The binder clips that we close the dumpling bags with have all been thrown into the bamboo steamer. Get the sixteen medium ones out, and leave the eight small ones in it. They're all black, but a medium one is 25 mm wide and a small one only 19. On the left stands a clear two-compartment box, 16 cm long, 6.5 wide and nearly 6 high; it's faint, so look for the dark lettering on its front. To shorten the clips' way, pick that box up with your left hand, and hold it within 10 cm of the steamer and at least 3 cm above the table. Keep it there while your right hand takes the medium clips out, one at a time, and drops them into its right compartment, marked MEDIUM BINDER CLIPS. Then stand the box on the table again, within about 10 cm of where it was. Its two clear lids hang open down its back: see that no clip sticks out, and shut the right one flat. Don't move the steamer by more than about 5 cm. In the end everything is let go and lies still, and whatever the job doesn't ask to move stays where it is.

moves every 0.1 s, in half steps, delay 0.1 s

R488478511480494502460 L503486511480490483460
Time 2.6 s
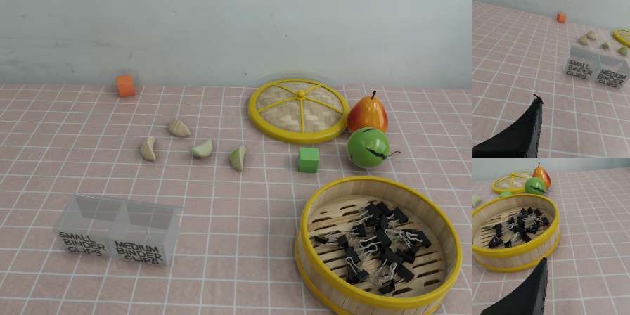C542 R580601290504537593600505494100 L431600290504537593598483503100

R475456522460488503460 L506472520462482467460
R462440538448484503460 L510460532449474454460
R456438548444482503468 L516458538445472449463
R451456559441484501481 L518468547441468447476
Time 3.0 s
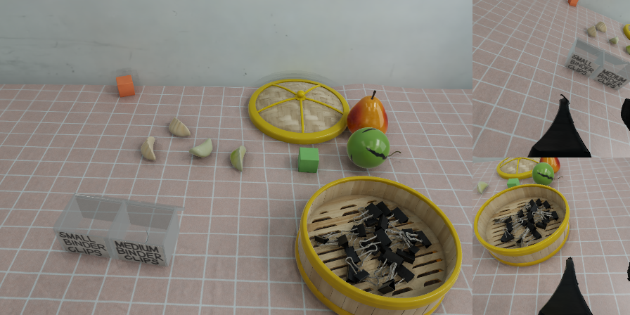C542 R575593294494559581600508501041 L432595294504558581592466519038

R452468566438486497493 L517476553441464447491
R451486571441486492500 L516488562441464451500
R446498575446486492500 L519494571441464451500
R441512572449486492500 L521508579439462450500
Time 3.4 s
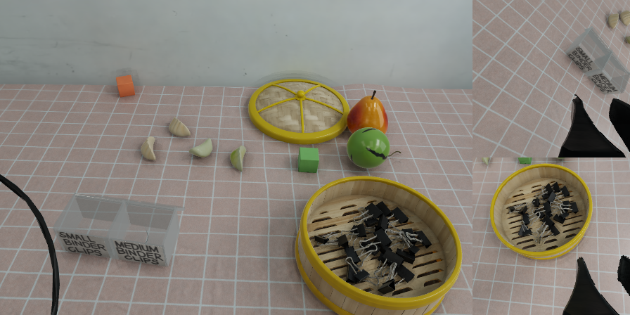C542 R568588304491580559600506506034 L433592303508578562577456545030

R440522571450488493500 L523518585439460450500
R438534565453488492500 L522534589438460452500
R439546561454490490500 L521544591439460455500
R438552554459490491500 L519556587439460458500
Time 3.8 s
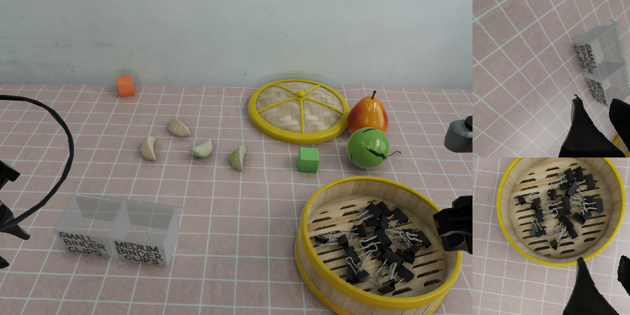C542 R558593317492594534599504512034 L436597318519592535553461575030

R437558548460490489500 L518566584439460458500
R438562544461490490500 L516576581438460459500
R439562542462492488500 L517580579438462459500
R460542527474494493500 L515552547459474472500
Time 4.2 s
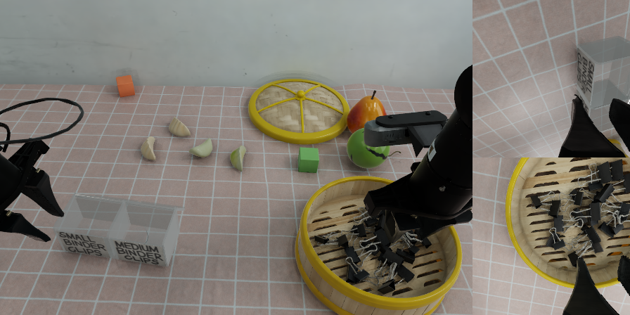C542 R548602326497599512598501518034 L437609333534594510527481594030

R481522512486498496500 L512522519477486484500
R496506500494500499500 L508500503493494493500
L507492500
L506494499
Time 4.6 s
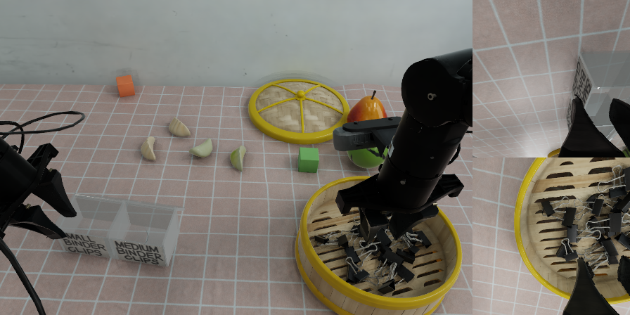C542 R544606328499600505598500520034 L438615338541591501517491598030

L506494499
L506496499
L503498499
hold
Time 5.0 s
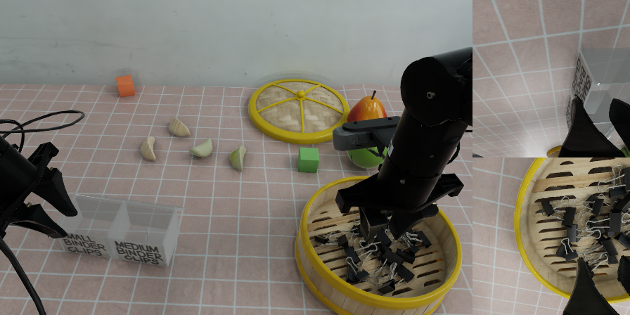C542 R544606328499600504598500520034 L439614338542591501516492598030

hold
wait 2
L515518498490502501500
L531536496483502501500
L535550493485502502500
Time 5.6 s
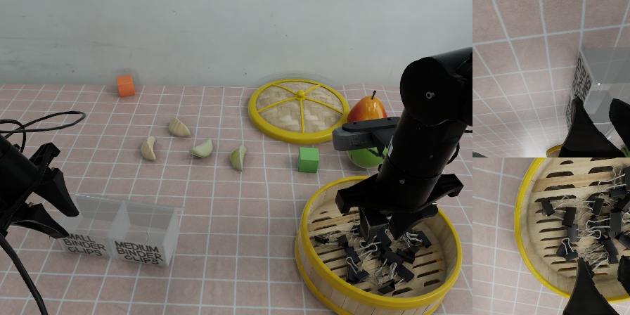C542 R544606328499600504598500520034 L440616338543590497515496599030

L534556491489502503500
L522548495
L517542496
L509528496
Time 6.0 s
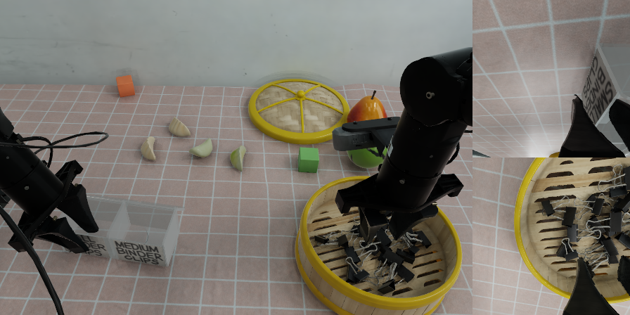C542 R544606328499600504598500520034 L445623337542590492516501599030

L507516497
L505510496
L504508498
L504508498
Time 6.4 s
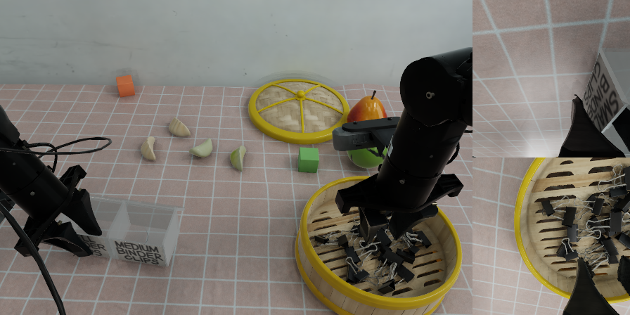C542 R544606328499600504598500520034 L445625337542591492516501599030

L504506498
L504506498
L502504497
L501502498
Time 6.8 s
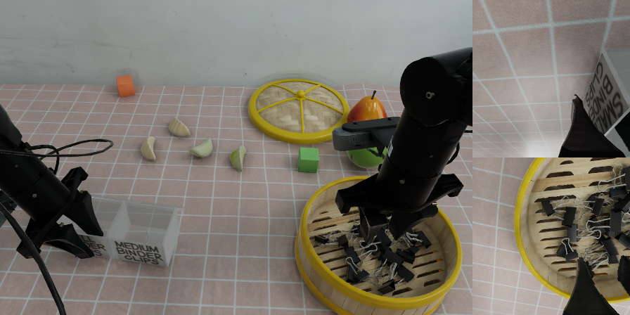C542 R544606328499600504598500520034 L445625336541591492516501599030

hold
hold
hold
L500498500500500500470
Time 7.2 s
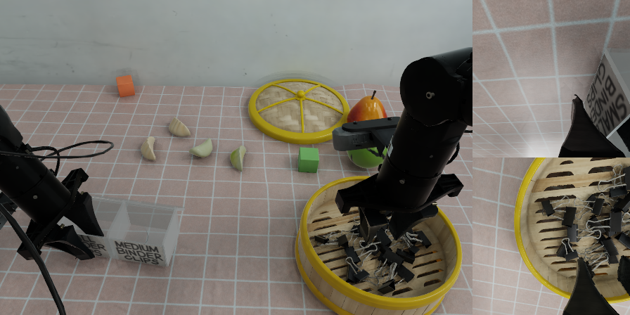C542 R544606328499600504598500520034 L446626336541591492516501599030

L500498500500500500470
L500498500500500500484
hold
hold
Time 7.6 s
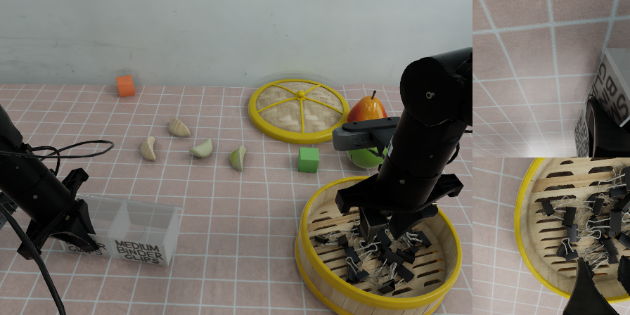C542 R544606328499600504598500520034 L446626336541591492516501599002

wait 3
R515502507497472498500 L500488500
R528506512496446495500 L500476500
R542508516495424492500 L512456496
R548510518496418491500 L522438490500498500498
R549508519497416489500 L549444481502494501498
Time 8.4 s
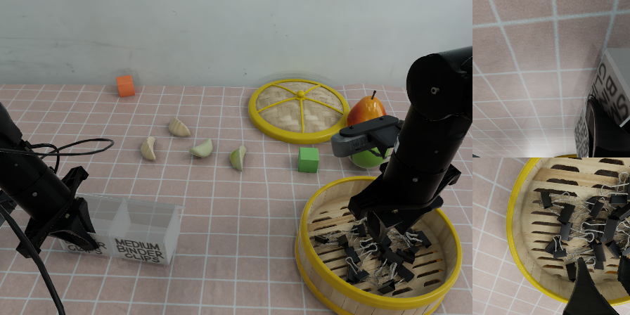C542 R547607330500600501589499545034 L447623336541591492516502599002

R551508520498416487500 L570458471503490499498
R555508522499416483500 L584474463503488499498
R556508523498416480500 L589484463503484499498
R556508520497416479500 L589486466503482499498
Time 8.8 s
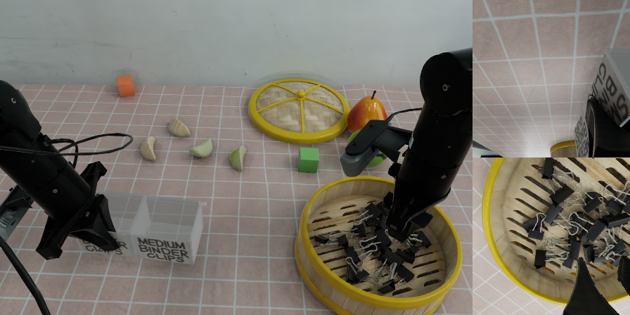C542 R555609333505600501555497584034 L460617329541591493512502599002

R556508520495416478500 L591486467506482499498
R557508521495414478500 L591486467506482499498
R556508523492414479500 L591486467506482499498
R542504516495442485500 L581486472506484499498
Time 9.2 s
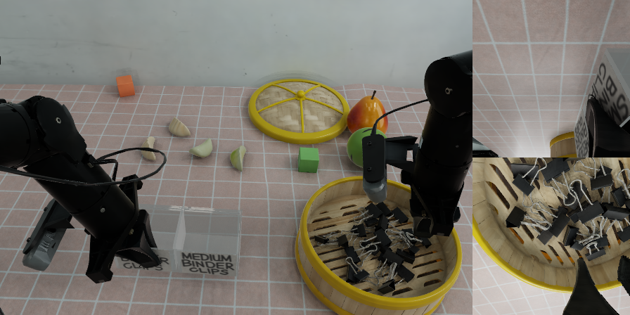C542 R563611336513599502511497599034 L475616322540591498505501600002

R526502511498468492500 L571488476504484498498
R514500508502488497500 L544490490504488498498
R510500506502494497500 L520492498504492498498
R508498505 L504492505506496499498
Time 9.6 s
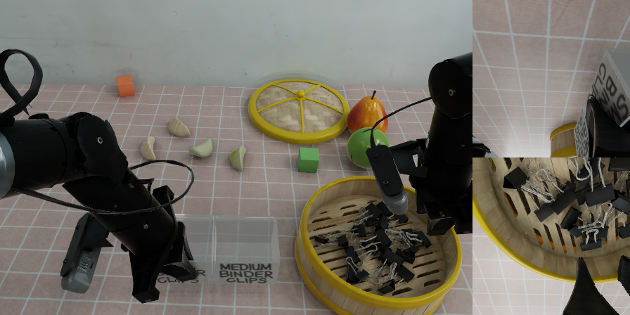C542 R565611336515599502498499600034 L483615319541591500499500600002

R508498505 L500492507
R507500504 L501492506
R505500503 L501494506
L501494506
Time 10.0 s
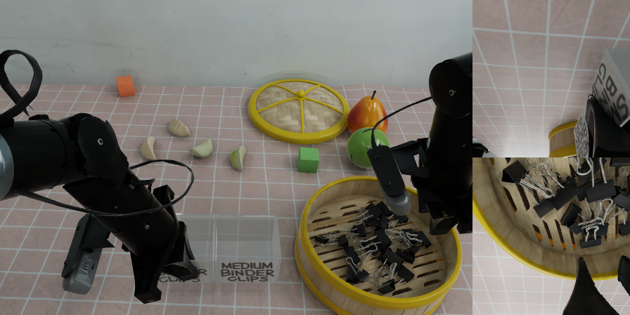C542 R566611337517599502497498600034 L484614319541591502498499600002

L501498503
hold
hold
hold
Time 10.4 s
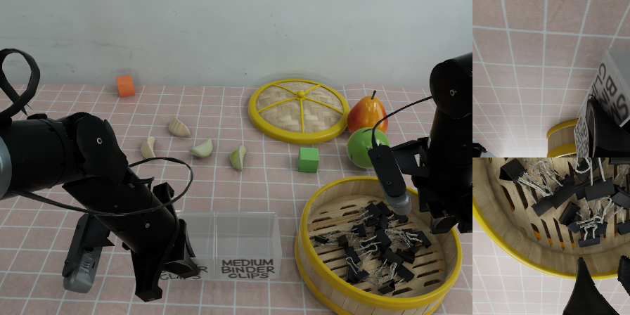C542 R566611337517599503496498600034 L484614319541591503498498600002

hold
R502528501497500520507
R503556502494498536507
R502564501495500535500
R494560499495500523500
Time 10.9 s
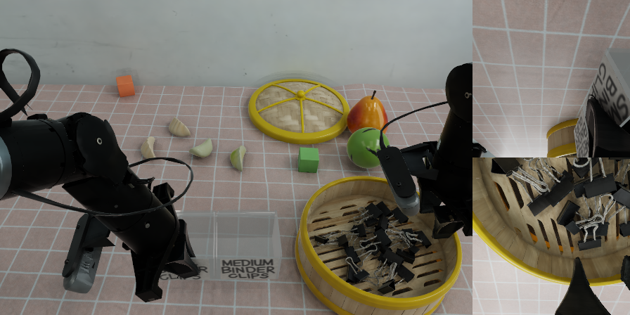C542 R568617338505600501496499600041 L484614319541591503498498600002

R489542498497500512500
R490532496499500506500
R496522495
R497514493
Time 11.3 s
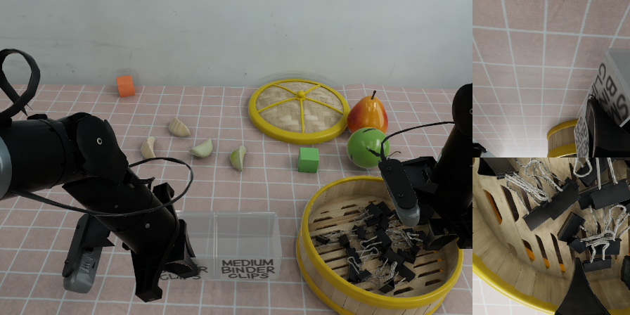C542 R567622338500600502495498600041 L484614319541591503498498600002

R499510494
R499510494
R499508494
R500508493
R499508494
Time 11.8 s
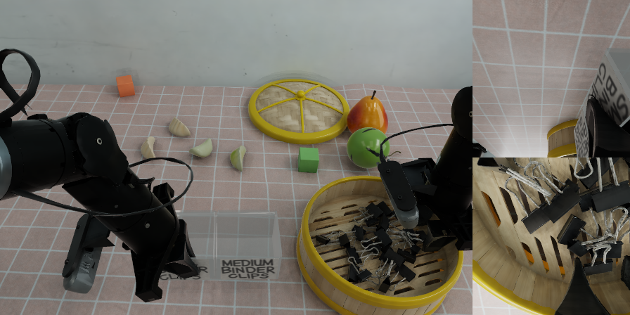C542 R566622338500600502495498600041 L484614319541591503498498600002

R500504496
hold
hold
hold
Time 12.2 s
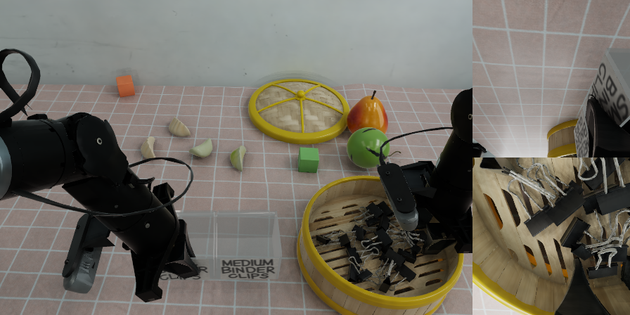C542 R566623338500600501496499600041 L484614319541591503498498600002

R500500500500500500479
R500500500500500500479
R498500499500500500489
R497498501500500500494
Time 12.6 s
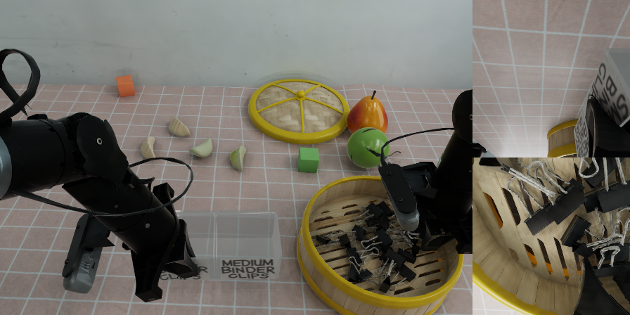C542 R567623337500600500496500600026 L484614319541591503498498600002

R497498501500500500494
R497498501500500500494
R497488501500500500504
R497476501
R494458501500502500500
R491442499502504501500
R467432489503522502500
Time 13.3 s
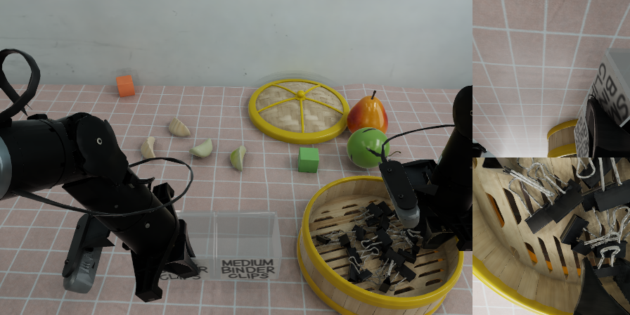C542 R567620338500600499498501600026 L484614319541591503498498600002

R444426480505538503500
R424428474507552504500
R417432470507558504500
R444450480505542503500
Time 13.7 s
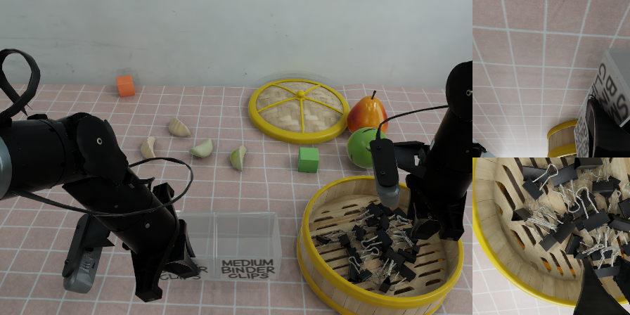C542 R556611334499600502522498597026 L484614319541591503498498600002

R471468489503522502500
R492480497504506500500
R497482501
R499482502
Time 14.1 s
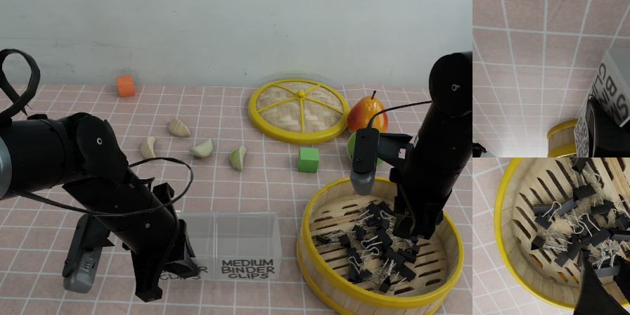C542 R553609333499600502532498595026 L484614319541591503498498600002

R500484500
R500488500
R500492500
R500496500
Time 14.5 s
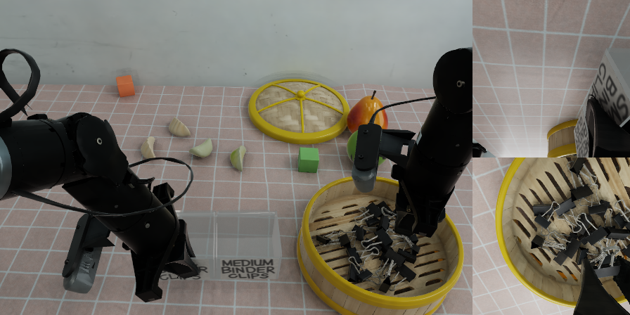C542 R553607333498600504532497595026 L484614319541591503498498600002

hold
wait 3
R457482497503506507500
R415466492506512513500
R381456487510516518500
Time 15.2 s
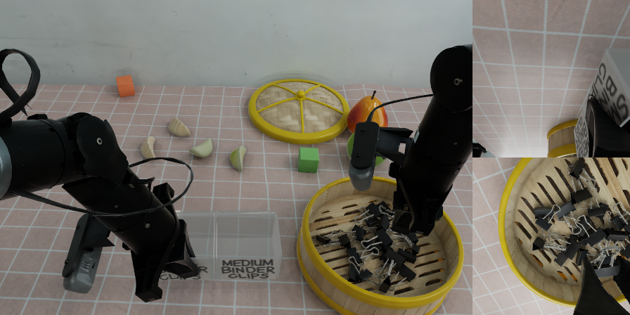C542 R548605333498600506533495594026 L484614319541591503498498600002

R369456484509518520500
R365470482507518519500
R362482483505516515500
R365498482502514513500
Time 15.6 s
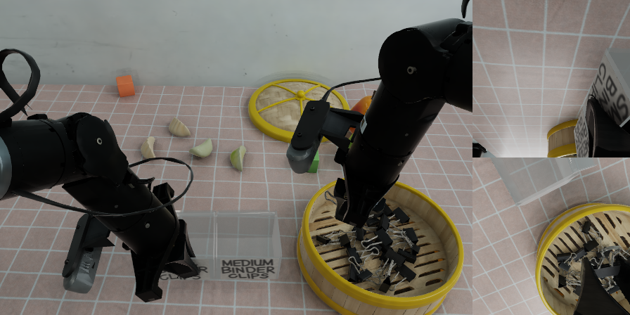C542 R526597330490599514541492591026 L484614319541591503498498600002

R370514482499512509500
R404534487493510500500
R434546492489508495500
R471540498490504494500
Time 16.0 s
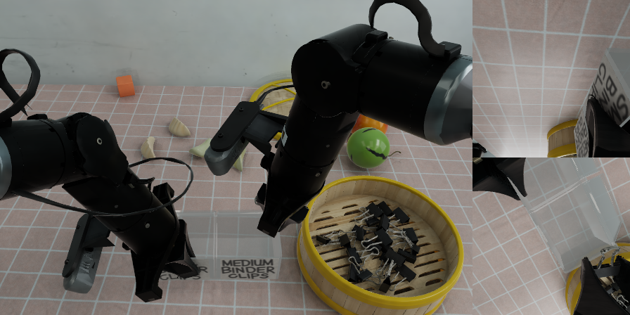C542 R507599328487598513546494588026 L484614319541591503498498600002

R492528502494502494500
R499516502
R501512503
R501512503
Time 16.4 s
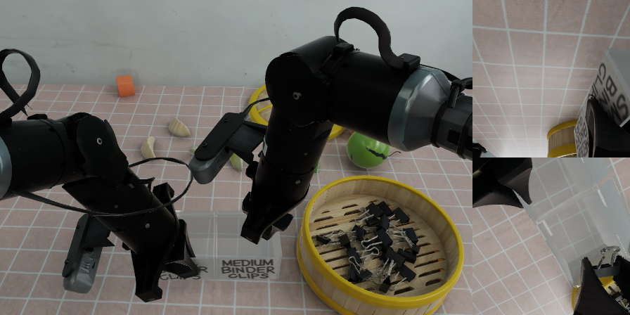C542 R507602327489599511547495588026 L484614319541591503498498600002

R499512502
R499510502
R499508502
hold
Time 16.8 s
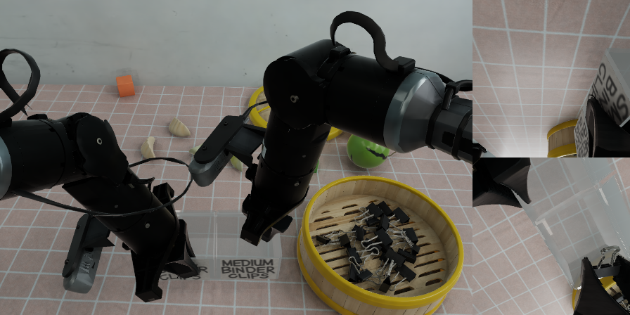C542 R507603327490599510547496588026 L484614319541591503498498600002

hold
hold
hold
R499500502500500500514
R499500502500500500506
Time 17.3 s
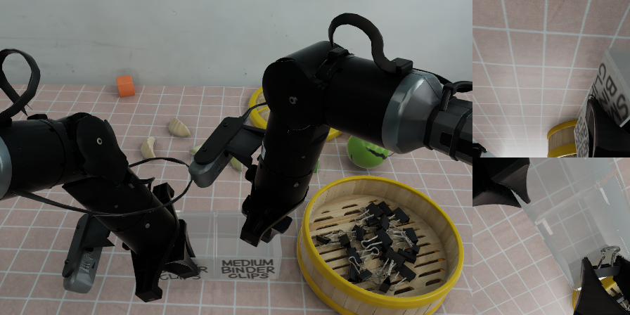C542 R507603327490599510547496588028 L484614319541591503498498600002

hold
hold
hold
hold
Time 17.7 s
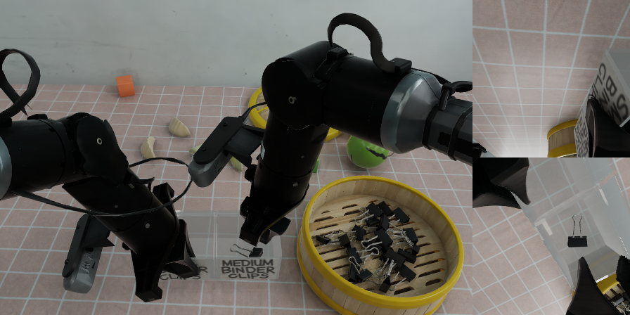C542 R507603328490599510547496588032 L484614319541591503498498600002

hold
R517492499503486499500
R534484498507472500500
R569484491506446494500
R598484490506430490500
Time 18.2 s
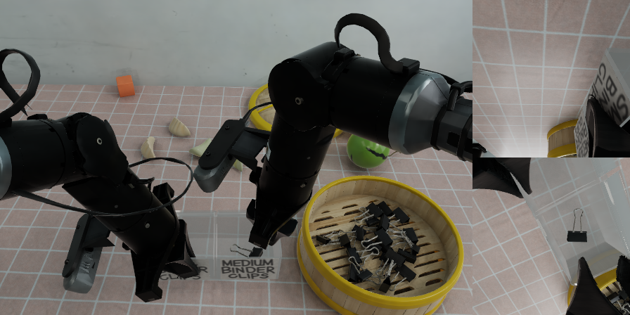C542 R511603327491599510535494593032 L484614319541591503498498600002

R606496488503418483500
R603506486500414481500
R594516485498412477500
R592522484498412473500
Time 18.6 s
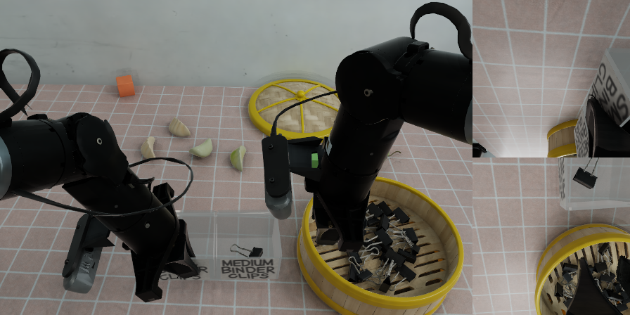C542 R526603326495600507495492600032 L484614319541591503498498600002

R590526483500412469500
R589530485501414468500
R587530488507414469500
R585528492511416471500
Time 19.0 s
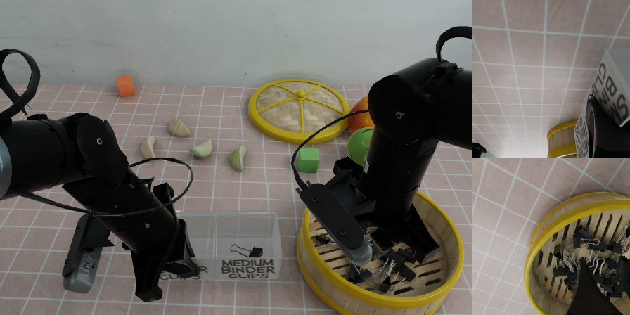C542 R540608323507600506448498586032 L484614319541591503498498600002

R557516495509442482500
R529506499506470490500
R512498500504490498500
R506496499
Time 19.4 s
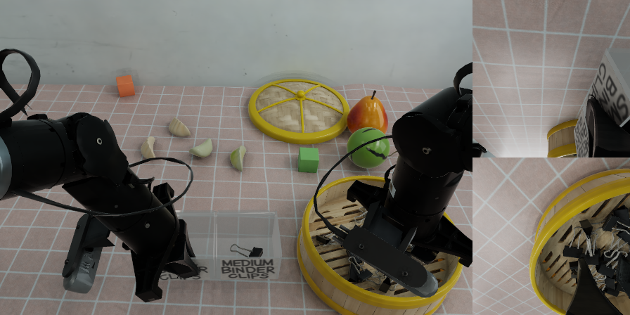C542 R549611323513598513425501566032 L484614319541591503498498600002

R505496496
R505498496
R505498496
hold
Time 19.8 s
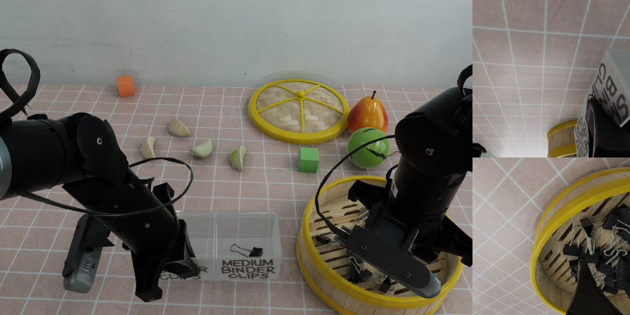C542 R549610323513598514425501566032 L484614319541591503498498600002

hold
hold
hold
hold
R500524507501500503484
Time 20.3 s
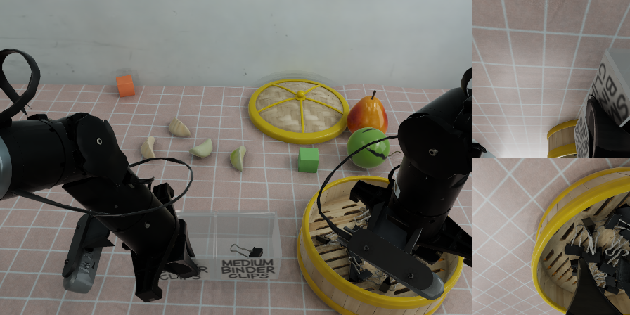C542 R549610323513598514425501566032 L484614319541591503498498600002

R502548513502498504484
R502554513501498503491
R501554510
R501542506
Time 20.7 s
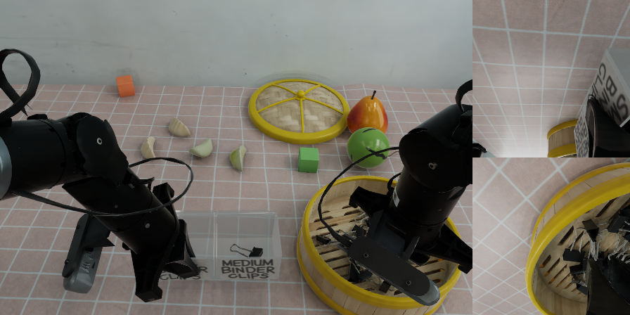C542 R550616324511598516424498565015 L484614319541591503498498600002

R502532504
R503522502
R502516501
R501512498
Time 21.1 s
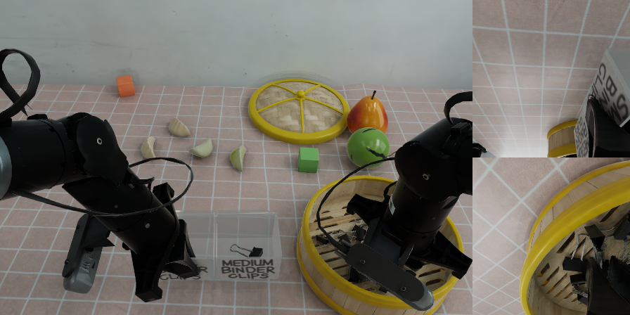C542 R550619325510598516424498565015 L484614319541591503498498600002

R501512498
R501512498
R501510498
R501508498
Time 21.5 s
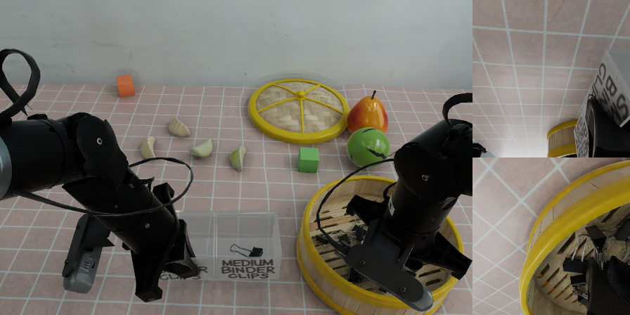C542 R550619325511598515424498565015 L484614319541591503498498600002

R500506500
hold
hold
hold
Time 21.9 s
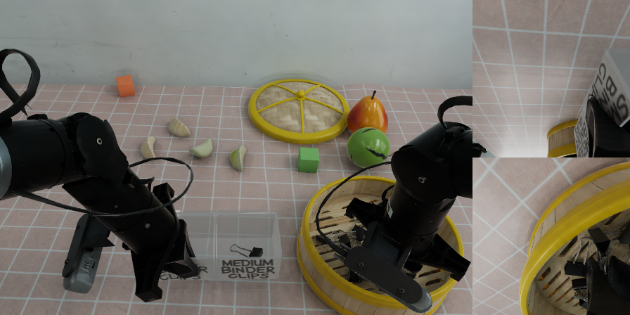C542 R550620325511598514424499565015 L484614319541591503498498600002

hold
R500498500500500500485
R500498500500500500485
hold
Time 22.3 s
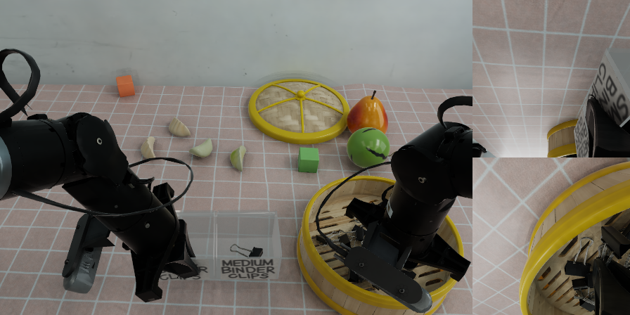C542 R550620325511598514424499565002 L484614319541591503498498600002

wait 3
R498488499
R498478499
R496462500501504503500
R494446499498508503500
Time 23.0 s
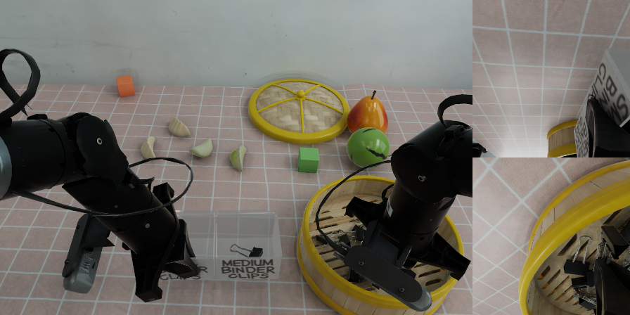C542 R550620325512598514424499565001 L484614319541591503498498600002

R486440500493522512500
R480440502487538518500
R477448502482550524500
R476458501481554526500
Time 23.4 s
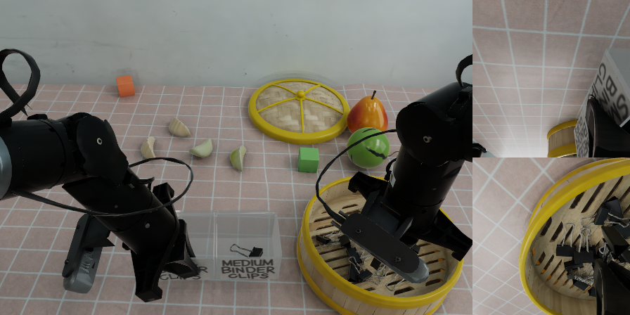C542 R548609327507599510435497576001 L484614319541591503498498600002

R483478497484538518500
R489490495489520510500
R494498494494508506500
R496498495496502502500
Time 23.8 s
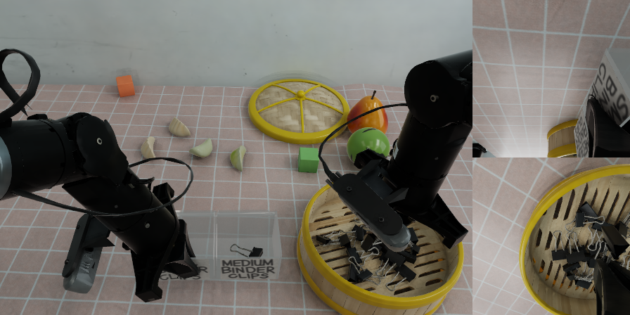C542 R546607327501600504448497585001 L484614319541591503498498600002

R496498495
R496498495
R498498496
hold
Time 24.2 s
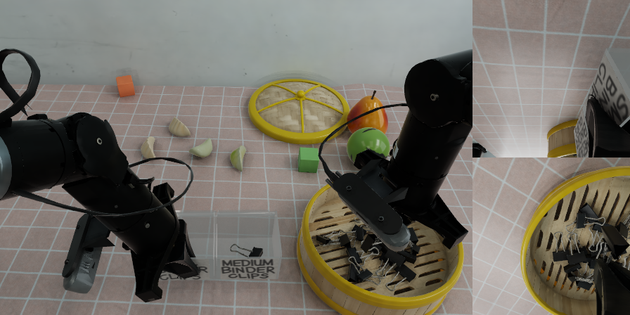C542 R546607327501600503448498586001 L484614319541591503498498600002

hold
hold
hold
R466486502501526510500
R432470503502550520500
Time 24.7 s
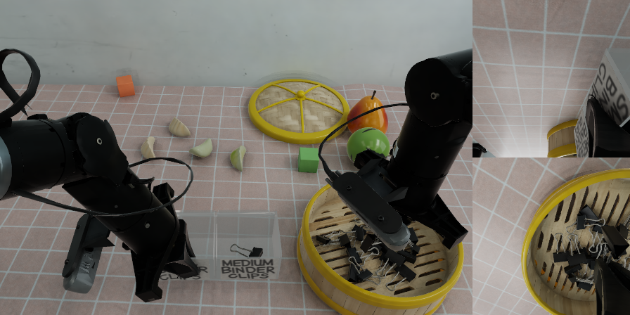C542 R545607327500600502450498586001 L484614319541591503498498600002

R405460505503570525500
R390458502505574526500
R376470503504570524500
R366480504506568520500
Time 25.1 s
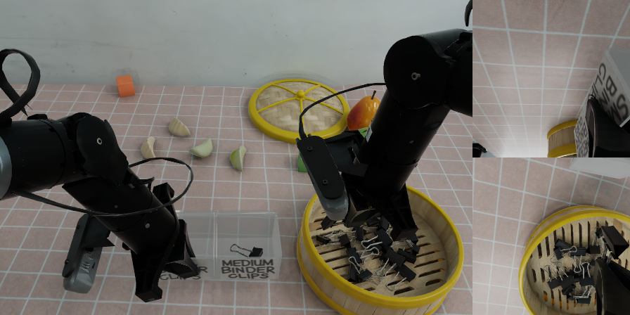C542 R531601328490599507484492598001 L484614319541591503498498600002

R360492505505558515500
R361500508506552513500
R397518511502538504500
R433532510498526496500
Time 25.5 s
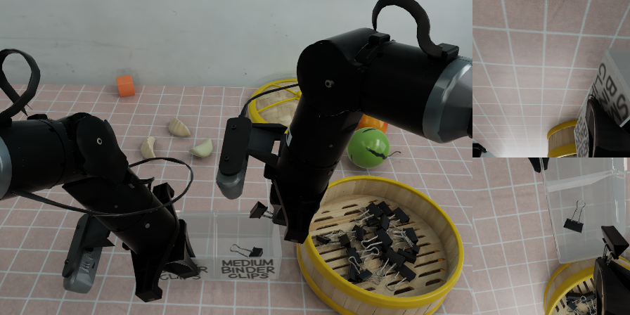C542 R509600328486598511517492598001 L484614319541591503498498600002

R467526508499512494500
R490514505500506496500
hold
R500494504
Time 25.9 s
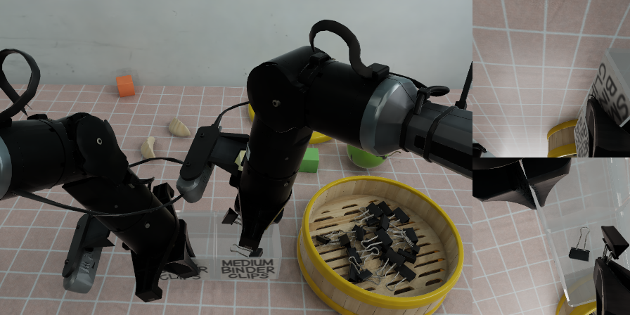C542 R502605328488599510525493597001 L484614319541591503498498600002

R501494503
R501496503
R501496503
hold
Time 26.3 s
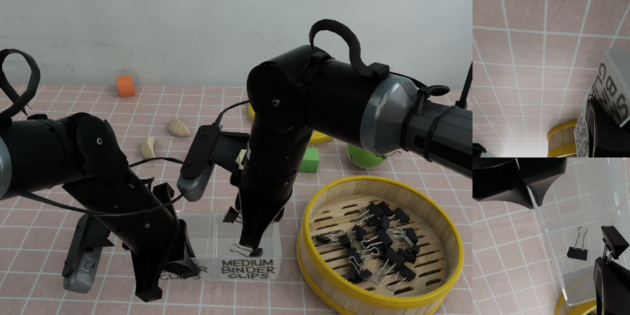C542 R503605329489599511525492596001 L484614319541591503498498600002

hold
hold
R500498500500500500521
R500498500500500500521
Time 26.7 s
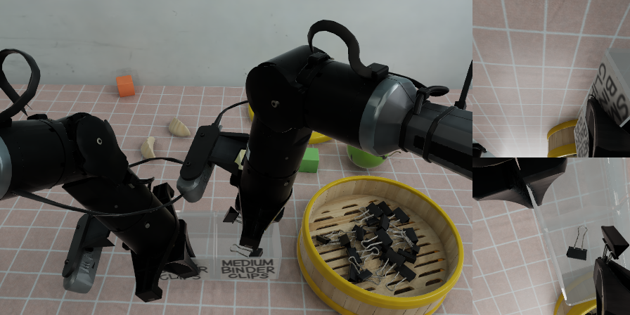C542 R503605329489599511525492596007 L484614319541591503498498600002

R500498500500500500513
hold
hold
hold
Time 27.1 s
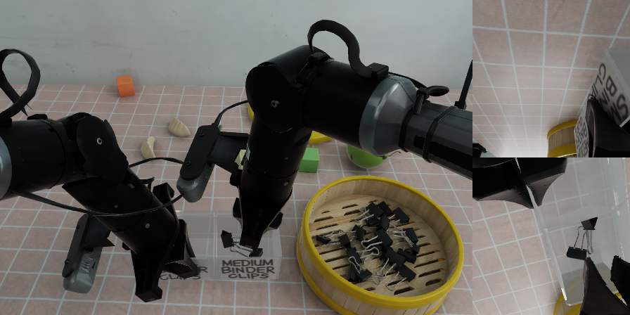C542 R503605329489599511525492596021 L484614319541591503498498600002

R519486500503490502500
R538474500507482504500
R579478495503464499500
R610486500500450496500
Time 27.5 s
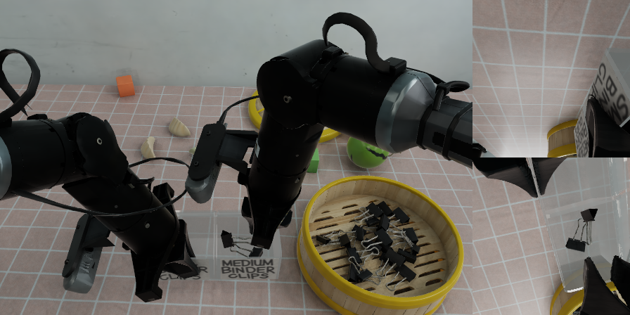C542 R508601328489599512516490598021 L484614319541591503498498600002

R632508500496434491500
R641522496494424487500
R644536493494414482500
R643542490494410480500
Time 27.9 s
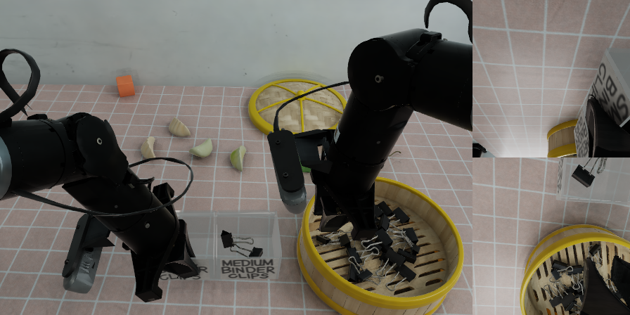C542 R531603329492600505477493597021 L484614319541591503498498600002

R630542491496416481500
R620538492499422483500
R578526496502448489500
R539514501501472494500
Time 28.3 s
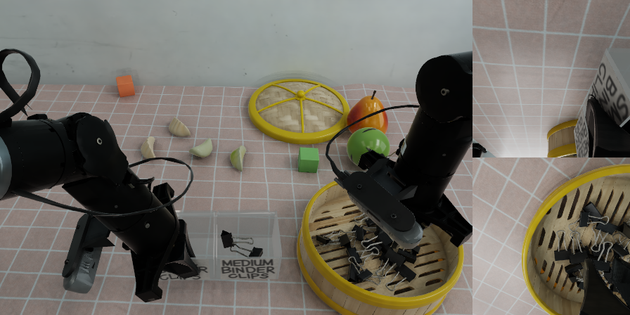C542 R549608327498600500442499581021 L484614319541591503498498600002

R512506503501492498500
R504504500
R503504499
R502504501
R501504498
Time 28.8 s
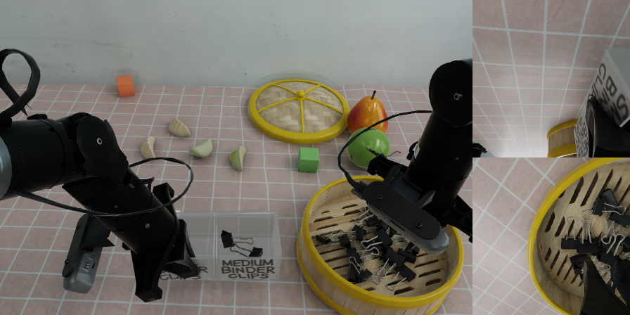C542 R552609327499600501436499577021 L484614319541591503498498600002

hold
hold
hold
hold
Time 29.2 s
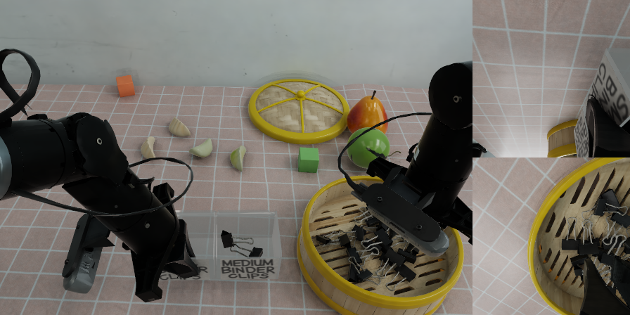C542 R552609327499600501436499577021 L484614319541591503498498600002

hold
R501526503500500500517
R501554506500498500517
R500560507500498500509
R500558504
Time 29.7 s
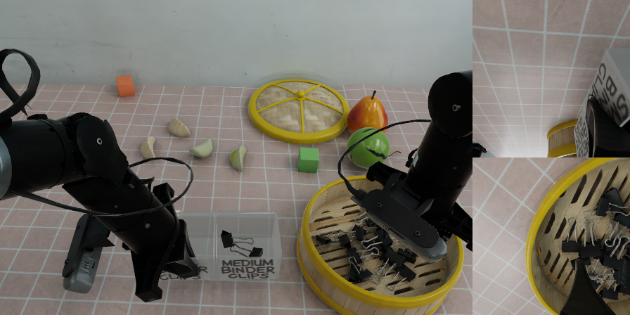C542 R552614328499600502436498576037 L484614319541591503498498600002

R498546503
R499536502
R500524500
R500516500
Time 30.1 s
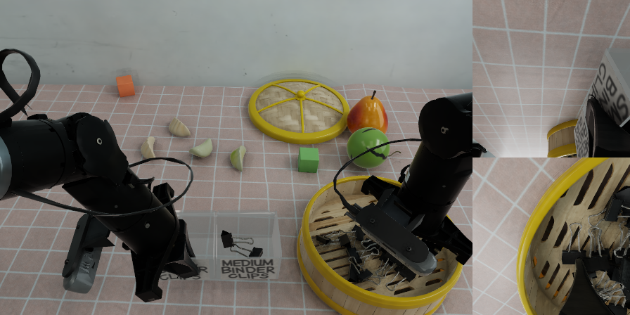C542 R552619328499600502435497576037 L484614319541591503498498600002

R498512499
R501512498
R499512497
R499512497
R501510498
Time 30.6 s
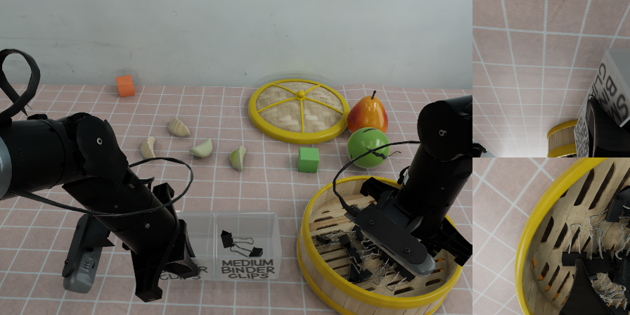C542 R552620328499600502435498576037 L484614319541591503498498600002

R500506500
hold
hold
hold
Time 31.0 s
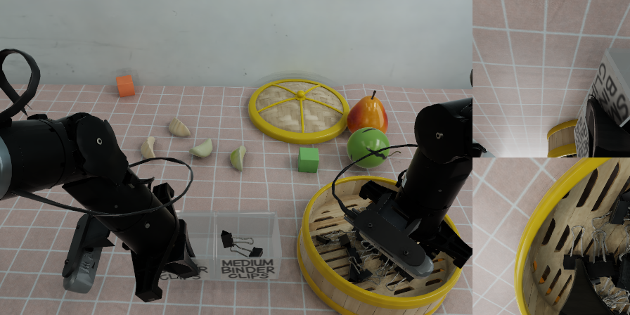C542 R552620328499600501435499576037 L484614319541591503498498600002

hold
R500498500500500500482
R500498500500500500482
R500498500502500501491
hold
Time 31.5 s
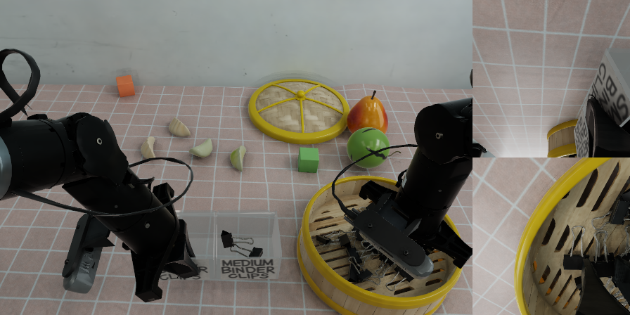C542 R552620328499600501435499576024 L484614319541591503498498600002

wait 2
R500484500500500500506
R501470498
R493448500500514500500
R484426499502528501500
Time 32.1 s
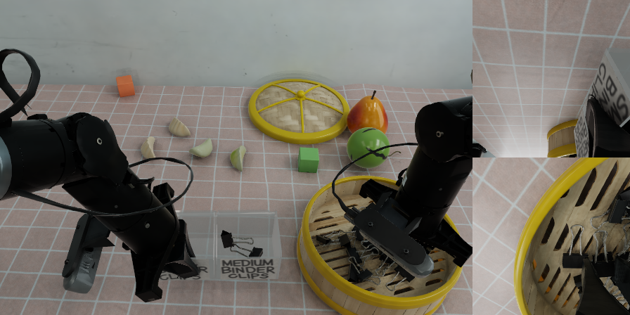C542 R552619328499600501436499576024 L484614319541591503498498600002

R472426496501550503500
R463432496499564502500
R471456494499548502500
R484474495500528500500
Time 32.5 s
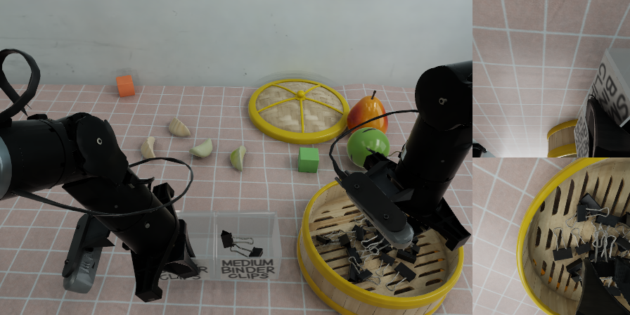C542 R547609329499600502461498592024 L484614319541591503498498600002

R494486494498510499500
R498488496
R498488499
R498490499
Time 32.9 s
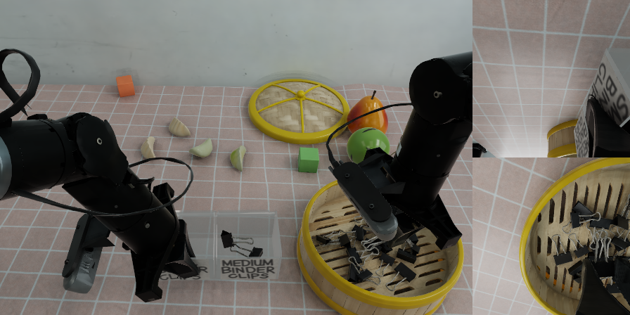C542 R547608328499600501464499593024 L484614319541591503498498600002

R498492499
R498494499
R498496499
hold
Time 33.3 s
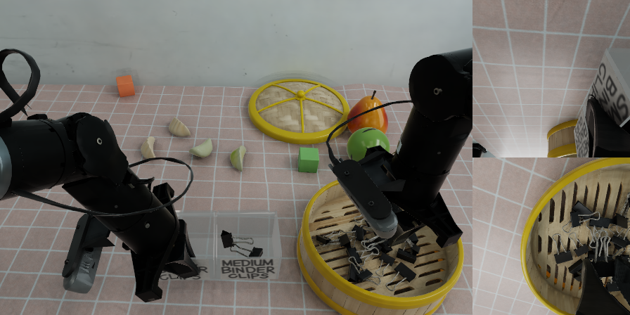C542 R547607328500600501465499594024 L484614319541591503498498600002

hold
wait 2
R458484502504522509500
R416470502504544519500
R383462503506560525500
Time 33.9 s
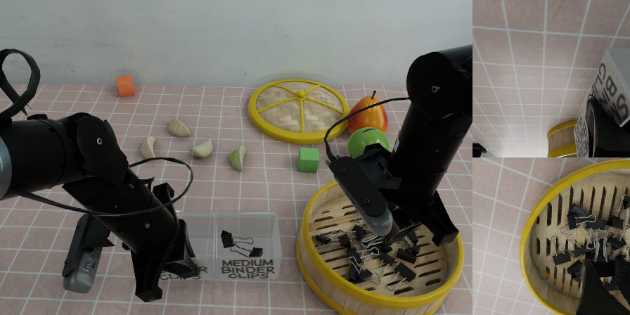C542 R544606329499600503470497595024 L484614319541591503498498600002

R370462501506564528500
R366476499504558524500
R365492501502552520500
R366508504500544514500
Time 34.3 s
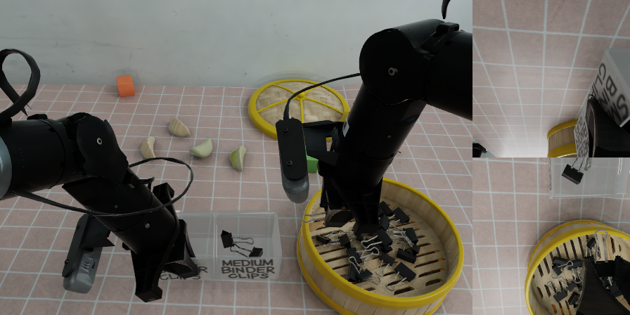C542 R524598329489599511502490599024 L484614319541591503498498600002

R368516505502538513500
R399530508499528506500
R429542508496520500500
R462536507497510498500
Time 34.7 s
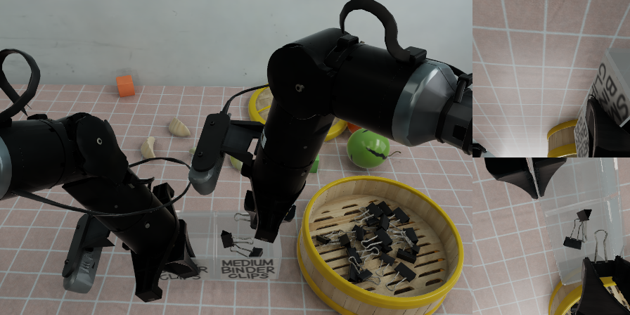C542 R502601329486598513523490597024 L484614319541591503498498600002

R487524506497506498500
R497514505
R500510504
R500510504
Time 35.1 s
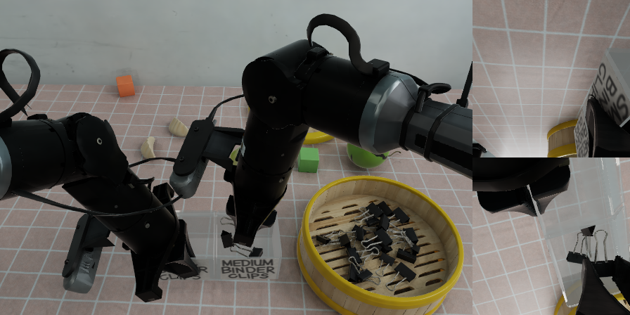C542 R501603329487598513525491596024 L484614319541591503498498600002

R501512503
R501510503
R501506503
R501504503
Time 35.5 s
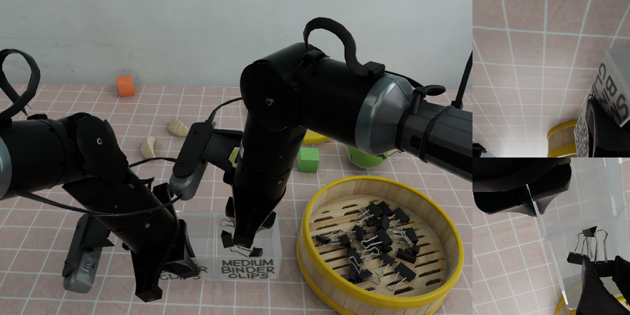C542 R501604329488599512525491597024 L484614319541591503498498600002

hold
hold
hold
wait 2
R497500501502500501514
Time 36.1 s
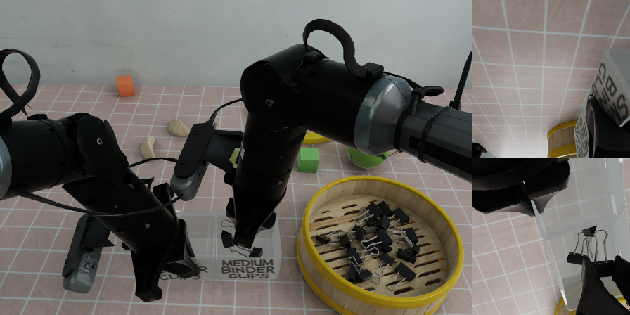C542 R501604329488599512525492596024 L484614319541591503498498600002

R497500501502500501507
R497500501
hold
hold
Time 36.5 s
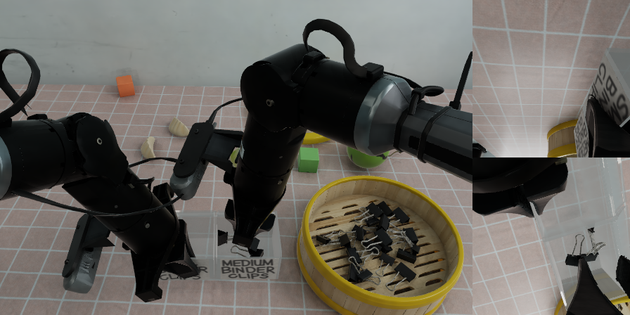C542 R501604330487598512525491596031 L484614319541591503498498600002

hold
hold
R526490495501492498500
R552478492504484498500
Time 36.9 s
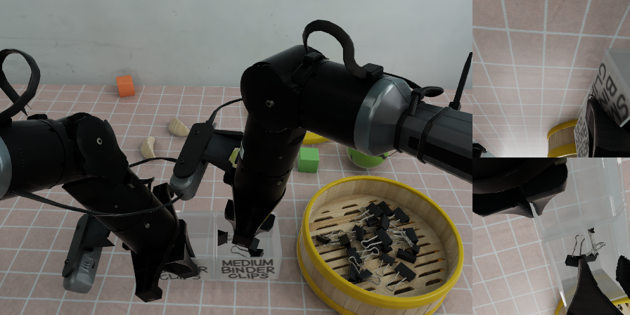C542 R501605329488599512525491596031 L484614319541591503498498600002

R595478488500464496500
R624480486500448493500
R643500483497432489500
R646518478494422487500
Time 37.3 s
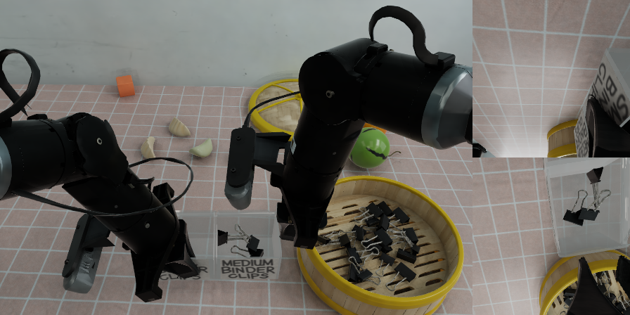C542 R520603327490599508501492600031 L484614319541591503498498600002

R644532477493416484500
R642538476494412482500
R630536477499416483500
R620534481502422482500
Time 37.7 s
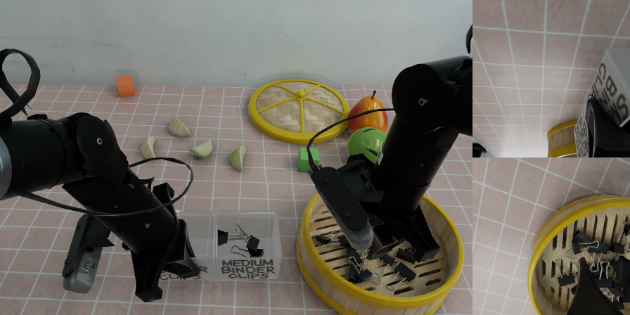C542 R544609323496600500456498590031 L484614319541591503498498600002

R577518489505450489500
R540506497503472495500
R512496500503490499500
R504494500
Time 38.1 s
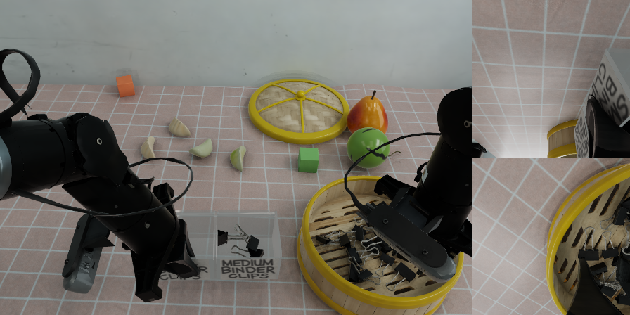C542 R553612322500600501438499579031 L484614319541591503498498600002

R503496499
R504496498
R503496499
hold
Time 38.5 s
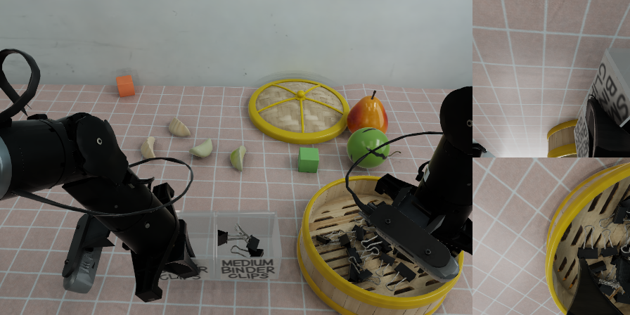C542 R553611322500600501437499578031 L484614319541591503498498600002

hold
hold
R493526496500500500505
R487554490500500500505
R488562493
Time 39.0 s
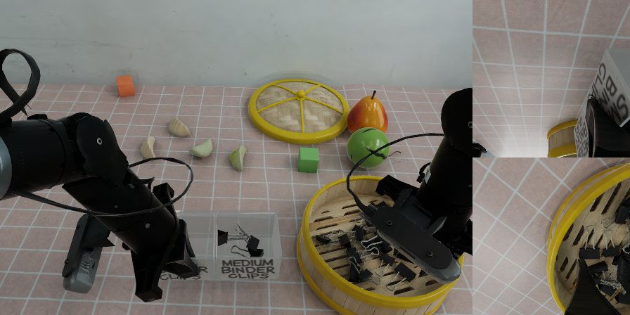C542 R554613321500600502437499578034 L484614319541591503498498600002

R490560496
R494548499
R494538499
R494526499
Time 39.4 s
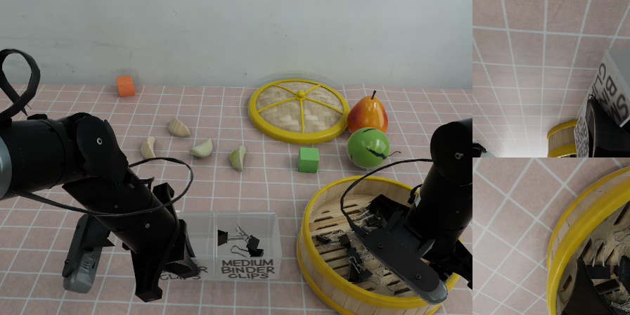C542 R553620321499600503437498578035 L484614319541591503498498600002

R495518497
R503512502
R512512507
R517510511
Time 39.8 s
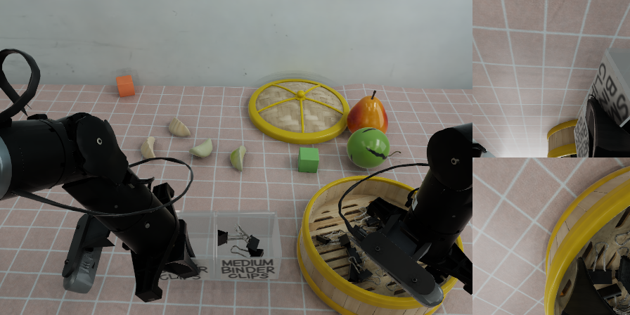C542 R553622321499600503437497578035 L484614319541591503498498600002

R520508517
R512506515
R505506508
R501508503
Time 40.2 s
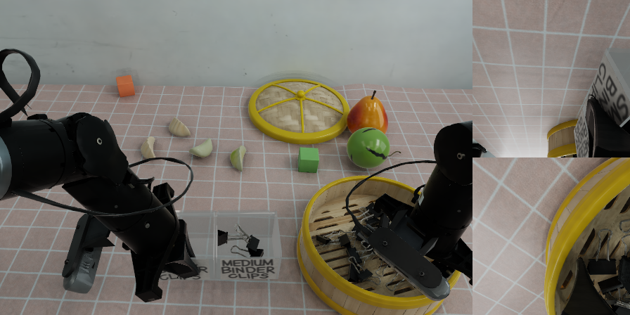C542 R556622323499600503437497578035 L484614319541591503498498600002

R499508502
R499508502
R499508502
R499506502
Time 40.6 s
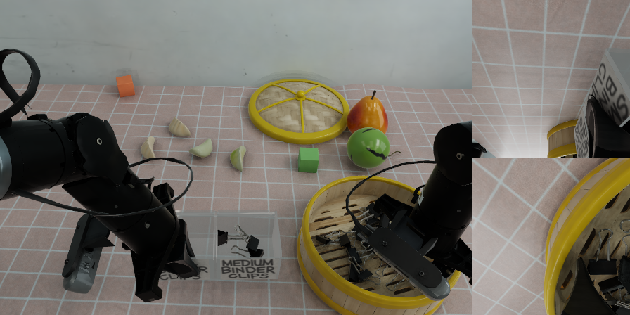C542 R556622323500600503437498578035 L484614319541591503498498600002

R500504500
R501504498
R501504498
R499504497
R499504497
R501504498
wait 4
R501502498497500501484
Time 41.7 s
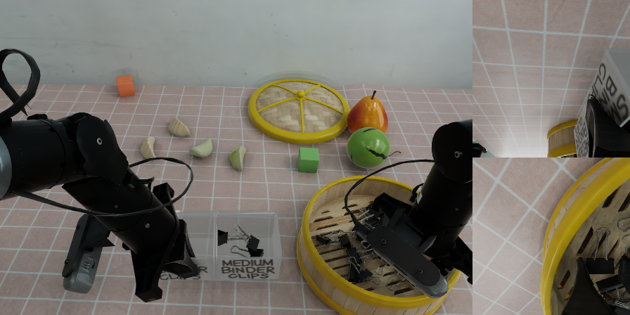C542 R555622324500600503437498578035 L484614319541591503498498600002

R501502498497500501484
R500502496498500499491
R501502494
R503502495
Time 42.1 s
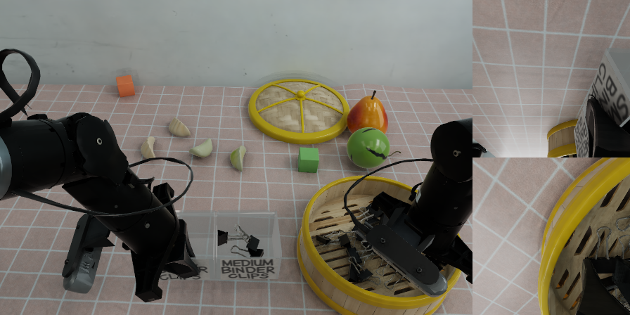C542 R555622324499600503437497577024 L484614319541591503498498600002

R500502496
R500486496500500500506
R500472496
R492446497499512502500
R482420503499526502500
R461404518505548503500
R444398526510564504500
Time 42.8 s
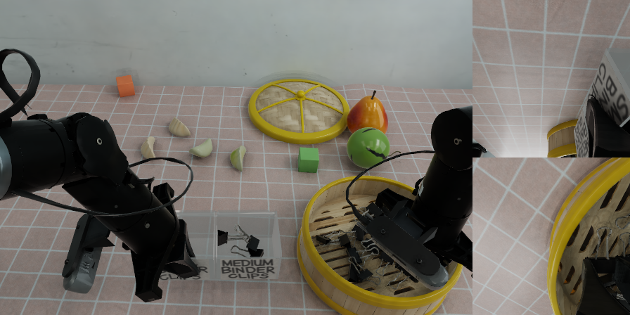C542 R554616323501600497447503585024 L484614319541591503498498600002

R454424521510550504500
R473450514508528503500
R488470509508508503500
R492476509508500503500
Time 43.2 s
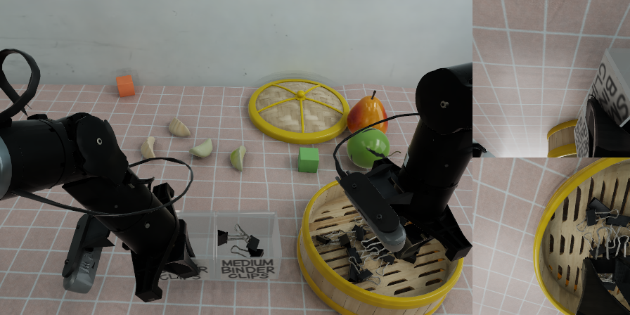C542 R549610325501600498467502594024 L484614319541591503498498600002

R492476509508500503500
R492476509508498503500
R493480507508500503500
R495484504506500501500
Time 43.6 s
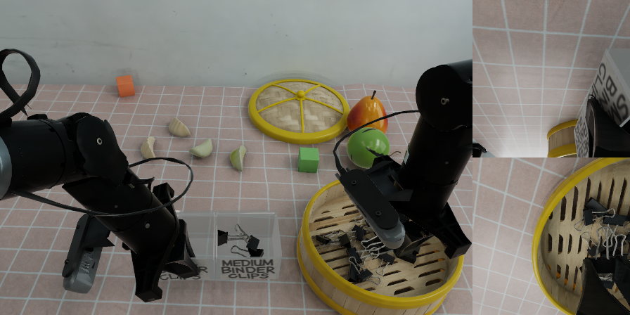C542 R549609326501600499466501594024 L484614319541591503498498600002

R498488503
R498492503
R499496502
hold
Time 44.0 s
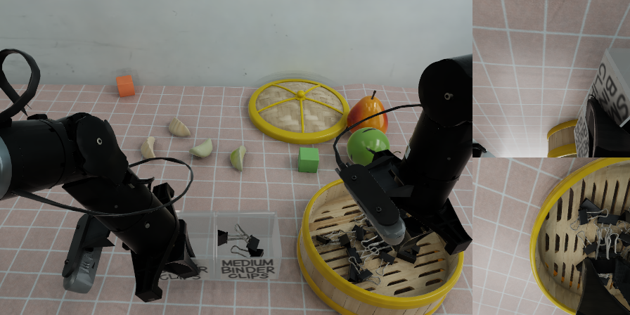C542 R548607326500600501466499594024 L484614319541591503498498600002

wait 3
R460480501503524511500
R418460503505548522500
R382452504507564526500
R365454501508570529500
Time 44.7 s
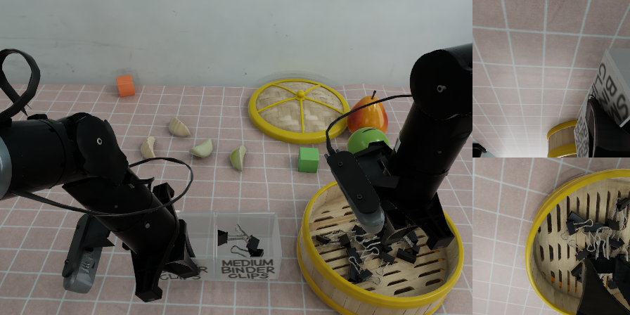C542 R539602327494600506485493599024 L484614319541591503498498600002

R357472498504562524500
R354492501502554520500
R369512503499542513500
R387522503497536508500
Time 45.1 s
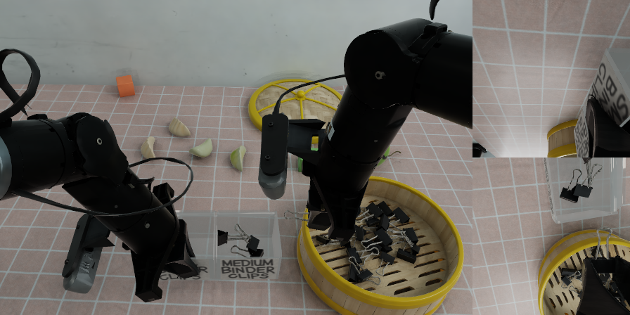C542 R518597327487598512514490599024 L484614319541591503498498600002

R430534506494524501500
R462546507492514495500
R489538507493506493500
R498528503494502494500
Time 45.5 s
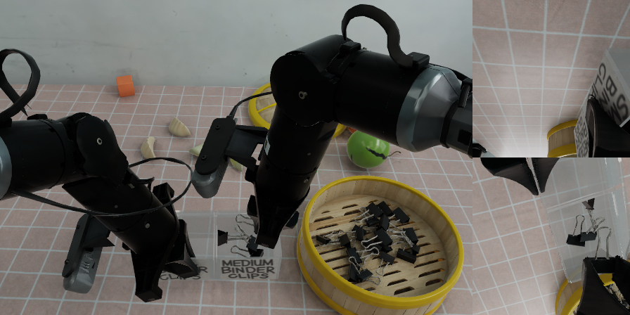C542 R506602327488599512526492596024 L484614319541591503498498600002

R502514501
R501510503
R501510503
R501510503
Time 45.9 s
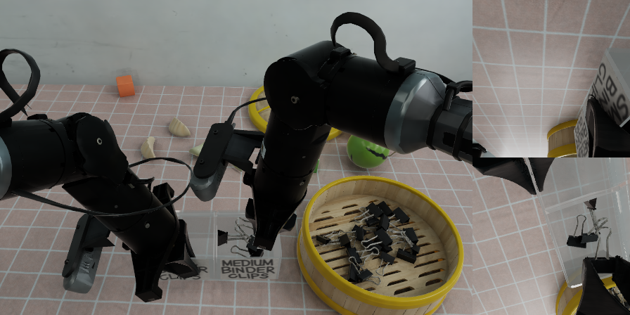C542 R506603327489599511526492596024 L484614319541591503498498600002

R500510500
R500506500
hold
hold
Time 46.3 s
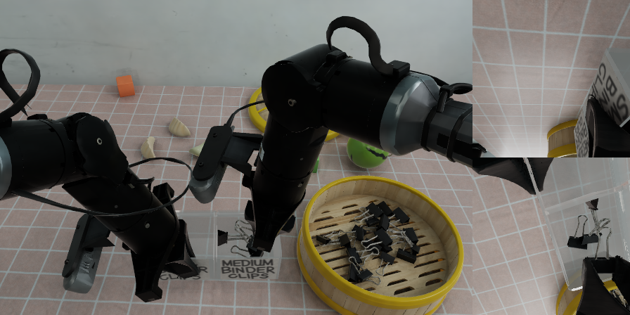C542 R506604327490599510526493596024 L484614319541591503498498600002

hold
hold
R500500500500500500514
R500500500500500500508
hold
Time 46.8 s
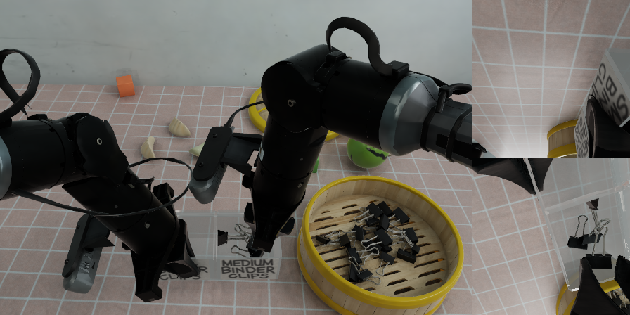C542 R506604327490599510526493596034 L484614319541591503498498600002

hold
hold
hold
hold
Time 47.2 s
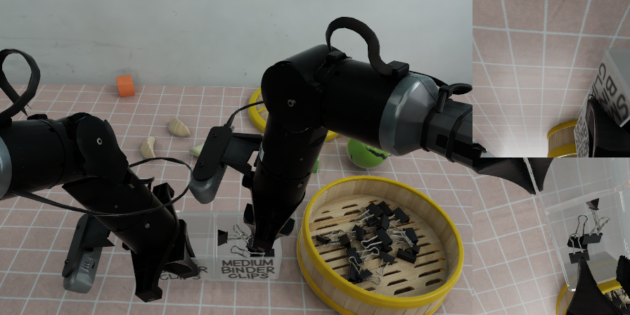C542 R506604327490599510526493596032 L484614319541591503498498600002

R512484500505492503500
R525468501510484506500
R563470509508468503500
R595476521507456500500
R620496530504440493500
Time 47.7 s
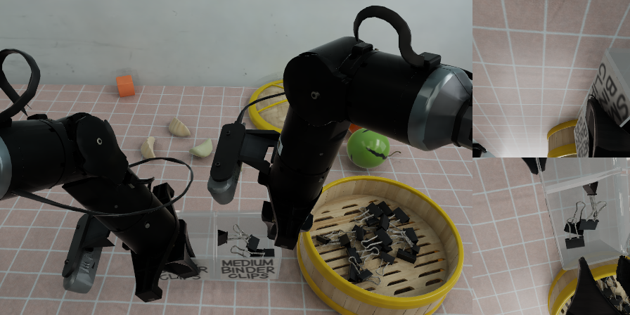C542 R515601329489599511513491599032 L484614319541591503498498600002

R629510531499430490500
R631526527498418485500
R631536525494414480500
R620542518495418478500
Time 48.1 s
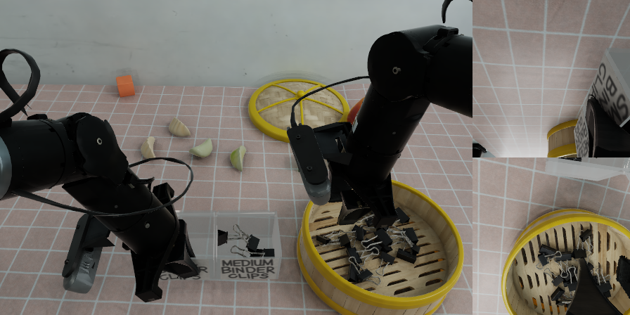C542 R537604335492599507472491596032 L484614319541591503498498600002

R612544518495424478500
R573534508495450485500
R537520502498474492500
R511510497499492497500
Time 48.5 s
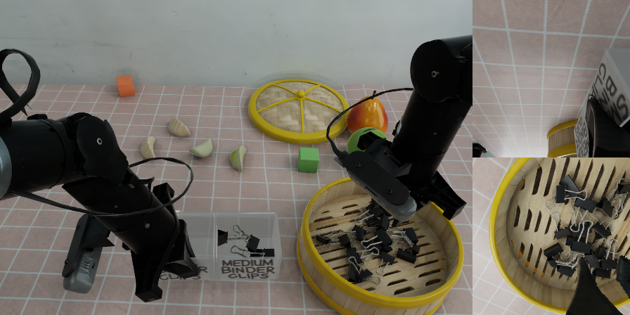C542 R550608337499600503443497582032 L484614319541591503498498600002

R504508498
R502506497
R499506497
R499504497
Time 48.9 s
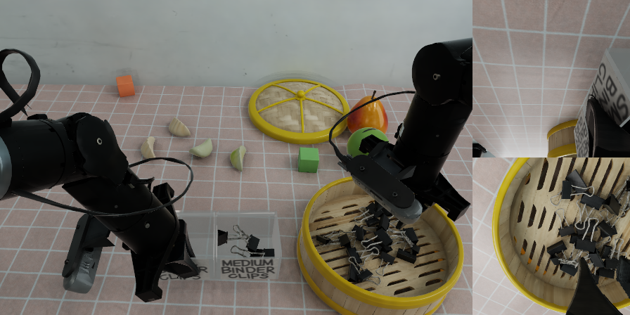C542 R551609337500600502443498582032 L484614319541591503498498600002

hold
hold
hold
hold
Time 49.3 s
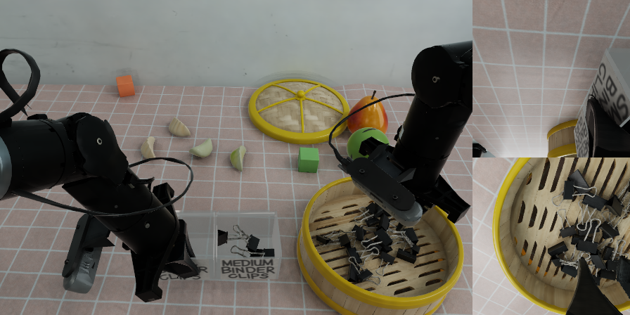C542 R551609337500600502442498582032 L484614319541591503498498600002

R500528500499498502507
R503556499501498503507
R502562501
R502558504
R500542504
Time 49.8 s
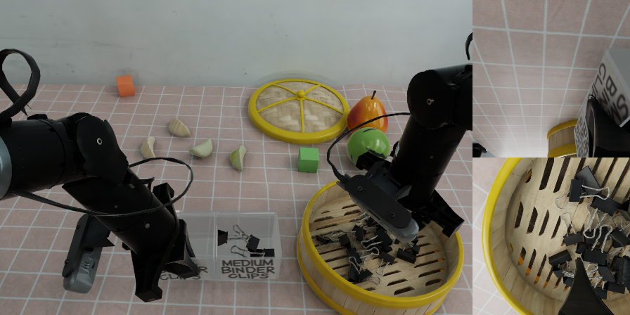C542 R551617336499600503440497580038 L484614319541591503498498600002

R501530503
R501518503
R502510501
R502506501
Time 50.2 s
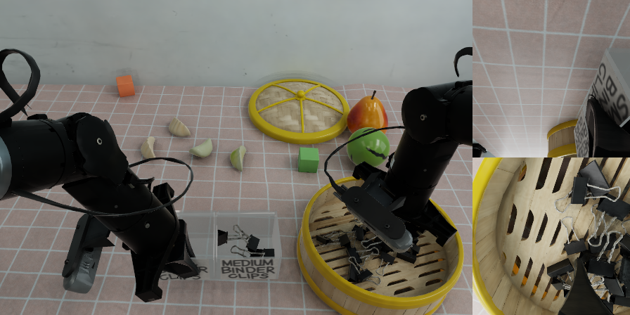C542 R551620337499600503440497580038 L484614319541591503498498600002

R500506500
R501506498
R501506498
R501504498
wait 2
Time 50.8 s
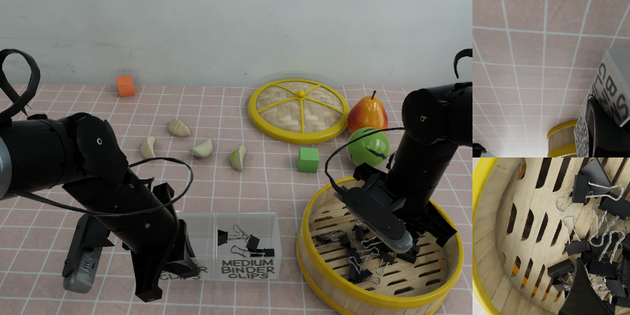C542 R551621337499600503441497581038 L484614319541591503498498600002

hold
hold
R500500500500500500481
R500500500500500500481
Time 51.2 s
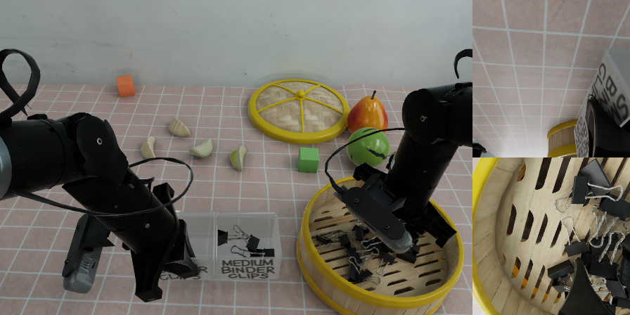C542 R551621337499600503441497581034 L484614319541591503498498600002

R500500500500500500490
R500500500500500500495
R500500500500500500495
R500500500500500500494
R500486500500500500504
R500470500
R494446494500512500500
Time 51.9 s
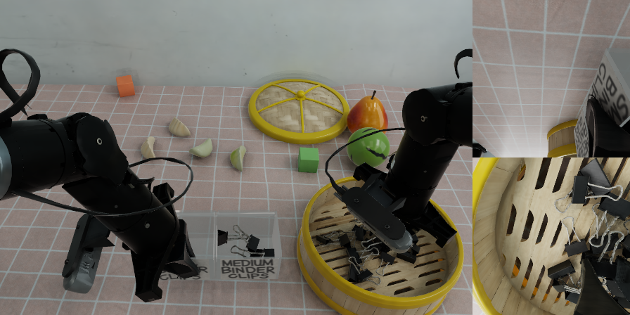C542 R551621337499600503441497581026 L484614319541591503498498600002

R487426487502526501500
R474420477502548504500
R465422469504564505500
R473446476503548502500
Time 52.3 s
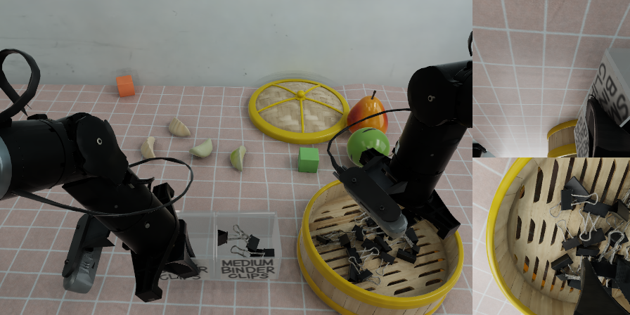C542 R548611334499600503460497592026 L484614319541591503498498600002

R485466486503526502500
R496480495503508499500
R500484500
R500484500
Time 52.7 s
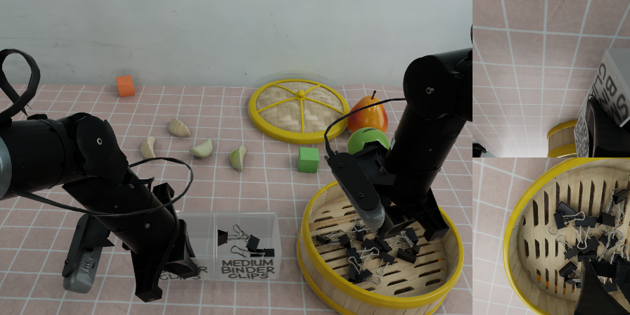C542 R546609332498600503471496596026 L484614319541591503498498600002

R500484500
R500486500
R500490500
R500494500
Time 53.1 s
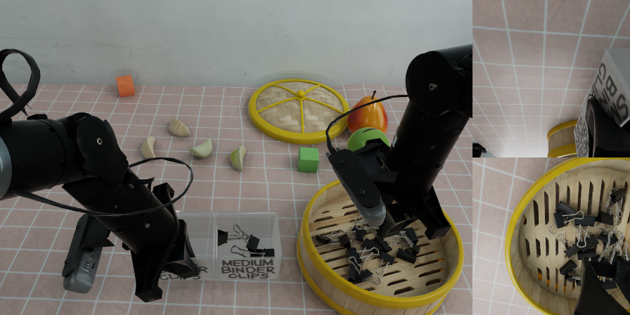C542 R546607332498600504472496596026 L484614319541591503498498600002

hold
hold
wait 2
R479494496499528506500
R456486491495556511500
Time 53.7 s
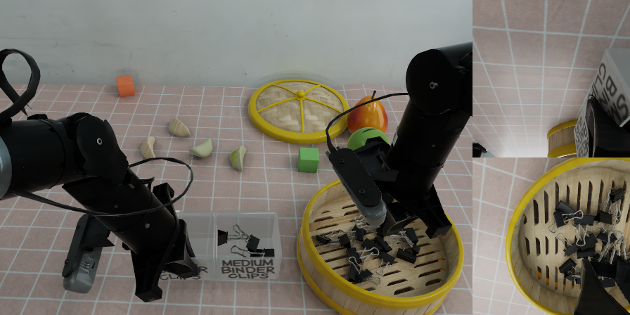C542 R546607332499600504473495596026 L484614319541591503498498600002

R436480489494578517500
R430480484495586520500
R426484482492588524500
R425484484492588524500
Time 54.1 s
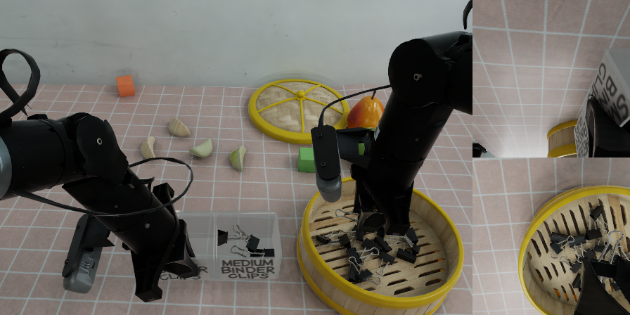C542 R537604331495600505512496599026 L484614319541591503498498600002

R424480486492590524500
R421478486493590522500
R411482485495590520500
R402486484496590518500
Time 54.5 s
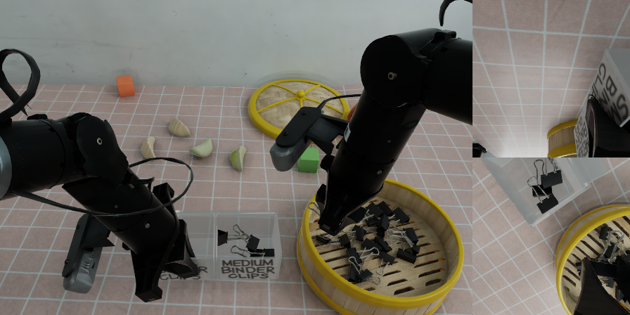C542 R526601328489599506558502581026 L484614319541591503498498600002

R378494481497590517500
R362506480496588514500
R380526484495572508500
R406538489495556504500
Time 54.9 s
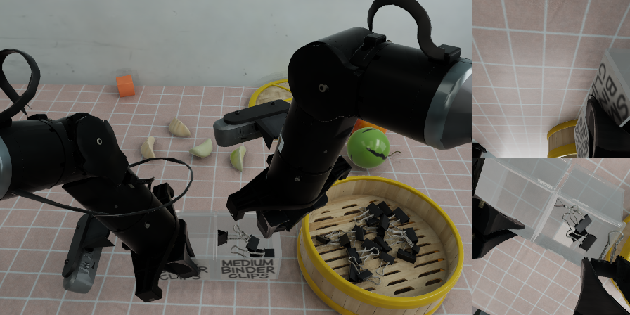C542 R506598323486598511589508545026 L484614319541591503498498600002

R447534498497532501500
R478524505498518499500
R493514507500506500500
R497510508
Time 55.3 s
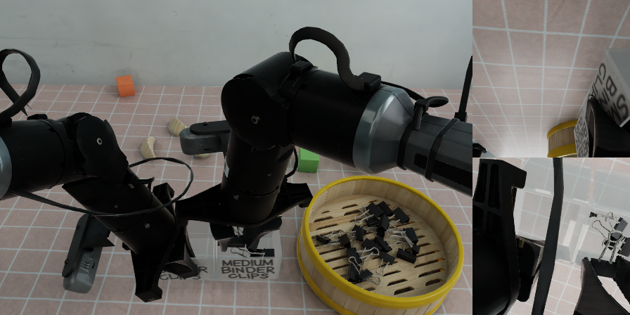C542 R497602322487598512596509527026 L484614319541591503498498600002

R499510506
R499510506
R499510506
R499508506
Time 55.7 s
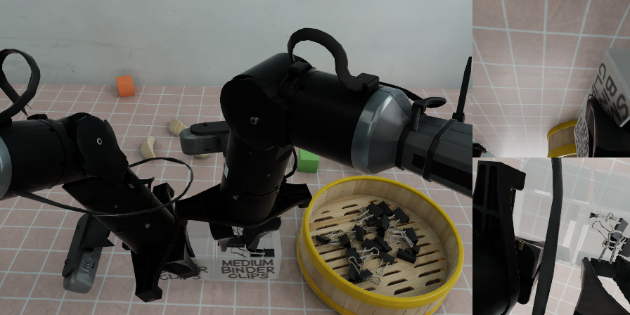C542 R497602322488599512596509527026 L484614319541591503498498600002

R500504504
hold
hold
hold
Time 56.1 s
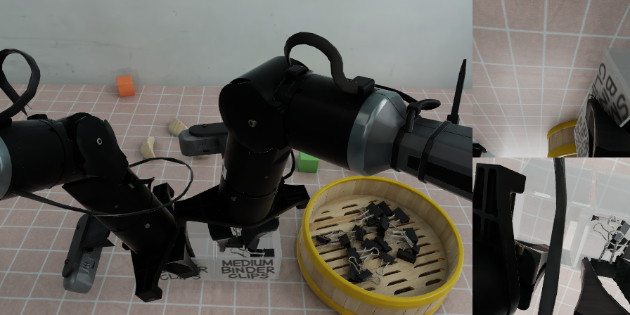C542 R497603322487598512596509527026 L484614319541591503498498600002

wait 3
R500500500501500498514
R500500500500500500506
hold
hold
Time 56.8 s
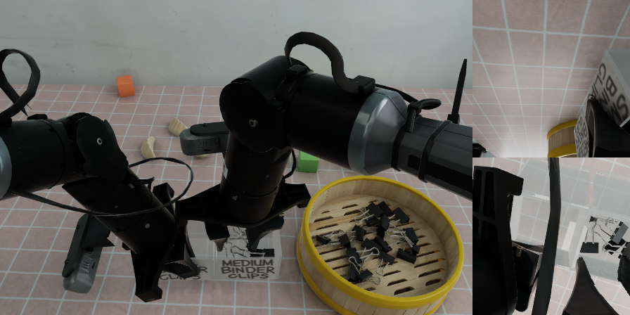C542 R497603323488598513596509527033 L484614319541591503498498600002

hold
hold
hold
R524492510503484499500
R548482521504468500500
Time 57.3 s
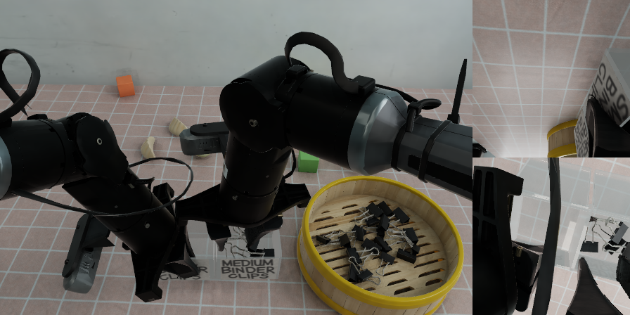C542 R497603323488598513595508529032 L484614319541591503498498600002

R583484540505440496500
R605482551507422493500
R611492553508410486500
R610502547509406482500
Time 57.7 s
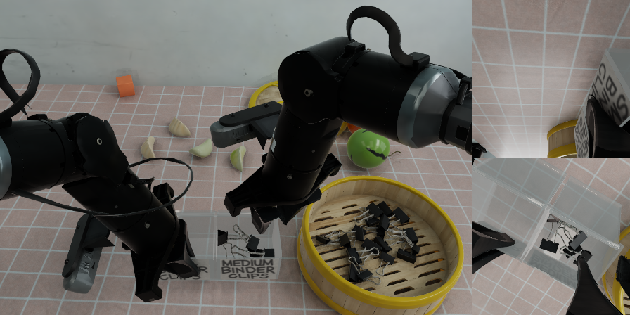C542 R511602331487598511582505557032 L484614319541591503498498600002

R601510539510408473500
R594514535509410466500
R592516534510412454500
R597520537510414445500
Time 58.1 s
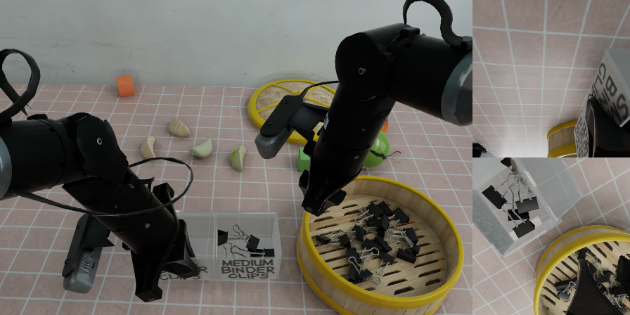C542 R526603339493599513544492589032 L484614319541591503498498600002

R601524539505416439500
R602526540501418437500
R601526539494418437500
R598524540490418440500
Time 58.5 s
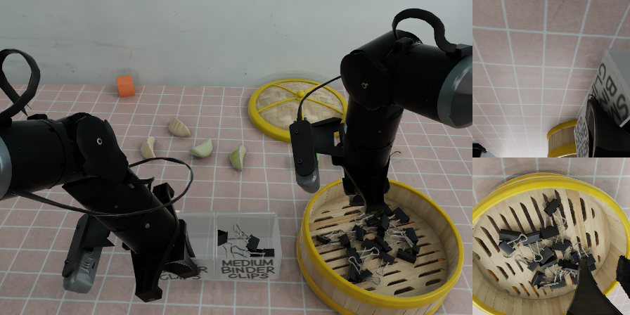C542 R542607346516597519493482598032 L484614319541591503498498600002

R566518527490444459500
R536510513494470480500
R512504503497492493500
R504502498
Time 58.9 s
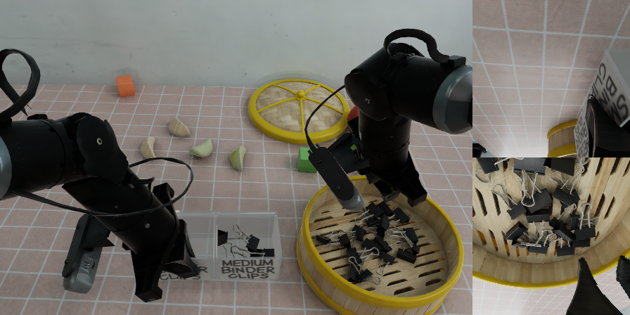C542 R552609350529593522462490592032 L484614319541591503498498600002

R504502498
R504502498
R504502498
R504502498
hold
R539510491486490515500
R577516486471480531500
R564510488475484529500
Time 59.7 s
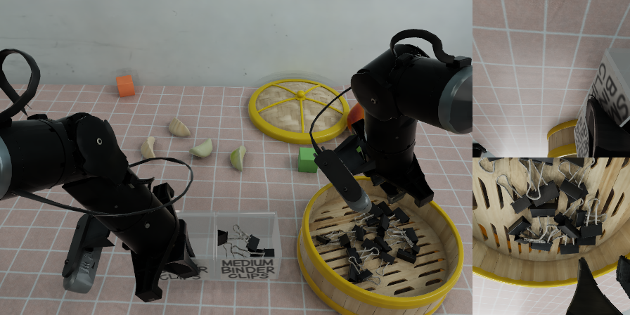C542 R556611350526595517459495591032 L484614319541591503498498600002

R528496494490490520500
R495488497501496510500
R484486499503498507500
R486488500503498507500
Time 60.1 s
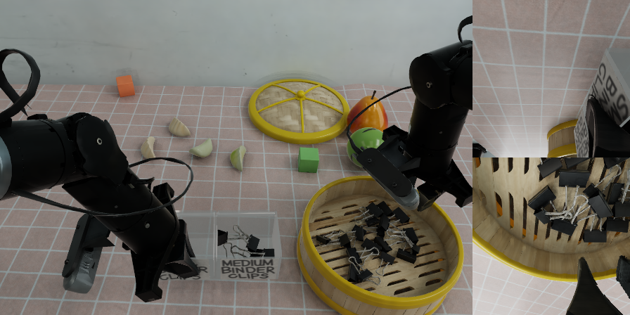C542 R564613348517598509456499590032 L484614319541591503498498600002

R486488500504500505500
R488488500
R492492502
R497498501
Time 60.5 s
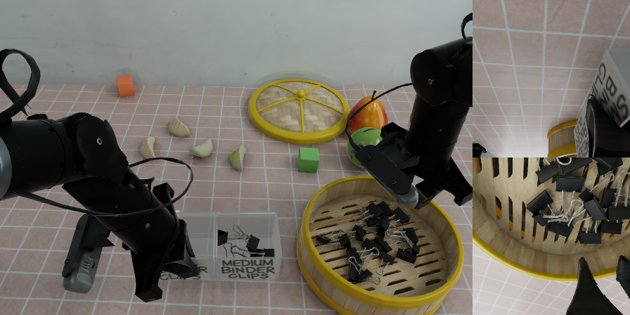C542 R562611348515598511455497589032 L484614319541591503498498600002

hold
hold
hold
hold
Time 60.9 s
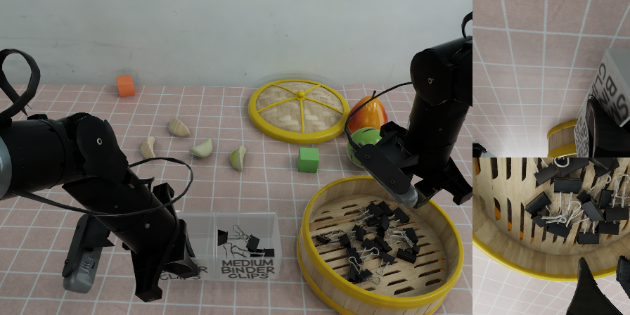C542 R562611349515598511455496589032 L484614319541591503498498600002

R499528502
R496554502499502502500
R500562504
R501560506
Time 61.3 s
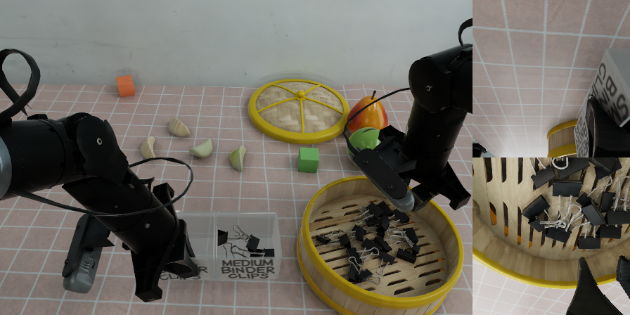C542 R561616349514598512456495590032 L484614319541591503498498600002

R502548504
R503538502
R504526500
R504520500
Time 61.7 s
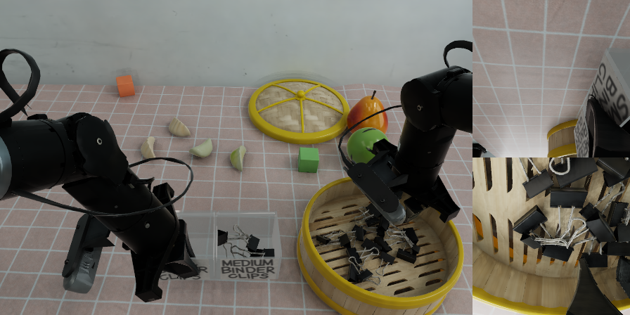C542 R561620349513598512456495590032 L484614319541591503498498600002

R506516499
R506516499
R506516499
R506516499
R506514499
R505512496
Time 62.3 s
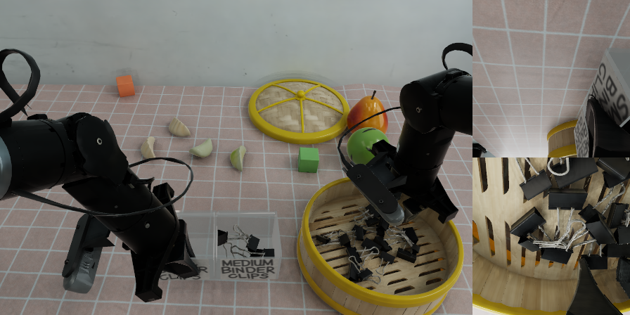C542 R561621350513598513456494590031 L484614319541591503498498600002

R504510498
R504510498
R504510498
R504508498
R504508498
R504508498
R504508498
R504508498
R502508497
R504508498
R504508498
R502508497
R502508497
R502508497
R502506497
R502506497
R502506497498498499488
R502506497498498499488
R501506498500500500494
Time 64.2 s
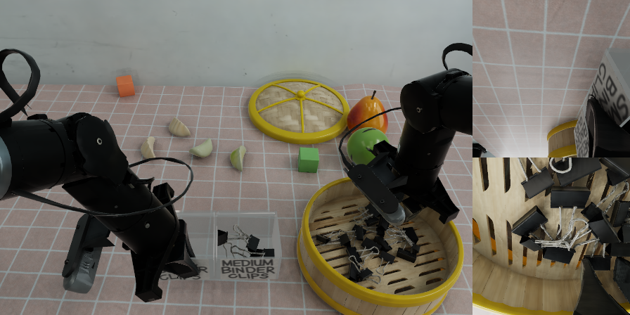C542 R562621349514598511457496590021 L484614319541591503498498600002

R496506502
R496506502
R497506501
R497492501
R497478501
R494466499
R492454495501502503500
R475440480500514512500
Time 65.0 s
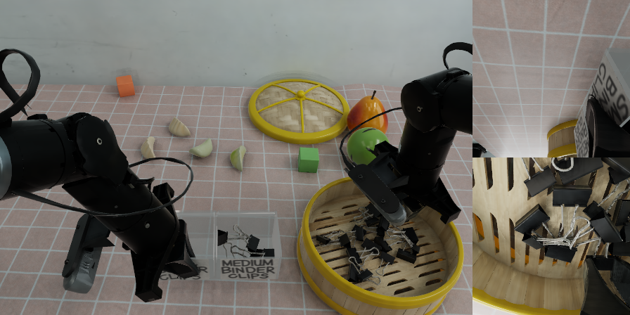C542 R562621349514598510457497590020 L484614319541591503498498600002

R460428466498528518500
R437416447501546529500
R420406431503558537500
R436424448504542528500
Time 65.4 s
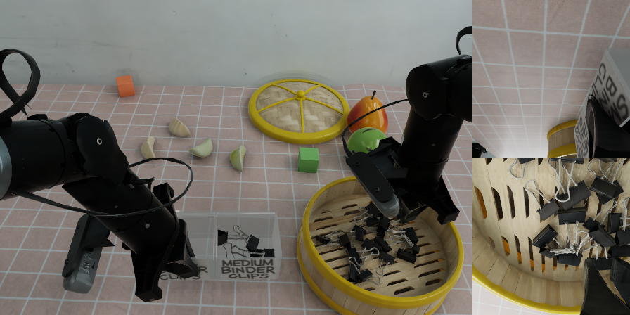C542 R557615343507600505474497596020 L484614319541591503498498600002

R461446468503522518500
R482462487505506508500
R491468492504500505500
R493468493
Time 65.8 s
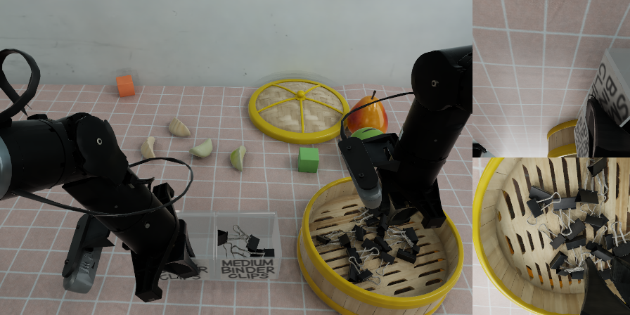C542 R551611339500600504488496599020 L484614319541591503498498600002

R492466495505500503500
R493472496
R497482498
R497490501
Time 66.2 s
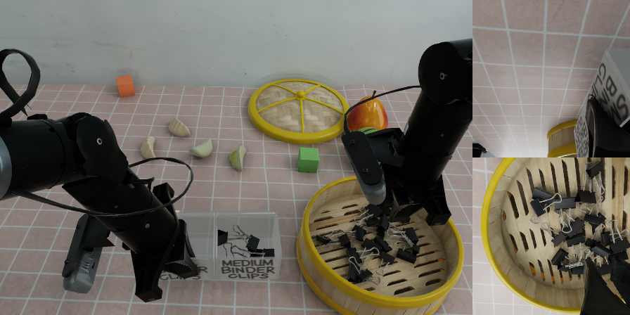C542 R551607338499600506489494599020 L484614319541591503498498600002

R496496502
R496498502
R498498503
hold
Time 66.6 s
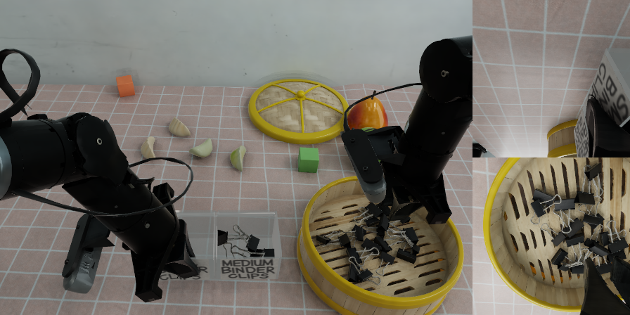C542 R551607338498600506488494599020 L484614319541591503498498600002

hold
hold
hold
R501506517505478484519
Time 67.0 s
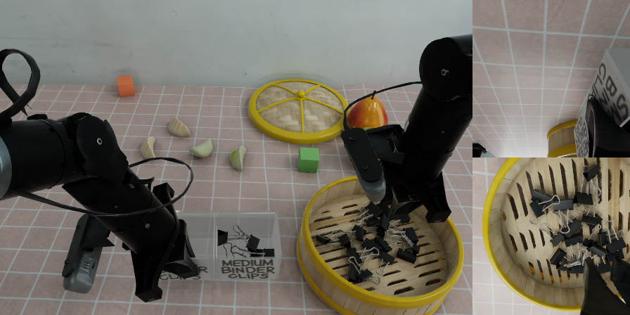C542 R551607338498600506488494599020 L484614319541591503498498600002

R502508534507458469519
R504514550510440454510
R511520554509434447500
R513522555508434446500
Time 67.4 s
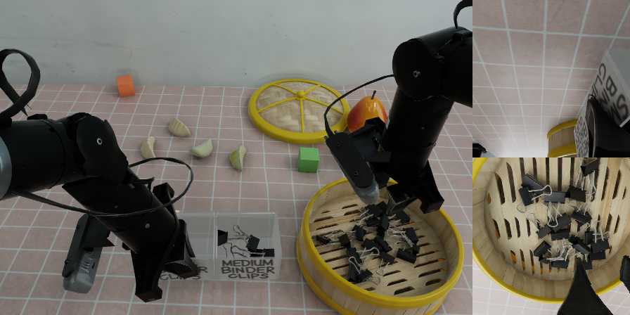C542 R549607343510599512467492594039 L484614319541591503498498600002

R512520557506432445500
R510516541505454461500
R509510524502474478500
R506506513502488489500
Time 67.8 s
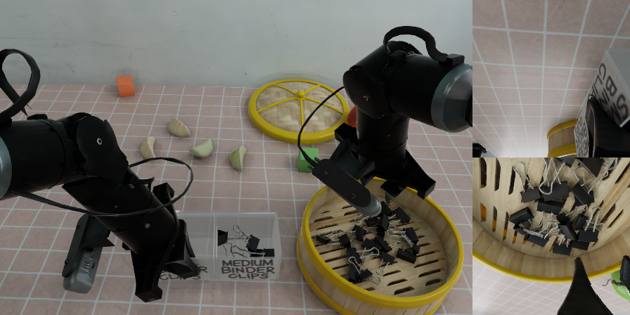C542 R550609350528594521438501578039 L484614319541591503498498600002

R506506509501494494500
R505506508500496496500
R505508508
R503508507
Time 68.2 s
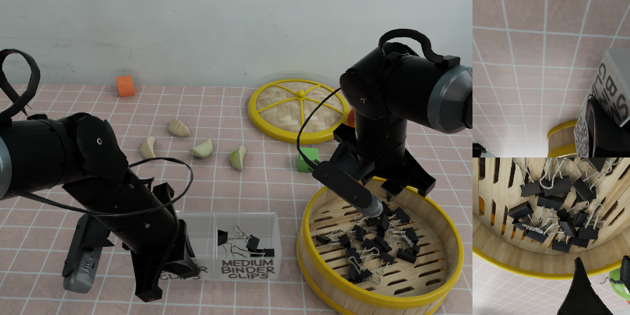C542 R551610351530593521437502578039 L484614319541591503498498600002

R502504504
hold
hold
hold
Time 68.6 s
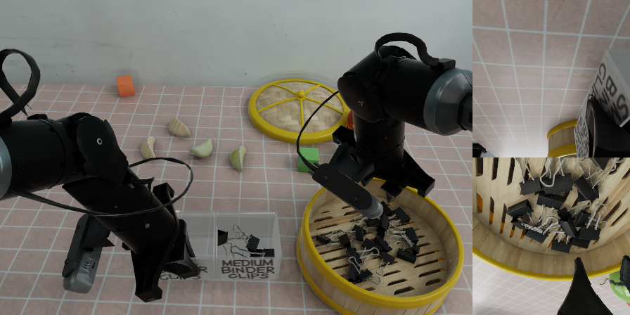C542 R551610351530593522436503577039 L484614319541591503498498600002

hold
R508526505494498499500
R517552511488498497500
R519560512488500497500
R520556510492500497500
R512538507
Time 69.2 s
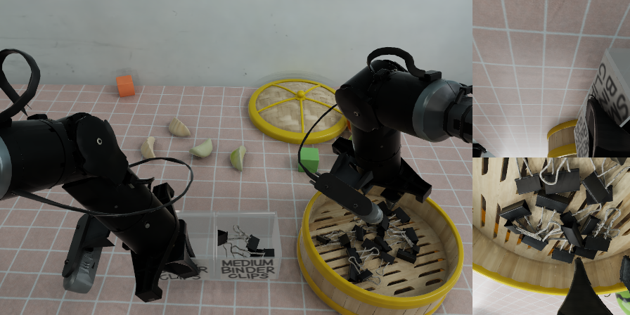C542 R553618353532593517435508576039 L484614319541591503498498600002

R510526504
R508518498
R508514498
R501514491
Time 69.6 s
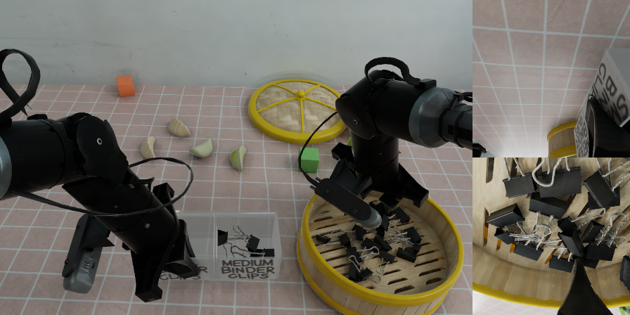C542 R554620354531593518435507575039 L484614319541591503498498600002

R495516485
R494514487
R496510491
R499506494
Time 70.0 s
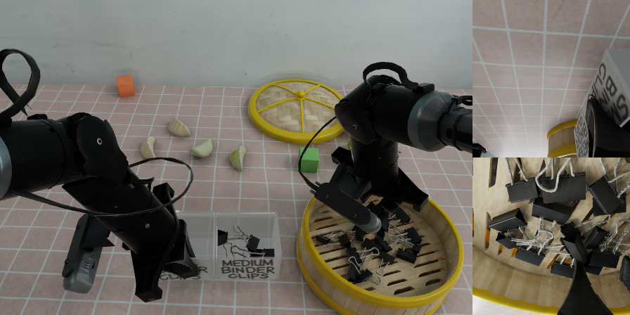C542 R553621353531593518435508575039 L484614319541591503498498600002

R501506494
R501506494
R501506494
R501504494
R500504496
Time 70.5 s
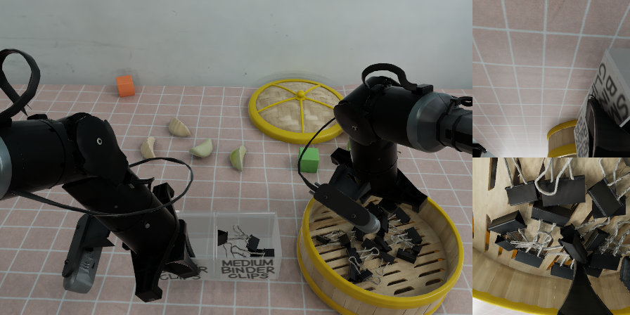C542 R553622352532593517435508576039 L484614319541591503498498600002

R500502496
R499502497
R499502497
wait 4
R500502500499502502481
R500502500499502502481
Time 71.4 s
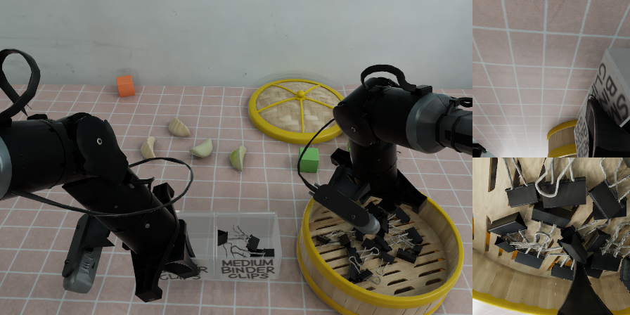C542 R553622352532593517435508576034 L484614319541591503498498600002

R500500500500500500490
R498500499500500500495
R498500499499500502495
R500500500500500500495
R498488499500500500505
R497474498
R491452488499508509500
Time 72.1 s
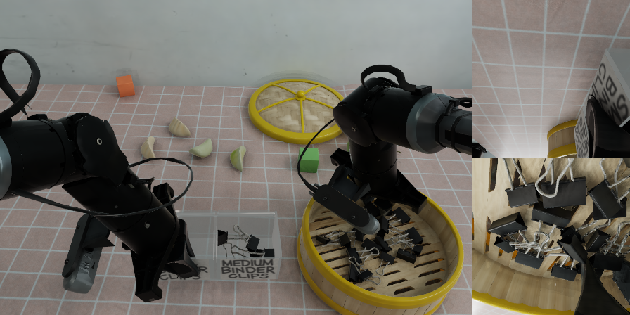C542 R553622352532593517435508576025 L484614319541591503498498600002

R487432480501514517500
R478426463499526535500
R474432451498536546500
R476442440495544553500
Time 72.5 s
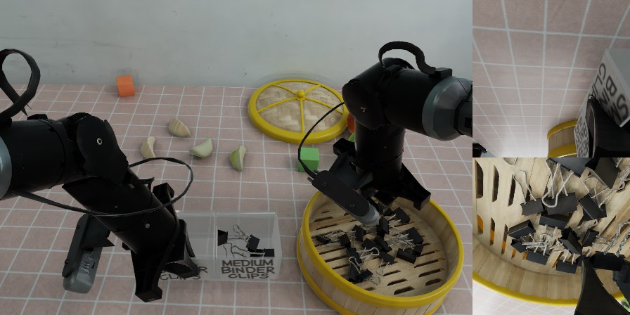C542 R550615348522596514441502581025 L484614319541591503498498600002

R477450434492546554500
R484464454496532537500
R490474482501518522500
R497484498502506508500
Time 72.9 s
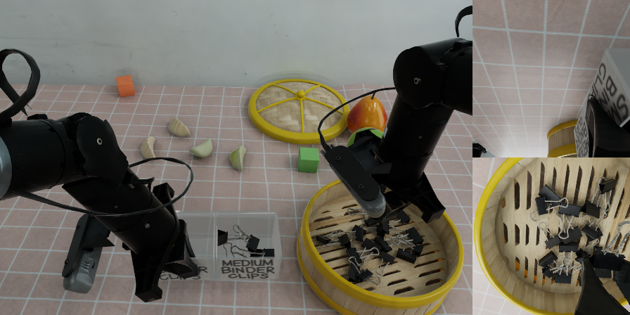C542 R546609338500600506462494592025 L484614319541591503498498600002

R502486504
R502486504
R502486504
R502488504
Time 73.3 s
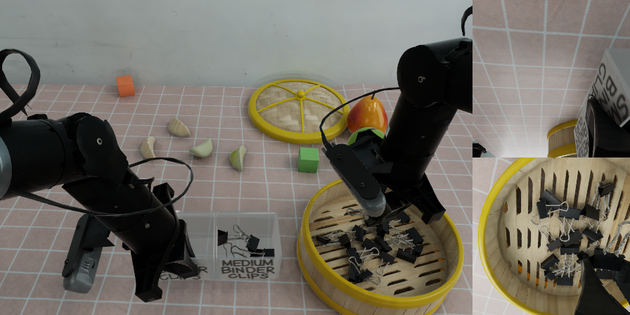C542 R546609338499600506463494593025 L484614319541591503498498600002

R501490503
R501494503
R499496502
hold
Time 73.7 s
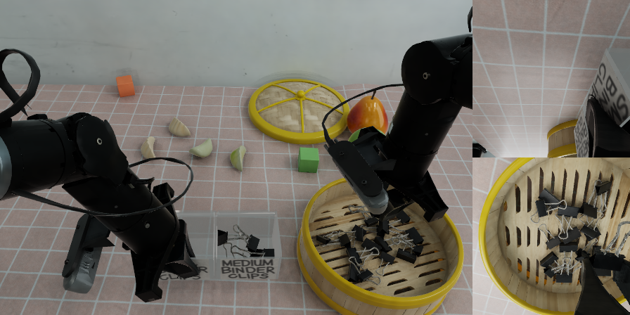C542 R547607339499600507463493593025 L484614319541591503498498600002

hold
R458480488501526510500
R417464474502552520500
R379458460501570524500
R360462453500572526500
R355480450497562520500
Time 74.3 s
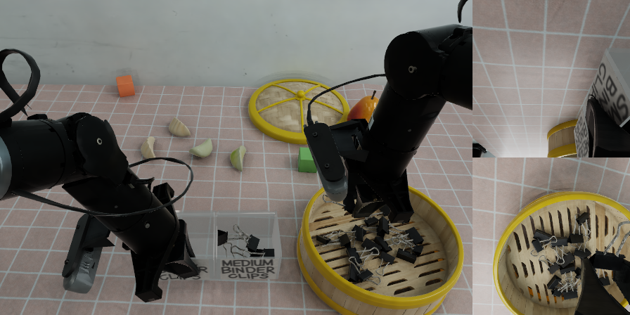C542 R534602335492599510490489599025 L484614319541591503498498600002

R357494449495554516500
R383512458493540507500
R408532466490532501500
R451532481492518495500
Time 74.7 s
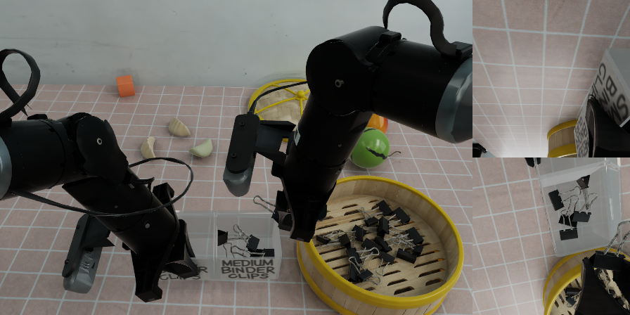C542 R511600327487598512519491598025 L484614319541591503498498600002

R482524491494508494500
R501516498497502493500
R504512500499500494500
R504512500499498494500
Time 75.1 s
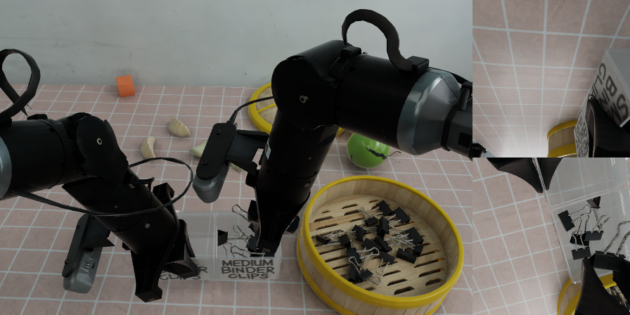C542 R507602326487599511525493597025 L484614319541591503498498600002

R504512500499498494500
R503510499
R503506499
hold
hold
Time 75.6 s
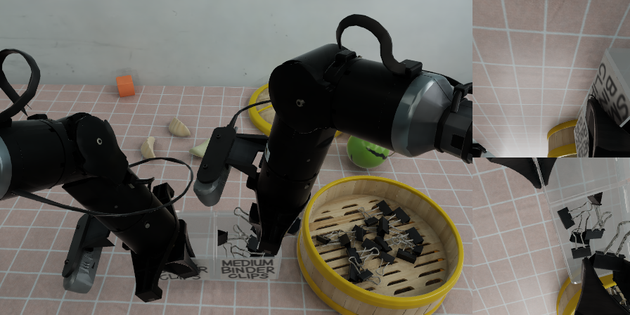C542 R507603326489599510525493597025 L484614319541591503498498600002

hold
R498500499500500500514
R500500500500500500506
hold
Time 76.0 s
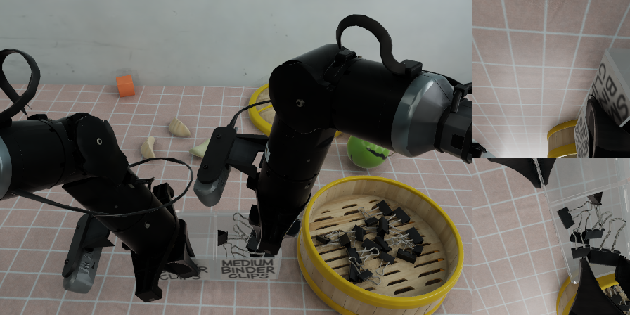C542 R507603326489599510525493597034 L484614319541591503498498600002

hold
hold
hold
hold
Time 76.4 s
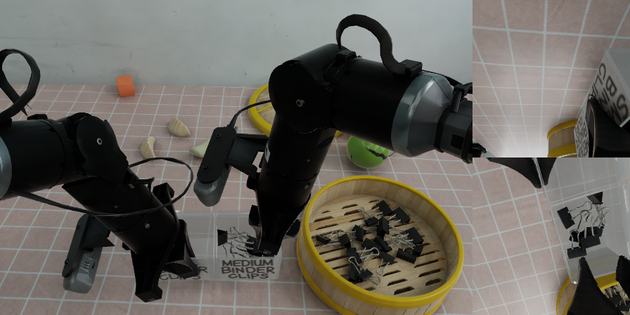C542 R507603326489599510525493597031 L484614319541591503498498600002

R519490507504502500500
R538478514506504501500
R574480529504506500500
R606482545503510499500
R626498555500514496500
R633512555496516495500
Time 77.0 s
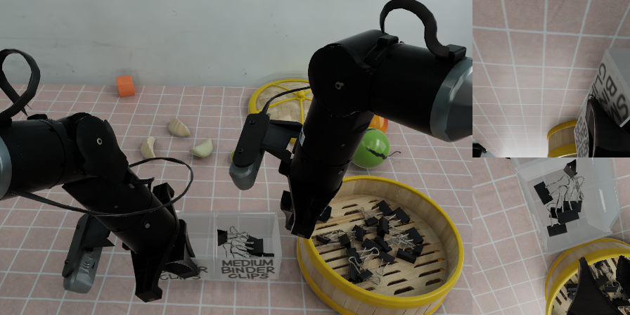C542 R519601331491599512529491595031 L484614319541591503498498600002

R631526551494516494500
R629536550493516493500
R618542545491514492500
R607544540490514494500
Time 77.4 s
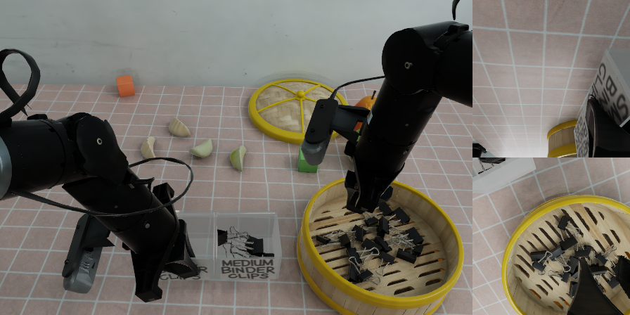C542 R541605341495599510538493592031 L484614319541591503498498600002

R566528527493508496500
R531510515
R511502505
R502498501
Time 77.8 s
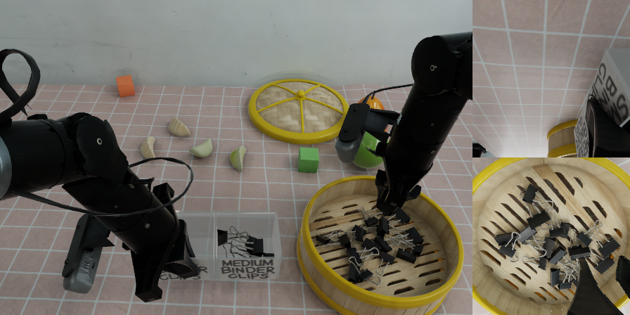C542 R551609345498600507543495590031 L484614319541591503498498600002

hold
hold
hold
hold
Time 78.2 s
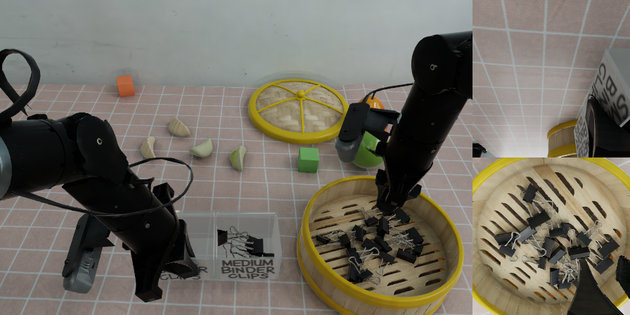C542 R551609345498600507542495590031 L484614319541591503498498600002

R513502494498472499505
R528504489498446496505
R540508485496426495500
R546508479494418494500
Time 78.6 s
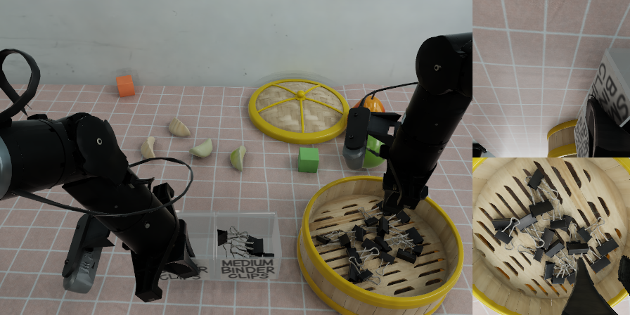C542 R555611345499600505520496598035 L484614319541591503498498600002

R544502478496416495500
R542500479498416496500
R542500479499418494500
R543500480499418494500
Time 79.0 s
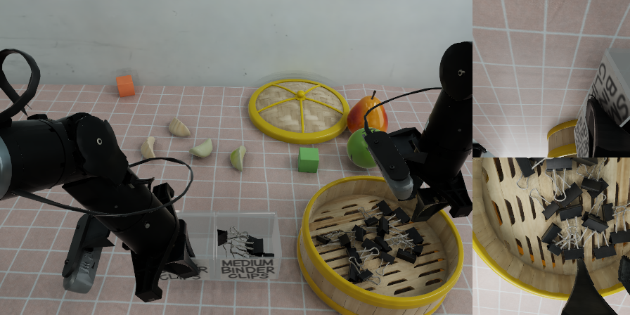C542 R562612342499600501472499596035 L484614319541591503498498600002

R529498487502444497500
R516496493503472499500
R507496497503492499500
R503496499
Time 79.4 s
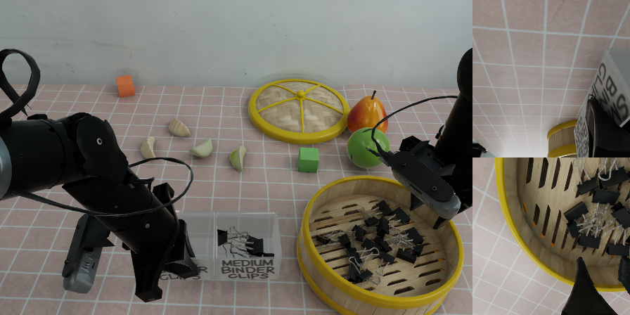C542 R565612340500600500450500587035 L484614319541591503498498600002

R503496499
R503496499
R503496499
R502498501
hold
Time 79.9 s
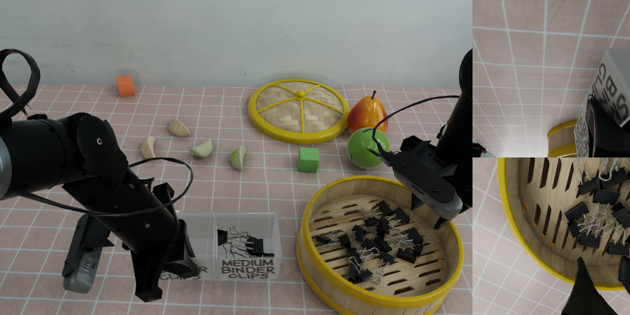C542 R565611340500600501450499587035 L484614319541591503498498600002

hold
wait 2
R500526500510502485500
R499552502520502468500
R500560504518502471500
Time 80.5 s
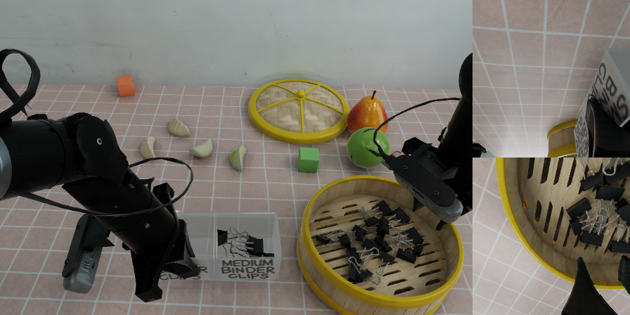C542 R567615339507600504451500587035 L484614319541591503498498600002

R497552508513502482500
R501536510507502493500
R501532506
R498524503
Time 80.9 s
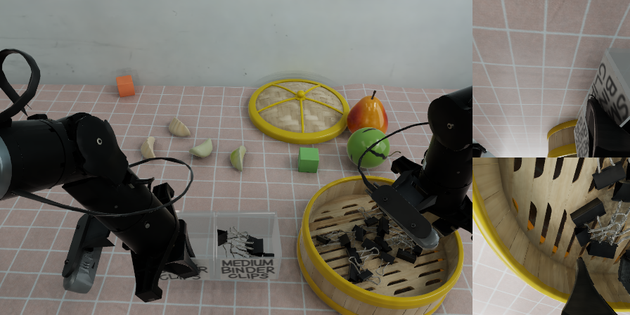C542 R567621340515598511451498587035 L484614319541591503498498600002

R497518501
R494514499
R490512496
R492512495
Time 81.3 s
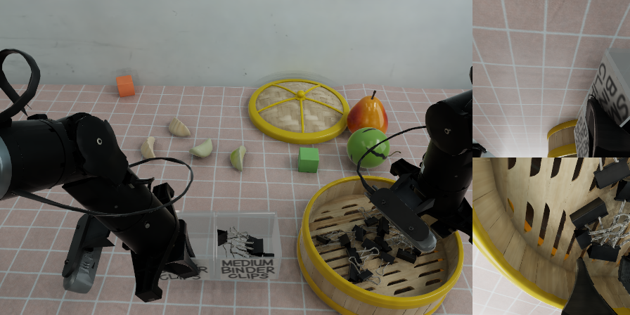C542 R567621340515598512451497587035 L484614319541591503498498600002

R493512496
R493512496
R494510499
R494510499
R494510499
R494508499
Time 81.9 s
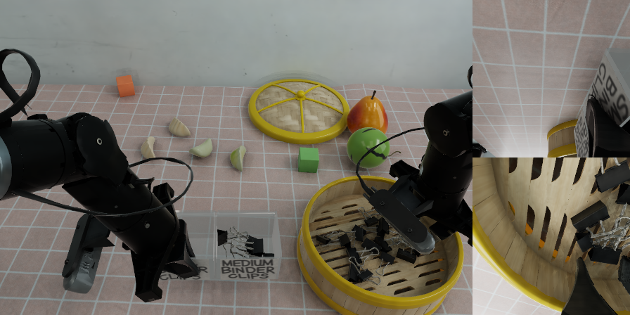C542 R566622340516598511451498587035 L484614319541591503498498600002

R498506499
hold
hold
hold
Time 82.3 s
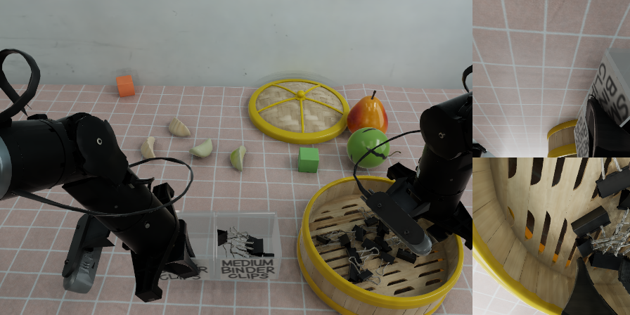C542 R566623340516598510451499587035 L484614319541591503498498600002

R500500500500500500484
R500500500500500500484
R500500500500500500492
R500500500500500500495
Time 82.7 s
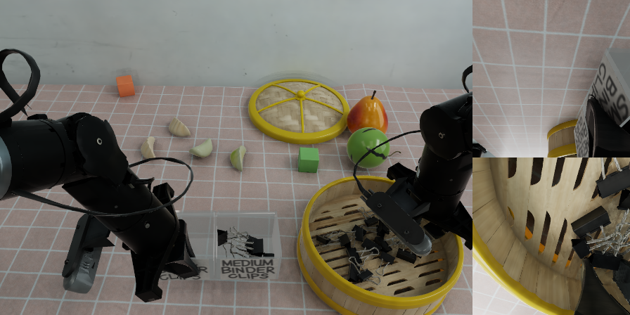C542 R566623340516598510451499587025 L484614319541591503498498600002

R500500500500500500495
R500500500500500500495
R498486499500500500505
R498472499
R497460498
R492450497499502502500
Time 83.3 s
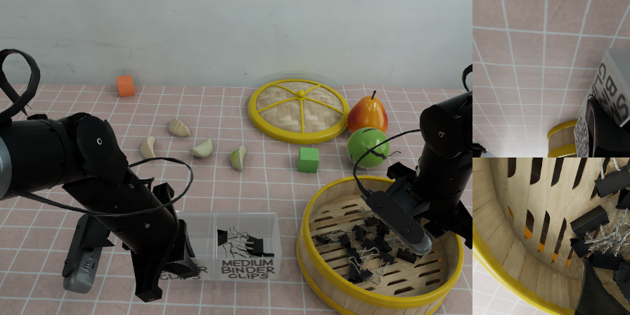C542 R566622340516598510451499587025 L484614319541591503498498600002

R473440486498516511500
R455436477496528518500
R431432464494548529500
R414430456493560538500
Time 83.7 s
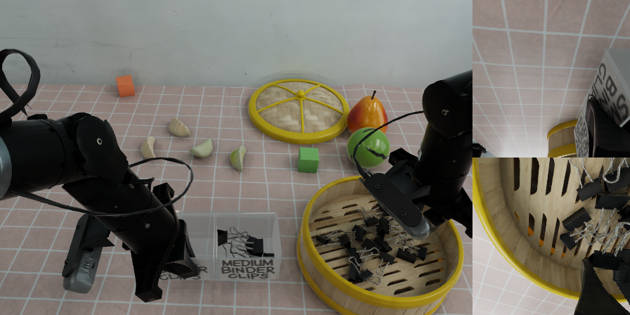C542 R561614338511599507462498593025 L484614319541591503498498600002

R435448464495546530500
R462466478498524518500
R483480489499508509500
R493484493
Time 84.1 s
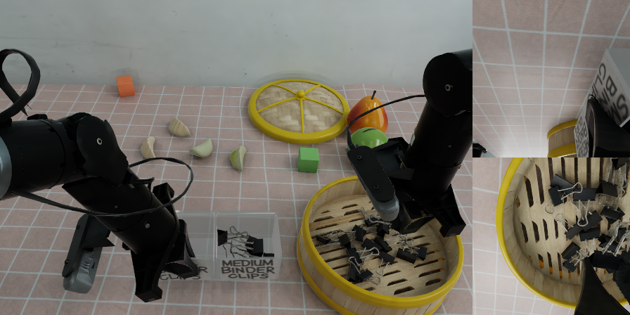C542 R553609334502600504481496598025 L484614319541591503498498600002

R494484494
R494484494
R495486497
R497492501
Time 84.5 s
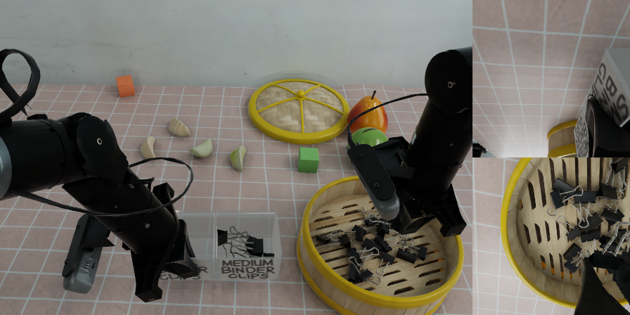C542 R553608334501600504481497598025 L484614319541591503498498600002

R500496500
hold
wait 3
R459486494501514506500
R417472486503530514500
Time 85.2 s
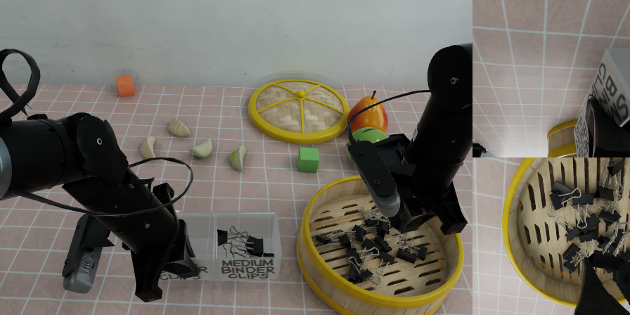C542 R552607334500600504482496598025 L484614319541591503498498600002

R381462480504540519500
R366458478506544520500
R364468477506540518500
R365478475505536515500
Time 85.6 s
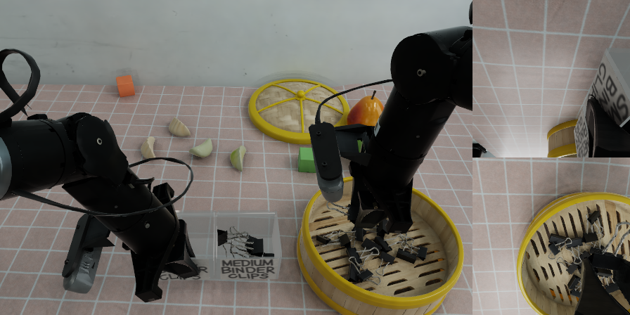C542 R535601331493599508503492600025 L484614319541591503498498600002

R367494476504528512500
R367508479502524508500
R396526485496518502500
R421534491495514497500
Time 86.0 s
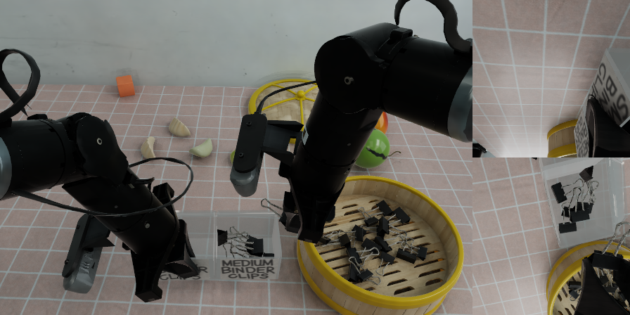C542 R513599326487599511520492598025 L484614319541591503498498600002

R459530498496508495500
R485522502499504494500
R498514503
R500510504
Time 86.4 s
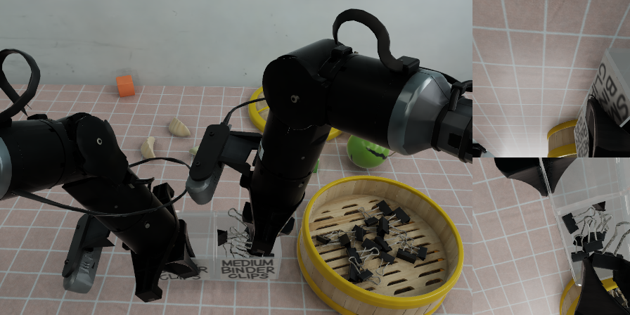C542 R505602325488599510525494597025 L484614319541591503498498600002

R500510504
R500510504
R500508504
R499504502
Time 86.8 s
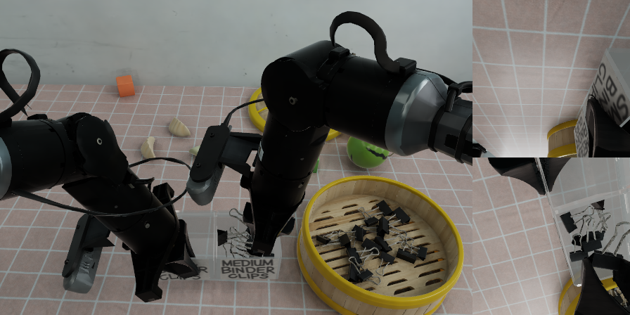C542 R506602326489599510525493597025 L484614319541591503498498600002

hold
hold
hold
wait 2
R500500500500500500514
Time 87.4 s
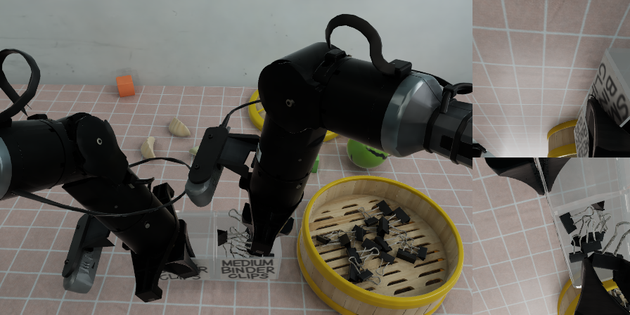C542 R505603326490599510524493597025 L484614319541591503498498600002

R500500500500500500506
hold
hold
hold
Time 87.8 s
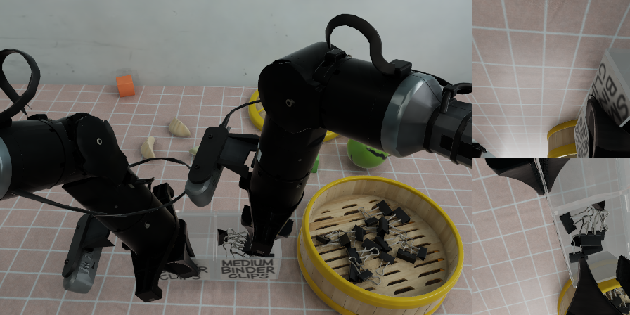C542 R505603326490599510524492597031 L484614319541591503498498600002

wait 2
R522490507503500502500
R541480514508500505500
R583482526506500501500
R615484543506500499500
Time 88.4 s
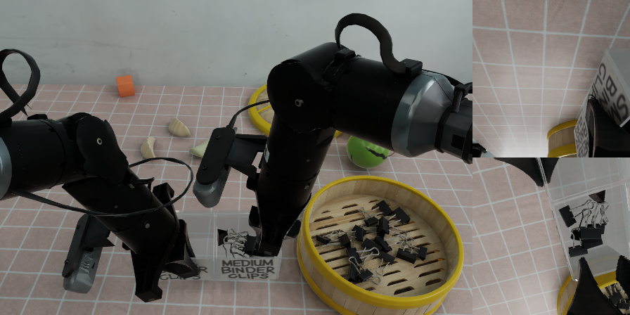C542 R509602326490599510524492597031 L484614319541591503498498600002

R634500553500500496500
R640514552499500494500
R639528549495500492500
R636534547494498491500
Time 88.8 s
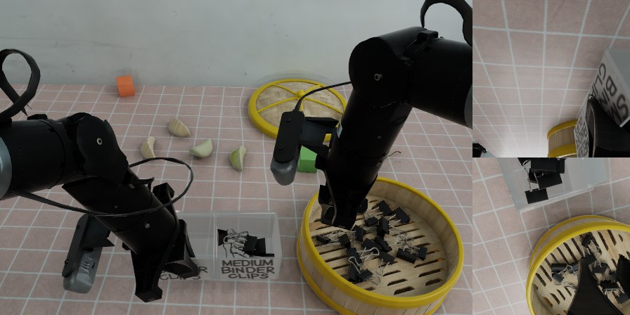C542 R534604335495599509525492596031 L484614319541591503498498600002

R623534544495498492500
R615538539494498491500
R572528524496498495500
R535516512
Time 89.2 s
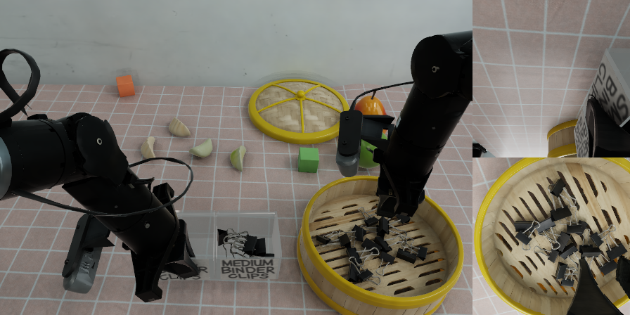C542 R552609342498600506525495597031 L484614319541591503498498600002

R511506505
R502502504
hold
hold
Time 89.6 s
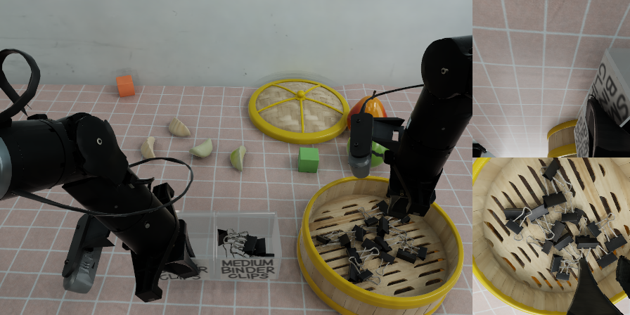C542 R553609342498600506525495597031 L484614319541591503498498600002

hold
hold
hold
hold
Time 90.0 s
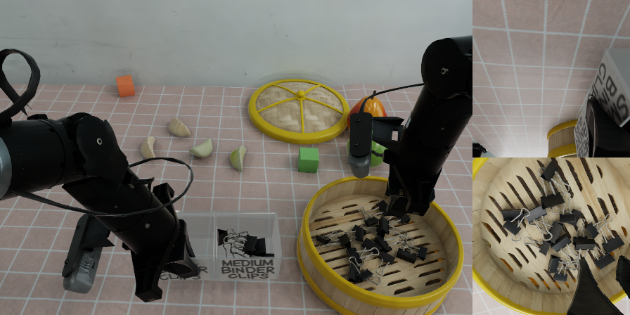C542 R553609343498600507524494597031 L484614319541591503498498600002

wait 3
R502528501495502497505
R504556500490502496505
R503566499490502496500
R503560499492500497500
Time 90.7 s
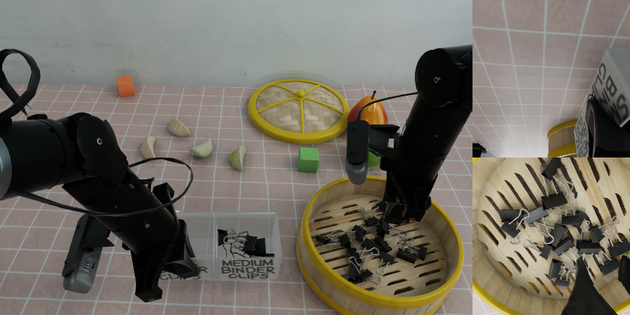C542 R553616342499600502524498597036 L484614319541591503498498600002

R503540502
R502526504
R502514504
R501508503
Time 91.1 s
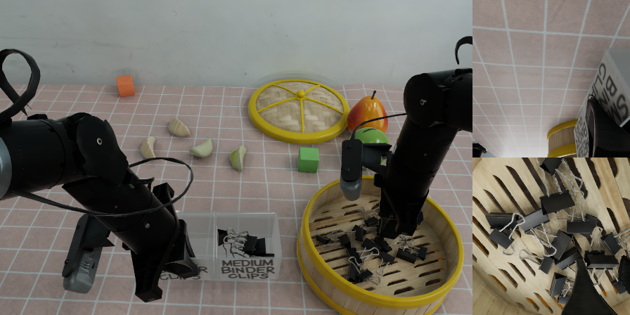C542 R553621342500600501524499597036 L484614319541591503498498600002

R502504501
hold
hold
R503502499501500498484
R501502498501500498484
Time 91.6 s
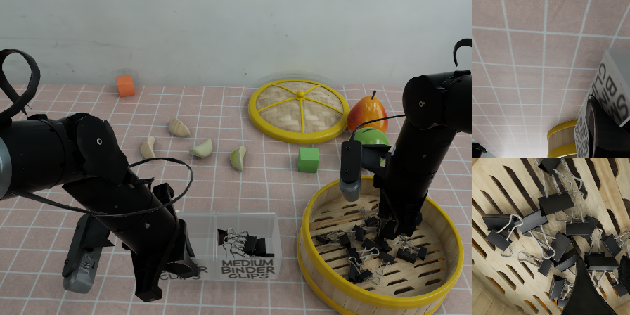C542 R553621342500600501524499597028 L484614319541591503498498600002

R500502500500502500492
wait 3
R500486500500500500506
R500470500
R491446488502512501500
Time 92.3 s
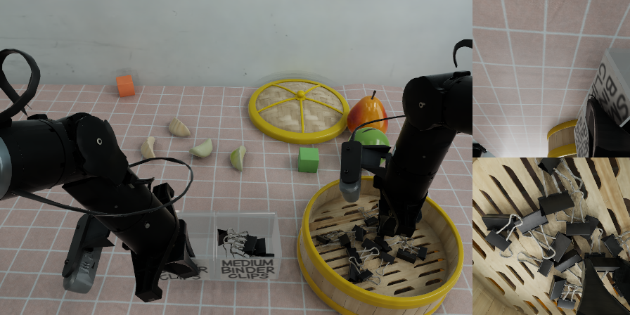C542 R553621343500600501524499597024 L484614319541591503498498600002

R483424478503526502500
R468418461506548506500
R453424447507564507500
R463448458504548505500
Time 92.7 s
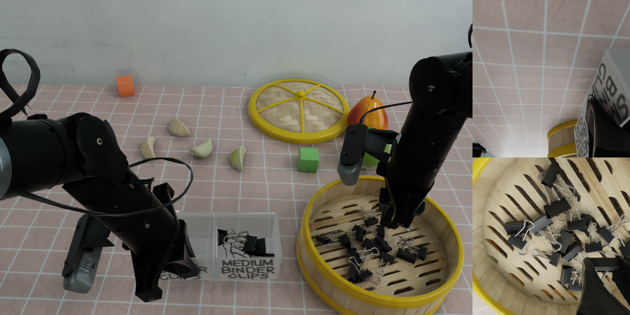C542 R551612339499600504541497591024 L484614319541591503498498600002

R480472471501526503500
R495486485500508500500
R501490491
R499488494
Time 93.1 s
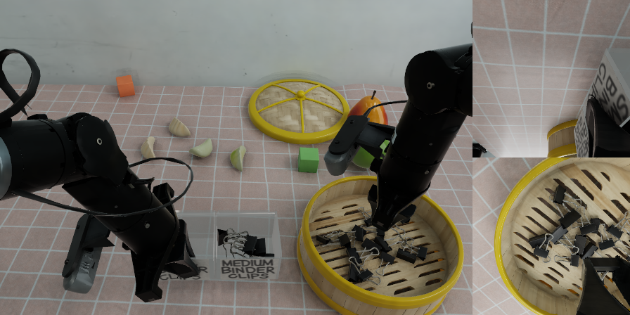C542 R547609336499600505555496583024 L484614319541591503498498600002

R498486496
R498488496
R499492497
R498496499
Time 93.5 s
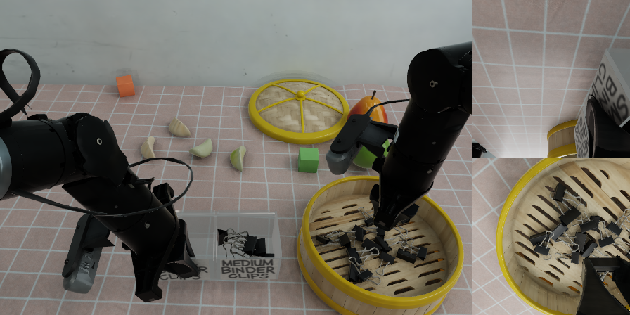C542 R548608335499600505555496583024 L484614319541591503498498600002

hold
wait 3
R450480493506496506500
R403462482510492514500
R367448476513490517500
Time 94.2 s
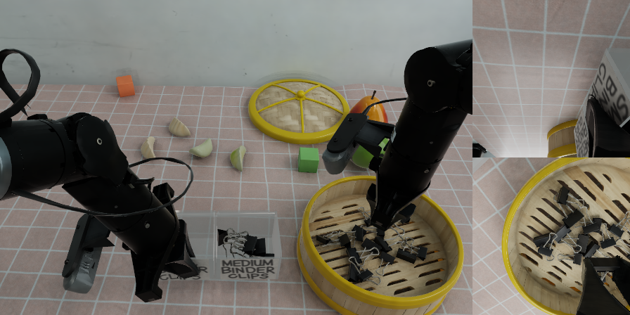C542 R542605334498600508553495584024 L484614319541591503498498600002

R353444475513492520500
R347458473512494519500
R345472469508496517500
R348492469504496512500
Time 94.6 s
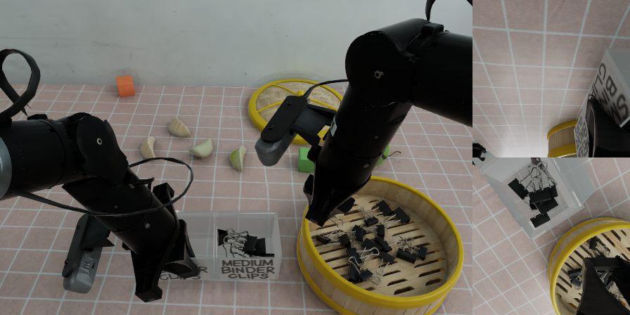C542 R517596330488598516549492587024 L484614319541591503498498600002

R352512469500498507500
R393536478494500501500
R434554489492500495500
R472546499494502494500
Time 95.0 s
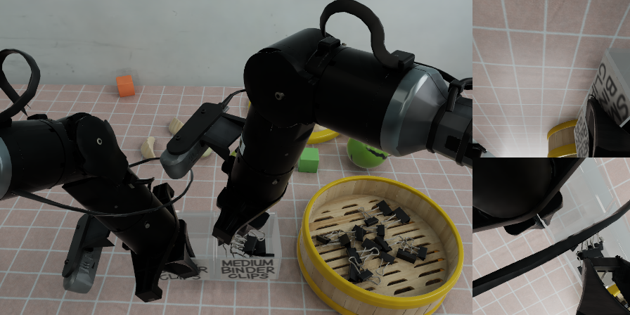C542 R497599325485598515548494588024 L484614319541591503498498600002

R491530504
R498516503
R500510504
R498510503
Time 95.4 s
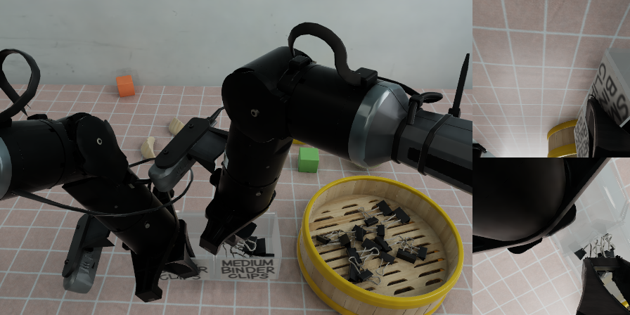C542 R496602325487598514548494587024 L484614319541591503498498600002

R498510503
R498510503
R498506503
R498504503
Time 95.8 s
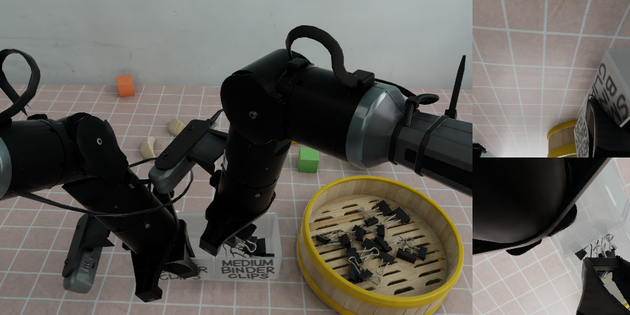C542 R496603325487598514548494587024 L484614319541591503498498600002

hold
hold
hold
hold
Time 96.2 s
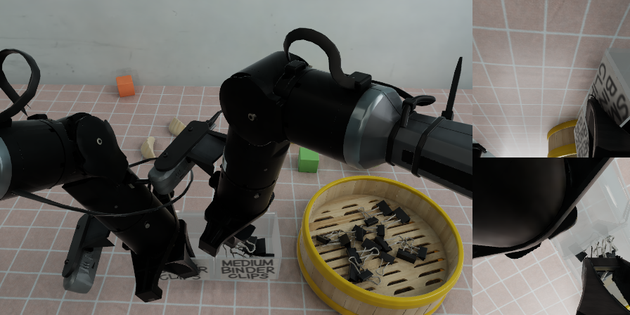C542 R496603325487598514548494587024 L484614319541591503498498600002

hold
R500500500500500500514
R500500500500500500508
hold
hold
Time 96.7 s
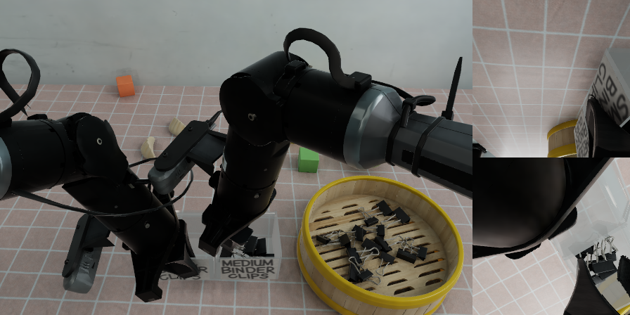C542 R496603325487598514548494587033 L484614319541591503498498600002

hold
hold
hold
R522490509501492498500
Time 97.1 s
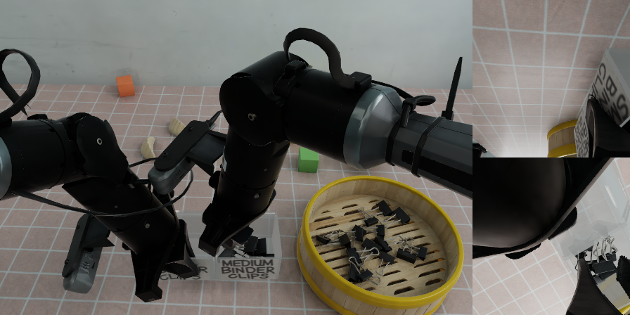C542 R496603325487598514548494587032 L484614319541591503498498600002

R544480520503486499500
R584482536504474493500
R614484547504466490500
R633498552503456483500
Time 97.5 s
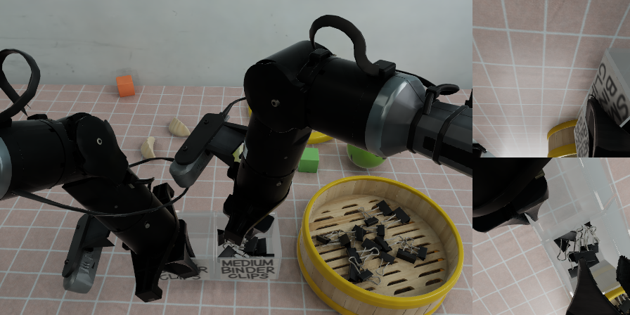C542 R506601331489598515538490592032 L484614319541591503498498600002

R637510552499448478500
R637522548498444473500
R640528547497442467500
R643536547498442461500
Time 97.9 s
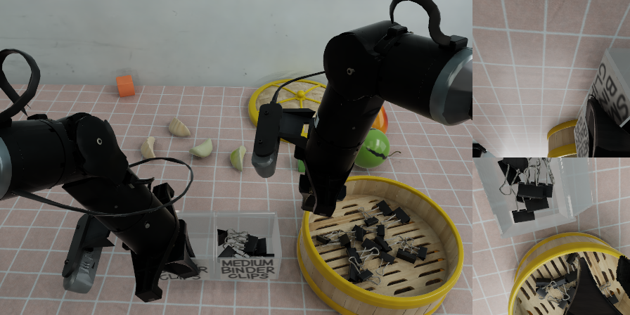C542 R528603342495599515509485599032 L484614319541591503498498600002

R645542548498442458500
R633542543495446459500
R621538540493450462500
R577526524493468477500
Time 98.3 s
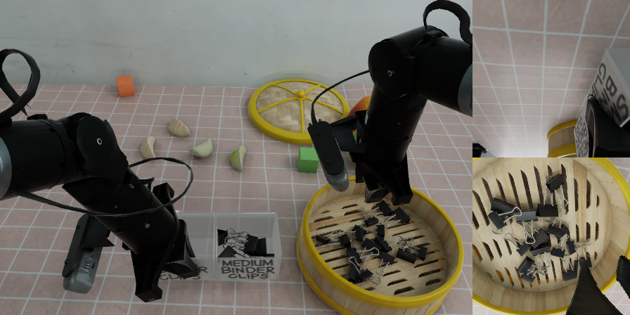C542 R550609350512598514476489597032 L484614319541591503498498600002

R538512512496484488500
R512502503498494496500
hold
hold
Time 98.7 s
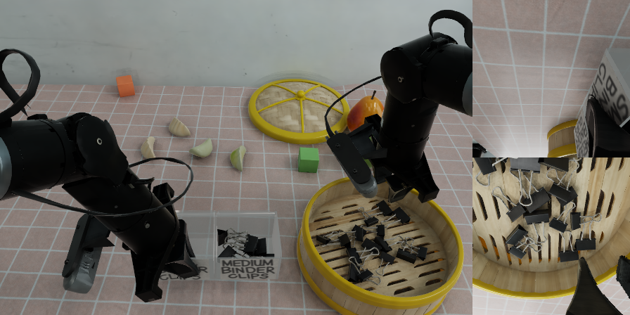C542 R554611351515598514470491595032 L484614319541591503498498600002

hold
hold
R504528498493498519505
R507556497487496536505
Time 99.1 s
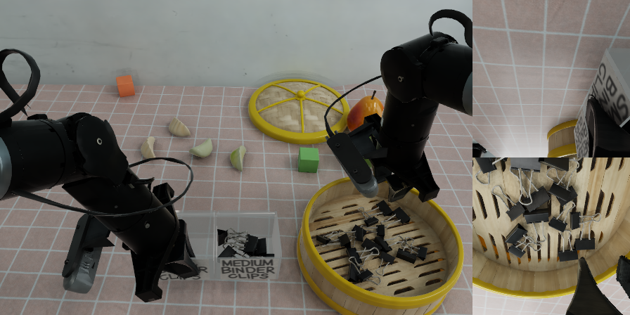C542 R554611351515598514468491594033 L484614319541591503498498600002

R506564499488496535500
R499562497492498524500
R494546499497500512500
R491532499499500506500
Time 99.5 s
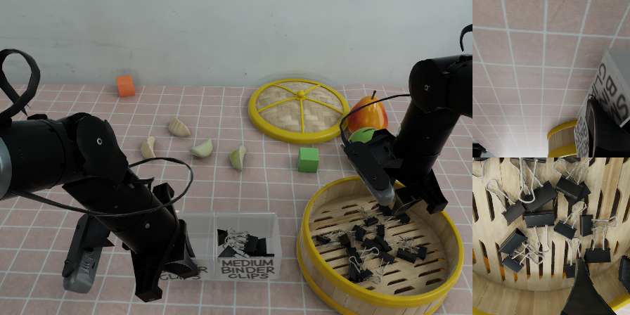C542 R556620351500600509468492594036 L484614319541591503498498600002

R493520500
R496514500
R497512498
R497510498
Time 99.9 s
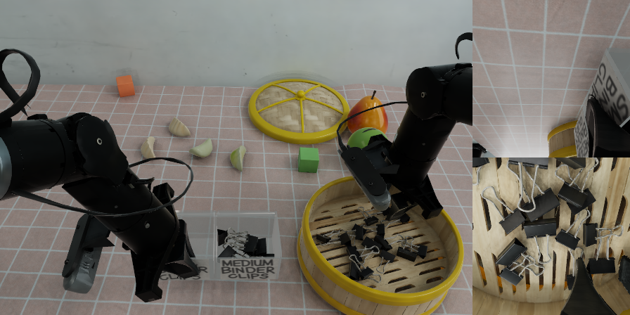C542 R556621351499600508468492594036 L484614319541591503498498600002

R497510498
R498508499
R498506499
hold
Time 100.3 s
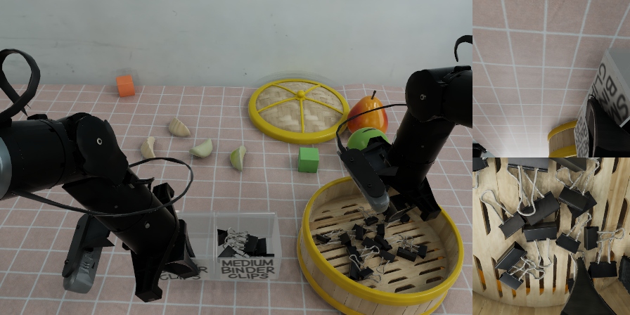C542 R555622351498600508468492594036 L484614319541591503498498600002

hold
R500502500500500500483
R500502500500500500483
R500502500500500500491
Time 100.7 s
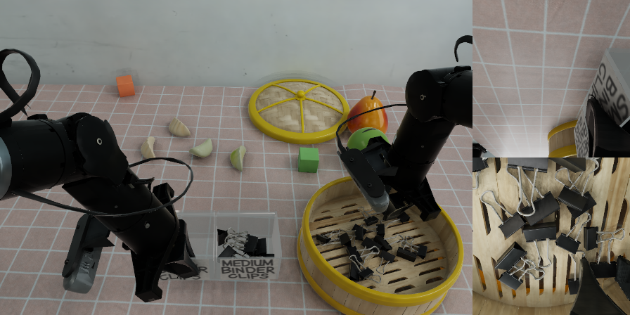C542 R555622351498600509468491594026 L484614319541591503498498600002

hold
R502502497
hold
R500488496498500499506
R500474496
R501464494
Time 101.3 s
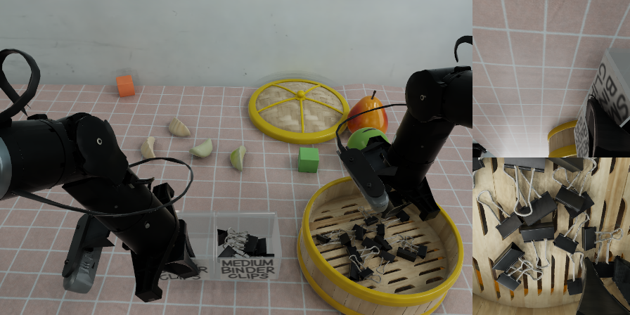C542 R555622352498600509468491594024 L484614319541591503498498600002

R500452493500504500500
R488438478499516502500
R478426463501528503500
R463418439500548504500
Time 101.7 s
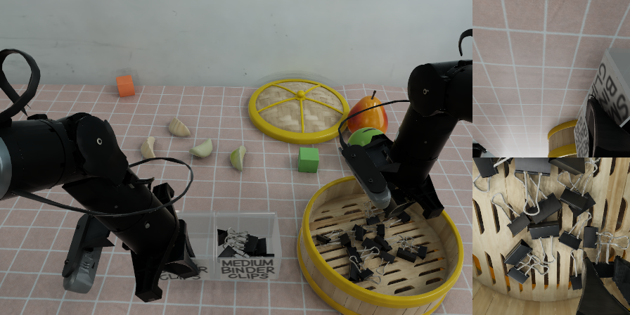C542 R555618349498600507475493597024 L484614319541591503498498600002

R449418416500560504500
R463440435498546503500
R480460464500524500500
R497474486503508499500
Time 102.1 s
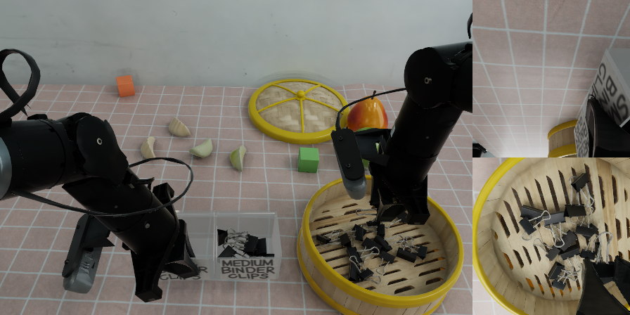C542 R548610340498600506499494600024 L484614319541591503498498600002

R501480494
R503478495
R501476498
R501480498
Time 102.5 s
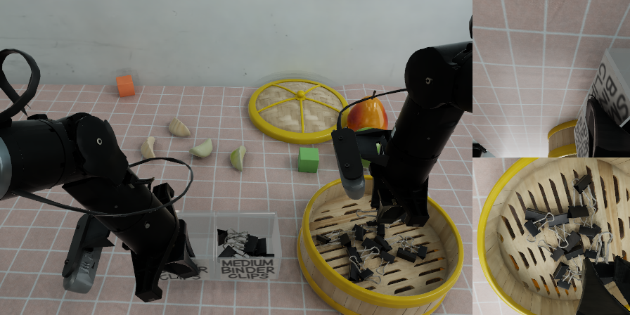C542 R548609339498600507501493600024 L484614319541591503498498600002

R501488498
R500494500
R499496502
hold
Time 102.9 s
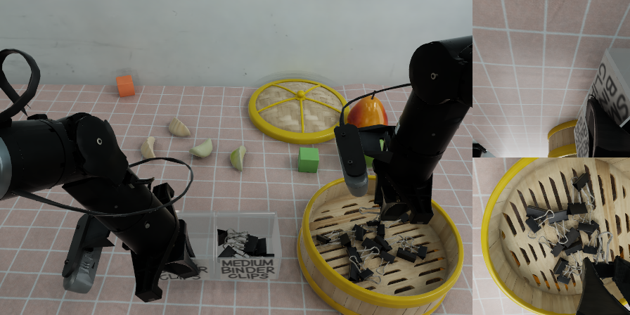C542 R548608339498600507501493600024 L484614319541591503498498600002

hold
hold
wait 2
R461476487504508509500
R423450476508516517500
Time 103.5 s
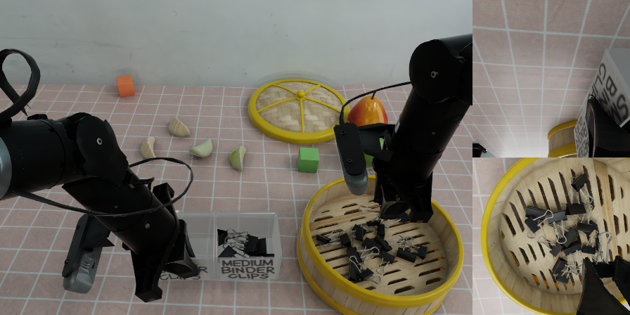C542 R548607339498600508502492600024 L484614319541591503498498600002

R392434466511520524500
R378430462512524526500
R371452457507522523500
R365472456502520520500
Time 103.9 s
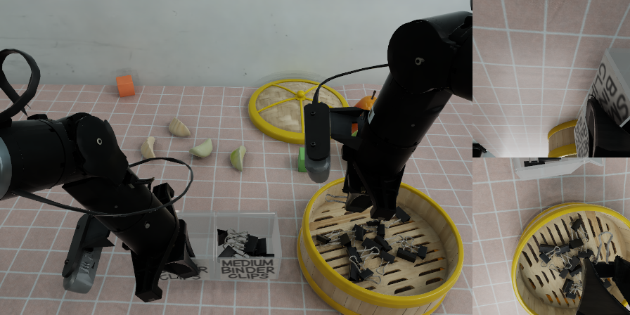C542 R532597334490598515512486598024 L484614319541591503498498600002

R373490459499518513500
R384502463496516510500
R415520473495512504500
R442530483493508500500
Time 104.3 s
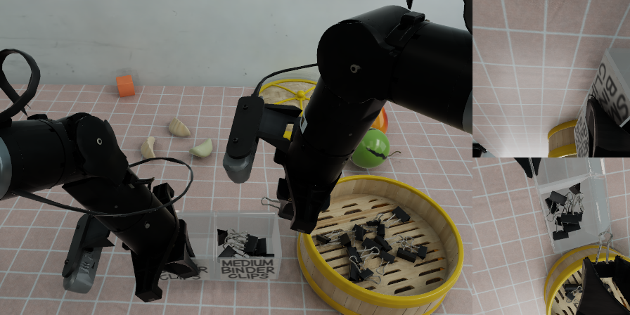C542 R509594326484597517522487597024 L484614319541591503498498600002

R471538494493504496500
R487542502492504495500
R496544502491502492500
R500544504491502492500
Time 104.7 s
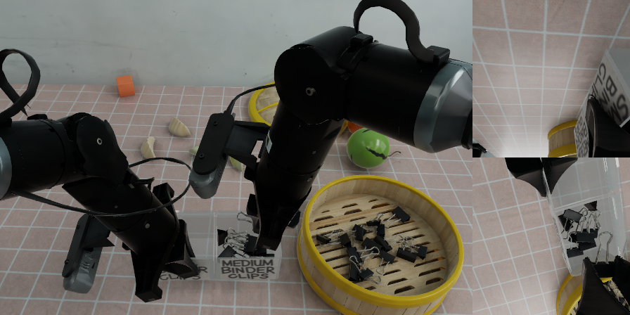C542 R506598325486598514524490597024 L484614319541591503498498600002

R501534503494500494500
R501522503
R501514503
R501512503
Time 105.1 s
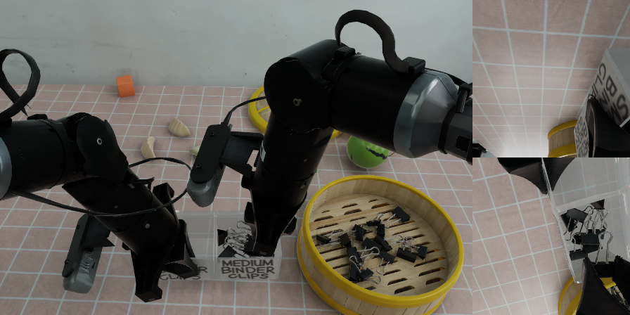C542 R506601325488599512523491597024 L484614319541591503498498600002

R501512503
R501514503
R501512503
R499508502
R500504500
hold
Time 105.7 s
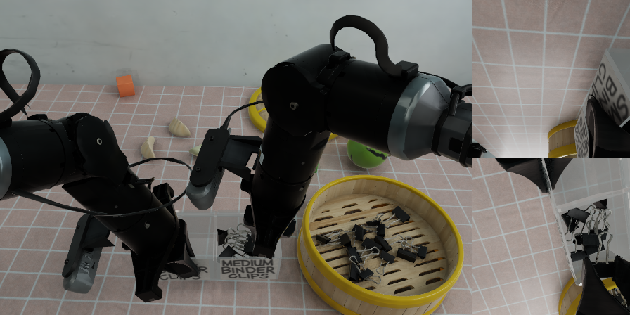C542 R506602325489599511523492597024 L484614319541591503498498600002

hold
hold
hold
hold
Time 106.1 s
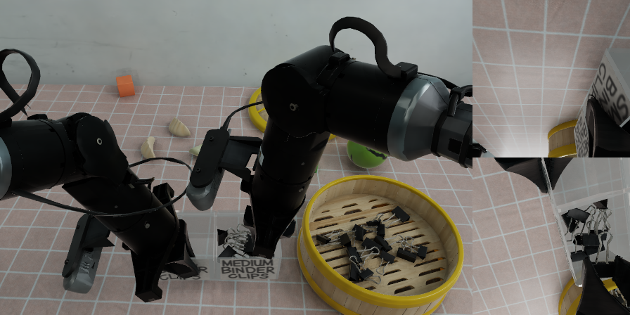C542 R506603325489599511523492597024 L484614319541591503498498600002

hold
hold
R500498500500500500514
R500498500500500500507
hold
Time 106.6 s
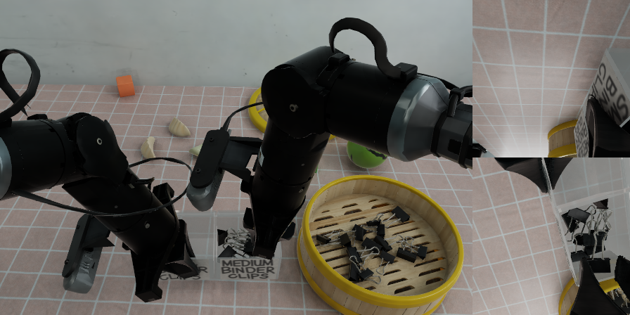C542 R506603325489599511523492597033 L484614319541591503498498600002

hold
hold
hold
hold
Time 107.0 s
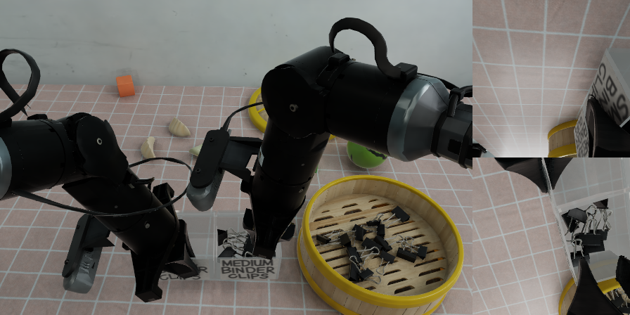C542 R506603325489599511523492597031 L484614319541591503498498600002

R521492511502494501500
R541484521502488501500
R578484537503478499500
R606488545504470498500
R622500546501460494500
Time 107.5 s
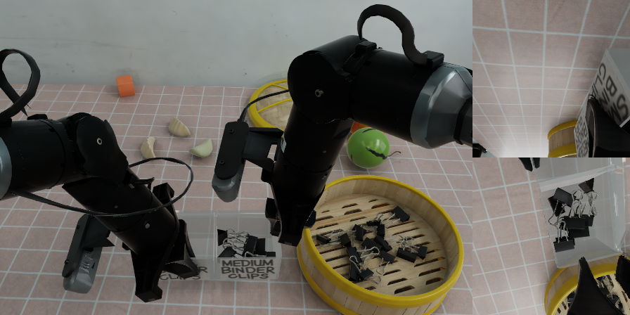C542 R514602330489599512516490598031 L484614319541591503498498600002

R627512546498454492500
R624522547497450489500
R623528544496448488500
R623538541495448485500
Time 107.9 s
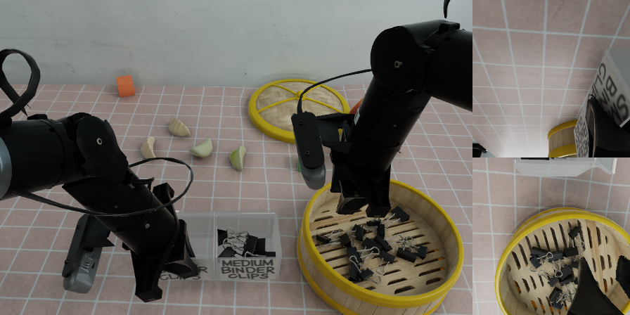C542 R538603340492599511488488599031 L484614319541591503498498600002

R623544541493448484500
R612540539497452486500
R604534537498456487500
R568522523499470490500
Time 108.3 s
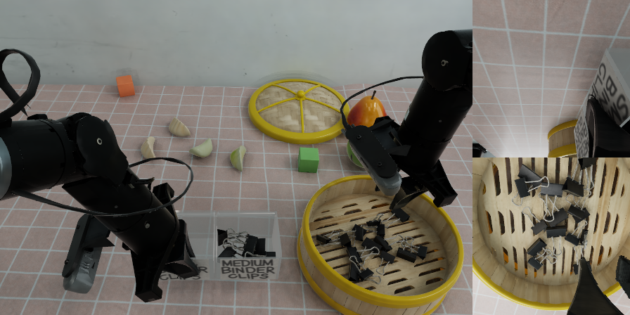C542 R556610346496600506462493592031 L484614319541591503498498600002

R532512513500484496500
R510504506
R501502503
hold
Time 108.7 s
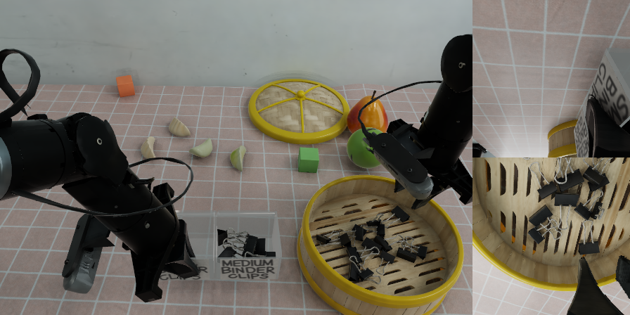C542 R561611348498600506456493590031 L484614319541591503498498600002

hold
hold
hold
R500530504496490500505
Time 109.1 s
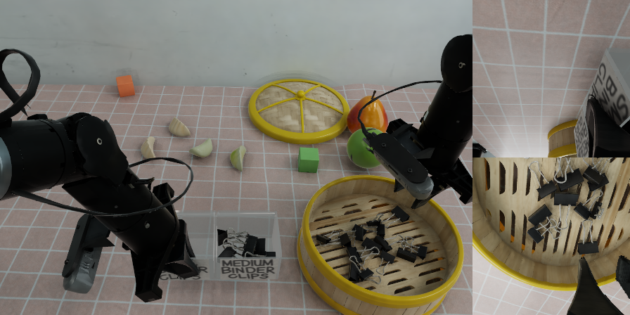C542 R561611348498600507455493589031 L484614319541591503498498600002

R499560509490480496505
R499566509493482496500
R500558504497490498500
R499538502
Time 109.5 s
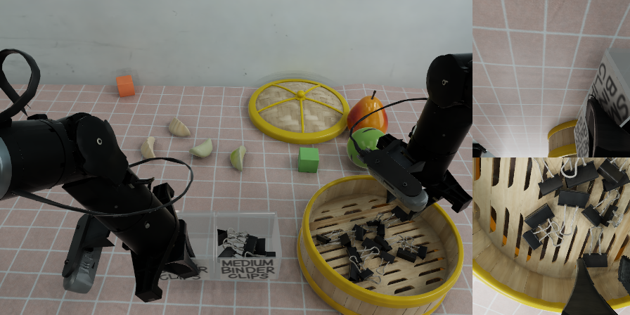C542 R561619349498600503448497586035 L484614319541591503498498600002

R500528500
R499518497
R500512496
R502510497
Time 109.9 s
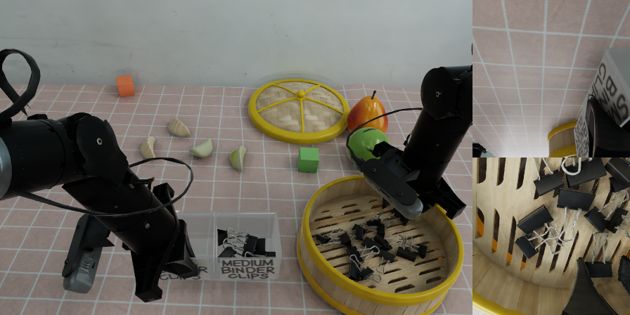C542 R560622349498600503447496585035 L484614319541591503498498600002

R502508497
R502508497
R502508497
R502508497
R502506497
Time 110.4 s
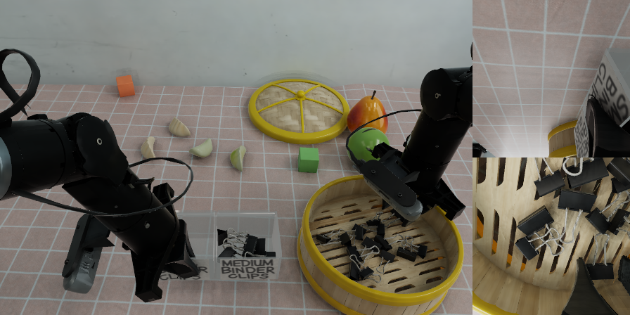C542 R560623349498600503447496585035 L484614319541591503498498600002

hold
hold
hold
hold
R500500500500500500484
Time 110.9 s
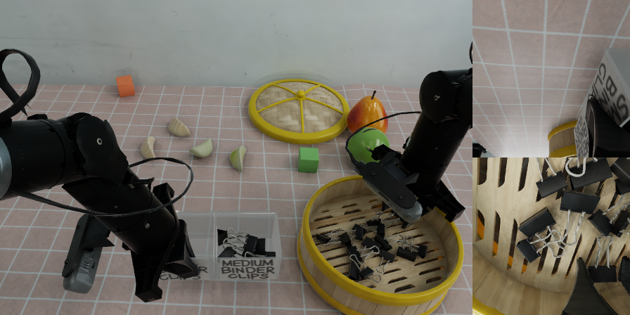C542 R560623349498600503447497585035 L484614319541591503498498600002

R500500500500500500484
R500500500500500500492
hold
hold
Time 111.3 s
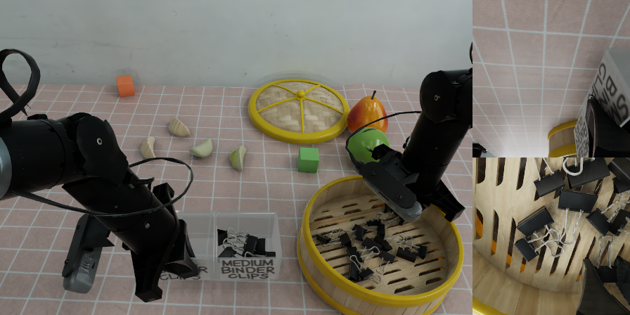C542 R560623349498600503447496585024 L484614319541591503498498600002

hold
R501488498498500499506
R501476498
R498458496500502500500
R494442494500506500500
R476432474503522502500
R458422457507536504500
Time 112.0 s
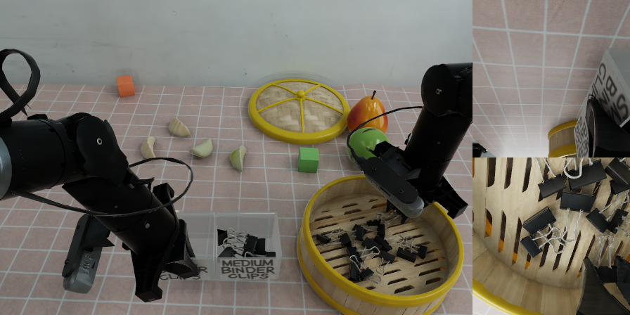C542 R560620348499600502450498586024 L484614319541591503498498600002

R443424444508548505500
R438430433507552504500
R457452452503536502500
R478468475502520501500
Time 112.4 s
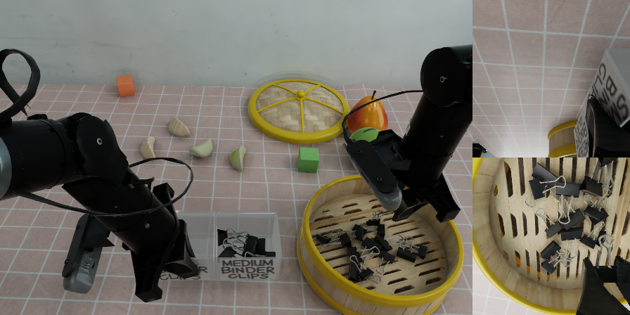C542 R552610340498600506472494596024 L484614319541591503498498600002

R493482489
R500484493
R499484494
R498484496
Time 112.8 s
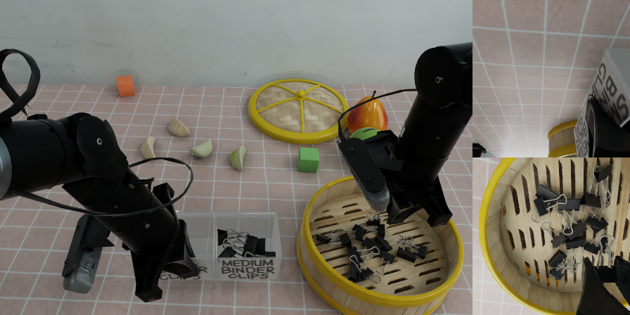C542 R551609338498600506478494597024 L484614319541591503498498600002

R498486496
R498490499
R500494500
hold
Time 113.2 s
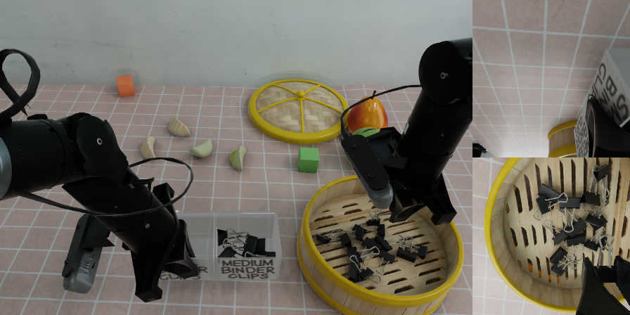C542 R551608338498600506478494597024 L484614319541591503498498600002

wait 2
R479492496499526506500
R461484490496554510500
R446476485497576517500
R440474484498584522500
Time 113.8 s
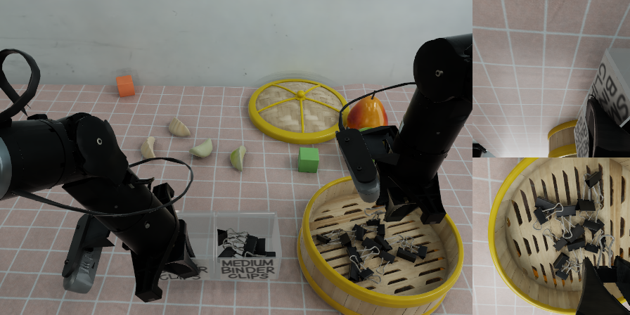C542 R547606337498600506500494600024 L484614319541591503498498600002

R437474484496586526500
R437476484495586527500
R435476483493586526500
R434474485492586524500
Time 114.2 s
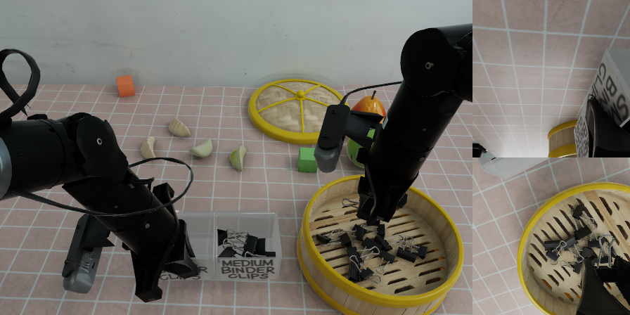C542 R538602334490599507546498589024 L484614319541591503498498600002

R431476483492586521500
R426478482491586518500
R412484478492588516500
R403488475494588517500
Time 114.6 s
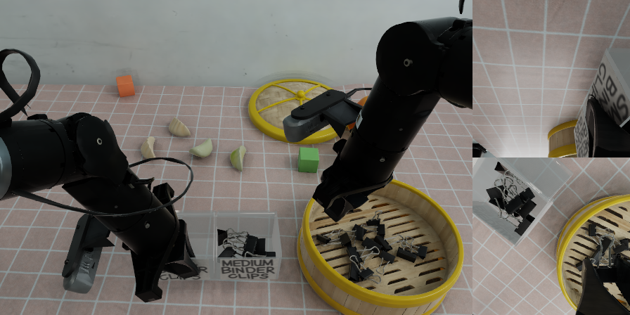C542 R526598331486599509582506557024 L484614319541591503498498600002

R390498472493586515500
R385506473493584512500
R405518483496566507500
R429528489495550504500
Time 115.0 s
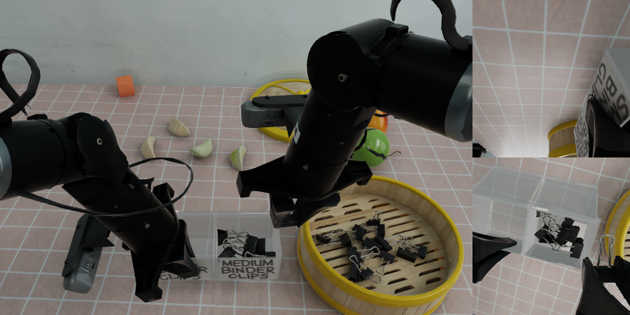C542 R508597324486598512598512515024 L484614319541591503498498600002

R462540497496526500500
R481546507497514498500
R491550511
R494554510499502497500
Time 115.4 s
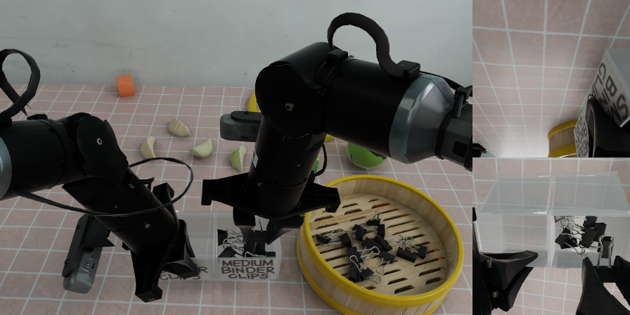C542 R504601323488599512599512504024 L484614319541591503498498600002

R497544508
R497530508
R499520506
R499516506
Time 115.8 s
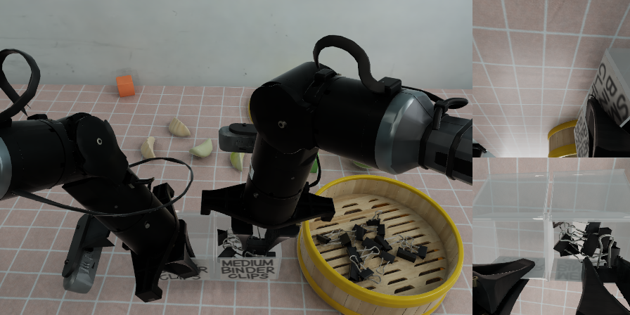C542 R504605324489599511599511503024 L484614319541591503498498600002

R499514506
R499514506
R500514504
R501510503
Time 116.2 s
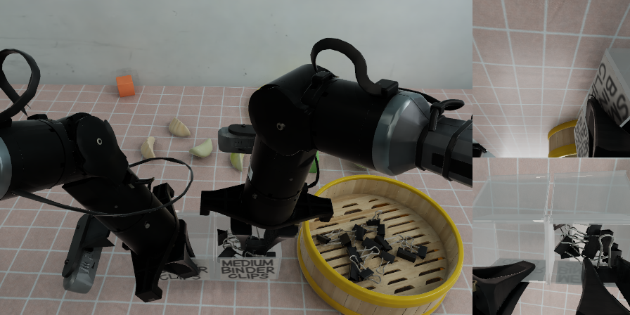C542 R503606324489599511599511503024 L484614319541591503498498600002

R500504500
hold
hold
hold
R500500500500500500514
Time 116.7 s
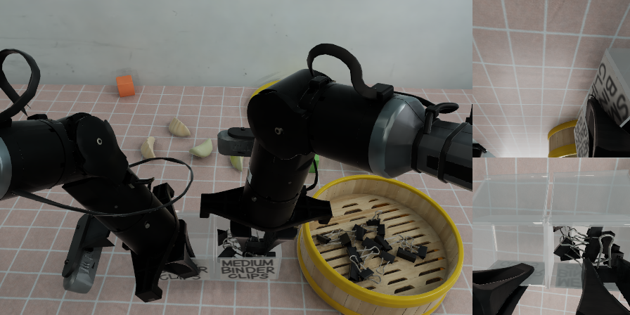C542 R503607324489599511599510503024 L484614319541591503498498600002

R500500500500500500507
hold
hold
hold
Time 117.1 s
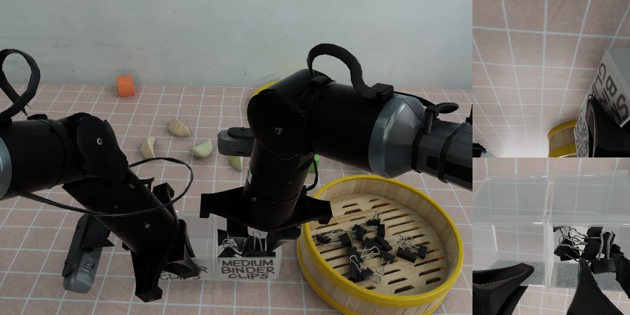C542 R503607324489599511599510503031 L484614319541591503498498600002

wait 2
R503472502501500503500
R508444503501500506500
R539444505501510506500
R571450507499520506500
R612472509494534506500
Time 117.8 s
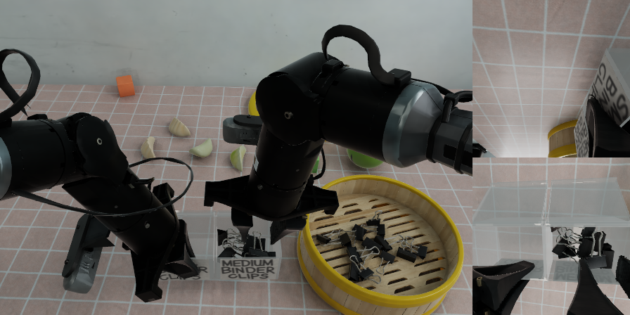C542 R506602326488598513599512501031 L484614319541591503498498600002

R638490506491544504500
R647512506490552505500
R645524510491558506500
R641534512492560509500
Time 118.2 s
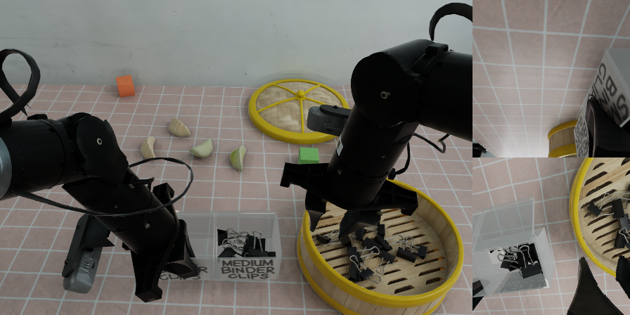C542 R529602327492599511597511477031 L484614319541591503498498600002

R638540513492562509500
R625536512495556508500
R613532511496552510500
R568516507500534507500
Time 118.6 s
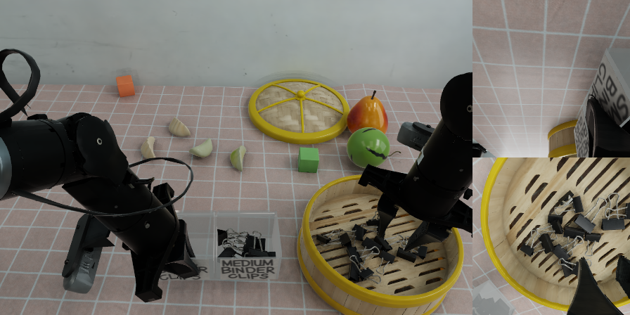C542 R552610329493599508583510446031 L484614319541591503498498600002

R530502505501518506500
R503492502502506504500
R497490501
R494490501
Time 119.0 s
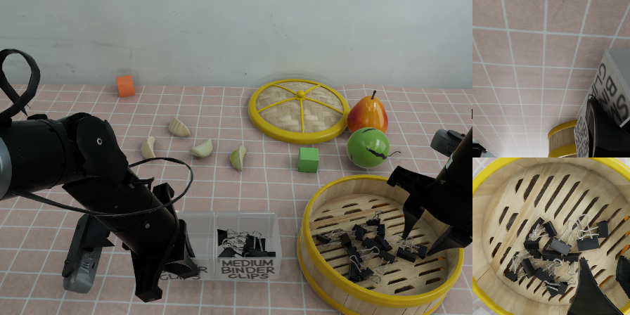C542 R559612329493599508577511437031 L484614319541591503498498600002

R494490501
R496492500
R497494501
hold
hold
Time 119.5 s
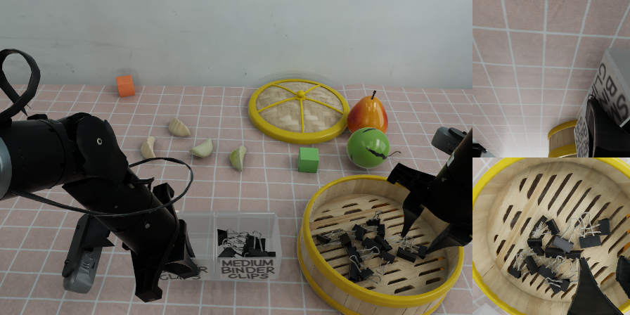C542 R558611329491599509576513437031 L484614319541591503498498600002

hold
R501528503499500502506
R501554506499500502506
R501564506
R501566503
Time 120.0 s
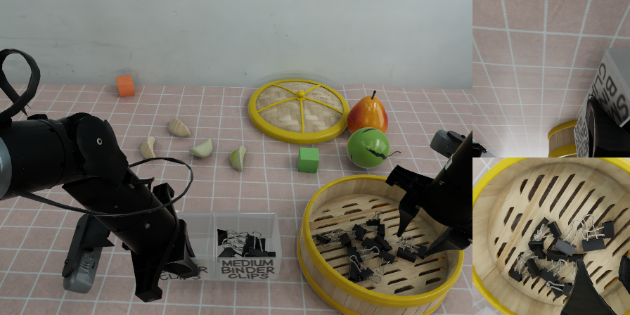C542 R558614330490599510576514436036 L484614319541591503498498600002

R499552502
R499540502
R500528500
R501520498
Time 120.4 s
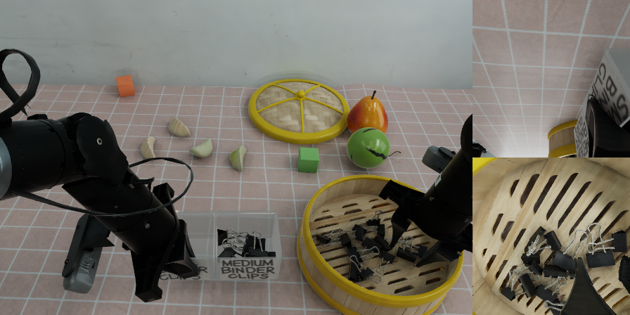C542 R558621331490599511576514436036 L484614319541591503498498600002

R500516496
R500514496
R500514496
R500514496
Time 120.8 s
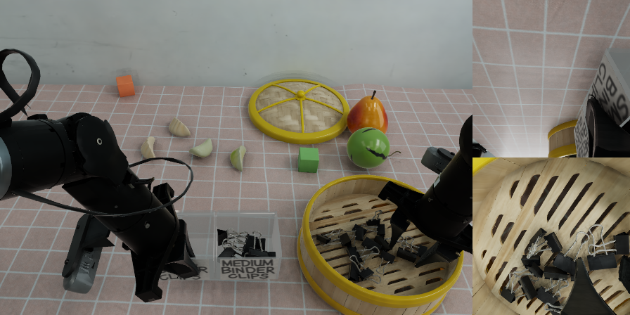C542 R558621331490599511576514436036 L484614319541591503498498600002

R500512496
R499508497
R501504498
hold
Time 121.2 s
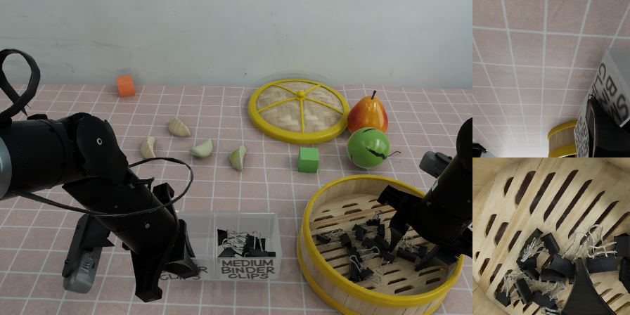C542 R558623330491599509576513437036 L484614319541591503498498600002

hold
hold
R500500500500500500483
R500500500500500500483
R500500500500500500491
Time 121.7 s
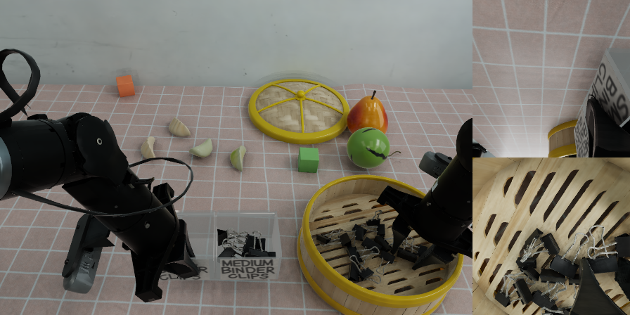C542 R558623330491599509576513437026 L484614319541591503498498600002

R500500500500500500494
R500500500500500500494
R500500500500500500494
R500486500500500500504
R501474498
R499462497498498499500
R498450499
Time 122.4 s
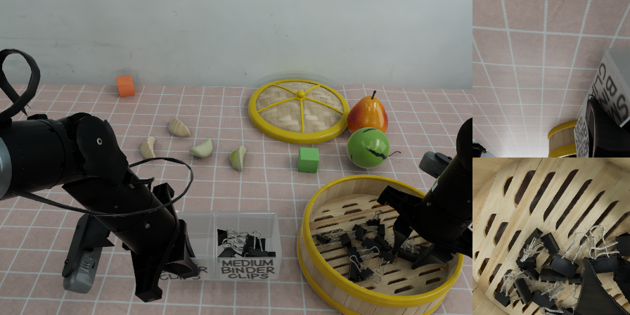C542 R558622330491599509576513437026 L484614319541591503498498600002

R486436500500480493500
R471430498496464488500
R458428495493446481500
R451430491493434477500
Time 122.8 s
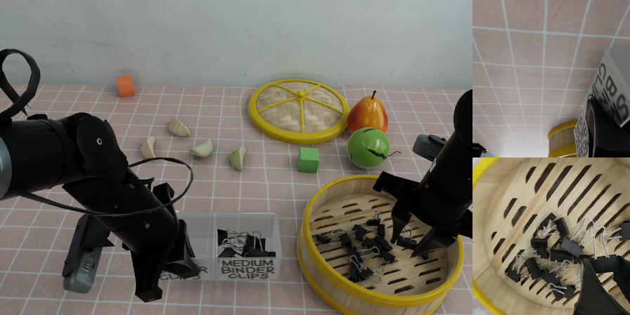C542 R554612331493600505585509449026 L484614319541591503498498600002

R469454493494452482500
R488478493496474488500
R502492497497492493500
R507494500499498494500
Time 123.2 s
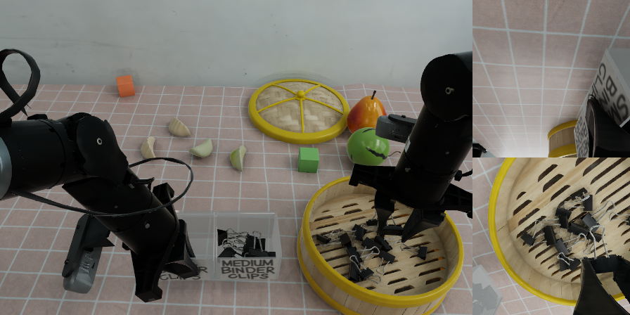C542 R549608330498600502594503467026 L484614319541591503498498600002

R506494501
R506492501
R504494500
R503496499
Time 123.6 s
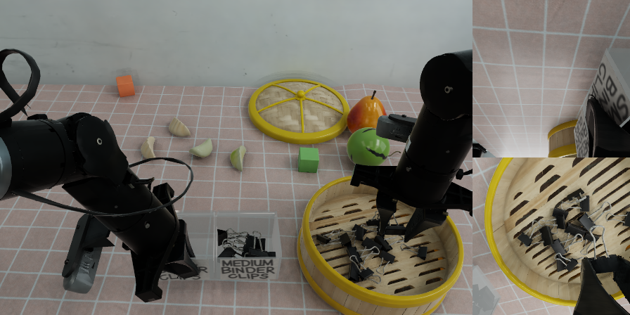C542 R550607330499600502594502467026 L484614319541591503498498600002

hold
hold
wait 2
R453486497506478501500
R408472490512456503500
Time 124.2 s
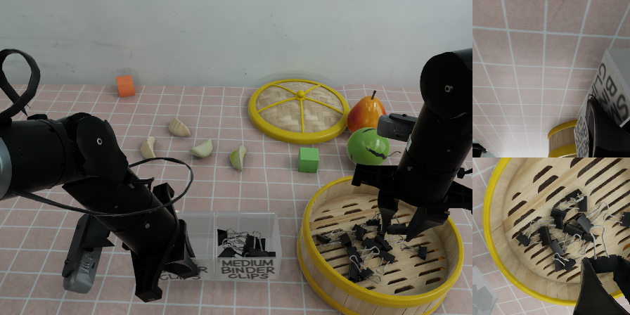C542 R549607330500600502595501468026 L484614319541591503498498600002

R373462485517440506500
R362458483519436507500
R361464484518442509500
R359472485515448510500
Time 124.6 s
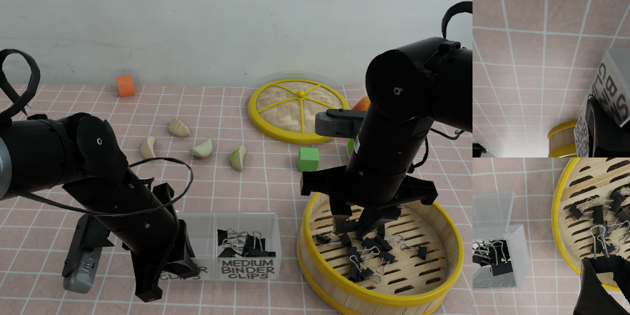C542 R530602327495600509600505499026 L484614319541591503498498600002

R359490485512458507500
R359504485507466507500
R385518488503476502500
R414528491498482499500
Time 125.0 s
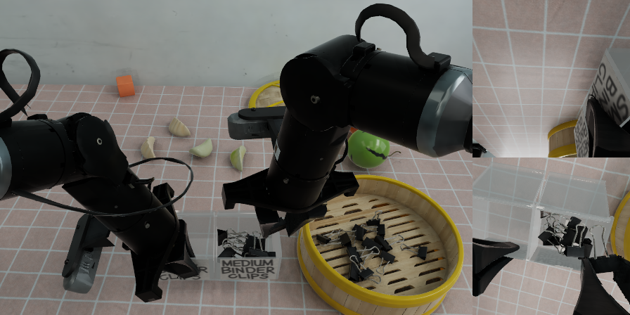C542 R507600324489599513597508523026 L484614319541591503498498600002

R454522495497492498500
R482514498
R496504500
hold
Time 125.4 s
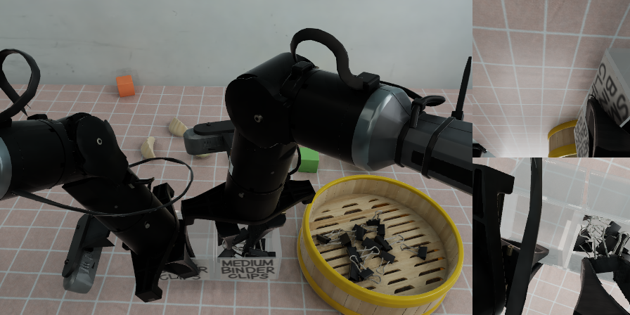C542 R498603323489599512595507529026 L484614319541591503498498600002

hold
hold
hold
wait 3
R500500500500500500514
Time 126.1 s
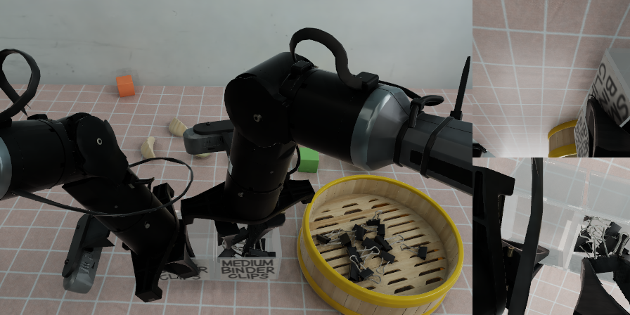C542 R498603323489599512595507529026 L484614319541591503498498600002

R500500500500500500505
hold
hold
hold
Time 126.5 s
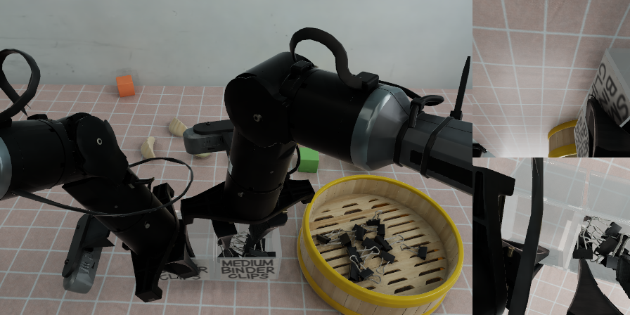C542 R498603323489599512595507529031 L484614319541591503498498600002

hold
hold
R526492504503516502500
R550484510508532503500
R593486520511560502500
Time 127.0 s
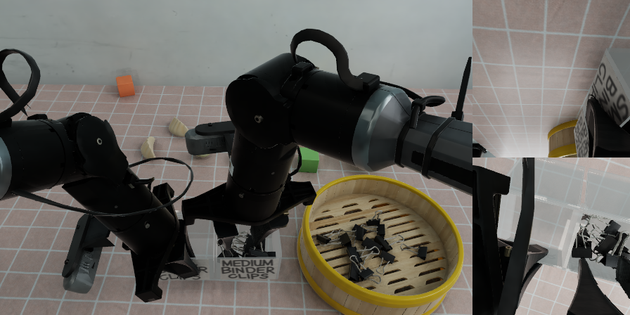C542 R500603323490599511597507525031 L484614319541591503498498600002

R620486537516578501500
R631496544517592499500
R629506543518596497500
R620514537517596496500
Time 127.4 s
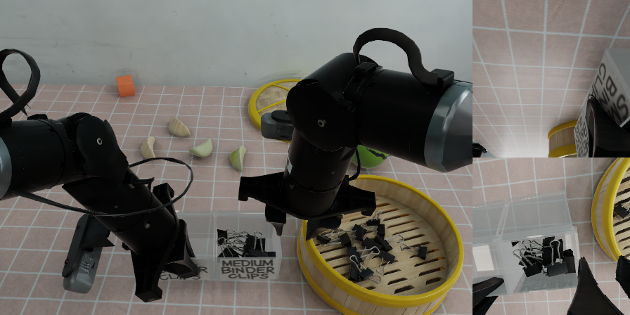C542 R518603327500598520598504483031 L484614319541591503498498600002

R615520534515596495500
R615522531513596494500
R615522531512598491500
R613526526509594489500
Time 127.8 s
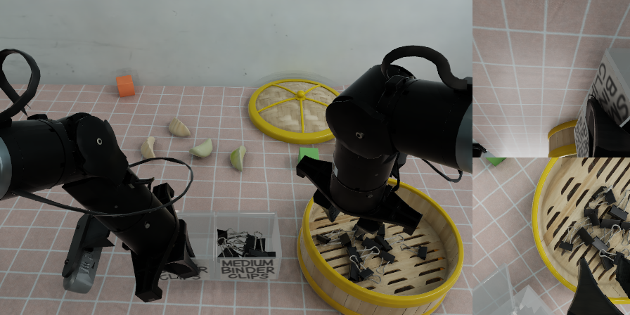C542 R538606334517596524571505430031 L484614319541591503498498600002

R613532523506592487500
R577522513502562489500
R543510506501532494500
R518502502499510497500
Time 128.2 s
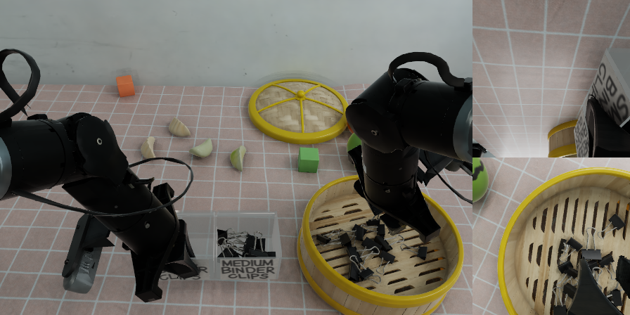C542 R552610336531594516538503408031 L484614319541591503498498600002

R507500500
R507500500
R507500500
R507502500
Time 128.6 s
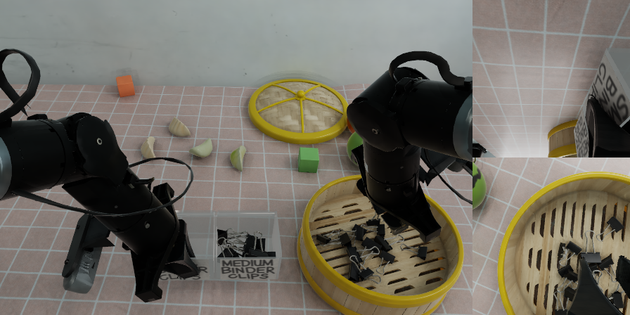C542 R552610336531594516538503407031 L484614319541591503498498600002

R504500500
hold
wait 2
R524516508490498520490
R546532517482496541490
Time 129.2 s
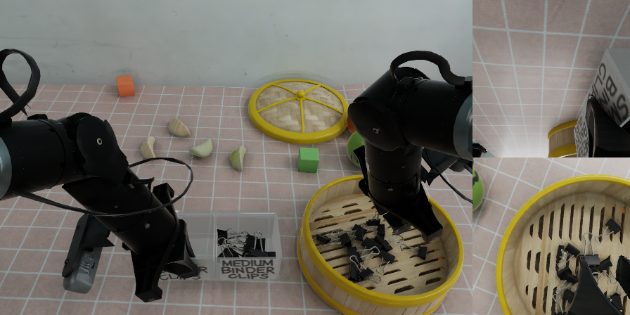C542 R553610336531594515537502407028 L484614319541591503498498600002

R555546522477496552495
R546554521480496556500
R522554514487494539500
R501548510495496523500
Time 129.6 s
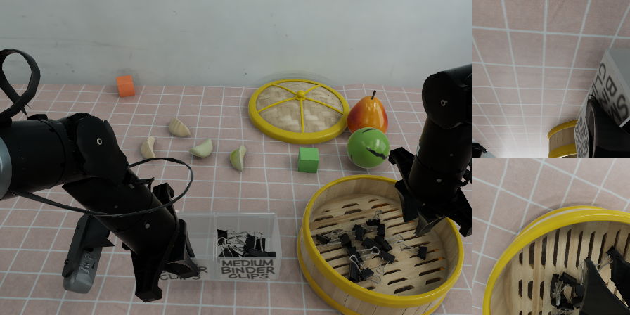C542 R564617339508600502537499407021 L484614319541591503498498600002

R490536508501498510500
R486528503501500506500
R484518499
R480510497
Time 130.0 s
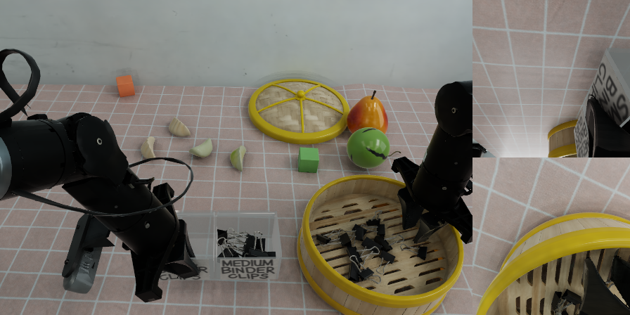C542 R564622340502600500538499407021 L484614319541591503498498600002

R473506495
R465504492
R469506493
R477508495501502506500
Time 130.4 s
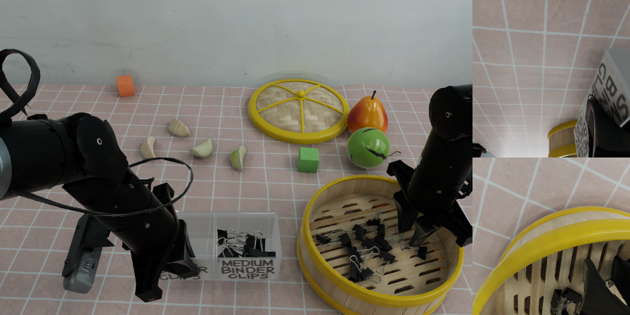C542 R562623339502600500539499408021 L484614319541591503498498600002

R484506499504502505500
R486504500504502505500
R488504500
R488502500
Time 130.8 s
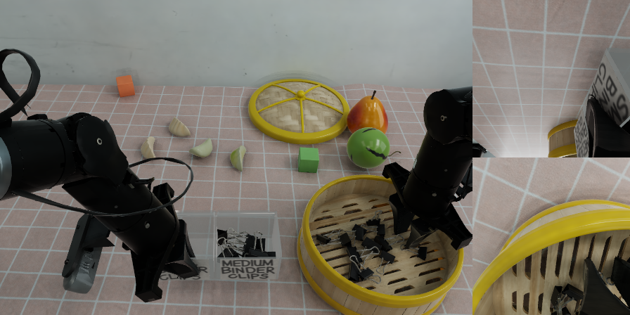C542 R561624339502600500539499408021 L484614319541591503498498600002

R488502500
R487504499
R488502500
R491502499
R493502500
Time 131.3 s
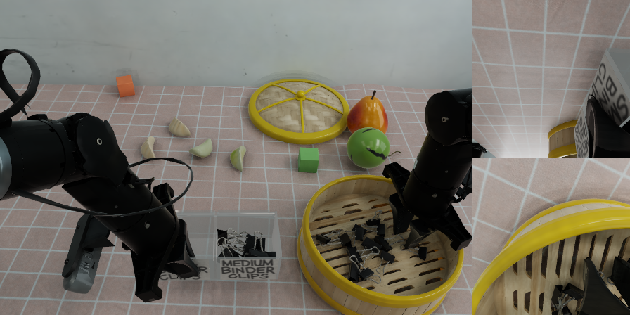C542 R561624339501600502538501408021 L484614319541591503498498600002

R496502500
R497502498
hold
hold
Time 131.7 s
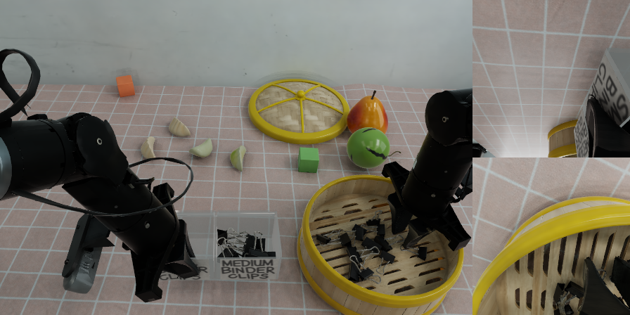C542 R561624339501600502538502407021 L484614319541591503498498600002

R498502499498500499488
R498502499498498499488
R500502500498500499494
hold
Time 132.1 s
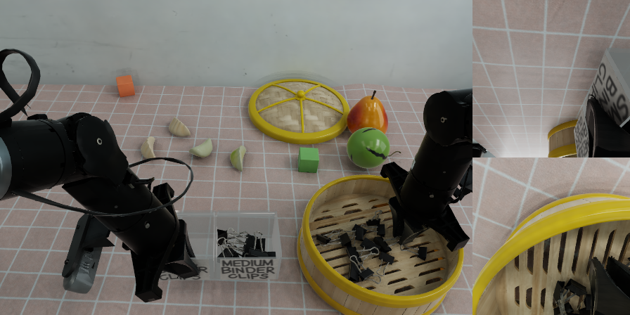C542 R560624339500600502538501407009 L484614319541591503498498600002

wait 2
R503490499
R502478501
R500462500500496500500
R498444496500494500500
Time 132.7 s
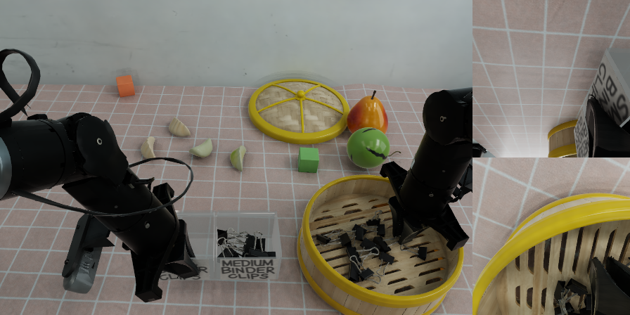C542 R560623339501600501538501407009 L484614319541591503498498600002

R482430487503476499500
R467420477506458499500
R454418471507444500500
R452420468506438499500
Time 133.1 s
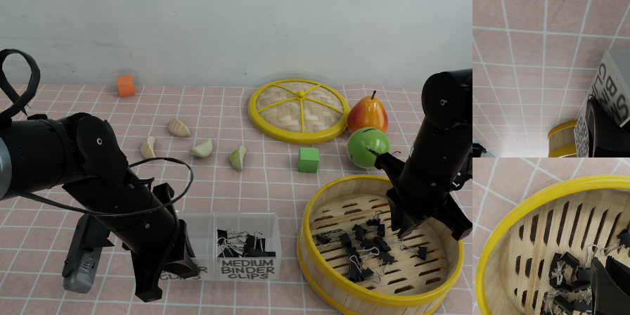C542 R555615336500600501553501415009 L484614319541591503498498600002

R469440478506456499500
R489460488506476499500
R499472497504492500500
R506478499
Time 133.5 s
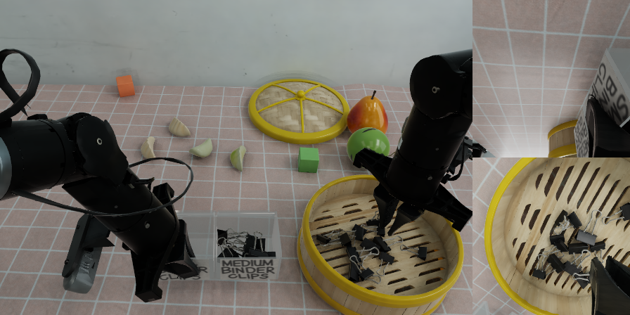C542 R550610333500600502568501427009 L484614319541591503498498600002

R506478499
R507478500
R504482500
R503488502
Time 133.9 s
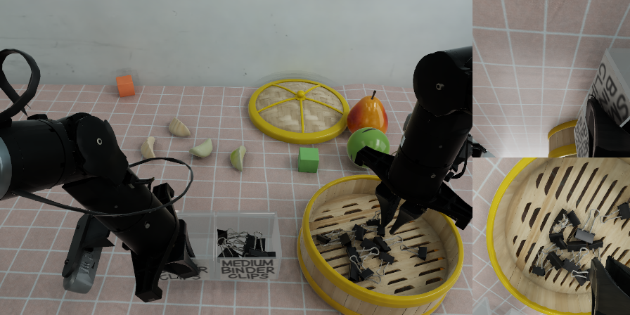C542 R550608333500600503569502427009 L484614319541591503498498600002

R503494502
R503498502
hold
hold
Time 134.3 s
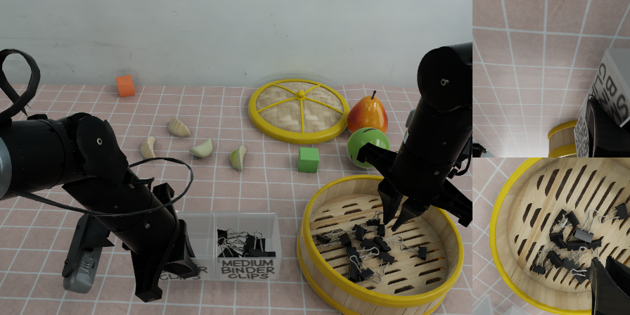C542 R550607333499600503569503427009 L484614319541591503498498600002

hold
hold
R506514506506516490527
R509528512513534482527
R514540516516548475515
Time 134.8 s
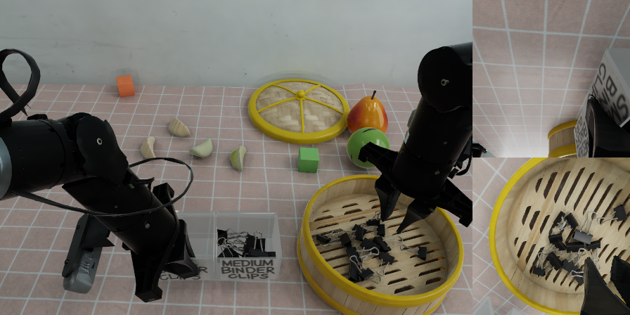C542 R551607333502600504565502424027 L484614319541591503498498600002

R511548516517550473500
R513558517514546473500
R514564516510540476500
R513560510506524483500
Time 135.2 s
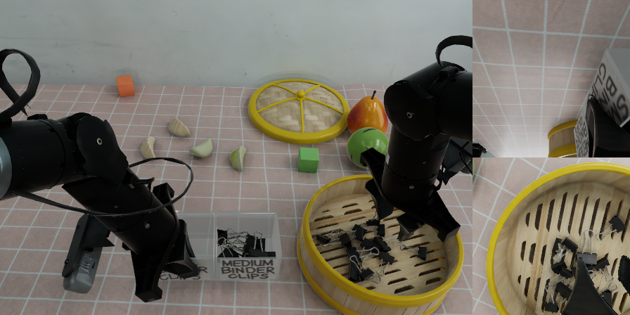C542 R553613336518598510543501410035 L484614319541591503498498600002

R510552506502512489500
R507542504
R503534502
R502526501
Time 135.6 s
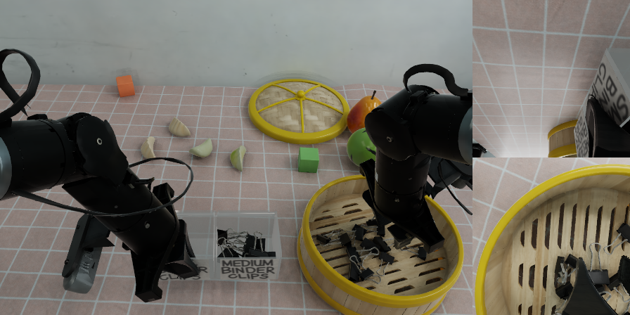C542 R555619337524596511536501407035 L484614319541591503498498600002

R501522498
R496520495
R488520493
R483520489
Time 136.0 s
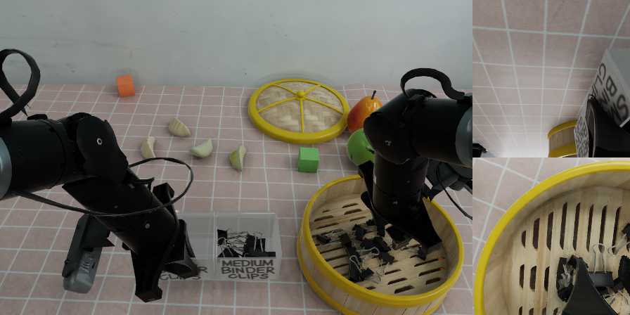C542 R555620337524596511536502407035 L484614319541591503498498600002

R480522487
R485520490
R493520493
R498518496
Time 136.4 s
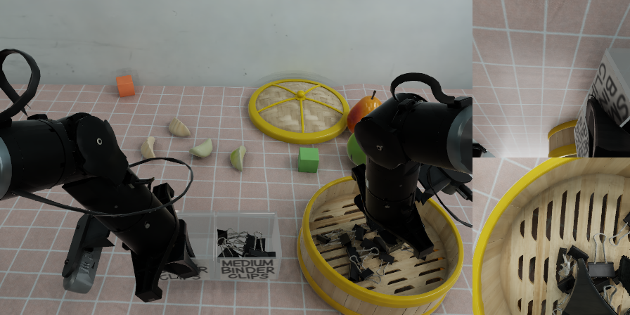C542 R552620336524596511536502407035 L484614319541591503498498600002

R500516496
R500516496
R500516496
R499514497
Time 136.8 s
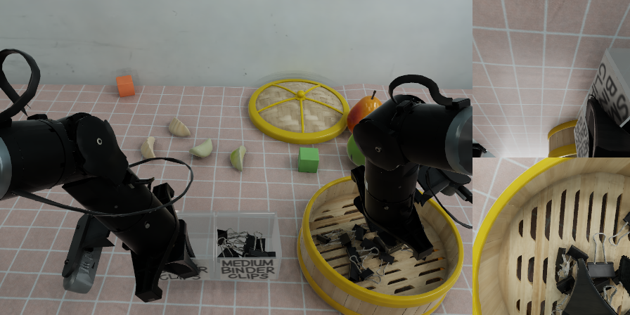C542 R552621336525596511536501407035 L484614319541591503498498600002

R498510499
R500504500
hold
hold
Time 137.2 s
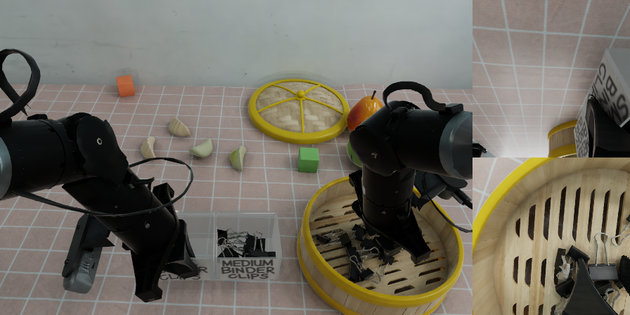C542 R552622336525596511536501407035 L484614319541591503498498600002

hold
R500500500500500500484
R500500500500500500484
R500500500500500500492
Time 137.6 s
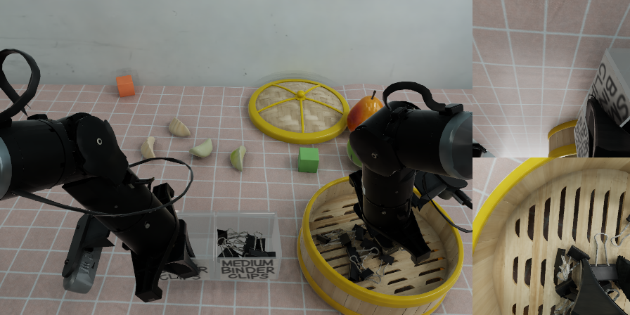C542 R552622336525596511536501407023 L484614319541591503498498600002

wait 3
R498488499500500500506
R498476499
R493456496500494504500
R490436494499488509500
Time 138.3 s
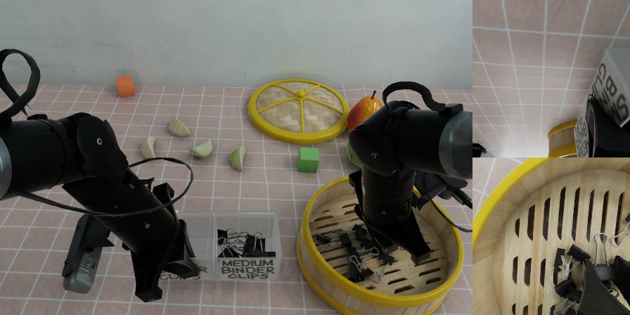C542 R552621336526596510537500407023 L484614319541591503498498600002

R483428489495470520500
R476430482489458529500
R475438480484448533500
R474444477483446534500
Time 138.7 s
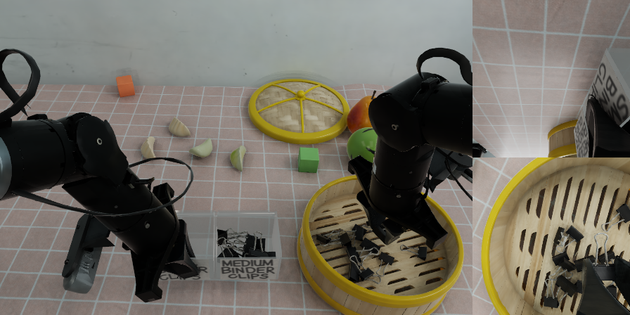C542 R549613334514599510552501414023 L484614319541591503498498600002

R482458484490462524500
R488472493496480514500
R494480499500494507500
R497484501
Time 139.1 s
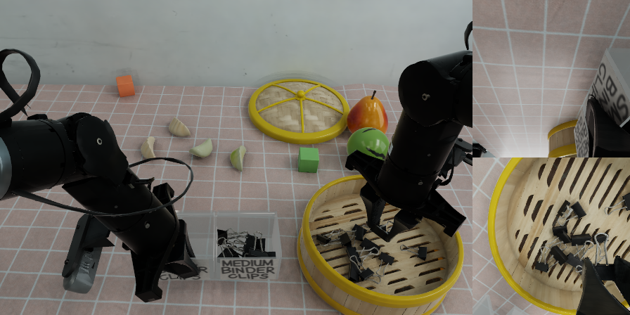C542 R547609332502600504567502426023 L484614319541591503498498600002

R497484501
R497484501
R497486501
R499490502
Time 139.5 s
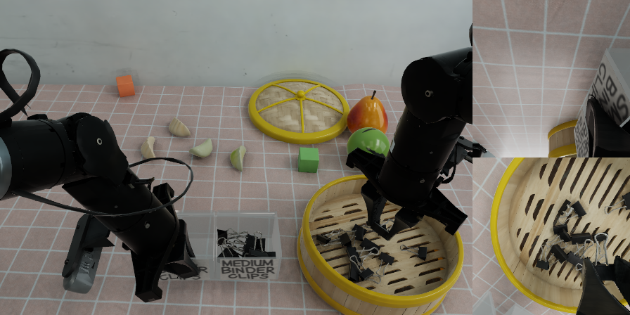C542 R547607332500600505567504426023 L484614319541591503498498600002

R500496500
hold
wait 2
R459478494506474501500
R416456488514450504500
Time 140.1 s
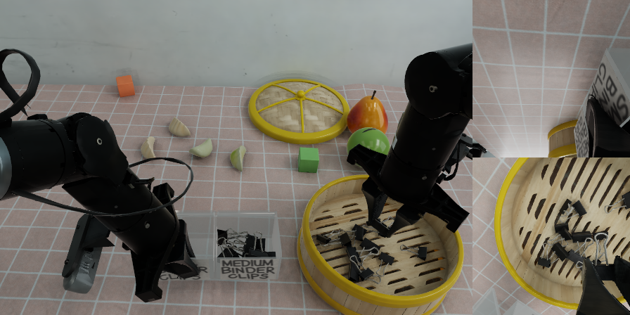C542 R546607332500600505568504427023 L484614319541591503498498600002

R378448483517434506500
R363450478519430507500
R359472476513440506500
R358490475508450505500
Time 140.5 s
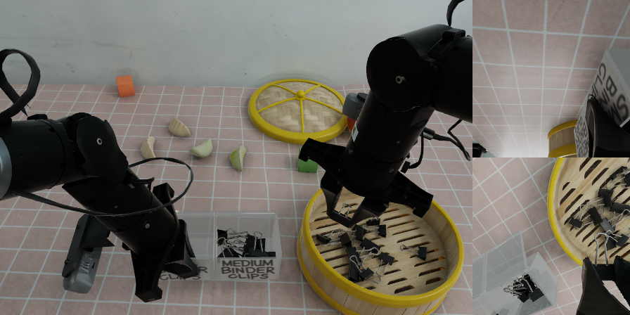C542 R525598329492599514590514458023 L484614319541591503498498600002

R373508480505462503500
R394522481500470500500
R432536488495482497500
R462546493491490492500
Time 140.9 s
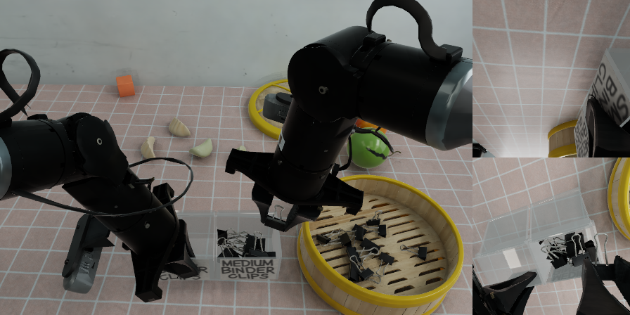C542 R507598326487598515596517476023 L484614319541591503498498600002

R484540495491496492500
R493528496494498494500
R495516497
R494510499
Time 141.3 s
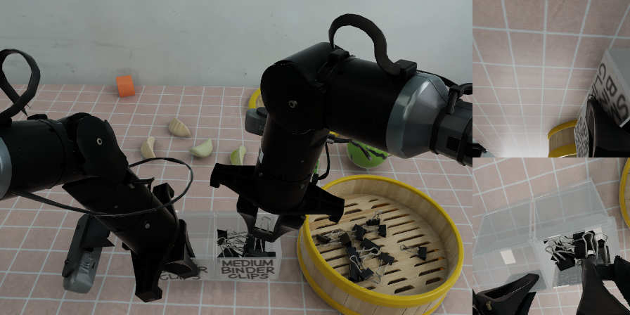C542 R506602326489599511596513476023 L484614319541591503498498600002

R494510499
R494510499
R497510498
R498506499
hold
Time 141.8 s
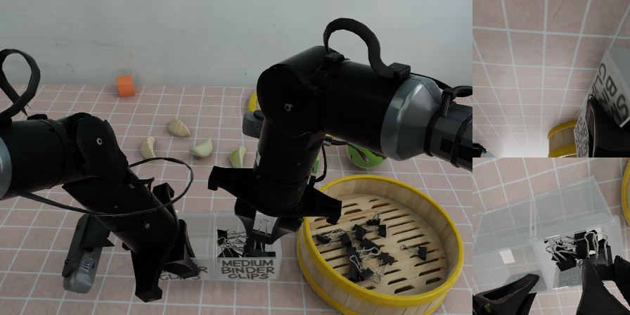C542 R506603326490599510596512476024 L484614319541591503498498600002

hold
hold
R500500500500500500514
R500500500500500500508
hold
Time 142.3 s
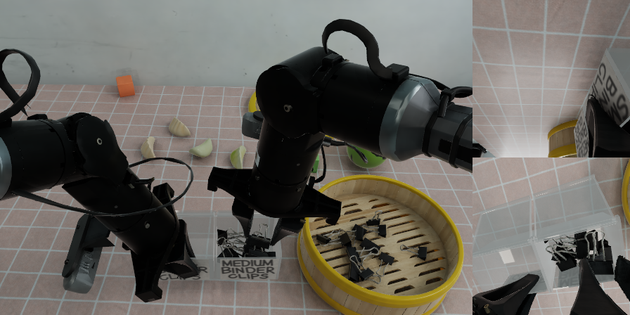C542 R506603325490599510596512476034 L484614319541591503498498600002

hold
hold
hold
hold
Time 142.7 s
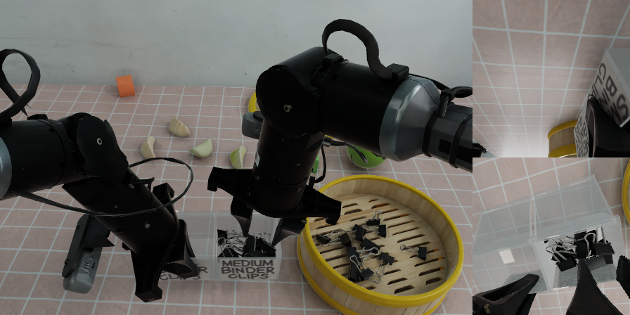C542 R506603325490599510596512476032 L484614319541591503498498600002

R519492507503476499500
R536482513507452497500
R557484519508428495500
R571484523509418494500
R572490524510412492500
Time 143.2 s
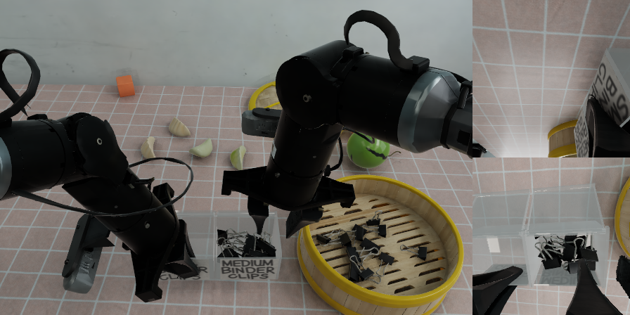C542 R512602328489599509599510509032 L484614319541591503498498600002

R570494520510408492500
R564500519509408494500
R560504516509408494500
R556512516508408495500
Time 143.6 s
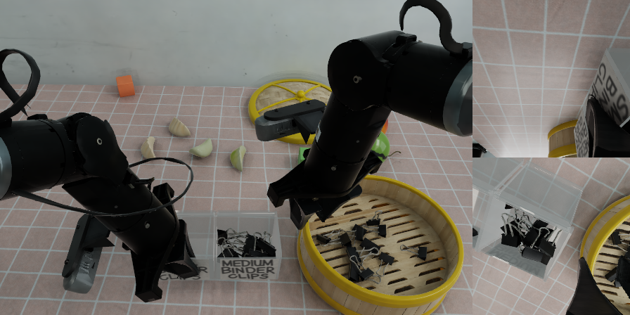C542 R523603332488599506582506557032 L484614319541591503498498600002

R553516514508408495500
R550520515509408496500
R547526515510408495500
R544530516510410495500
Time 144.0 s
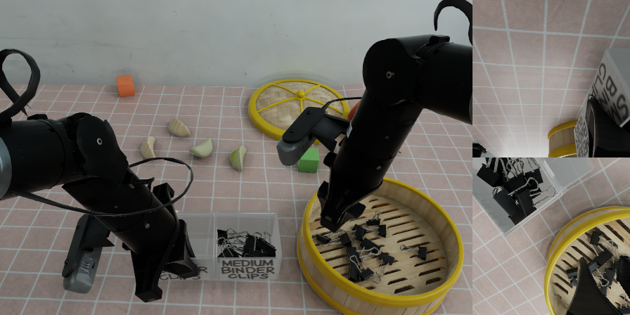C542 R530606334488599503549503587032 L484614319541591503498498600002

R543534517511410497500
R528526512507440500500
R514516508504468500500
R504506505502490501500
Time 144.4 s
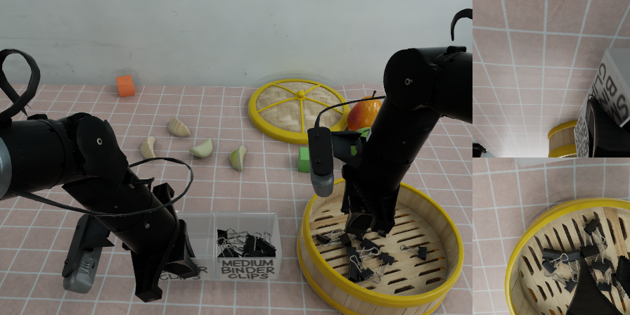C542 R537610336488599502507499600032 L484614319541591503498498600002

R501504503
R501504503
hold
hold
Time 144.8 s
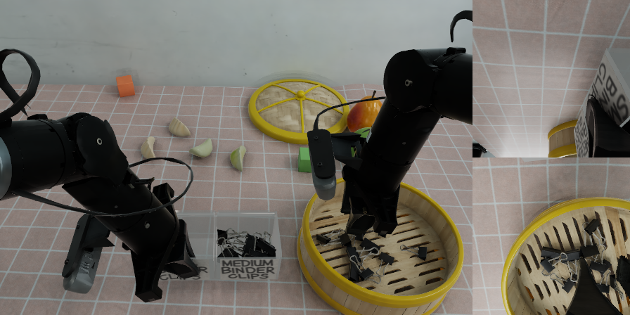C542 R537610336487599502504499600032 L484614319541591503498498600002

hold
hold
hold
hold
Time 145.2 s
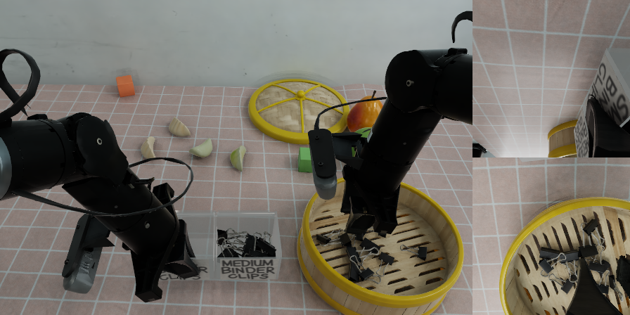C542 R537610336487599502505499600032 L484614319541591503498498600002

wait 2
R490526501500496500500
R481554504500490500500
R479562503500490500500
R482556503500492500500
R486538500
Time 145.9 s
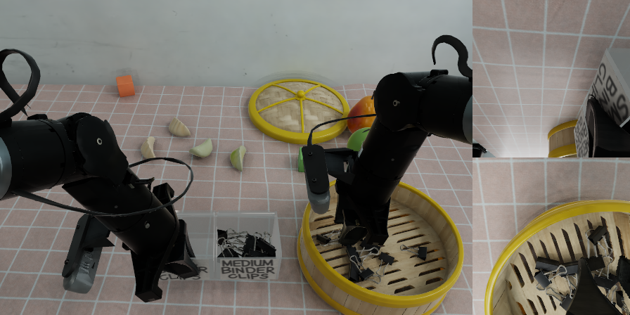C542 R535620337487599501501500600032 L484614319541591503498498600002

R487524502
R490512501
R491506499
R501502498
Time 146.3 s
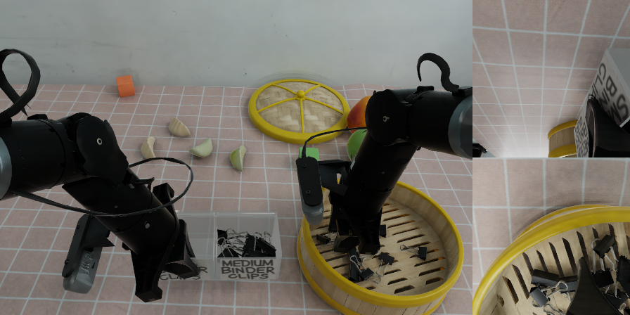C542 R535623337487599501501499600032 L484614319541591503498498600002

R509500496
R514500497
R519500496
R519500496
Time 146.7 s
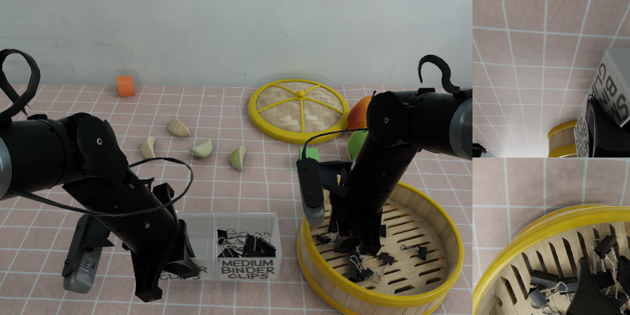C542 R535623337486599502500498600032 L484614319541591503498498600002

R515500495
R509500494
R506498494
R506498494
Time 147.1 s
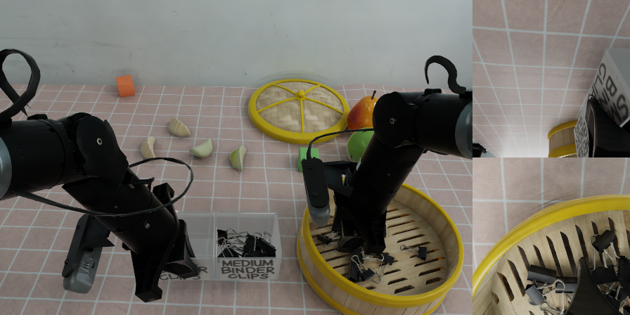C542 R536623338486599502500498600032 L484614319541591503498498600002

R506498494
R506498494
R503498495
R503498495
R502500497
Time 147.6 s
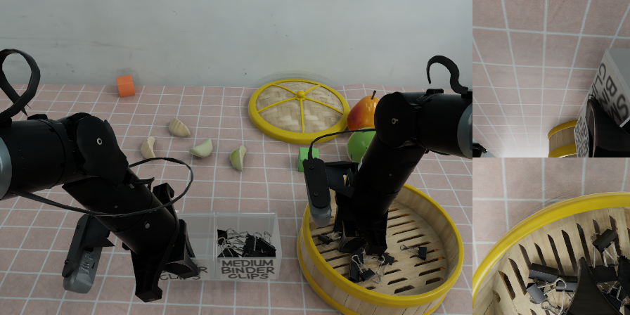C542 R537623337486599502500498600032 L484614319541591503498498600002

hold
hold
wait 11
R500500500500500500488
R500500500500500500488
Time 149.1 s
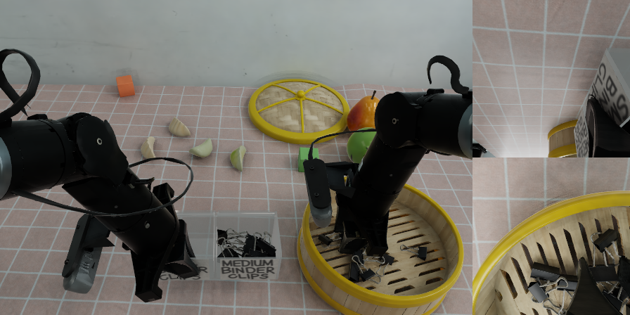C542 R537623337486599501500499600026 L484614319541591503498498600002

R500500500500500500494
R499500502500500500495
R499500502500500500495
R499500502500500500495
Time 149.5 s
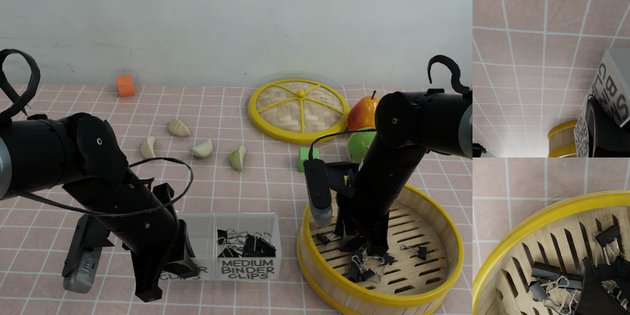C542 R537623337486599501500499600025 L484614319541591503498498600002

R499486502500500500505
R502474501
R502464501
R500454507504504500500
R502440504508520498500
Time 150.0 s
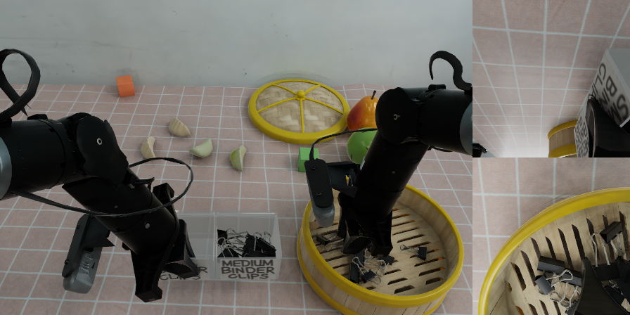C542 R538621335487599498499502600025 L484614319541591503498498600002

R506432499509534494500
R511430490509550489500
R511430483510560485500
R506450490509546489500
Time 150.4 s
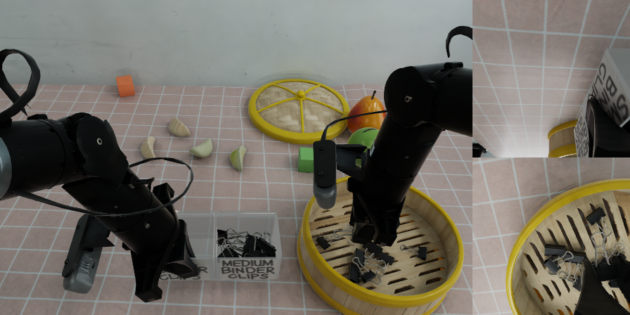C542 R540611333495600502523499597025 L484614319541591503498498600002

R501470498508526495500
R496484507506508499500
R495488508
R495488508506500501500
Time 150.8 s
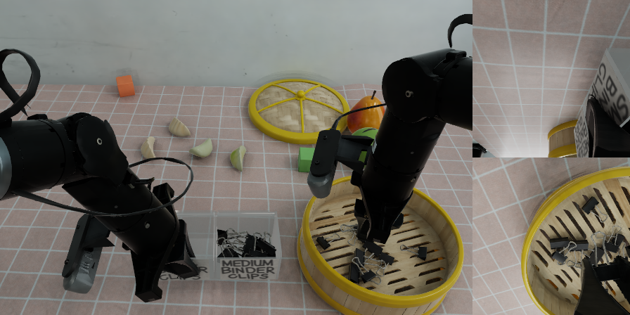C542 R541609331499600503533497594025 L484614319541591503498498600002

R494488510505500503500
R494490510505500503500
R495490508
R495494504
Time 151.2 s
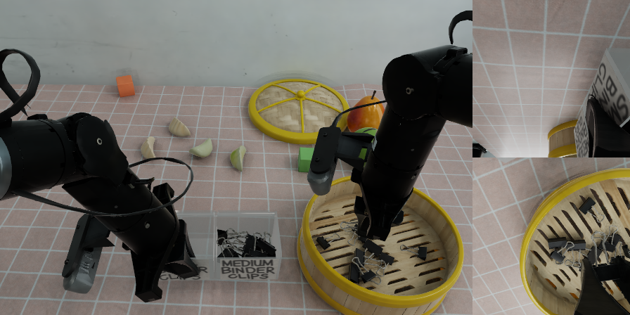C542 R541608332499600504533496594025 L484614319541591503498498600002

R497496501
hold
hold
hold
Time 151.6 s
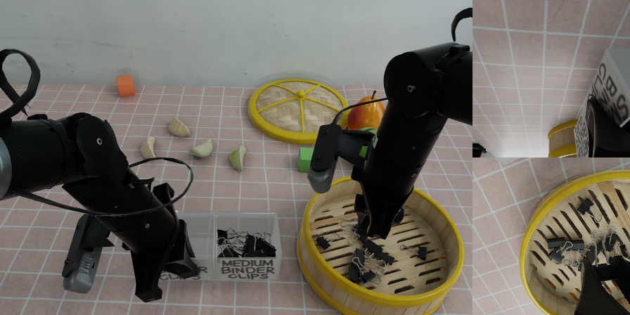C542 R541607332498600505533496594025 L484614319541591503498498600002

hold
R460480492504520509500
R422460485507538519500
R391458479507548523500
R374466476505548522500
R372486475501542517500
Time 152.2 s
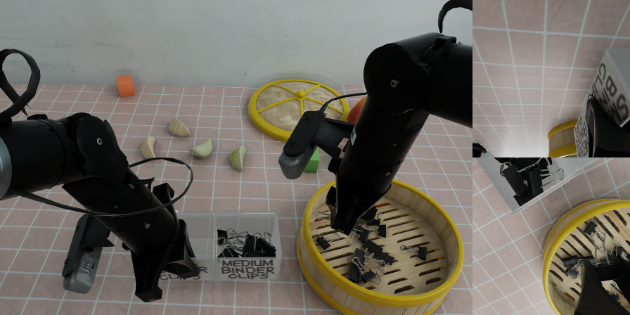C542 R529602330493599510550495587025 L484614319541591503498498600002

R375500474499538513500
R399522480494530506500
R424534486491522499500
R459530494492512497500
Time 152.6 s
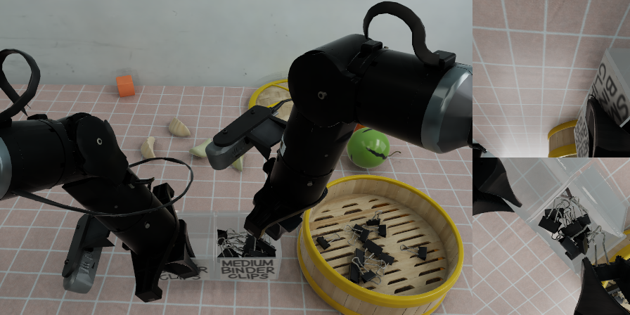C542 R508600325488598512566499575025 L484614319541591503498498600002

R489522498494506494500
R504514500496504495500
R506512501
R506512501
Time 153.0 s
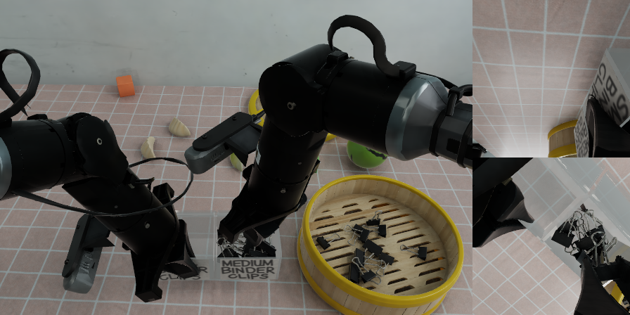C542 R505602325488599511569500573025 L484614319541591503498498600002

R506512501
R504510500
R504506500
R504504500
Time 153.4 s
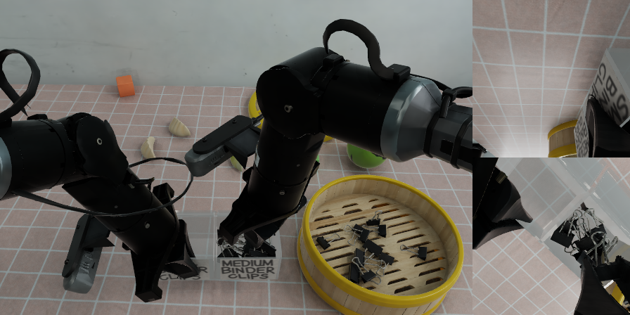C542 R505603325489599510569500573025 L484614319541591503498498600002

R502502501
hold
R502500501500500500514
R502500501500500500506
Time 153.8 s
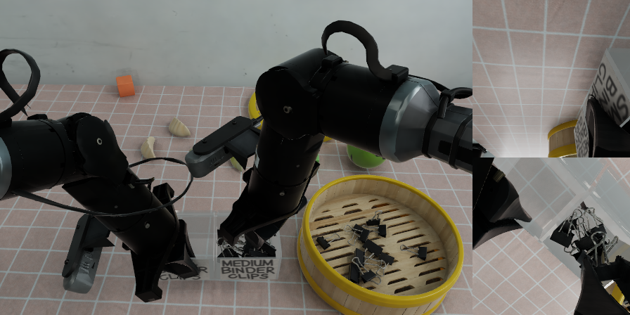C542 R505604325490599510569500573030 L484614319541591503498498600002

hold
hold
hold
hold
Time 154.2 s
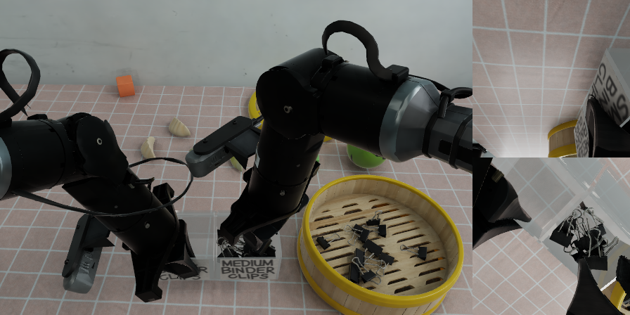C542 R505604325490599510569500573031 L484614319541591503498498600002

hold
R521492501502492501500
R542484505503486502500
R578486511503472499500
R600486517503460499500
R610508519503448499500
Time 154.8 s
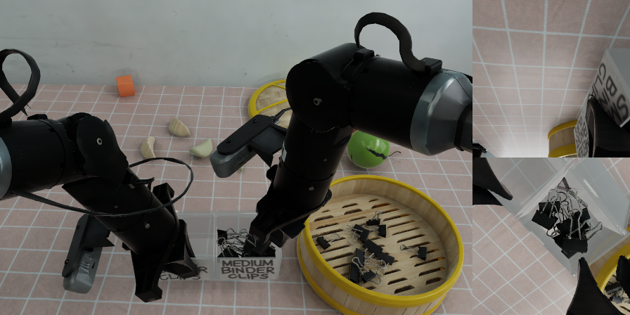C542 R515603326491599509562499578031 L484614319541591503498498600002

R612528520503442502500
R595544517503444502500
R578550515503446502500
R541530509505464503500
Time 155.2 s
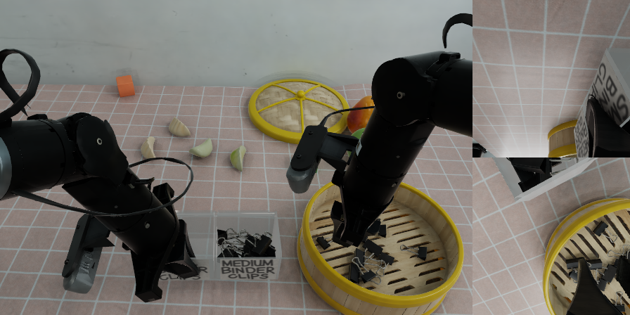C542 R536610330490599504534500594031 L484614319541591503498498600002

R513512506504480505500
R494500501504494505500
R490496501504498505500
R491498499
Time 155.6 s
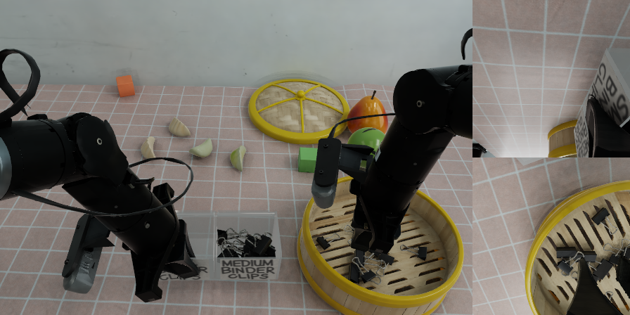C542 R538611330489599504526499597031 L484614319541591503498498600002

R491496499
R493496500
R494494499
R496498500
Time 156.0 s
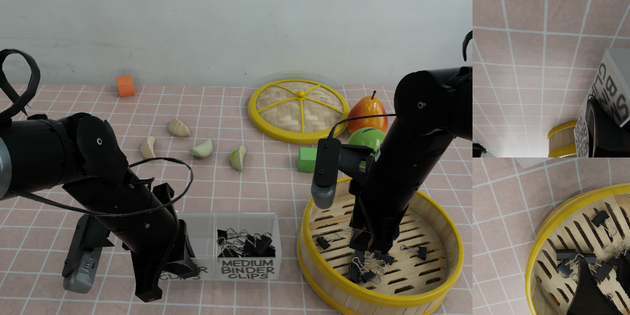C542 R538611330488599505526498597031 L484614319541591503498498600002

hold
hold
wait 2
R490526501
R480554502
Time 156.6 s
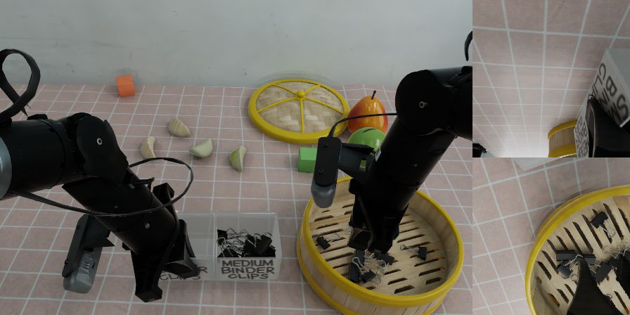C542 R537611330487599506526498597031 L484614319541591503498498600002

R479562503
R485564502
R492548502
R494536501
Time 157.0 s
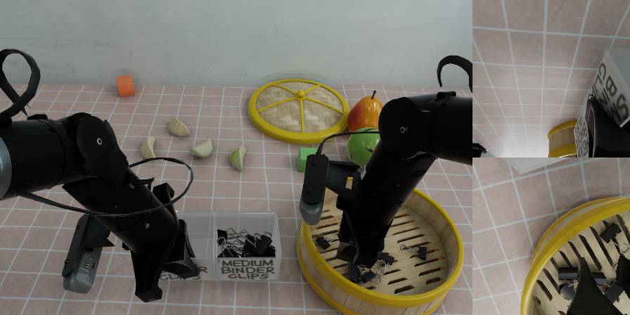C542 R535619331487599506525497597031 L484614319541591503498498600002

R497524501
R497516501
R507514497
R516512493
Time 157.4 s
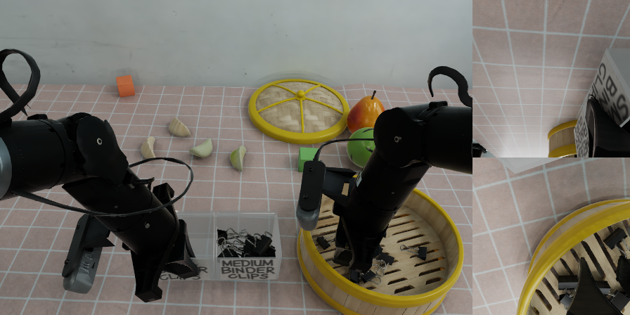C542 R535621331487599507525497597031 L484614319541591503498498600002

R521512492
R526508493
R528504496
R528500496
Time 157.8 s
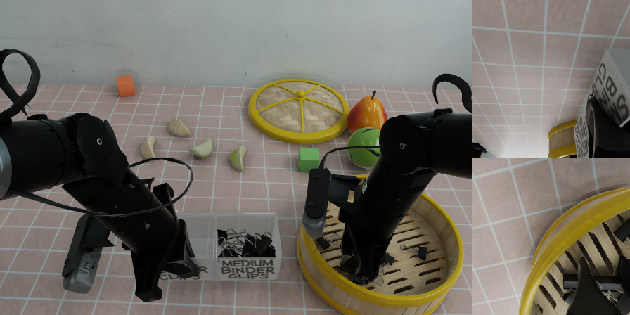C542 R537623329488599505525498597031 L484614319541591503498498600002

R520500498
R512500500
R505500503
R503500502
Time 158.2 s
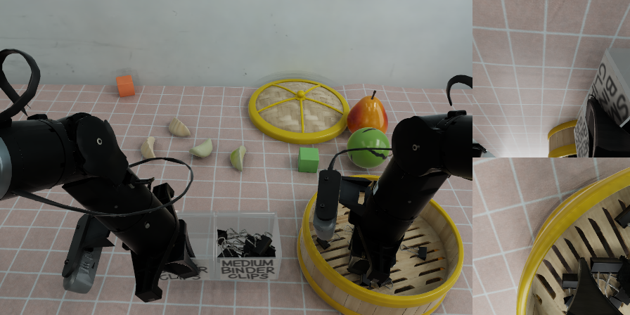C542 R540623329487599505525498597031 L484614319541591503498498600002

R503500502
R503500502
hold
hold
hold
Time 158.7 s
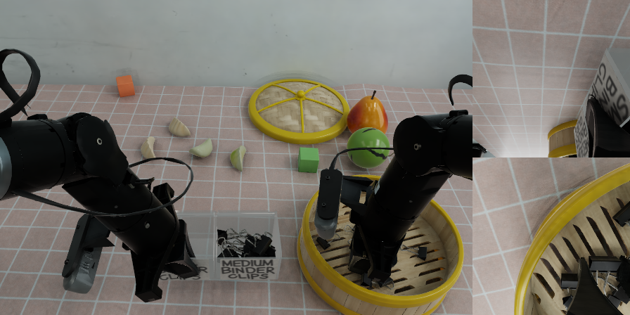C542 R540623329487599505525498597031 L484614319541591503498498600002

hold
R500500500500500500488
R500500500500500500488
R500500500500500500494
hold
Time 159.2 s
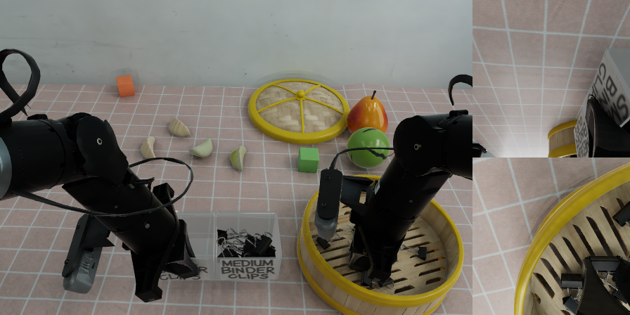C542 R540623329487599505525498597024 L484614319541591503498498600002

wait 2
R500486500500500500506
R503474499
R503464499500502500500
R503458499498504499500
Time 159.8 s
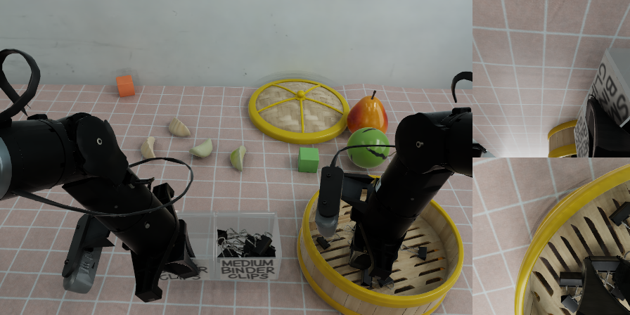C542 R540621329487599506525497597024 L484614319541591503498498600002

R504450498497518493500
R505442496495532490500
R509438494492550483500
R510438492489560479500
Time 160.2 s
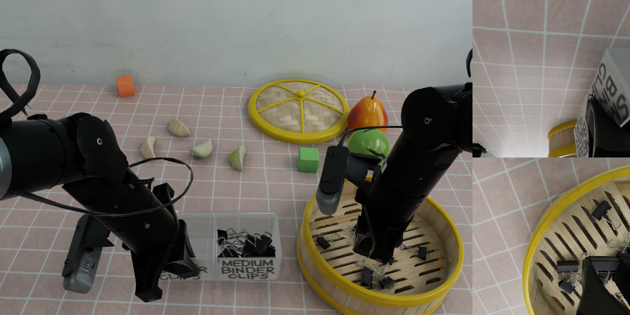C542 R540612330491599506540498592024 L484614319541591503498498600002

R509458494492544483500
R509478494495524490500
R506494494497506493500
R504500498
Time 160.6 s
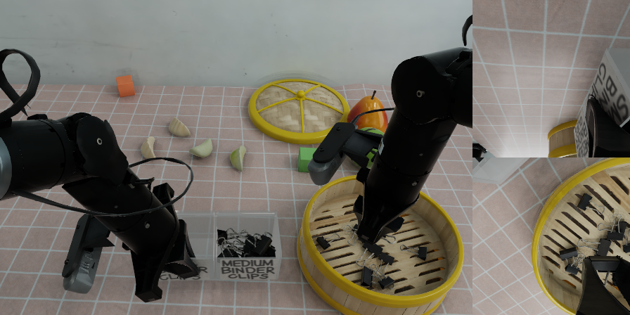C542 R541607329497600504556498583024 L484614319541591503498498600002

hold
R452482501501518506500
R400466501504538517500
R360462502506550525500
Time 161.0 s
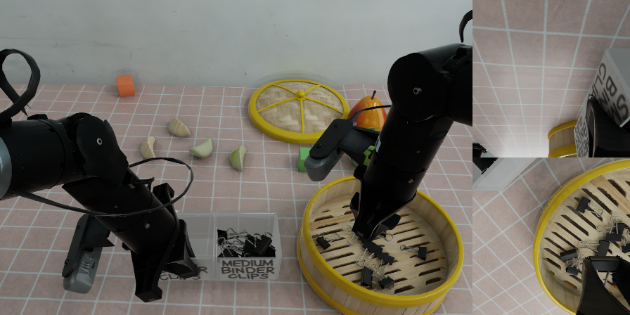C542 R538605330497600506560497580024 L484614319541591503498498600002

R345470500505552526500
R341488498504544524500
R341502498503538518500
R365516501502528513500
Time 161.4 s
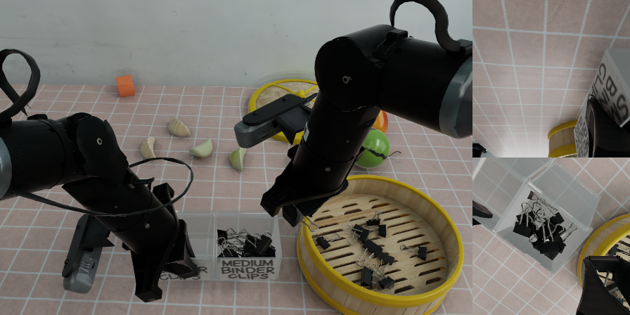C542 R513600330487598512578502562024 L484614319541591503498498600002

R389526504500522507500
R439522504501514503500
R475514506501508498500
R495506504
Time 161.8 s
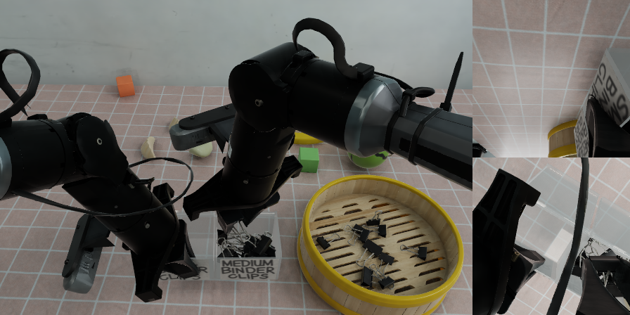C542 R496603329485598514585506553024 L484614319541591503498498600002

R499504506
R501504503
R502506501
R502506501
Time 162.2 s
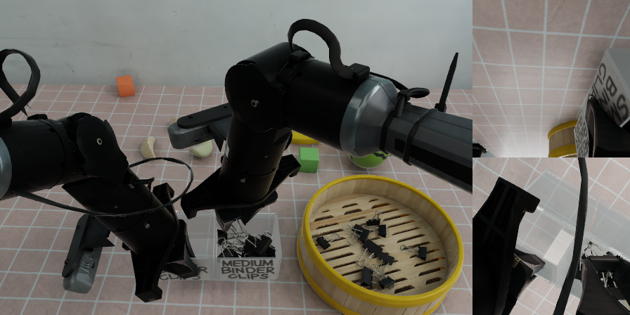C542 R496603330485598515585505552024 L484614319541591503498498600002

R500504500
hold
hold
hold
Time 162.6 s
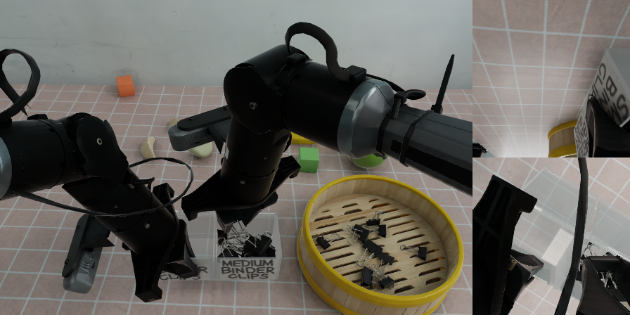C542 R496604330486598515585504552024 L484614319541591503498498600002

hold
R499498494
R500498488
R500498488
R501498491
R500494496
R499492497
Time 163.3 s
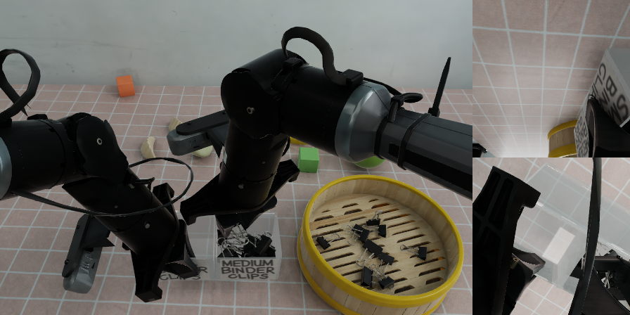C542 R496604329487598514585504552024 L484614319541591503498498600002

R501492498
R502492497
R501494498
R498496499
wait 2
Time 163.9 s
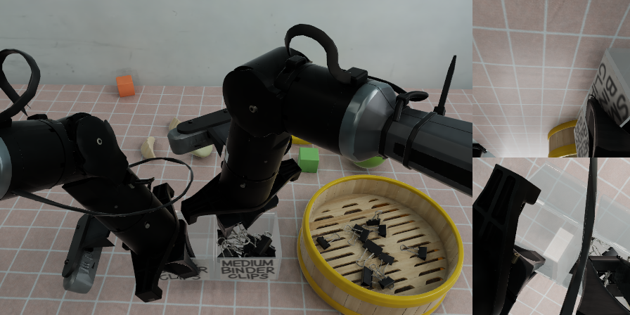C542 R496604329487598514585504552024 L484614319541591503498498600002

R499498502502500501514
R499498502501500503507
hold
hold
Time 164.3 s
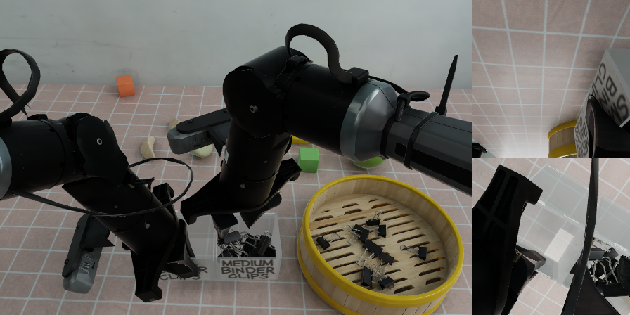C542 R496603329486598515585504552031 L484614319541591503498498600002

hold
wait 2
R524494496502492501500
R546486491503484499500
R585486489502470497500
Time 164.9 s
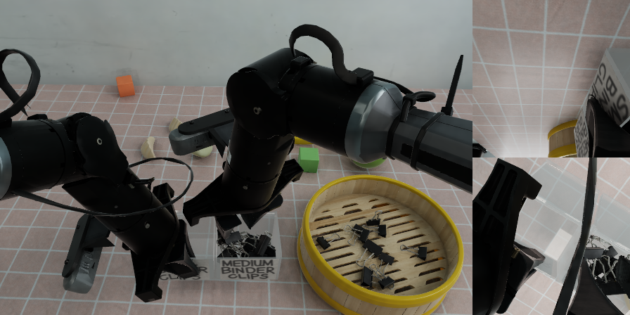C542 R498603328486598515584504554031 L484614319541591503498498600002

R611492489500460496500
R626510487500448493500
R630524484499442490500
R628538483500436488500
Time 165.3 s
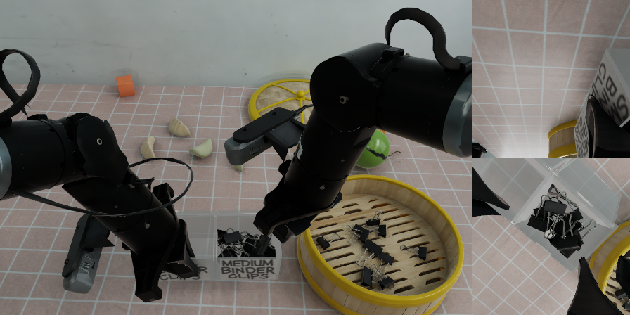C542 R519603325486598511567502574031 L484614319541591503498498600002

R627546482502434489500
R614546486503438492500
R602542488503442492500
R561526493502462497500
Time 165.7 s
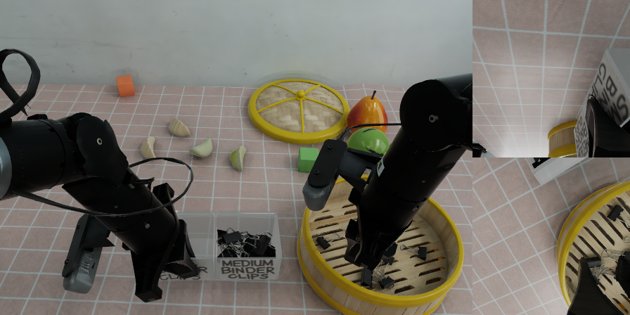C542 R539610322488599506538499592031 L484614319541591503498498600002

R528512496501480498500
R506502499
hold
hold
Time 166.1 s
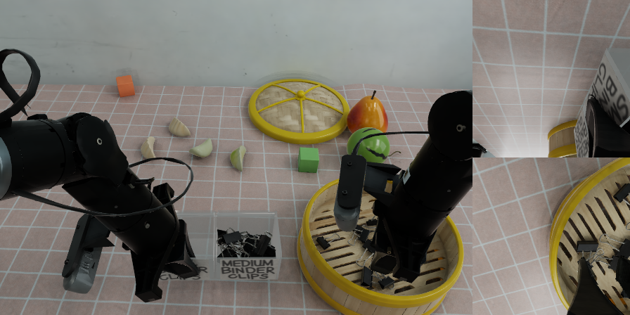C542 R543611322488599505530498595031 L484614319541591503498498600002

hold
hold
R495528504499486502500
R490556505500470500500
R490566505500472500500
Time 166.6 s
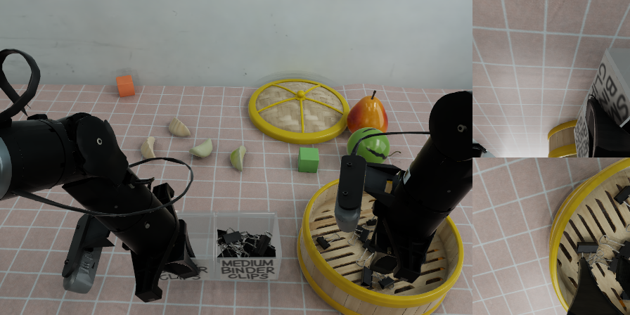C542 R542612322487599506526498597031 L484614319541591503498498600002

R491564504498482499500
R492548502498494499500
R493534500
R496524500
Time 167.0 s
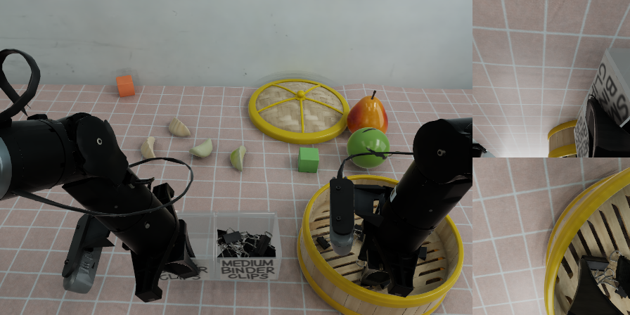C542 R541621323486599505517497599031 L484614319541591503498498600002

R497516498
R498512496
R496512495
R496512495
R498512496
R498510496
R498510496
R498508496
R498508496
R498508496
R498506496
R498506496
R498508496
R498508496
R499506497
R499506497
R499508497
R499506497
R499506497498500499489
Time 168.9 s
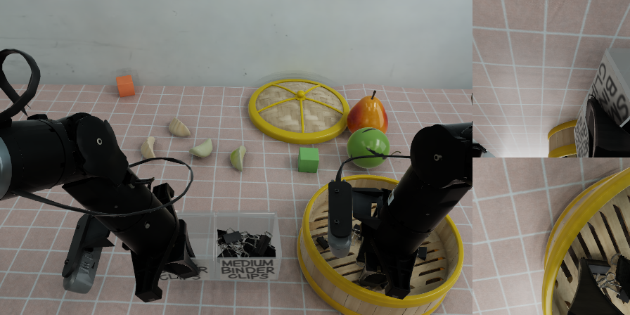C542 R541621323486599505517497598031 L484614319541591503498498600002

R499508497497500498489
R500506500498500499494
R501506503
R502506501
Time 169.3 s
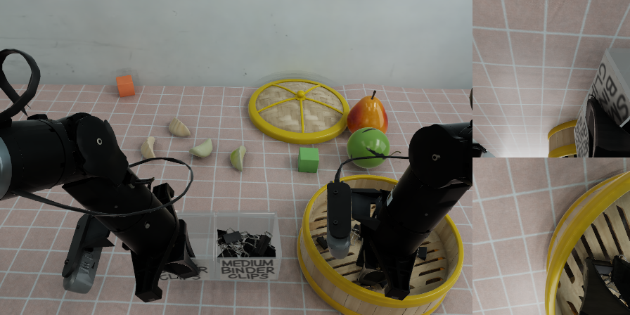C542 R541621323486599504517498599021 L484614319541591503498498600002

R502506501
R498496503506500518500
R496486507512500538500
R493476507516500550500
R489464510519500552500
R493450512517506537500
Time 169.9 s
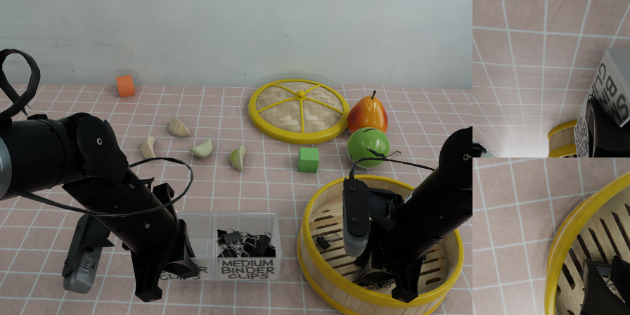C542 R540621323468594507517498599020 L484614319541591503498498600002

R498438515513512520500
R506436518504522493500
R512442515496530472500
R516446512489534458500
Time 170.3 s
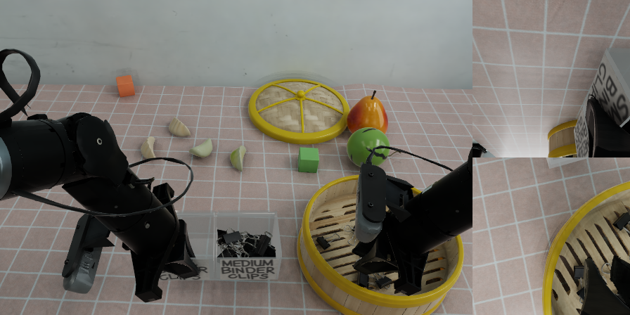C542 R539616325461591513525497597020 L484614319541591503498498600002

R521450508483534452500
R525454506480536452500
R526460504476538452500
R523470500483526466500
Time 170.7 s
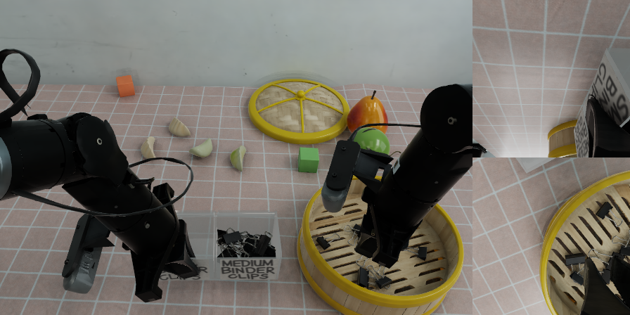C542 R539610326490599506543499590020 L484614319541591503498498600002

R522478499491516480500
R516482501499506490500
R514482504
R511482505
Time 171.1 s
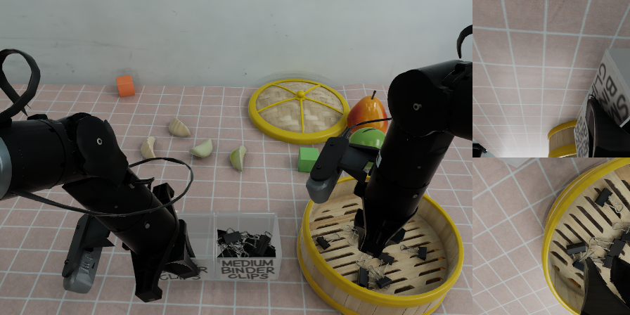C542 R540609326498600502548500588020 L484614319541591503498498600002

R511482505
R510484504
R505486503
R503490502
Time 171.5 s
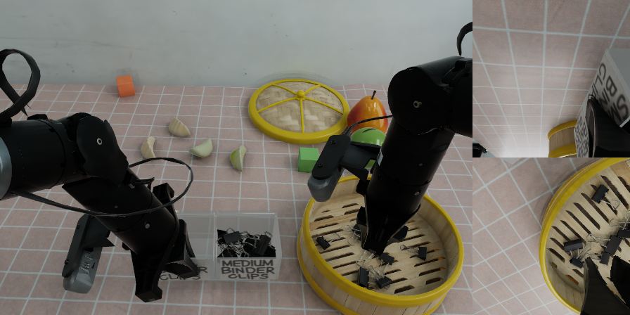C542 R541608326500600502548499588020 L484614319541591503498498600002

R502492501
R502494501
hold
hold
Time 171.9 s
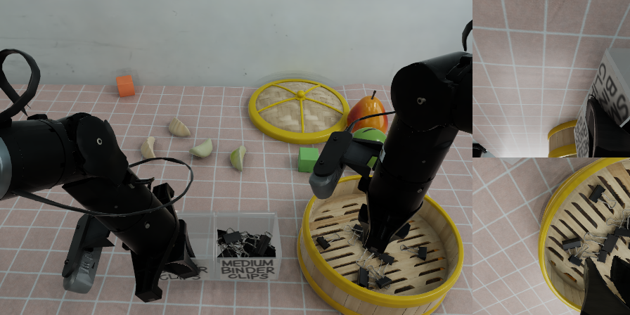C542 R541607326500600503548498588020 L484614319541591503498498600002

hold
hold
R498526492504482512517
R496550481510464522517
R492568479511456528509
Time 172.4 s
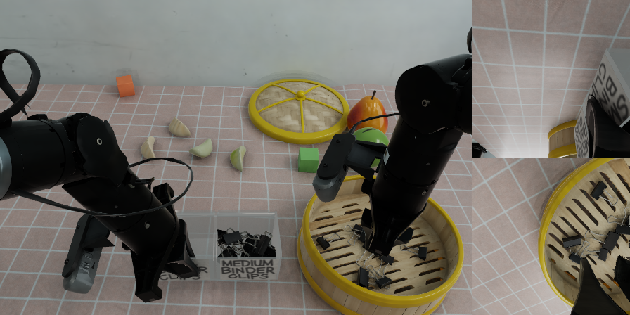C542 R543610324496600504542498591036 L484614319541591503498498600002

R484572483511458528500
R483558494509474520500
R483546501506486513500
R486534503503496507500
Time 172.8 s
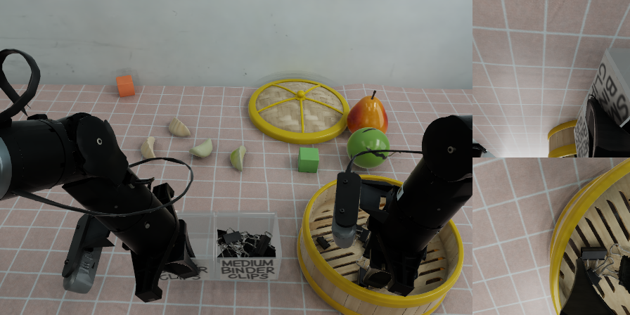C542 R541619322483598506525498597037 L484614319541591503498498600002

R489532503
R494526499
R495520497
R493516496
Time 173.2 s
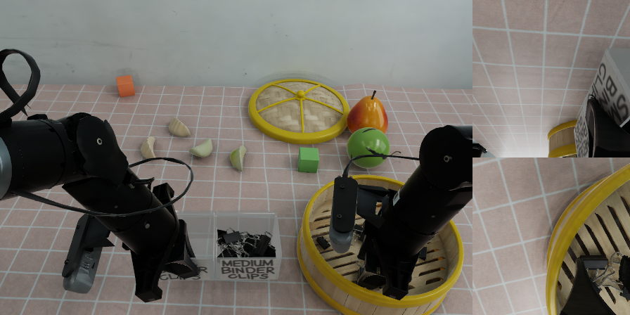C542 R541620323483598507525497597037 L484614319541591503498498600002

R493516496
R493516496
R495514497
R497508498
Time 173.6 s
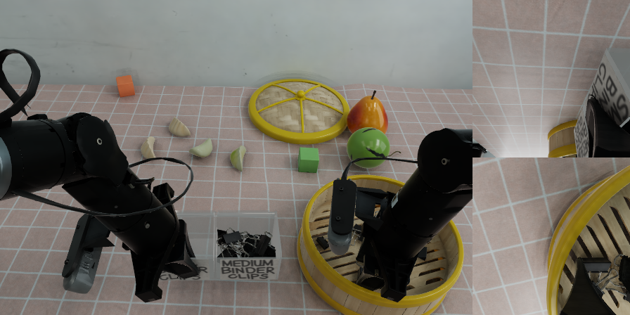C542 R541622323482598507525498597037 L484614319541591503498498600002

R498504499
hold
hold
R500500500500500500483
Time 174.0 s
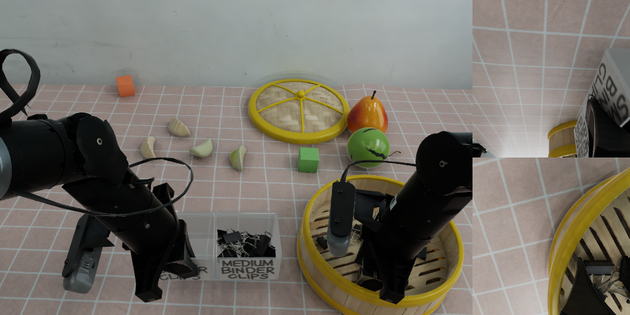C542 R540623322482598506525498597037 L484614319541591503498498600002

R500500500500500500483
R500500500500500500491
hold
hold
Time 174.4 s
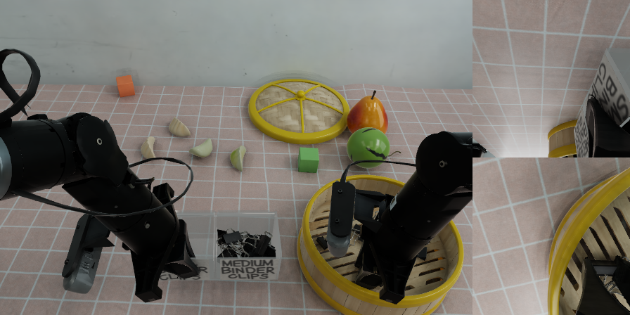C542 R540623322482598506525498597024 L484614319541591503498498600002

hold
R496486502504500519506
R492472505510500537500
R490458508514500549500
R491448511516502550500
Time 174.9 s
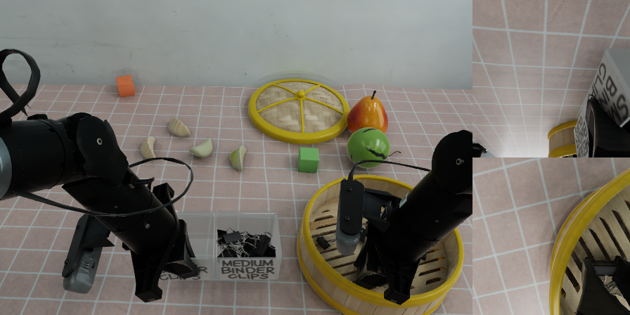C542 R540621322471595507525500597024 L484614319541591503498498600002

R498442515511514521500
R504440517502526489500
R510446514489536465500
R515450510481540451500
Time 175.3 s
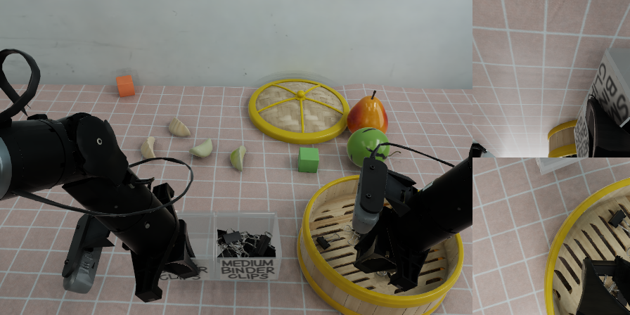C542 R539614325463592514534499594024 L484614319541591503498498600002

R521456504475542445500
R527464502470542442500
R524480499479530458500
R521488497489518476500
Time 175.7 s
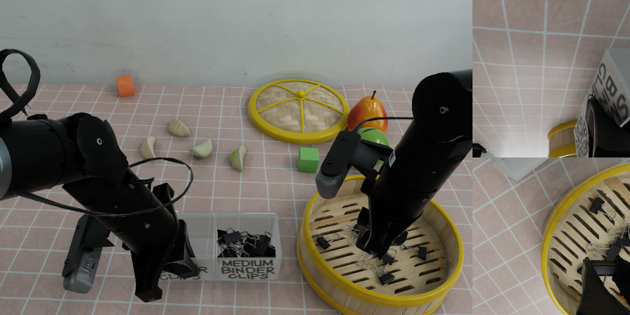C542 R540608326495600504553499585024 L484614319541591503498498600002

R513494498496506491500
R508494503
R507494504
R508494503
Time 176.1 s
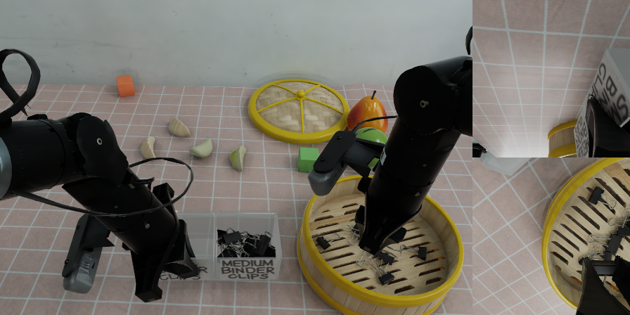C542 R541607326498600503555499583024 L484614319541591503498498600002

R506494501
R504496500
hold
hold
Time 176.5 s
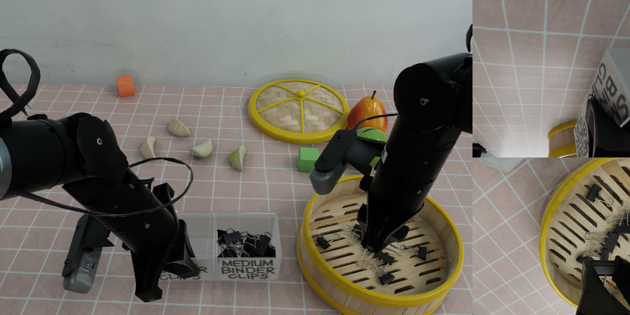C542 R542607326499600503555498584024 L484614319541591503498498600002

hold
R468478506501526510500
R435458509503552521500
R400452513506572528500
R375456512505578529500
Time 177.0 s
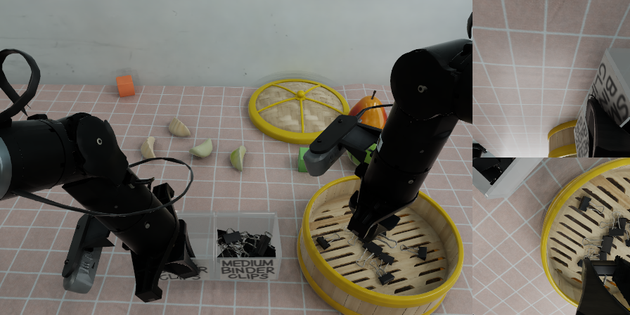C542 R535602328494600508572499570024 L484614319541591503498498600002

R361476512503572525500
R354494515501566522500
R375512512498552515500
R399522508496540510500
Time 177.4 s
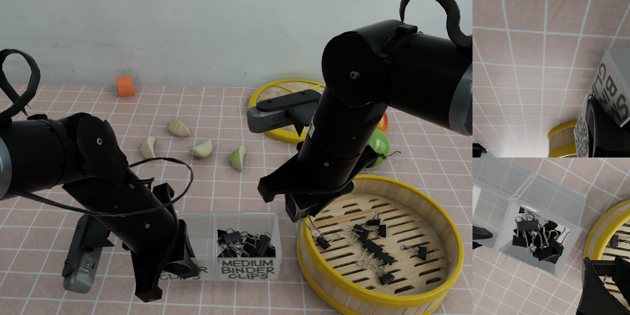C542 R512599331487598513592507538024 L484614319541591503498498600002

R445518506498524503500
R476510504499512502500
R494502501
hold
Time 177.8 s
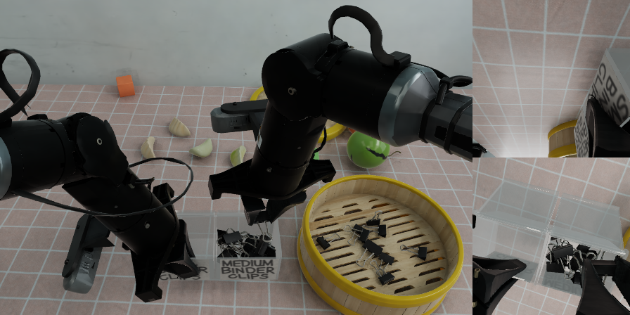C542 R505602331487598513595509529024 L484614319541591503498498600002

hold
R499500502502500501514
R500500500500500500507
hold
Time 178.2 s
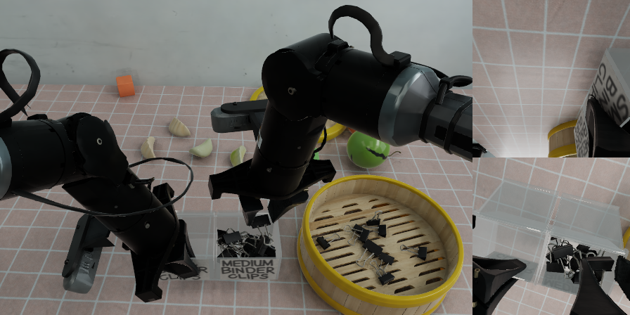C542 R505602331487598513595509528033 L484614319541591503498498600002

hold
hold
hold
hold
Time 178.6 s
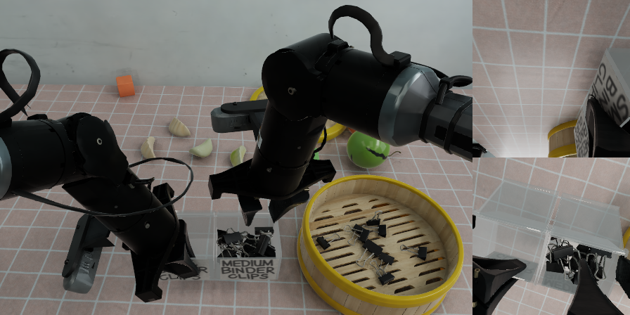C542 R505602331487598513595509528031 L484614319541591503498498600002

R530492505502504501500
R560486506503508499500
R609490511498516496500
R639496516497520493500
R653522515490526489500
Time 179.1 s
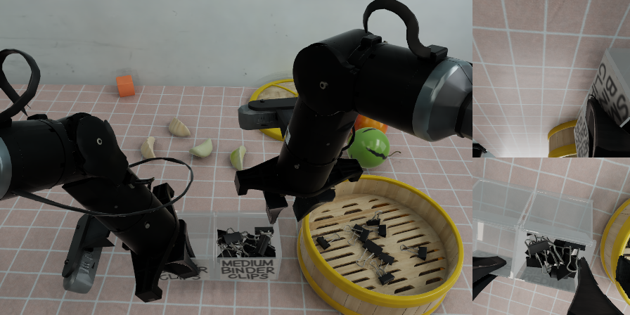C542 R516601332489599512597508522031 L484614319541591503498498600002

R652544512484528488500
R637556510482526487500
R624558509481524488500
R577540505488514493500
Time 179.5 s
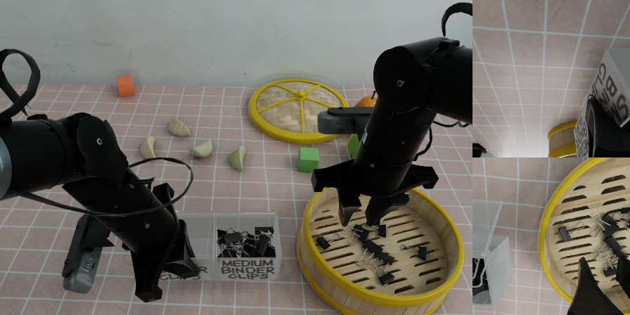C542 R540607334498600505600502506031 L484614319541591503498498600002

R539524501493506496500
R514512497
R502508497
R500508496
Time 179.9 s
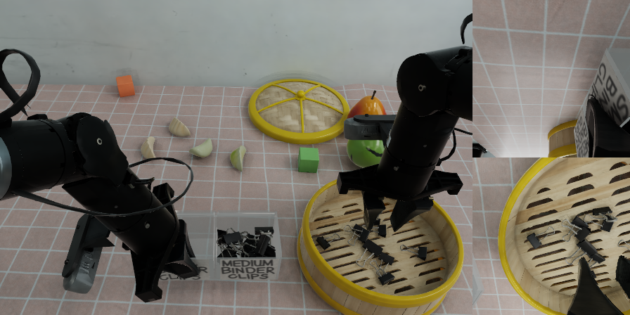C542 R547610335500600502600500501031 L484614319541591503498498600002

R502508497
R501506498
hold
hold
hold
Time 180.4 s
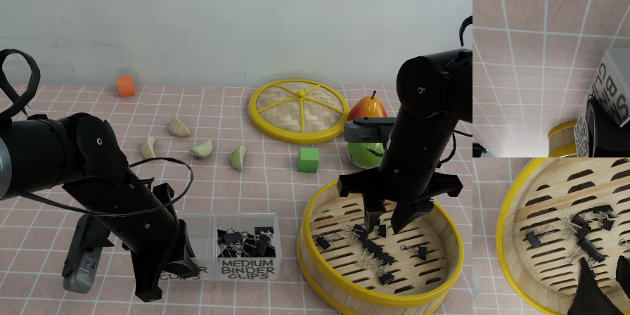C542 R547611334500600501600500501031 L484614319541591503498498600002

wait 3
R501528498500500500509
R501556498500500500509
R500564500500500500505
R501556503
R500536504
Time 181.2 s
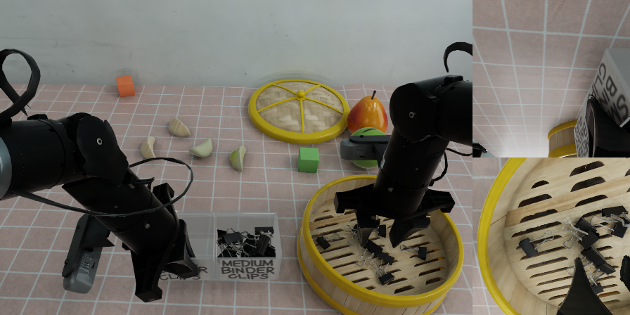C542 R547620334501600500600499502039 L484614319541591503498498600002

R500524504
R500512504502510501500
R501506503501518503500
R502502501501544503500
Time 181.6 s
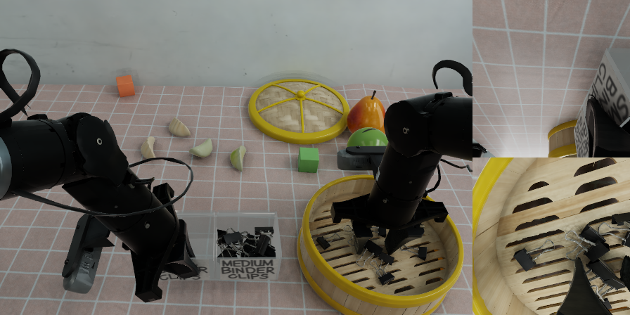C542 R547623334500600501600500499039 L484614319541591503498498600002

R502500501500566504500
R503500499500584504500
R503502499500590504500
R503502499500590504500
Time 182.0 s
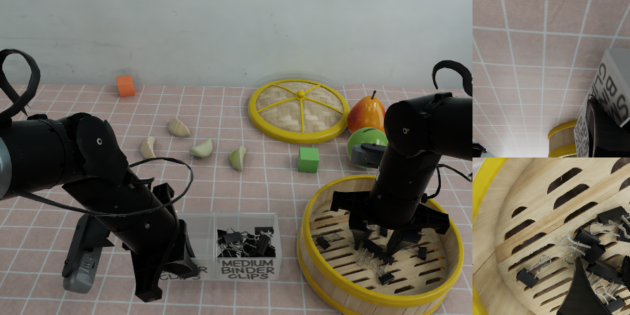C542 R547623334500600501592500462039 L484614319541591503498498600002

R501502498500586504500
R501502498498558503500
R502502497499532502500
R502502497499514502500
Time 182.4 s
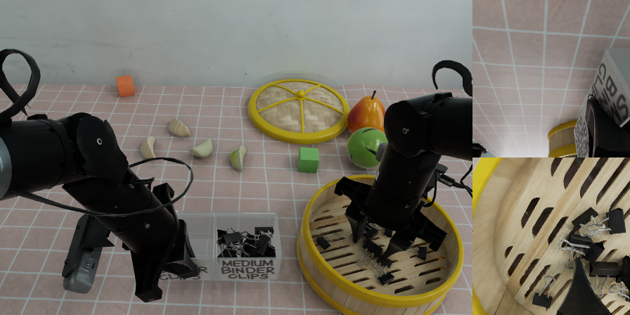C542 R547623335500600502575501433039 L484614319541591503498498600002

R502502497497508501500
R502502497
R502502497
R502502497
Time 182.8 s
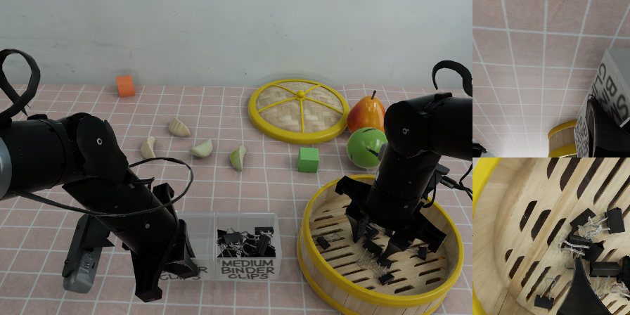C542 R547623335500600502573501431039 L484614319541591503498498600002

hold
hold
R503502499500500500480
R503502499500500500480
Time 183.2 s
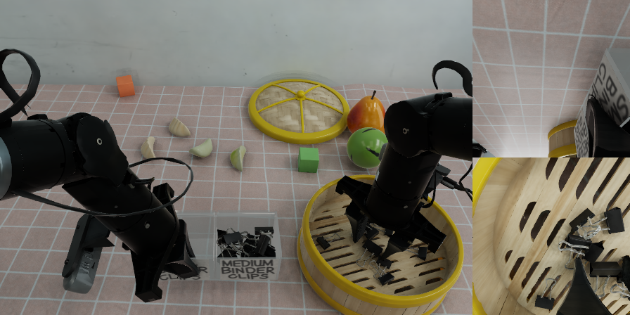C542 R547623335500600502572502431030 L484614319541591503498498600002

R504502498498500499490
hold
hold
hold
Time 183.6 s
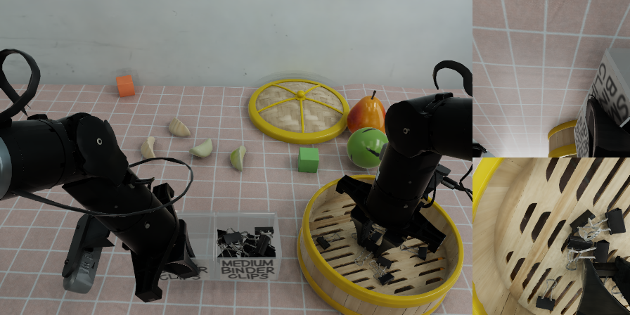C542 R547623335500600502572502430024 L484614319541591503498498600002

R501486498500500500506
R501470498
R497442493501484498500
R490416494503468499500
R481404493509446501500
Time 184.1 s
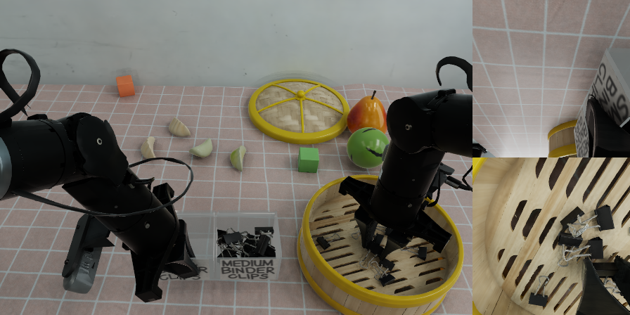C542 R548621333501600499573498432024 L484614319541591503498498600002

R477406488511430502500
R479434492509444501500
R483456497509468501500
R486472503508486503500
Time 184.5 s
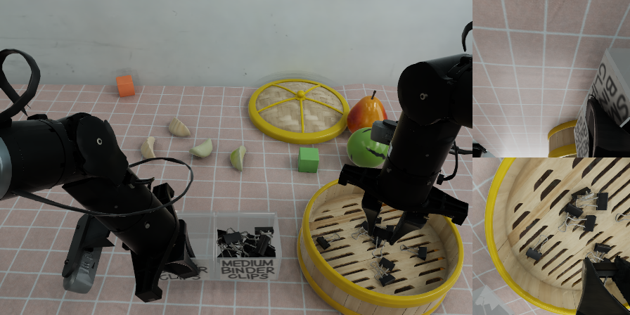C542 R547610331500600500590499457024 L484614319541591503498498600002

R490476505508494503500
R490478505508496503500
R490478505508496503500
R491480506506496501500
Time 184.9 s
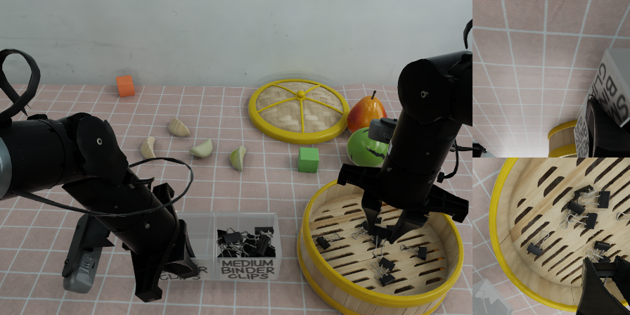C542 R546609331500600501591500458024 L484614319541591503498498600002

R494486506
R498494503
hold
hold
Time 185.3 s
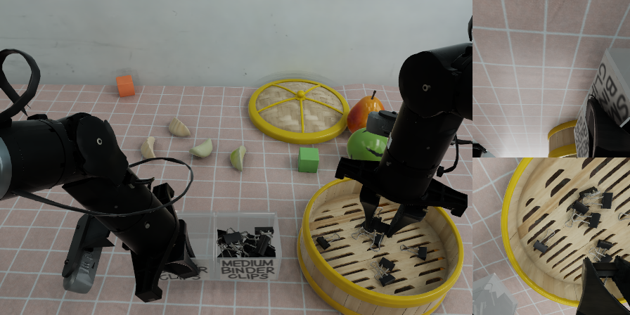C542 R545607332499600503591502459024 L484614319541591503498498600002

hold
R452478501510480504500
R405458502516460508500
R366450504521450511500
R351454504520450513500
R347476504516458512500
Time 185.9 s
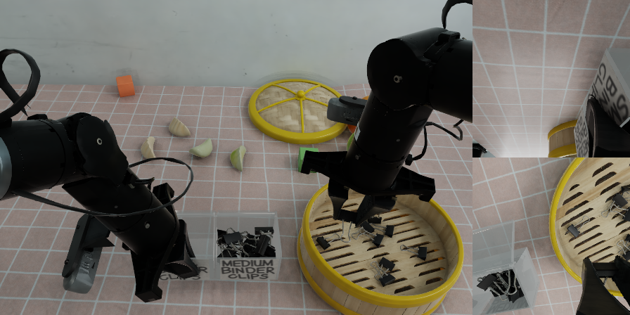C542 R527599332493599513598509483024 L484614319541591503498498600002

R345500503511466509500
R371522500504476505500
R394532500500482504500
R439528500497490501500
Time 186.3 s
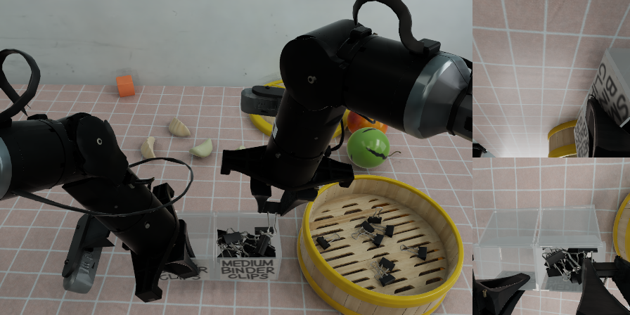C542 R504599332486598517599514503024 L484614319541591503498498600002

R473520502
R492514502
R497512501
R497512501
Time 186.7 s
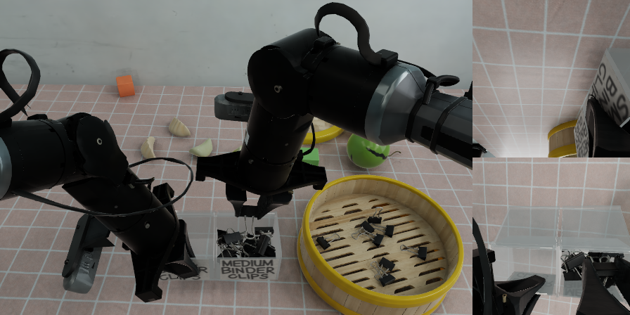C542 R501600332486598516599513504024 L484614319541591503498498600002

R497512501
R497510501
R497506501
hold
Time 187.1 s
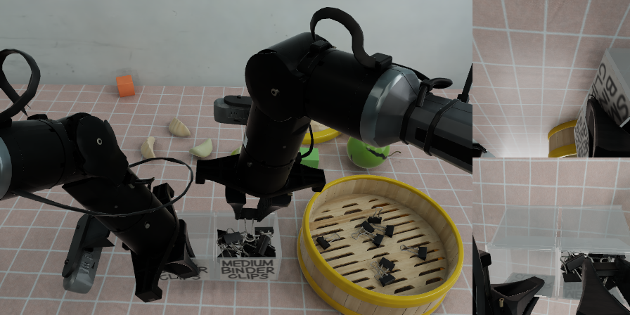C542 R501602332487598515599513504024 L484614319541591503498498600002

hold
hold
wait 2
R502500501500502500514
R502500501500502500508
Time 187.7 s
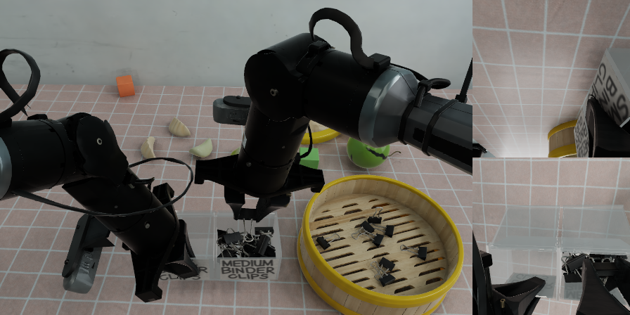C542 R501602332486598515599513504028 L484614319541591503498498600002

hold
hold
hold
hold
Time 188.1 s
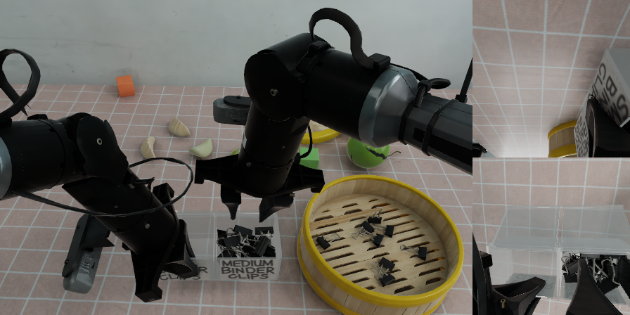C542 R501602332486598515599513504032 L484614319541591503498498600002

hold
R500488504513484501500
R499474509524470503500
R498474515534452502500
R495476523542442500500
R491486525546438502500
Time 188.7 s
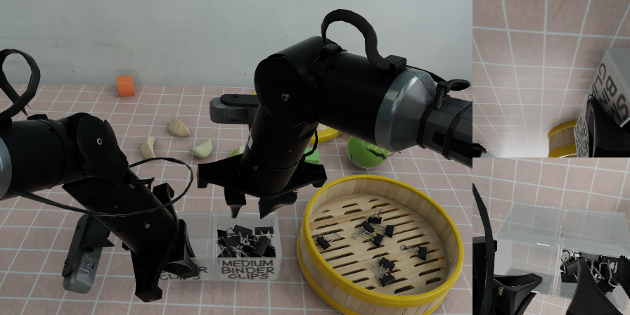C542 R501600333481595523596513524032 L484614319541591503498498600002

R486494527547436503500
R477502526546436510500 L467502515497504501498
R467506527545436514500 L434504530497510501498
R455514524542436519500 L411506541497514501498
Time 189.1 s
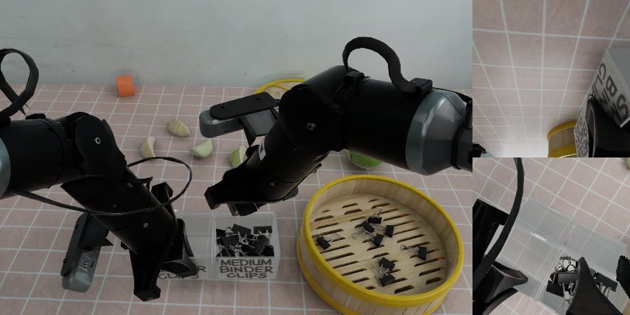C542 R499603337467588534581508559032 L480615321541591502499498600002

R446518523542438524500 L404508541498518499498
R441520522540438527500 L406508541497518498498
R445526520535444527500 L406508541497520498498
R461524518526460519500 L439504526497514498498
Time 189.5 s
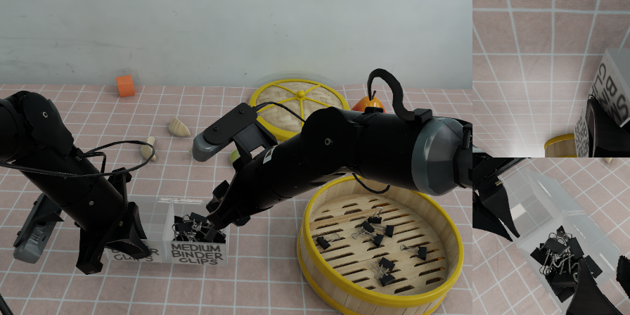C542 R491606339445576534558505581032 L465616328541591499505499600002

R478514512517478511500 L439506523498514499498
R493504507510492504500 L429510527497516501498
R501504506 L433526524497516501498
R505506503 L443540519497512501498
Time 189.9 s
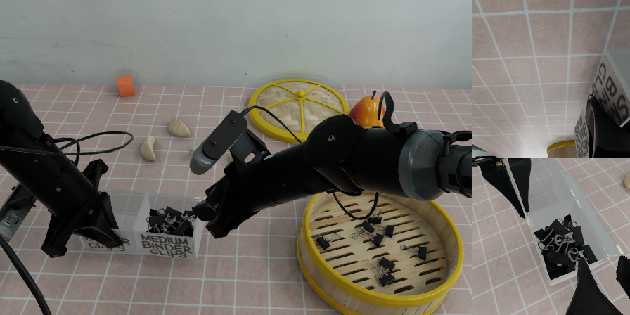C542 R486607341435569531545502589032 L455618333541591495512500599002

R503506502 L470542507497508501498
R503504502 L490536501498506499498
R503504502 L496528502
L497524501
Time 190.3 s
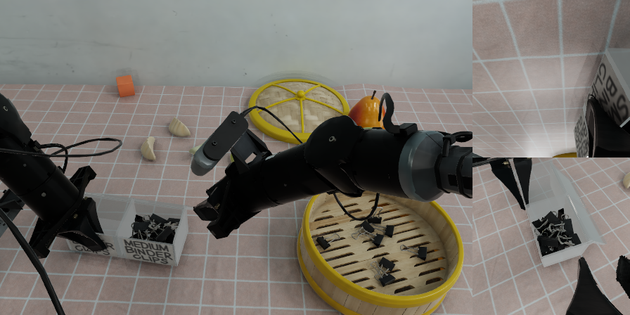C542 R487608341435569532545501589032 L449624335541591493516501599002

L499518497
L500512496
L500508496
L499508494
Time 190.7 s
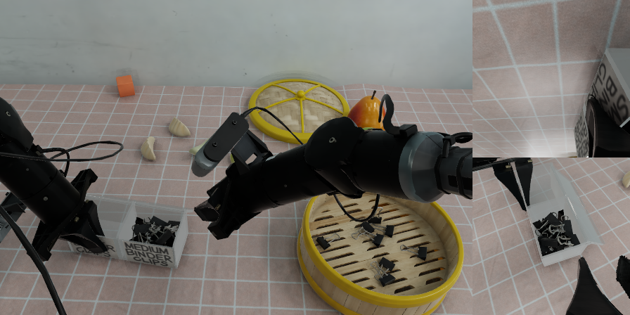C542 R487608341435569532546501589032 L449625335541591493517500599002

L500506496
L499506497
L499504497
L499504497
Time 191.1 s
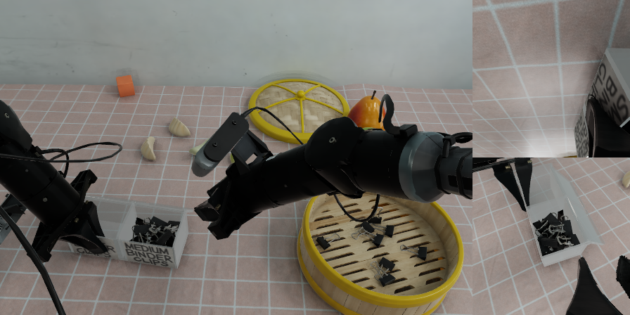C542 R487608341435569532546501589032 L449625335541591493516500599002

L499504497
L499504497
L499504497
L499502497
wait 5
R492526509499502502469
R486552519499502502469
R483572527500502500483
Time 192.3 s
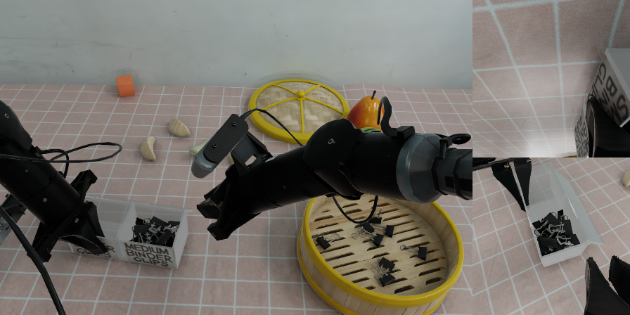C542 R486612342435569532546502589000 L449625335541591493517500599002

R480574532
R472558534
R463542536
R460524530
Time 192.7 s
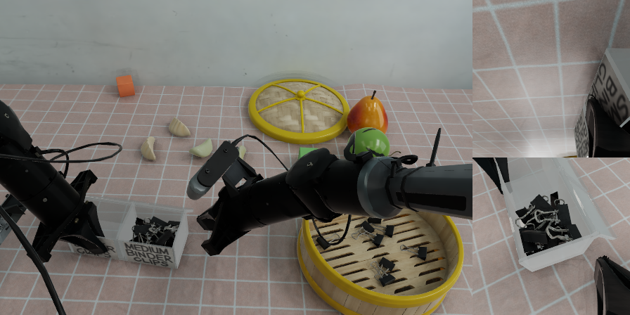C542 R484624346436570532547502588000 L449625335541591493517500599002

R460510522
R469500512
R481494504
R492482521
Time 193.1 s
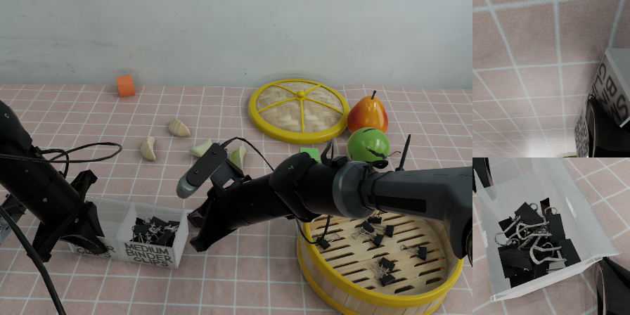C542 R480627350436569533548503588000 L449625335541591493517500599002

R496470540
R498452541
R504438535
R501430517
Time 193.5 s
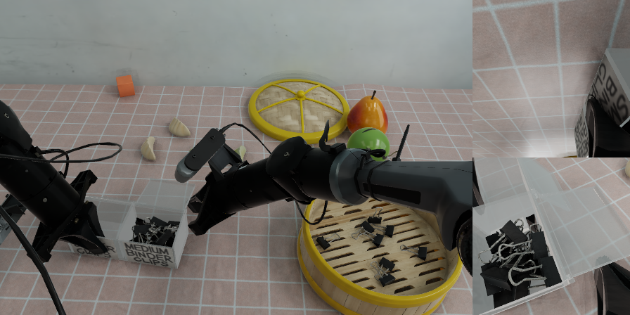C542 R480623357436569534548501588000 L449625335541591493516500599002

R497424501
R493420481
R490414468
R485424453
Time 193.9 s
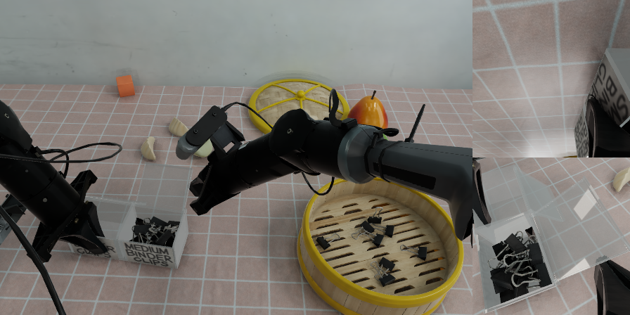C542 R481614356437570533548502588000 L449625335541591493516500599002

R481438436
R478464425
R481480425
R496480431
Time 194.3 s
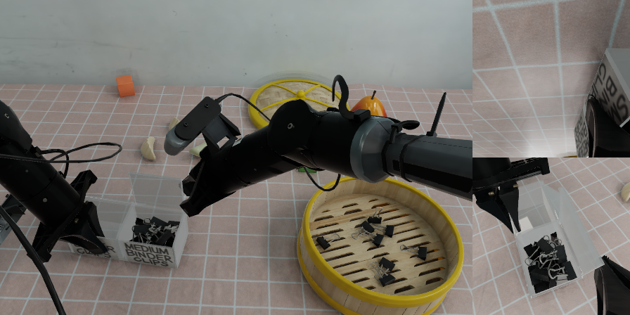C542 R478608346437570532547503588000 L449625335541591493516500599002

R510474438
R524460447
R532450452505500503500
R537446455505500503500
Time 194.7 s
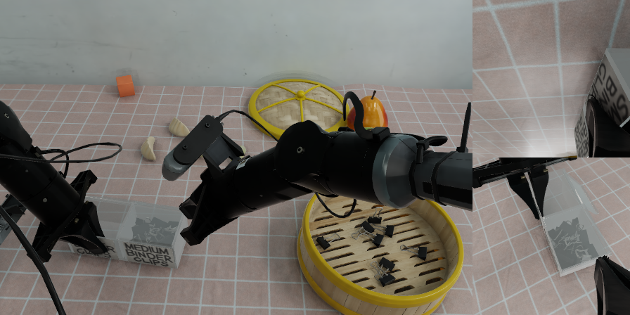C542 R481606337437571532547502588000 L449625335541591493516500599002

R539446456505500503500
R541448457
R543450458
R530462471
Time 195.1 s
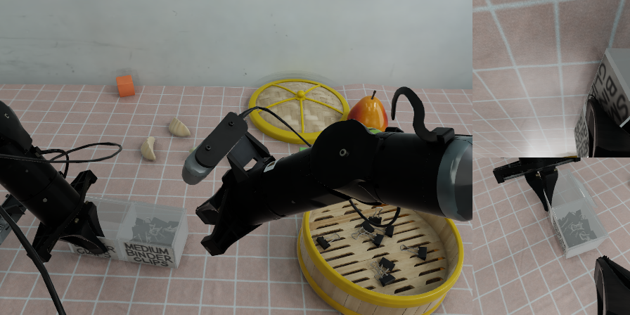C542 R487599329437570533547501588000 L449625335541591493516500599002

R514474485
R504486493
R503490495
R503490495
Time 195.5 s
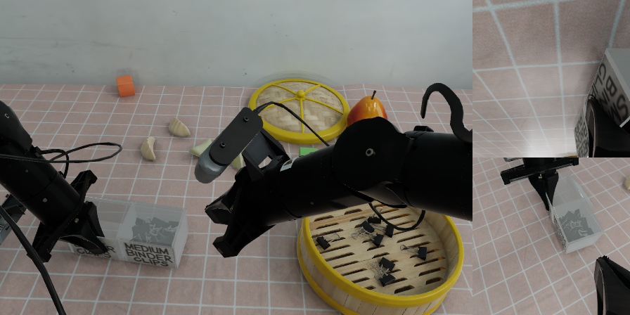C542 R490596328436569534547501588000 L449625335541591493516500599002

R503490495
R501492494
R500496496
hold
hold
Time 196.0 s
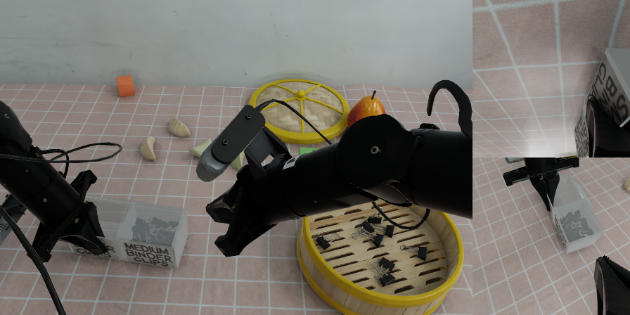C542 R490595327436569534547501588000 L449625335541591493516500599002

hold
R500500500500500500530 L500500500500500500524
R500498500500500500530 L500500500500500500524
R500500500500500500521 L501498503500500500517
L502494508
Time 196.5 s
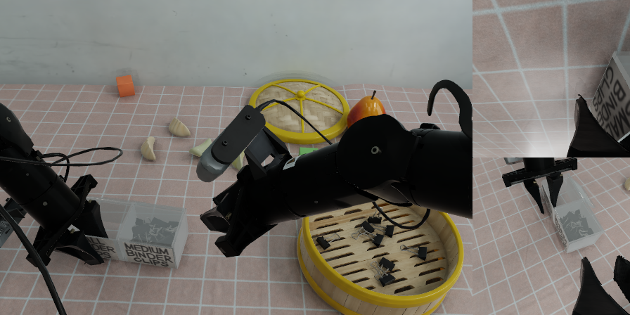C542 R490595327436569533547501588030 L449627334541591491517502599025

L502494508
L499494509
L499494509
L492480509
L486466508
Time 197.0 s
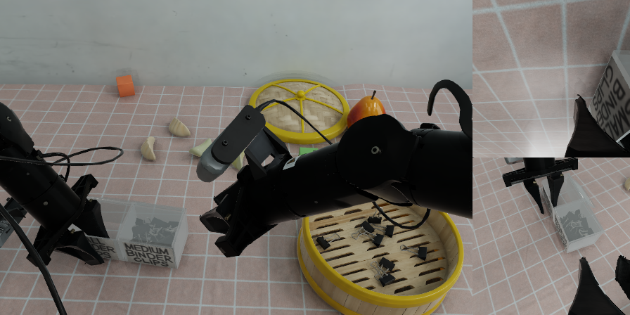C542 R490595327436569533547501588030 L449626334541591491517502598025

L475446506503498499500
L466430505506498499500
L456420499514498500500
L452418489522500499500
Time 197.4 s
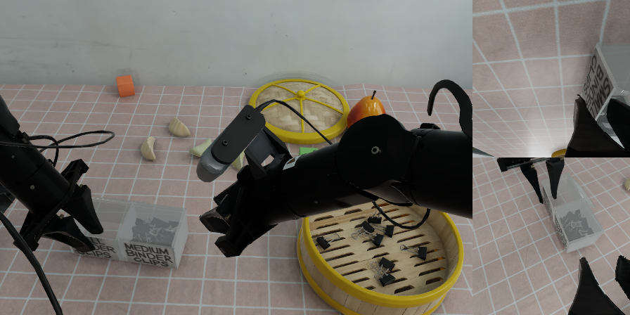C542 R490595327436569533547501588030 L445617335542591494516499599025

L448424474526500500500
L448434458527502498500
L465460466518502497500
L484480483511502497500
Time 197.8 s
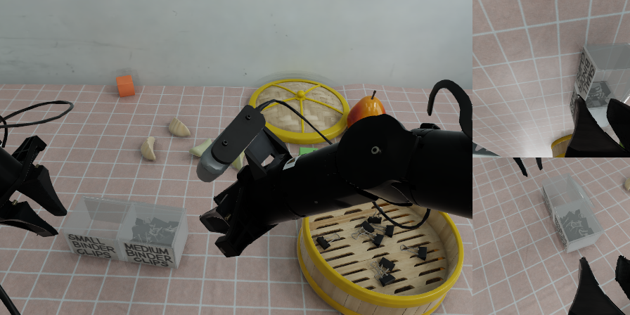C542 R490595327436569533547501588030 L438606332542591505516487598025

L497496493
L502500497
L501498498
hold
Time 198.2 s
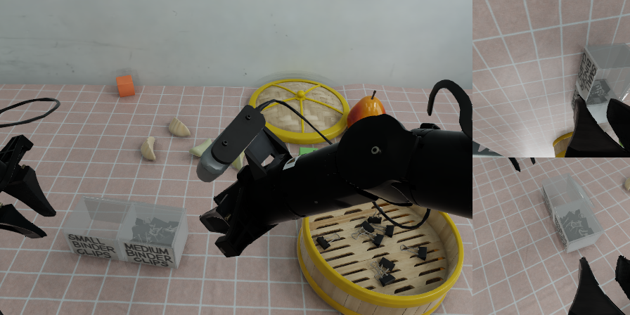C542 R490595327436569533547501588030 L437605330542590507516485598025

hold
hold
hold
hold
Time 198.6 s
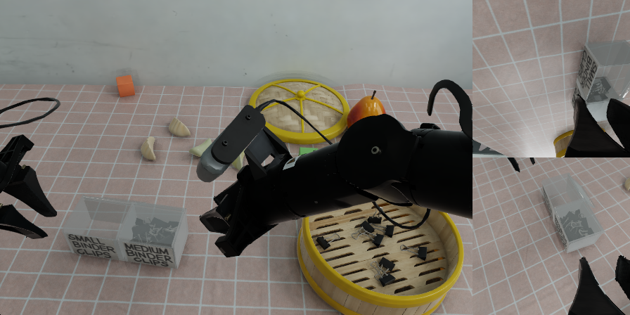C542 R490595327436569533547501588030 L437604330543590507517484597025

hold
hold
hold
hold
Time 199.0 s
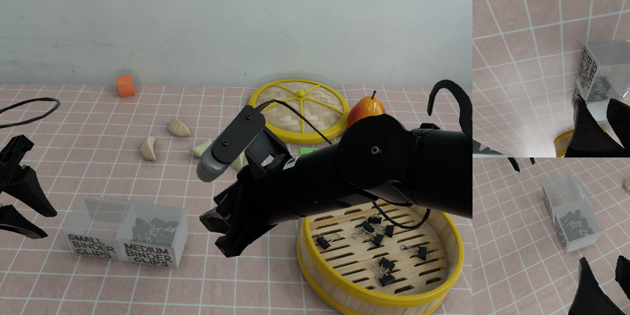C542 R490595327436569533547501588030 L437604330543590507517484597025

hold
hold
hold
hold
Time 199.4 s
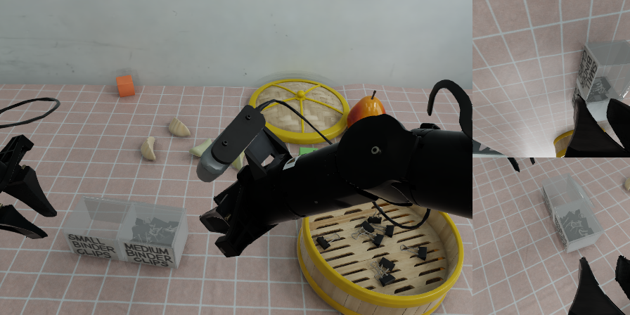C542 R490595327436569533547501588030 L437604330543590507517484597025

hold
hold
hold
hold
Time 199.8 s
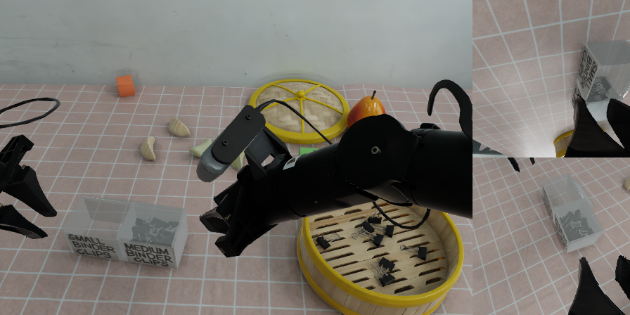C542 R490595327436569533547501588030 L437604330543590507517484597025

done
